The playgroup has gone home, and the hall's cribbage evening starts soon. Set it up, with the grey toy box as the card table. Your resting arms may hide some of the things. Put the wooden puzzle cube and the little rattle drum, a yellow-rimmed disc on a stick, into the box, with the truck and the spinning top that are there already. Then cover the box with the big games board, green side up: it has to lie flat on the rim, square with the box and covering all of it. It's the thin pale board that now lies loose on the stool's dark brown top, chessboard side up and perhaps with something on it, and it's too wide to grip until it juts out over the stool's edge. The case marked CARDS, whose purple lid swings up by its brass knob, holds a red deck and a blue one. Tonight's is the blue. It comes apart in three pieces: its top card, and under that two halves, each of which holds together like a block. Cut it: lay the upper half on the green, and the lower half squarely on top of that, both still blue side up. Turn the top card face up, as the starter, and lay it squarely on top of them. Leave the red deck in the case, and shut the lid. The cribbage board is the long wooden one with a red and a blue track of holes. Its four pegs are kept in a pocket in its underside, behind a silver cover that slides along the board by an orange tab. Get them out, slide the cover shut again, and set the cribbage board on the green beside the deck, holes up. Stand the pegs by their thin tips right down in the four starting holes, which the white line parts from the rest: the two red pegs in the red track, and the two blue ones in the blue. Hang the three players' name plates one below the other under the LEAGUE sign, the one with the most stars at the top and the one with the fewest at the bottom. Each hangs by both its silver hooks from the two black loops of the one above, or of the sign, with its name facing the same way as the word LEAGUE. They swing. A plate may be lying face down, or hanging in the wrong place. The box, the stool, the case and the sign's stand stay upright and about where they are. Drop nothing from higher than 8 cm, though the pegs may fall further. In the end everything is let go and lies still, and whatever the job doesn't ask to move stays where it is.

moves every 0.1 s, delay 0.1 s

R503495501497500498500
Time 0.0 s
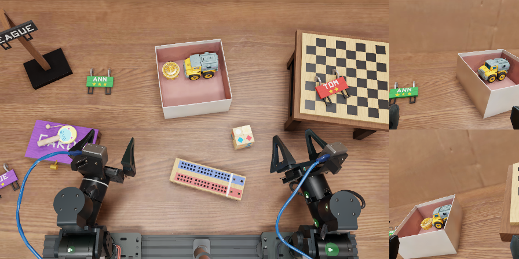C573 R553674302469502595589536528093 L452682301521511597598493480094

R506490502495499495500
R514471504489498489500
R517451504487495484500
R522431507482491477500
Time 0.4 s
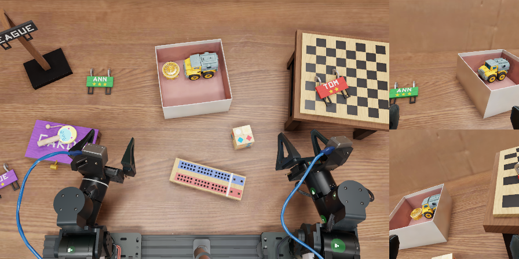C573 R559675304473520594592535519093 L452682301521511597598493480094

R524421508479486471500
R528417513481484467500
R531421516484482465500
R535451525484482466500
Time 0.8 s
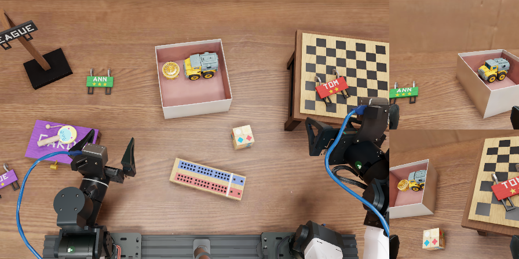C573 R567655305473559576596523516093 L452682301521511597598493480094

R541478534483484468500
R538517538484486475500
R533541540487488482500
R525549535490489488500
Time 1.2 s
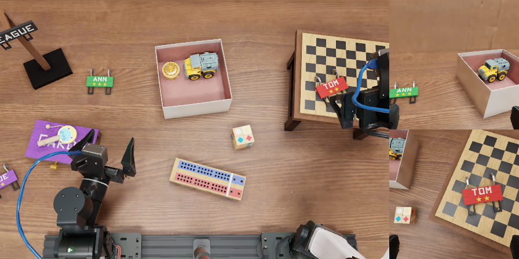C573 R579653316480581555596505528093 L452682301521511597598493480094

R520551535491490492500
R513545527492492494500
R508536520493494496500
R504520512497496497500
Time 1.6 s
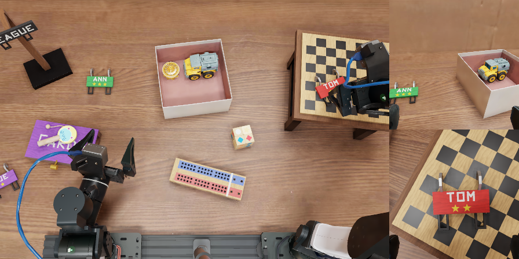C573 R586669327482588543593502536093 L452682301521511597598493480094

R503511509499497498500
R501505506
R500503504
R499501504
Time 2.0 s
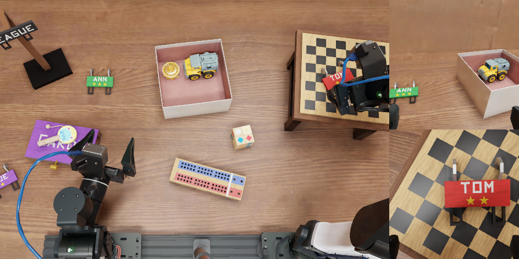C573 R587673328482590540593501538093 L452682301521511597598493480094

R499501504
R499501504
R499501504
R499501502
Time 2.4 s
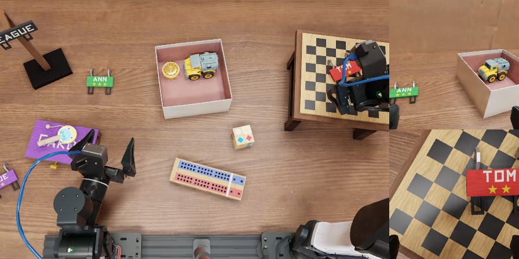C573 R587673329482590541592501538093 L452682301521511597598493480094

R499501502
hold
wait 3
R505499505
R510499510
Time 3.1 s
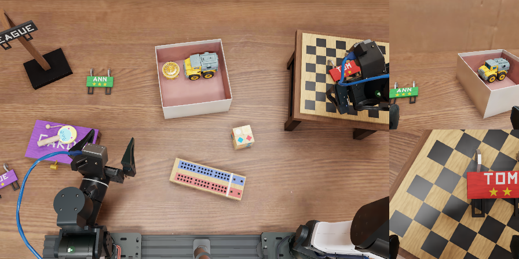C573 R587674329482590541592501539093 L452682301521511597598493480094

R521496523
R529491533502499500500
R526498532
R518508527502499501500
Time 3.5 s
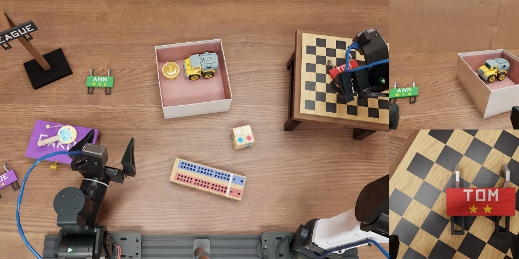C573 R592675338482590539591501540093 L452682301521511597598493480094

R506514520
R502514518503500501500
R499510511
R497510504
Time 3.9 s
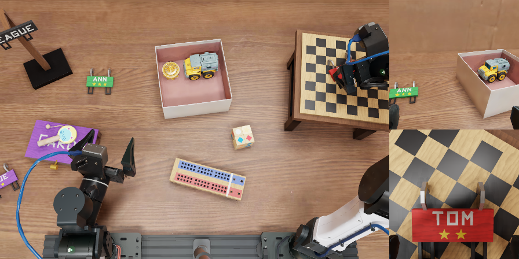C573 R596680345483590541591499541093 L452682301521511597598493480094

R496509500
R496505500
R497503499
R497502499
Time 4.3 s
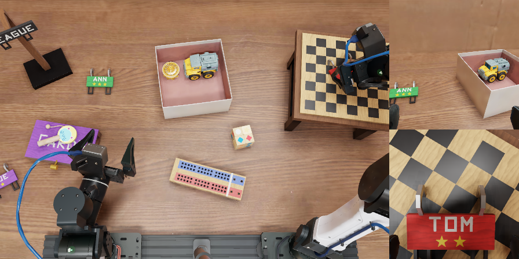C573 R596682346483590541591499541093 L452682301521511597598493480094

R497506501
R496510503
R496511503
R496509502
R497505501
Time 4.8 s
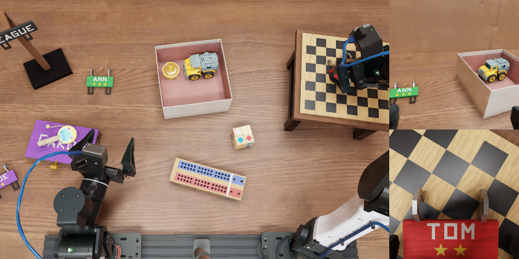C573 R595684347482589541591499541093 L452682301521511597598493480094

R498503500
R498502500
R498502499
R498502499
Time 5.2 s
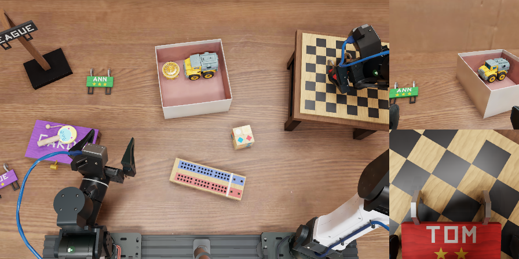C573 R595685347482590541591499541093 L452682301521511597598493480094

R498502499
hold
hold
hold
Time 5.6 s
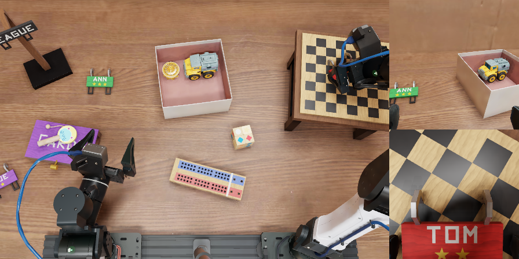C573 R595685347482590541591500540093 L452682301521511597598493480094

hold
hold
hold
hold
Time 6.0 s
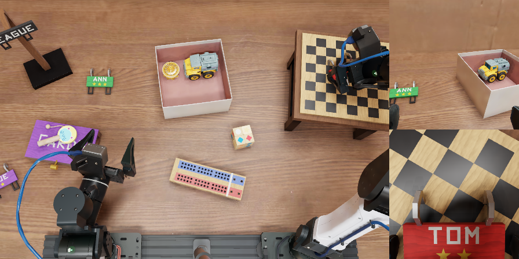C573 R594685347481589541591501540093 L452682301521511597598493480094

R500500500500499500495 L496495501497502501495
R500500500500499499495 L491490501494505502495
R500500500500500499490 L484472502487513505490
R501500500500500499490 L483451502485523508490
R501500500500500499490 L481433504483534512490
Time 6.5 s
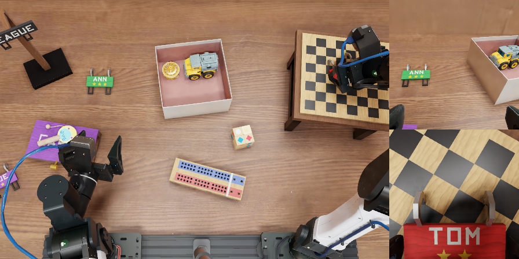C573 R594685347481589541591501540083 L443683302517531593598489485083

R501500500500500499490 L480422505486543517490
R501493500500500499490 L479422510498543521490
R501486499500500499490 L477434514507538525490
R496475497500499499495 L476454512508532525490
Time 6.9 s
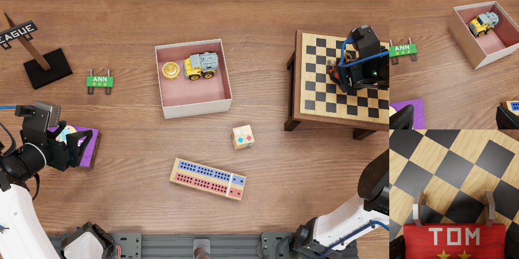C573 R594685346481589540591501541077 L435666302544561566590477462068

R493464497501498499495 L475471509504527523490
R483467495504497498495 L474491507499523521490
R474474491505496498505 L472504506497521521490
R455482477504493498500 L472519504495520521490
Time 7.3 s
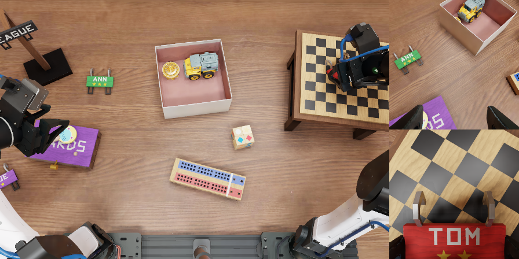C573 R589681344478591536590504543078 L427659305549571551579490439052

R443484468505492498500 L471528504494519521490
R434487463505492498500 L465545504490522524490
R432489461504492499500 L459558505487525527494
R433492461503493499500 L455565505486527530500
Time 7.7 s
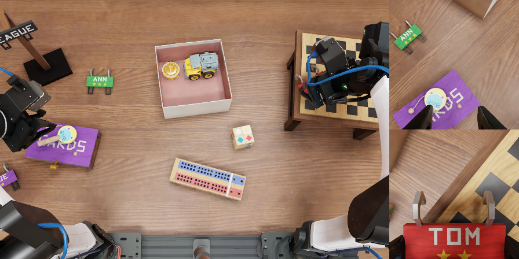C573 R568680333474590534583503555078 L418671306542584534567496426038

R435494462503494499500 L454568501485528531500
R447494469503497499500 L464556496486523526500
R460493475503499500500 L473546493487519520500
R470495483503501500500 L482528493491513514500
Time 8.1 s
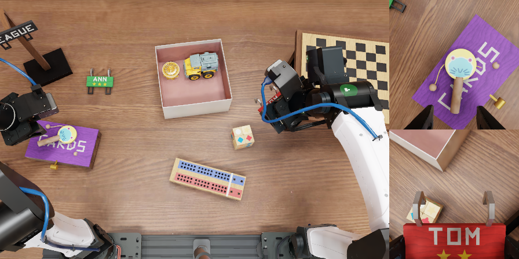C573 R544681320470590531575503566078 L404691309521597515547503412037

R472496486503501500500 L488518495494510509500
R471498489503500500500 L495510496496506505500
R471500491503500500500 L499507498498504502500
R471502494503501500500 L501505499498503501500
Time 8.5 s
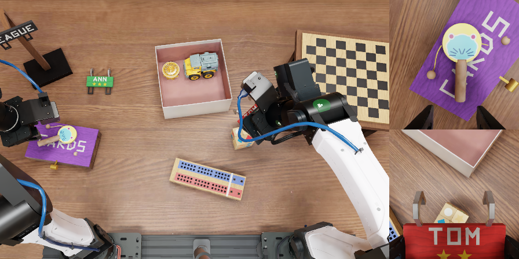C573 R532683315468590529571503570078 L400696308512599508540503408037

R471504497503501500500 L502504499
R462512499502500500500 L502504500
R454521499501499499500 L502504500
R442531497499497498500 L502503500
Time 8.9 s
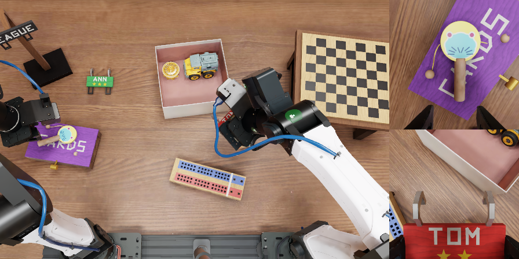C573 R518686313465589530567501575078 L400696308512599507538502408037

R436534497499497498500 L501503500
R432534498500497499500
R429529501502497500500
R426522506504497501500
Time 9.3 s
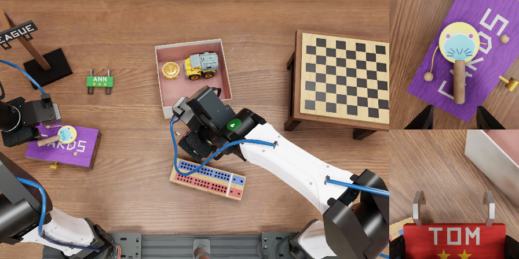C573 R495702308464591522558503582078 L401697308512599506537502407037

R424519507504496502500
R433516508504497502500
R442513508504498502500
R460508510504500503500
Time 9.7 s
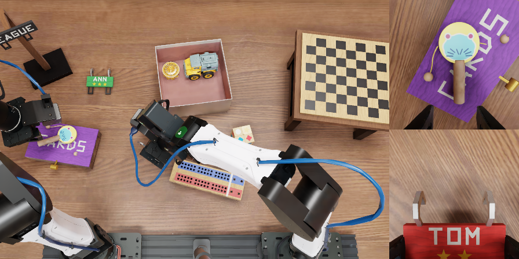C573 R471713306463591519550502587078 L401697308512599506537502407037

R472505511504501503500
R484506512503502502500
R488507512503502502500
R491509511503502502500
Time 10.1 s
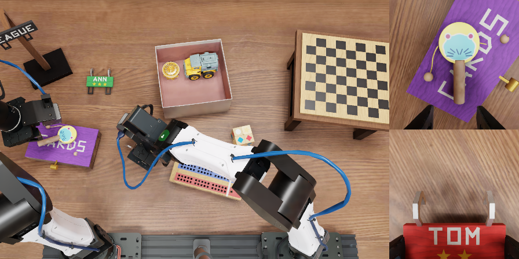C573 R464720306462591518548502588078 L401697308512599506537502407037

R493510509503502502500
R495509508503502501500
R499509505502502500500
R501506504
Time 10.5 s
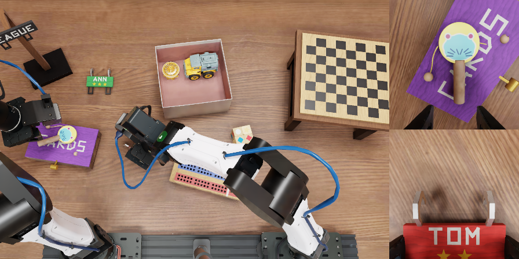C573 R462723308460590520548502588078 L401697308512599506537502407037

R502504504
R501501505
R501501505
R501501505
R501501504
R501501504
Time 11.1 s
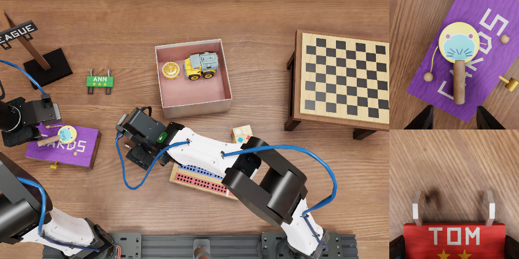C573 R462724308460590520548502587078 L401697308512599506537502407037

R500500503
R500500502
hold
hold
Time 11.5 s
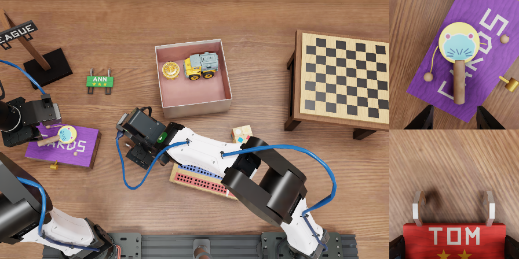C573 R462724308461590521549501587078 L401697308512599506537502407037

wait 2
R500500501500500500516
R499499501500500500516
R500500500500500500509
R500500500
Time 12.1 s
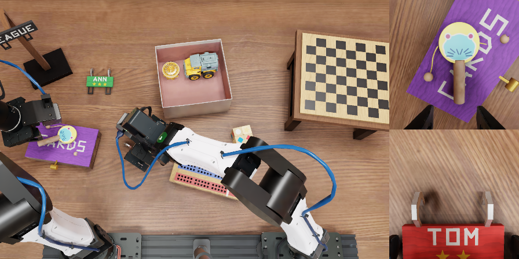C573 R462724309461589522550500587092 L401697308512599506537502407037

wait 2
R498493503500500501500 L502507499
R496487506501501502500 L503514499501499499500
R497468505 L506522498500498499500
R498450504 L508525498
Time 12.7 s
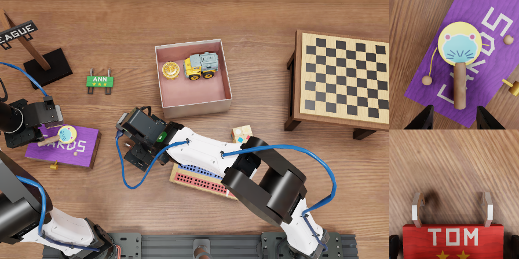C573 R462724309462590521550500587092 L401701308511599507537502407037

R511431498503504504500 L508523499500497498500
R521412495506506509500 L507520499499497498500
R533401490507509511500 L505517500500497498500
R546408483506511509500 L505516500
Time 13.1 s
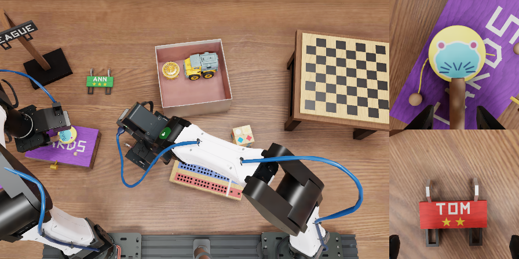C573 R467709306463590522552500585092 L402709308511599507538502407037

R553420481504512507500 L504513500
R556426482504513506500 L504510501
R556431484505514506500 L504505501
R556435486505515506500 L503502501
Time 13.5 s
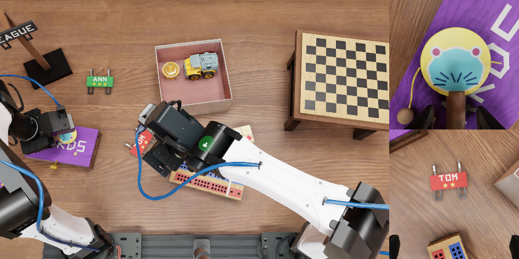C573 R482683299461587529560500580092 L403713307512599507538502408037

R561447487506517507500 L503500501
R566456488506520507500 L502499502
R573471488507523507500 L502499501
R577483489508526507500 L502499501
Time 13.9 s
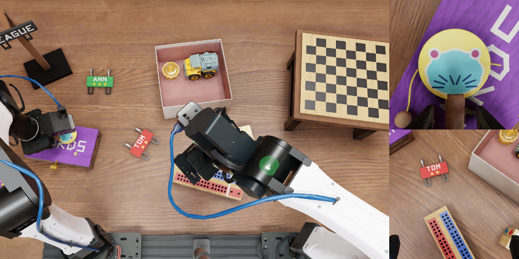C573 R501666293462584540572500569092 L403713307512599507538502408037

R584495490509529506500 L502499501
R589501491510532506500 L502499501
R592504491511533506500
R593505490512534505500
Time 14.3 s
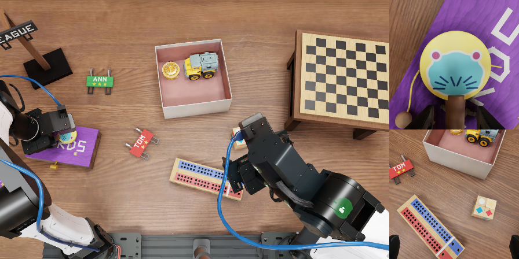C573 R527664290470577557589500546092 L404713308512599507539502408037

R588506489511532503500
R583507489510529501500
R564507490508521500500
R544508489505511498500
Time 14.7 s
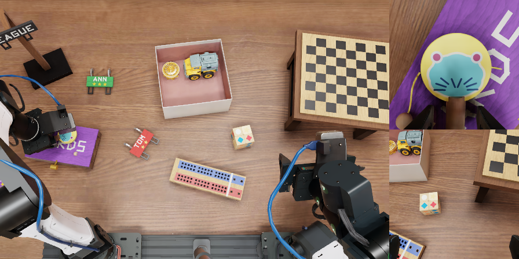C573 R558665287494567574600502507092 L404713308513599508540502408037

R518507491503500499500
R504505493502495499500
R495503496502492500500
R494502497502494500500
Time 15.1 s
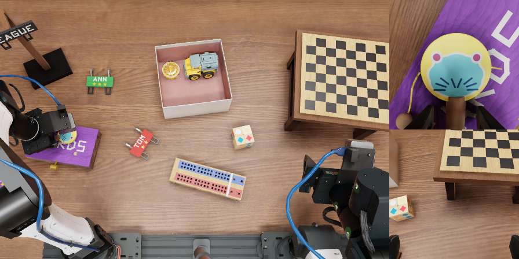C573 R569666285504565576600500495092 L404713308513599508540502408037

R494502497502495500500
R495501497502496500500
R496501497502497500500
R496501497502497501500
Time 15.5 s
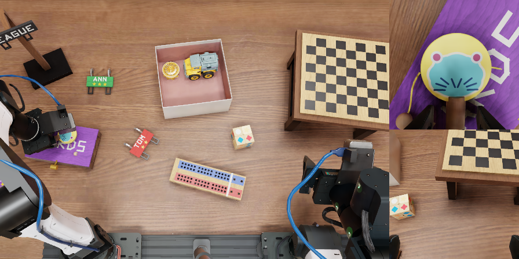C573 R568666285502565576600500497092 L404713308513599508540502408037

R497501498
R498501499
hold
hold
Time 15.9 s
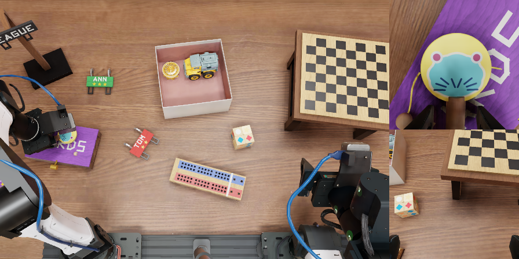C573 R567667285499564577600501500092 L404713308513599508540502408037

hold
hold
hold
hold
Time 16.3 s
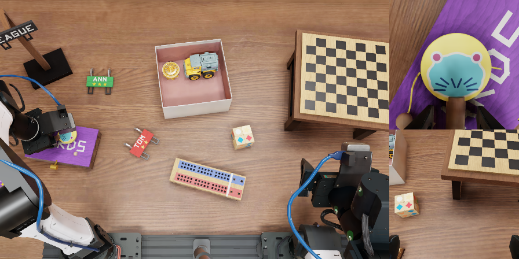C573 R567667285499564577600501501092 L404713308513599508540502408037

hold
hold
L500500500500500500495
L500500500500500500495
L500500500500500500490
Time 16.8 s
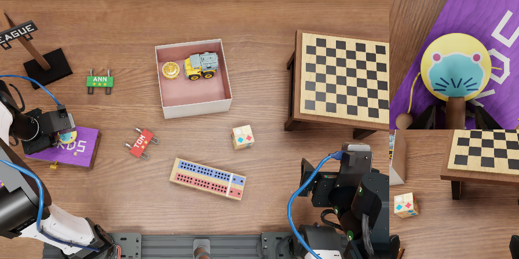C573 R567667285499564577600501500092 L404713308513599508540502408033

L500500500500500500490
L500500500500500500490
L500500500500500500490
L500500500500500500490
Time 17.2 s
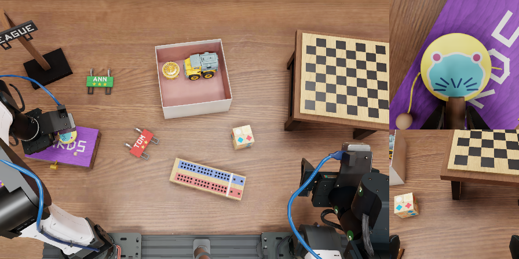C573 R567667285499564577600501500092 L404713308513599508540502408018

L500500500500500500492
L500500500500500500493
L500500500500500500495
L500500500500500500495
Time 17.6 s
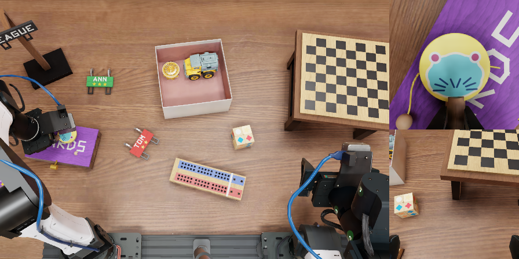C573 R567667285499564577600501500092 L404713308513599508540502408014

L500493500499500500505
L501486499
L504471509500502501500
L504456524503504502500
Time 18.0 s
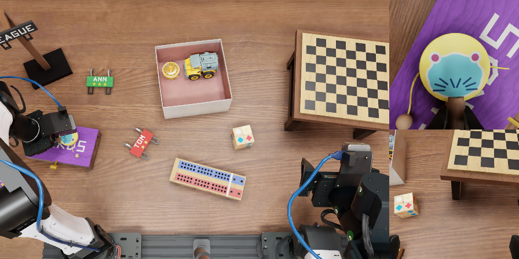C573 R567667285499564577600501500092 L406713306515599504539497408014

L516455550506507504500
L528463565507510504500
L545475568504511503500
L553485563501510501500
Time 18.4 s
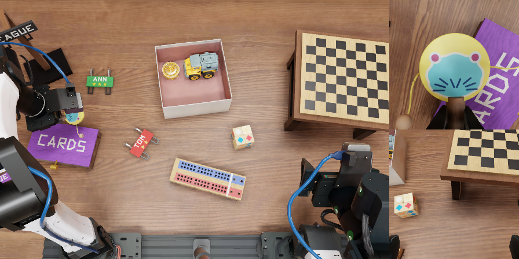C573 R567667285499564577600501500092 L414699321513599507528503404014

L560487555500509501500
L564486552502509501500
L569487544502508501500
L572489539502508500500
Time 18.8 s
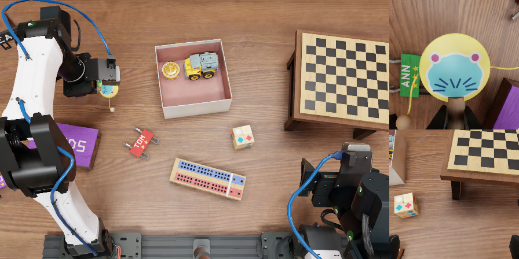C573 R567667285499564577600501500092 L433695337514599505513503401014

L575492530501508500500
L578493525502508500500
L581494515502508500500
L582495509502508500500
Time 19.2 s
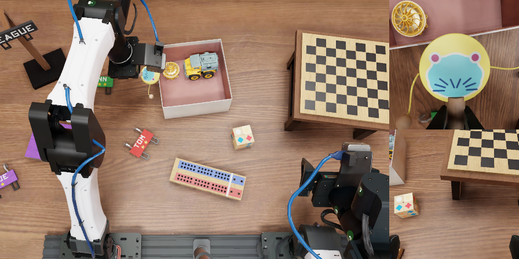C573 R567667285499564577600501500092 L464692347515599504497505400014

L581497501501507500500
L579499497501507500500
L567508494501505500500
L557517494501504500500
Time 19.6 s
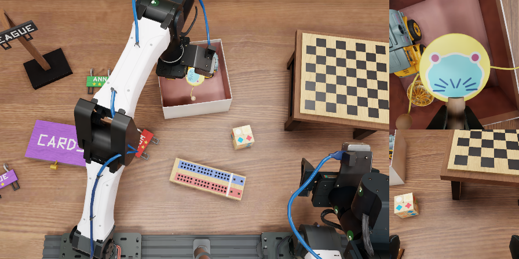C573 R567667285499564577600501500092 L492690346516599503483506402014

L534530496
L519539502500499501500
L504548499496498503500
L497550499495498504500
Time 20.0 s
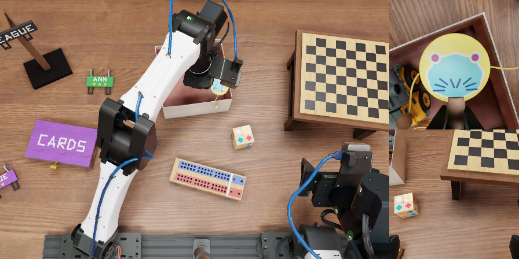C573 R567667285499564577600501500092 L506699344518598503479507402014

L496549500496498504500
L495548499496499504500
L495537499496499504500
L495526500497499503500
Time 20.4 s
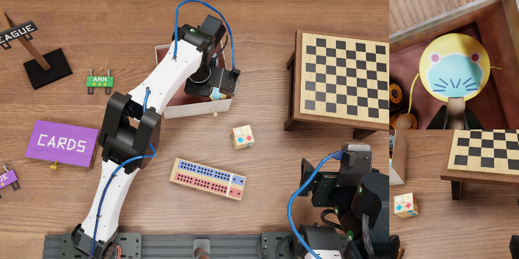C573 R567667285499564577600501500092 L506712343516599501479504402014

L495517502498499503500
L496513501
L496511501
L496510502
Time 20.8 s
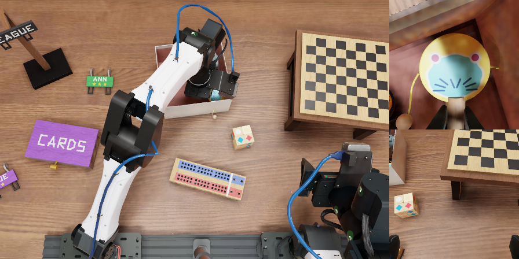C573 R567667285499564577600501500092 L506715343516599499479503402014

L496510502
L496510502
L497507502
L498502503
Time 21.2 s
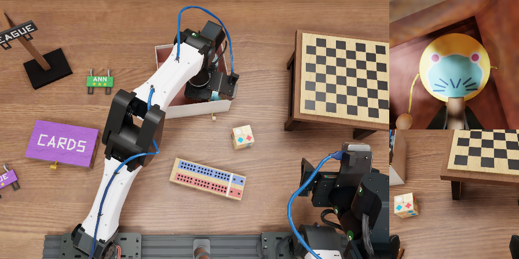C573 R567667285499564577600501500092 L505717343514599498479501402014

L499499503
L501498504
L501497503
L501497502
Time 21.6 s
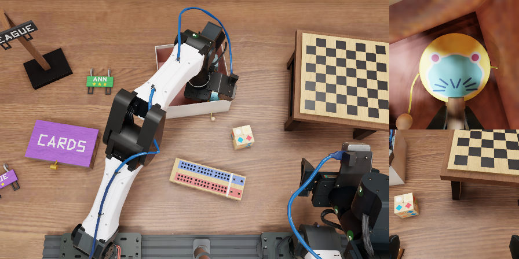C573 R567667285499564577600501500092 L505718343513599498480501402014

L501498501
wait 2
L501492502501500499500
L502485503502500499500
L502471503503500498500
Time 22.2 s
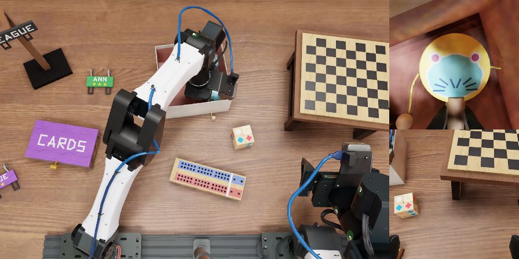C573 R567667285499564577600501500092 L505717344514599499480502402014

L501459500503500498500
L501449500504500497500
L502441502506500496500
L502439504507495496500
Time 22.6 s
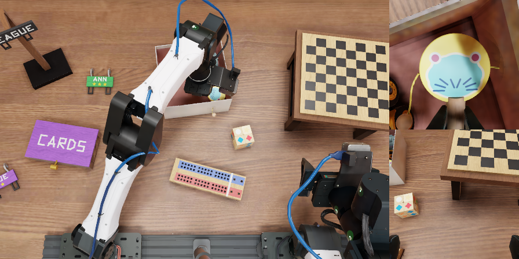C573 R567667285499564577600501500092 L505709343513599498480500402014

L501439504508490496500
L499454504506474497500
L496469503504461498500
L493479501501451498500
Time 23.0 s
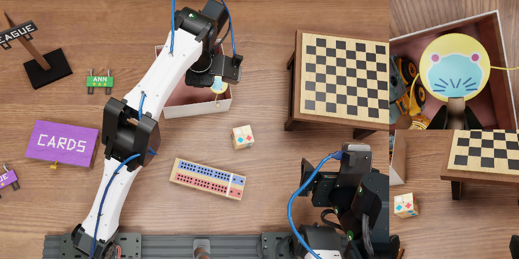C573 R567667285499564577600501500092 L505697344514599503494504400014

L490485498498445499500
L490494496497451499500
L491501497498457499500
L492511497500472499500
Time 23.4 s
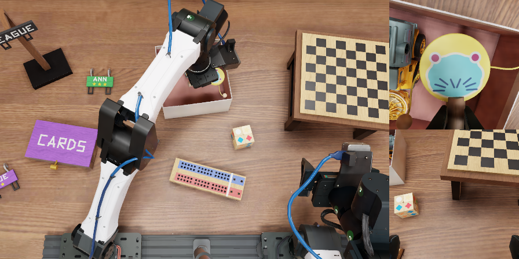C573 R567667285499564577600501500092 L503698345511599507541502409014

L493517497501483499500
L494522495501491500500
L494523495501495500500
L495520495
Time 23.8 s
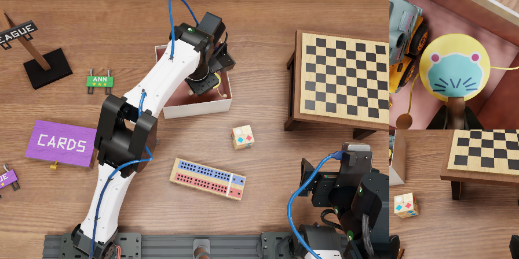C573 R567667285499564577600501500092 L503709345510599508557501418014

L495518495
L496511496
L495505496
L496499497
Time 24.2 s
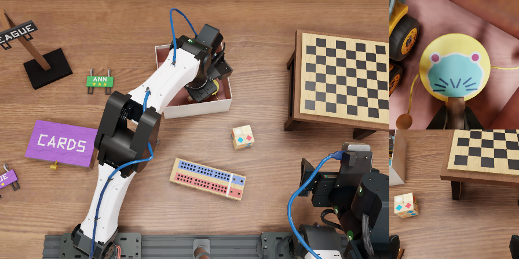C573 R567667285499564577600501500092 L503717344510599509558501419014

L496497496
L496495497
L496495497
L497493498
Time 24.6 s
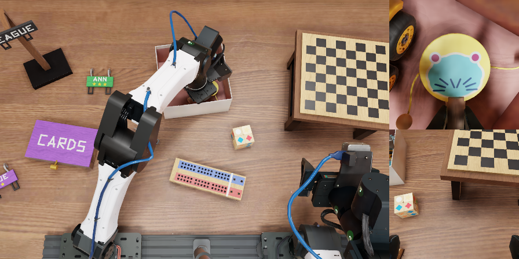C573 R567667285499564577600501500092 L502718344510599508558501419014

L498491500
L499492501
L500494502
L500498501
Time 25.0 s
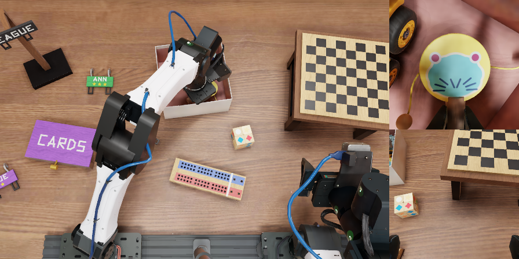C573 R567667285499564577600501500092 L502717343510599509559502419014

hold
hold
L499500500500500500514
L499500500500500500512
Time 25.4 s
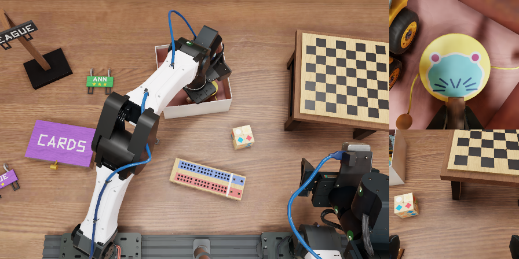C573 R567667285499564577600501500092 L502716343510599510559502419017

L499500500500500500506
L501502498
L501501498
hold
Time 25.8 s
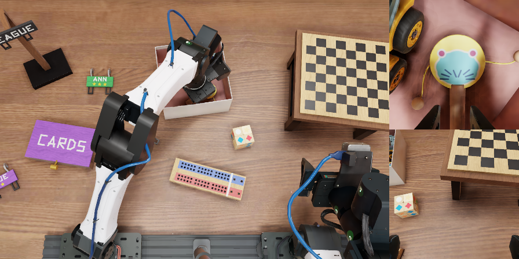C573 R567667285499564577600501500092 L501716344510599510559503419026

L502495501500501499500
L504489504501501499500
L504469504
L505450505502501498500
L510430505504502497540
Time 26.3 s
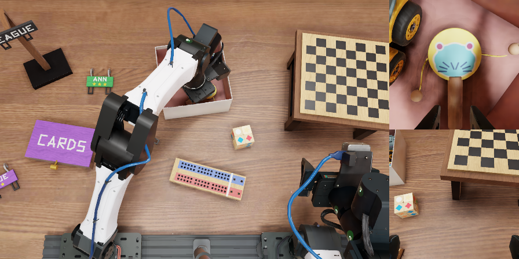C573 R567667285499564577600501500092 L501713343508599508559501419026

L513418502505503496540
L530437484506510495527
L547463466506516495510
L557490445501521498505
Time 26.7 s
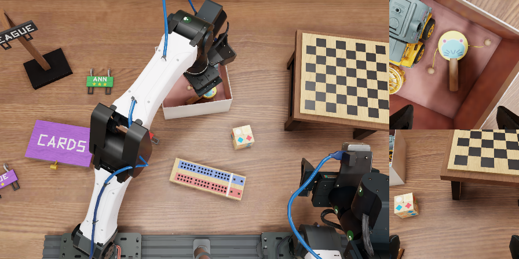C573 R567667285499564577600501500092 L504691341510599511556503417072

L557505437498523500500
L549518443497521501500
L543524449498519500500
L532525461499515500500
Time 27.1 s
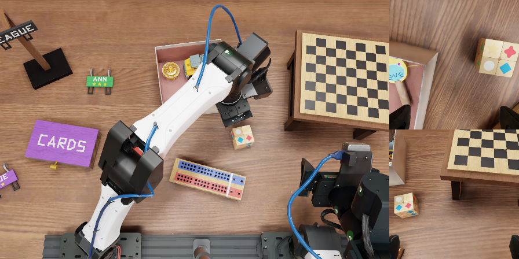C573 R567667285499564577600501500092 L522693322512599508536503407075

L523522469498511500500
L514514482499507500500
L509508489499505499500
L507503493499504499500
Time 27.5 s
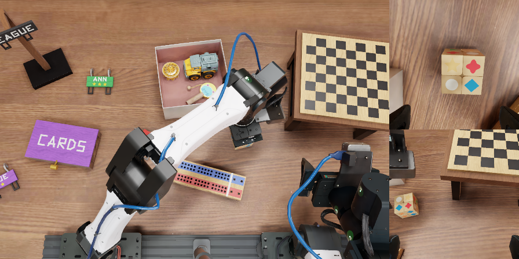C573 R567667285499564577600501500092 L529700313512599506526502404075

L505501494499503499500
L505500495499503499500
L505500495499503499500
L505500495499503499500
L505500495499503499500
L505500496499503499500
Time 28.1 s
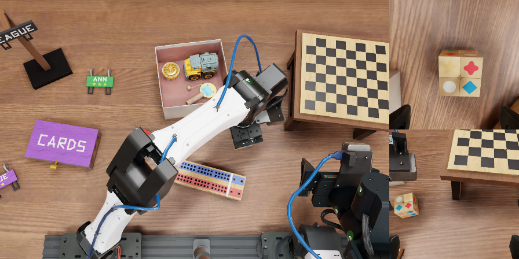C573 R567667285499564577600501500092 L529700312512599506526502403075

L504500497
L502500499
hold
hold
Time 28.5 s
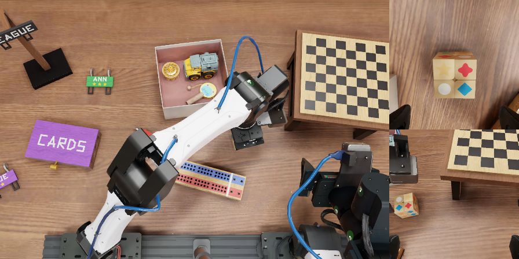C573 R567667285499564577600501500092 L530700311513599505523501403075

hold
L502507501
L503514502
L503526502500499500500
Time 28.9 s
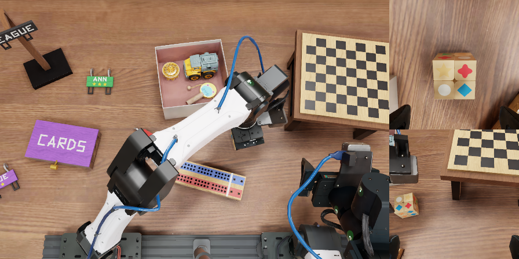C573 R567667285499564577600501500092 L531700312514599505523502403075

L501537499
L498539497498499503500
L498537496497499504500
L497538496496498505500
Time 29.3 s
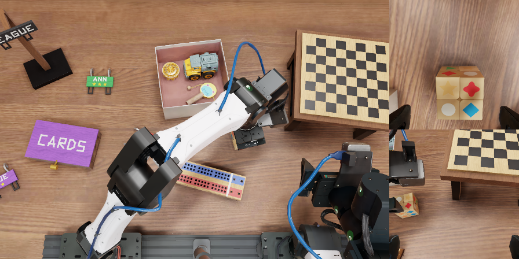C573 R567667285499564577600501500092 L533705313518598508523504403075

L497539496496498505500
L496537496496498505500
L495533496496498505500
L494527496497498505500
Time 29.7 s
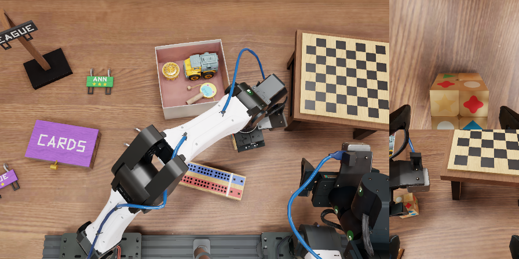C573 R567667285499564577600501500092 L534711313517598508523504403075

L494523496497498504500
L494522496497498505500
L494520496497498504500
L494520497497498504500
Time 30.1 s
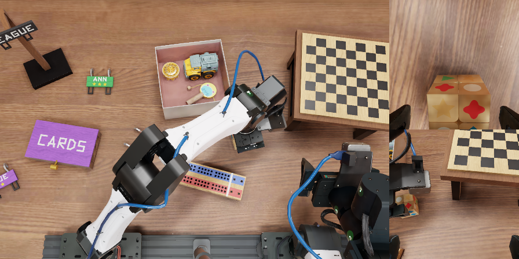C573 R567667285499564577600501500092 L534712313517598508523504403075

L494520497497498504500
L495517497497498504500
L496511498498498503500
L498504500
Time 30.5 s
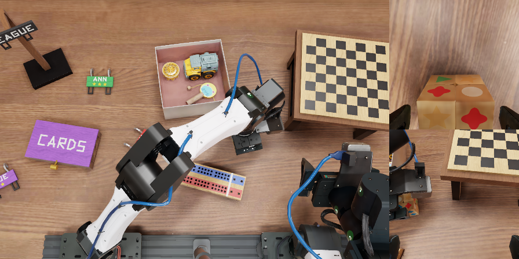C573 R567667285499564577600501500092 L533716312514599506523502403075

hold
hold
hold
L499500500501500501495
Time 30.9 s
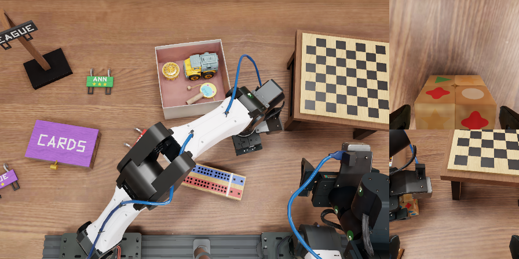C573 R567667285499564577600501500092 L533717312514599505524501403075

L499500500501500500495
L499500500500500500490
L500499500500501500490
L501498502501501500490
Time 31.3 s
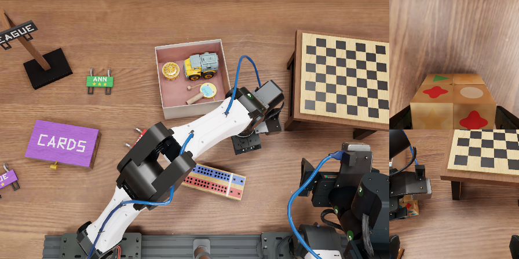C573 R567667285499564577600501500092 L532718312513599504524501403064

L501498502501501500490
L501498502501501500490
L501498501501501499490
L501498501500500499490
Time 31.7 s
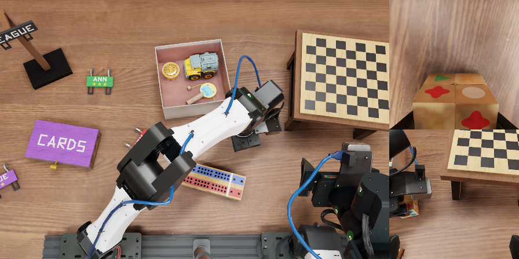C573 R567667285499564577600501500092 L532718312513599505525501403050

L501498501500500499490
L501498501500500499495
L501498501501500500495
L501492501501500500495
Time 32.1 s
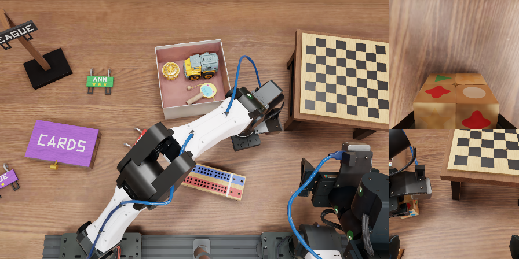C573 R567667285499564577600501500092 L532718312513599505525501403050

L500485501500500500505
L497469502
L495453506502500498500
L481439509503501496500
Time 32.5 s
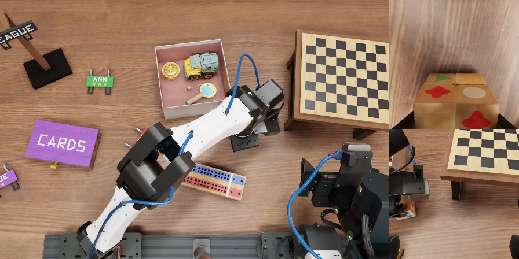C573 R567667285499564577600501500092 L531716310510599502524500403050

L470427511505502494500
L459423519506502493500
L454428523506502493500
L453446532505504494500
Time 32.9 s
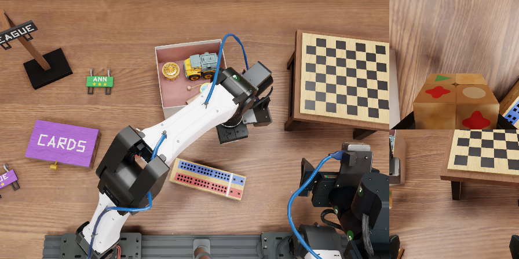C573 R567667285499564577600501500092 L518699312508600501524499403050

L454459540504505494500
L455470550504507494500
L455476556503508494500
L458488558502509495500
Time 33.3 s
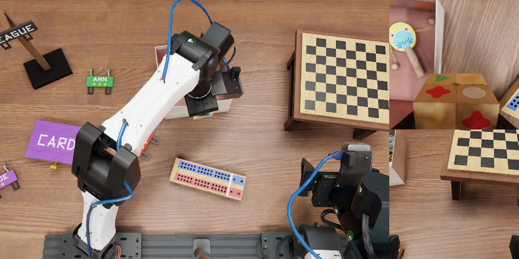C573 R567667285499564577600501500092 L500687326510599505524502403050

L459501556500509497500
L471515543500508497500
L482524532501508496500
L493532516501506496500
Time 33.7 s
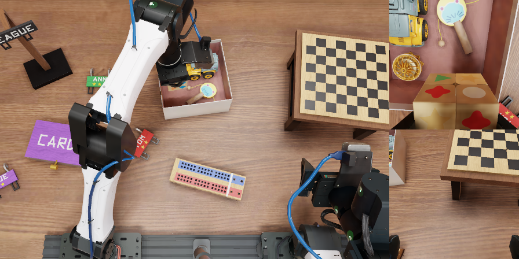C573 R567667285499564577600501500092 L485689344510599504521502402050

L501538507500505496500
L501544496497503497500
L501542494497502497500
L502536493497501498500
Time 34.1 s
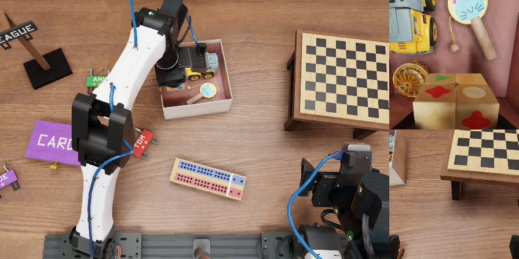C573 R567667285499564577600501500092 L485703348512599506516504401050

L501530494497501498500
L501521496498500497500
L501517495497500498500
L501511494497500498500
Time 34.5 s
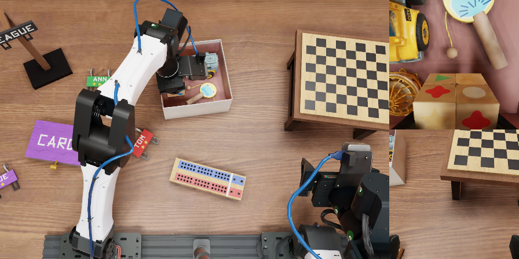C573 R567667285499564577600501500092 L485711348512599507516505401050

L502508495497500498500
L501507495497500498500
L501506496497500498500
L501506496497500498500
L501506496497500498500
L501506496498500498500
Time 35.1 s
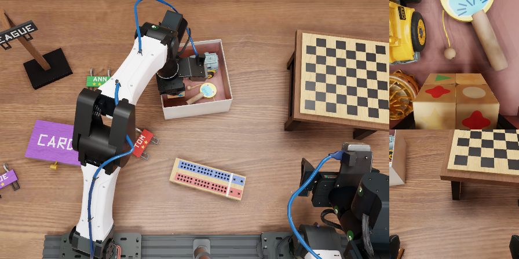C573 R567667285499564577600501500092 L485712348512599506516504401050

L501504497
L500502498
hold
hold
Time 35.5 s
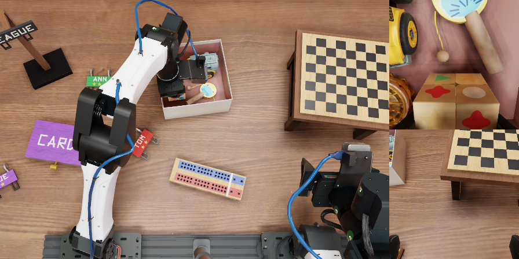C573 R567667285499564577600501500092 L485713346513599504516502401050

hold
L499499501
hold
L500498501
hold
L500498501500500500514
L500498501500500500513
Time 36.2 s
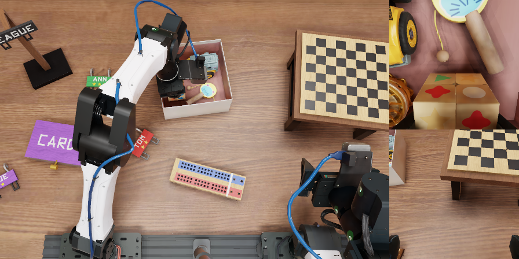C573 R567667285499564577600501500092 L485714347514599504516502401052

L500498501500500500507
L500498501
L500498502
L501498502
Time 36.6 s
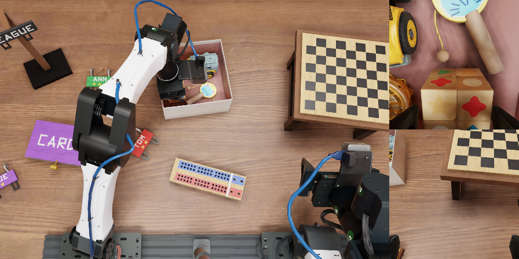C573 R567667285499564577600501500092 L485714347514599504516502401062

L501492505502500499500
L502487507
L502470505
L502455503
L497442504503496499531
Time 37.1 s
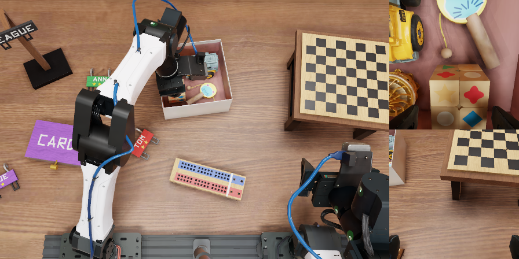C573 R567667285499564577600501500092 L485708347513599503516501401062

L491434505504493499531
L471453509504478500514
L454475514504464501500
L441495511501455502500
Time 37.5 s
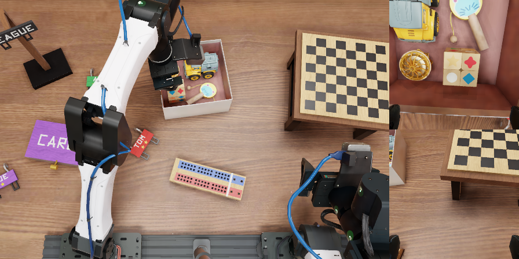C573 R567667285499564577600501500092 L480692348513599505526501403092

L438500506499453503500
L439503503499453504500
L441505503499453504500
L441511503499452504500
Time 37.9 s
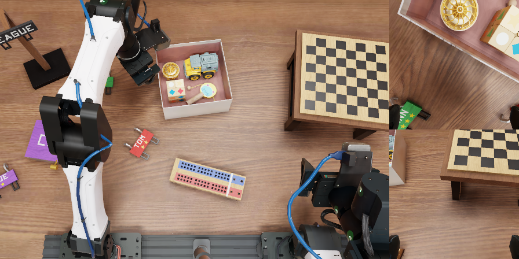C573 R567667285499564577600501500092 L460696352509599507566499425092

L440516503499452504500
L441521503498452504500
L441526502497453503500
L453527500496460503500
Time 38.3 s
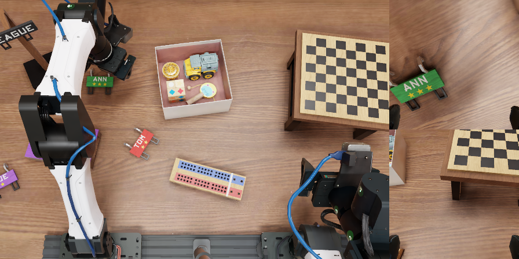C573 R567667285499564577600501500092 L441701355504599510593500464092

L463531497494468502500
L478526495494478502500
L487520495496485503500
L492513495497491503500
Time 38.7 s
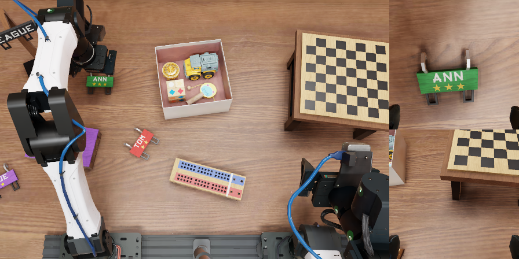C573 R567667285499564577600501500092 L430707356502600509600499493092

L494511494497494503500
L494509494497496503500
L495510494497496503500
L495509494497497503500
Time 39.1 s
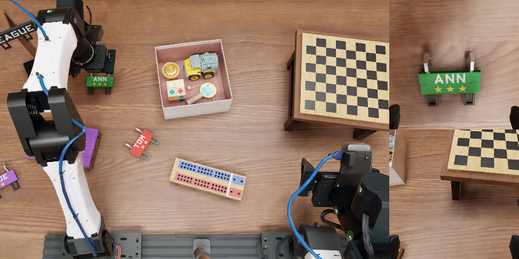C573 R567667285499564577600501500092 L430707356502600509600499497092

L495509494497497503500
L496507495497498503500
L497505497498498502500
L498504498
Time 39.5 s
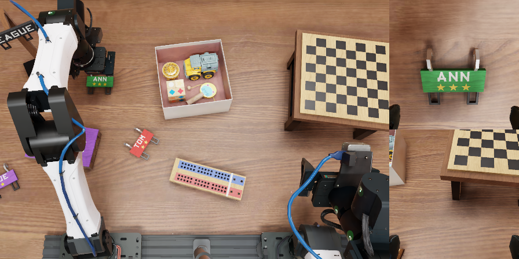C573 R567667285499564577600501500092 L429709355499600507600501499092

L500503499
L500502500
hold
hold
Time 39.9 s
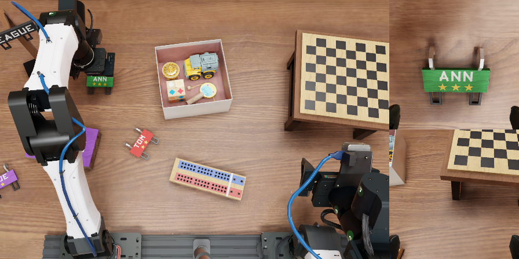C573 R567667285499564577600501500092 L429710354498600506600502500092

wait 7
L501505501
L501511502
L501519501
L501526497
L501528495
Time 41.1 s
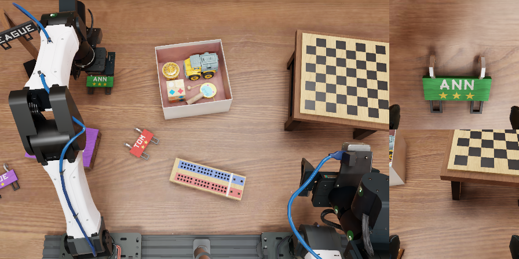C573 R567667285499564577600501500092 L428712356498600508600502500092

L501525495
L501522496
L501520497
L502518496
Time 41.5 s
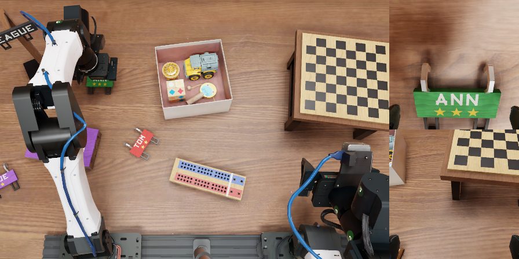C573 R567667285499564577600501500092 L428719356498600508600502500092

L502516495
L502511495
L501507496
L501506496
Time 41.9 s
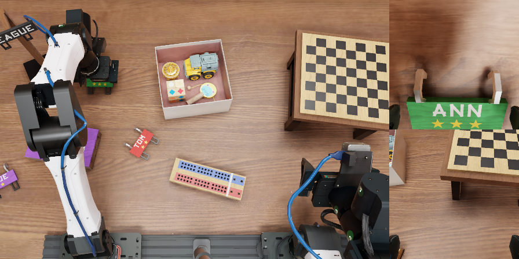C573 R567667285499564577600501500092 L428722356498600507600502500092

L501506497
L501506496
L501505497
L501505497
L501502498
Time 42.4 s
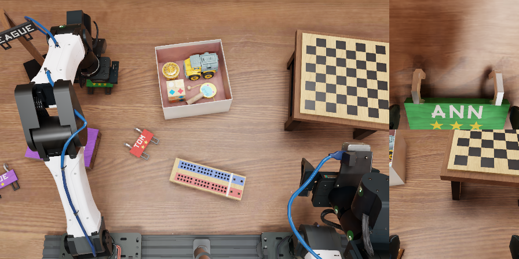C573 R567667285499564577600501500092 L428723356498600506600502500092

L501501498
hold
hold
L501500500500500500495
L501500500500500500495
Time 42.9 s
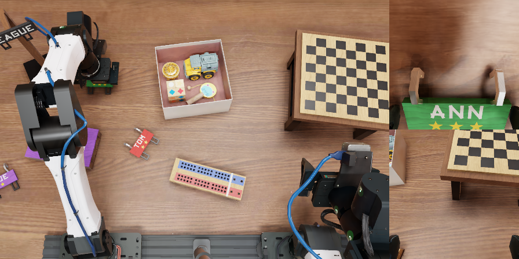C573 R567667285499564577600501500092 L429723355498600506600502500091

L500500500500500500490
L500500500500500500490
L500500500500500500490
L500500500500500500490
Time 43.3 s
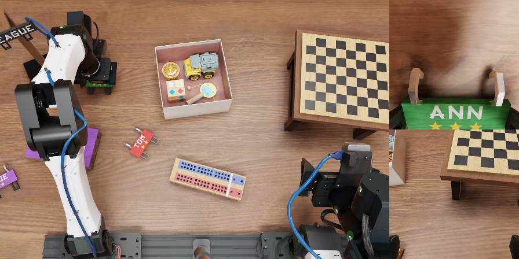C573 R567667285499564577600501500092 L429723355499600506600501500079

L501500499500500500490
L501500499500500500490
L500500499500500500495
L500500499500500500495
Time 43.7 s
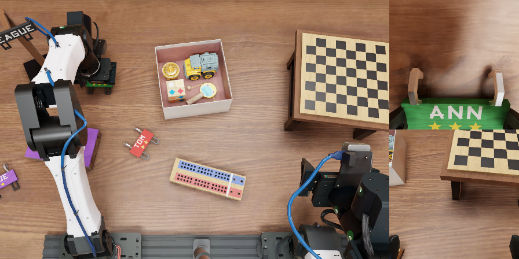C573 R567667285499564577600501500092 L429723355499600506600501500077

L500494498499500500495
L501487498499500500505
L500469495502500500500
L498452493505499501500
L495432483514497503500
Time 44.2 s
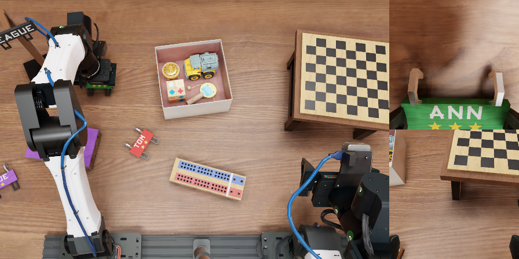C573 R567667285499564577600501500092 L429723353499600503600501500077

L492415476523495505500
L488408470529493506500
L484412468531492507500
L479426472534489507500
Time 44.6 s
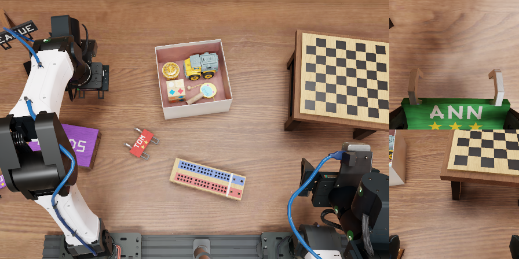C573 R567667285499564577600501500092 L428702343495597523600504504077

L475437477536487507500
L471451486538485506500
L469460494539485506500
L467468498539484507500
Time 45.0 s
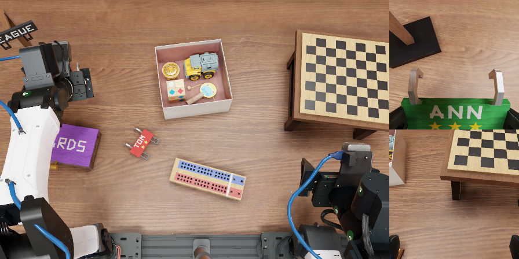C573 R567667285499564577600501500092 L420684338483576562598506519077

L466473499540484508500
L466474499539484509500
L466476497537484510500
L470482500528486508500
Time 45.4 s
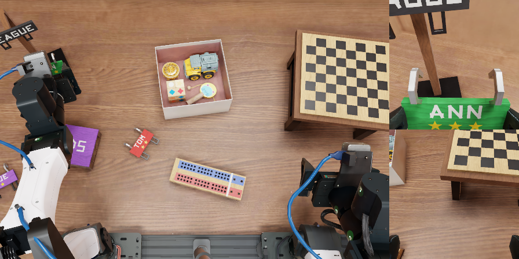C573 R567667285499564577600501500092 L410675340465532588593502536077

L473495505518488506500
L477501511509491504500
L479499514506494503500
L481495517504496502500
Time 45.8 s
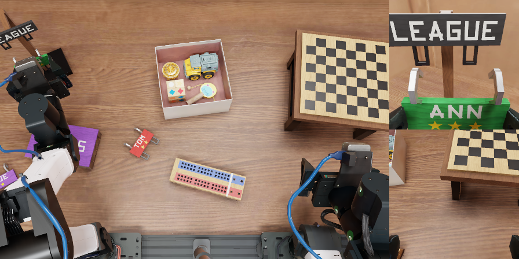C573 R567667285499564577600501500092 L403674343455510589589500545077

L483487521505497502500
L486480520506498502500
L488477517506498503500
L490477512506499502500
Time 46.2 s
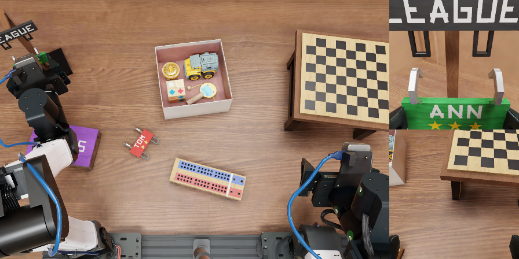C573 R567667285499564577600501500092 L400678347453511588588500547077

L492477509505499502500
L493477508505499502500
L494477508506499502500
L494478508505499502500
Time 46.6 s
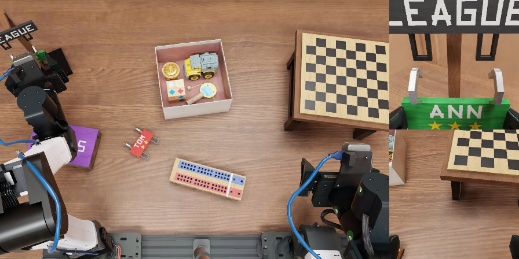C573 R567667285499564577600501500092 L399678347453511587588500548077

L494479508505499502500
L496483505504499502500
L497491502
L498495501
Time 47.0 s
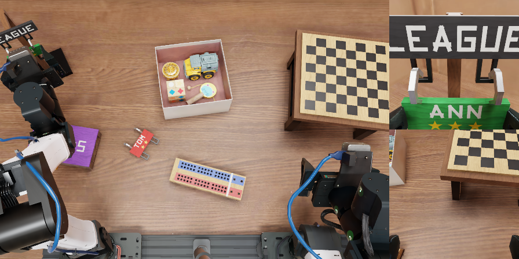C573 R567667285499564577600501500092 L398674349452507588588499548077

L499496500
L499497500
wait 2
L500499503
L499498506
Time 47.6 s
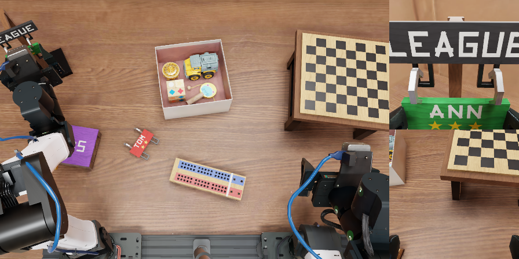C573 R567667285499564577600501500092 L397673350452506587588499548077

L497501507
L496506506498499500500
L497511506
L496513506
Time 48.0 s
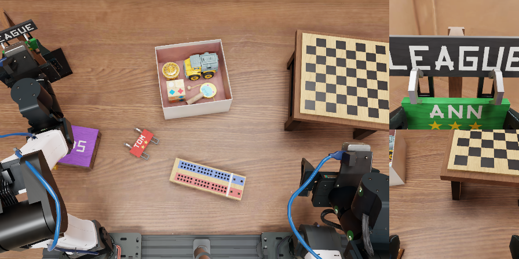C573 R567667285499564577600501500092 L397670351451504587587499549077

L497516506
L497518505497500499500
L497519504497500499500
L498517502497500499500
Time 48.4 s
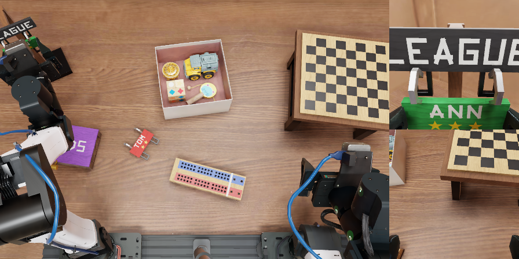C573 R567667285499564577600501500092 L396673353451504587587499549077

L499509501
L500508501
L500509501
L500509501
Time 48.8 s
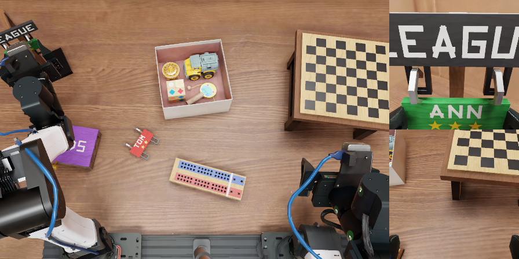C573 R567667285499564577600501500092 L395675353451505587587499549077

L501507501
L501506501
L501506500
L501506500
L501505500
L501504500
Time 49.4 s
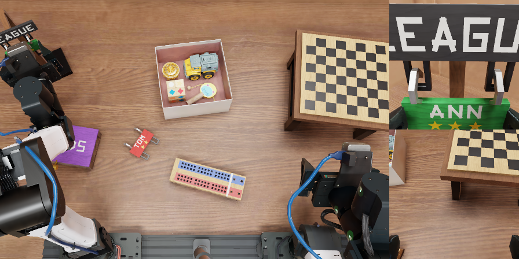C573 R567667285499564577600501500092 L395675353451506587587499549077

L501503500
L501502500
L501502500
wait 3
L501501499500500500517
L500501499500500500517
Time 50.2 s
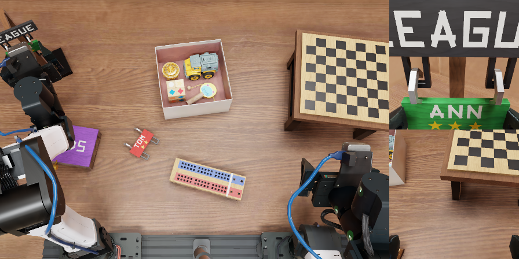C573 R567667285499564577600501500092 L395676353451506587587499549080

L500502499499500500510
L501503499
L500502499
L500502499
L504502495
L507502491
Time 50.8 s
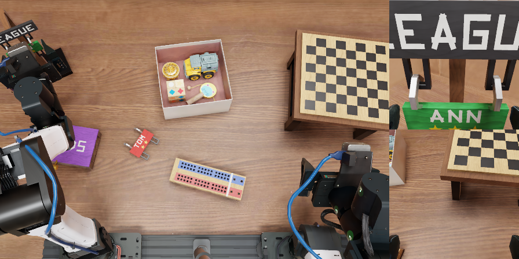C573 R567667285499564577600501500092 L395676353451506587587499549093

L511500485
L512493480
L522488471498498498500
L532489463494496496500
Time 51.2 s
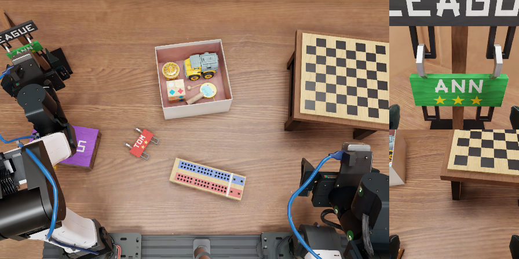C573 R567667285499564577600501500092 L397680348451511586587500550093

L544501461484491489500
L549511462477485482500
L551514463475479477500
L547502470480474476500
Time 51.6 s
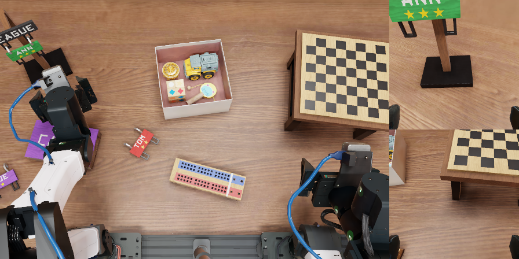C573 R567667285499564577600501500092 L416692333453550573586509550093

L546496477486470474500
L550501481487468471500
L555515481485468467500
L562523481484469463500
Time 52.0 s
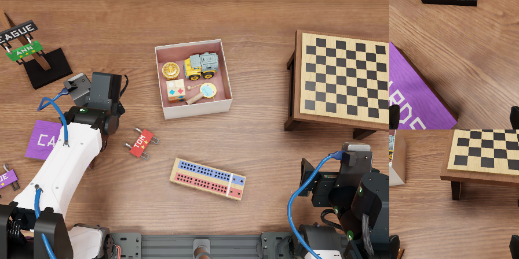C573 R567667285499564577600501500092 L433697320455582535575514564093

L566525480484471460500
L569526479483473459500
L560520482486479465500
L551514486489483471500
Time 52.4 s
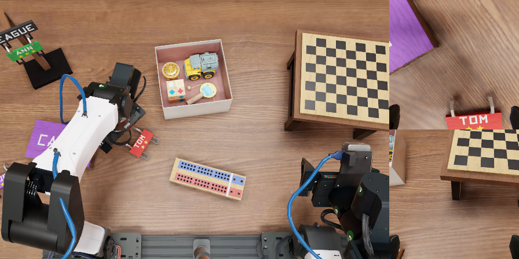C573 R567667285499564577600501500092 L450707311482598505559507580093

L538506493494488479500
L527502497496492485500
L518499499498495491500
L512499500499497495500
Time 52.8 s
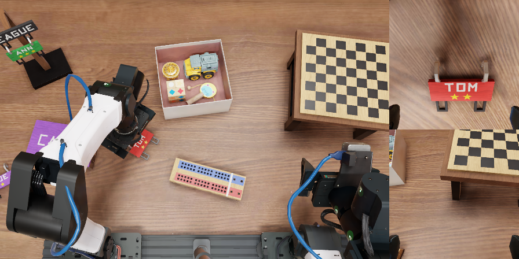C573 R567667285499564577600501500092 L459710308501600496551503586093

L509498502500498497500
L507498502
L506498502
L506498502
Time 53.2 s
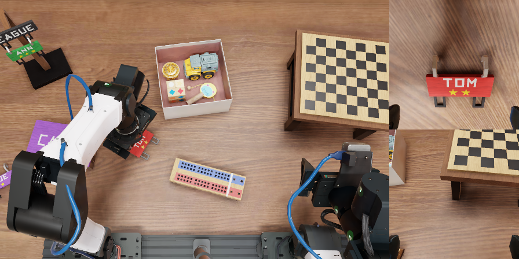C573 R567667285499564577600501500092 L461710308503600495550503587093

L505497503
L503497503
L501498503
hold
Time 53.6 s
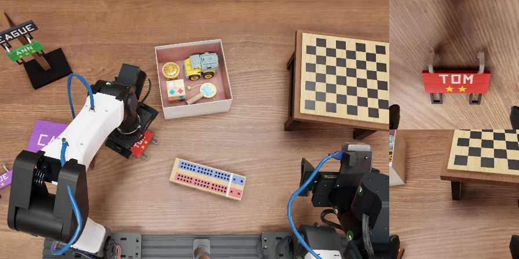C573 R567667285499564577600501500092 L462710308504600495549502587093

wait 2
L501507500
L502514500
L503525497
L501533491
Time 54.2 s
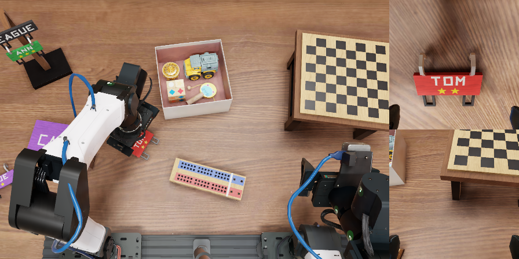C573 R567667285499564577600501500092 L463711311505600498549499587093

L499531485495499501500
L497524484495499501500
L497514487496500501500
L497510488497500501500
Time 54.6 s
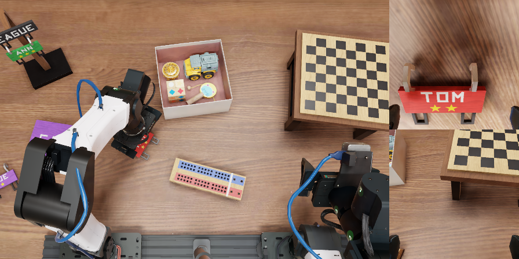C573 R567667285499564577600501500092 L464718311505600498549499587093

L498508488497500501500
L497508488497500501500
L497512488497500501500
L497516489497500501500
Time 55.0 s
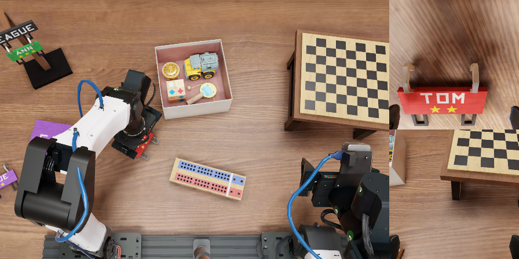C573 R567667285499564577600501500092 L464719310505600498549499587093

L498514491497500501500
L498512492
L498509492
L498507492
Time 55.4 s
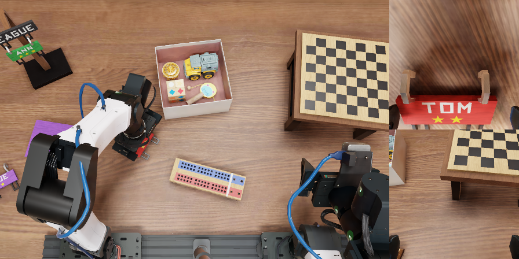C573 R567667285499564577600501500092 L464722310505600497549500587093

L498506492
L499505493
L499504494
L499502497
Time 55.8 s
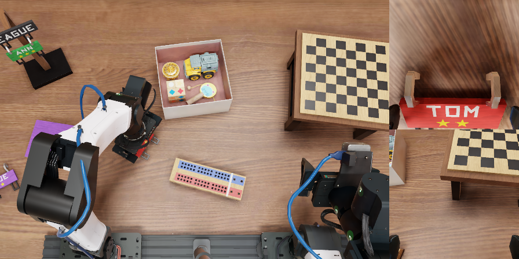C573 R567667285499564577600501500092 L463723308505600496549501587093

L499501498
hold
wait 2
L500500500500500500495
L500500500500500500495
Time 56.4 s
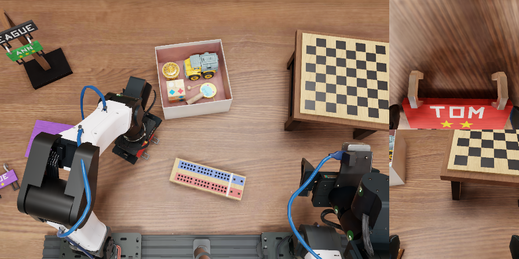C573 R567667285499564577600501500092 L463723308505600495549502587092

L500500500500500500490
L500500500500500500490
L500500500500500500490
L500500500500500500490
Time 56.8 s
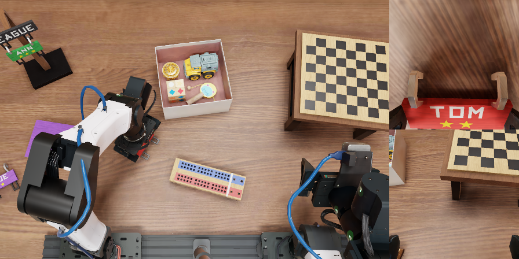C573 R567667285499564577600501500092 L463723308505600495549502587079

L500500500500500500490
L500500500500500500490
L500500500500500500495
L500500500500500500495
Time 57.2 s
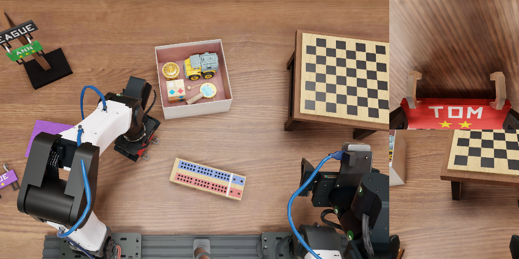C573 R567667285499564577600501500092 L463723308505600495549502587077

L499493499500500500495
L499487498499500500505
L494471502504502501500
L489455507510503501500
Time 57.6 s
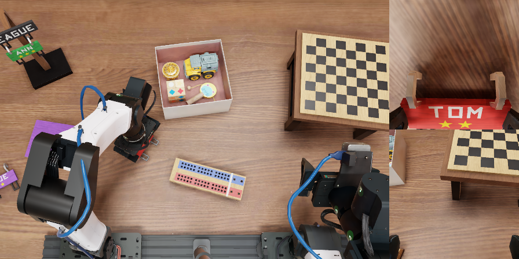C573 R567667285499564577600501500092 L463723306504600492549505587077

L477445522526509501500
L465443530537514503500
L451454528540517509500
L446464523537519515500
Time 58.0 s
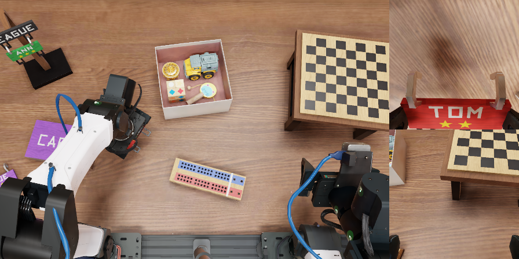C573 R567667285499564577600501500092 L457708311506598519553481582077

L440473524535519523500
L437475526534518528500
L434476527532514535500
L433477527530511540500
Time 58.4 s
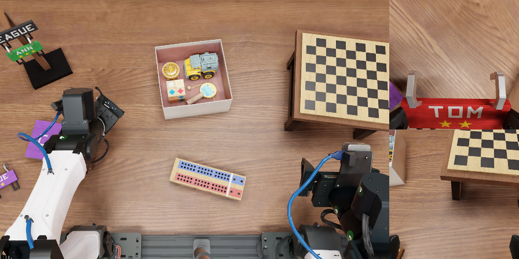C573 R567667285499564577600501500092 L438699323495579561568458560077

L434479525526506544500
L434482523521501547500
L439491519513496545500
L443496517508492542500
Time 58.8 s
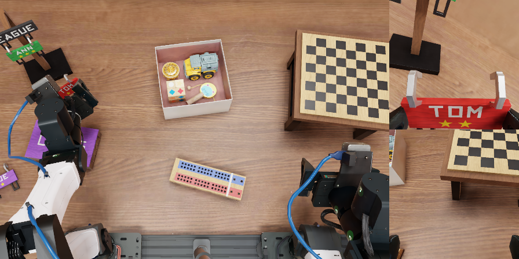C573 R567667285499564577600501500092 L417690335472540587585469542077

L455499514503492532500
L465501513500492524500
L473497515500494516500
L475489520501495512500
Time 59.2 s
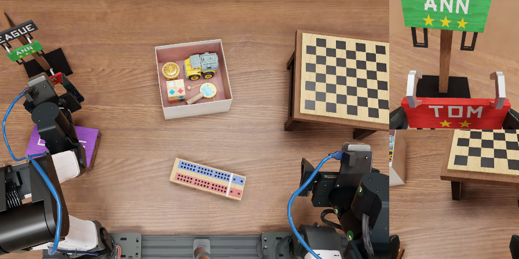C573 R567667285499564577600501500092 L405693340457524587589491546077

L476485522502496509500
L478484523503497507500
L482486519503498506500
L485486515503498505500
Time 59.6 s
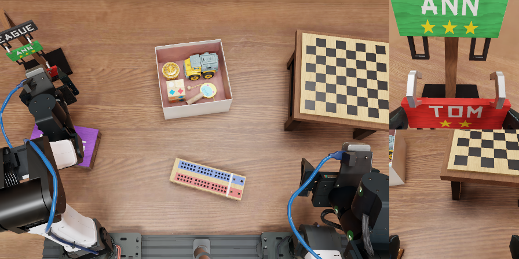C573 R567667285499564577600501500092 L401694346455522586588497547077

L488485511503498505500
L490484508504499504500
L490485507504499504500
L491485506503499504500
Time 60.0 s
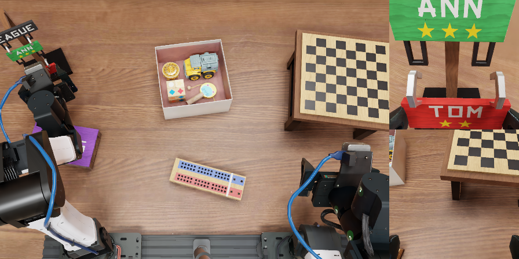C573 R567667285499564577600501500092 L400694348454522586588497548077

L491487506503499504500
L492486506503499504500
L494489505502499503500
L496493503
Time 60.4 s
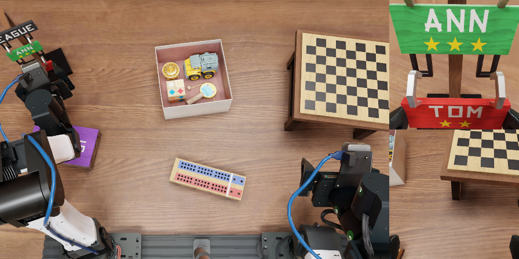C573 R567667285499564577600501500092 L398691349453519586588498548077

L498496501
L499498500
hold
hold
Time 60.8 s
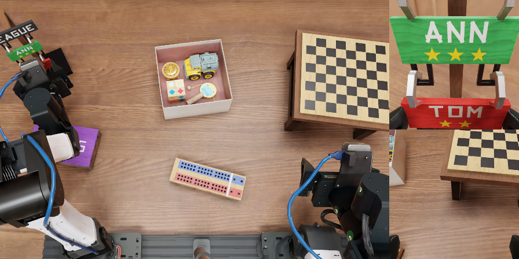C573 R567667285499564577600501500092 L397690349453518586588499548077

L498499503
L496499505500499499500
L496501506
L496505506
L497509505
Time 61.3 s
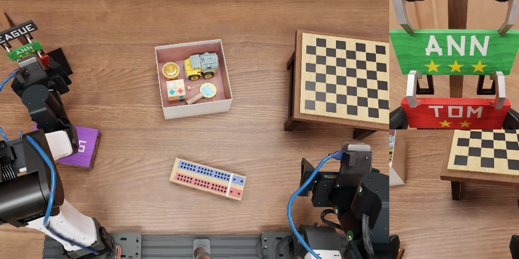C573 R567667285499564577600501500092 L396689351452517586587499548077

L497510504
L498510504
L497508504
L498507503
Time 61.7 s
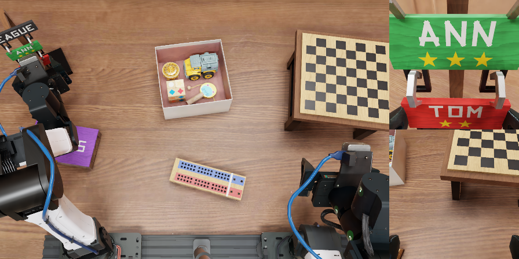C573 R567667285499564577600501500092 L396692352452518586587499549077

L498507502
L499507501
L499507501
L500504501
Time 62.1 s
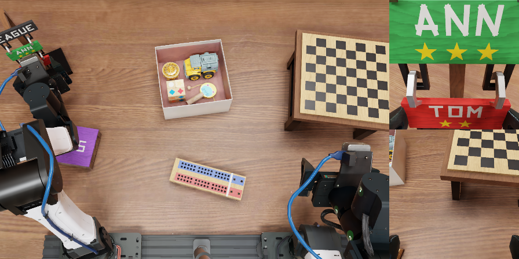C573 R567667285499564577600501500092 L395693353452518586587499549077

L500503500
hold
hold
L500502500
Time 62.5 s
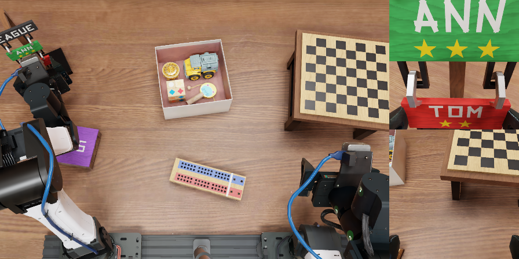C573 R567667285499564577600501500092 L395694353452518586587499549077

L500503500
hold
hold
hold
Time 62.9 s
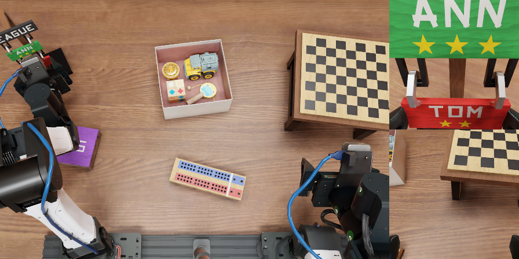C573 R567667285499564577600501500092 L395694353452518586587499549077

hold
hold
L500500500500500500517
L500500500500500500517
L500500500500500500510
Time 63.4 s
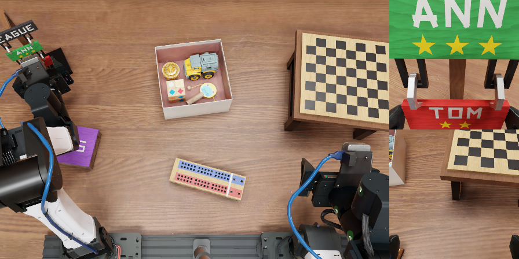C573 R567667285499564577600501500092 L395694353452518586587499549088

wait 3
L504499496
L507498492
L511497485
L513496477
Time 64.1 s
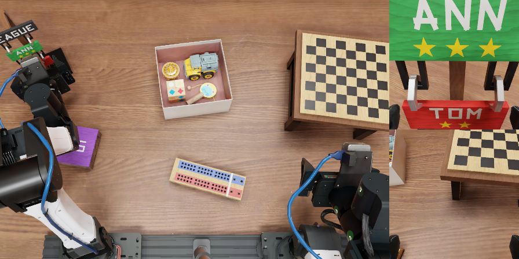C573 R567667285499564577600501500092 L395694353452518586587499549093

L510490462495499497500
L507484451491499494500
L493485442480500488500
L478489438471500483500
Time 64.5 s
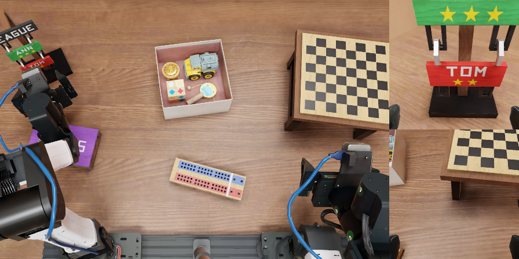C573 R567667285499564577600501500092 L397696340452534581586501551093

L473489443470501481500
L474480457475504483500
L476486462476507484500
L476496460474508484500
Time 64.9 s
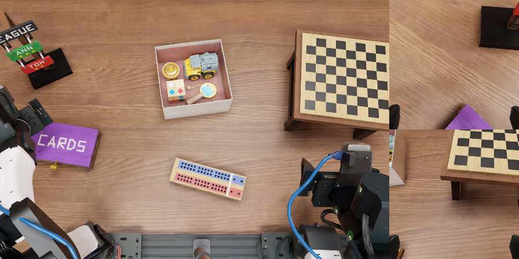C573 R567667285499564577600501500092 L387697316463577552582501557093

L474510458471508483500
L473520455469508482500
L472524452468508481500
L470526449467507481500
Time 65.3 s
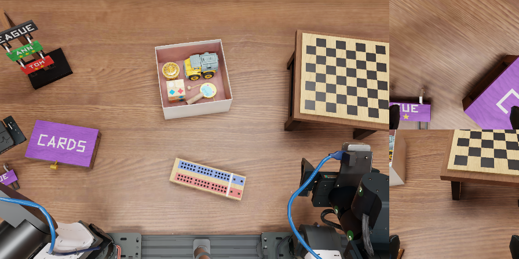C573 R567667285499564577600501500092 L378701298488597519582499557093

L473521457472507486500
L477516465478507491500
L485508477485506495500
L490503485490505498500
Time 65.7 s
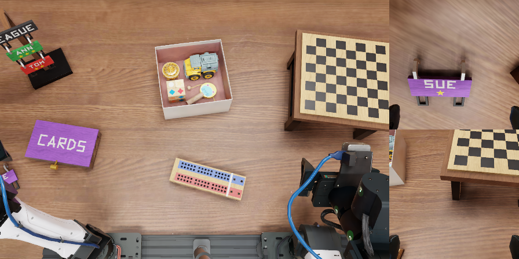C573 R567667285499564577600501500092 L370709286507599490584499555093

L496501491494504499500
L499499494496504499500
L500499495498503499500
L501499496498503499500
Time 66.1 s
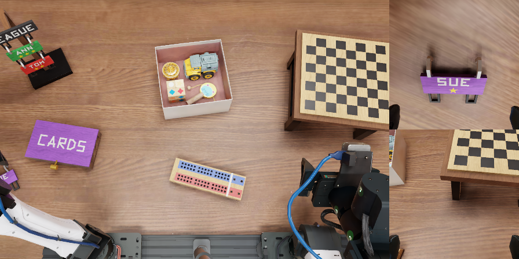C573 R567667285499564577600501500092 L368710284508599485585502553093

L502500496498502499500
L502500496498502499500
L502500497
L501500498
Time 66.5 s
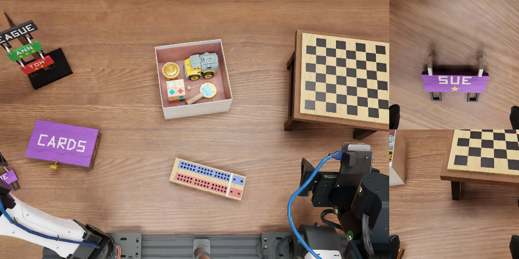C573 R567667285499564577600501500092 L368709283508598484585502552093

hold
hold
hold
hold
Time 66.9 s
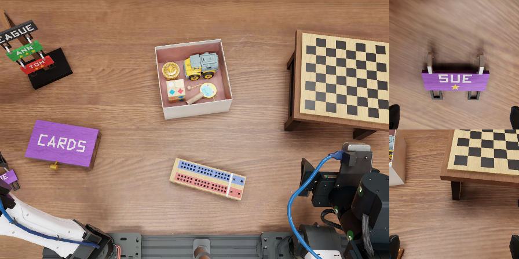C573 R567667285499564577600501500092 L368710283508598483586502551093

L500506500
L500513499
L501520497
L505525494
L509526491
L510524491
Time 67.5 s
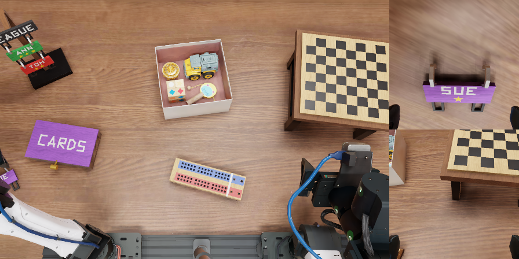C573 R567667285499564577600501500092 L367714283506599484586503551093

L509522492
L509522492
L509519492
L509516492
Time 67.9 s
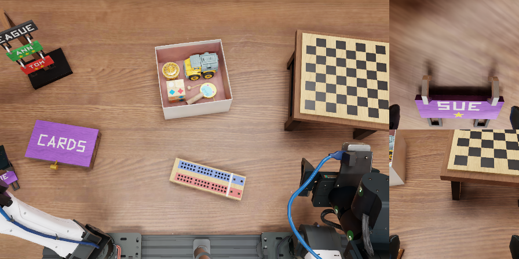C573 R567667285499564577600501500092 L368720282507599484586503551093

L508511494
L507508495
L507507495
L507507495
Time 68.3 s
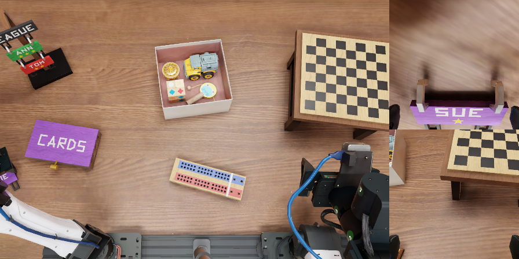C573 R567667285499564577600501500092 L368721281507598484586502551093

L507507495
L507507495
L505505496
L503503498
L501501499
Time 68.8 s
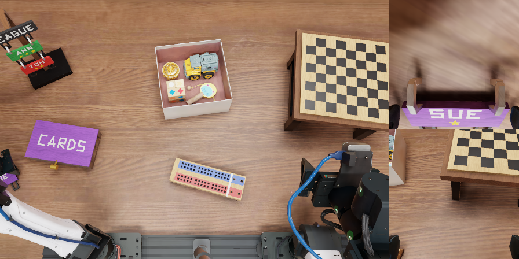C573 R567667285499564577600501500092 L370723280508598483586502551093

hold
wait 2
L500500500501500500495
L500500500501500500495
L500500500501500500490
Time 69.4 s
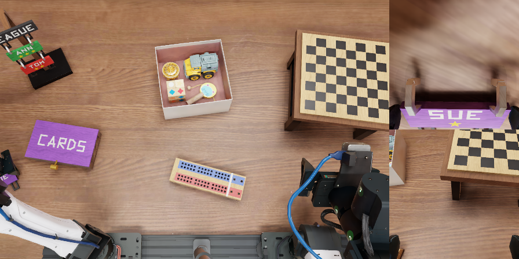C573 R567667285499564577600501500092 L370723280509598483586501552090

L500499501501500501490
L500499501501500500490
L501499501501500500490
L500499501500500500490
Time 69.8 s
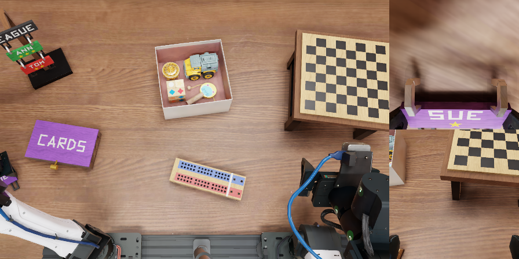C573 R567667285499564577600501500092 L370723280508598483586501551078

L500499500500500500490
L500499500500500501495
L500499501500500500495
L501492500500500500495
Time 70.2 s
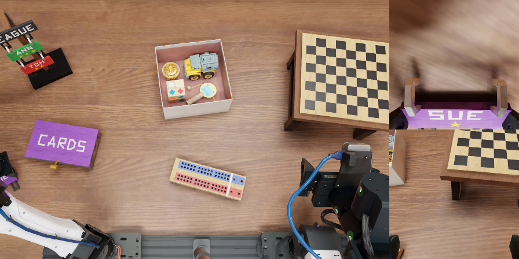C573 R567667285499564577600501500092 L370723280508598483586501551077

L502485500500500500505
L503468505502500501500
L503451511505500504500
L501433527514500511500
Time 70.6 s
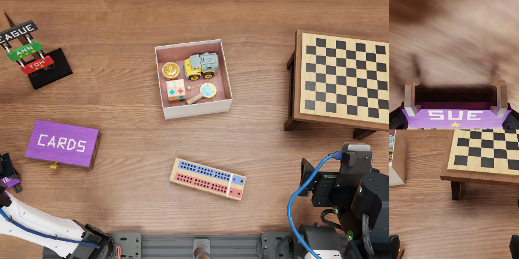C573 R567667285499564577600501500092 L373721278513597480586499551077

L502422541522500517500
L511426554530500519500
L519435561535500519500
L531459564538500518500
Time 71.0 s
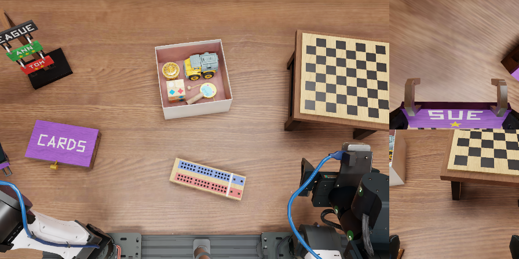C573 R567667285499564577600501500092 L374700289494600502587505549077

L540477565539500516500
L547488565540500514500
L549492564541499513500
L547499560539499511500
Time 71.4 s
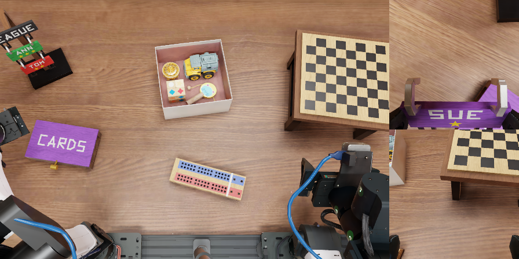C573 R567667285499564577600501500092 L383692313467582547588508547077

L544508553536498510500
L535526543530496508500
L528544536524495506500
L516552524512494502500
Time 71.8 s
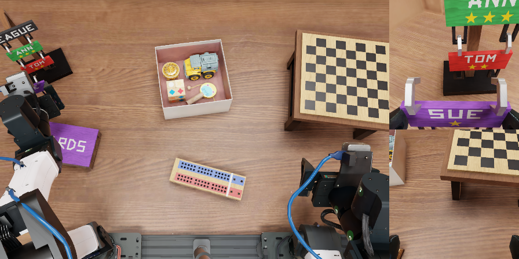C573 R567667285499564577600501500092 L397692335459540582590501545077

L507546518505494500500
L497523518504495501500
L494512521504496501500
L489501526504497501500
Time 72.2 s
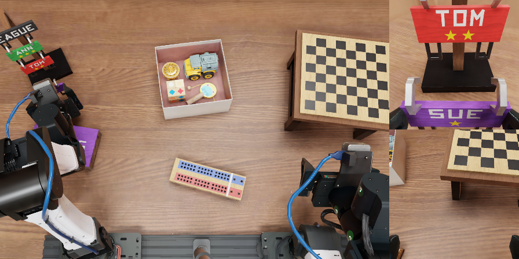C573 R567667285499564577600501500092 L401708340455534583588501547077

L487494529505498501500
L489492525504499500500
L492494520503499500500
L495495515
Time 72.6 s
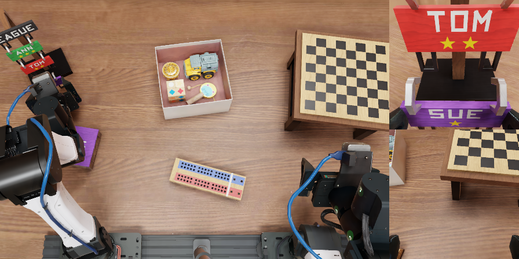C573 R567667285499564577600501500092 L398708346454532583588501548077

L496495511
L497495509
L497495509
L497495509
L497495509
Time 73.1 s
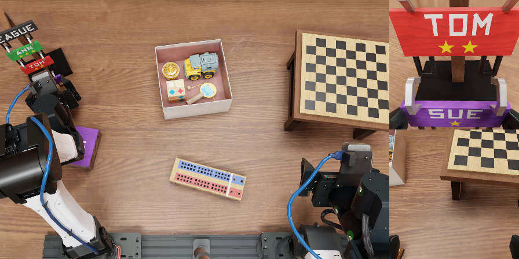C573 R567667285499564577600501500092 L398708347454531583588501548077

L498496507
L499498504
L500500502
hold
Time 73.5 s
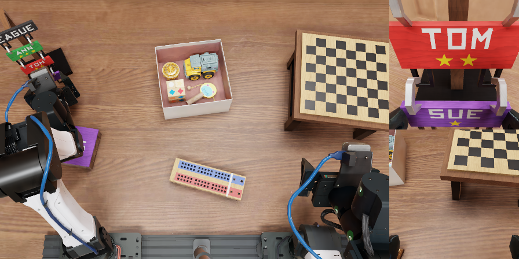C573 R567667285499564577600501500092 L397707349454530584588500548077

hold
hold
hold
L498500503
L497501506
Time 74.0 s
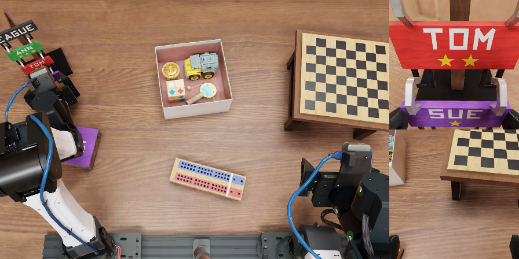C573 R567667285499564577600501500092 L397707349454530583587499549077

L497502507
L497503506
L498504505
L498505504
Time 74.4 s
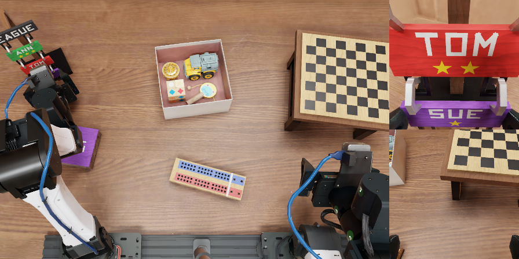C573 R567667285499564577600501500092 L396708352453530583587499549077

L498506504
L497505504
L498504503
L498502502
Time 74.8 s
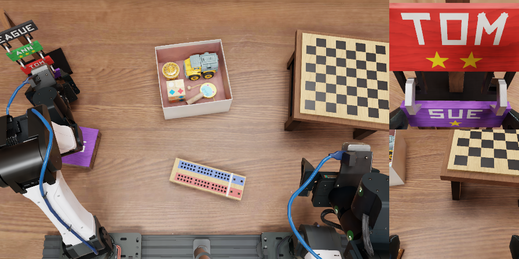C573 R567667285499564577600501500092 L396711353454531583587500549077

L498502501
L498502502
L499500501
hold
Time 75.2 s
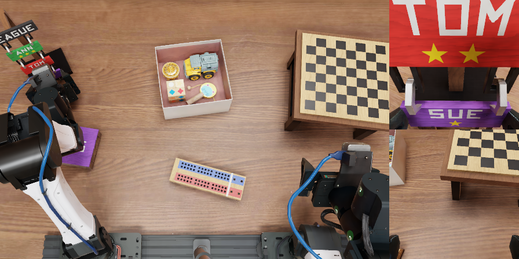C573 R567667285499564577600501500092 L395712353454531583587500549077

hold
hold
hold
hold
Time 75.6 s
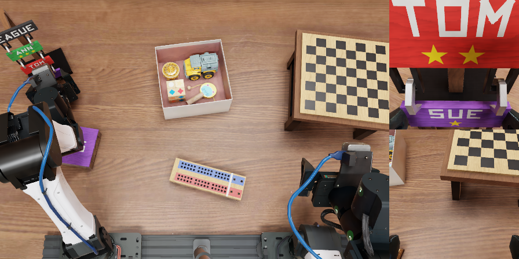C573 R567667285499564577600501500092 L395712354454530583587500549077

hold
hold
hold
hold
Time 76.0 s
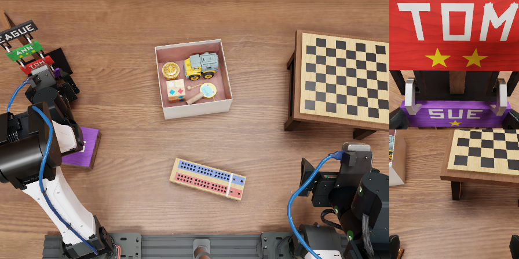C573 R567667285499564577600501500092 L395712354453530583587499549077

hold
L500501499499500500517
L500501499499500500517
L500501499499501500510
hold
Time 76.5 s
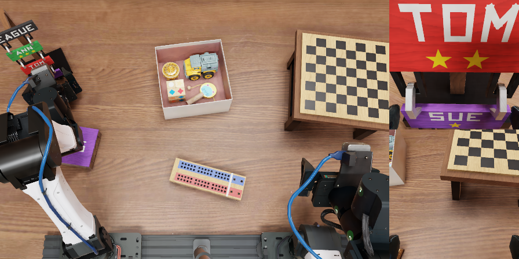C573 R567667285499564577600501500092 L395712354453530583587499549093

hold
L502501500
R504500504500500500495 L506499496
R509501508499501500495 L508497492
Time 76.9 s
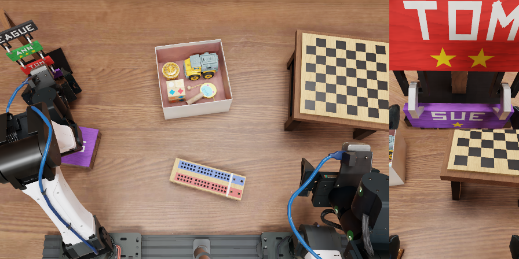C573 R568667285500564577600501499091 L394712353453530583587499549093

R517503519498499502490 L512494486
R522505528496496503490 L512486483
R531506540495494505490 L523469480503505503495
R536505549496491506490 L535459479505510506495
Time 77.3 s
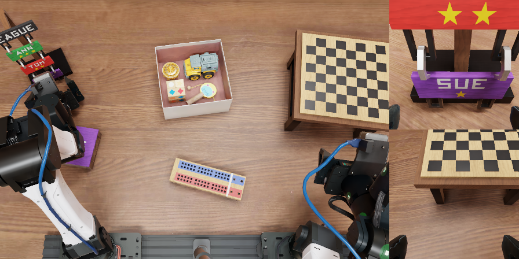C573 R578668291506567574599502490078 L397714347454535582587500549092

R542500554497492507490 L556449489505523512490
R545497554498494506490 L570447499504534517490
R548494555499495506490 L578448506504541520490
R551495555498497506490 L581450506504543521490
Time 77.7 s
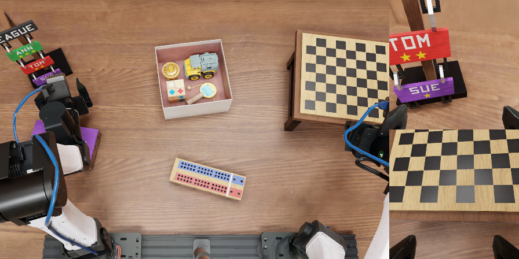C573 R594673308498574567599510491063 L413700344470528591596508529078

R553495556498498505490 L582458505505544522490
R554497556498499505490 L584460504507544522490
R551497552498500505490 L585466505511544522490
R547499547497501506490 L585464508515545522490
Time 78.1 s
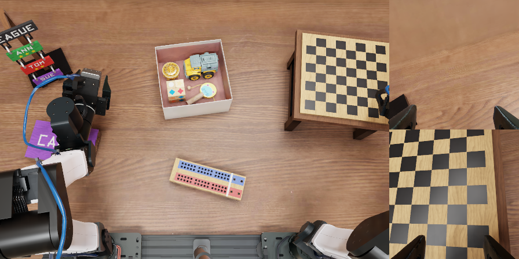C573 R613673327494578562598516490047 L436691345508525596596526486063

R535499536498500505490 L588465509520546523490
R527499527500500504490 L592470508522548523490
R516498516501500504490 L595478506524549522490
R510497511501500503490 L595479504527549521491
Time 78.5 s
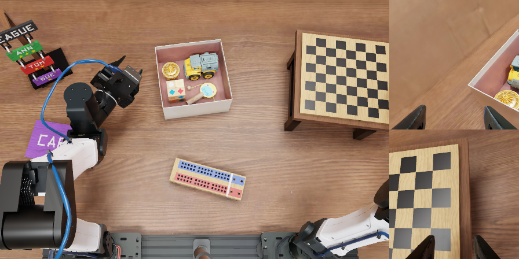C573 R625674339492580559597519488032 L463682349548516587572549451047

R504498506501499503490 L595479502531548518495
R501499504501499502490 L594478500533548516500
R500500503501499503490 L593480498535547513500
R500501502500499503491 L591480496536547510500
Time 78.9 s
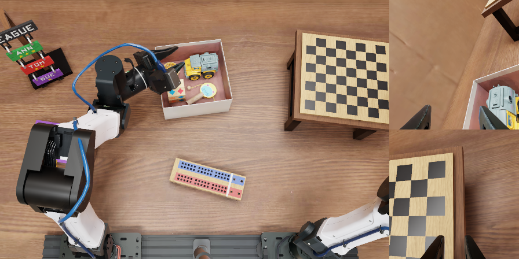C573 R627673340492580559597519487016 L493677354582507557533575442041

R500501502501499503493 L590481495538546507500
R500501503501499502495 L588483493538546504500
R500501502501499502495 L584483492538544500500
L580484491537543496500
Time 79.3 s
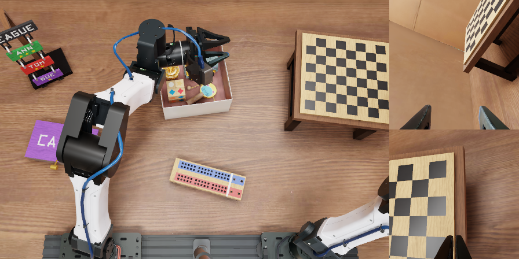C573 R627674341490580559597521488002 L523672357599501514504593463041

L562488490531535495500
L546492489524528495500
L527494490517519495500
L516494492513513496500
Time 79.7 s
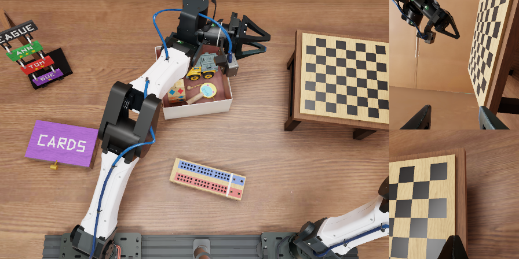C573 R627674341489579560597522489000 L543669357598498480500600491041

L509498493507508498500
L507499494504505499500
L506500494502503499500
L506502495
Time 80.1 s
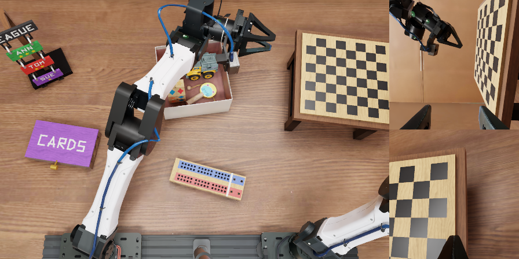C573 R627674341489579560597522489000 L545667357596498473502600498041

L506503495
L506504496
L506504496
L504502498
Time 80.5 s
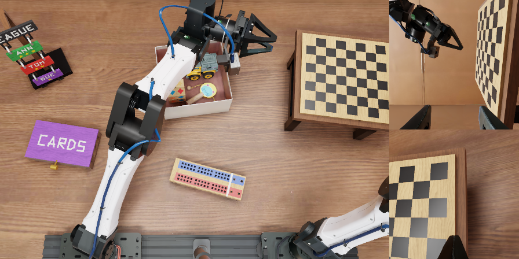C573 R627674341489579560597522489000 L546668356596498471502600499041

hold
L500497501
L499497501
hold
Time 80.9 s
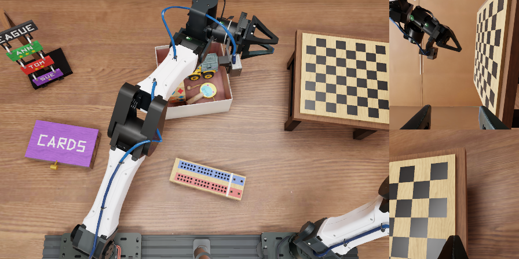C573 R627674341489579560597522489000 L547668355596498471502600498041

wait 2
R501505500
R501511500
R501521500
R500531498
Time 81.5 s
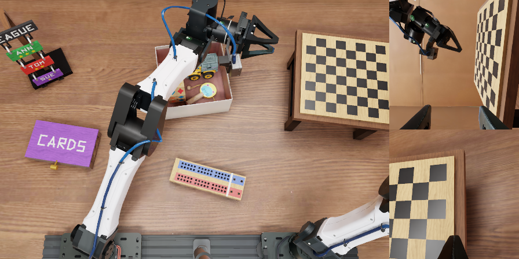C573 R627673341489579561597522489000 L547668355596498471502600498041

R497535496
R497533496
R497526496
R497520496
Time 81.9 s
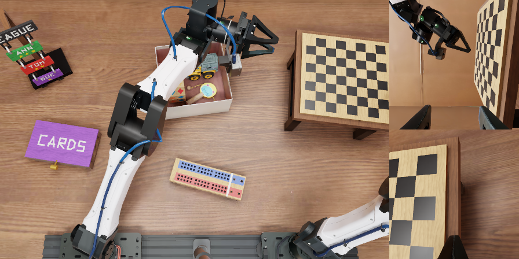C573 R628682342490579561597521489000 L547668355596498471502600498041

R498514497
R498511497
R491510499
R484510500
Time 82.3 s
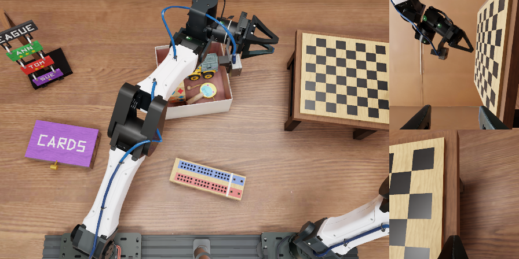C573 R628684341490579561597521489000 L547668355596498471502600498041

R477509501
R474504501
R469500502
R466501501
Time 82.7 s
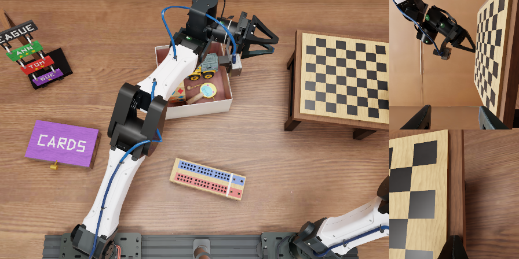C573 R625686342490579561597522488000 L547668355596498471502600498041

R466501501
R465500501
R470501500
R475501499
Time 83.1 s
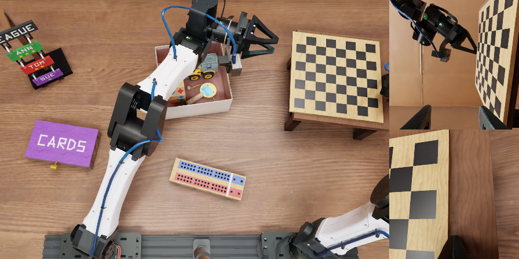C573 R618686343490579560597521488000 L547668355596498471502600498041

R481500498
R484500498
R485500498
R485500498
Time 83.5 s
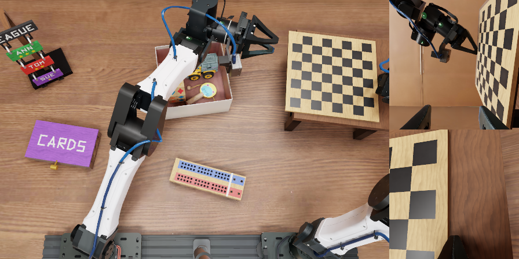C573 R617686343491579560597521487000 L547668355596498471502600498041

R485500498
R485500498
R487500498
R493500499
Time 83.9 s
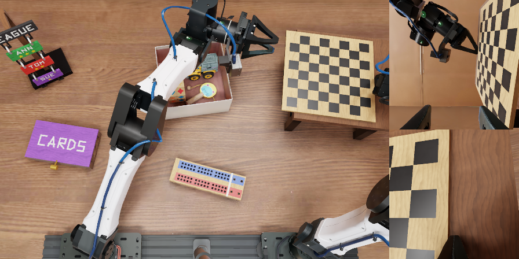C573 R614686343490580560597521488000 L547668355596498471502600498041

R497500499
hold
hold
hold
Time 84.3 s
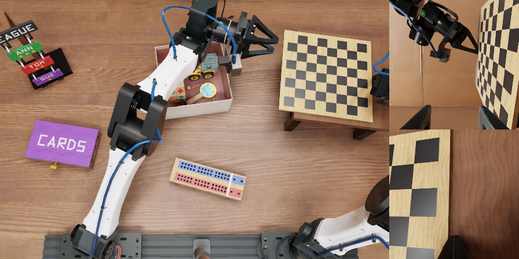C573 R613686342490580560597521488000 L547668355596498471502600498041

hold
R507496499 L502507500
R514493497 L504514501
R517474497 L507532502500501500500
R519455498 L511549503
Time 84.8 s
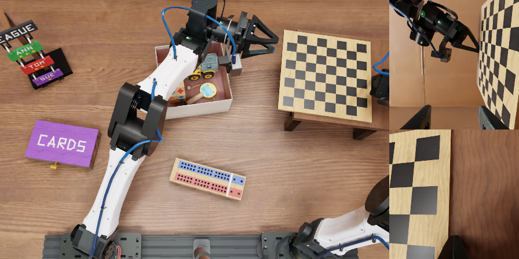C573 R612686341488581558597523488000 L547669355596497471503600501041

R504453487506499495500 L518549500497501502500
R485463471508498492500 L523538495497501502500
R465476449508498491500 L528517492
R457478442511497489500 L530505492
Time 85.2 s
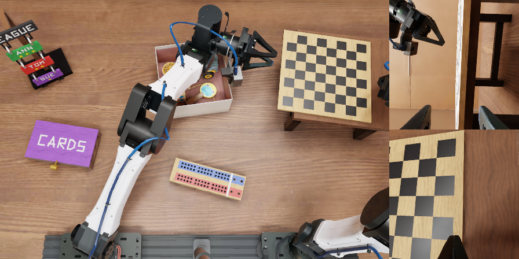C573 R610676336488580559597523489000 L550684355595498469501600497041

R454484440511497489500 L525502496
R453489441509497490500 L518505500
R453491442508498490500 L510507503500497500500
R454493441507499490500 L506506505499497500500
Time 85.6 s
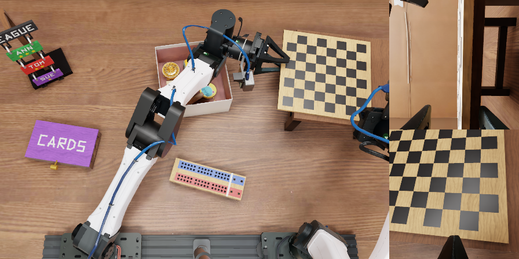C573 R590670312493572569599513496000 L558684352594498466502600499041

R457494442507500491500 L505505504
R461495446506502492500 L504503504499497500500
R473497459504503494500 L504502504499497501500
R486498470502506495500 L504503503499497501500
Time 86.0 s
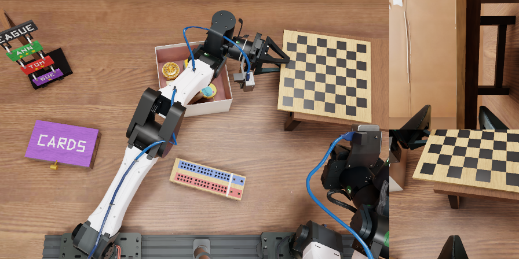C573 R570667291492564576600504506000 L558685352594498467502600500041

R501500483500510497500 L504502503
R508500490499512497500 L503501501
R514500496499512498500 L502501500
R514499499499511498500 L501502499
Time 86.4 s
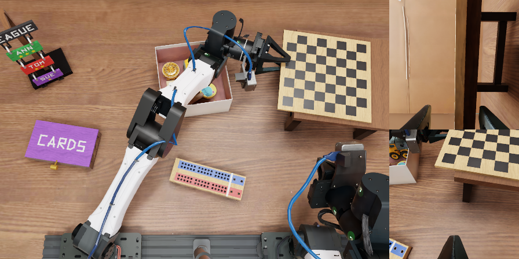C573 R564667285491563577600503509000 L559685353595498469502600499041

R513498500500509498500 L500502500
R512499500499507498500
R510498500500505498500
R508499500499504498500
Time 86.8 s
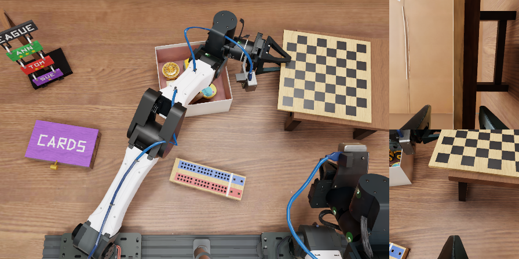C573 R565667285496563577600503503000 L559685353595498469502600500041

R506498500500503498500
R504498500500502498500
R503498500
R502498500
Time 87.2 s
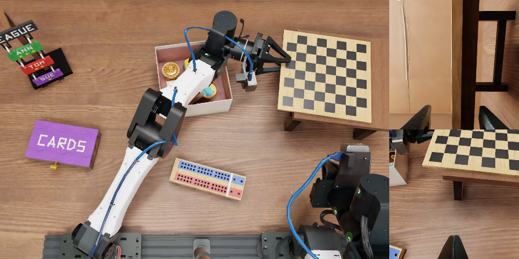C573 R567667284499564577600501501000 L559685353595498469502600499041

R501497501
R500497501
R500498501
R499497501
R499497501
R499498500
hold
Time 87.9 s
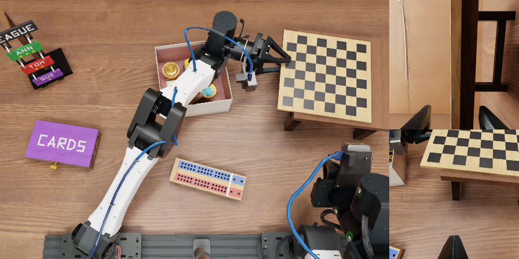C573 R567667285499564577600501500000 L559685353595498469502600499041

hold
L500499500500500500460
L500499500500500500460
L500499500500500500486
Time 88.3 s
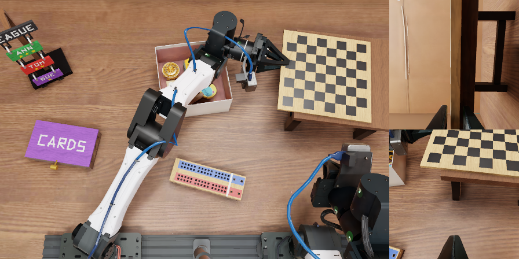C573 R567667285499564577600501500000 L559686353595498469502600499010

L500500500500500500495
L500499500500500500495
L500499500500500500495
L500492500
L500486500
L494468500496499501495
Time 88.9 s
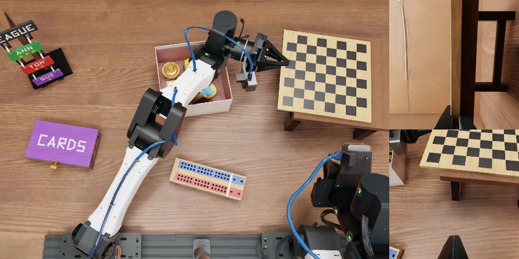C573 R567667285500564577600500500000 L559685353595498469502600499006

L489450501493498501495
L472436499480496505495
L457427497467493508495
L441423498458491509495
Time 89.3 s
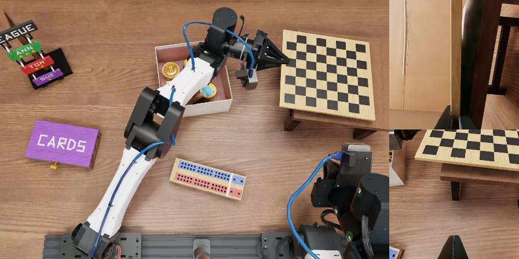C573 R567667285500564577600501500000 L557681352596499471497599486006

L434423500454490510495
L433427498450490509495
L436428493449491508495
L438430489448492506495
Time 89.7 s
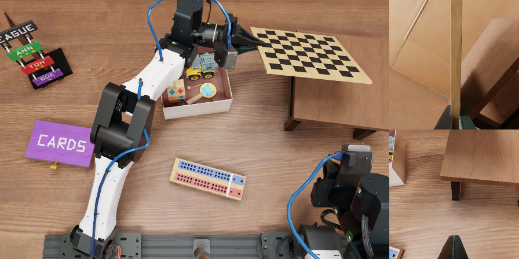C573 R567667285500564577600501500000 L537665355599499485491579440006

L439431487448492504495
L441438486449493502495
L444444485450494501495
L450461484451495500495
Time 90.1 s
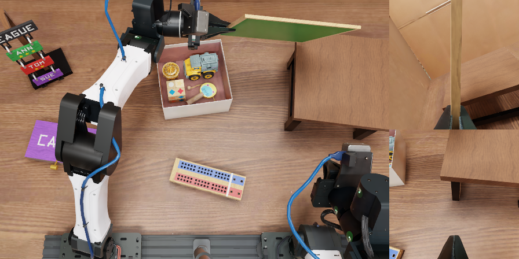C573 R567667285500564577600501500000 L518651355600499497498537407006

L454474483453495500495
L459493482453495499495
L461505482455494498495
L463520482454493496495
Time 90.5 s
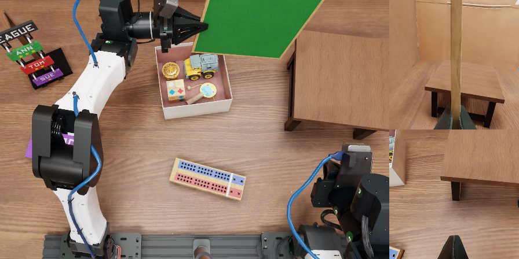C573 R567666285500564577600501500000 L503650354600501507507486401006

L463530483452493494495
L463537484448492493495
L463541486445492492495
L463545488445492490495
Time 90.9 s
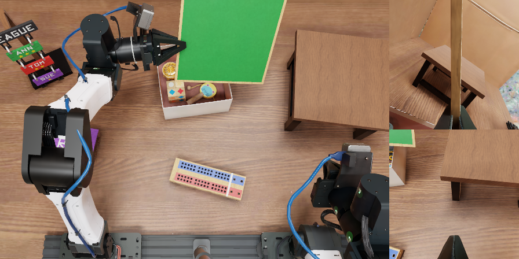C573 R567666285500564577600501500000 L491665350599501516514441420006

L464550490445492488495
L466558491443492487495
L467559490442493486495
L474543491454494488495
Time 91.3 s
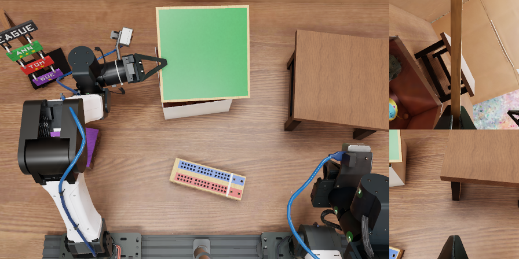C573 R567666285500564577600501500000 L480683348597501526511408462006

L480529492465495490495
L488514493478498493495
L492507494486499495495
L495502494491499497495
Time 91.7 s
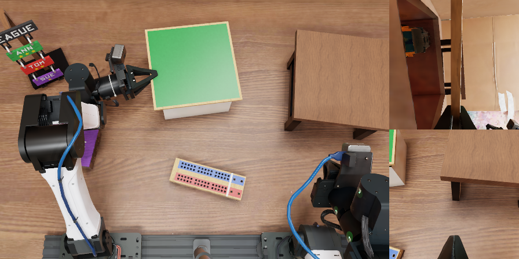C573 R567666285500564577600501500000 L474693347595502531503400496006

L496499494495500498495
L497498494
L497498494
L497498494
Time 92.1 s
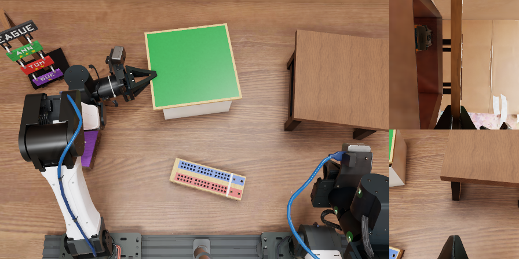C573 R567666285500563577600501500000 L474694347595502531501400502006

L497498494
L497497495
L499496497
L500496498
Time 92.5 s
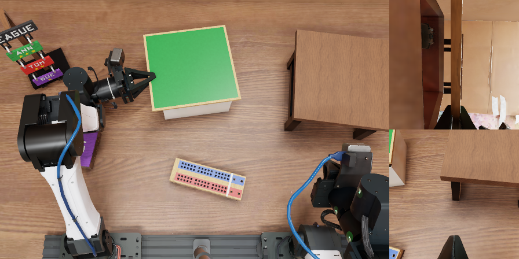C573 R567666285500564577600501500000 L473694346595502531501400503006

L500496499
L500496499
L500496500
L500496500
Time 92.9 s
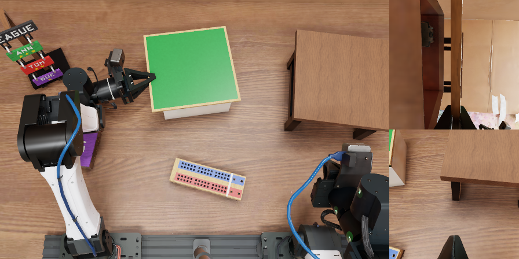C573 R567666285500564577600501500000 L473694345595502531501400503006

L500496500
L500496500
L500496500
L500496501
L500496501
L500497501
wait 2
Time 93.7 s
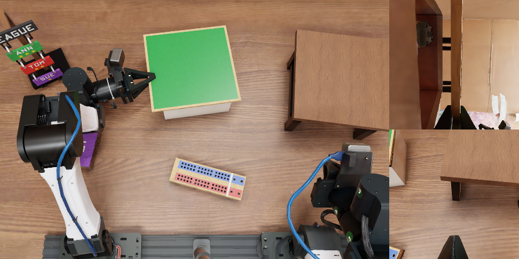C573 R567666285500564577600501500000 L473694345595502531501400502006

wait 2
L500506500
L500512500
L500519501501500500495
L500528501
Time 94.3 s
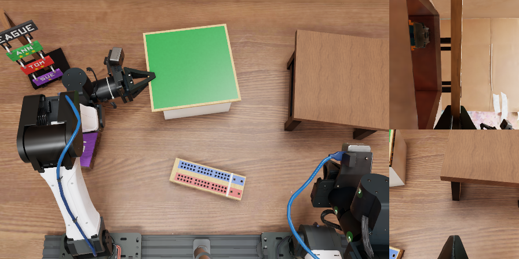C573 R567666285500564577600501500000 L473692345595501531501400498006

L500532501495500499495
L500529501494500499495
L500520502495500499495
L500516502496500500495
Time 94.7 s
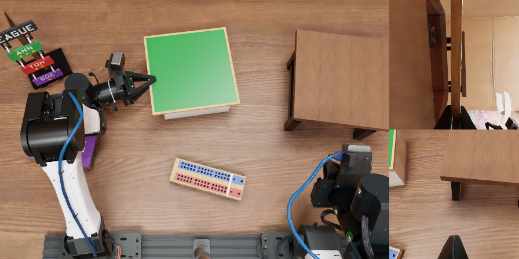C573 R567666285500564577600501500000 L473697345595500531501400497006

L500516502496500500495
L500515502497500500495
L500513502
L500513502
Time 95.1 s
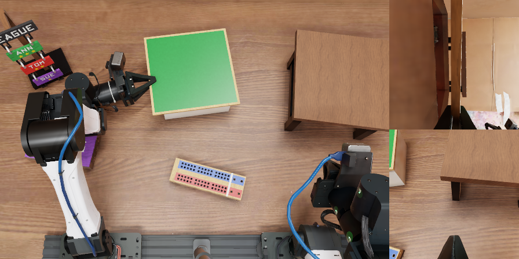C573 R567666285500564577600501500000 L473698345595501531501400499006

L500512502
L500508502
L500503502
hold
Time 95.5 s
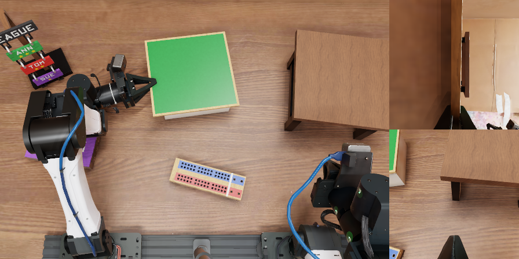C573 R567666285500564577600501500000 L473701345595501531501400501006

hold
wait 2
L500501500499500500519
L500501500499500500519
L500501500500500500513
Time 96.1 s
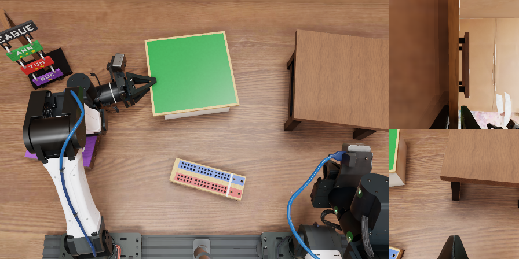C573 R567666285500564577600501500000 L473700345595501531501400500017

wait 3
L493502497
L486502495
L471499487501497501511
L460497479501495503511
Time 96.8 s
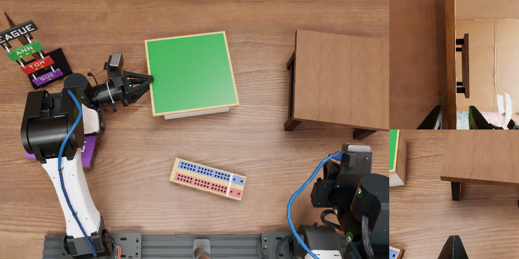C573 R567666285500564577600501500000 L470700346595501532502400499027

L456481465507484511506
L458455458522475522500
L461444459537472534500
L460458465534470539500
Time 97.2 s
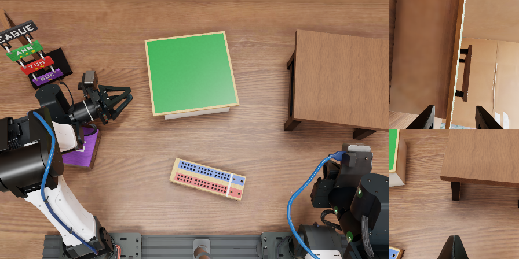C573 R567666285500564577600501500000 L456695334586510549508401506035

L458486465523470540500
L457500464516472543500
L453510462509477550500
L451515459504482556500
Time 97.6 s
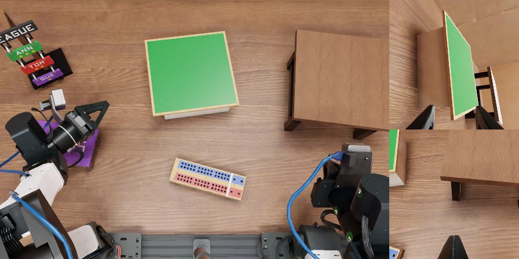C573 R567666285500564577600501500000 L443689320560527575543410499035

L448517457498491562500
L446518457492498563500
L442513459487509562500
L440509459482517560500
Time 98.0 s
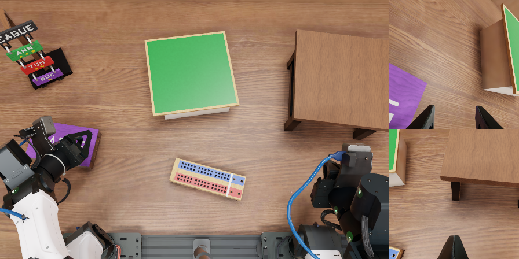C573 R567666285500564577600501500000 L430696304531560574579441516035

L443509458477525553500
L446513457473530545500
L455511464476529534500
L465508471480526525500
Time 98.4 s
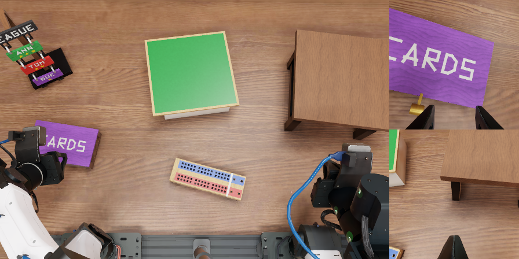C573 R567666285500564577600501500000 L414699290511586550598483507035

L477504481487519517500
L484501487492513511500
L491499492496508507500
L495498496498504504500
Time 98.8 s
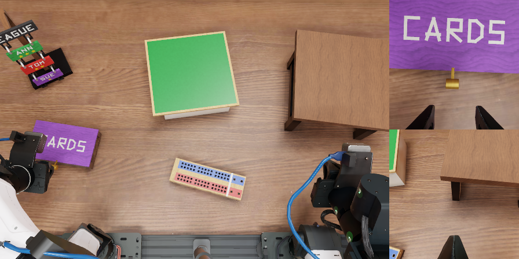C573 R567666285500564577600501500000 L407701285505593536599499489035

L497497498499502503500
L498497499
L498497499
L498497500
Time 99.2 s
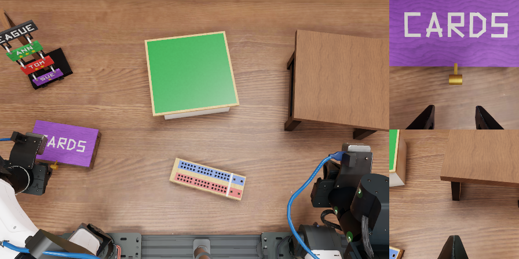C573 R567666285500564577600501500000 L406701284504594534599501486035

L499497500
L499497500
hold
hold
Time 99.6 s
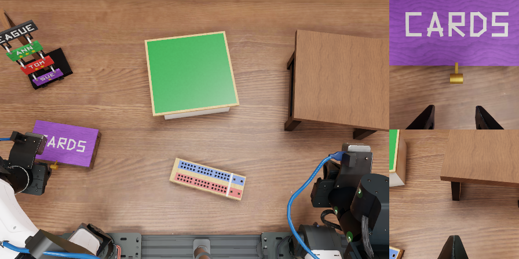C573 R567666285500564577600501500000 L406701284504594534599501486035

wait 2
L501505503
L502511505
L504520506
L509529505498499497500
L513534501496499494500
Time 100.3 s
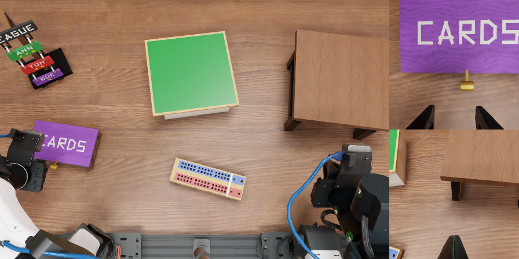C573 R567666285500564577600501500000 L403701287499593537599507486035

L513533499496499493500
L512530499496499494500
L512529500496499495500
L513526499496499495500
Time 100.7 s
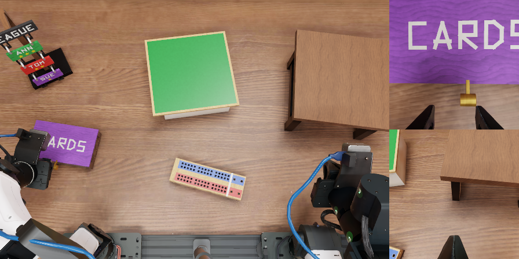C573 R567666285500564577600501500000 L404708289500593537599506485035

L513523497496498495500
L512519495497498495500
L511516494497498495500
L511515494496499495500
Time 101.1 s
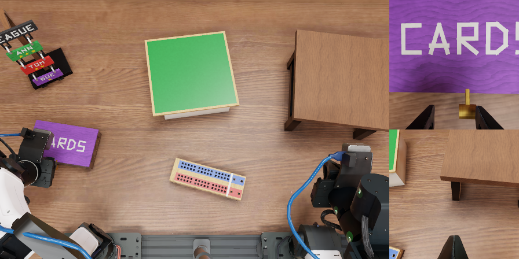C573 R567666285500564577600501500000 L404711290500593537599505486035

L510514494497499495500
L510514494497499496500
L510513494497499496500
L510513494497499496500
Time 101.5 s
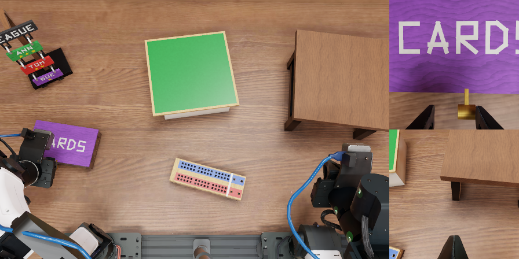C573 R567666285500564577600501500000 L405711290501593537599505486035

L510512494497500496500
L510512494497500496500
L510512494497500496500
L510512494497500496500
L510512494497500496500
L510512494497500496500
L510512494497500496500
L510512494497500496500
L509506492497500496500
L509500490497500496500
L508496489498500496500
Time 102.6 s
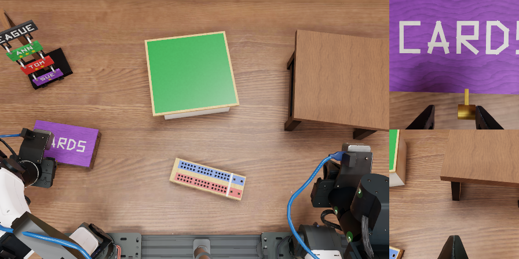C573 R567666285500564577600501500000 L405711289501593536599504487035

L506493491498500497500
L499491498
L497491502503501502500
L496492503503501502500
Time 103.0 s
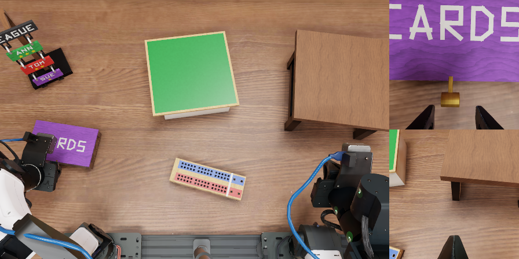C573 R567666285500564577600501500000 L408711286505594532599499487035

L497492502503501502500
L497493502503501502500
L497493502503501502500
L498495502
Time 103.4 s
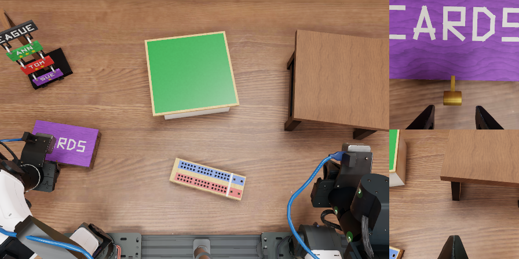C573 R567666285500564577600501500000 L407711286504594533599500488035

L499496503
L499497503
L499497503
L499497502
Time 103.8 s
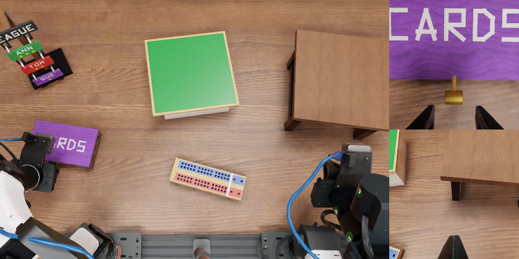C573 R567666285500564577600501500000 L407710286504594534599501487035

L499497502
L499498501
hold
hold
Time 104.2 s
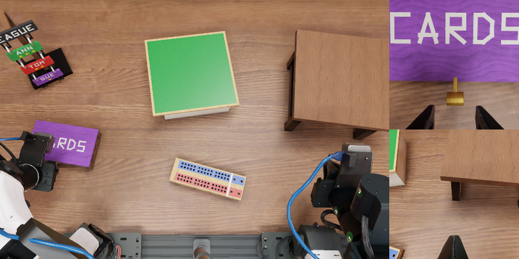C573 R567666285500564577600501500000 L407710287503594535599502486035

hold
L500503501
L500506502
L502507501
L502508501
L503509499
L504509498497500498500
L505509497497500498500
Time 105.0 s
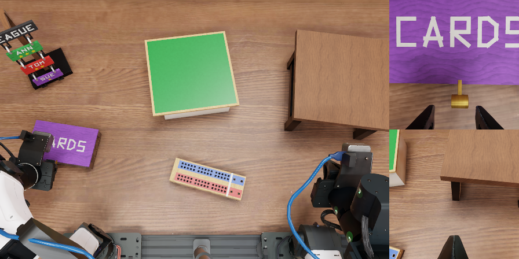C573 R567666285500564577600501500000 L406709288502593536599503487035

L504509497497500498500
L504511498497500498500
L504513499497500498500
L505513499
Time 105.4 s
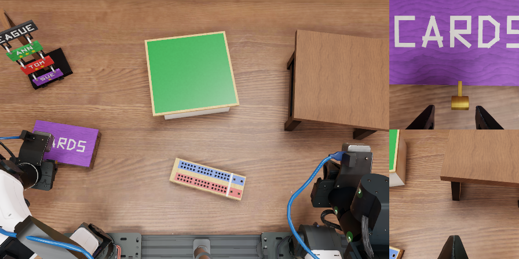C573 R567666285500564577600501500000 L406710288503593536599503486035

L506514498497499498500
L506514496497499498500
L506513495497499498500
L506511495497499498500
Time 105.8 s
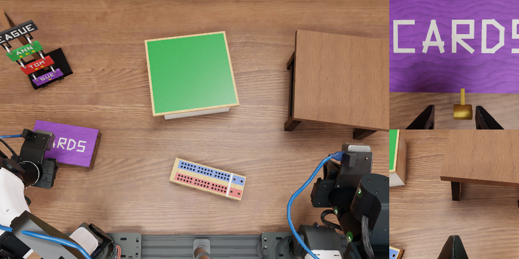C573 R567666285500564577600501500000 L405712289502593536599503486035

L506510495497499498500
L506509494497499498500
L507509494497499498500
L506509494497499498500
L506508494497499498500
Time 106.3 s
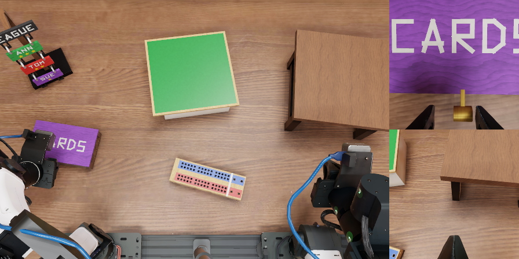C573 R567666285500564577600501500000 L406713289503593536599502486035

L504506496
L502504497
L501503498
L500501499
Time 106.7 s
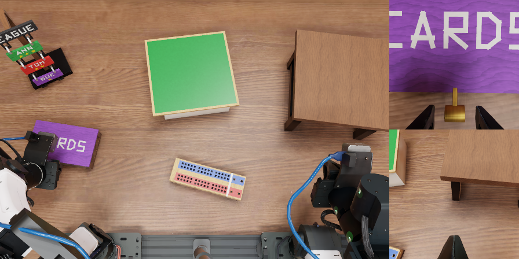C573 R567666285500564577600501500000 L407714288504594535599501487035

hold
hold
hold
L500500500500501500495
L500500500500501500495
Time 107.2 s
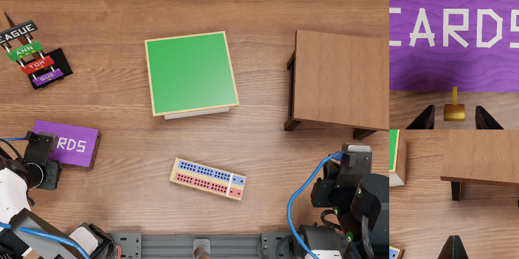C573 R567666285500564577600501500000 L407714288504594534599501487034

L500500500500500500494
L500499500500501500494
L500499500500500500494
L500499500500500500494
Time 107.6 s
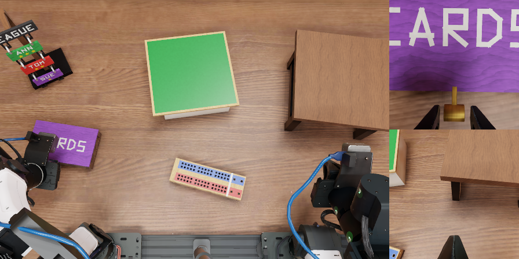C573 R567666285500564577600501500000 L407714288504594534599500487025

L500499500500500500494
L499499500500500500494
L500499500500500500494
L500499500500500500494
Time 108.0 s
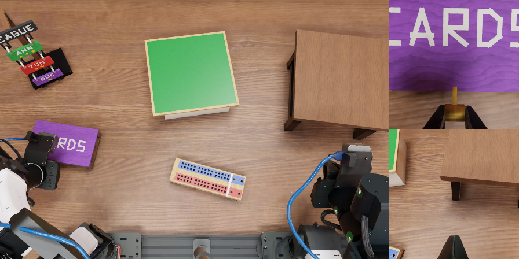C573 R567666285500564577600501500000 L407714288504594534599501487017

L500499501501500500494
L500499501501500500495
L500499500500500500495
L500493501501500500507
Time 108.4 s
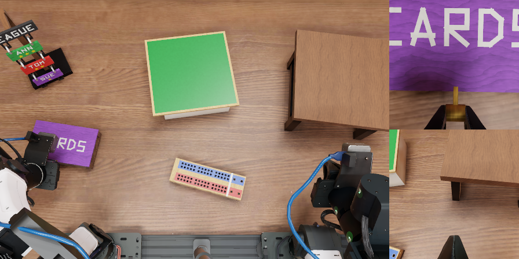C573 R567666285500564577600501500000 L407714288504594534599501487016

L499486503503500500500
L500469509506500500500
L501455514508501500500
L502447525510500499500
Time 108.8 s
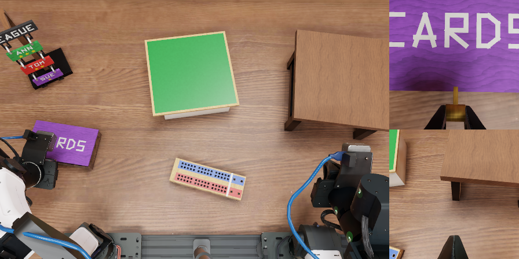C573 R567666285500564577600501500000 L407710288504594535599501487016

L503446534512500499500
L505449544513500499500
L507452552515500498500
L508458560515499497500
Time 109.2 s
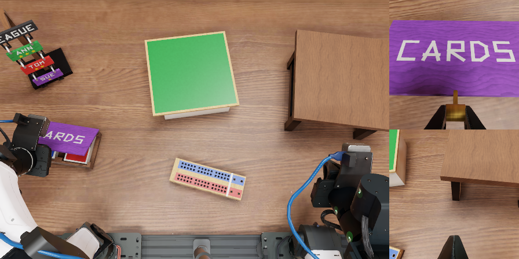C573 R567666285500564577600501500000 L408696296504592540599502486016

L509468562514499496500
L508482562512498496500
L507493559509498496500
L505502549506497497500
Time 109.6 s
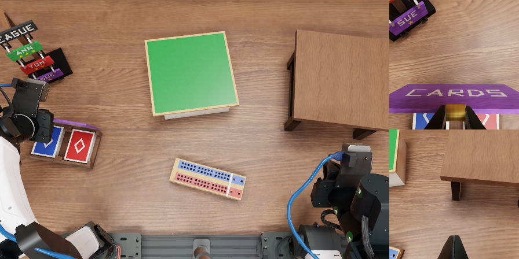C573 R567666285500564577600501500000 L411686317507584554599502485016

L504507539504497498500
L501506525502497498500
L499505515500497499500
L498503508500497499500
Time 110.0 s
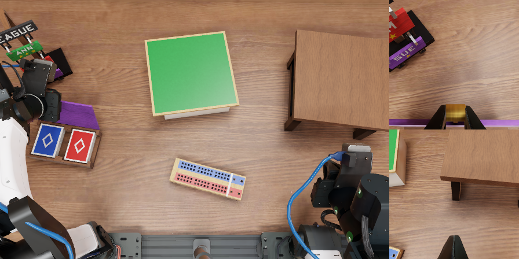C573 R567666284500564577600501500000 L413687329508580559599501485016

L497502505
L497501504
L497501503
L497501503
L497501503
L497501503
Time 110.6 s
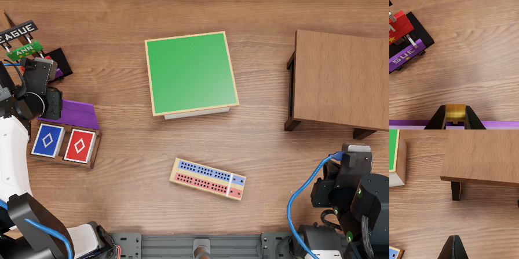C573 R567666284500564577600501500000 L414688330508580560599501485016

L497500502
L497500501
L497500500
L498499500
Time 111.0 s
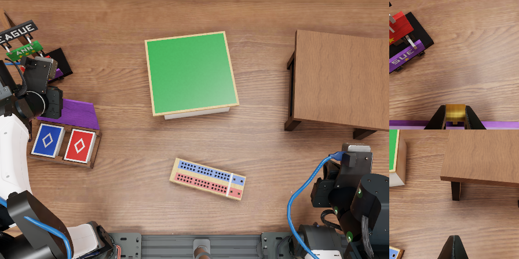C573 R567666284500564577600501500000 L414688330508580559599500486016

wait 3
L499499500500499500519
L499499500500500501519
L500499501500501501510
L501497501
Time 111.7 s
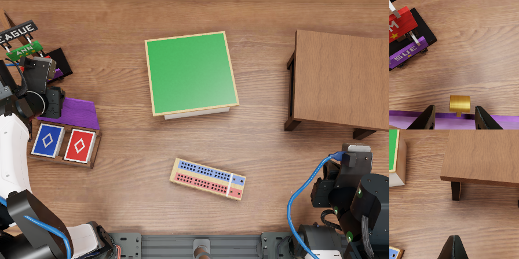C573 R567666284500564577600501500000 L413689330506581558599500489034

L502497501
L502497501
L500492498
L499486496
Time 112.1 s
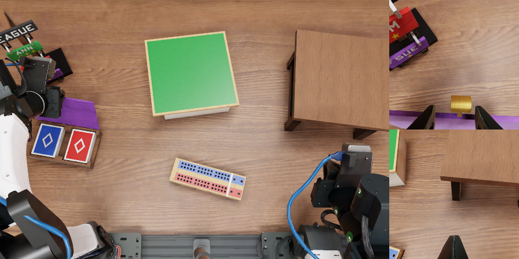C573 R567666284500564577600501500000 L413689330506581558599500489034

L495480487500502501540
L490476477499502501540
L480495461494502503523
L473514452491504505506
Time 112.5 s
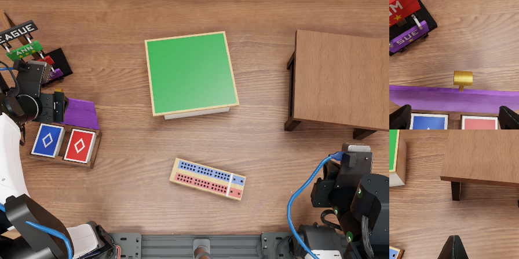C573 R567666284500564577600501500000 L410687323507585552599498490075

L472531447487505505500
L475542443484506505500
L483541451485506504500
L488536460487506503500
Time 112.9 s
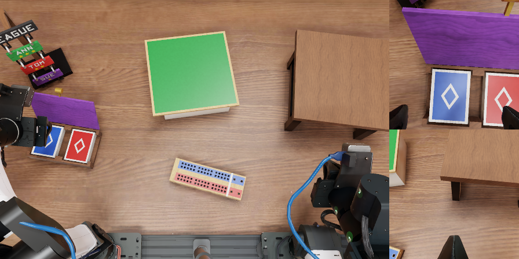C573 R567666284500564577600501500000 L400693308503591541600501490079

L495527472490506501500
L499521479493504500500
L503516486495503499500
L506513488496502499500
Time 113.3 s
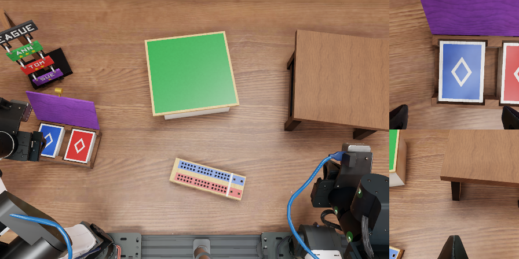C573 R567666284500564577600501500000 L396698302502594534599503487079

L506512490496502498500
L506512491497501498500
L506511491497501498500
L506511491497501498500
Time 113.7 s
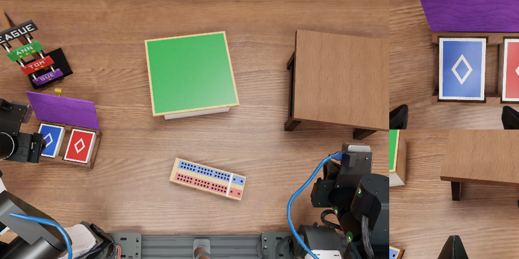C573 R567666284500564577600501500000 L396699301502594533599503486079

L504508494
L503504496
L501502498
hold
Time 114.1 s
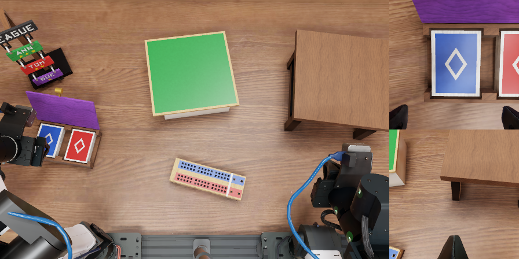C573 R567666284500564577600501500000 L397701299503595531599501485079

hold
hold
L501506503
L502511505
L503521508
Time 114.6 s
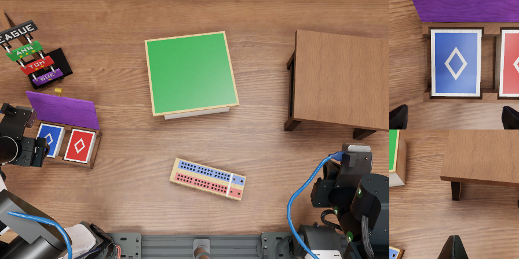C573 R567666284500564577600501500000 L397702299503595531599502485079

L503529510
L506530511
L507527509499499498500
L505518507
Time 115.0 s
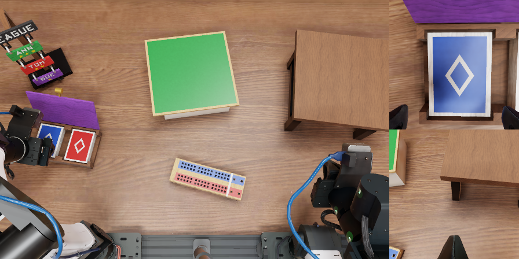C573 R567666284500564577600501500000 L397711302503595532599503484079

L504511505
L503505504
L503502504
L503501504
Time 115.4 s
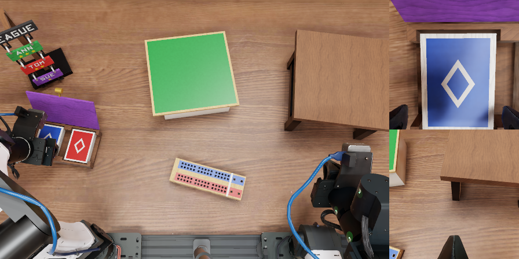C573 R567666284500564577600501500000 L397714302503595531599502484079

L503501504
L503505505
L503509506
L503510504
L503508503
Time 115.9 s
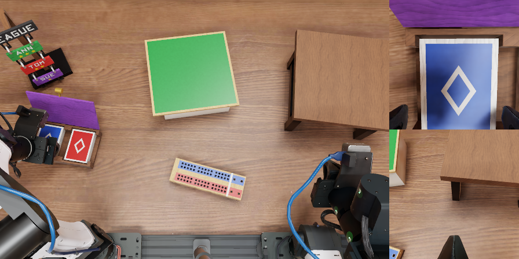C573 R567666284500564577600501500000 L397716304503595532599502484079

L502504503
L502502502
L502501502
L502501502
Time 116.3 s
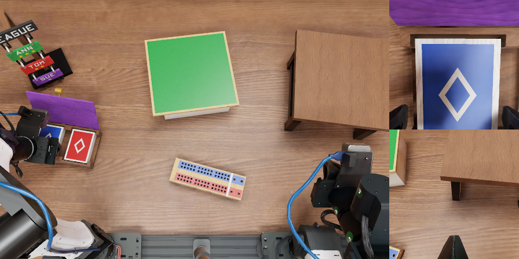C573 R567666284500564577600501500000 L398717304503595531599502485079

L502501502
L502501502
L502500501
L501500501
hold
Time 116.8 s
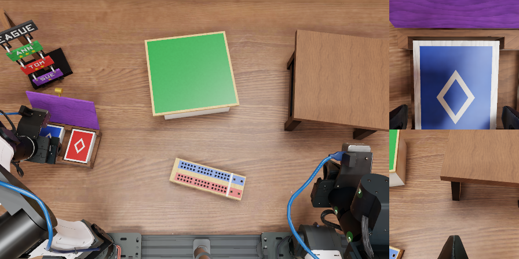C573 R567666284500564577600501500000 L398718304503595531599502485079

hold
hold
hold
L499500500500500500495
L499500500500500500495
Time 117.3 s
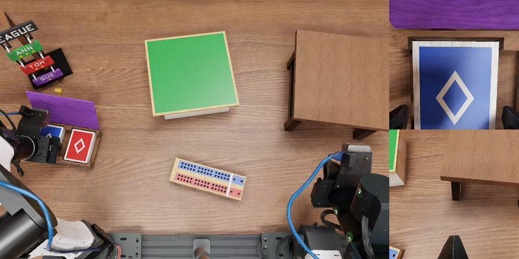C573 R567666284500564577600501500000 L398718304503595531599501485078

L499500500500500500490
L499499500500500500490
L499499500500500500490
L499499500500500500490
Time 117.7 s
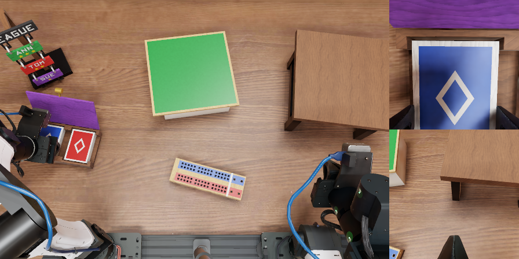C573 R567666284500564577600501500000 L398718304503595531599501485065

L499499501500500500490
L499499501500500500490
L499499501500500500495
L499499501500500500495
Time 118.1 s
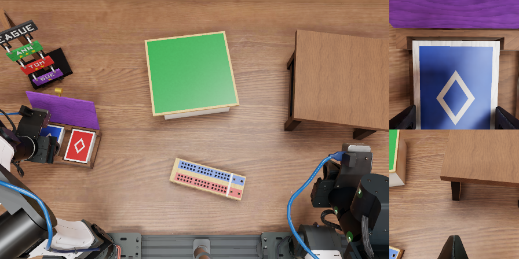C573 R567666284500564577600501500000 L398718304503595531599501485064

R496500505500500504540 L496495504501500501495
R493500509500500507540 L494490507502500502505
R485501520499501517540 L493477507502500502500
R477504529498501525540 L494464507502500502500
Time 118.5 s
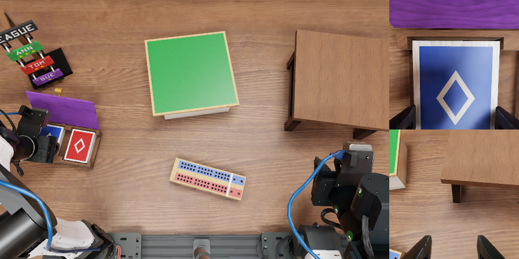C573 R567665286499562578600504499044 L398717304504595530599501485064

R465508540494502537535 L507448506507495498500
R457512546490502546515 L519435506511490495500
R452514549485502552500 L538429507516484489500
R450514548481501555500 L551430510519480484500
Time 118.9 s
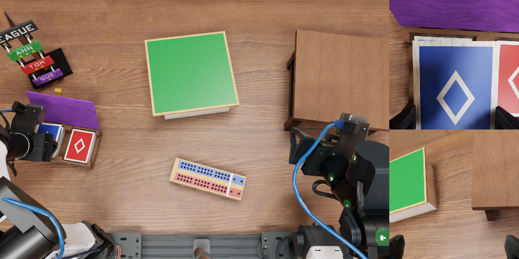C573 R558664302480558579593536497084 L403705302507595530599495491064

R447512545478500555500 L561439513519477477500
R447509543475499555500 L568449513517475472500
R447504543472497553500 L573463517513476466500
R448495545471497551500 L575471521509477463500
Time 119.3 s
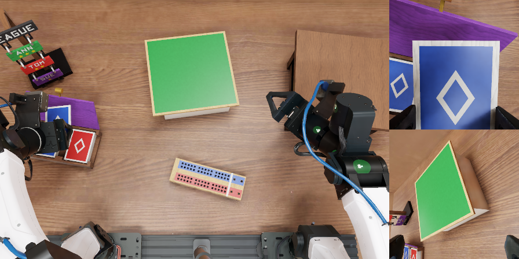C573 R544670320451555568563576483084 L421686306515586550597479507064

R447491546468495549500 L576477529504478458500
R448492545465493547500 L579482531500479454500
R452493542464492543500 L581484532493482450500
R455493538463491539500 L582487530487485448500
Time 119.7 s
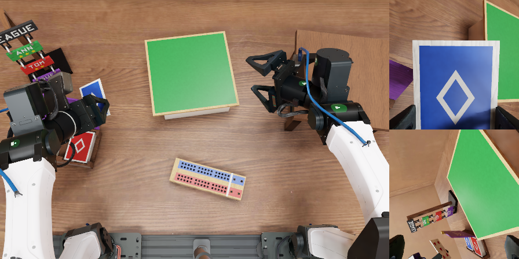C573 R529670339427543552523588459084 L445677319534570562582445517064

R463492527469491530500 L581489531480489447500
R471492519475492523500 L580489530475493448500
R481492509483494516500 L580485530471497450500
R487493506489495511500 L580475534470501452500
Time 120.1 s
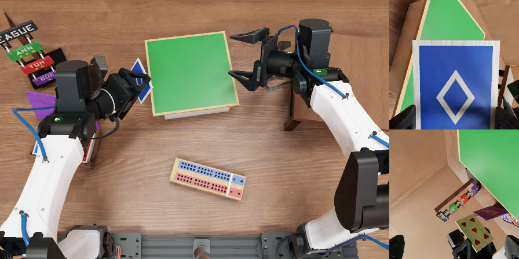C573 R519670350413533537502576435084 L472676332560556557546417533064

R491496502493496507500 L577470533468504456500
R493497501496497505500 L574471530466508459500
R495498500498497503500 L559474521470508468500
R496499501499497502500 L546477512475509475500
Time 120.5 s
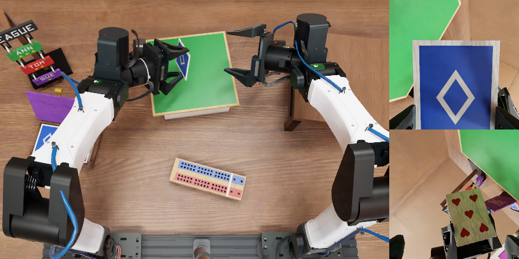C573 R517669351411530533498571430084 L496672346582540540512419557064

R496500501500497502500 L529479505483507483500
R497501501499498502500 L520481502490506488500
R497502500 L512484499495504492500
R498500500 L508486498498503495500
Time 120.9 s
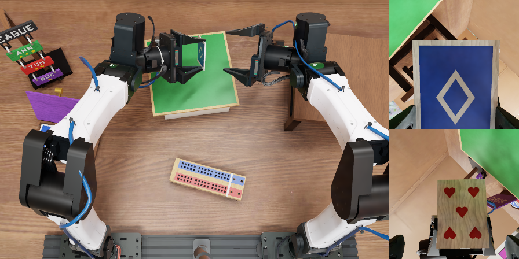C573 R516669351410529532498571429084 L504670349589533530502430571064

L506487498500503496500
L505488499501503497500
L505488499502503498500
L505488499502503498500
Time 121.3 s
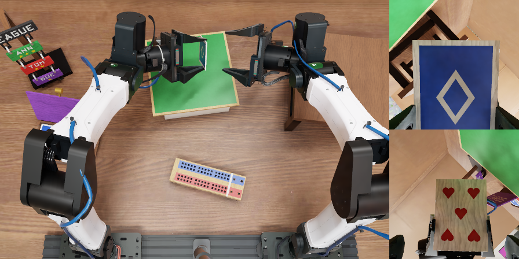C573 R516669351409529531498570429084 L505669349590532529501432573064

L504491498502502498500
L503496498
L501498499
hold
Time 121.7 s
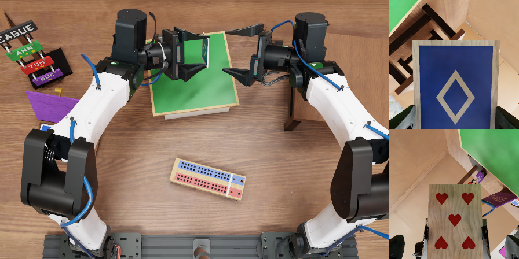C573 R516669351409528531498571429084 L506667349591530527501430572064

hold
hold
R495502503
R490504505
R482507507500500499500
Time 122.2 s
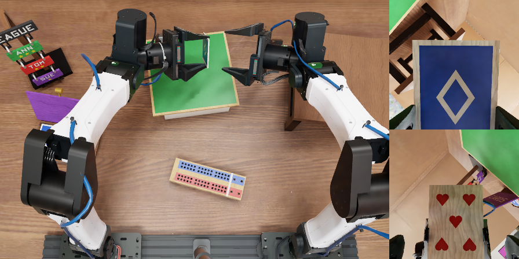C573 R515669351409528531498571430084 L506667349592530527501430572064

R477510509
R478510511499502498500
R481510511498503498500
R488507509498504498500
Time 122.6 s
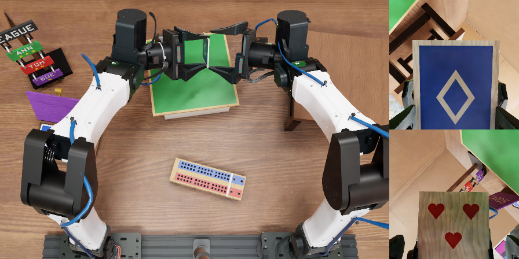C573 R507671353408528528500572430084 L506666349592530527501430572064

R493505508499504498500
R499503506499504499500
R501503505500503499500
R502503504499503499500
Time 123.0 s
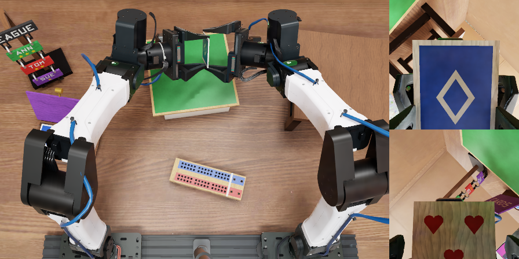C573 R504672354409528529500571430084 L506666349592530527501430572064

R502504503
R502504503
R502503503
R502503502
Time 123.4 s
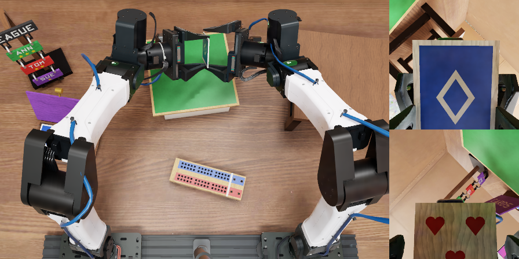C573 R504672355409528530499571430084 L506666349592530527501430572064

R501502501
R501502501
R501502500
hold
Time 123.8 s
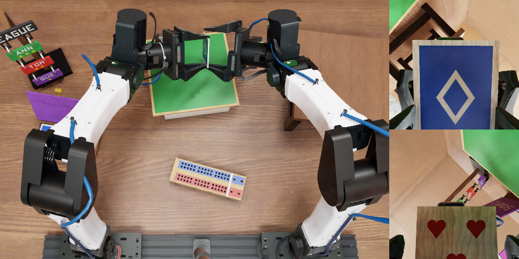C573 R504672355410529531498571430084 L506667349592530527501430572064

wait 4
R500501499500500500495
R500501499500500500495
R500501499500500500490
R500501499500499500490
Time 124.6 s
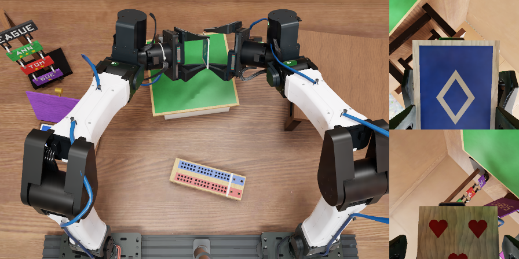C573 R504672355410529531498571430078 L506667349592530527501430572064

R500501499500500500490
R500501499500500500490
R500501499499500500490
R500500500500500500490
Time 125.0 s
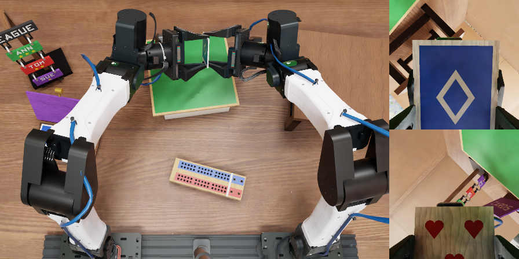C573 R504673355410529531498571429065 L506667349591530528501430571064

R500500500500500500495
R500500500500500500495
R500500500500500500495 L500500499499501500516
R500500500500500500505 L500500499499501500516
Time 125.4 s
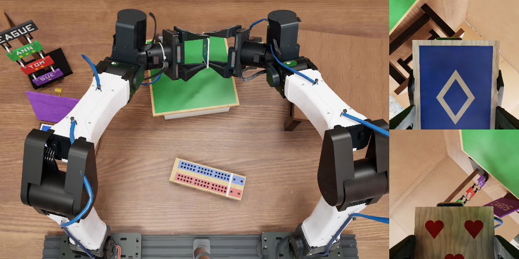C573 R504673355410529531498571429064 L506667349591530527501430572067

L500499500500501500509
L500497501
L500497501
L501497501
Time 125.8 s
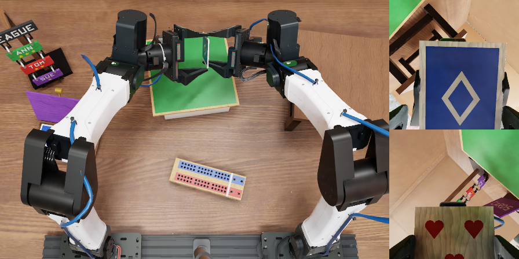C573 R504673355410529531498571429065 L506667348591531527502431573079

R508498498 L494495500
R516496496 L486493499502500500500
R526495483508502494500 L472493491505499503500
R537491472517505488500 L458492484509498505500
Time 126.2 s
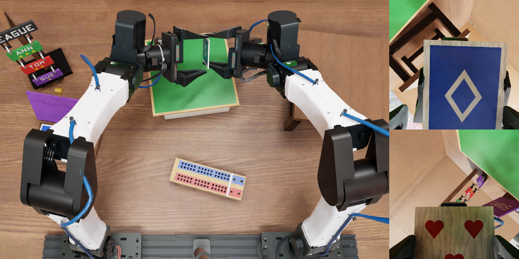C573 R505674354410531531499570428065 L504668347591532525502433574079

R545482458530506479500 L444500471516497512500
R550475452540507471500 L437511462521496518500
R554479449544506463500 L435520459525496522500
R556486450543506458500 L435523462527496525500
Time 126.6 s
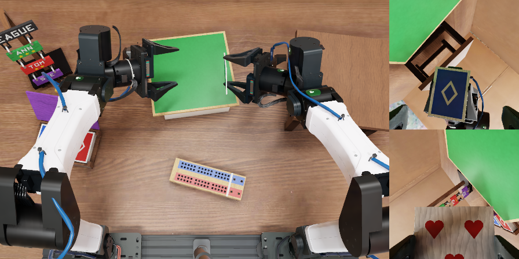C573 R518673338419540543511582444065 L486668337586538534506427568079

R558491451540505453500 L435526467526497529500
R559493451537504450500 L436528470525498532500
R560492452534502447500 L436530475526501537500
R561493452530501445500 L435532477525503541500
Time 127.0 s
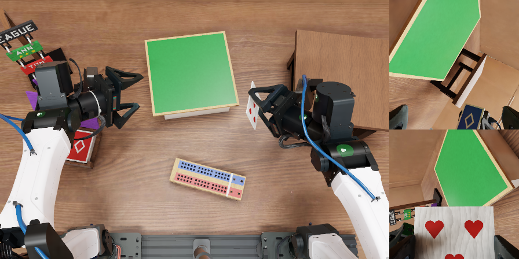C573 R534670318440552561547584474065 L465674324573549548522417552079

R562494451525499443500 L432535479522507546500
R562495450521498442500 L430537480518510551500
R560495453516497443500 L427540479513516554500
R557495455511496444500 L424542477508520557500
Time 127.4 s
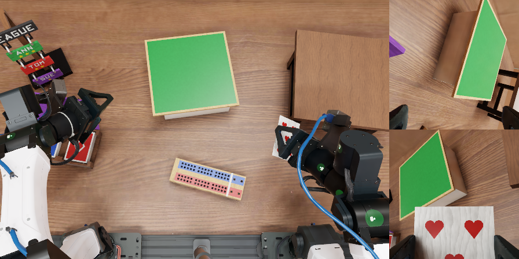C573 R551669298469561573584553492065 L443682317551564557555425536079

R546492465508496453500 L421542476501526556500
R537486474507496462500 L420543475495530555500
R526484484506497473500 L421539477490533550500
R519487489504498481500 L422532479488536546500
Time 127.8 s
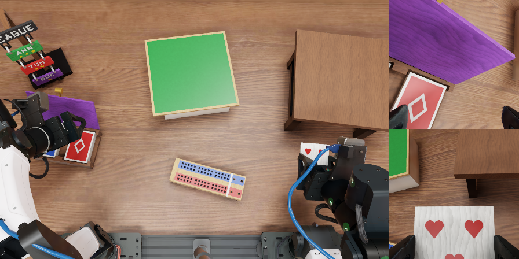C573 R564670287492566575599513498065 L420695309525583550590461520079

R512488493504499489500 L436525483487532536500
R508489495504500493500 L450520484488527527500
R504489495504500496500 L466513488491520518500
R503490496503500497500 L476509492493513513500
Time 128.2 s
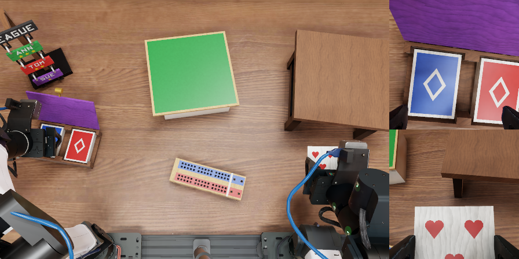C573 R567669286498566575600503500065 L403702304509593537600493495079

R502490496503501498500 L484506496495508508500
R502490496503501498500 L489504497496504505500
R503492497503501498500 L491503498497502504500
R501495498 L491503499497501503500
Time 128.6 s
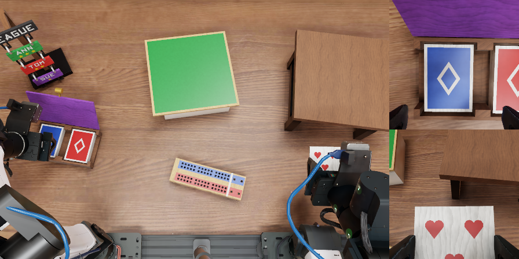C573 R568667285500564577600501499065 L400703303505594533599499486079

R500498499 L492503499497500502500
L492503499498500502500
L494503499
L496502499
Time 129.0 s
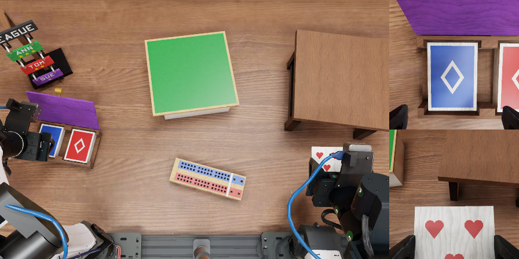C573 R568666285501564577600500499065 L399704303504595532599501485079

L498501500
hold
hold
hold
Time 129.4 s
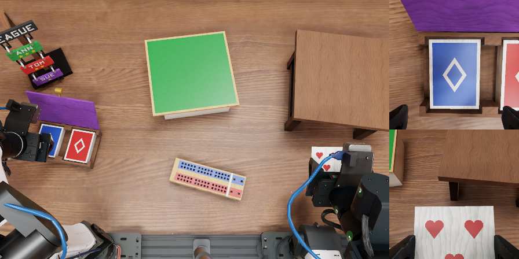C573 R568666285501564577600500499065 L398704302504595531599501485079

L500504503
L501509506
L503518508
L506526507
L510530504497499497500
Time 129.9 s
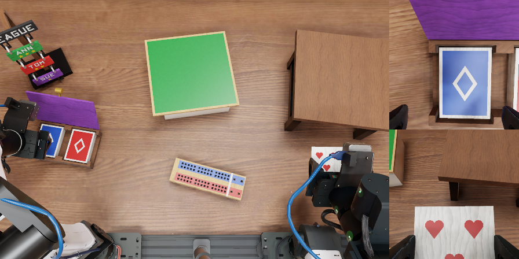C573 R568666285501564577600500499065 L395706306500594534599505485079

L515531499496499496500
L514525496496498496500
L513519494496498496500
L512514494496499496500
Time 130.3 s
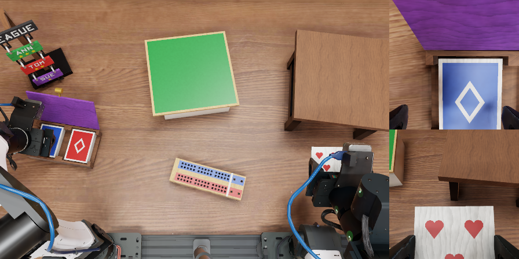C573 R568666285501564577600500499065 L395712308500594534599505485079

L512512493497499496500
L512510494497499497500
L512510494497499497500
L512513495497499497500
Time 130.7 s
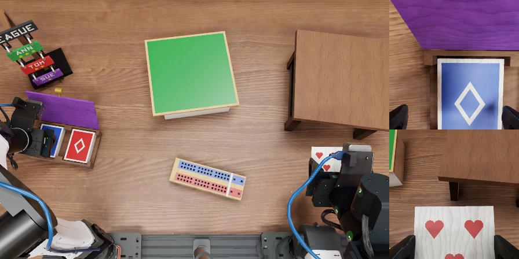C573 R568666285501564577600500499065 L395713308501594533599504486079

L512517496497499497500
L510516497498499497500
L509514496498499497500
L508511496498500497500
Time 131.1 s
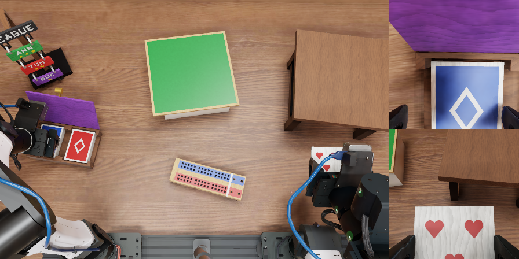C573 R568666285501564577600500499065 L396716309501594533599504486079

L508509496498500497500
L508507496498500498500
L508507496498500498500
L508507496498500498500
L508507496498500498500
L508507496498500498500
L508507496
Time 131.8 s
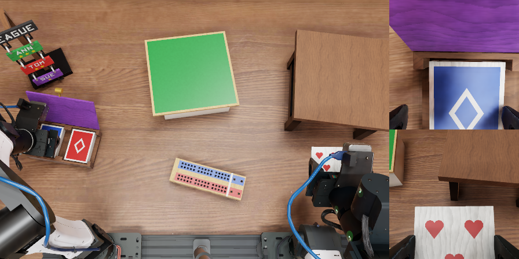C573 R568666285501564577600500499065 L397716309501595532599503486079

L507507496
L507506496
L507506496
L507507496
L507506496
L507506496
L506500494
L505494491
L505491491
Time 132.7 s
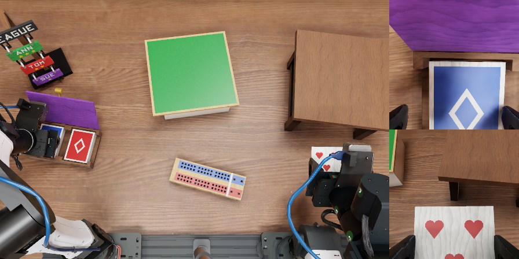C573 R568666285501564577600500499065 L397716308501595532599503486079

L503488492
L498486498
L496485500503500502500
L496486501504500502500
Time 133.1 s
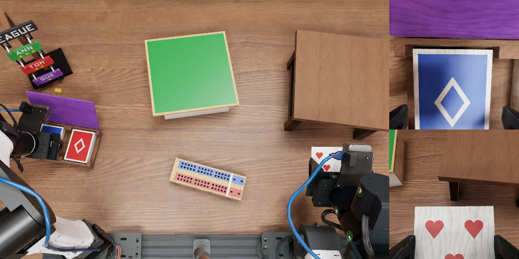C573 R568666285501564577600500499065 L399717306505596528599499486079

L496486502504500502500
L497486502504500502500
L497487502503500502500
L497489502503500502500
L497494502
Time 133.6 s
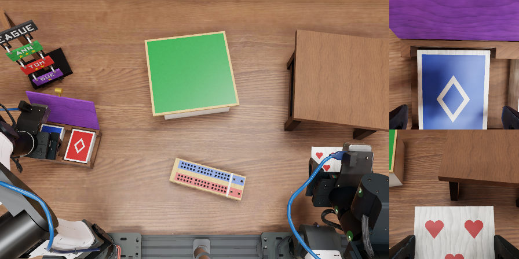C573 R568666285501564577600500499065 L399715306504595530599500486079

L498496501
L498497501
L499497502
L499498502
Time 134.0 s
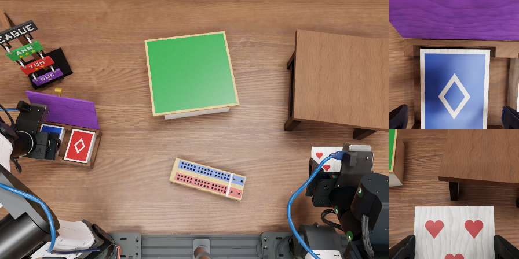C573 R568666285501564577600500499065 L399714306503595530599501487079

L499498502
L499498502
L499498502
L499498502
L499498502
L499499502
L499499502
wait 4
L501503501
L501505502
L501506502
L502508501
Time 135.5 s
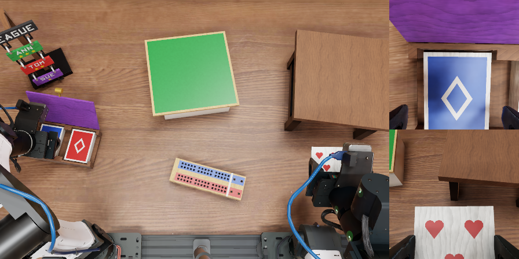C573 R568666285501564577600500499065 L398713306503595532599502486079

L502508500
L503508498
L504509498
L504508498
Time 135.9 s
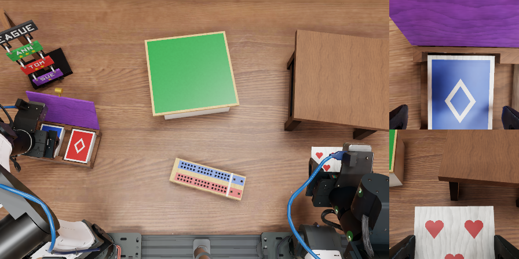C573 R568666285501564577600500499065 L398713307502595533599503486079

L504511498
L504513499497500498500
L505515498497500498500
L505516498497500498500
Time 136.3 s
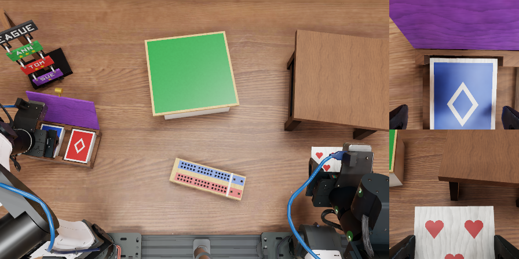C573 R568666285501564577600500499065 L397714308501594533599503486079

L505514497497500498500
L507515495496500497500
L507514495496499498500
L506512495497499498500
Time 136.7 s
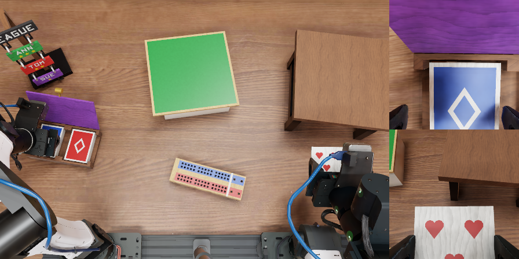C573 R568666285501564577600500499065 L397715309501594533599503486079

L506511493497499498500
L506512492496499498500
L506512492496500498500
L506512492496500498500
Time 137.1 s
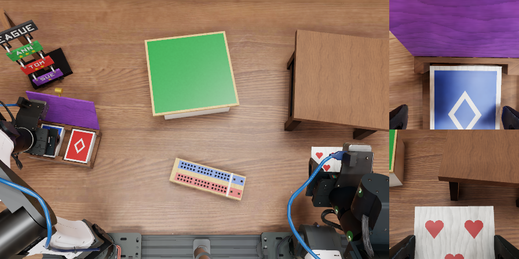C573 R568666285501564577600500499065 L397715309501594534599504486079

L505510493497500498500
L503506496
L501503498
hold
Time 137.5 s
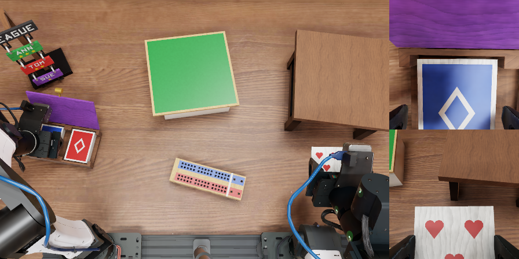C573 R568666285501564577600500499065 L399718308503595531599501486079

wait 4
L500500500499500500495
L500500500499500500495
L499499500500500500490
L499498500500499500490
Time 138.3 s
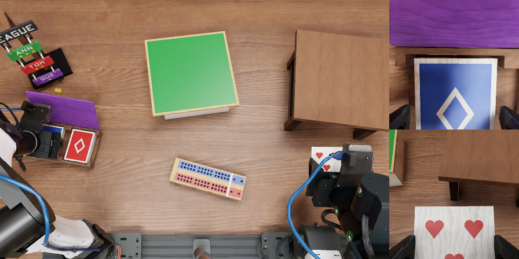C573 R568666285501564577600500499065 L399718307503595531599501486073

L499498500500499500490
L499498500500500500490
L499498501500500500490
L499498501500500500495
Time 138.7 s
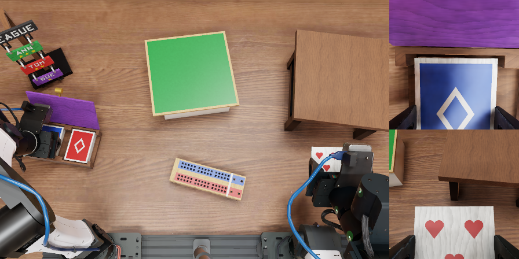C573 R568666285501564577600500499065 L399718307503595531599501486063

L499498501501500501495
L495493505502500502495
L494489507502500502505
L493477508503500502500
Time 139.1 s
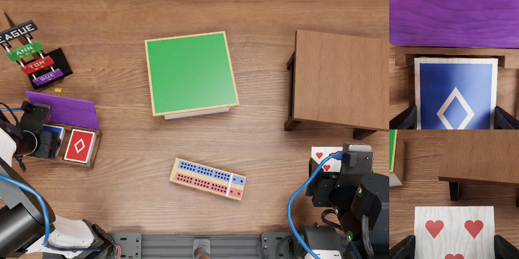C573 R568666285501564577600500499064 L399718307504595530599501486062

L493466508503500503500
L498448509504499503500
L503433510505499504500
L517422513505497505500
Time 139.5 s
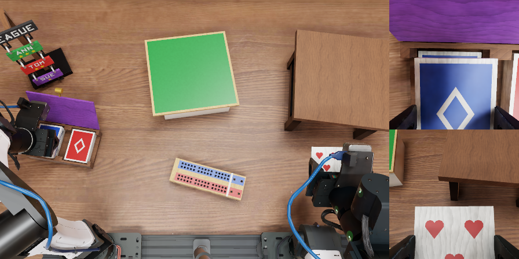C573 R568666285501564577600500499064 L400710306506596526599497486062

L529420514505496505500
L539427515504494504500
L542435515504491504500
L549453520503489503500
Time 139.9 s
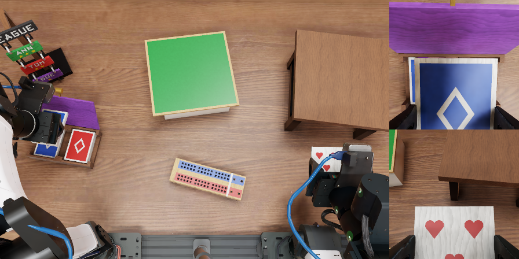C573 R568666285501564577600500499064 L413688309505597525599499486062

L554465524504487502500
L560482528504485501500
L562493530504483501500
L565502534505482501500
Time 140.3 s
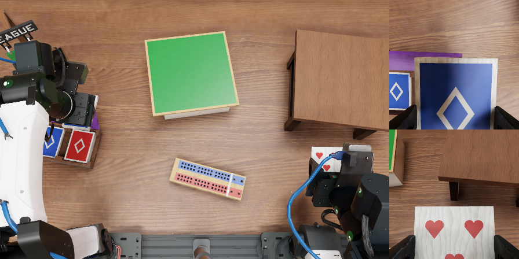C573 R568666285501564577600500499064 L435679316503597526599500489062

L566507538504481501500
L567509538504481500500
L568508540505481500500
L564506539506482500500
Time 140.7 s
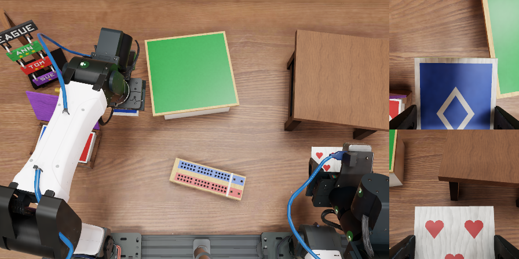C573 R568666285501564577600500499064 L461684326500597526600501498062

L561505538506483500500
L543505530506485500500
L529507523505488500500
L514509517505491500500
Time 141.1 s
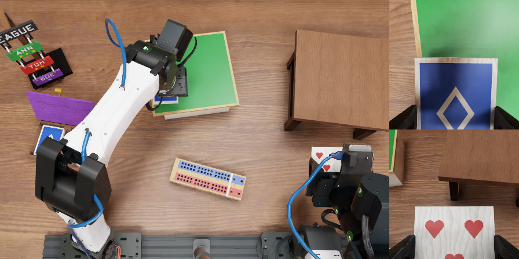C573 R568666285501564577600500499064 L481689335496596527600502509062

L509510515505494500500
L504513510504496501500
L501517506502498501500
L499519501
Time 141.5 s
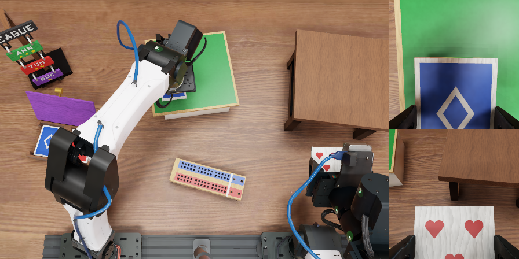C573 R568666285501564577600500499064 L485692339496595531599499515062

L497519498499499503500
L497514499
L498509500
L498507500
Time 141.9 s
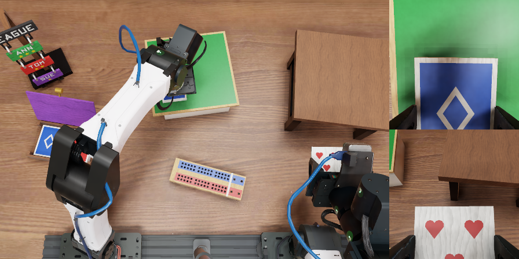C573 R568666285501564577600500499064 L485695339496595531599499515062

L498507500
L498507500
L498507500
L498506499
L499504499
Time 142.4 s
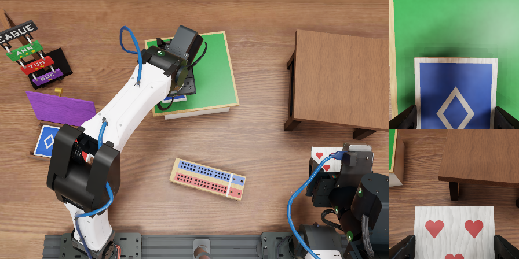C573 R568666285501564577600500499064 L484696339495595531599501516062

hold
hold
hold
L500500500500500500518
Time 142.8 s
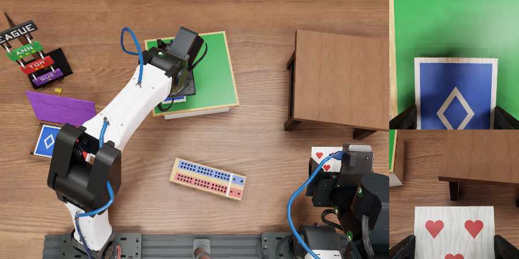C573 R568666285501564577600500499064 L484697339494595531599502516062

L500500500500500500518
L500500500500500500510
hold
hold
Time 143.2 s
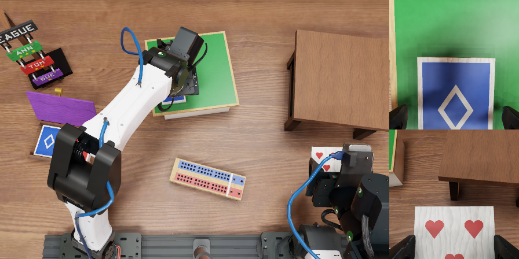C573 R568666285501564577600500499064 L484697339493595531599502516079

hold
L501494502501500499500
L503487504
L500469503
L499450504503500498500
L483456490505502497500
L464471472505503497500
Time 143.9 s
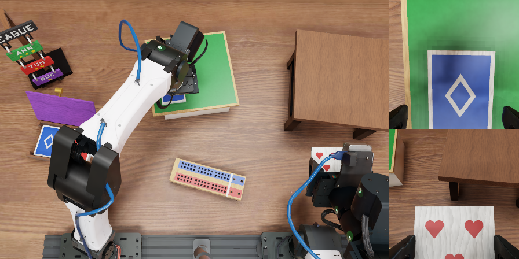C573 R568666285501564577600500499064 L483691338492596528599504516079

L449485455503505498500
L444492454503507497500
L445499458502509497500
L445504461501511498500
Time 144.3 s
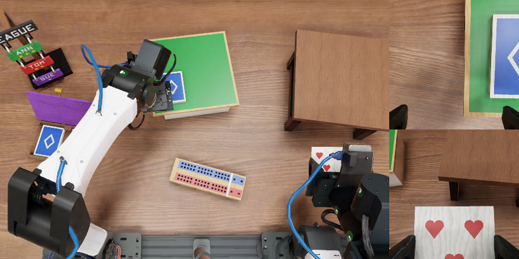C573 R568666285501564577600500499064 L466690324492595530599503515079

L444507469501513498500
L443508474502514498500
L439510479502516498500
L435512481502518498500
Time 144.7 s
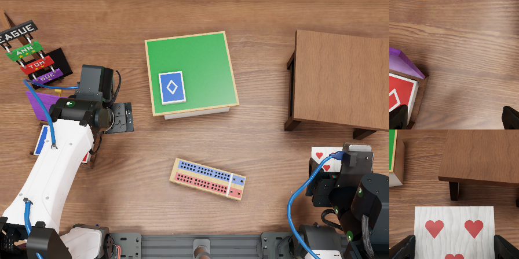C573 R568666285501564577600500499064 L443695313493595530599503513079

L433513483502520498500
L434514484502522498500
L438514487503523498500
L442517488503524498500
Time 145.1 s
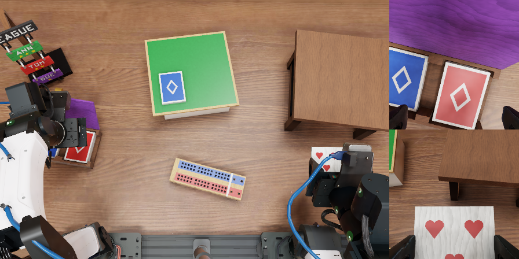C573 R568666285501564577600500499064 L416701306495596528600503507079

L456510493504522499500
L466501501506519500500
L477491510509515501500
L483488512509511501500
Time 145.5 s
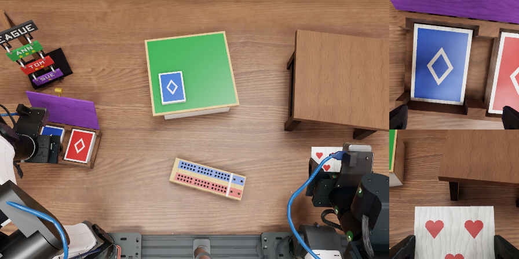C573 R568666285501564577600500499064 L401709300502597524600500494079

L491488512508508501500
L494487512507505500500
L495487512507504500500
L495487511507503500500
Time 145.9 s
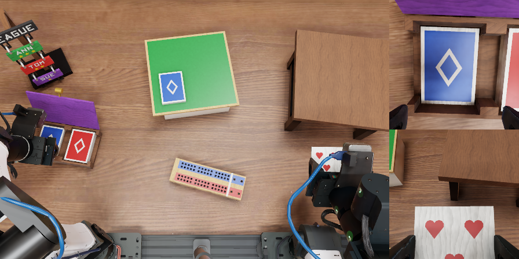C573 R568666285501564577600500499064 L399709300503597525599500488079

L495487511507502500500
L495487511507502500500
L496489509505502500500
L498493506504501500500
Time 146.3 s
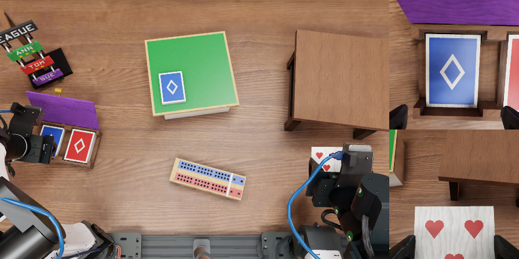C573 R568666285501564577600500499064 L398707302503596529599501486079

L499496503
hold
hold
hold
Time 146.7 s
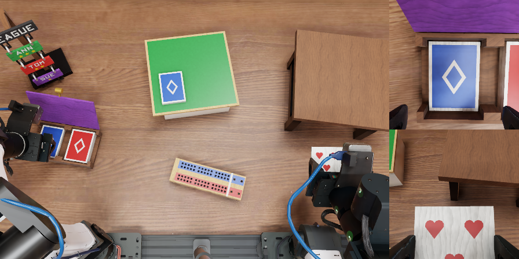C573 R568666285501564577600500499064 L398706303504595531599500485079

L500504502
L501508504
L503518505
L505529504497500498500
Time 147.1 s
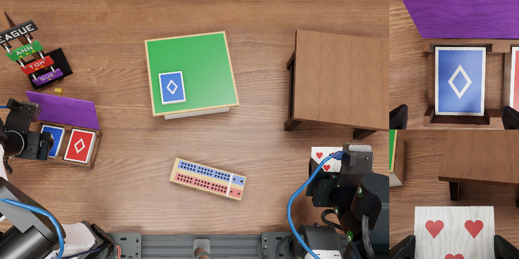C573 R568666285501564577600500499064 L396706305501594534599504485079

L510536500495500496500
L514537496493500495500
L513529494494499496500
L512523494495499497500
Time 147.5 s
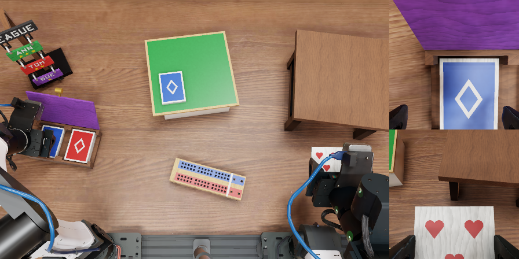C573 R568666285501564577600500499064 L395712308501594535599505484079

L511518492495498497500
L511516491494498497500
L510515490494498497500
L510515490494499497500
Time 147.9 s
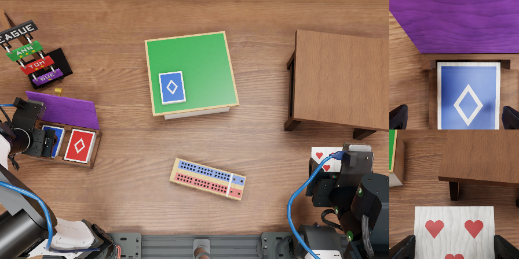C573 R568666285501564577600500499064 L396714309501594535599505485079

L510517491495499497500
L510519492495499497500
L508518494495499498500
L506516495496499498500
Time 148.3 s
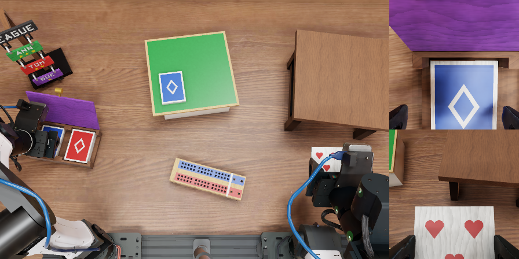C573 R568666285501564577600500499064 L397716308502594534599503484079

L506515495496499498500
L506514494496499499500
L506511494496499499500
L506510493496499499500
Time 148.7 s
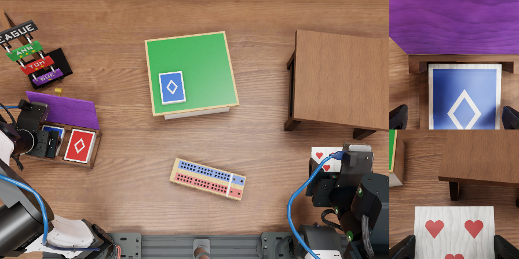C573 R568666285501564577600500499064 L397718309503594534599503484079

L505510493496499499500
L505510493496499499500
L505509493496499499500
L504507494497499499500
L502504496
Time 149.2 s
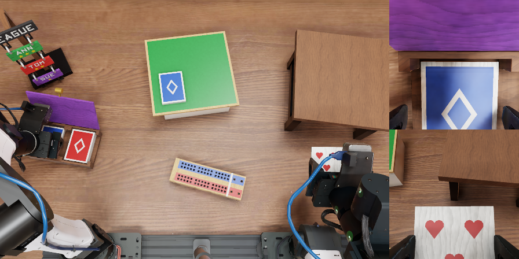C573 R568666285501564577600500499064 L398719308503595532599502485079

L501502498
hold
hold
hold
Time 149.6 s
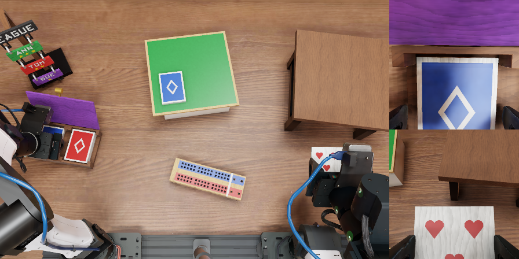C573 R568666285501564577600500499064 L398720307503595531599501485079

L500500500500500500495
L500500500500500500495
L500500500500500500490
L500500500500500500490
L500500500500500500490
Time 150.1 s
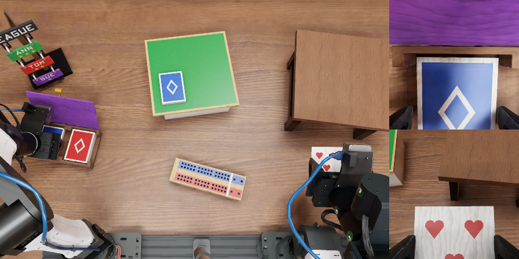C573 R568666285501564577600500499064 L398720307503595531599501485069

L500500500500500500490
L500500500500500500490
L500500500500500500490
L500500500500500500495
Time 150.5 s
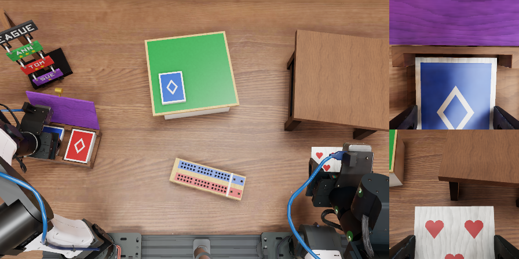C573 R568666285501564577600500499064 L398720307503595531599501485062

L500500500500500500495
L497495504501500501495
L494491507502500502505
L494480507
L495469507
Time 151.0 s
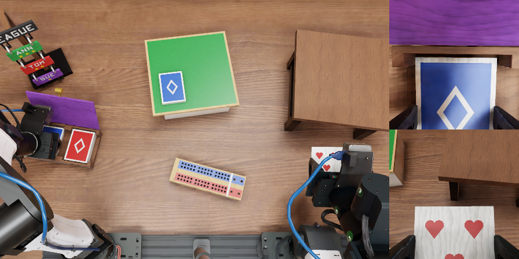C573 R568666285501564577600500499064 L398720307504595530599501485062

L495451509503500503500
L494436511506499505500
L517430509506497505500
L538431508505495505500
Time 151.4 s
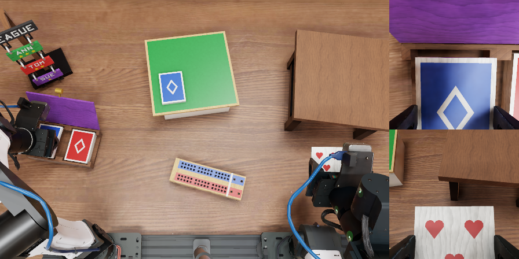C573 R568666285501564577600500499064 L401710306505596527599498486062

L554435505503492504500
L556437505502488504500
L556444508503485503500
L554449512504483503500
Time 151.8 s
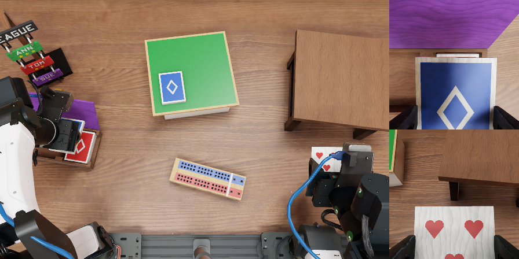C573 R568666285501564577600500499064 L422693305505597522599499485062

L554459519504482502500
L555467526505482502500
L556478537506482502500
L556489543505482501500
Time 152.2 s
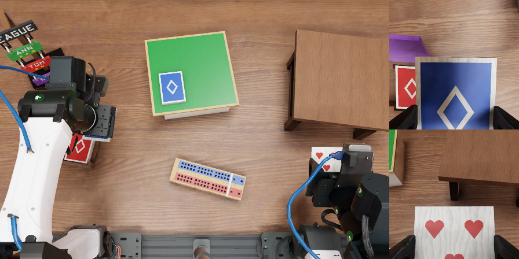C573 R568666285501564577600500499064 L445684311502597523600500492062

L558495549506482501500
L560494554508482500500
L559493554508483500500
L556492552508484500500
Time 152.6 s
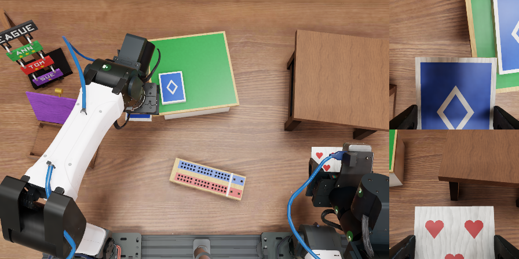C573 R568666285501564577600500499064 L468686325498597524600502502062

L541495542508487500500
L527497531507489500500
L513500521506492500500
L508502518506494500500
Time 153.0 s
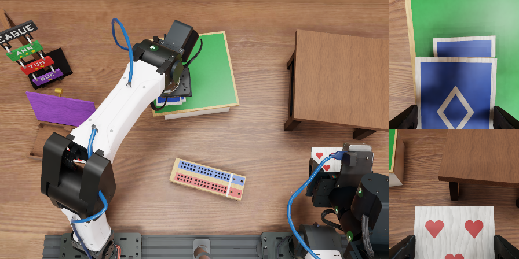C573 R568666285501564577600500499064 L483690335495597526599502512062

L503505513505496500500
L500509510504497500500
L498510505502498501500
L496511501
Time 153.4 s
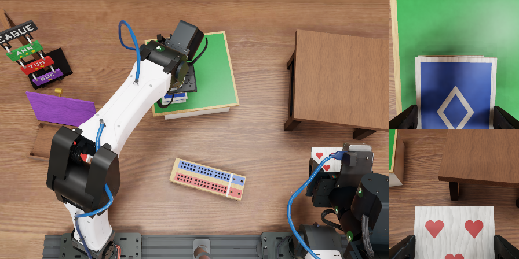C573 R568666285501564577600500499064 L485693339496595530599500515062

L496506501
L496502502
L496500502
L496499502
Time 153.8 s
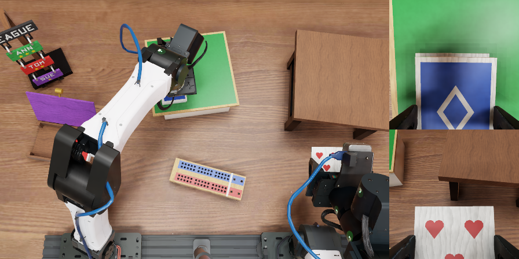C573 R568666285501564577600500499064 L485695339495596529599500515062

L496499502
L496499502
L497499502
L498499502
L498499501
hold
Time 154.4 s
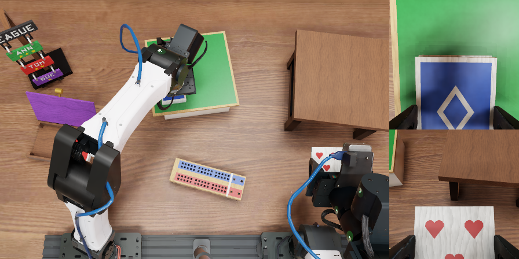C573 R568666285501564577600500499064 L484695339494595530599501516062

hold
hold
L500500501501500500518
L500500500501500500518
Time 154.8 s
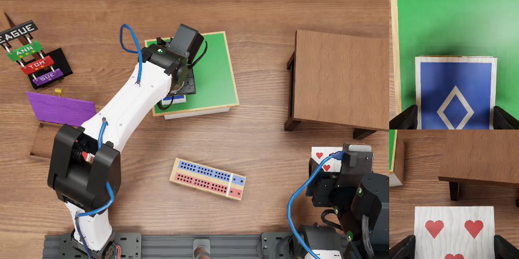C573 R568666285501564577600500499064 L484695339494595530599501516066

L500500499500500500510
hold
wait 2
R494501503499500501500 L501492502501500499500
R488502507 L502485504
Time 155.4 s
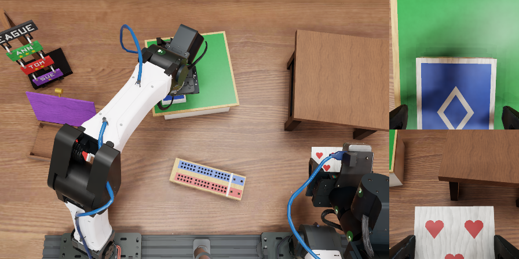C573 R567666285500564577600500500064 L484695339494595530599502516079

R479505516497501501500 L499465503
R475507525495505501500 L498444506504500498500
R464510536494508500500 L475445504509504497495
R455510544494510500500 L450453499513507497495
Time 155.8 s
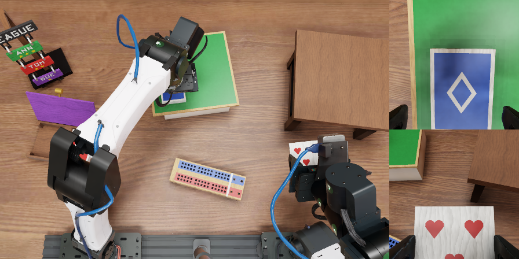C573 R557668288491566574599500512064 L483689337492596527599504516079

R448507547495509500500 L430461490513510499490
R446504548496508501500 L427467483512514500490
R442503547496505502500 L433478482511517501490
R439503547495503502500 L436487481509519501490
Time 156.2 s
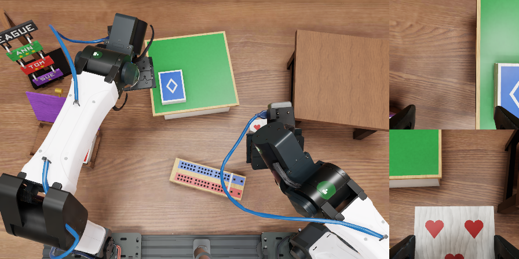C573 R535674304494575566599498511064 L458676336493591542599501515065

R436504547495502502500 L438494482509520501490
R434506547495501502500 L440498483510521501490
R433507546494499502500 L442502483510522500490
R432508545493498502500 L444504483511523500490
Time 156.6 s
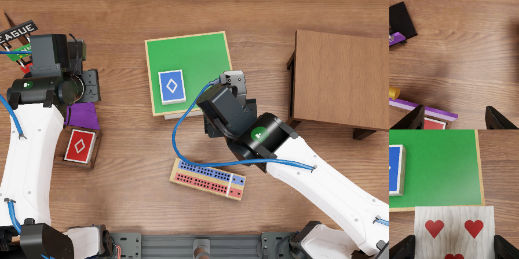C573 R514677320495580560599498511064 L431676330495587550600501508049

R435509541493498502500 L459503488511523499490
R438511538493498502500 L474499492510522500492
R452510528494498501500 L491495498509519499500
R464509521495499501500 L499495502508515499500
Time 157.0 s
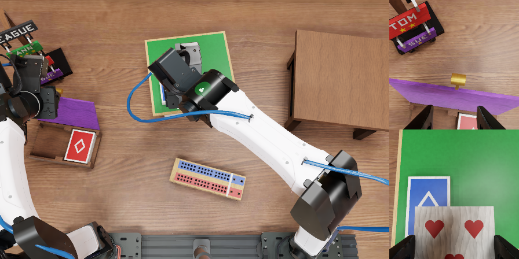C573 R493679335493584554599499514064 L412679324501584555600501497037

R477506512497500501500 L504497503506511499500
R484504509 L506498503504508498500
R491505503 L506498503503506498500
R495506501 L505498503503505498500
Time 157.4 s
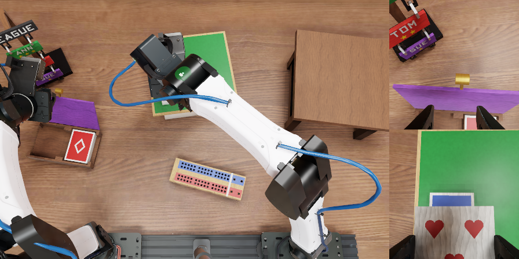C573 R485680339491585552599501515064 L411679324504582558599502490036

R497508500 L505498503503505498500
R497508500 L505498503503504498500
R497508500 L504499502502504498500
R497508500 L503499501
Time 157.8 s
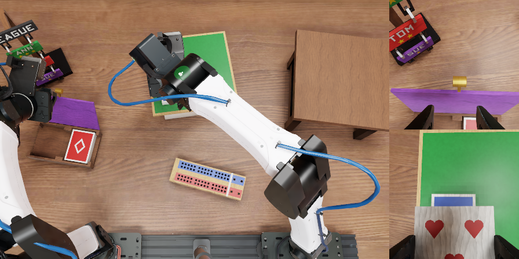C573 R485680340491585552599501515064 L412678325506580559599501487036

R498507500
R498504500
hold
hold
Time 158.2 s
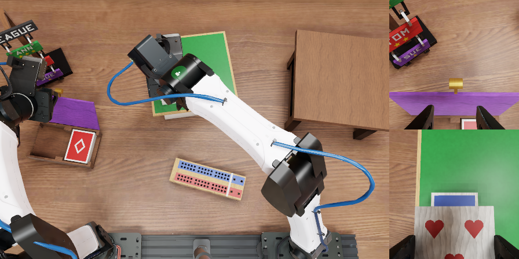C573 R484682339492586551599501514064 L413678325509580560599500485036

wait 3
R501506505
R502511509
R501521514
R501528518
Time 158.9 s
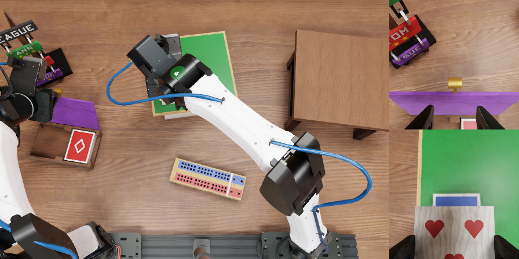C573 R483683340491586551599502514064 L413679325509580559599500485036

R504533514
R510535509498501497500
R511528505498501497500
R510520504498501497500
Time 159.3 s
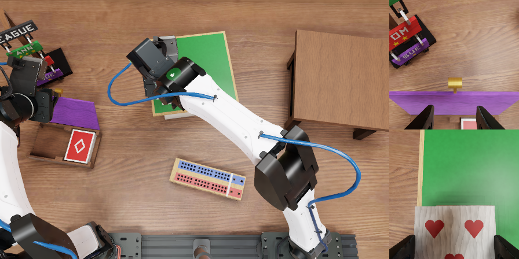C573 R481690343490585551599503515064 L413679325509580559599500485036

R510513504
R509510504
R509508504
R509508504
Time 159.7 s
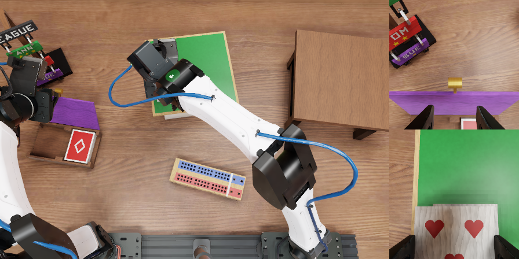C573 R481692343491586551599502515064 L413679325509580559599500485036

R509508504
R509508504
R508508503
R506505502
R503503501
hold
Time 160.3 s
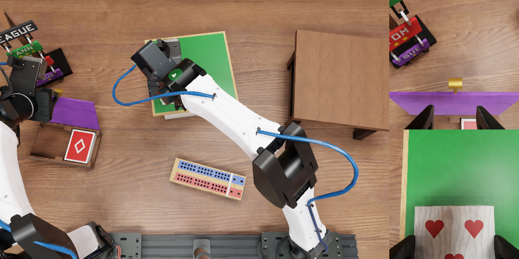C573 R483694344492586550599501514064 L413678325509580560599500485036

hold
hold
hold
R500500500501500500521
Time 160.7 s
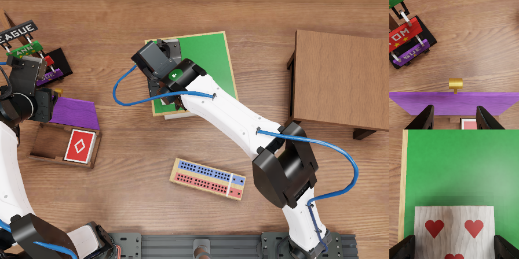C573 R484694344492586550599500514064 L413678325509580560599500485036

R500499500501500500521
R501499500500500500511
R500497500
R500497500
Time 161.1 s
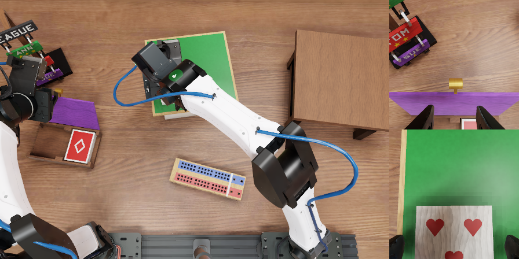C573 R484695344492586550599500514084 L413678325509580560599500485036

R500497500
R499491502501500501500 L501506504
R497484503502500502500 L503511508
R499466502 L504519512
R500448501503500502500 L507525513
R518448489506501503500 L510527507497500498500
R537456475509503504500 L510526501495499497500
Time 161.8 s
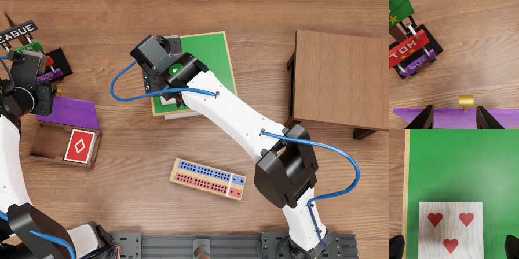C573 R485688343493587549599499514084 L411680330506578562599503486036

R558464460510504502500 L508519497496499498500
R566464456512504503500 L507514497497500498500
R569468454512505502500 L507513496497500498500
R570475454511505501500 L508513496497500498500
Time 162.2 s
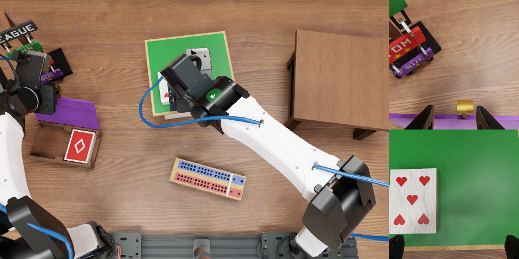C573 R503681330493583556599501511084 L412683331506579561599503486036

R568479454511504501500 L508516498497500498500
R568480455511504501500 L509519501497500498500
R567480455512504501500 L507518501
R568481454511504500500 L506515500
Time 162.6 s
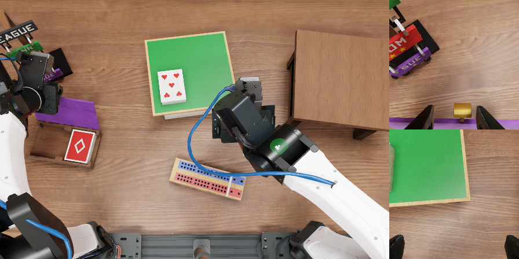C573 R526675314494577564600501507084 L412685332507579561599502486036

R569485452510504499500 L505512499
R567487453509503499500 L505510498
R562488456509502498500 L505509497
R556491458507501498500 L505509497
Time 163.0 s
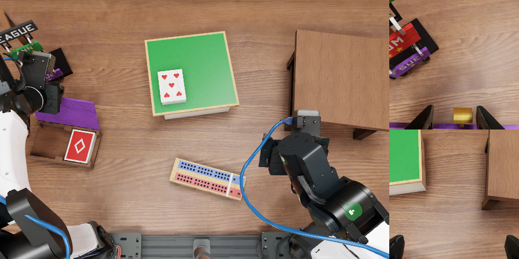C573 R551669297499569572600502500084 L413686333507579560599502487036

R539494466505498498500 L505508497
R524498474503494498500 L505508497
R507501484501491499500 L504506498
R497503489500489500500 L502504499
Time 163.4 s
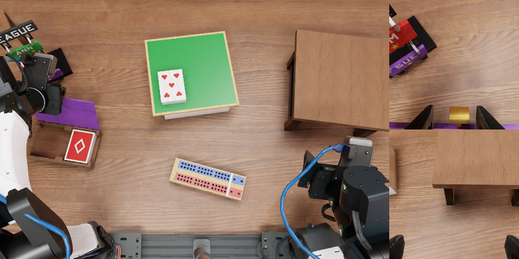C573 R569666287508563577599500490084 L413688332507580560599501486036

R489503494499488501500 L501502499
R489503496499490501500
R489502497500492501500
R492501497500495501500
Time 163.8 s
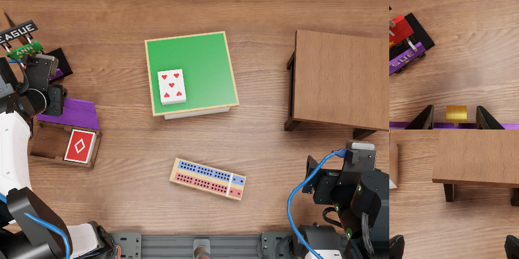C573 R569666285504564577600499496084 L414688332508580559599501487036

R494501497500496502500
R495501497500497502500
R495500498501497501500
R496500498
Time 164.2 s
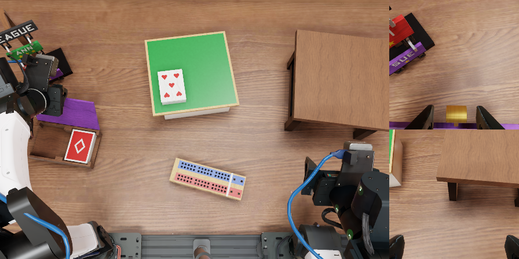C573 R568666285501564577600500498084 L414688332508580559599501487036

R498501499
hold
hold
hold
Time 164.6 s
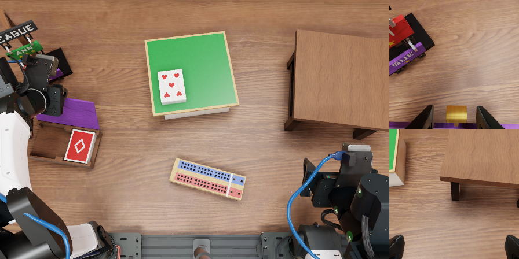C573 R567666285500563577600500500084 L414688332508580559599501487036

hold
hold
L500500500501501500495
L500499500501501500495
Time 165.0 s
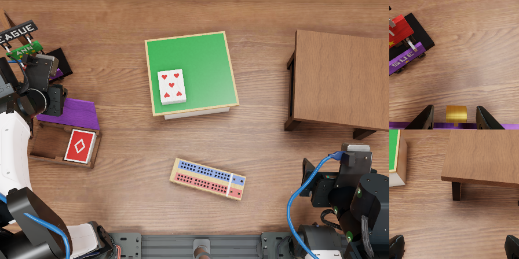C573 R567666285499564577600501500084 L414689332508580559599501487035

L500499500500501500494
L500499500500500500494
L500499500501500500494
L500499500500500500494
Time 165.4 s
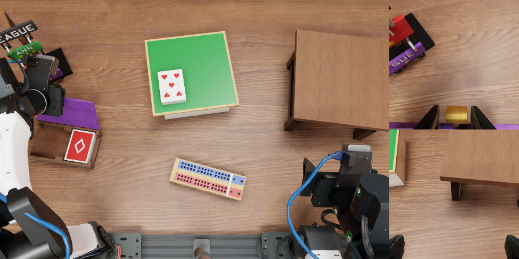C573 R567666285500564577600500500084 L414689332507580559599501487026

L500499500500501500494
L500499500500500500494
L500498501501500500494
L500498500500500500494
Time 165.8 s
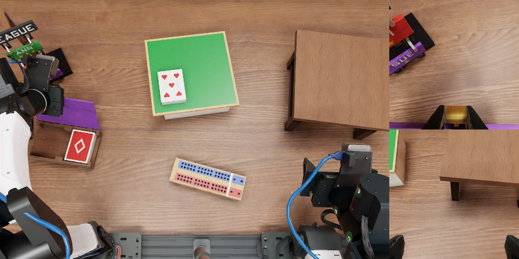C573 R567666285500564577600500500084 L414689332508580559599501486017

L499499500500500500494
L499499500501500500495
L499499501501500500495
L498497494499500500507
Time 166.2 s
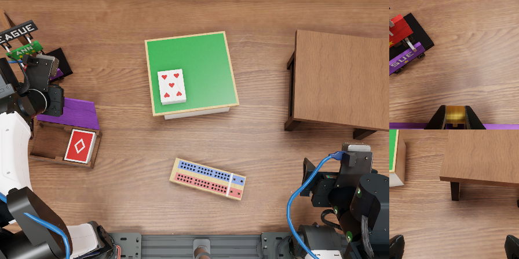C573 R567666285500564577600500500084 L414689332508580559599500486016

L497494488
L495491473497500501500
L492489460495501502500
L491494451494501502500
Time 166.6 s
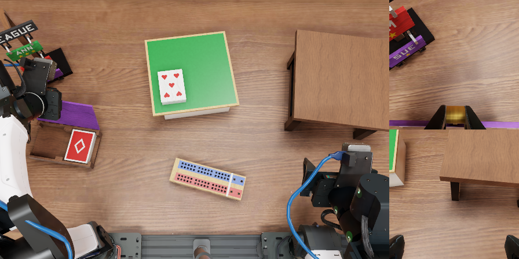C573 R567666285500564577600500500084 L413687327507582557599500486016

L491502448494501502500
L491511448494501502500
L491518449493501502500
L492528453493501502500
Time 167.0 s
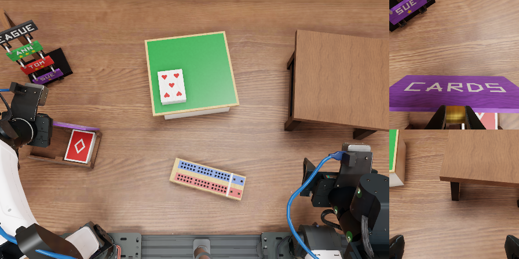C573 R567666285500564577600500500084 L410688309506587549599500486016

L492535456493501502500
L493540462492501502500
L495543469492501502500
L496538479494501501500
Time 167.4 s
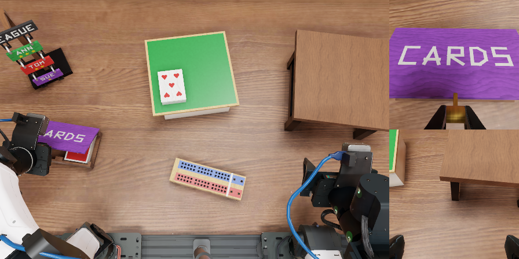C573 R567666285500564577600500500084 L408698294505591542599501486016

L497533486495501501500
L499530491495501501500
L500528494496502501500
L500521497497502500500
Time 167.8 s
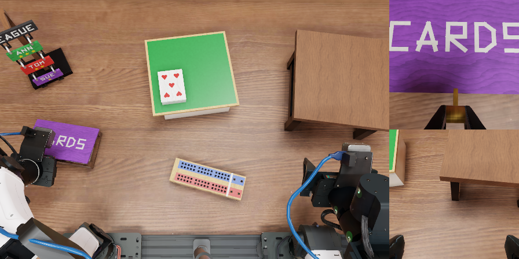C573 R567666285500564577600500500084 L407709290504593536599501486016

L500515498
L500509499
L501506499
L501504500
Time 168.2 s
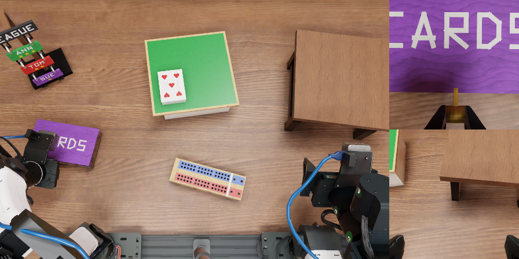C573 R567666285500564577600500500084 L407713289504594534599501486016

L501503500
L501503500
L501503500
L501503500
L501502500
hold
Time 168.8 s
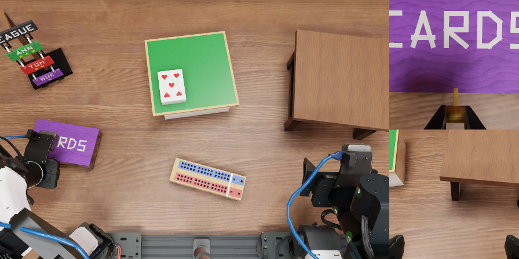C573 R567666285500564577600500500084 L407714289504594534599501486016

hold
hold
L501500500500500500514
L501500500500500500514
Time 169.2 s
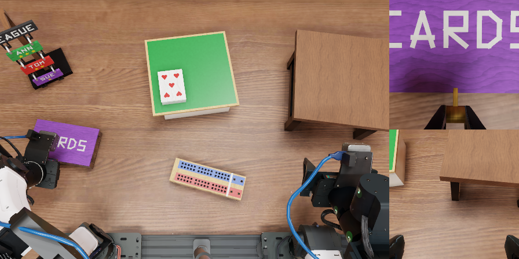C573 R567666285500564577600500500084 L407714289504594534599501485019

L501500500500499500508
hold
hold
hold
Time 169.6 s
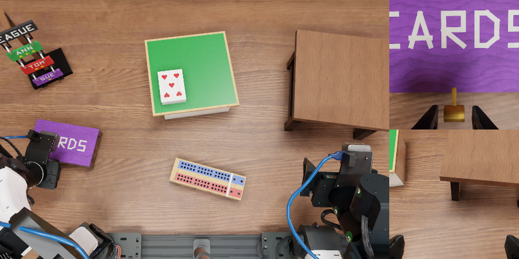C573 R567666285500564577600500500084 L407714289504594534599501484029

L499492497
L498486495
L508474493501504500540
L515463493502511502540
L535467500504524504540
L551477507506534505524
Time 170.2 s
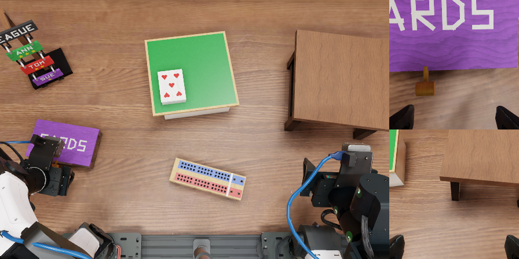C573 R567666285500564577600500500084 L413710284510595530598495482069

L566488507504540504512
L572497500502539502500
L575501496500539501500
L577502495499538501500
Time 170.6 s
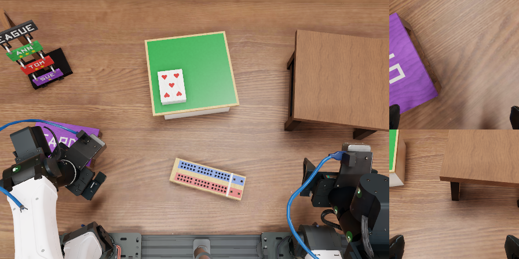C573 R567666285500564577600500500084 L437705286520594528578502437093

L579503495499538501500
L580504494498536502500
L579505495498536503500
L579502499499536504500
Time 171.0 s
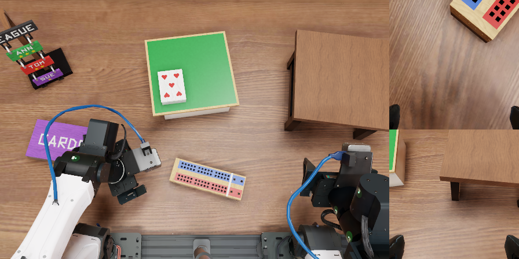C573 R567666285500564577600500500084 L466707283532594512535500406093

L578495507503535503500
L578494508504534502500
L562494508505528501500
L548495508505522500500
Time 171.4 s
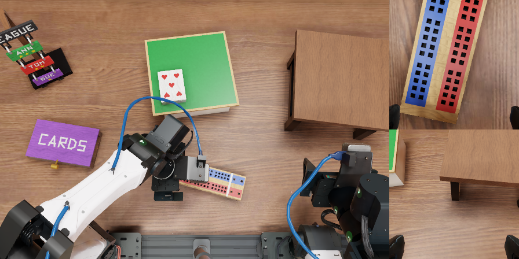C573 R567666285500564577600500500084 L493709282532595495494497400093

L530494509505515500500
L521494509504511500500
L513494508504506500500
L508494507503504500500
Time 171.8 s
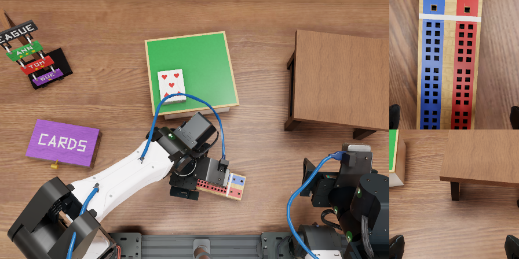C573 R567666285500564577600500500084 L502709283531595492478499402093

L505495506503503500500
L505495506503502500500
L505495506503502500500
L505495506503501500500
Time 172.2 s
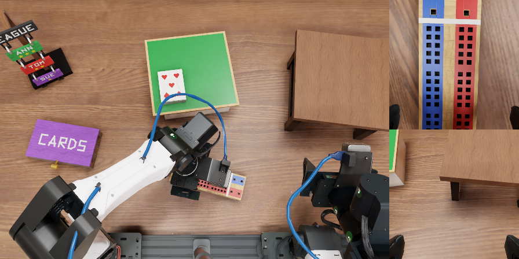C573 R567666285500564577600500500084 L503709283531595492477500403093

L504496505
L501498504
L500499502
hold
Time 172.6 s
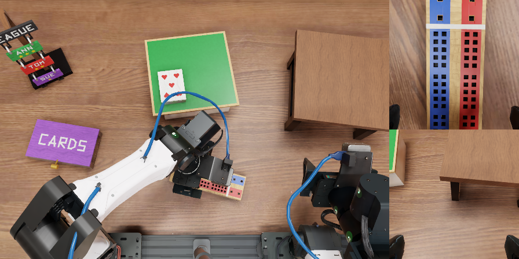C573 R567666285500564577600500500084 L504707284531595494476502403093

hold
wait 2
L501505500
L503510500
L504520498
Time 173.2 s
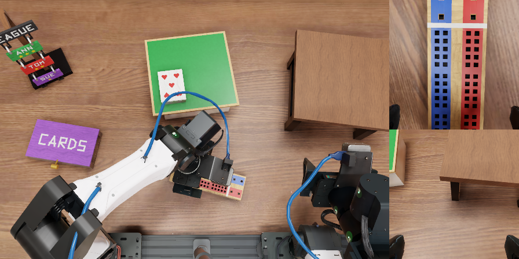C573 R567666285500564577600500500084 L504708285531595495476502403093

L505527496
L501531492498499503500
L497532489496499504500
L495524490496498503500
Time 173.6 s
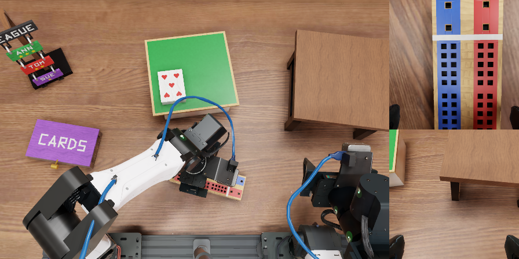C573 R567666285500564577600500500084 L508714286533594496474505404093

L493518492497497503500
L493512492497497502500
L492510493497498502500
L492510492497498502500
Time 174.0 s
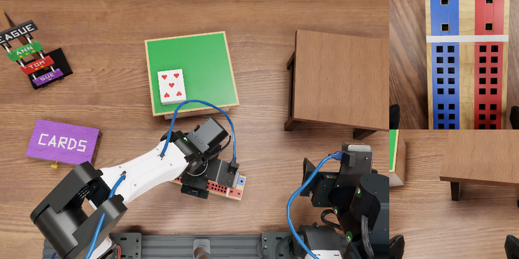C573 R567666285500564577600500500084 L509717285532595496474505404093

L492510492497498502500
L493514492497498502500
L495517492497498502500
L496516493497498502500
L497512494498498502500
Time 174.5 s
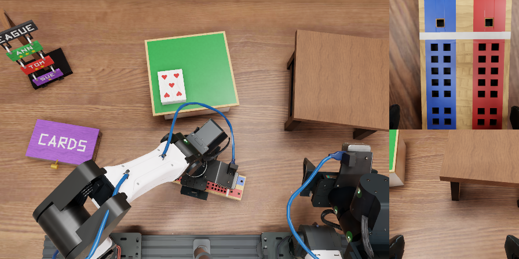C573 R567666285500564577600500500084 L508719285531595495474504403093

L496509494
L496507495
L495506495
L495506496
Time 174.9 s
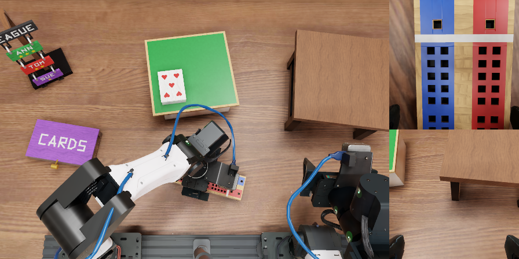C573 R567666285500564577600500500084 L509720284531595495475503403093

L495506496
L495505496
L496504496
L498502498
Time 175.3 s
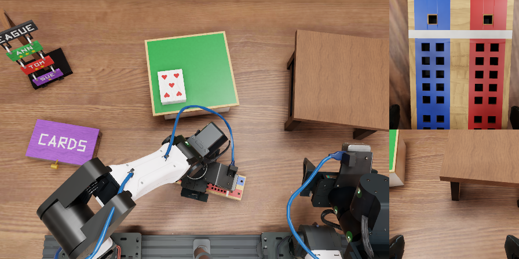C573 R567666285500564577600500500084 L508721284530595495475502403093

L499501499
hold
hold
L500500500500501500460
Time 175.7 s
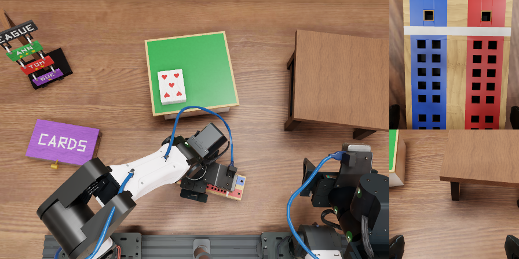C573 R567666285500564577600500500084 L508722283530595494476502403093

L500500500500501500460
L500500500500501500460
L500500500500501500460
L500500500500501500460
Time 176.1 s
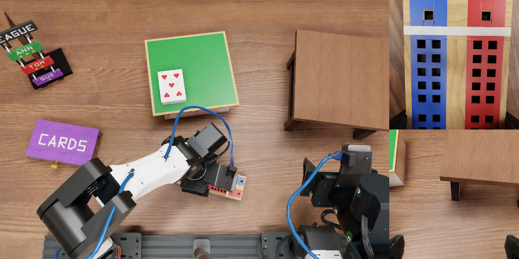C573 R567666285500564577600500500084 L508722283530595494476502403064

L500500500500500500460
R497500505500498501460 L500494500
R493500511501495502460 L500487500
R484500524502490503467 L498470502499499494490
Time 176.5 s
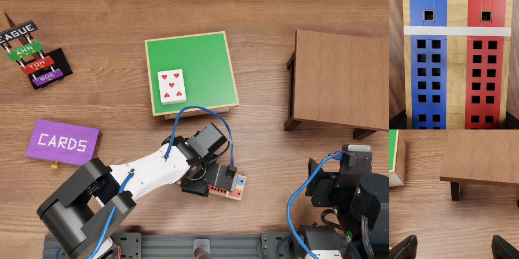C573 R567666285500563578600500500054 L508722283530595494476501403064

R475504534501485505485 L497452504498497488490
R461510545501478507493 L496441508498494472490
R448514551502471508500 L496435511497491458490
R436520547503465510500 L490438504494492450490
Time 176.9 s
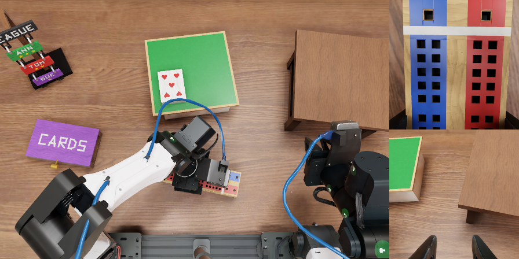C573 R559665299485556581599504516030 L503712284540592493483500401064

R430524541503462510500 L489441497493494447490
R424529527505457511500 L491438494495495444490
R420531516506454511500 L492433493497496441490
R420538495506451512500 L492432492499497443490
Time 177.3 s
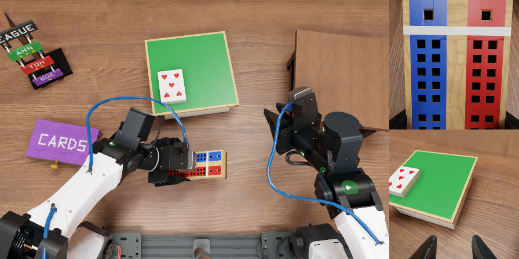C573 R538671316450545574585510552030 L495700288578563502501501400064

R422539480508450512500 L490433490499499445490
R430541459508449512500 L491442486497501455490
R438542444507449512500 L491455480490505465490
R453537433507452511500 L494472477482507478490
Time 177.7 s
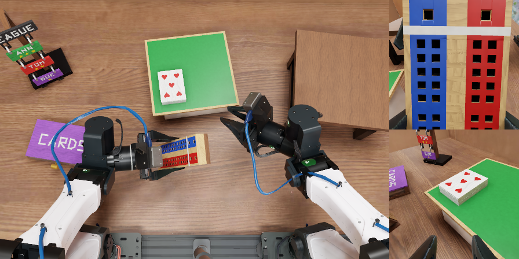C573 R514683314415528545548508587030 L491683292598514516513521403064

R465533427506454511500 L495490480472508487490
R479523436505463509500 L497498488475506494490
R488518447502471506500 L497500494480504497490
R495509463501481504500 L498498496489502499490
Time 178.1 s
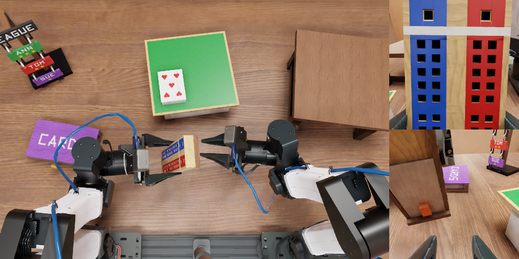C573 R502692295401515508508502600030 L491679288600500510510506401064

R497506475501487503500 L498497497495501499490
R499503485500492502500 L498496498
R500504490499495501500 L498495498
R500503493499496501500 L498497499
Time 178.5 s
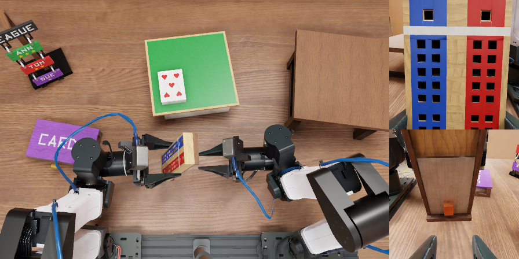C573 R501693289401512496496499600030 L490679287600500509509498400064

R500504494499497500500 L499497499
R500504495498497500500 L499497499
R500503495498497500500 L500497500
R500503496 L500498500
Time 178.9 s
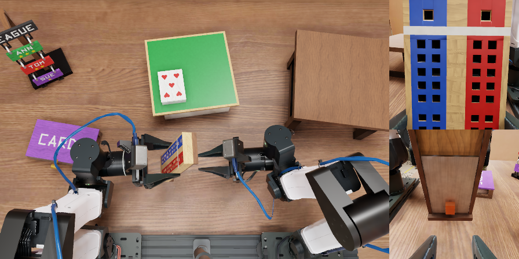C573 R501693288401512495495499600030 L490679287600500509509498400064

R500502498
R500502499
hold
hold
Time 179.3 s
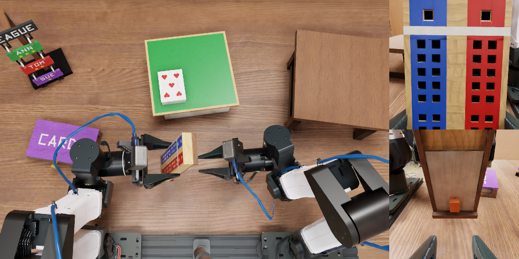C573 R501694287401511493493500600030 L490679287600500509509498400064

hold
hold
R493501501
R485501501500501499500
R476501502
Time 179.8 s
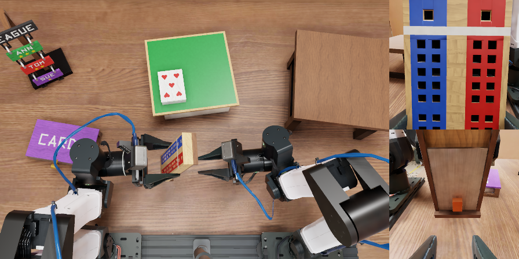C573 R500695286401512491491501600030 L490679287600500509509498400064

R470500507501504499500
R470500511500505499500
R472500512500506500500
R479498513500507500500
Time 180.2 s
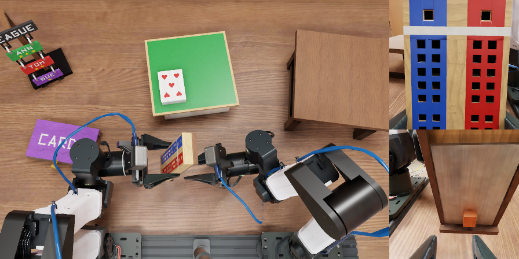C573 R491696283402513487487501599030 L490679287600500509509498400064

R485498513500507500500
R491496513501506501500
R494496512501505501500
R495494511501504501500
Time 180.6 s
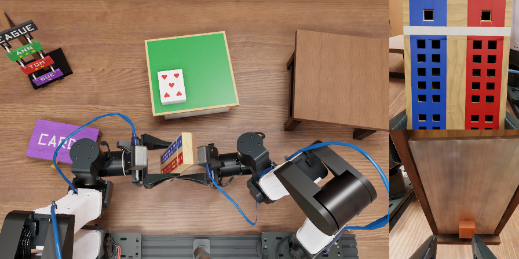C573 R488697284402514490490502599030 L490679287600500509509498400064

R495493510502504502500
R495493510502503502500
R496493509502503502500
R496494508502503501500
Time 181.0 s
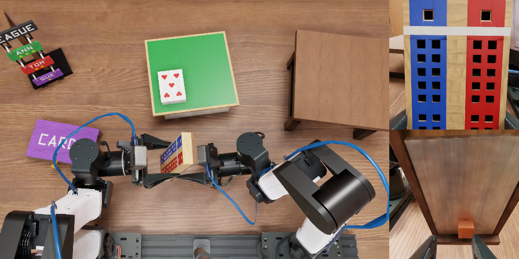C573 R487697284401514490490503600030 L490678287600500509509499400064

R497494507502502501500
R497494506502502501500
R498495505 L501501498
R502499499 L501501498
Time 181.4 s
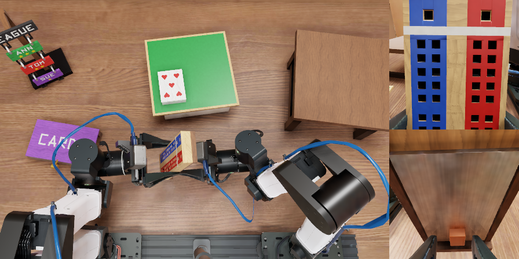C573 R486696287401513493493501600030 L489678288599500511511500401064

R502500497 L501501498
R502500497 L501501498
R502500497
R502500497
R502500497
R502500498
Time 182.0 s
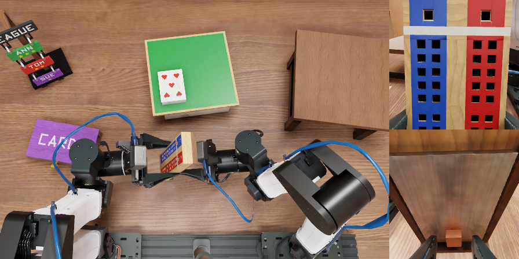C573 R486696287401513493493501600030 L490678287600500509509500400064

hold
hold
hold
hold
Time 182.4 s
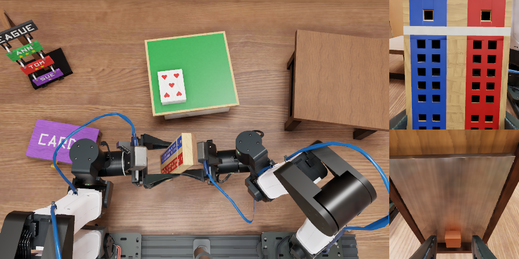C573 R486696287401513493493501600030 L490678287600500509509500400064

R501501500500500500495 L499500501500499500505
R500501500500500500495
R500501500500500500490
R500501500500500500490
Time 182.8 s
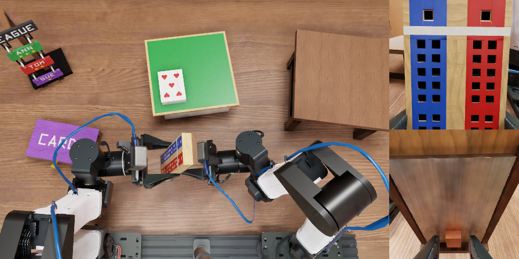C573 R486696286401513493493501600024 L490678287600500509509499400064

R500501500500500500490
R500501500500500500491
R500501500500500500493
R500501500500500500494
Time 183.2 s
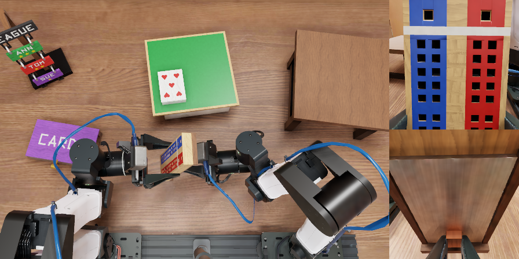C573 R486696286401513493493501600012 L490678287600500509509499400064

R500501500500500500495
R500501500500500500495
R502499501500501500505 L501500500
R505497502501502500500 L502500500500501500500
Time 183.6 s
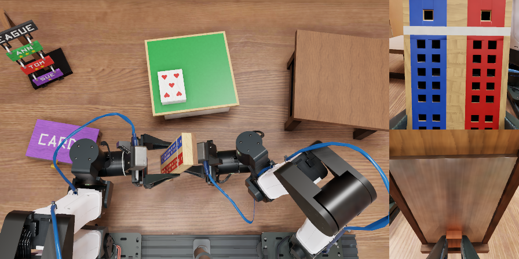C573 R486696286401513493493501600012 L490679287600500509509499400064

R510492501 L507500500
R516486499501502500500 L511500501500502500500
R523481500501503500500 L516500502500503500500
R527479501502504501500 L520500503500503500500
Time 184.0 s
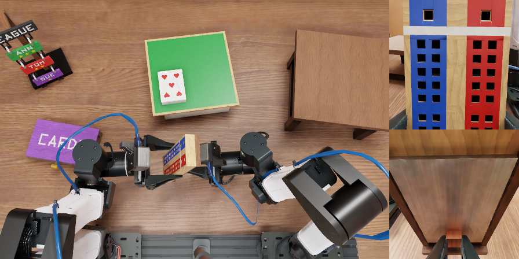C573 R489693286401514495495501600012 L492679286600500507507499400064

R532479502502505501500 L526497504501504500500
R535480503502506501500 L529495506501505500500
R538479503503507501500 L532495506502506499500
R539479502503507500500 L533495505502506499500
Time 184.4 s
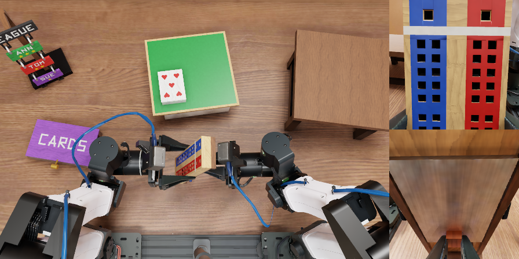C573 R500687285401513500500502600012 L500680285600501502502497400064

R539479501503507500500 L534495505502506499500
R539479500504506501500 L534494505503506499500
R538481500505506501500 L534495506503506499500
R537480501505506501500 L533494506503506499500
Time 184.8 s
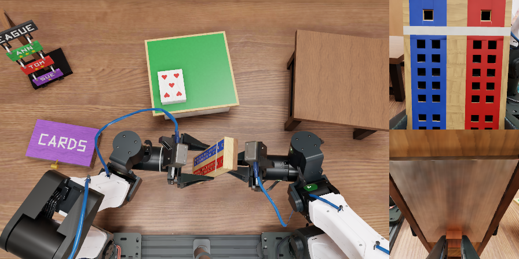C573 R512681284401514507508504600012 L511680285600501493493495400064

R532478503507505501500 L529493507504505498500
R528478504509504501500 L525492507506504498500
R520482504509503501500 L518493507506502498500
R514486505511502500500 L513491507508501497500
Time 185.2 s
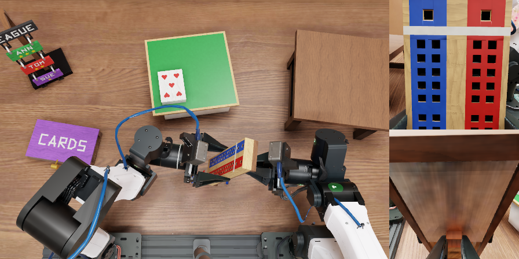C573 R523677284402514513515508599012 L520681284599502486486492401064

R508490505509501500500 L509492507507500497500
R505490506509500500500 L506493508507500497500
R503491505507500501500 L505493507505500498500
R503491505506500501500 L504493507505500498500
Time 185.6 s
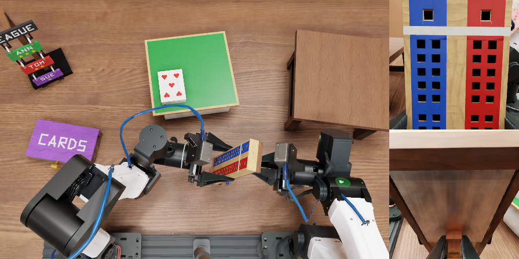C573 R525677284402514515515505599012 L522680284599501486486495401064

R503492504505500501500 L504493506505500498500
R503492504505500501500 L504493506504500498500
R502493503503500501500 L503494505503500498500
R501495502 L502497503
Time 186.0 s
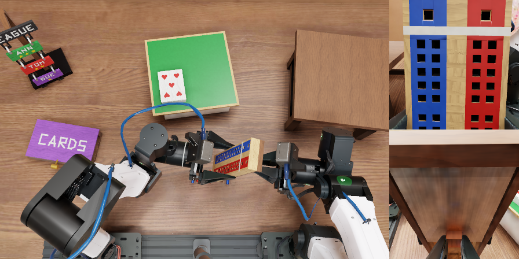C573 R525676285402514515516501599012 L522679286599501486486498401064

R500496500 L501499502
R500497500
R500497499
R499498499
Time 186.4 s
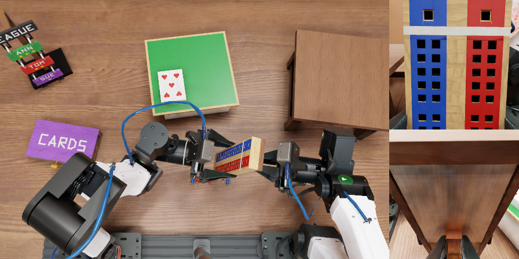C573 R526675285402514516516499599012 L523679286599500486486500401064

R499498499
hold
hold
hold
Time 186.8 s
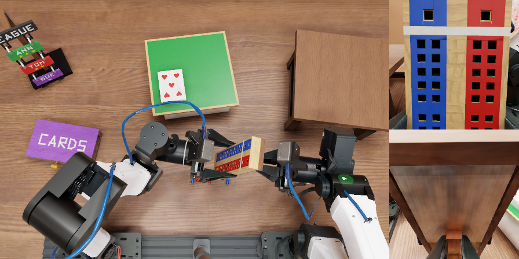C573 R526675286402514516516500599012 L523678286599500486486499401064

hold
hold
hold
hold
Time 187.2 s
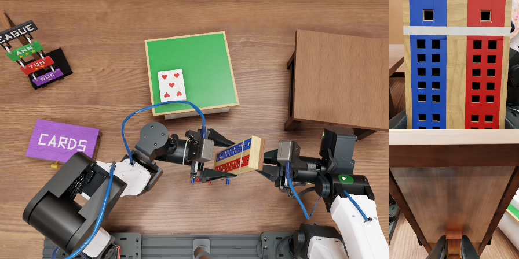C573 R526675286402513516516500599012 L523678286599500486486499401064

R497506498
R495511498
R493523498 L500502498
R491532498496500498500 L500502498
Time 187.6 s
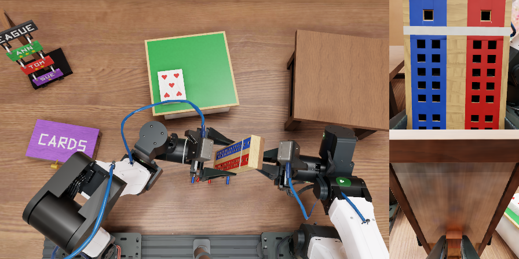C573 R525675286402511516516497599012 L523678287599499486487501401064

R490537498494501498500 L500502498497500501500
R489539498494501498500 L500502498497500501500
R489539498493501498500 L500502498497500501500
R489539498493501497500 L500502498497500501500
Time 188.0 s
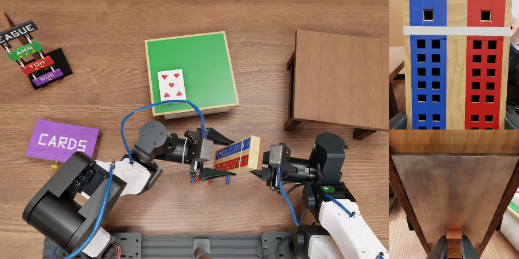C573 R523682287402510516516495599012 L523678287599499486486502401064

R490538498494501497500 L500501498
R490536498495502497500 L500501498
R492530497496502497500 L500501498
R494523497496502497500 L500501498
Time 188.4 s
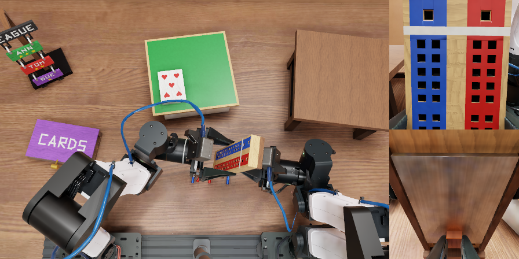C573 R520692287402510515515498599012 L523678287599500486486500401064

R496516497497502497500 L500500498
R497512498498502497500 L500499498
R498510498499502497500 L500499498
R498509498500502497500 L500498499
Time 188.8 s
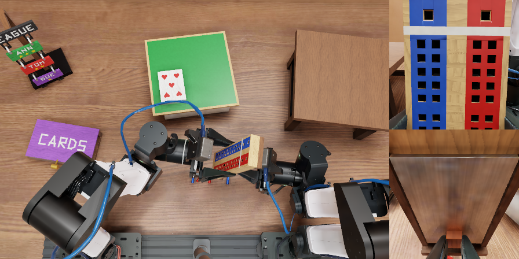C573 R519695287402510515515500599012 L522679287599500487487498401064

R498509498500502497500 L500498499
R499509499500503497500 L500498499
R499507499500502497500 L500498500
R500505500 L500498500
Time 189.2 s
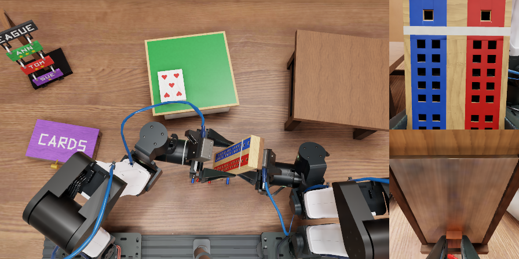C573 R519696286402512515516501599012 L522679286599500486486497401064

R500503501 L500497501
R500501502 L500496502
L500496502
L500496502
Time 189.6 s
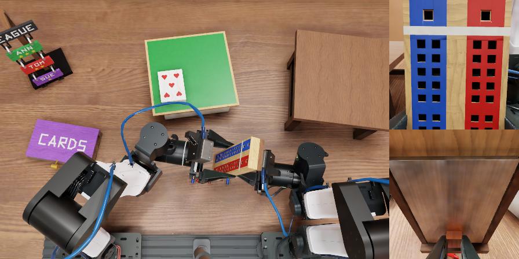C573 R518697286402513515516501599012 L522680286599501486486498401064

L500496502
L500496502
L500496502
R500501500501500500516 L500496502501500500490
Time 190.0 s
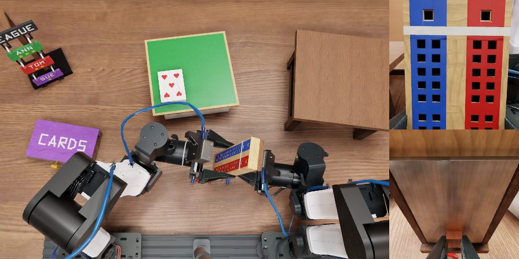C573 R518697286402513516516500599012 L522680286599501486486498401064

R500501500500500500516 L501496502
R501500500499501501509 L501497502
L501499502
R502501499496500501500
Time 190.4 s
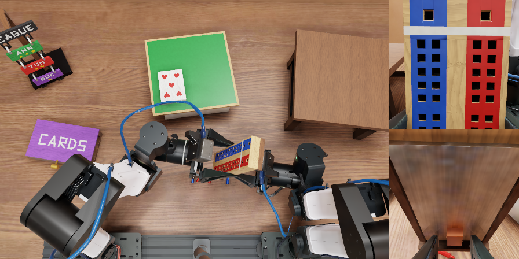C573 R518697287402514517516496599027 L522678286599500486486499401064

R501501499496500501500
R508498498
R514496498
R521490510500505497500 L499501505497498501490
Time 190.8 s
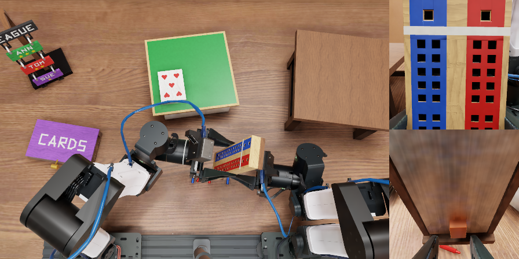C573 R519699285403516516518507598027 L523678287599501486486499401064

R524482525505509493500 L497502509495495502490
R525473543506518485500 L495502517488490506490
R526472554502525478500 L494501524482485508490
R534469552496534475500 L491497537477477511490
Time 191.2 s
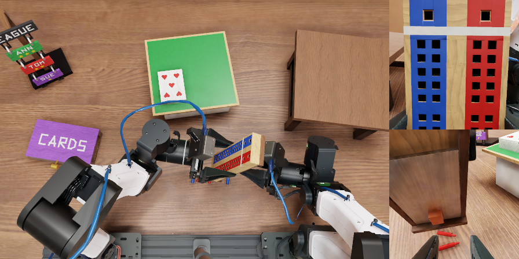C573 R526697290407527525530517594027 L522681288599506489490488401064

R543467547491542476500 L489496547473471514490
R551462531491547478500 L487496553472467516490
R557457520491550480500 L486495557474465517490
R564453502493552483500 L486496558475463519490
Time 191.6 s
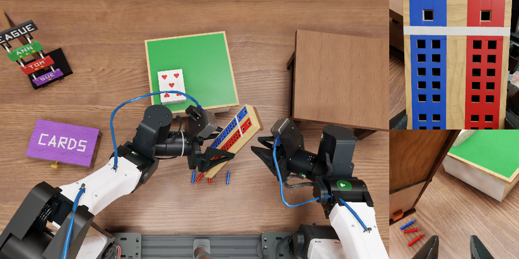C573 R537687300431552550566516573027 L519683299596527510522457412064

R568451489496554485500 L486497558476462520490
R566455477500551487500 L485496560478461522490
R563458471502548489500 L484497561479461523490
R550467474504538492500 L485504561482462525490
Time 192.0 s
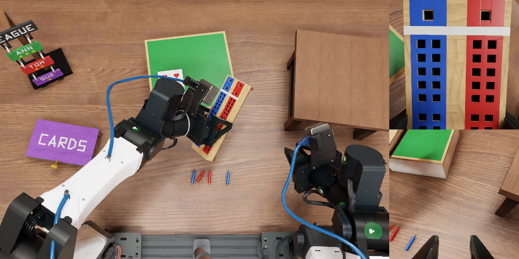C573 R555675292471566570594508532027 L514682314576558529562447442064

R540474479505529494500 L485511558483463526490
R528481486505520496500 L486513561487464527490
R520484490504514497500 L487512565490465528490
R513486495504509497500 L488512567493466529490
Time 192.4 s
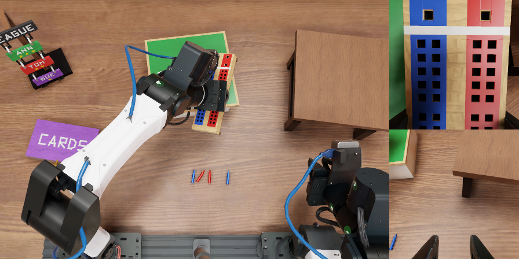C573 R564670286493566575600503507027 L511682330543584534590463478064

R509487497504506498500 L488512567494468529490
R507487498504504498500 L490516555497474523490
R505487498504503499500 L491520544500480518490
R504488498504502499500 L491523527500486513490
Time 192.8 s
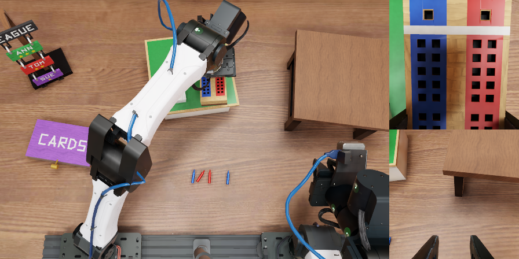C573 R566670285498566575600502502027 L510685348508595532599490506064

R503489498504502499500 L493525519500490509490
R503491498503502499500 L493527511498493507490
R503495499 L493530506497494506490
R502497500 L493528504497495505490
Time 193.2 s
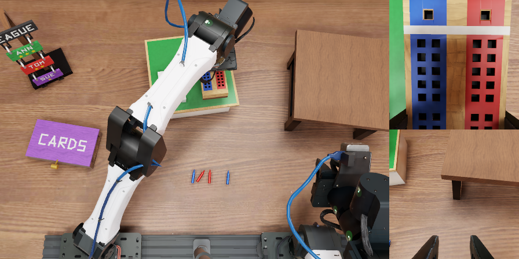C573 R567667285499564577600501500027 L509689353499595531599497513064

L493526503498496504490
L493524503498497504490
L491524500496497505490
L491520499496497505490
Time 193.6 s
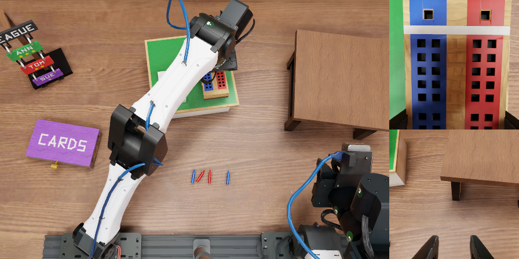C573 R567666285500564577600501500027 L510691354499595532599496514064

L491519499497497505490
L492519500497497505490
L492519500497497505490
L493519500497497504490
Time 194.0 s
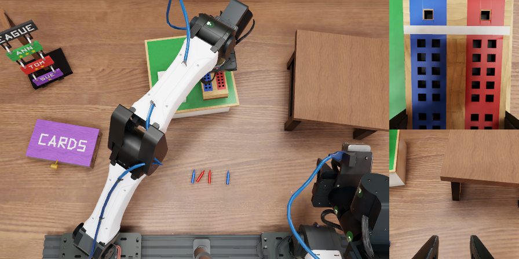C573 R567666285500564577600501500027 L509692354498595531599498514064

L495514499498498503490
L496507498
L498502500
hold
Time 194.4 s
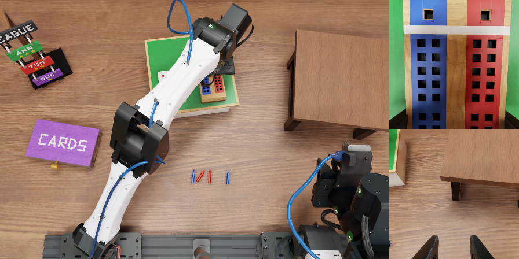C573 R567666285500564577600501500027 L508696353494596529599502516064

L501498501
L501498501
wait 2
L501499500500500500530
L500499500500500500530
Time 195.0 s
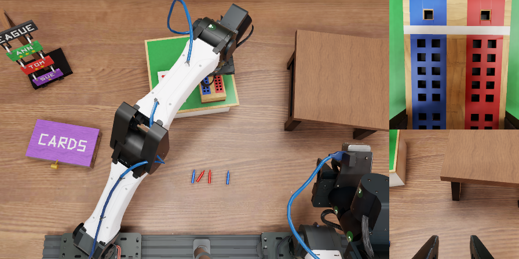C573 R567666285500564577600501500027 L508696353494595529599502516070

L501499500500500500517
hold
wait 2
R497503500498496500493 L501492502501500499500
R495504500497493500493 L502487503502500498500
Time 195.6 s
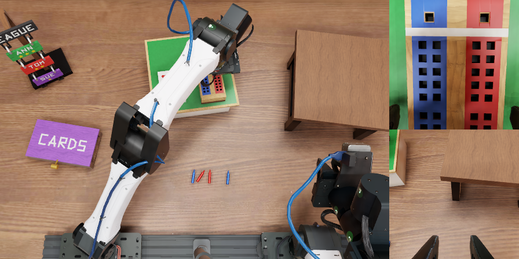C573 R568666285500564577600500500026 L508696353494595529599502516093

R486509500494482499500 L504471502505500497500
R477513500491473499500 L503459499506501496500
R466518500488459498500 L490453488510501496500
R459519500486450497500 L478451476513502496500
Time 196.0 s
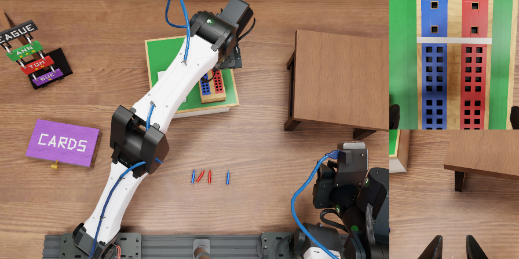C573 R566671284492571570599500511021 L508689354496594533599498517093

R456519500487445494500 L458456455513503500500
R456518500489443493500 L445462444514504502500
R458519498491444490500 L439476437512504505500
R462521497492445488500 L439486435511505506500
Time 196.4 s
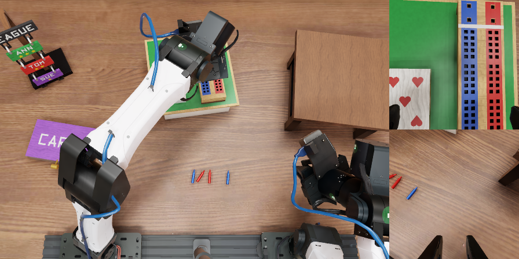C573 R556678284469584546585502553021 L499678343500589546599492515093

R464521496494447486500 L439491437511505507500
R468521496496448484500 L439490439512505507500
R471522496498449482500 L439490440512505507500
R472522498500450482500 L440491440512505506500
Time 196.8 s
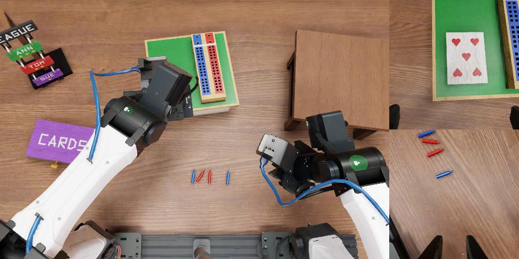C573 R542686282465593510536504593021 L477672319498581558599494511093

R473522500503450481500 L441493441512506506500
R473523502505450481500 L442495440511506507500
R474523502508450481500 L447498443510506507500
R474524503510450482500 L452500447509507507500
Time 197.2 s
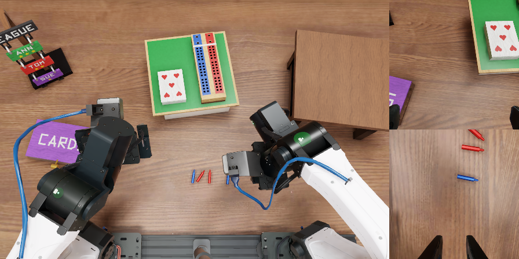C573 R532694281483598494483504599021 L456667298497571570600495509093

R475524503512450483500 L467504459505508506500
R475523504513450483500 L481506470502510505500
R475523504516450484500 L496510482499512504500
R474523505517450485500 L504511488499513502500
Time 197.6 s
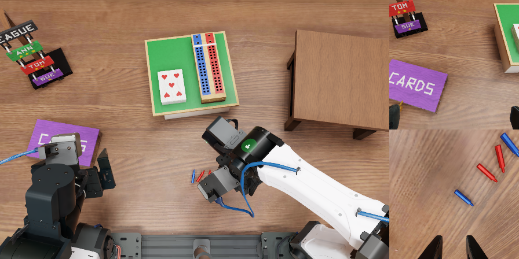C573 R523702281502600501436501577021 L441663285491563577599499513093

R476522503518452487500 L511511494498513501500
R480523501517454487500 L512511496498511501500
R490521499514462488500 L511511498498509500500
R498520498511470488500 L508510498498507500500
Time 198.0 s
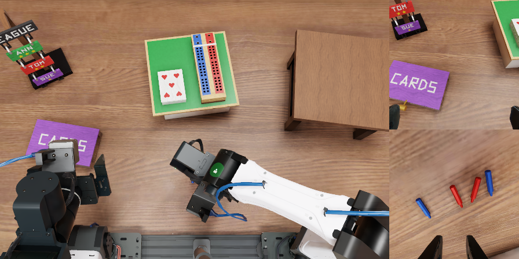C573 R511707283503598522407495537021 L440663283493563578600501508093

R503515498508479490500 L508510498498506500500
R504512497505485492500 L507510498498505500500
R506511496502491494500 L505508498498504500500
R506510496501494495500 L503504499
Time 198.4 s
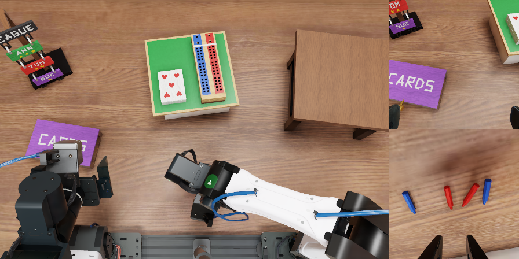C573 R509710284503595531402498518021 L441665283496564577600501504093

R507510495500496495500 L502502499
R506510494500497496500
R506510494500497496500
R506510494500497497500
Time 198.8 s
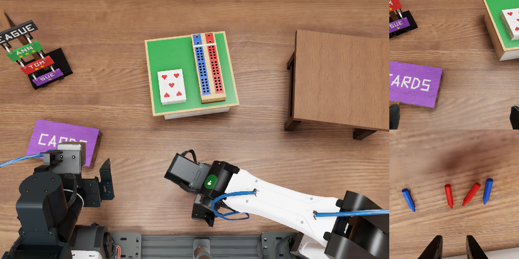C573 R509710284504595532401499515021 L442666282499564577600501501093

R504507496500498497500
R503504498
R501502499
hold
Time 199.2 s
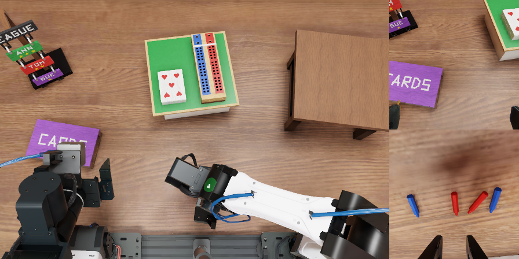C573 R510712283506595532401501513021 L442666282499564577600501501093

hold
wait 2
R500507500
R500514501
R501523501
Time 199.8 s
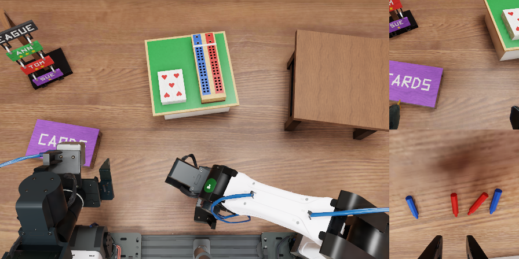C573 R510713283505595532401501513021 L442666282499564577600501501093

R502528500499499499500
R503522500
R503514499
R501505500
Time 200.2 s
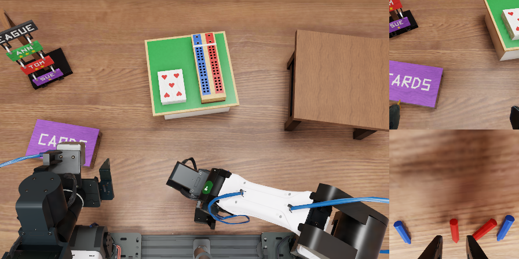C573 R510721283505595532401502512021 L442666282499564577600501501093

R500502501
hold
hold
R500504501
R500507501
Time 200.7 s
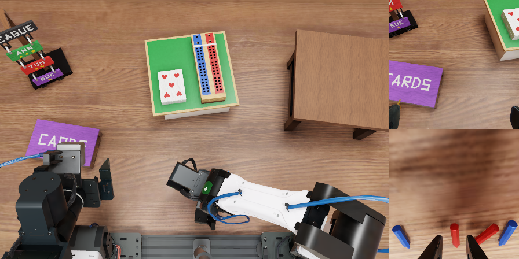C573 R510722283505595532401502512021 L442666282499564577600501501093

R502507500
R502506500
R501503500
hold
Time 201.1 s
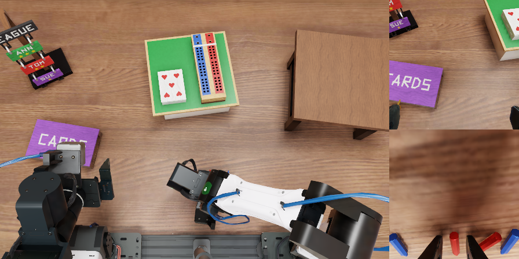C573 R510724283505595532401502512021 L442666282499564577600501501093

hold
hold
R501501500499501500479
R501501500499501500479
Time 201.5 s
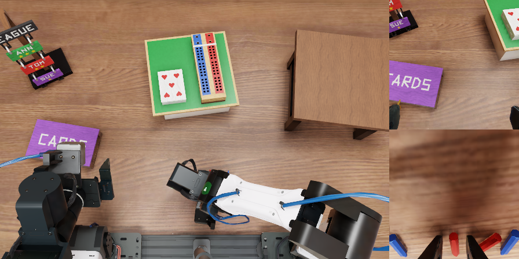C573 R510724283505595532401502512013 L442666282499564577600501501093

R501501500499500500494
R500501499499500500494
R500501499499500500494
R501494499
R502488499
R500473505500505504494
R497457512502511509494
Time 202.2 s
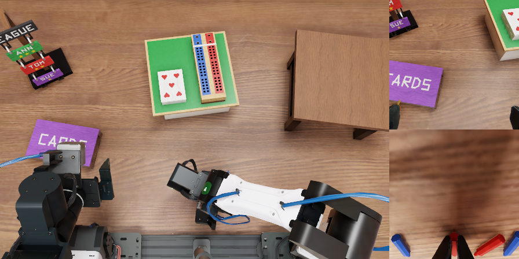C573 R512724282508595531401504512006 L442666282499564577600501501093

R487448529505523521494
R482447540507532530494
R487451543506539533494
R489452543505541535494
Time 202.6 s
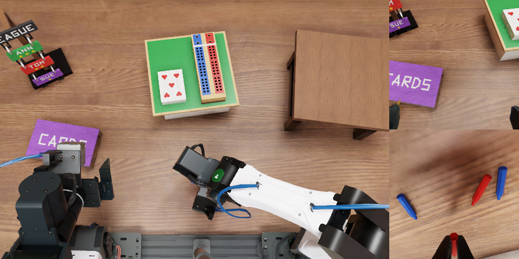C573 R512713289501595532406490533006 L442666282499564577600501501093

R487449545505542537494
R487447546504542538494
R487446546504542539494
R488445546503542541494
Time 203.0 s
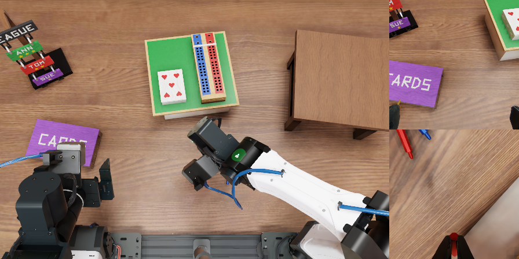C573 R511703303487591540436462567006 L442666282499564577600501501093

R489443545503541542494
R490441546503540543494
R491440546503539544494
R492439546502538544494
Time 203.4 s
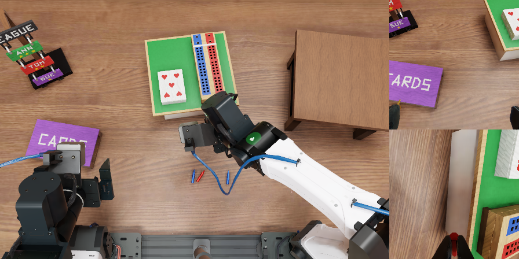C573 R509692317474582551486444582006 L442666282499564577600501501093

R494442546502536544494
R495445546502533544494
R498458549501530543494
R500470553499528542494
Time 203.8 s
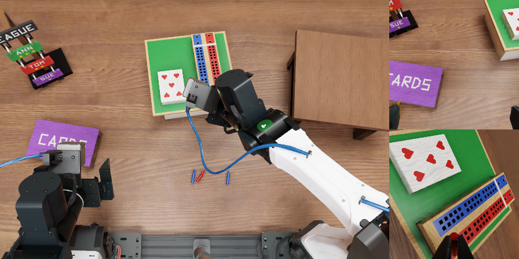C573 R507679333464566566538445575006 L442666282499564577600501501093

R504486559499526542494
R506493563499524542494
R509502564499522540494
R509507564498520539494
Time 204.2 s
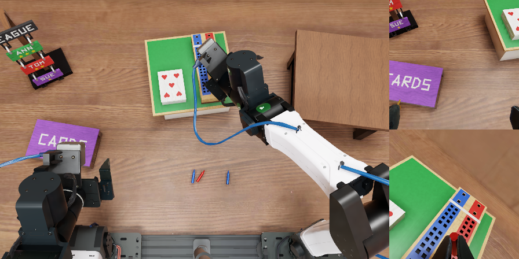C573 R508678353461548579575467557006 L442666282499564577600501501093

R507501553499516533494
R506495541500513527494
R503486528502509520494
R502482521503506515494
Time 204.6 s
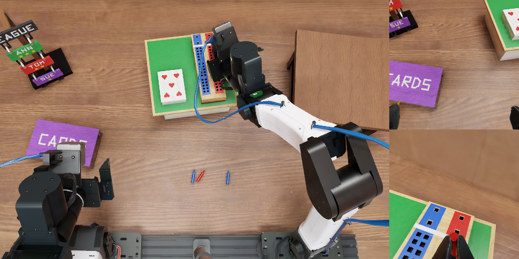C573 R511685368463539584590491544006 L442666282499564577600501501093

R502481515503504510494
R502481512503503507494
R502481510504502505494
R502481510504502504494
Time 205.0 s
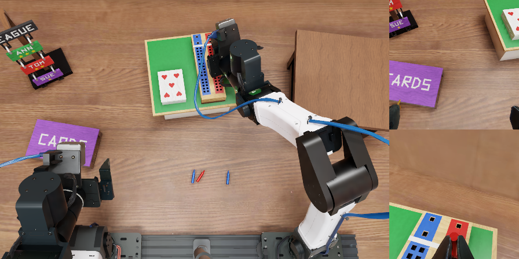C573 R511685370463537585591498540006 L442666282499564577600501501093

R502481510504502504494
R502481510504502504494
R502485507503501503494
R502491504
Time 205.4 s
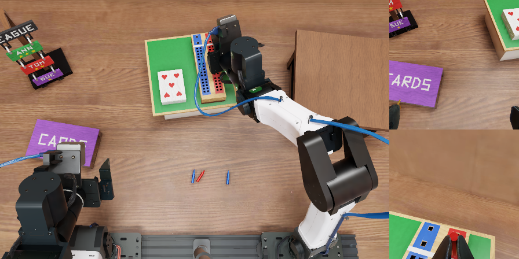C573 R511682372463534586592499539006 L442666282499564577600501501093

R501495502
R499496501
R499497500
hold
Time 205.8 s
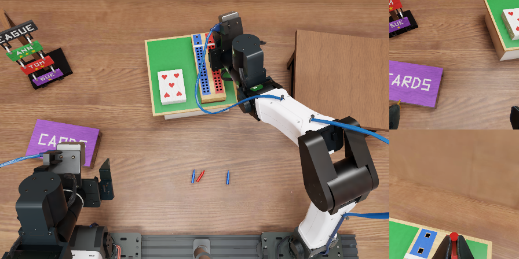C573 R511681373463533587592500539006 L442666282499564577600501501093

hold
hold
R498502503
R496504506
R495508508
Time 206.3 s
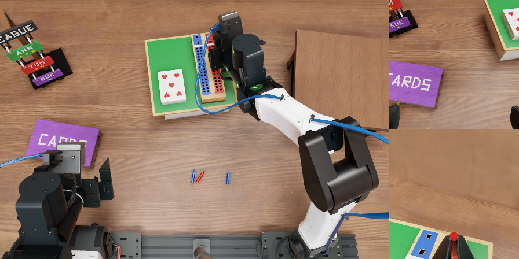C573 R511680373463532587592500539006 L442666282499564577600501501093

R495512507
R496514505
R496512504
R497510503
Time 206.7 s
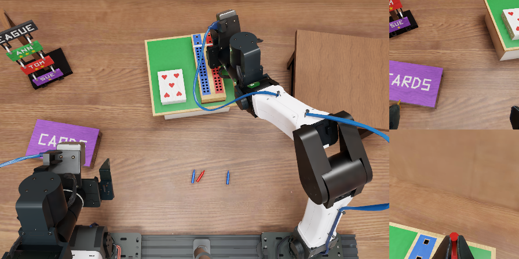C573 R510683375463532587592500539006 L442666282499564577600501501093

R497510502
R497509502
R497508502
R497507502
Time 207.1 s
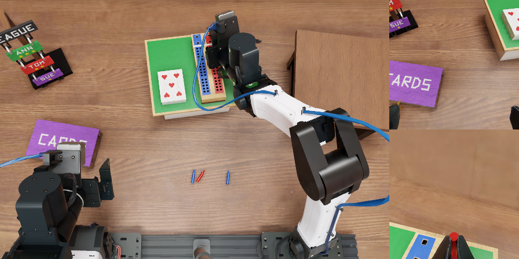C573 R510684376463532587592500539006 L442666282499564577600501501093

R497506502
R497506502
R497506502
R497506502
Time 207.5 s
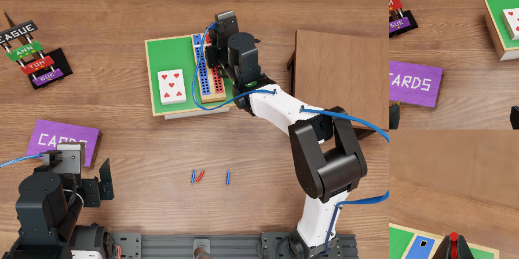C573 R509685377463532587592500539006 L442666282499564577600501501093

R497507501
R497507501
R497508501
R497507500
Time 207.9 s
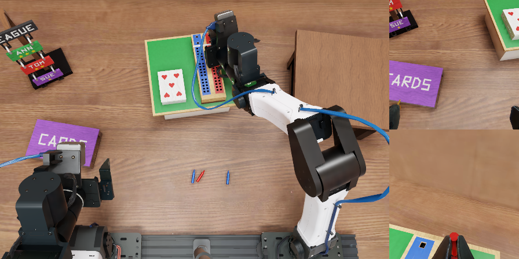C573 R509686377463532587592500539006 L442666282499564577600501501093

R498506500
R498506500
R498505500
R498505499
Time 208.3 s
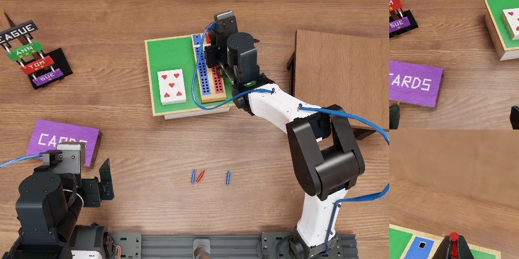C573 R509686378463532587592500539006 L442666282499564577600501501093

R498504499
R499503499
R499502499
hold
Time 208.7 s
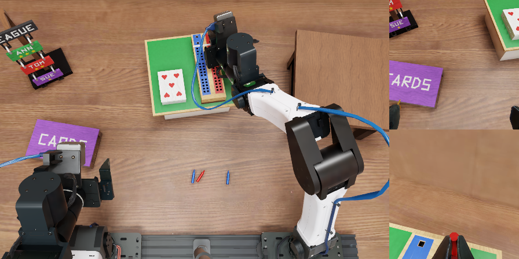C573 R509687378463533587592500539006 L442666282499564577600501501093

hold
R500501500499500500520
R501501500499500500520
R501501500500500500514
hold
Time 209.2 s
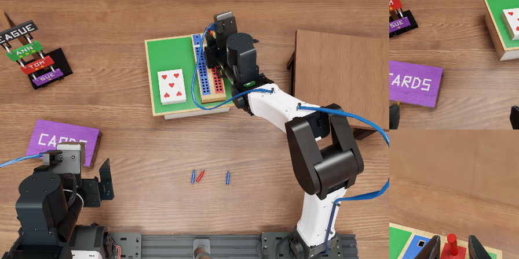C573 R509687378463533587592500539025 L442666282499564577600501501093

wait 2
R501497497
R502494494
R504490491
R505487488
R507481485
R508472483
R506461472501498498500
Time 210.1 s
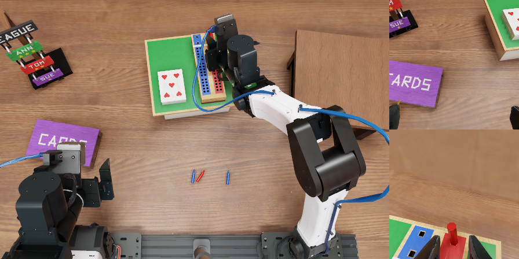C573 R510688376463535586592500539025 L442666282499564577600501501093

R505456460500495494500
R500465442498488481500
R491477428496481469500
R485489420496473461500
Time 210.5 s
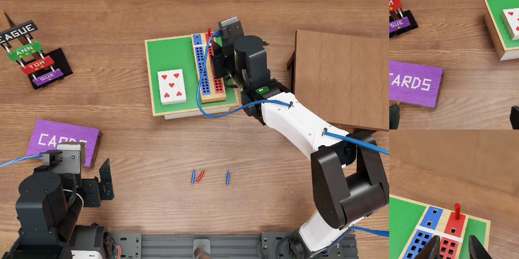C573 R512680362463547581589493545025 L442666282499564577600501501093

R485493420497469458500
R490495427499468459500
R491494434501467461500
R493493444503467465500
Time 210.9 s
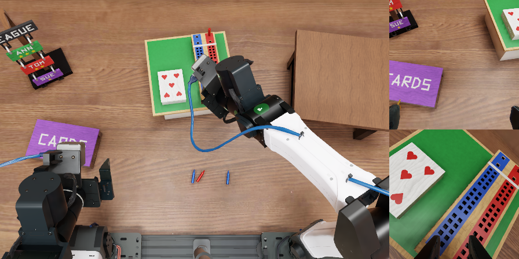C573 R507684334466574558560470574025 L442666282499564577600501501093

R493492451504466468500
R497499457503466470500
R498506460502466471500
R501516463501463470500
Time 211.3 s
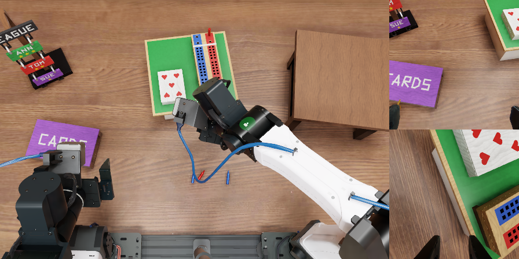C573 R505689315476588542517461591025 L442666282499564577600501501093

R501525464499461469500
R503535464496458467500
R505541462494457465500
R507541462493457467500
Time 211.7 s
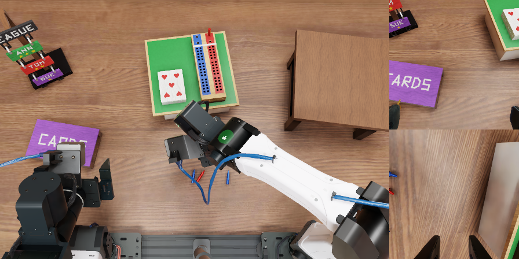C573 R505698302491595530469469590025 L442666282499564577600501501093

R509540462493457468500
R510532470494465474500
R512526476494471478500
R512516485496481484500
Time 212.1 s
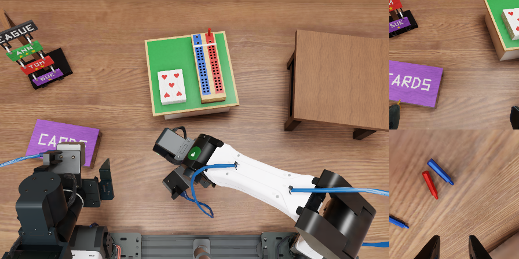C573 R504710291509597522430490571025 L442666282499564577600501501093

R511511489497486489500
R509505493499491493500
R509503494499494494500
R509503494499496495500
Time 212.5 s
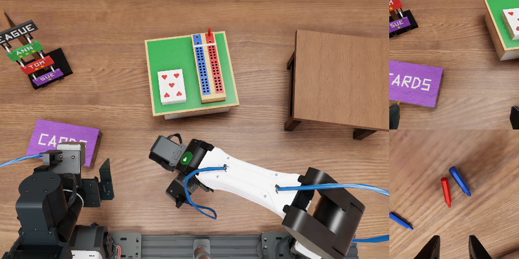C573 R505712289514597521422498562025 L442666282499564577600501501093

R509503495499497495500
R509503495499497496500
R509503495499497496500
R508503495499497496500
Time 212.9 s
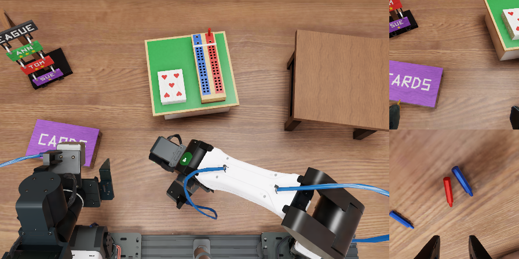C573 R506713289515597521421499561025 L442666282499564577600501501093

R505501497
R502500499
hold
hold
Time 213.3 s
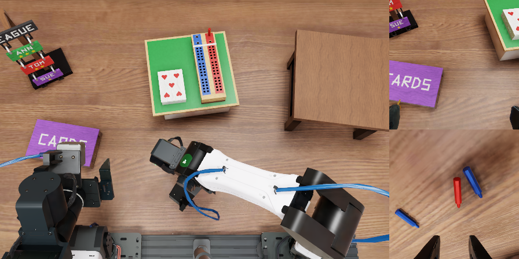C573 R507713288517596521420501560025 L442666282499564577600501501093

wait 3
R500506502500502501500
R501512504501503501500
R502520505500503501500
R501525506500504501500
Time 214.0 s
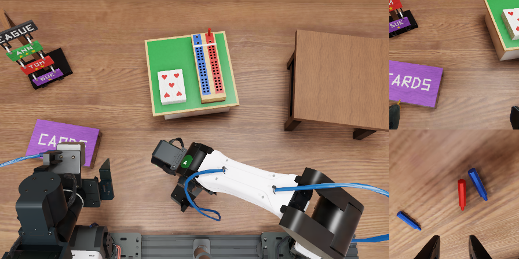C573 R508715287518596521420502559025 L442666282499564577600501501093

R501521504500503501500
R502515504500503501500
R501508505500503501500
R500504505500503501500
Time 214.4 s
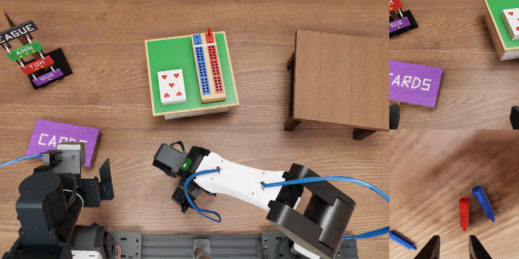C573 R508721287518596521420502559025 L442666282499564577600501501093

R499506506501503501500
R499508506501503502500
R499509505501503502500
R501508504500503501500
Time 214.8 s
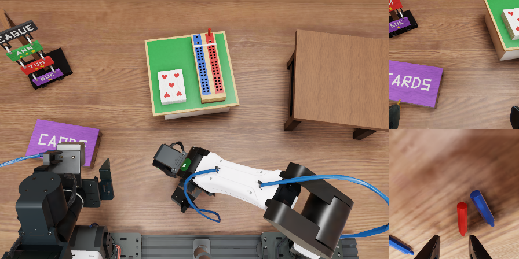C573 R508723287518596521420502559025 L442666282499564577600501501093

R500506505500503501500
R499504505500503501500
R499503505500503501500
R499502506501503502500
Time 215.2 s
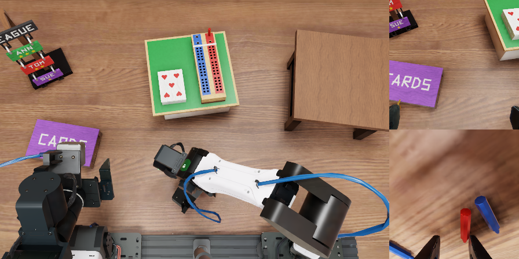C573 R508724287519596521420503559025 L442666282499564577600501501093

R498502506501503502500
R499501505501503502500
R500501502
hold
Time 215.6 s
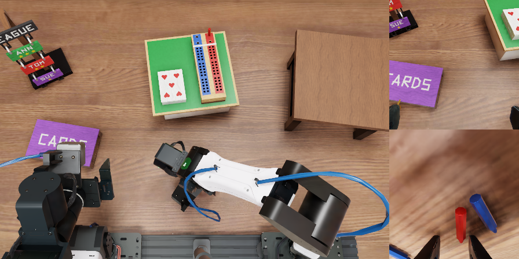C573 R508724288518596521421502561025 L442666282499564577600501501093

hold
hold
hold
R497500496499498500500
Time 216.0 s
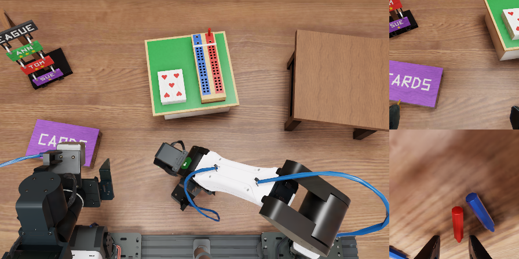C573 R508724288518596521421501562025 L442666282499564577600501501093

R494500492499497500500
R492500490499495500500
R491500488500495500500
R489500486500493500500
R489500485499493500500
R492501488499494500500
R493501490500495500500
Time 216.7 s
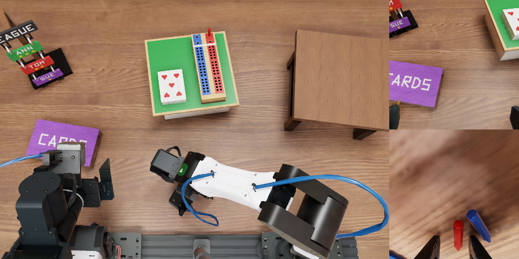C573 R506724286517596522419501558025 L442666282499564577600501501093

R494501492500496500500
R496501493499497499500
R497501494
R497500495
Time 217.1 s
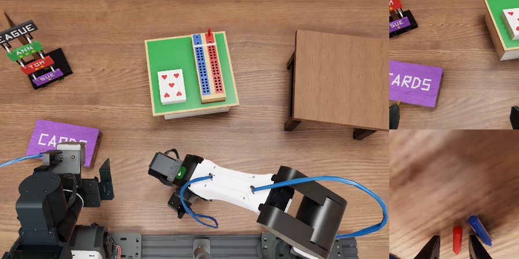C573 R505724285516596522418501557025 L442666282499564577600501501093

R497500495
R497500495
R497500495
R497500497
R497500497
R498500498
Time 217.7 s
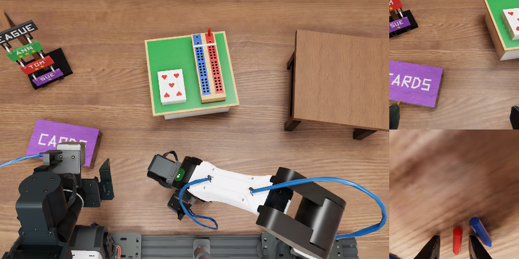C573 R504724284516596524417501555025 L442666282499564577600501501093

R498500498
R498500498
R498500498
hold
hold
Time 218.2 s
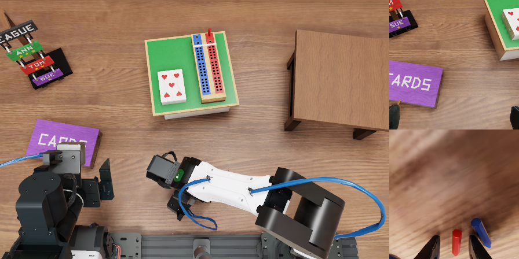C573 R504724284516596523417501555025 L442666282499564577600501501093

hold
hold
R500500500500500501475
R500500500500500501475
R502500501501500500493
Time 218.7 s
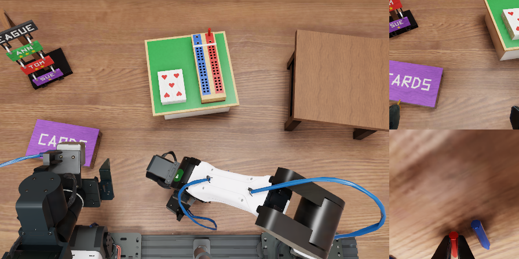C573 R504724284516596522417501555006 L442666282499564577600501501093

R502500501501500499494
R502500501501500499494
R502500501501500500494
R503493501
R505486500500500499494
R504470508503506503494
R500454518508512509494
R492444537516524521494
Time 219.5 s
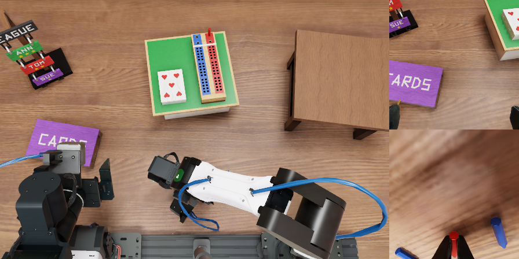C573 R507722282520596520417505556006 L442666282499564577600501501093

R492443551521535528494
R498446557522542531494
R501448557522544531494
R506449556521545531494
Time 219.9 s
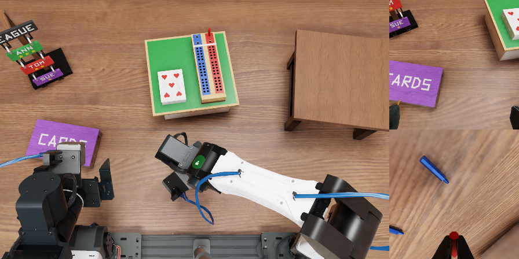C573 R503708294502595532441475577006 L442666282499564577600501501093

R509450555520545532494
R511450554519546533494
R513450552518545534494
R514450552518545536494
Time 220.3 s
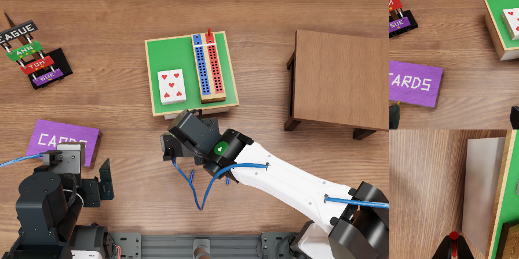C573 R502696311489585551490448585006 L442666282499564577600501501093

R514448552518544538494
R515449550517542538494
R516450548517540538494
R517456550517538538494
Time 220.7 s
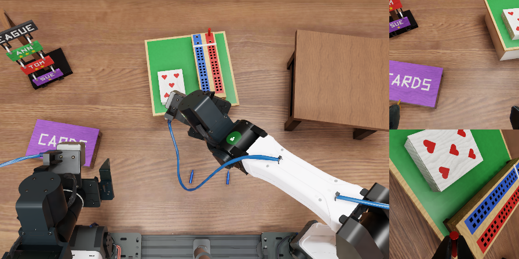C573 R502685326483571569543442569006 L442666282499564577600501501093

R519463553517536538494
R522480557515534537494
R524498558513533536494
R527513560512531535494
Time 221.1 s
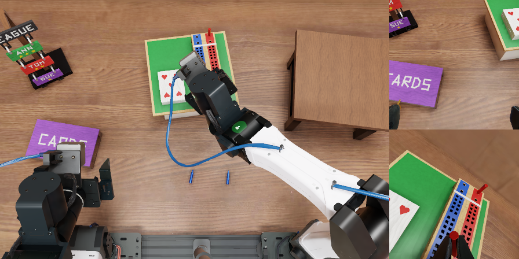C573 R503674344483548586582459539006 L442666282499564577600501501093

R529522560511530535494
R528523549508526529494
R525517539506522524494
R518499528507516518494
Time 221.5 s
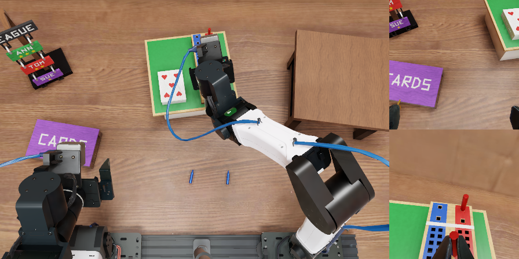C573 R508684361492535593598486514006 L442666282499564577600501501093

R515486523508513514494
R514484516506510509494
R514485512505509505494
R513485510504508504494
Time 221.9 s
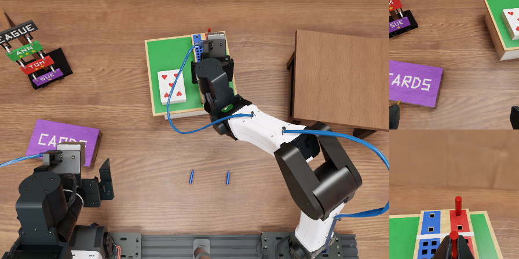C573 R509685365495532595600497506006 L442666282499564577600501501093

R513486510504507503494
R512486510504506503494
R512487509504506502494
R511489508504505502494
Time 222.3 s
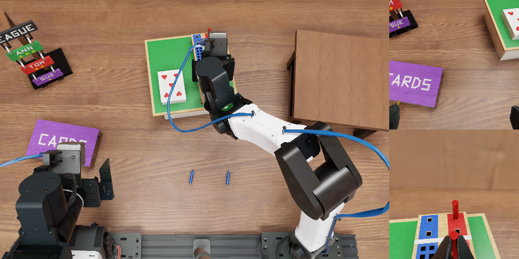C573 R510684366497530595600499504006 L442666282499564577600501501093

R507493505503504501494
R503497502
hold
hold
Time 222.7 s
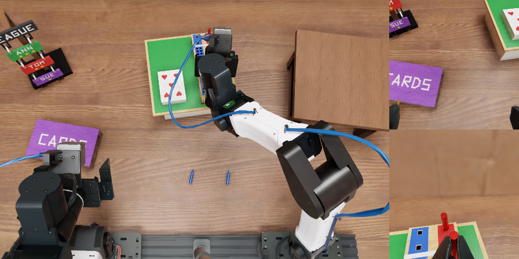C573 R512682367500528596600500500006 L442666282499564577600501501093

hold
hold
R497502504
R496504508
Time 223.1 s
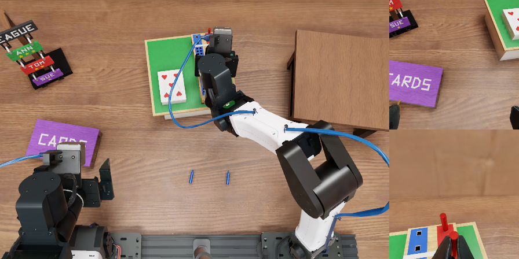C573 R512682368501527596600500499006 L442666282499564577600501501093

R495506509
R497506508
R498506506
R499506505
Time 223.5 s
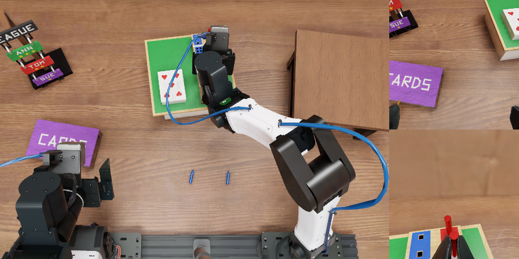C573 R511684370501527596600500499006 L442666282499564577600501501093

R499506503
R499506502
R499505502
R499504503
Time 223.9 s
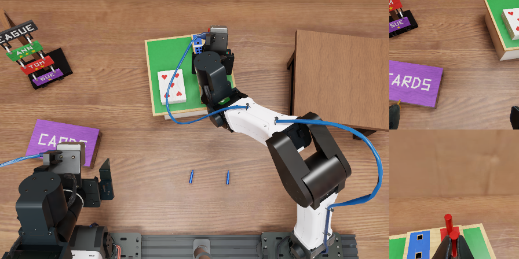C573 R510686371501527596600500499006 L442666282499564577600501501093

R499503503
R499504502
R499504502
R499504502
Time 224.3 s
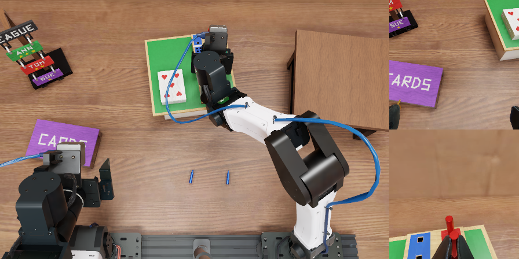C573 R510686372501527596600501499006 L442666282499564577600501501093

R499505502
R499506502
R499506501
R499506501
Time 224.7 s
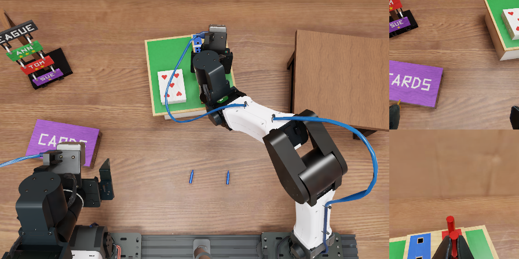C573 R510686372501527596600500499006 L442666282499564577600501501093

R500504501
R500503501
hold
hold
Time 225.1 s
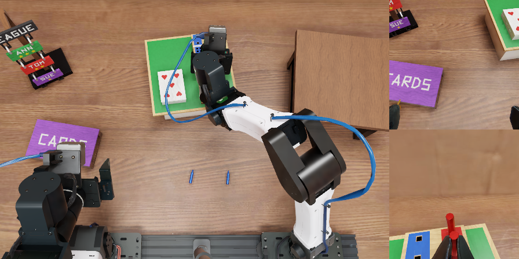C573 R510688373501527596600500499006 L442666282499564577600501501093

hold
R499501500500498500520
R499501500500498500520
R499502500499498499514
R499503499
R498502499
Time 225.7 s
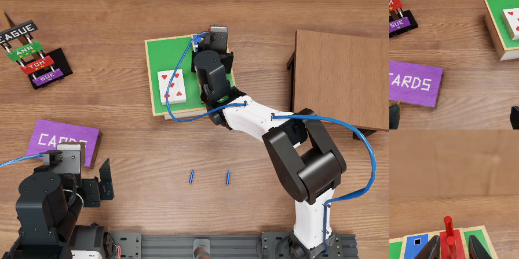C573 R510687373501526596600501499025 L442666282499564577600501501093

R499502499
R498499495 L503502500499503500460
R497495491 L505504500497507500460
R497491488 L513509500493517500461
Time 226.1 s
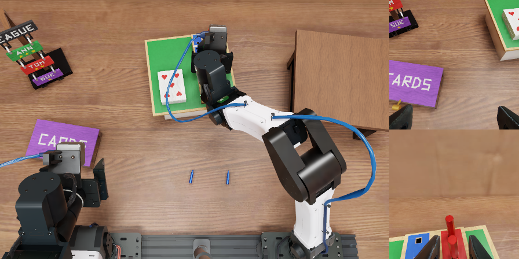C573 R510688373500527596600500500025 L442666282498564576600501501062

R497486485 L521514500490527501479
R499479483 L533517501487541502491
R498472480 L541516500487551503500
R501462469502500502500 L543514500488556506500
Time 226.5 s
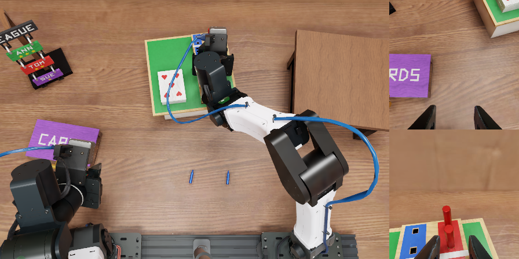C573 R510688371501530595600498500025 L445674282513577563598500480033

R505456459 L541511500491557508500
R523460445499502503500 L539511500493557510500
R539467436496502504500 L536513500494555512500
R550476429494503504500 L533514499496554514500
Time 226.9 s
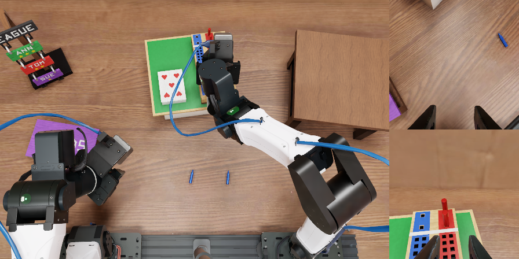C573 R515680358500534594600497502025 L457681281534588533572498430033

R550478428494502504500 L530514499498553516500
R548481428493501505500 L527516500500551518500
R549483429493501505500 L525516502502551519500
R550485431493501506500 L524517504504550519500
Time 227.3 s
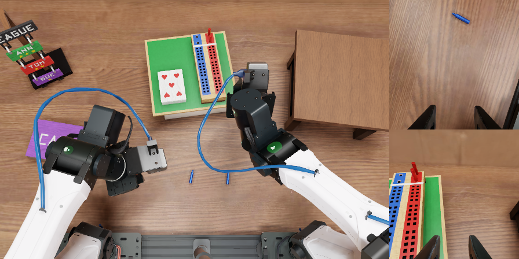C573 R529675336501544590600495501025 L467687280532594507529497404033

R549487431493501506500 L524517507507550519500
R547489432493501505500 L525518507510550519500
R546491432493500505500 L525518508511550519500
R543493436493500504500 L524518508513550518500
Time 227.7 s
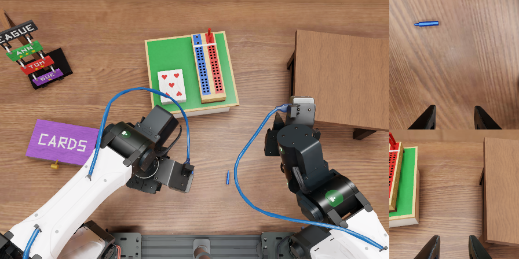C573 R550670309502556583600496500025 L478696280510599496469499405033

R539491440494499504500 L525518510515550517500
R527487455497497504500 L525518510517550515500
R516486467499495503500 L526518509518550514500
R503491479500492502500 L523519507519549513500
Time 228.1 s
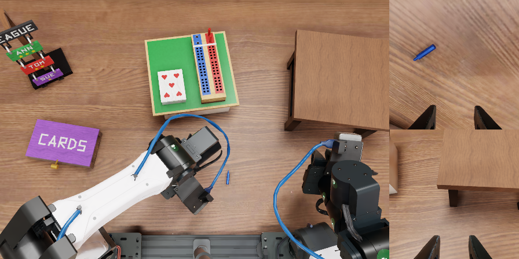C573 R567668289507564577600499492025 L488702281497599510425505434033

R496493486501491501500 L518522504518547514500
R493494492502491501500 L508520502515538513500
R493494495503493500500 L504516502512530512500
R494494497503495500500 L499511501508521509500
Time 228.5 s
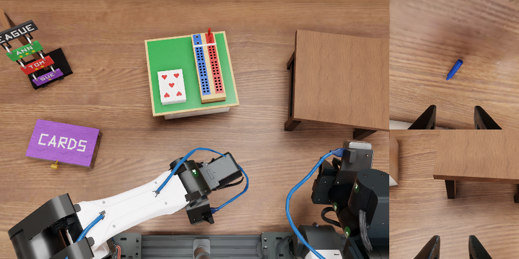C573 R569668285503566575600500496025 L497708283500595530404508474033

R495494497503497500500 L498508500505514507500
R497495497503498500500 L496507499503509506500
R498495497 L497505498502506505500
R498496497 L497505498501504504500
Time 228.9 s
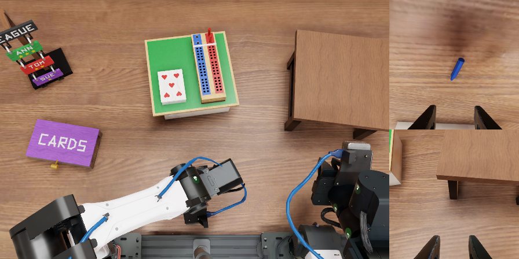C573 R568667285501565576600500498025 L498709283500594535401505487033

R498497498 L497505497500503503500
L497505497500502503500
L497505498500502503500
L498503499
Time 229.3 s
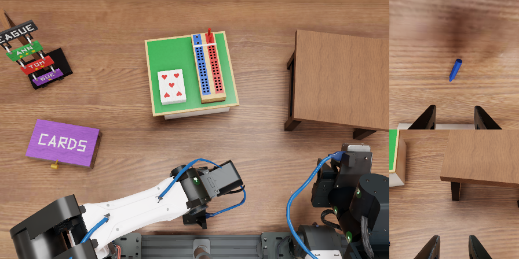C573 R567666285500563577600500500025 L498709283500593536401504489033

L499502499
hold
hold
hold
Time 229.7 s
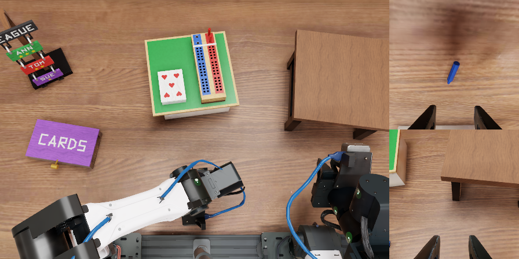C573 R567666285500563577600500500025 L497710283498593536400502491033

hold
L500507500500498499500
L501514501
L499523500500497500500
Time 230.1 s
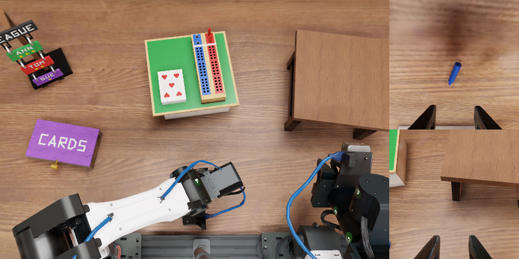C573 R567666284500563577600501500025 L498711283499593536400503491033

L499528500499496501500
L497522499499496501500
L498514499500497500500
L499505500
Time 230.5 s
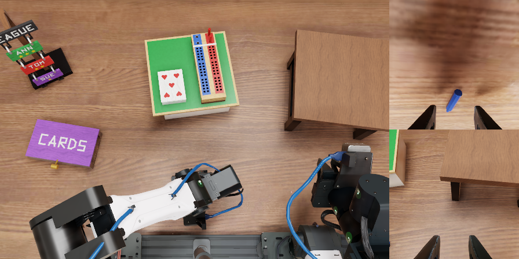C573 R567666284500563577600500499025 L498720283497593536401501489033

hold
hold
hold
L501503500
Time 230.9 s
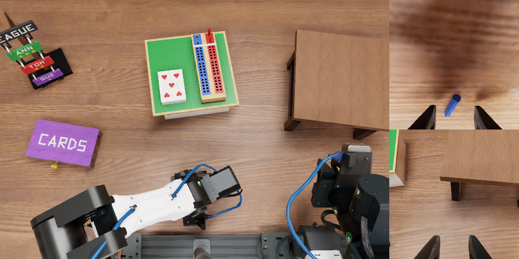C573 R567666284500563577600500499025 L497721283497593536401501489033

L501506500
L500507500
L499506500
L499503500
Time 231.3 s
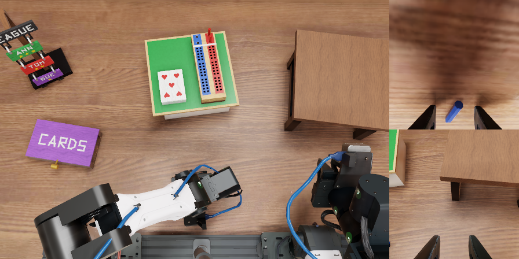C573 R567666284500563577600500499025 L498722283498593536401502488033

hold
hold
hold
L499500500499499500467
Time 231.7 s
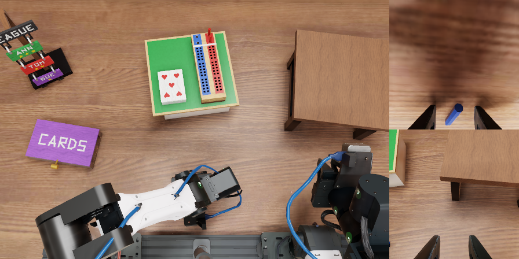C573 R567666284500563577600500499025 L498723283498593536401502488033

L499500500499499500467
L500500500499499500491
L501500499499500500495
L501500499499500500495
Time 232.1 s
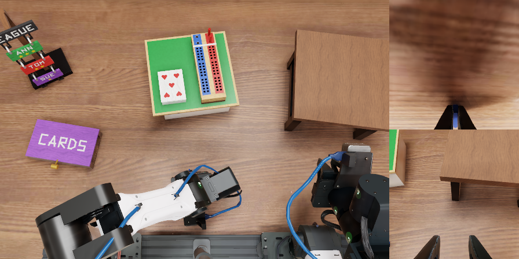C573 R567666284500563577600500499025 L497723283497593537401502488006

L501500500499500500495
L500493500
L500486499
L502469507500493494495
L509454517502486486495
L518445533506474474495
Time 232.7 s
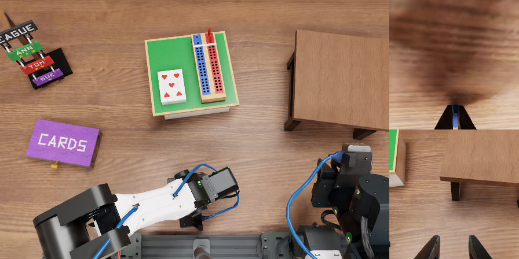C573 R567666284500563577600500499025 L494720282493594534401498484006

L519446541507465467495
L514451543505460464495
L512452543504458463495
L514449544504458460495
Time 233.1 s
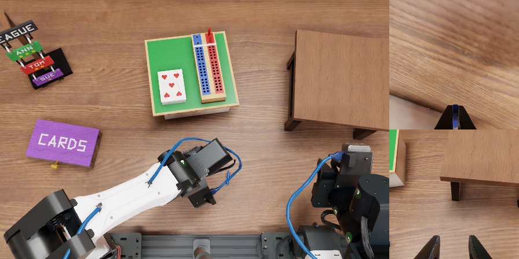C573 R567666284500563577600500499025 L496707295505592539416525451006

L515447545504458459495
L514445545503458458495
L514444546503458457495
L513442546502459455495
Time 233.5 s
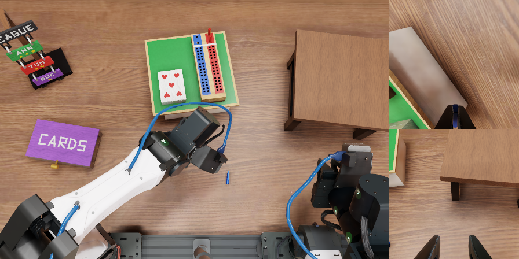C573 R567666284500563577600500499025 L497696309518586548460551424006

L511440546502460454495
L510440546502462454495
L510441545502464454495
L508450548502467455495
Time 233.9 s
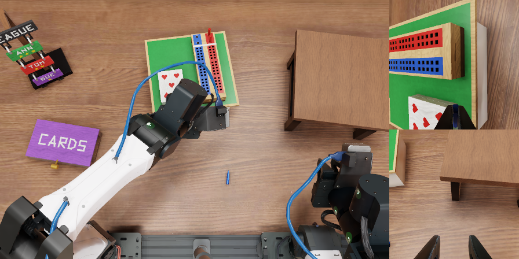C573 R567666284500563577600500499025 L499683324529573561518559421006

L505461551501469456495
L500480558499472457495
L498492563499474457495
L496502568499476458495
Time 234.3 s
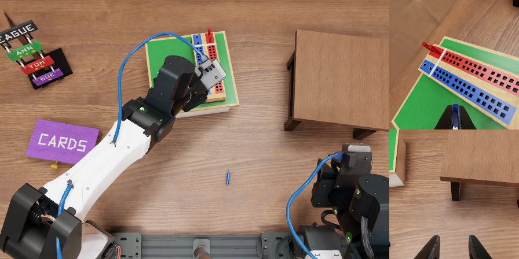C573 R567666284500563577600500499025 L500675343535555576566543438006

L495508568499479459495
L496506557499483466495
L498501545499487472495
L501491530501492480495
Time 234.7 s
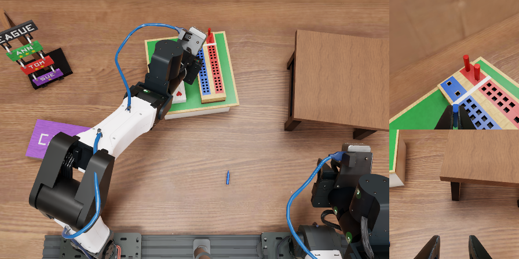C573 R567666284500563577600500499025 L497683363534543584589514457006

L502484522503495485495
L501482514503497491495
L502482510503499494495
L502482508504500496495
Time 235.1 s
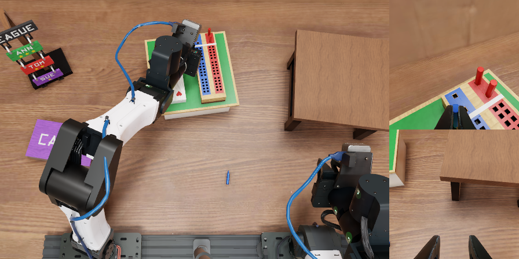C573 R567666284500563577600500499025 L497684368534540585593501463006

L501484508504500497495
L501484507504500498495
L501484507504500498495
L501486506504500499495
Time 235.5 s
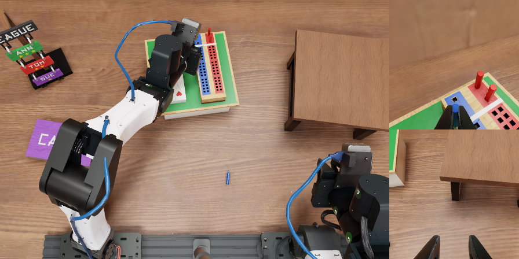C573 R567666284500563577600500499025 L497683369534539586593500463006

L500491504
L500496502
hold
hold
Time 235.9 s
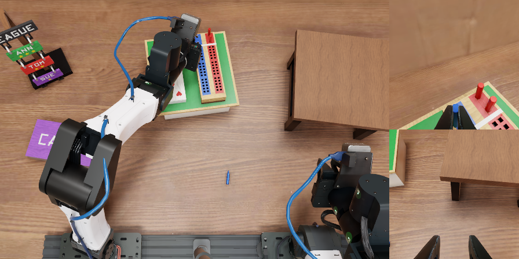C573 R567666284500563577600500499025 L498681370534536587593500463006

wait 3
L502502503
L504504507502500499495
L504506508
L504510507
L503510505
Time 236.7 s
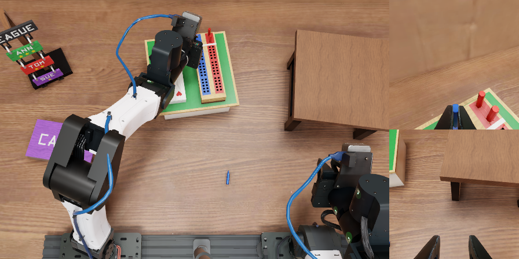C573 R567666284500563577600500499025 L499681372535534588593500463006

L502508503
L501507502
L501507501
L501507501
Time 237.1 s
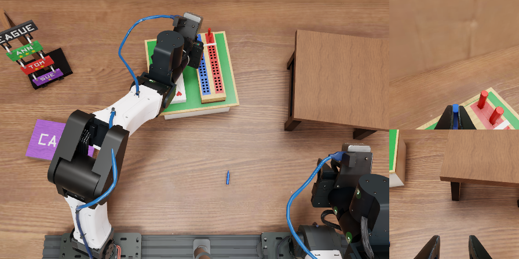C573 R567666284500563577600500499025 L499683374535534588593500463006

L501506501
L501505502
L502504502
L502503502
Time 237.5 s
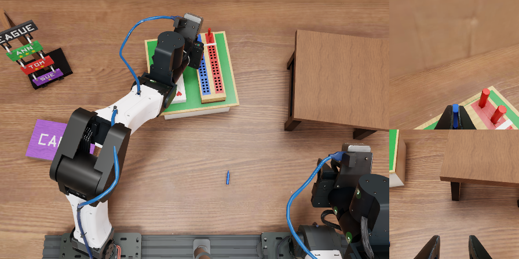C573 R567666284500563577600500499025 L499685374535534587593500463006

L502503501
L501504501
L501505501
L501505501
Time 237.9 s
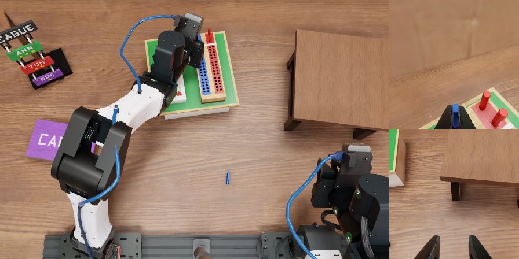C573 R567666284500563577600500499025 L500685375535534588593500463006

L501506501
L501506500
L501505500
L500504499
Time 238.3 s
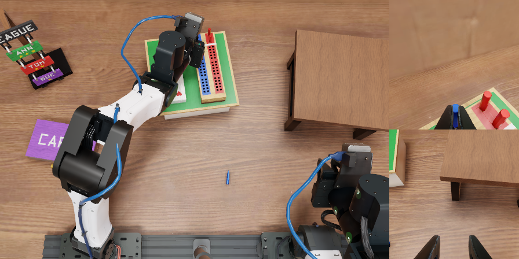C573 R567666284500563577600500499025 L500686375535534588593500463006

L500503499
L500503499
L500503499
L500503499
L500503499
L500503499
L500503499
L500503499
L500503499
L500503499
L500502499500500500521
L500502499500500500521
L500501499500500500514
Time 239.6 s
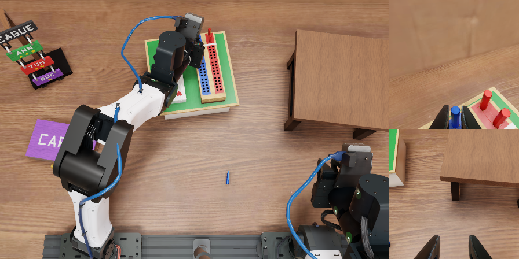C573 R567666284500563577600500499025 L500686375535534588593500463018

L500502499
L500502499
L499502499
L498498496
L497495494
L496492491
L496486489
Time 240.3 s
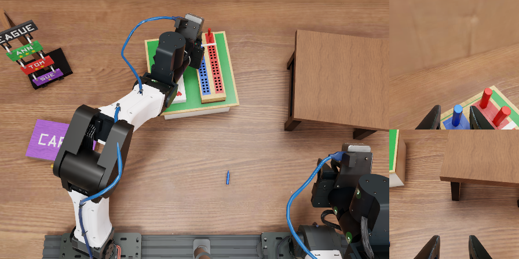C573 R567666284500563577600500499025 L500687375535534587593500463025

L495478487
L494467486503500499500
L495455477504502501505
L496450468504504503505
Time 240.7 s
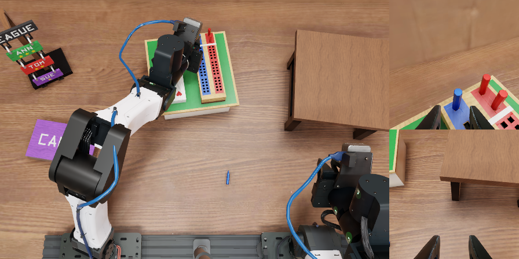C573 R567666284500563577600500499025 L498687372534538586593500463026

L505457450504511515500
L516467436503519526500
L523479430504524534500
L522484433506526536500
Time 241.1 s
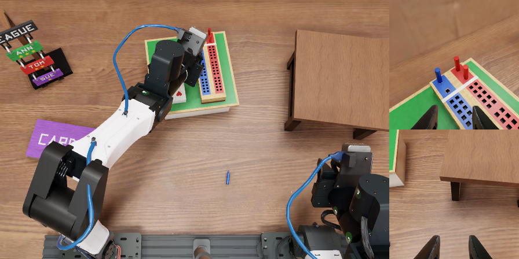C573 R567666284500563577600500499025 L499679358536545581589509455030

L517491441507527537500
L513496447507527537500
L511503454508528536500
L510504459509529535500
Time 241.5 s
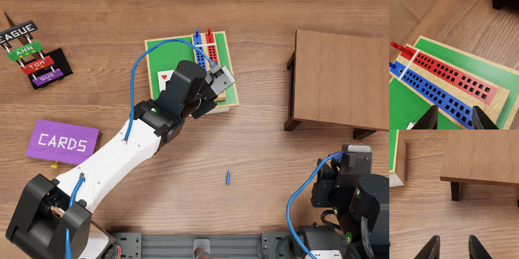C573 R567666284500563577600500499025 L507681334539564566557539428030

L510506461510533535500
L510508461510536535500
L511508462510539534500
L511510463510540534500
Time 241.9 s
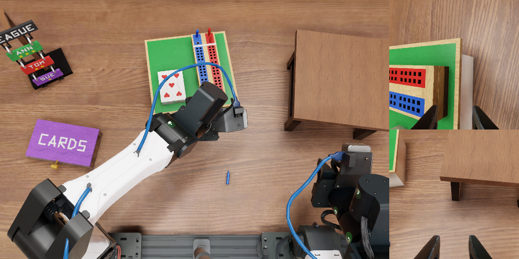C573 R567666284500563577600500499025 L511689319534578553509553416030

L512512465509541534500
L513515466508542534500
L514515468508543533500
L515514468508543531500
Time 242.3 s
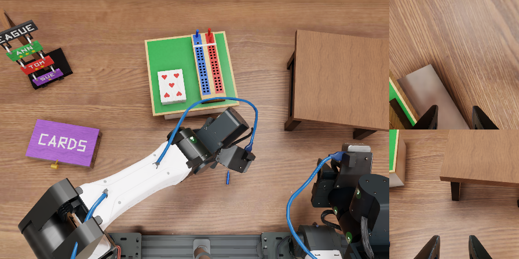C573 R567666284500563577600500499025 L514698304525588541454548425030

L515513469507544530500
L515514469506544529500
L514513471505543527500
L513512472505541526500
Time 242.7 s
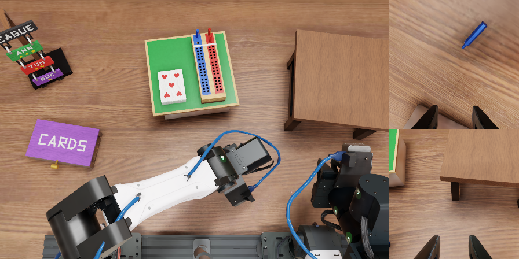C573 R567666284500563577600500499025 L519706291512593534413526458030

L511507480504534521500
L509503486504527516500
L507498494503518509500
L506495498503512506500
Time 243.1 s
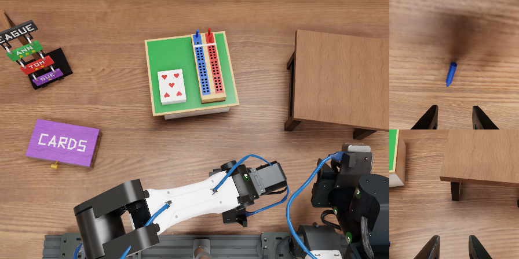C573 R567666284500563577600500499025 L521712283502595532401506490030

L505493501503507503500
L505493501503504501500
L505493501502503500500
L504493502
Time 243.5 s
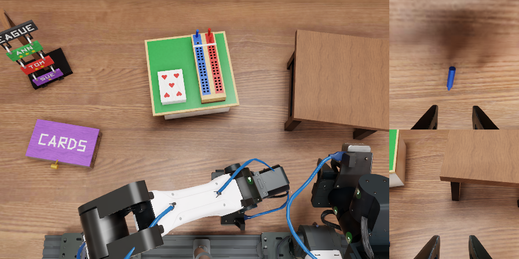C573 R567666284500563577600500499025 L522712282501594533400502497030

L504493502
L504493502
L504494501
L502495500
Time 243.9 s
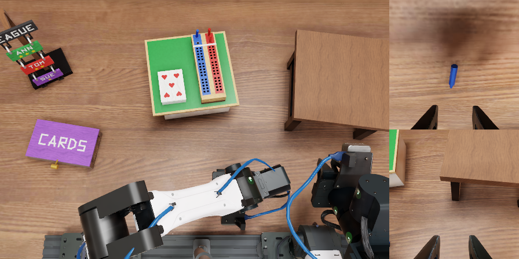C573 R567666284500563577600500499025 L523711283502594533400502498030

L501497500
L500498501
L501498501
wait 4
L500506501
L501513503
L499524502500501500500
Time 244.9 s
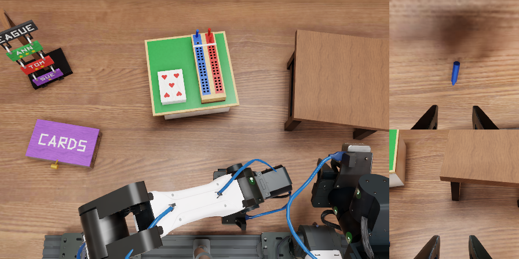C573 R567666284500563577600500499025 L523710283502594534400503499030

L496534501
L489535498498501505500
L486530497498501506500
L488520497498500504500
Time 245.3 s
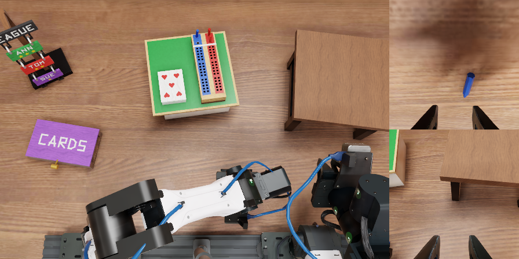C573 R567666284500563577600500499025 L526716284506593535400506501030

L489515497498500504500
L489514497498500504500
L489513497498500504500
L489516497498500504500
L490519497498499504500
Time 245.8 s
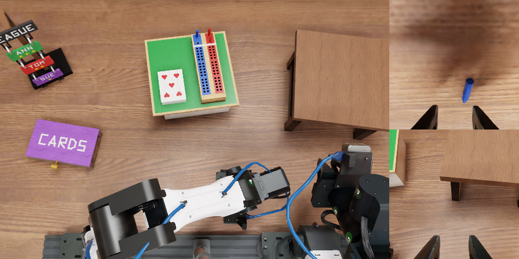C573 R567666284500563577600500499025 L526717284505593535400505501030

L491518498499499503500
L493515499
L492511498
L492509498
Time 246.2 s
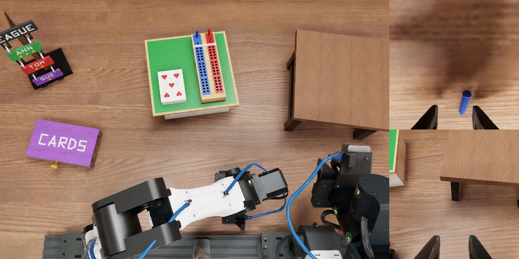C573 R567666284500563577600500499025 L525720283504594535400504501030

L492509499
L493508499
L493508499
L494506499
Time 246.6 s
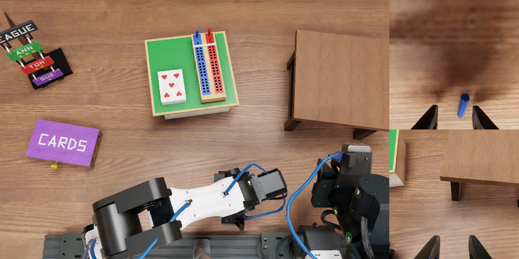C573 R567666284500563577600500499025 L524721283504594535400503501030

L496504500
L498502500
hold
hold
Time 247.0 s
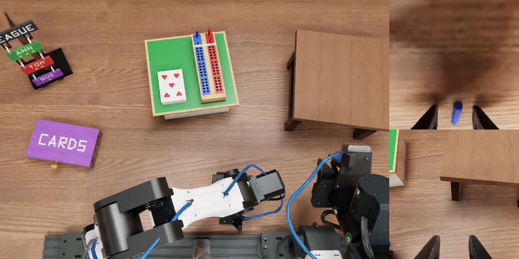C573 R567666284500563577600500499025 L523722283502594534400502501030

hold
hold
L500500501500500500470
L500500501500500500470
L500500501500500500492
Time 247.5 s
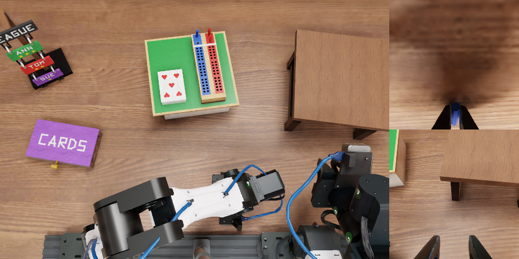C573 R567666284500563577600500499025 L523723283502594534400502501007

L500500500500500500495
L500500500500500500495
L500500500500500500495
L499493500
L498487500
L499472505500494496495
L500457510500489491495
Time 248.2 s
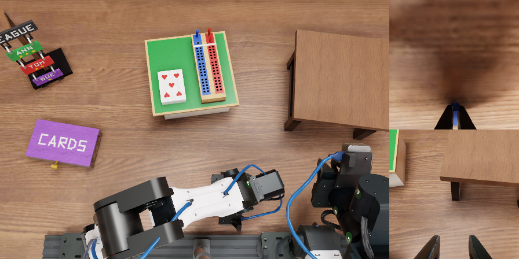C573 R567666284500563577600500499025 L522723283500594534400500501006

L505447523501477479495
L511442533503469468495
L507445537502462464495
L502450535500460464495
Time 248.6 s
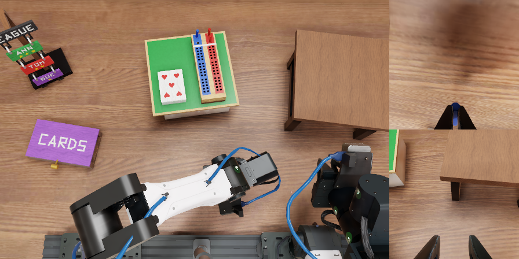C573 R567666284500563577600500499025 L518711292505593537404515477006

L496455531497460464495
L494458530496460464495
L494458529496461463495
L495457530496461462495
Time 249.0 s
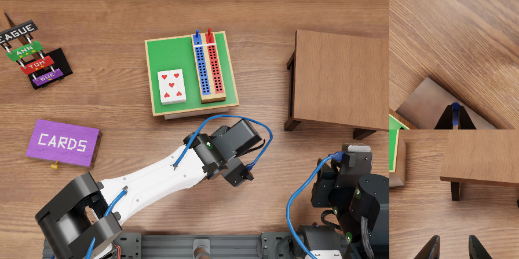C573 R567666284500563577600500499025 L515699305519587545433545441006

L494456530496462461495
L494455530496463460495
L493454531496464459495
L493454531495465458495
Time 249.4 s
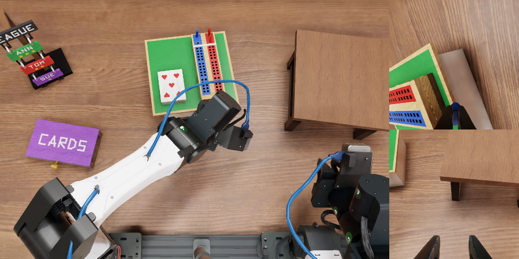C573 R567666284500563577600500499025 L511689319529578555483561423006

L493455531496467458495
L494455531497469458495
L494461533498472458495
L492468537498474458495
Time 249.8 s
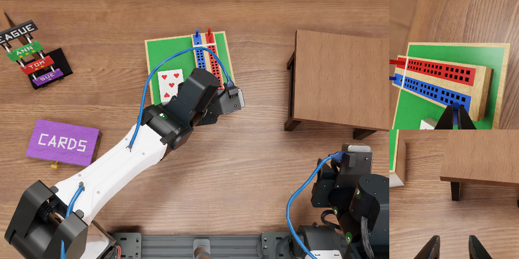C573 R567666284500563577600500499025 L507679332534566567536557426006

L489482541498477458495
L488498544496478459495
L488517547494481461495
L489526549493482462495
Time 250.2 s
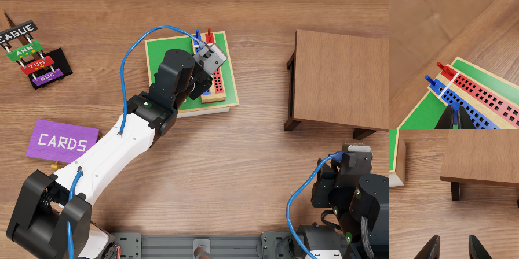C573 R567666284500563577600500499025 L502672350537545581576536446006

L492523538494486468495
L495516528495490474495
L500504516497495481495
L502498510498498487495
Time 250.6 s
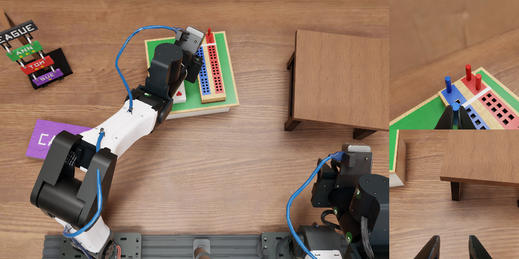C573 R567666284500563577600500499025 L497681363534537587591509460006

L505493505500500492495
L507490504501501494495
L507488503502502496495
L507488502502502497495
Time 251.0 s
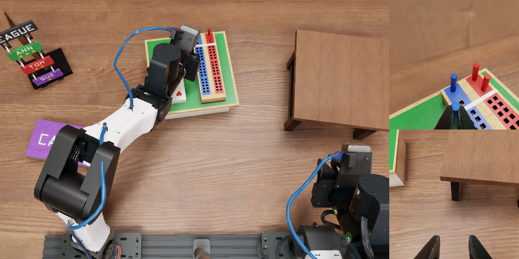C573 R567666284500563577600500499025 L497683365533537587593502464006

L507488502502503497495
L507488502502503497495
L506488503503503498495
L505488503503502498495
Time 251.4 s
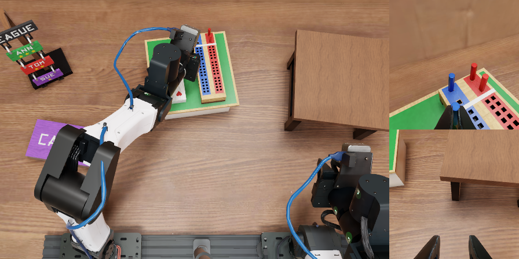C573 R567666284500563577600500499025 L497683365535537586593500463006

L503491502
L502495501
L501497501
L500497501
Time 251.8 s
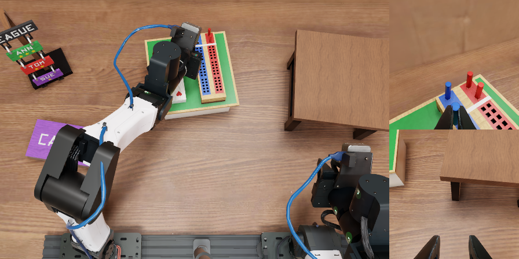C573 R567666284500563577600500499025 L498681365536535586592500461006

hold
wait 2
L501502503499500501495
L503505507
L504509508
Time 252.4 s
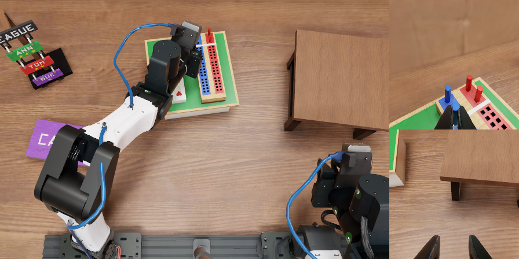C573 R567666284500563577600500499025 L499680366537534587592500461006

L503515507497500501495
L502516504497500501495
L502513503
L501511503
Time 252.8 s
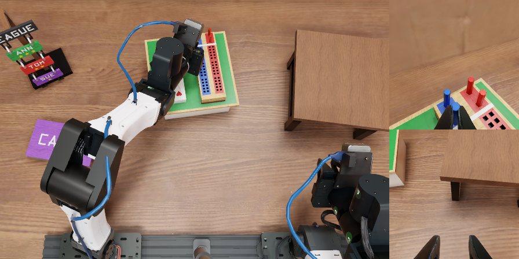C573 R567666284500563577600500499025 L500683368536535586592500461006

L502510503
L501508502
L501507502
L501506502
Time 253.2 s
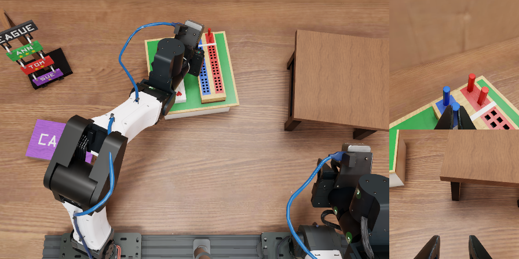C573 R567666284500563577600500499025 L500685369536536586592500461006

L501506502
L501506502
L502506503
L502506503
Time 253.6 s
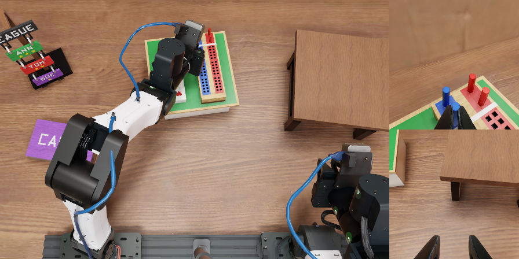C573 R567666284500563577600500499025 L500685369536535586592500461006

L501506502
L501507501
L501507501
L501507501
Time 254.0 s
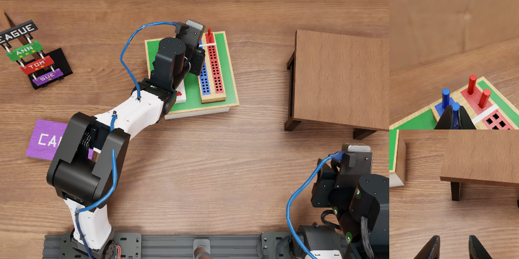C573 R567666284500563577600500499025 L500686370536535586592500461006

L501506500
L500505500
L500505500
L500505500
L500504500
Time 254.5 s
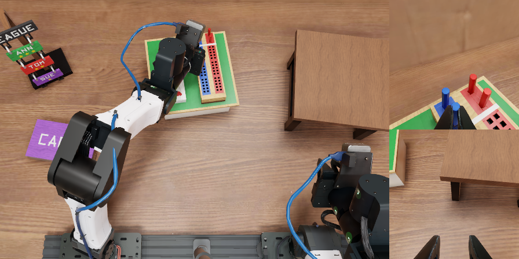C573 R567666284500563577600500499025 L501686370537535586592500461006

L500504500
L500502500
hold
hold
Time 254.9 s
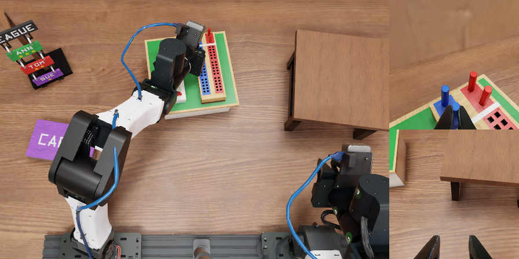C573 R567666284500563577600500499025 L501687370536536586592500461006

hold
L500500500500500500521
L500500500500500500521
L500500500500500500514
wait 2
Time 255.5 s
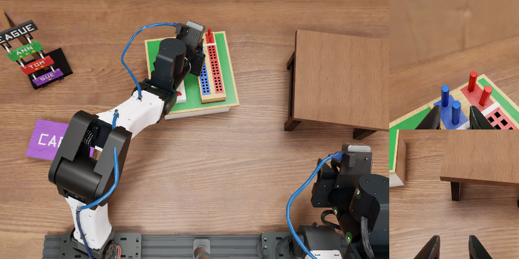C573 R567666284500563577600500499025 L501687370536536586592499461025

hold
L499497497
L498493495
L497490492
L495486489
L494480486
L493474483
L488467473501500500540
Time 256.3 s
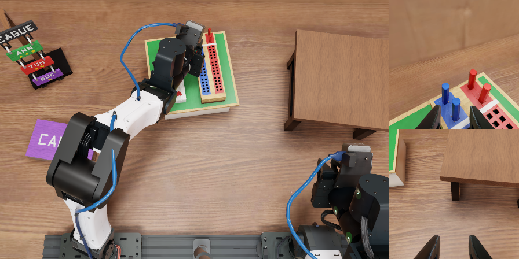C573 R567666284500563577600500499025 L500686369536537586592499461025

L485463464501500500540
L476468445501500500540
L469476431502500500529
L465488420501500500516
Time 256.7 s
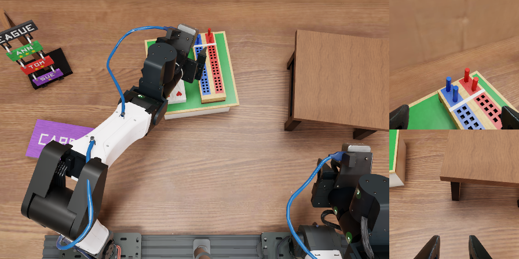C573 R567666284500563577600500499025 L495676357536536586592499461084

L463495418
L464498421
L466497425
L473499441
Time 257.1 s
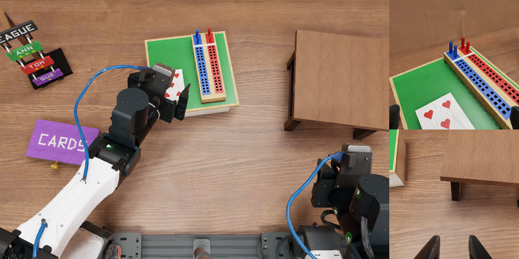C573 R567666284500563577600500499025 L483672331537536586592499461093

L480501455
L487507472
L491511481
L494512488497499502500
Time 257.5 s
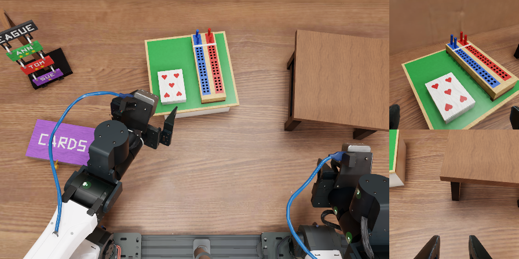C573 R567666284500563577600500499025 L477669318537534587592499461093

L495512491497499502500
L496510494
L497508495
L497508494
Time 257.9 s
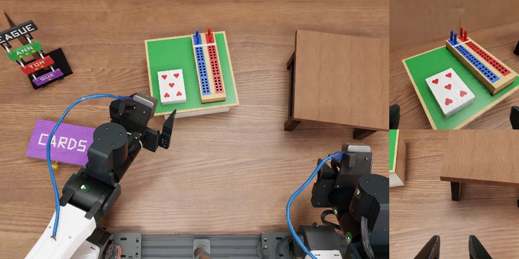C573 R567666284500563577600500499025 L477670316537535586592499461093

L497508494
L496508496
L497507498
L498505499
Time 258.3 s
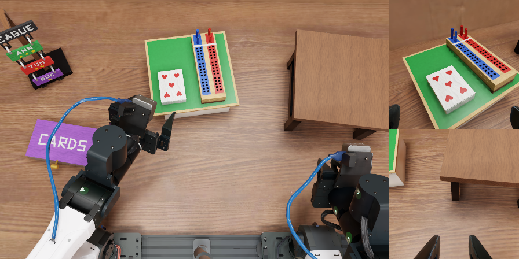C573 R567666284500563577600500499025 L476671315536536586592499461093

L499502499
hold
hold
hold
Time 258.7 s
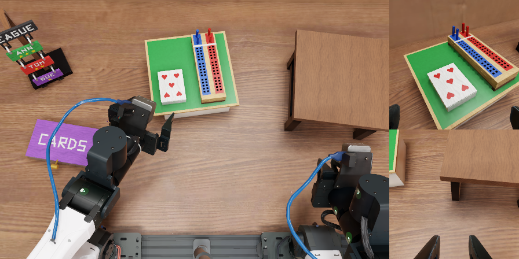C573 R567666284500563577600500499025 L476672315535536586592500462093

hold
hold
hold
hold
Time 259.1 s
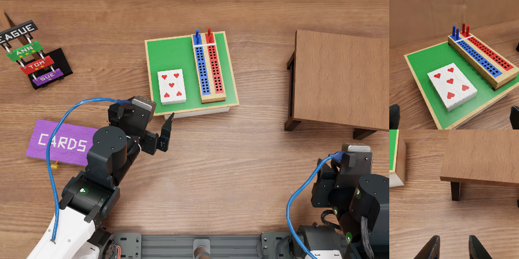C573 R567666284500563577600500499025 L476672315535536586593500462093

hold
hold
hold
hold
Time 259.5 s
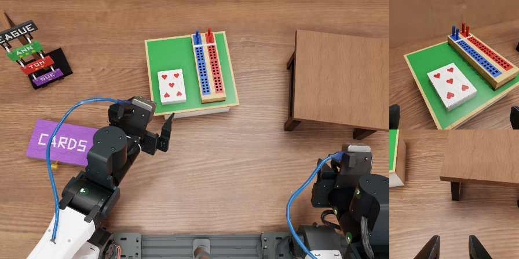C573 R567666284500563577600500499025 L476672315535536586592500462093

hold
hold
hold
hold
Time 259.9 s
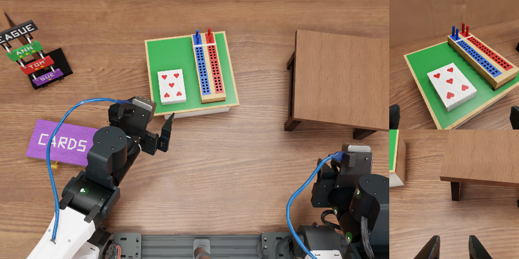C573 R567666284500563577600500499025 L476672315536536586592500462093

done
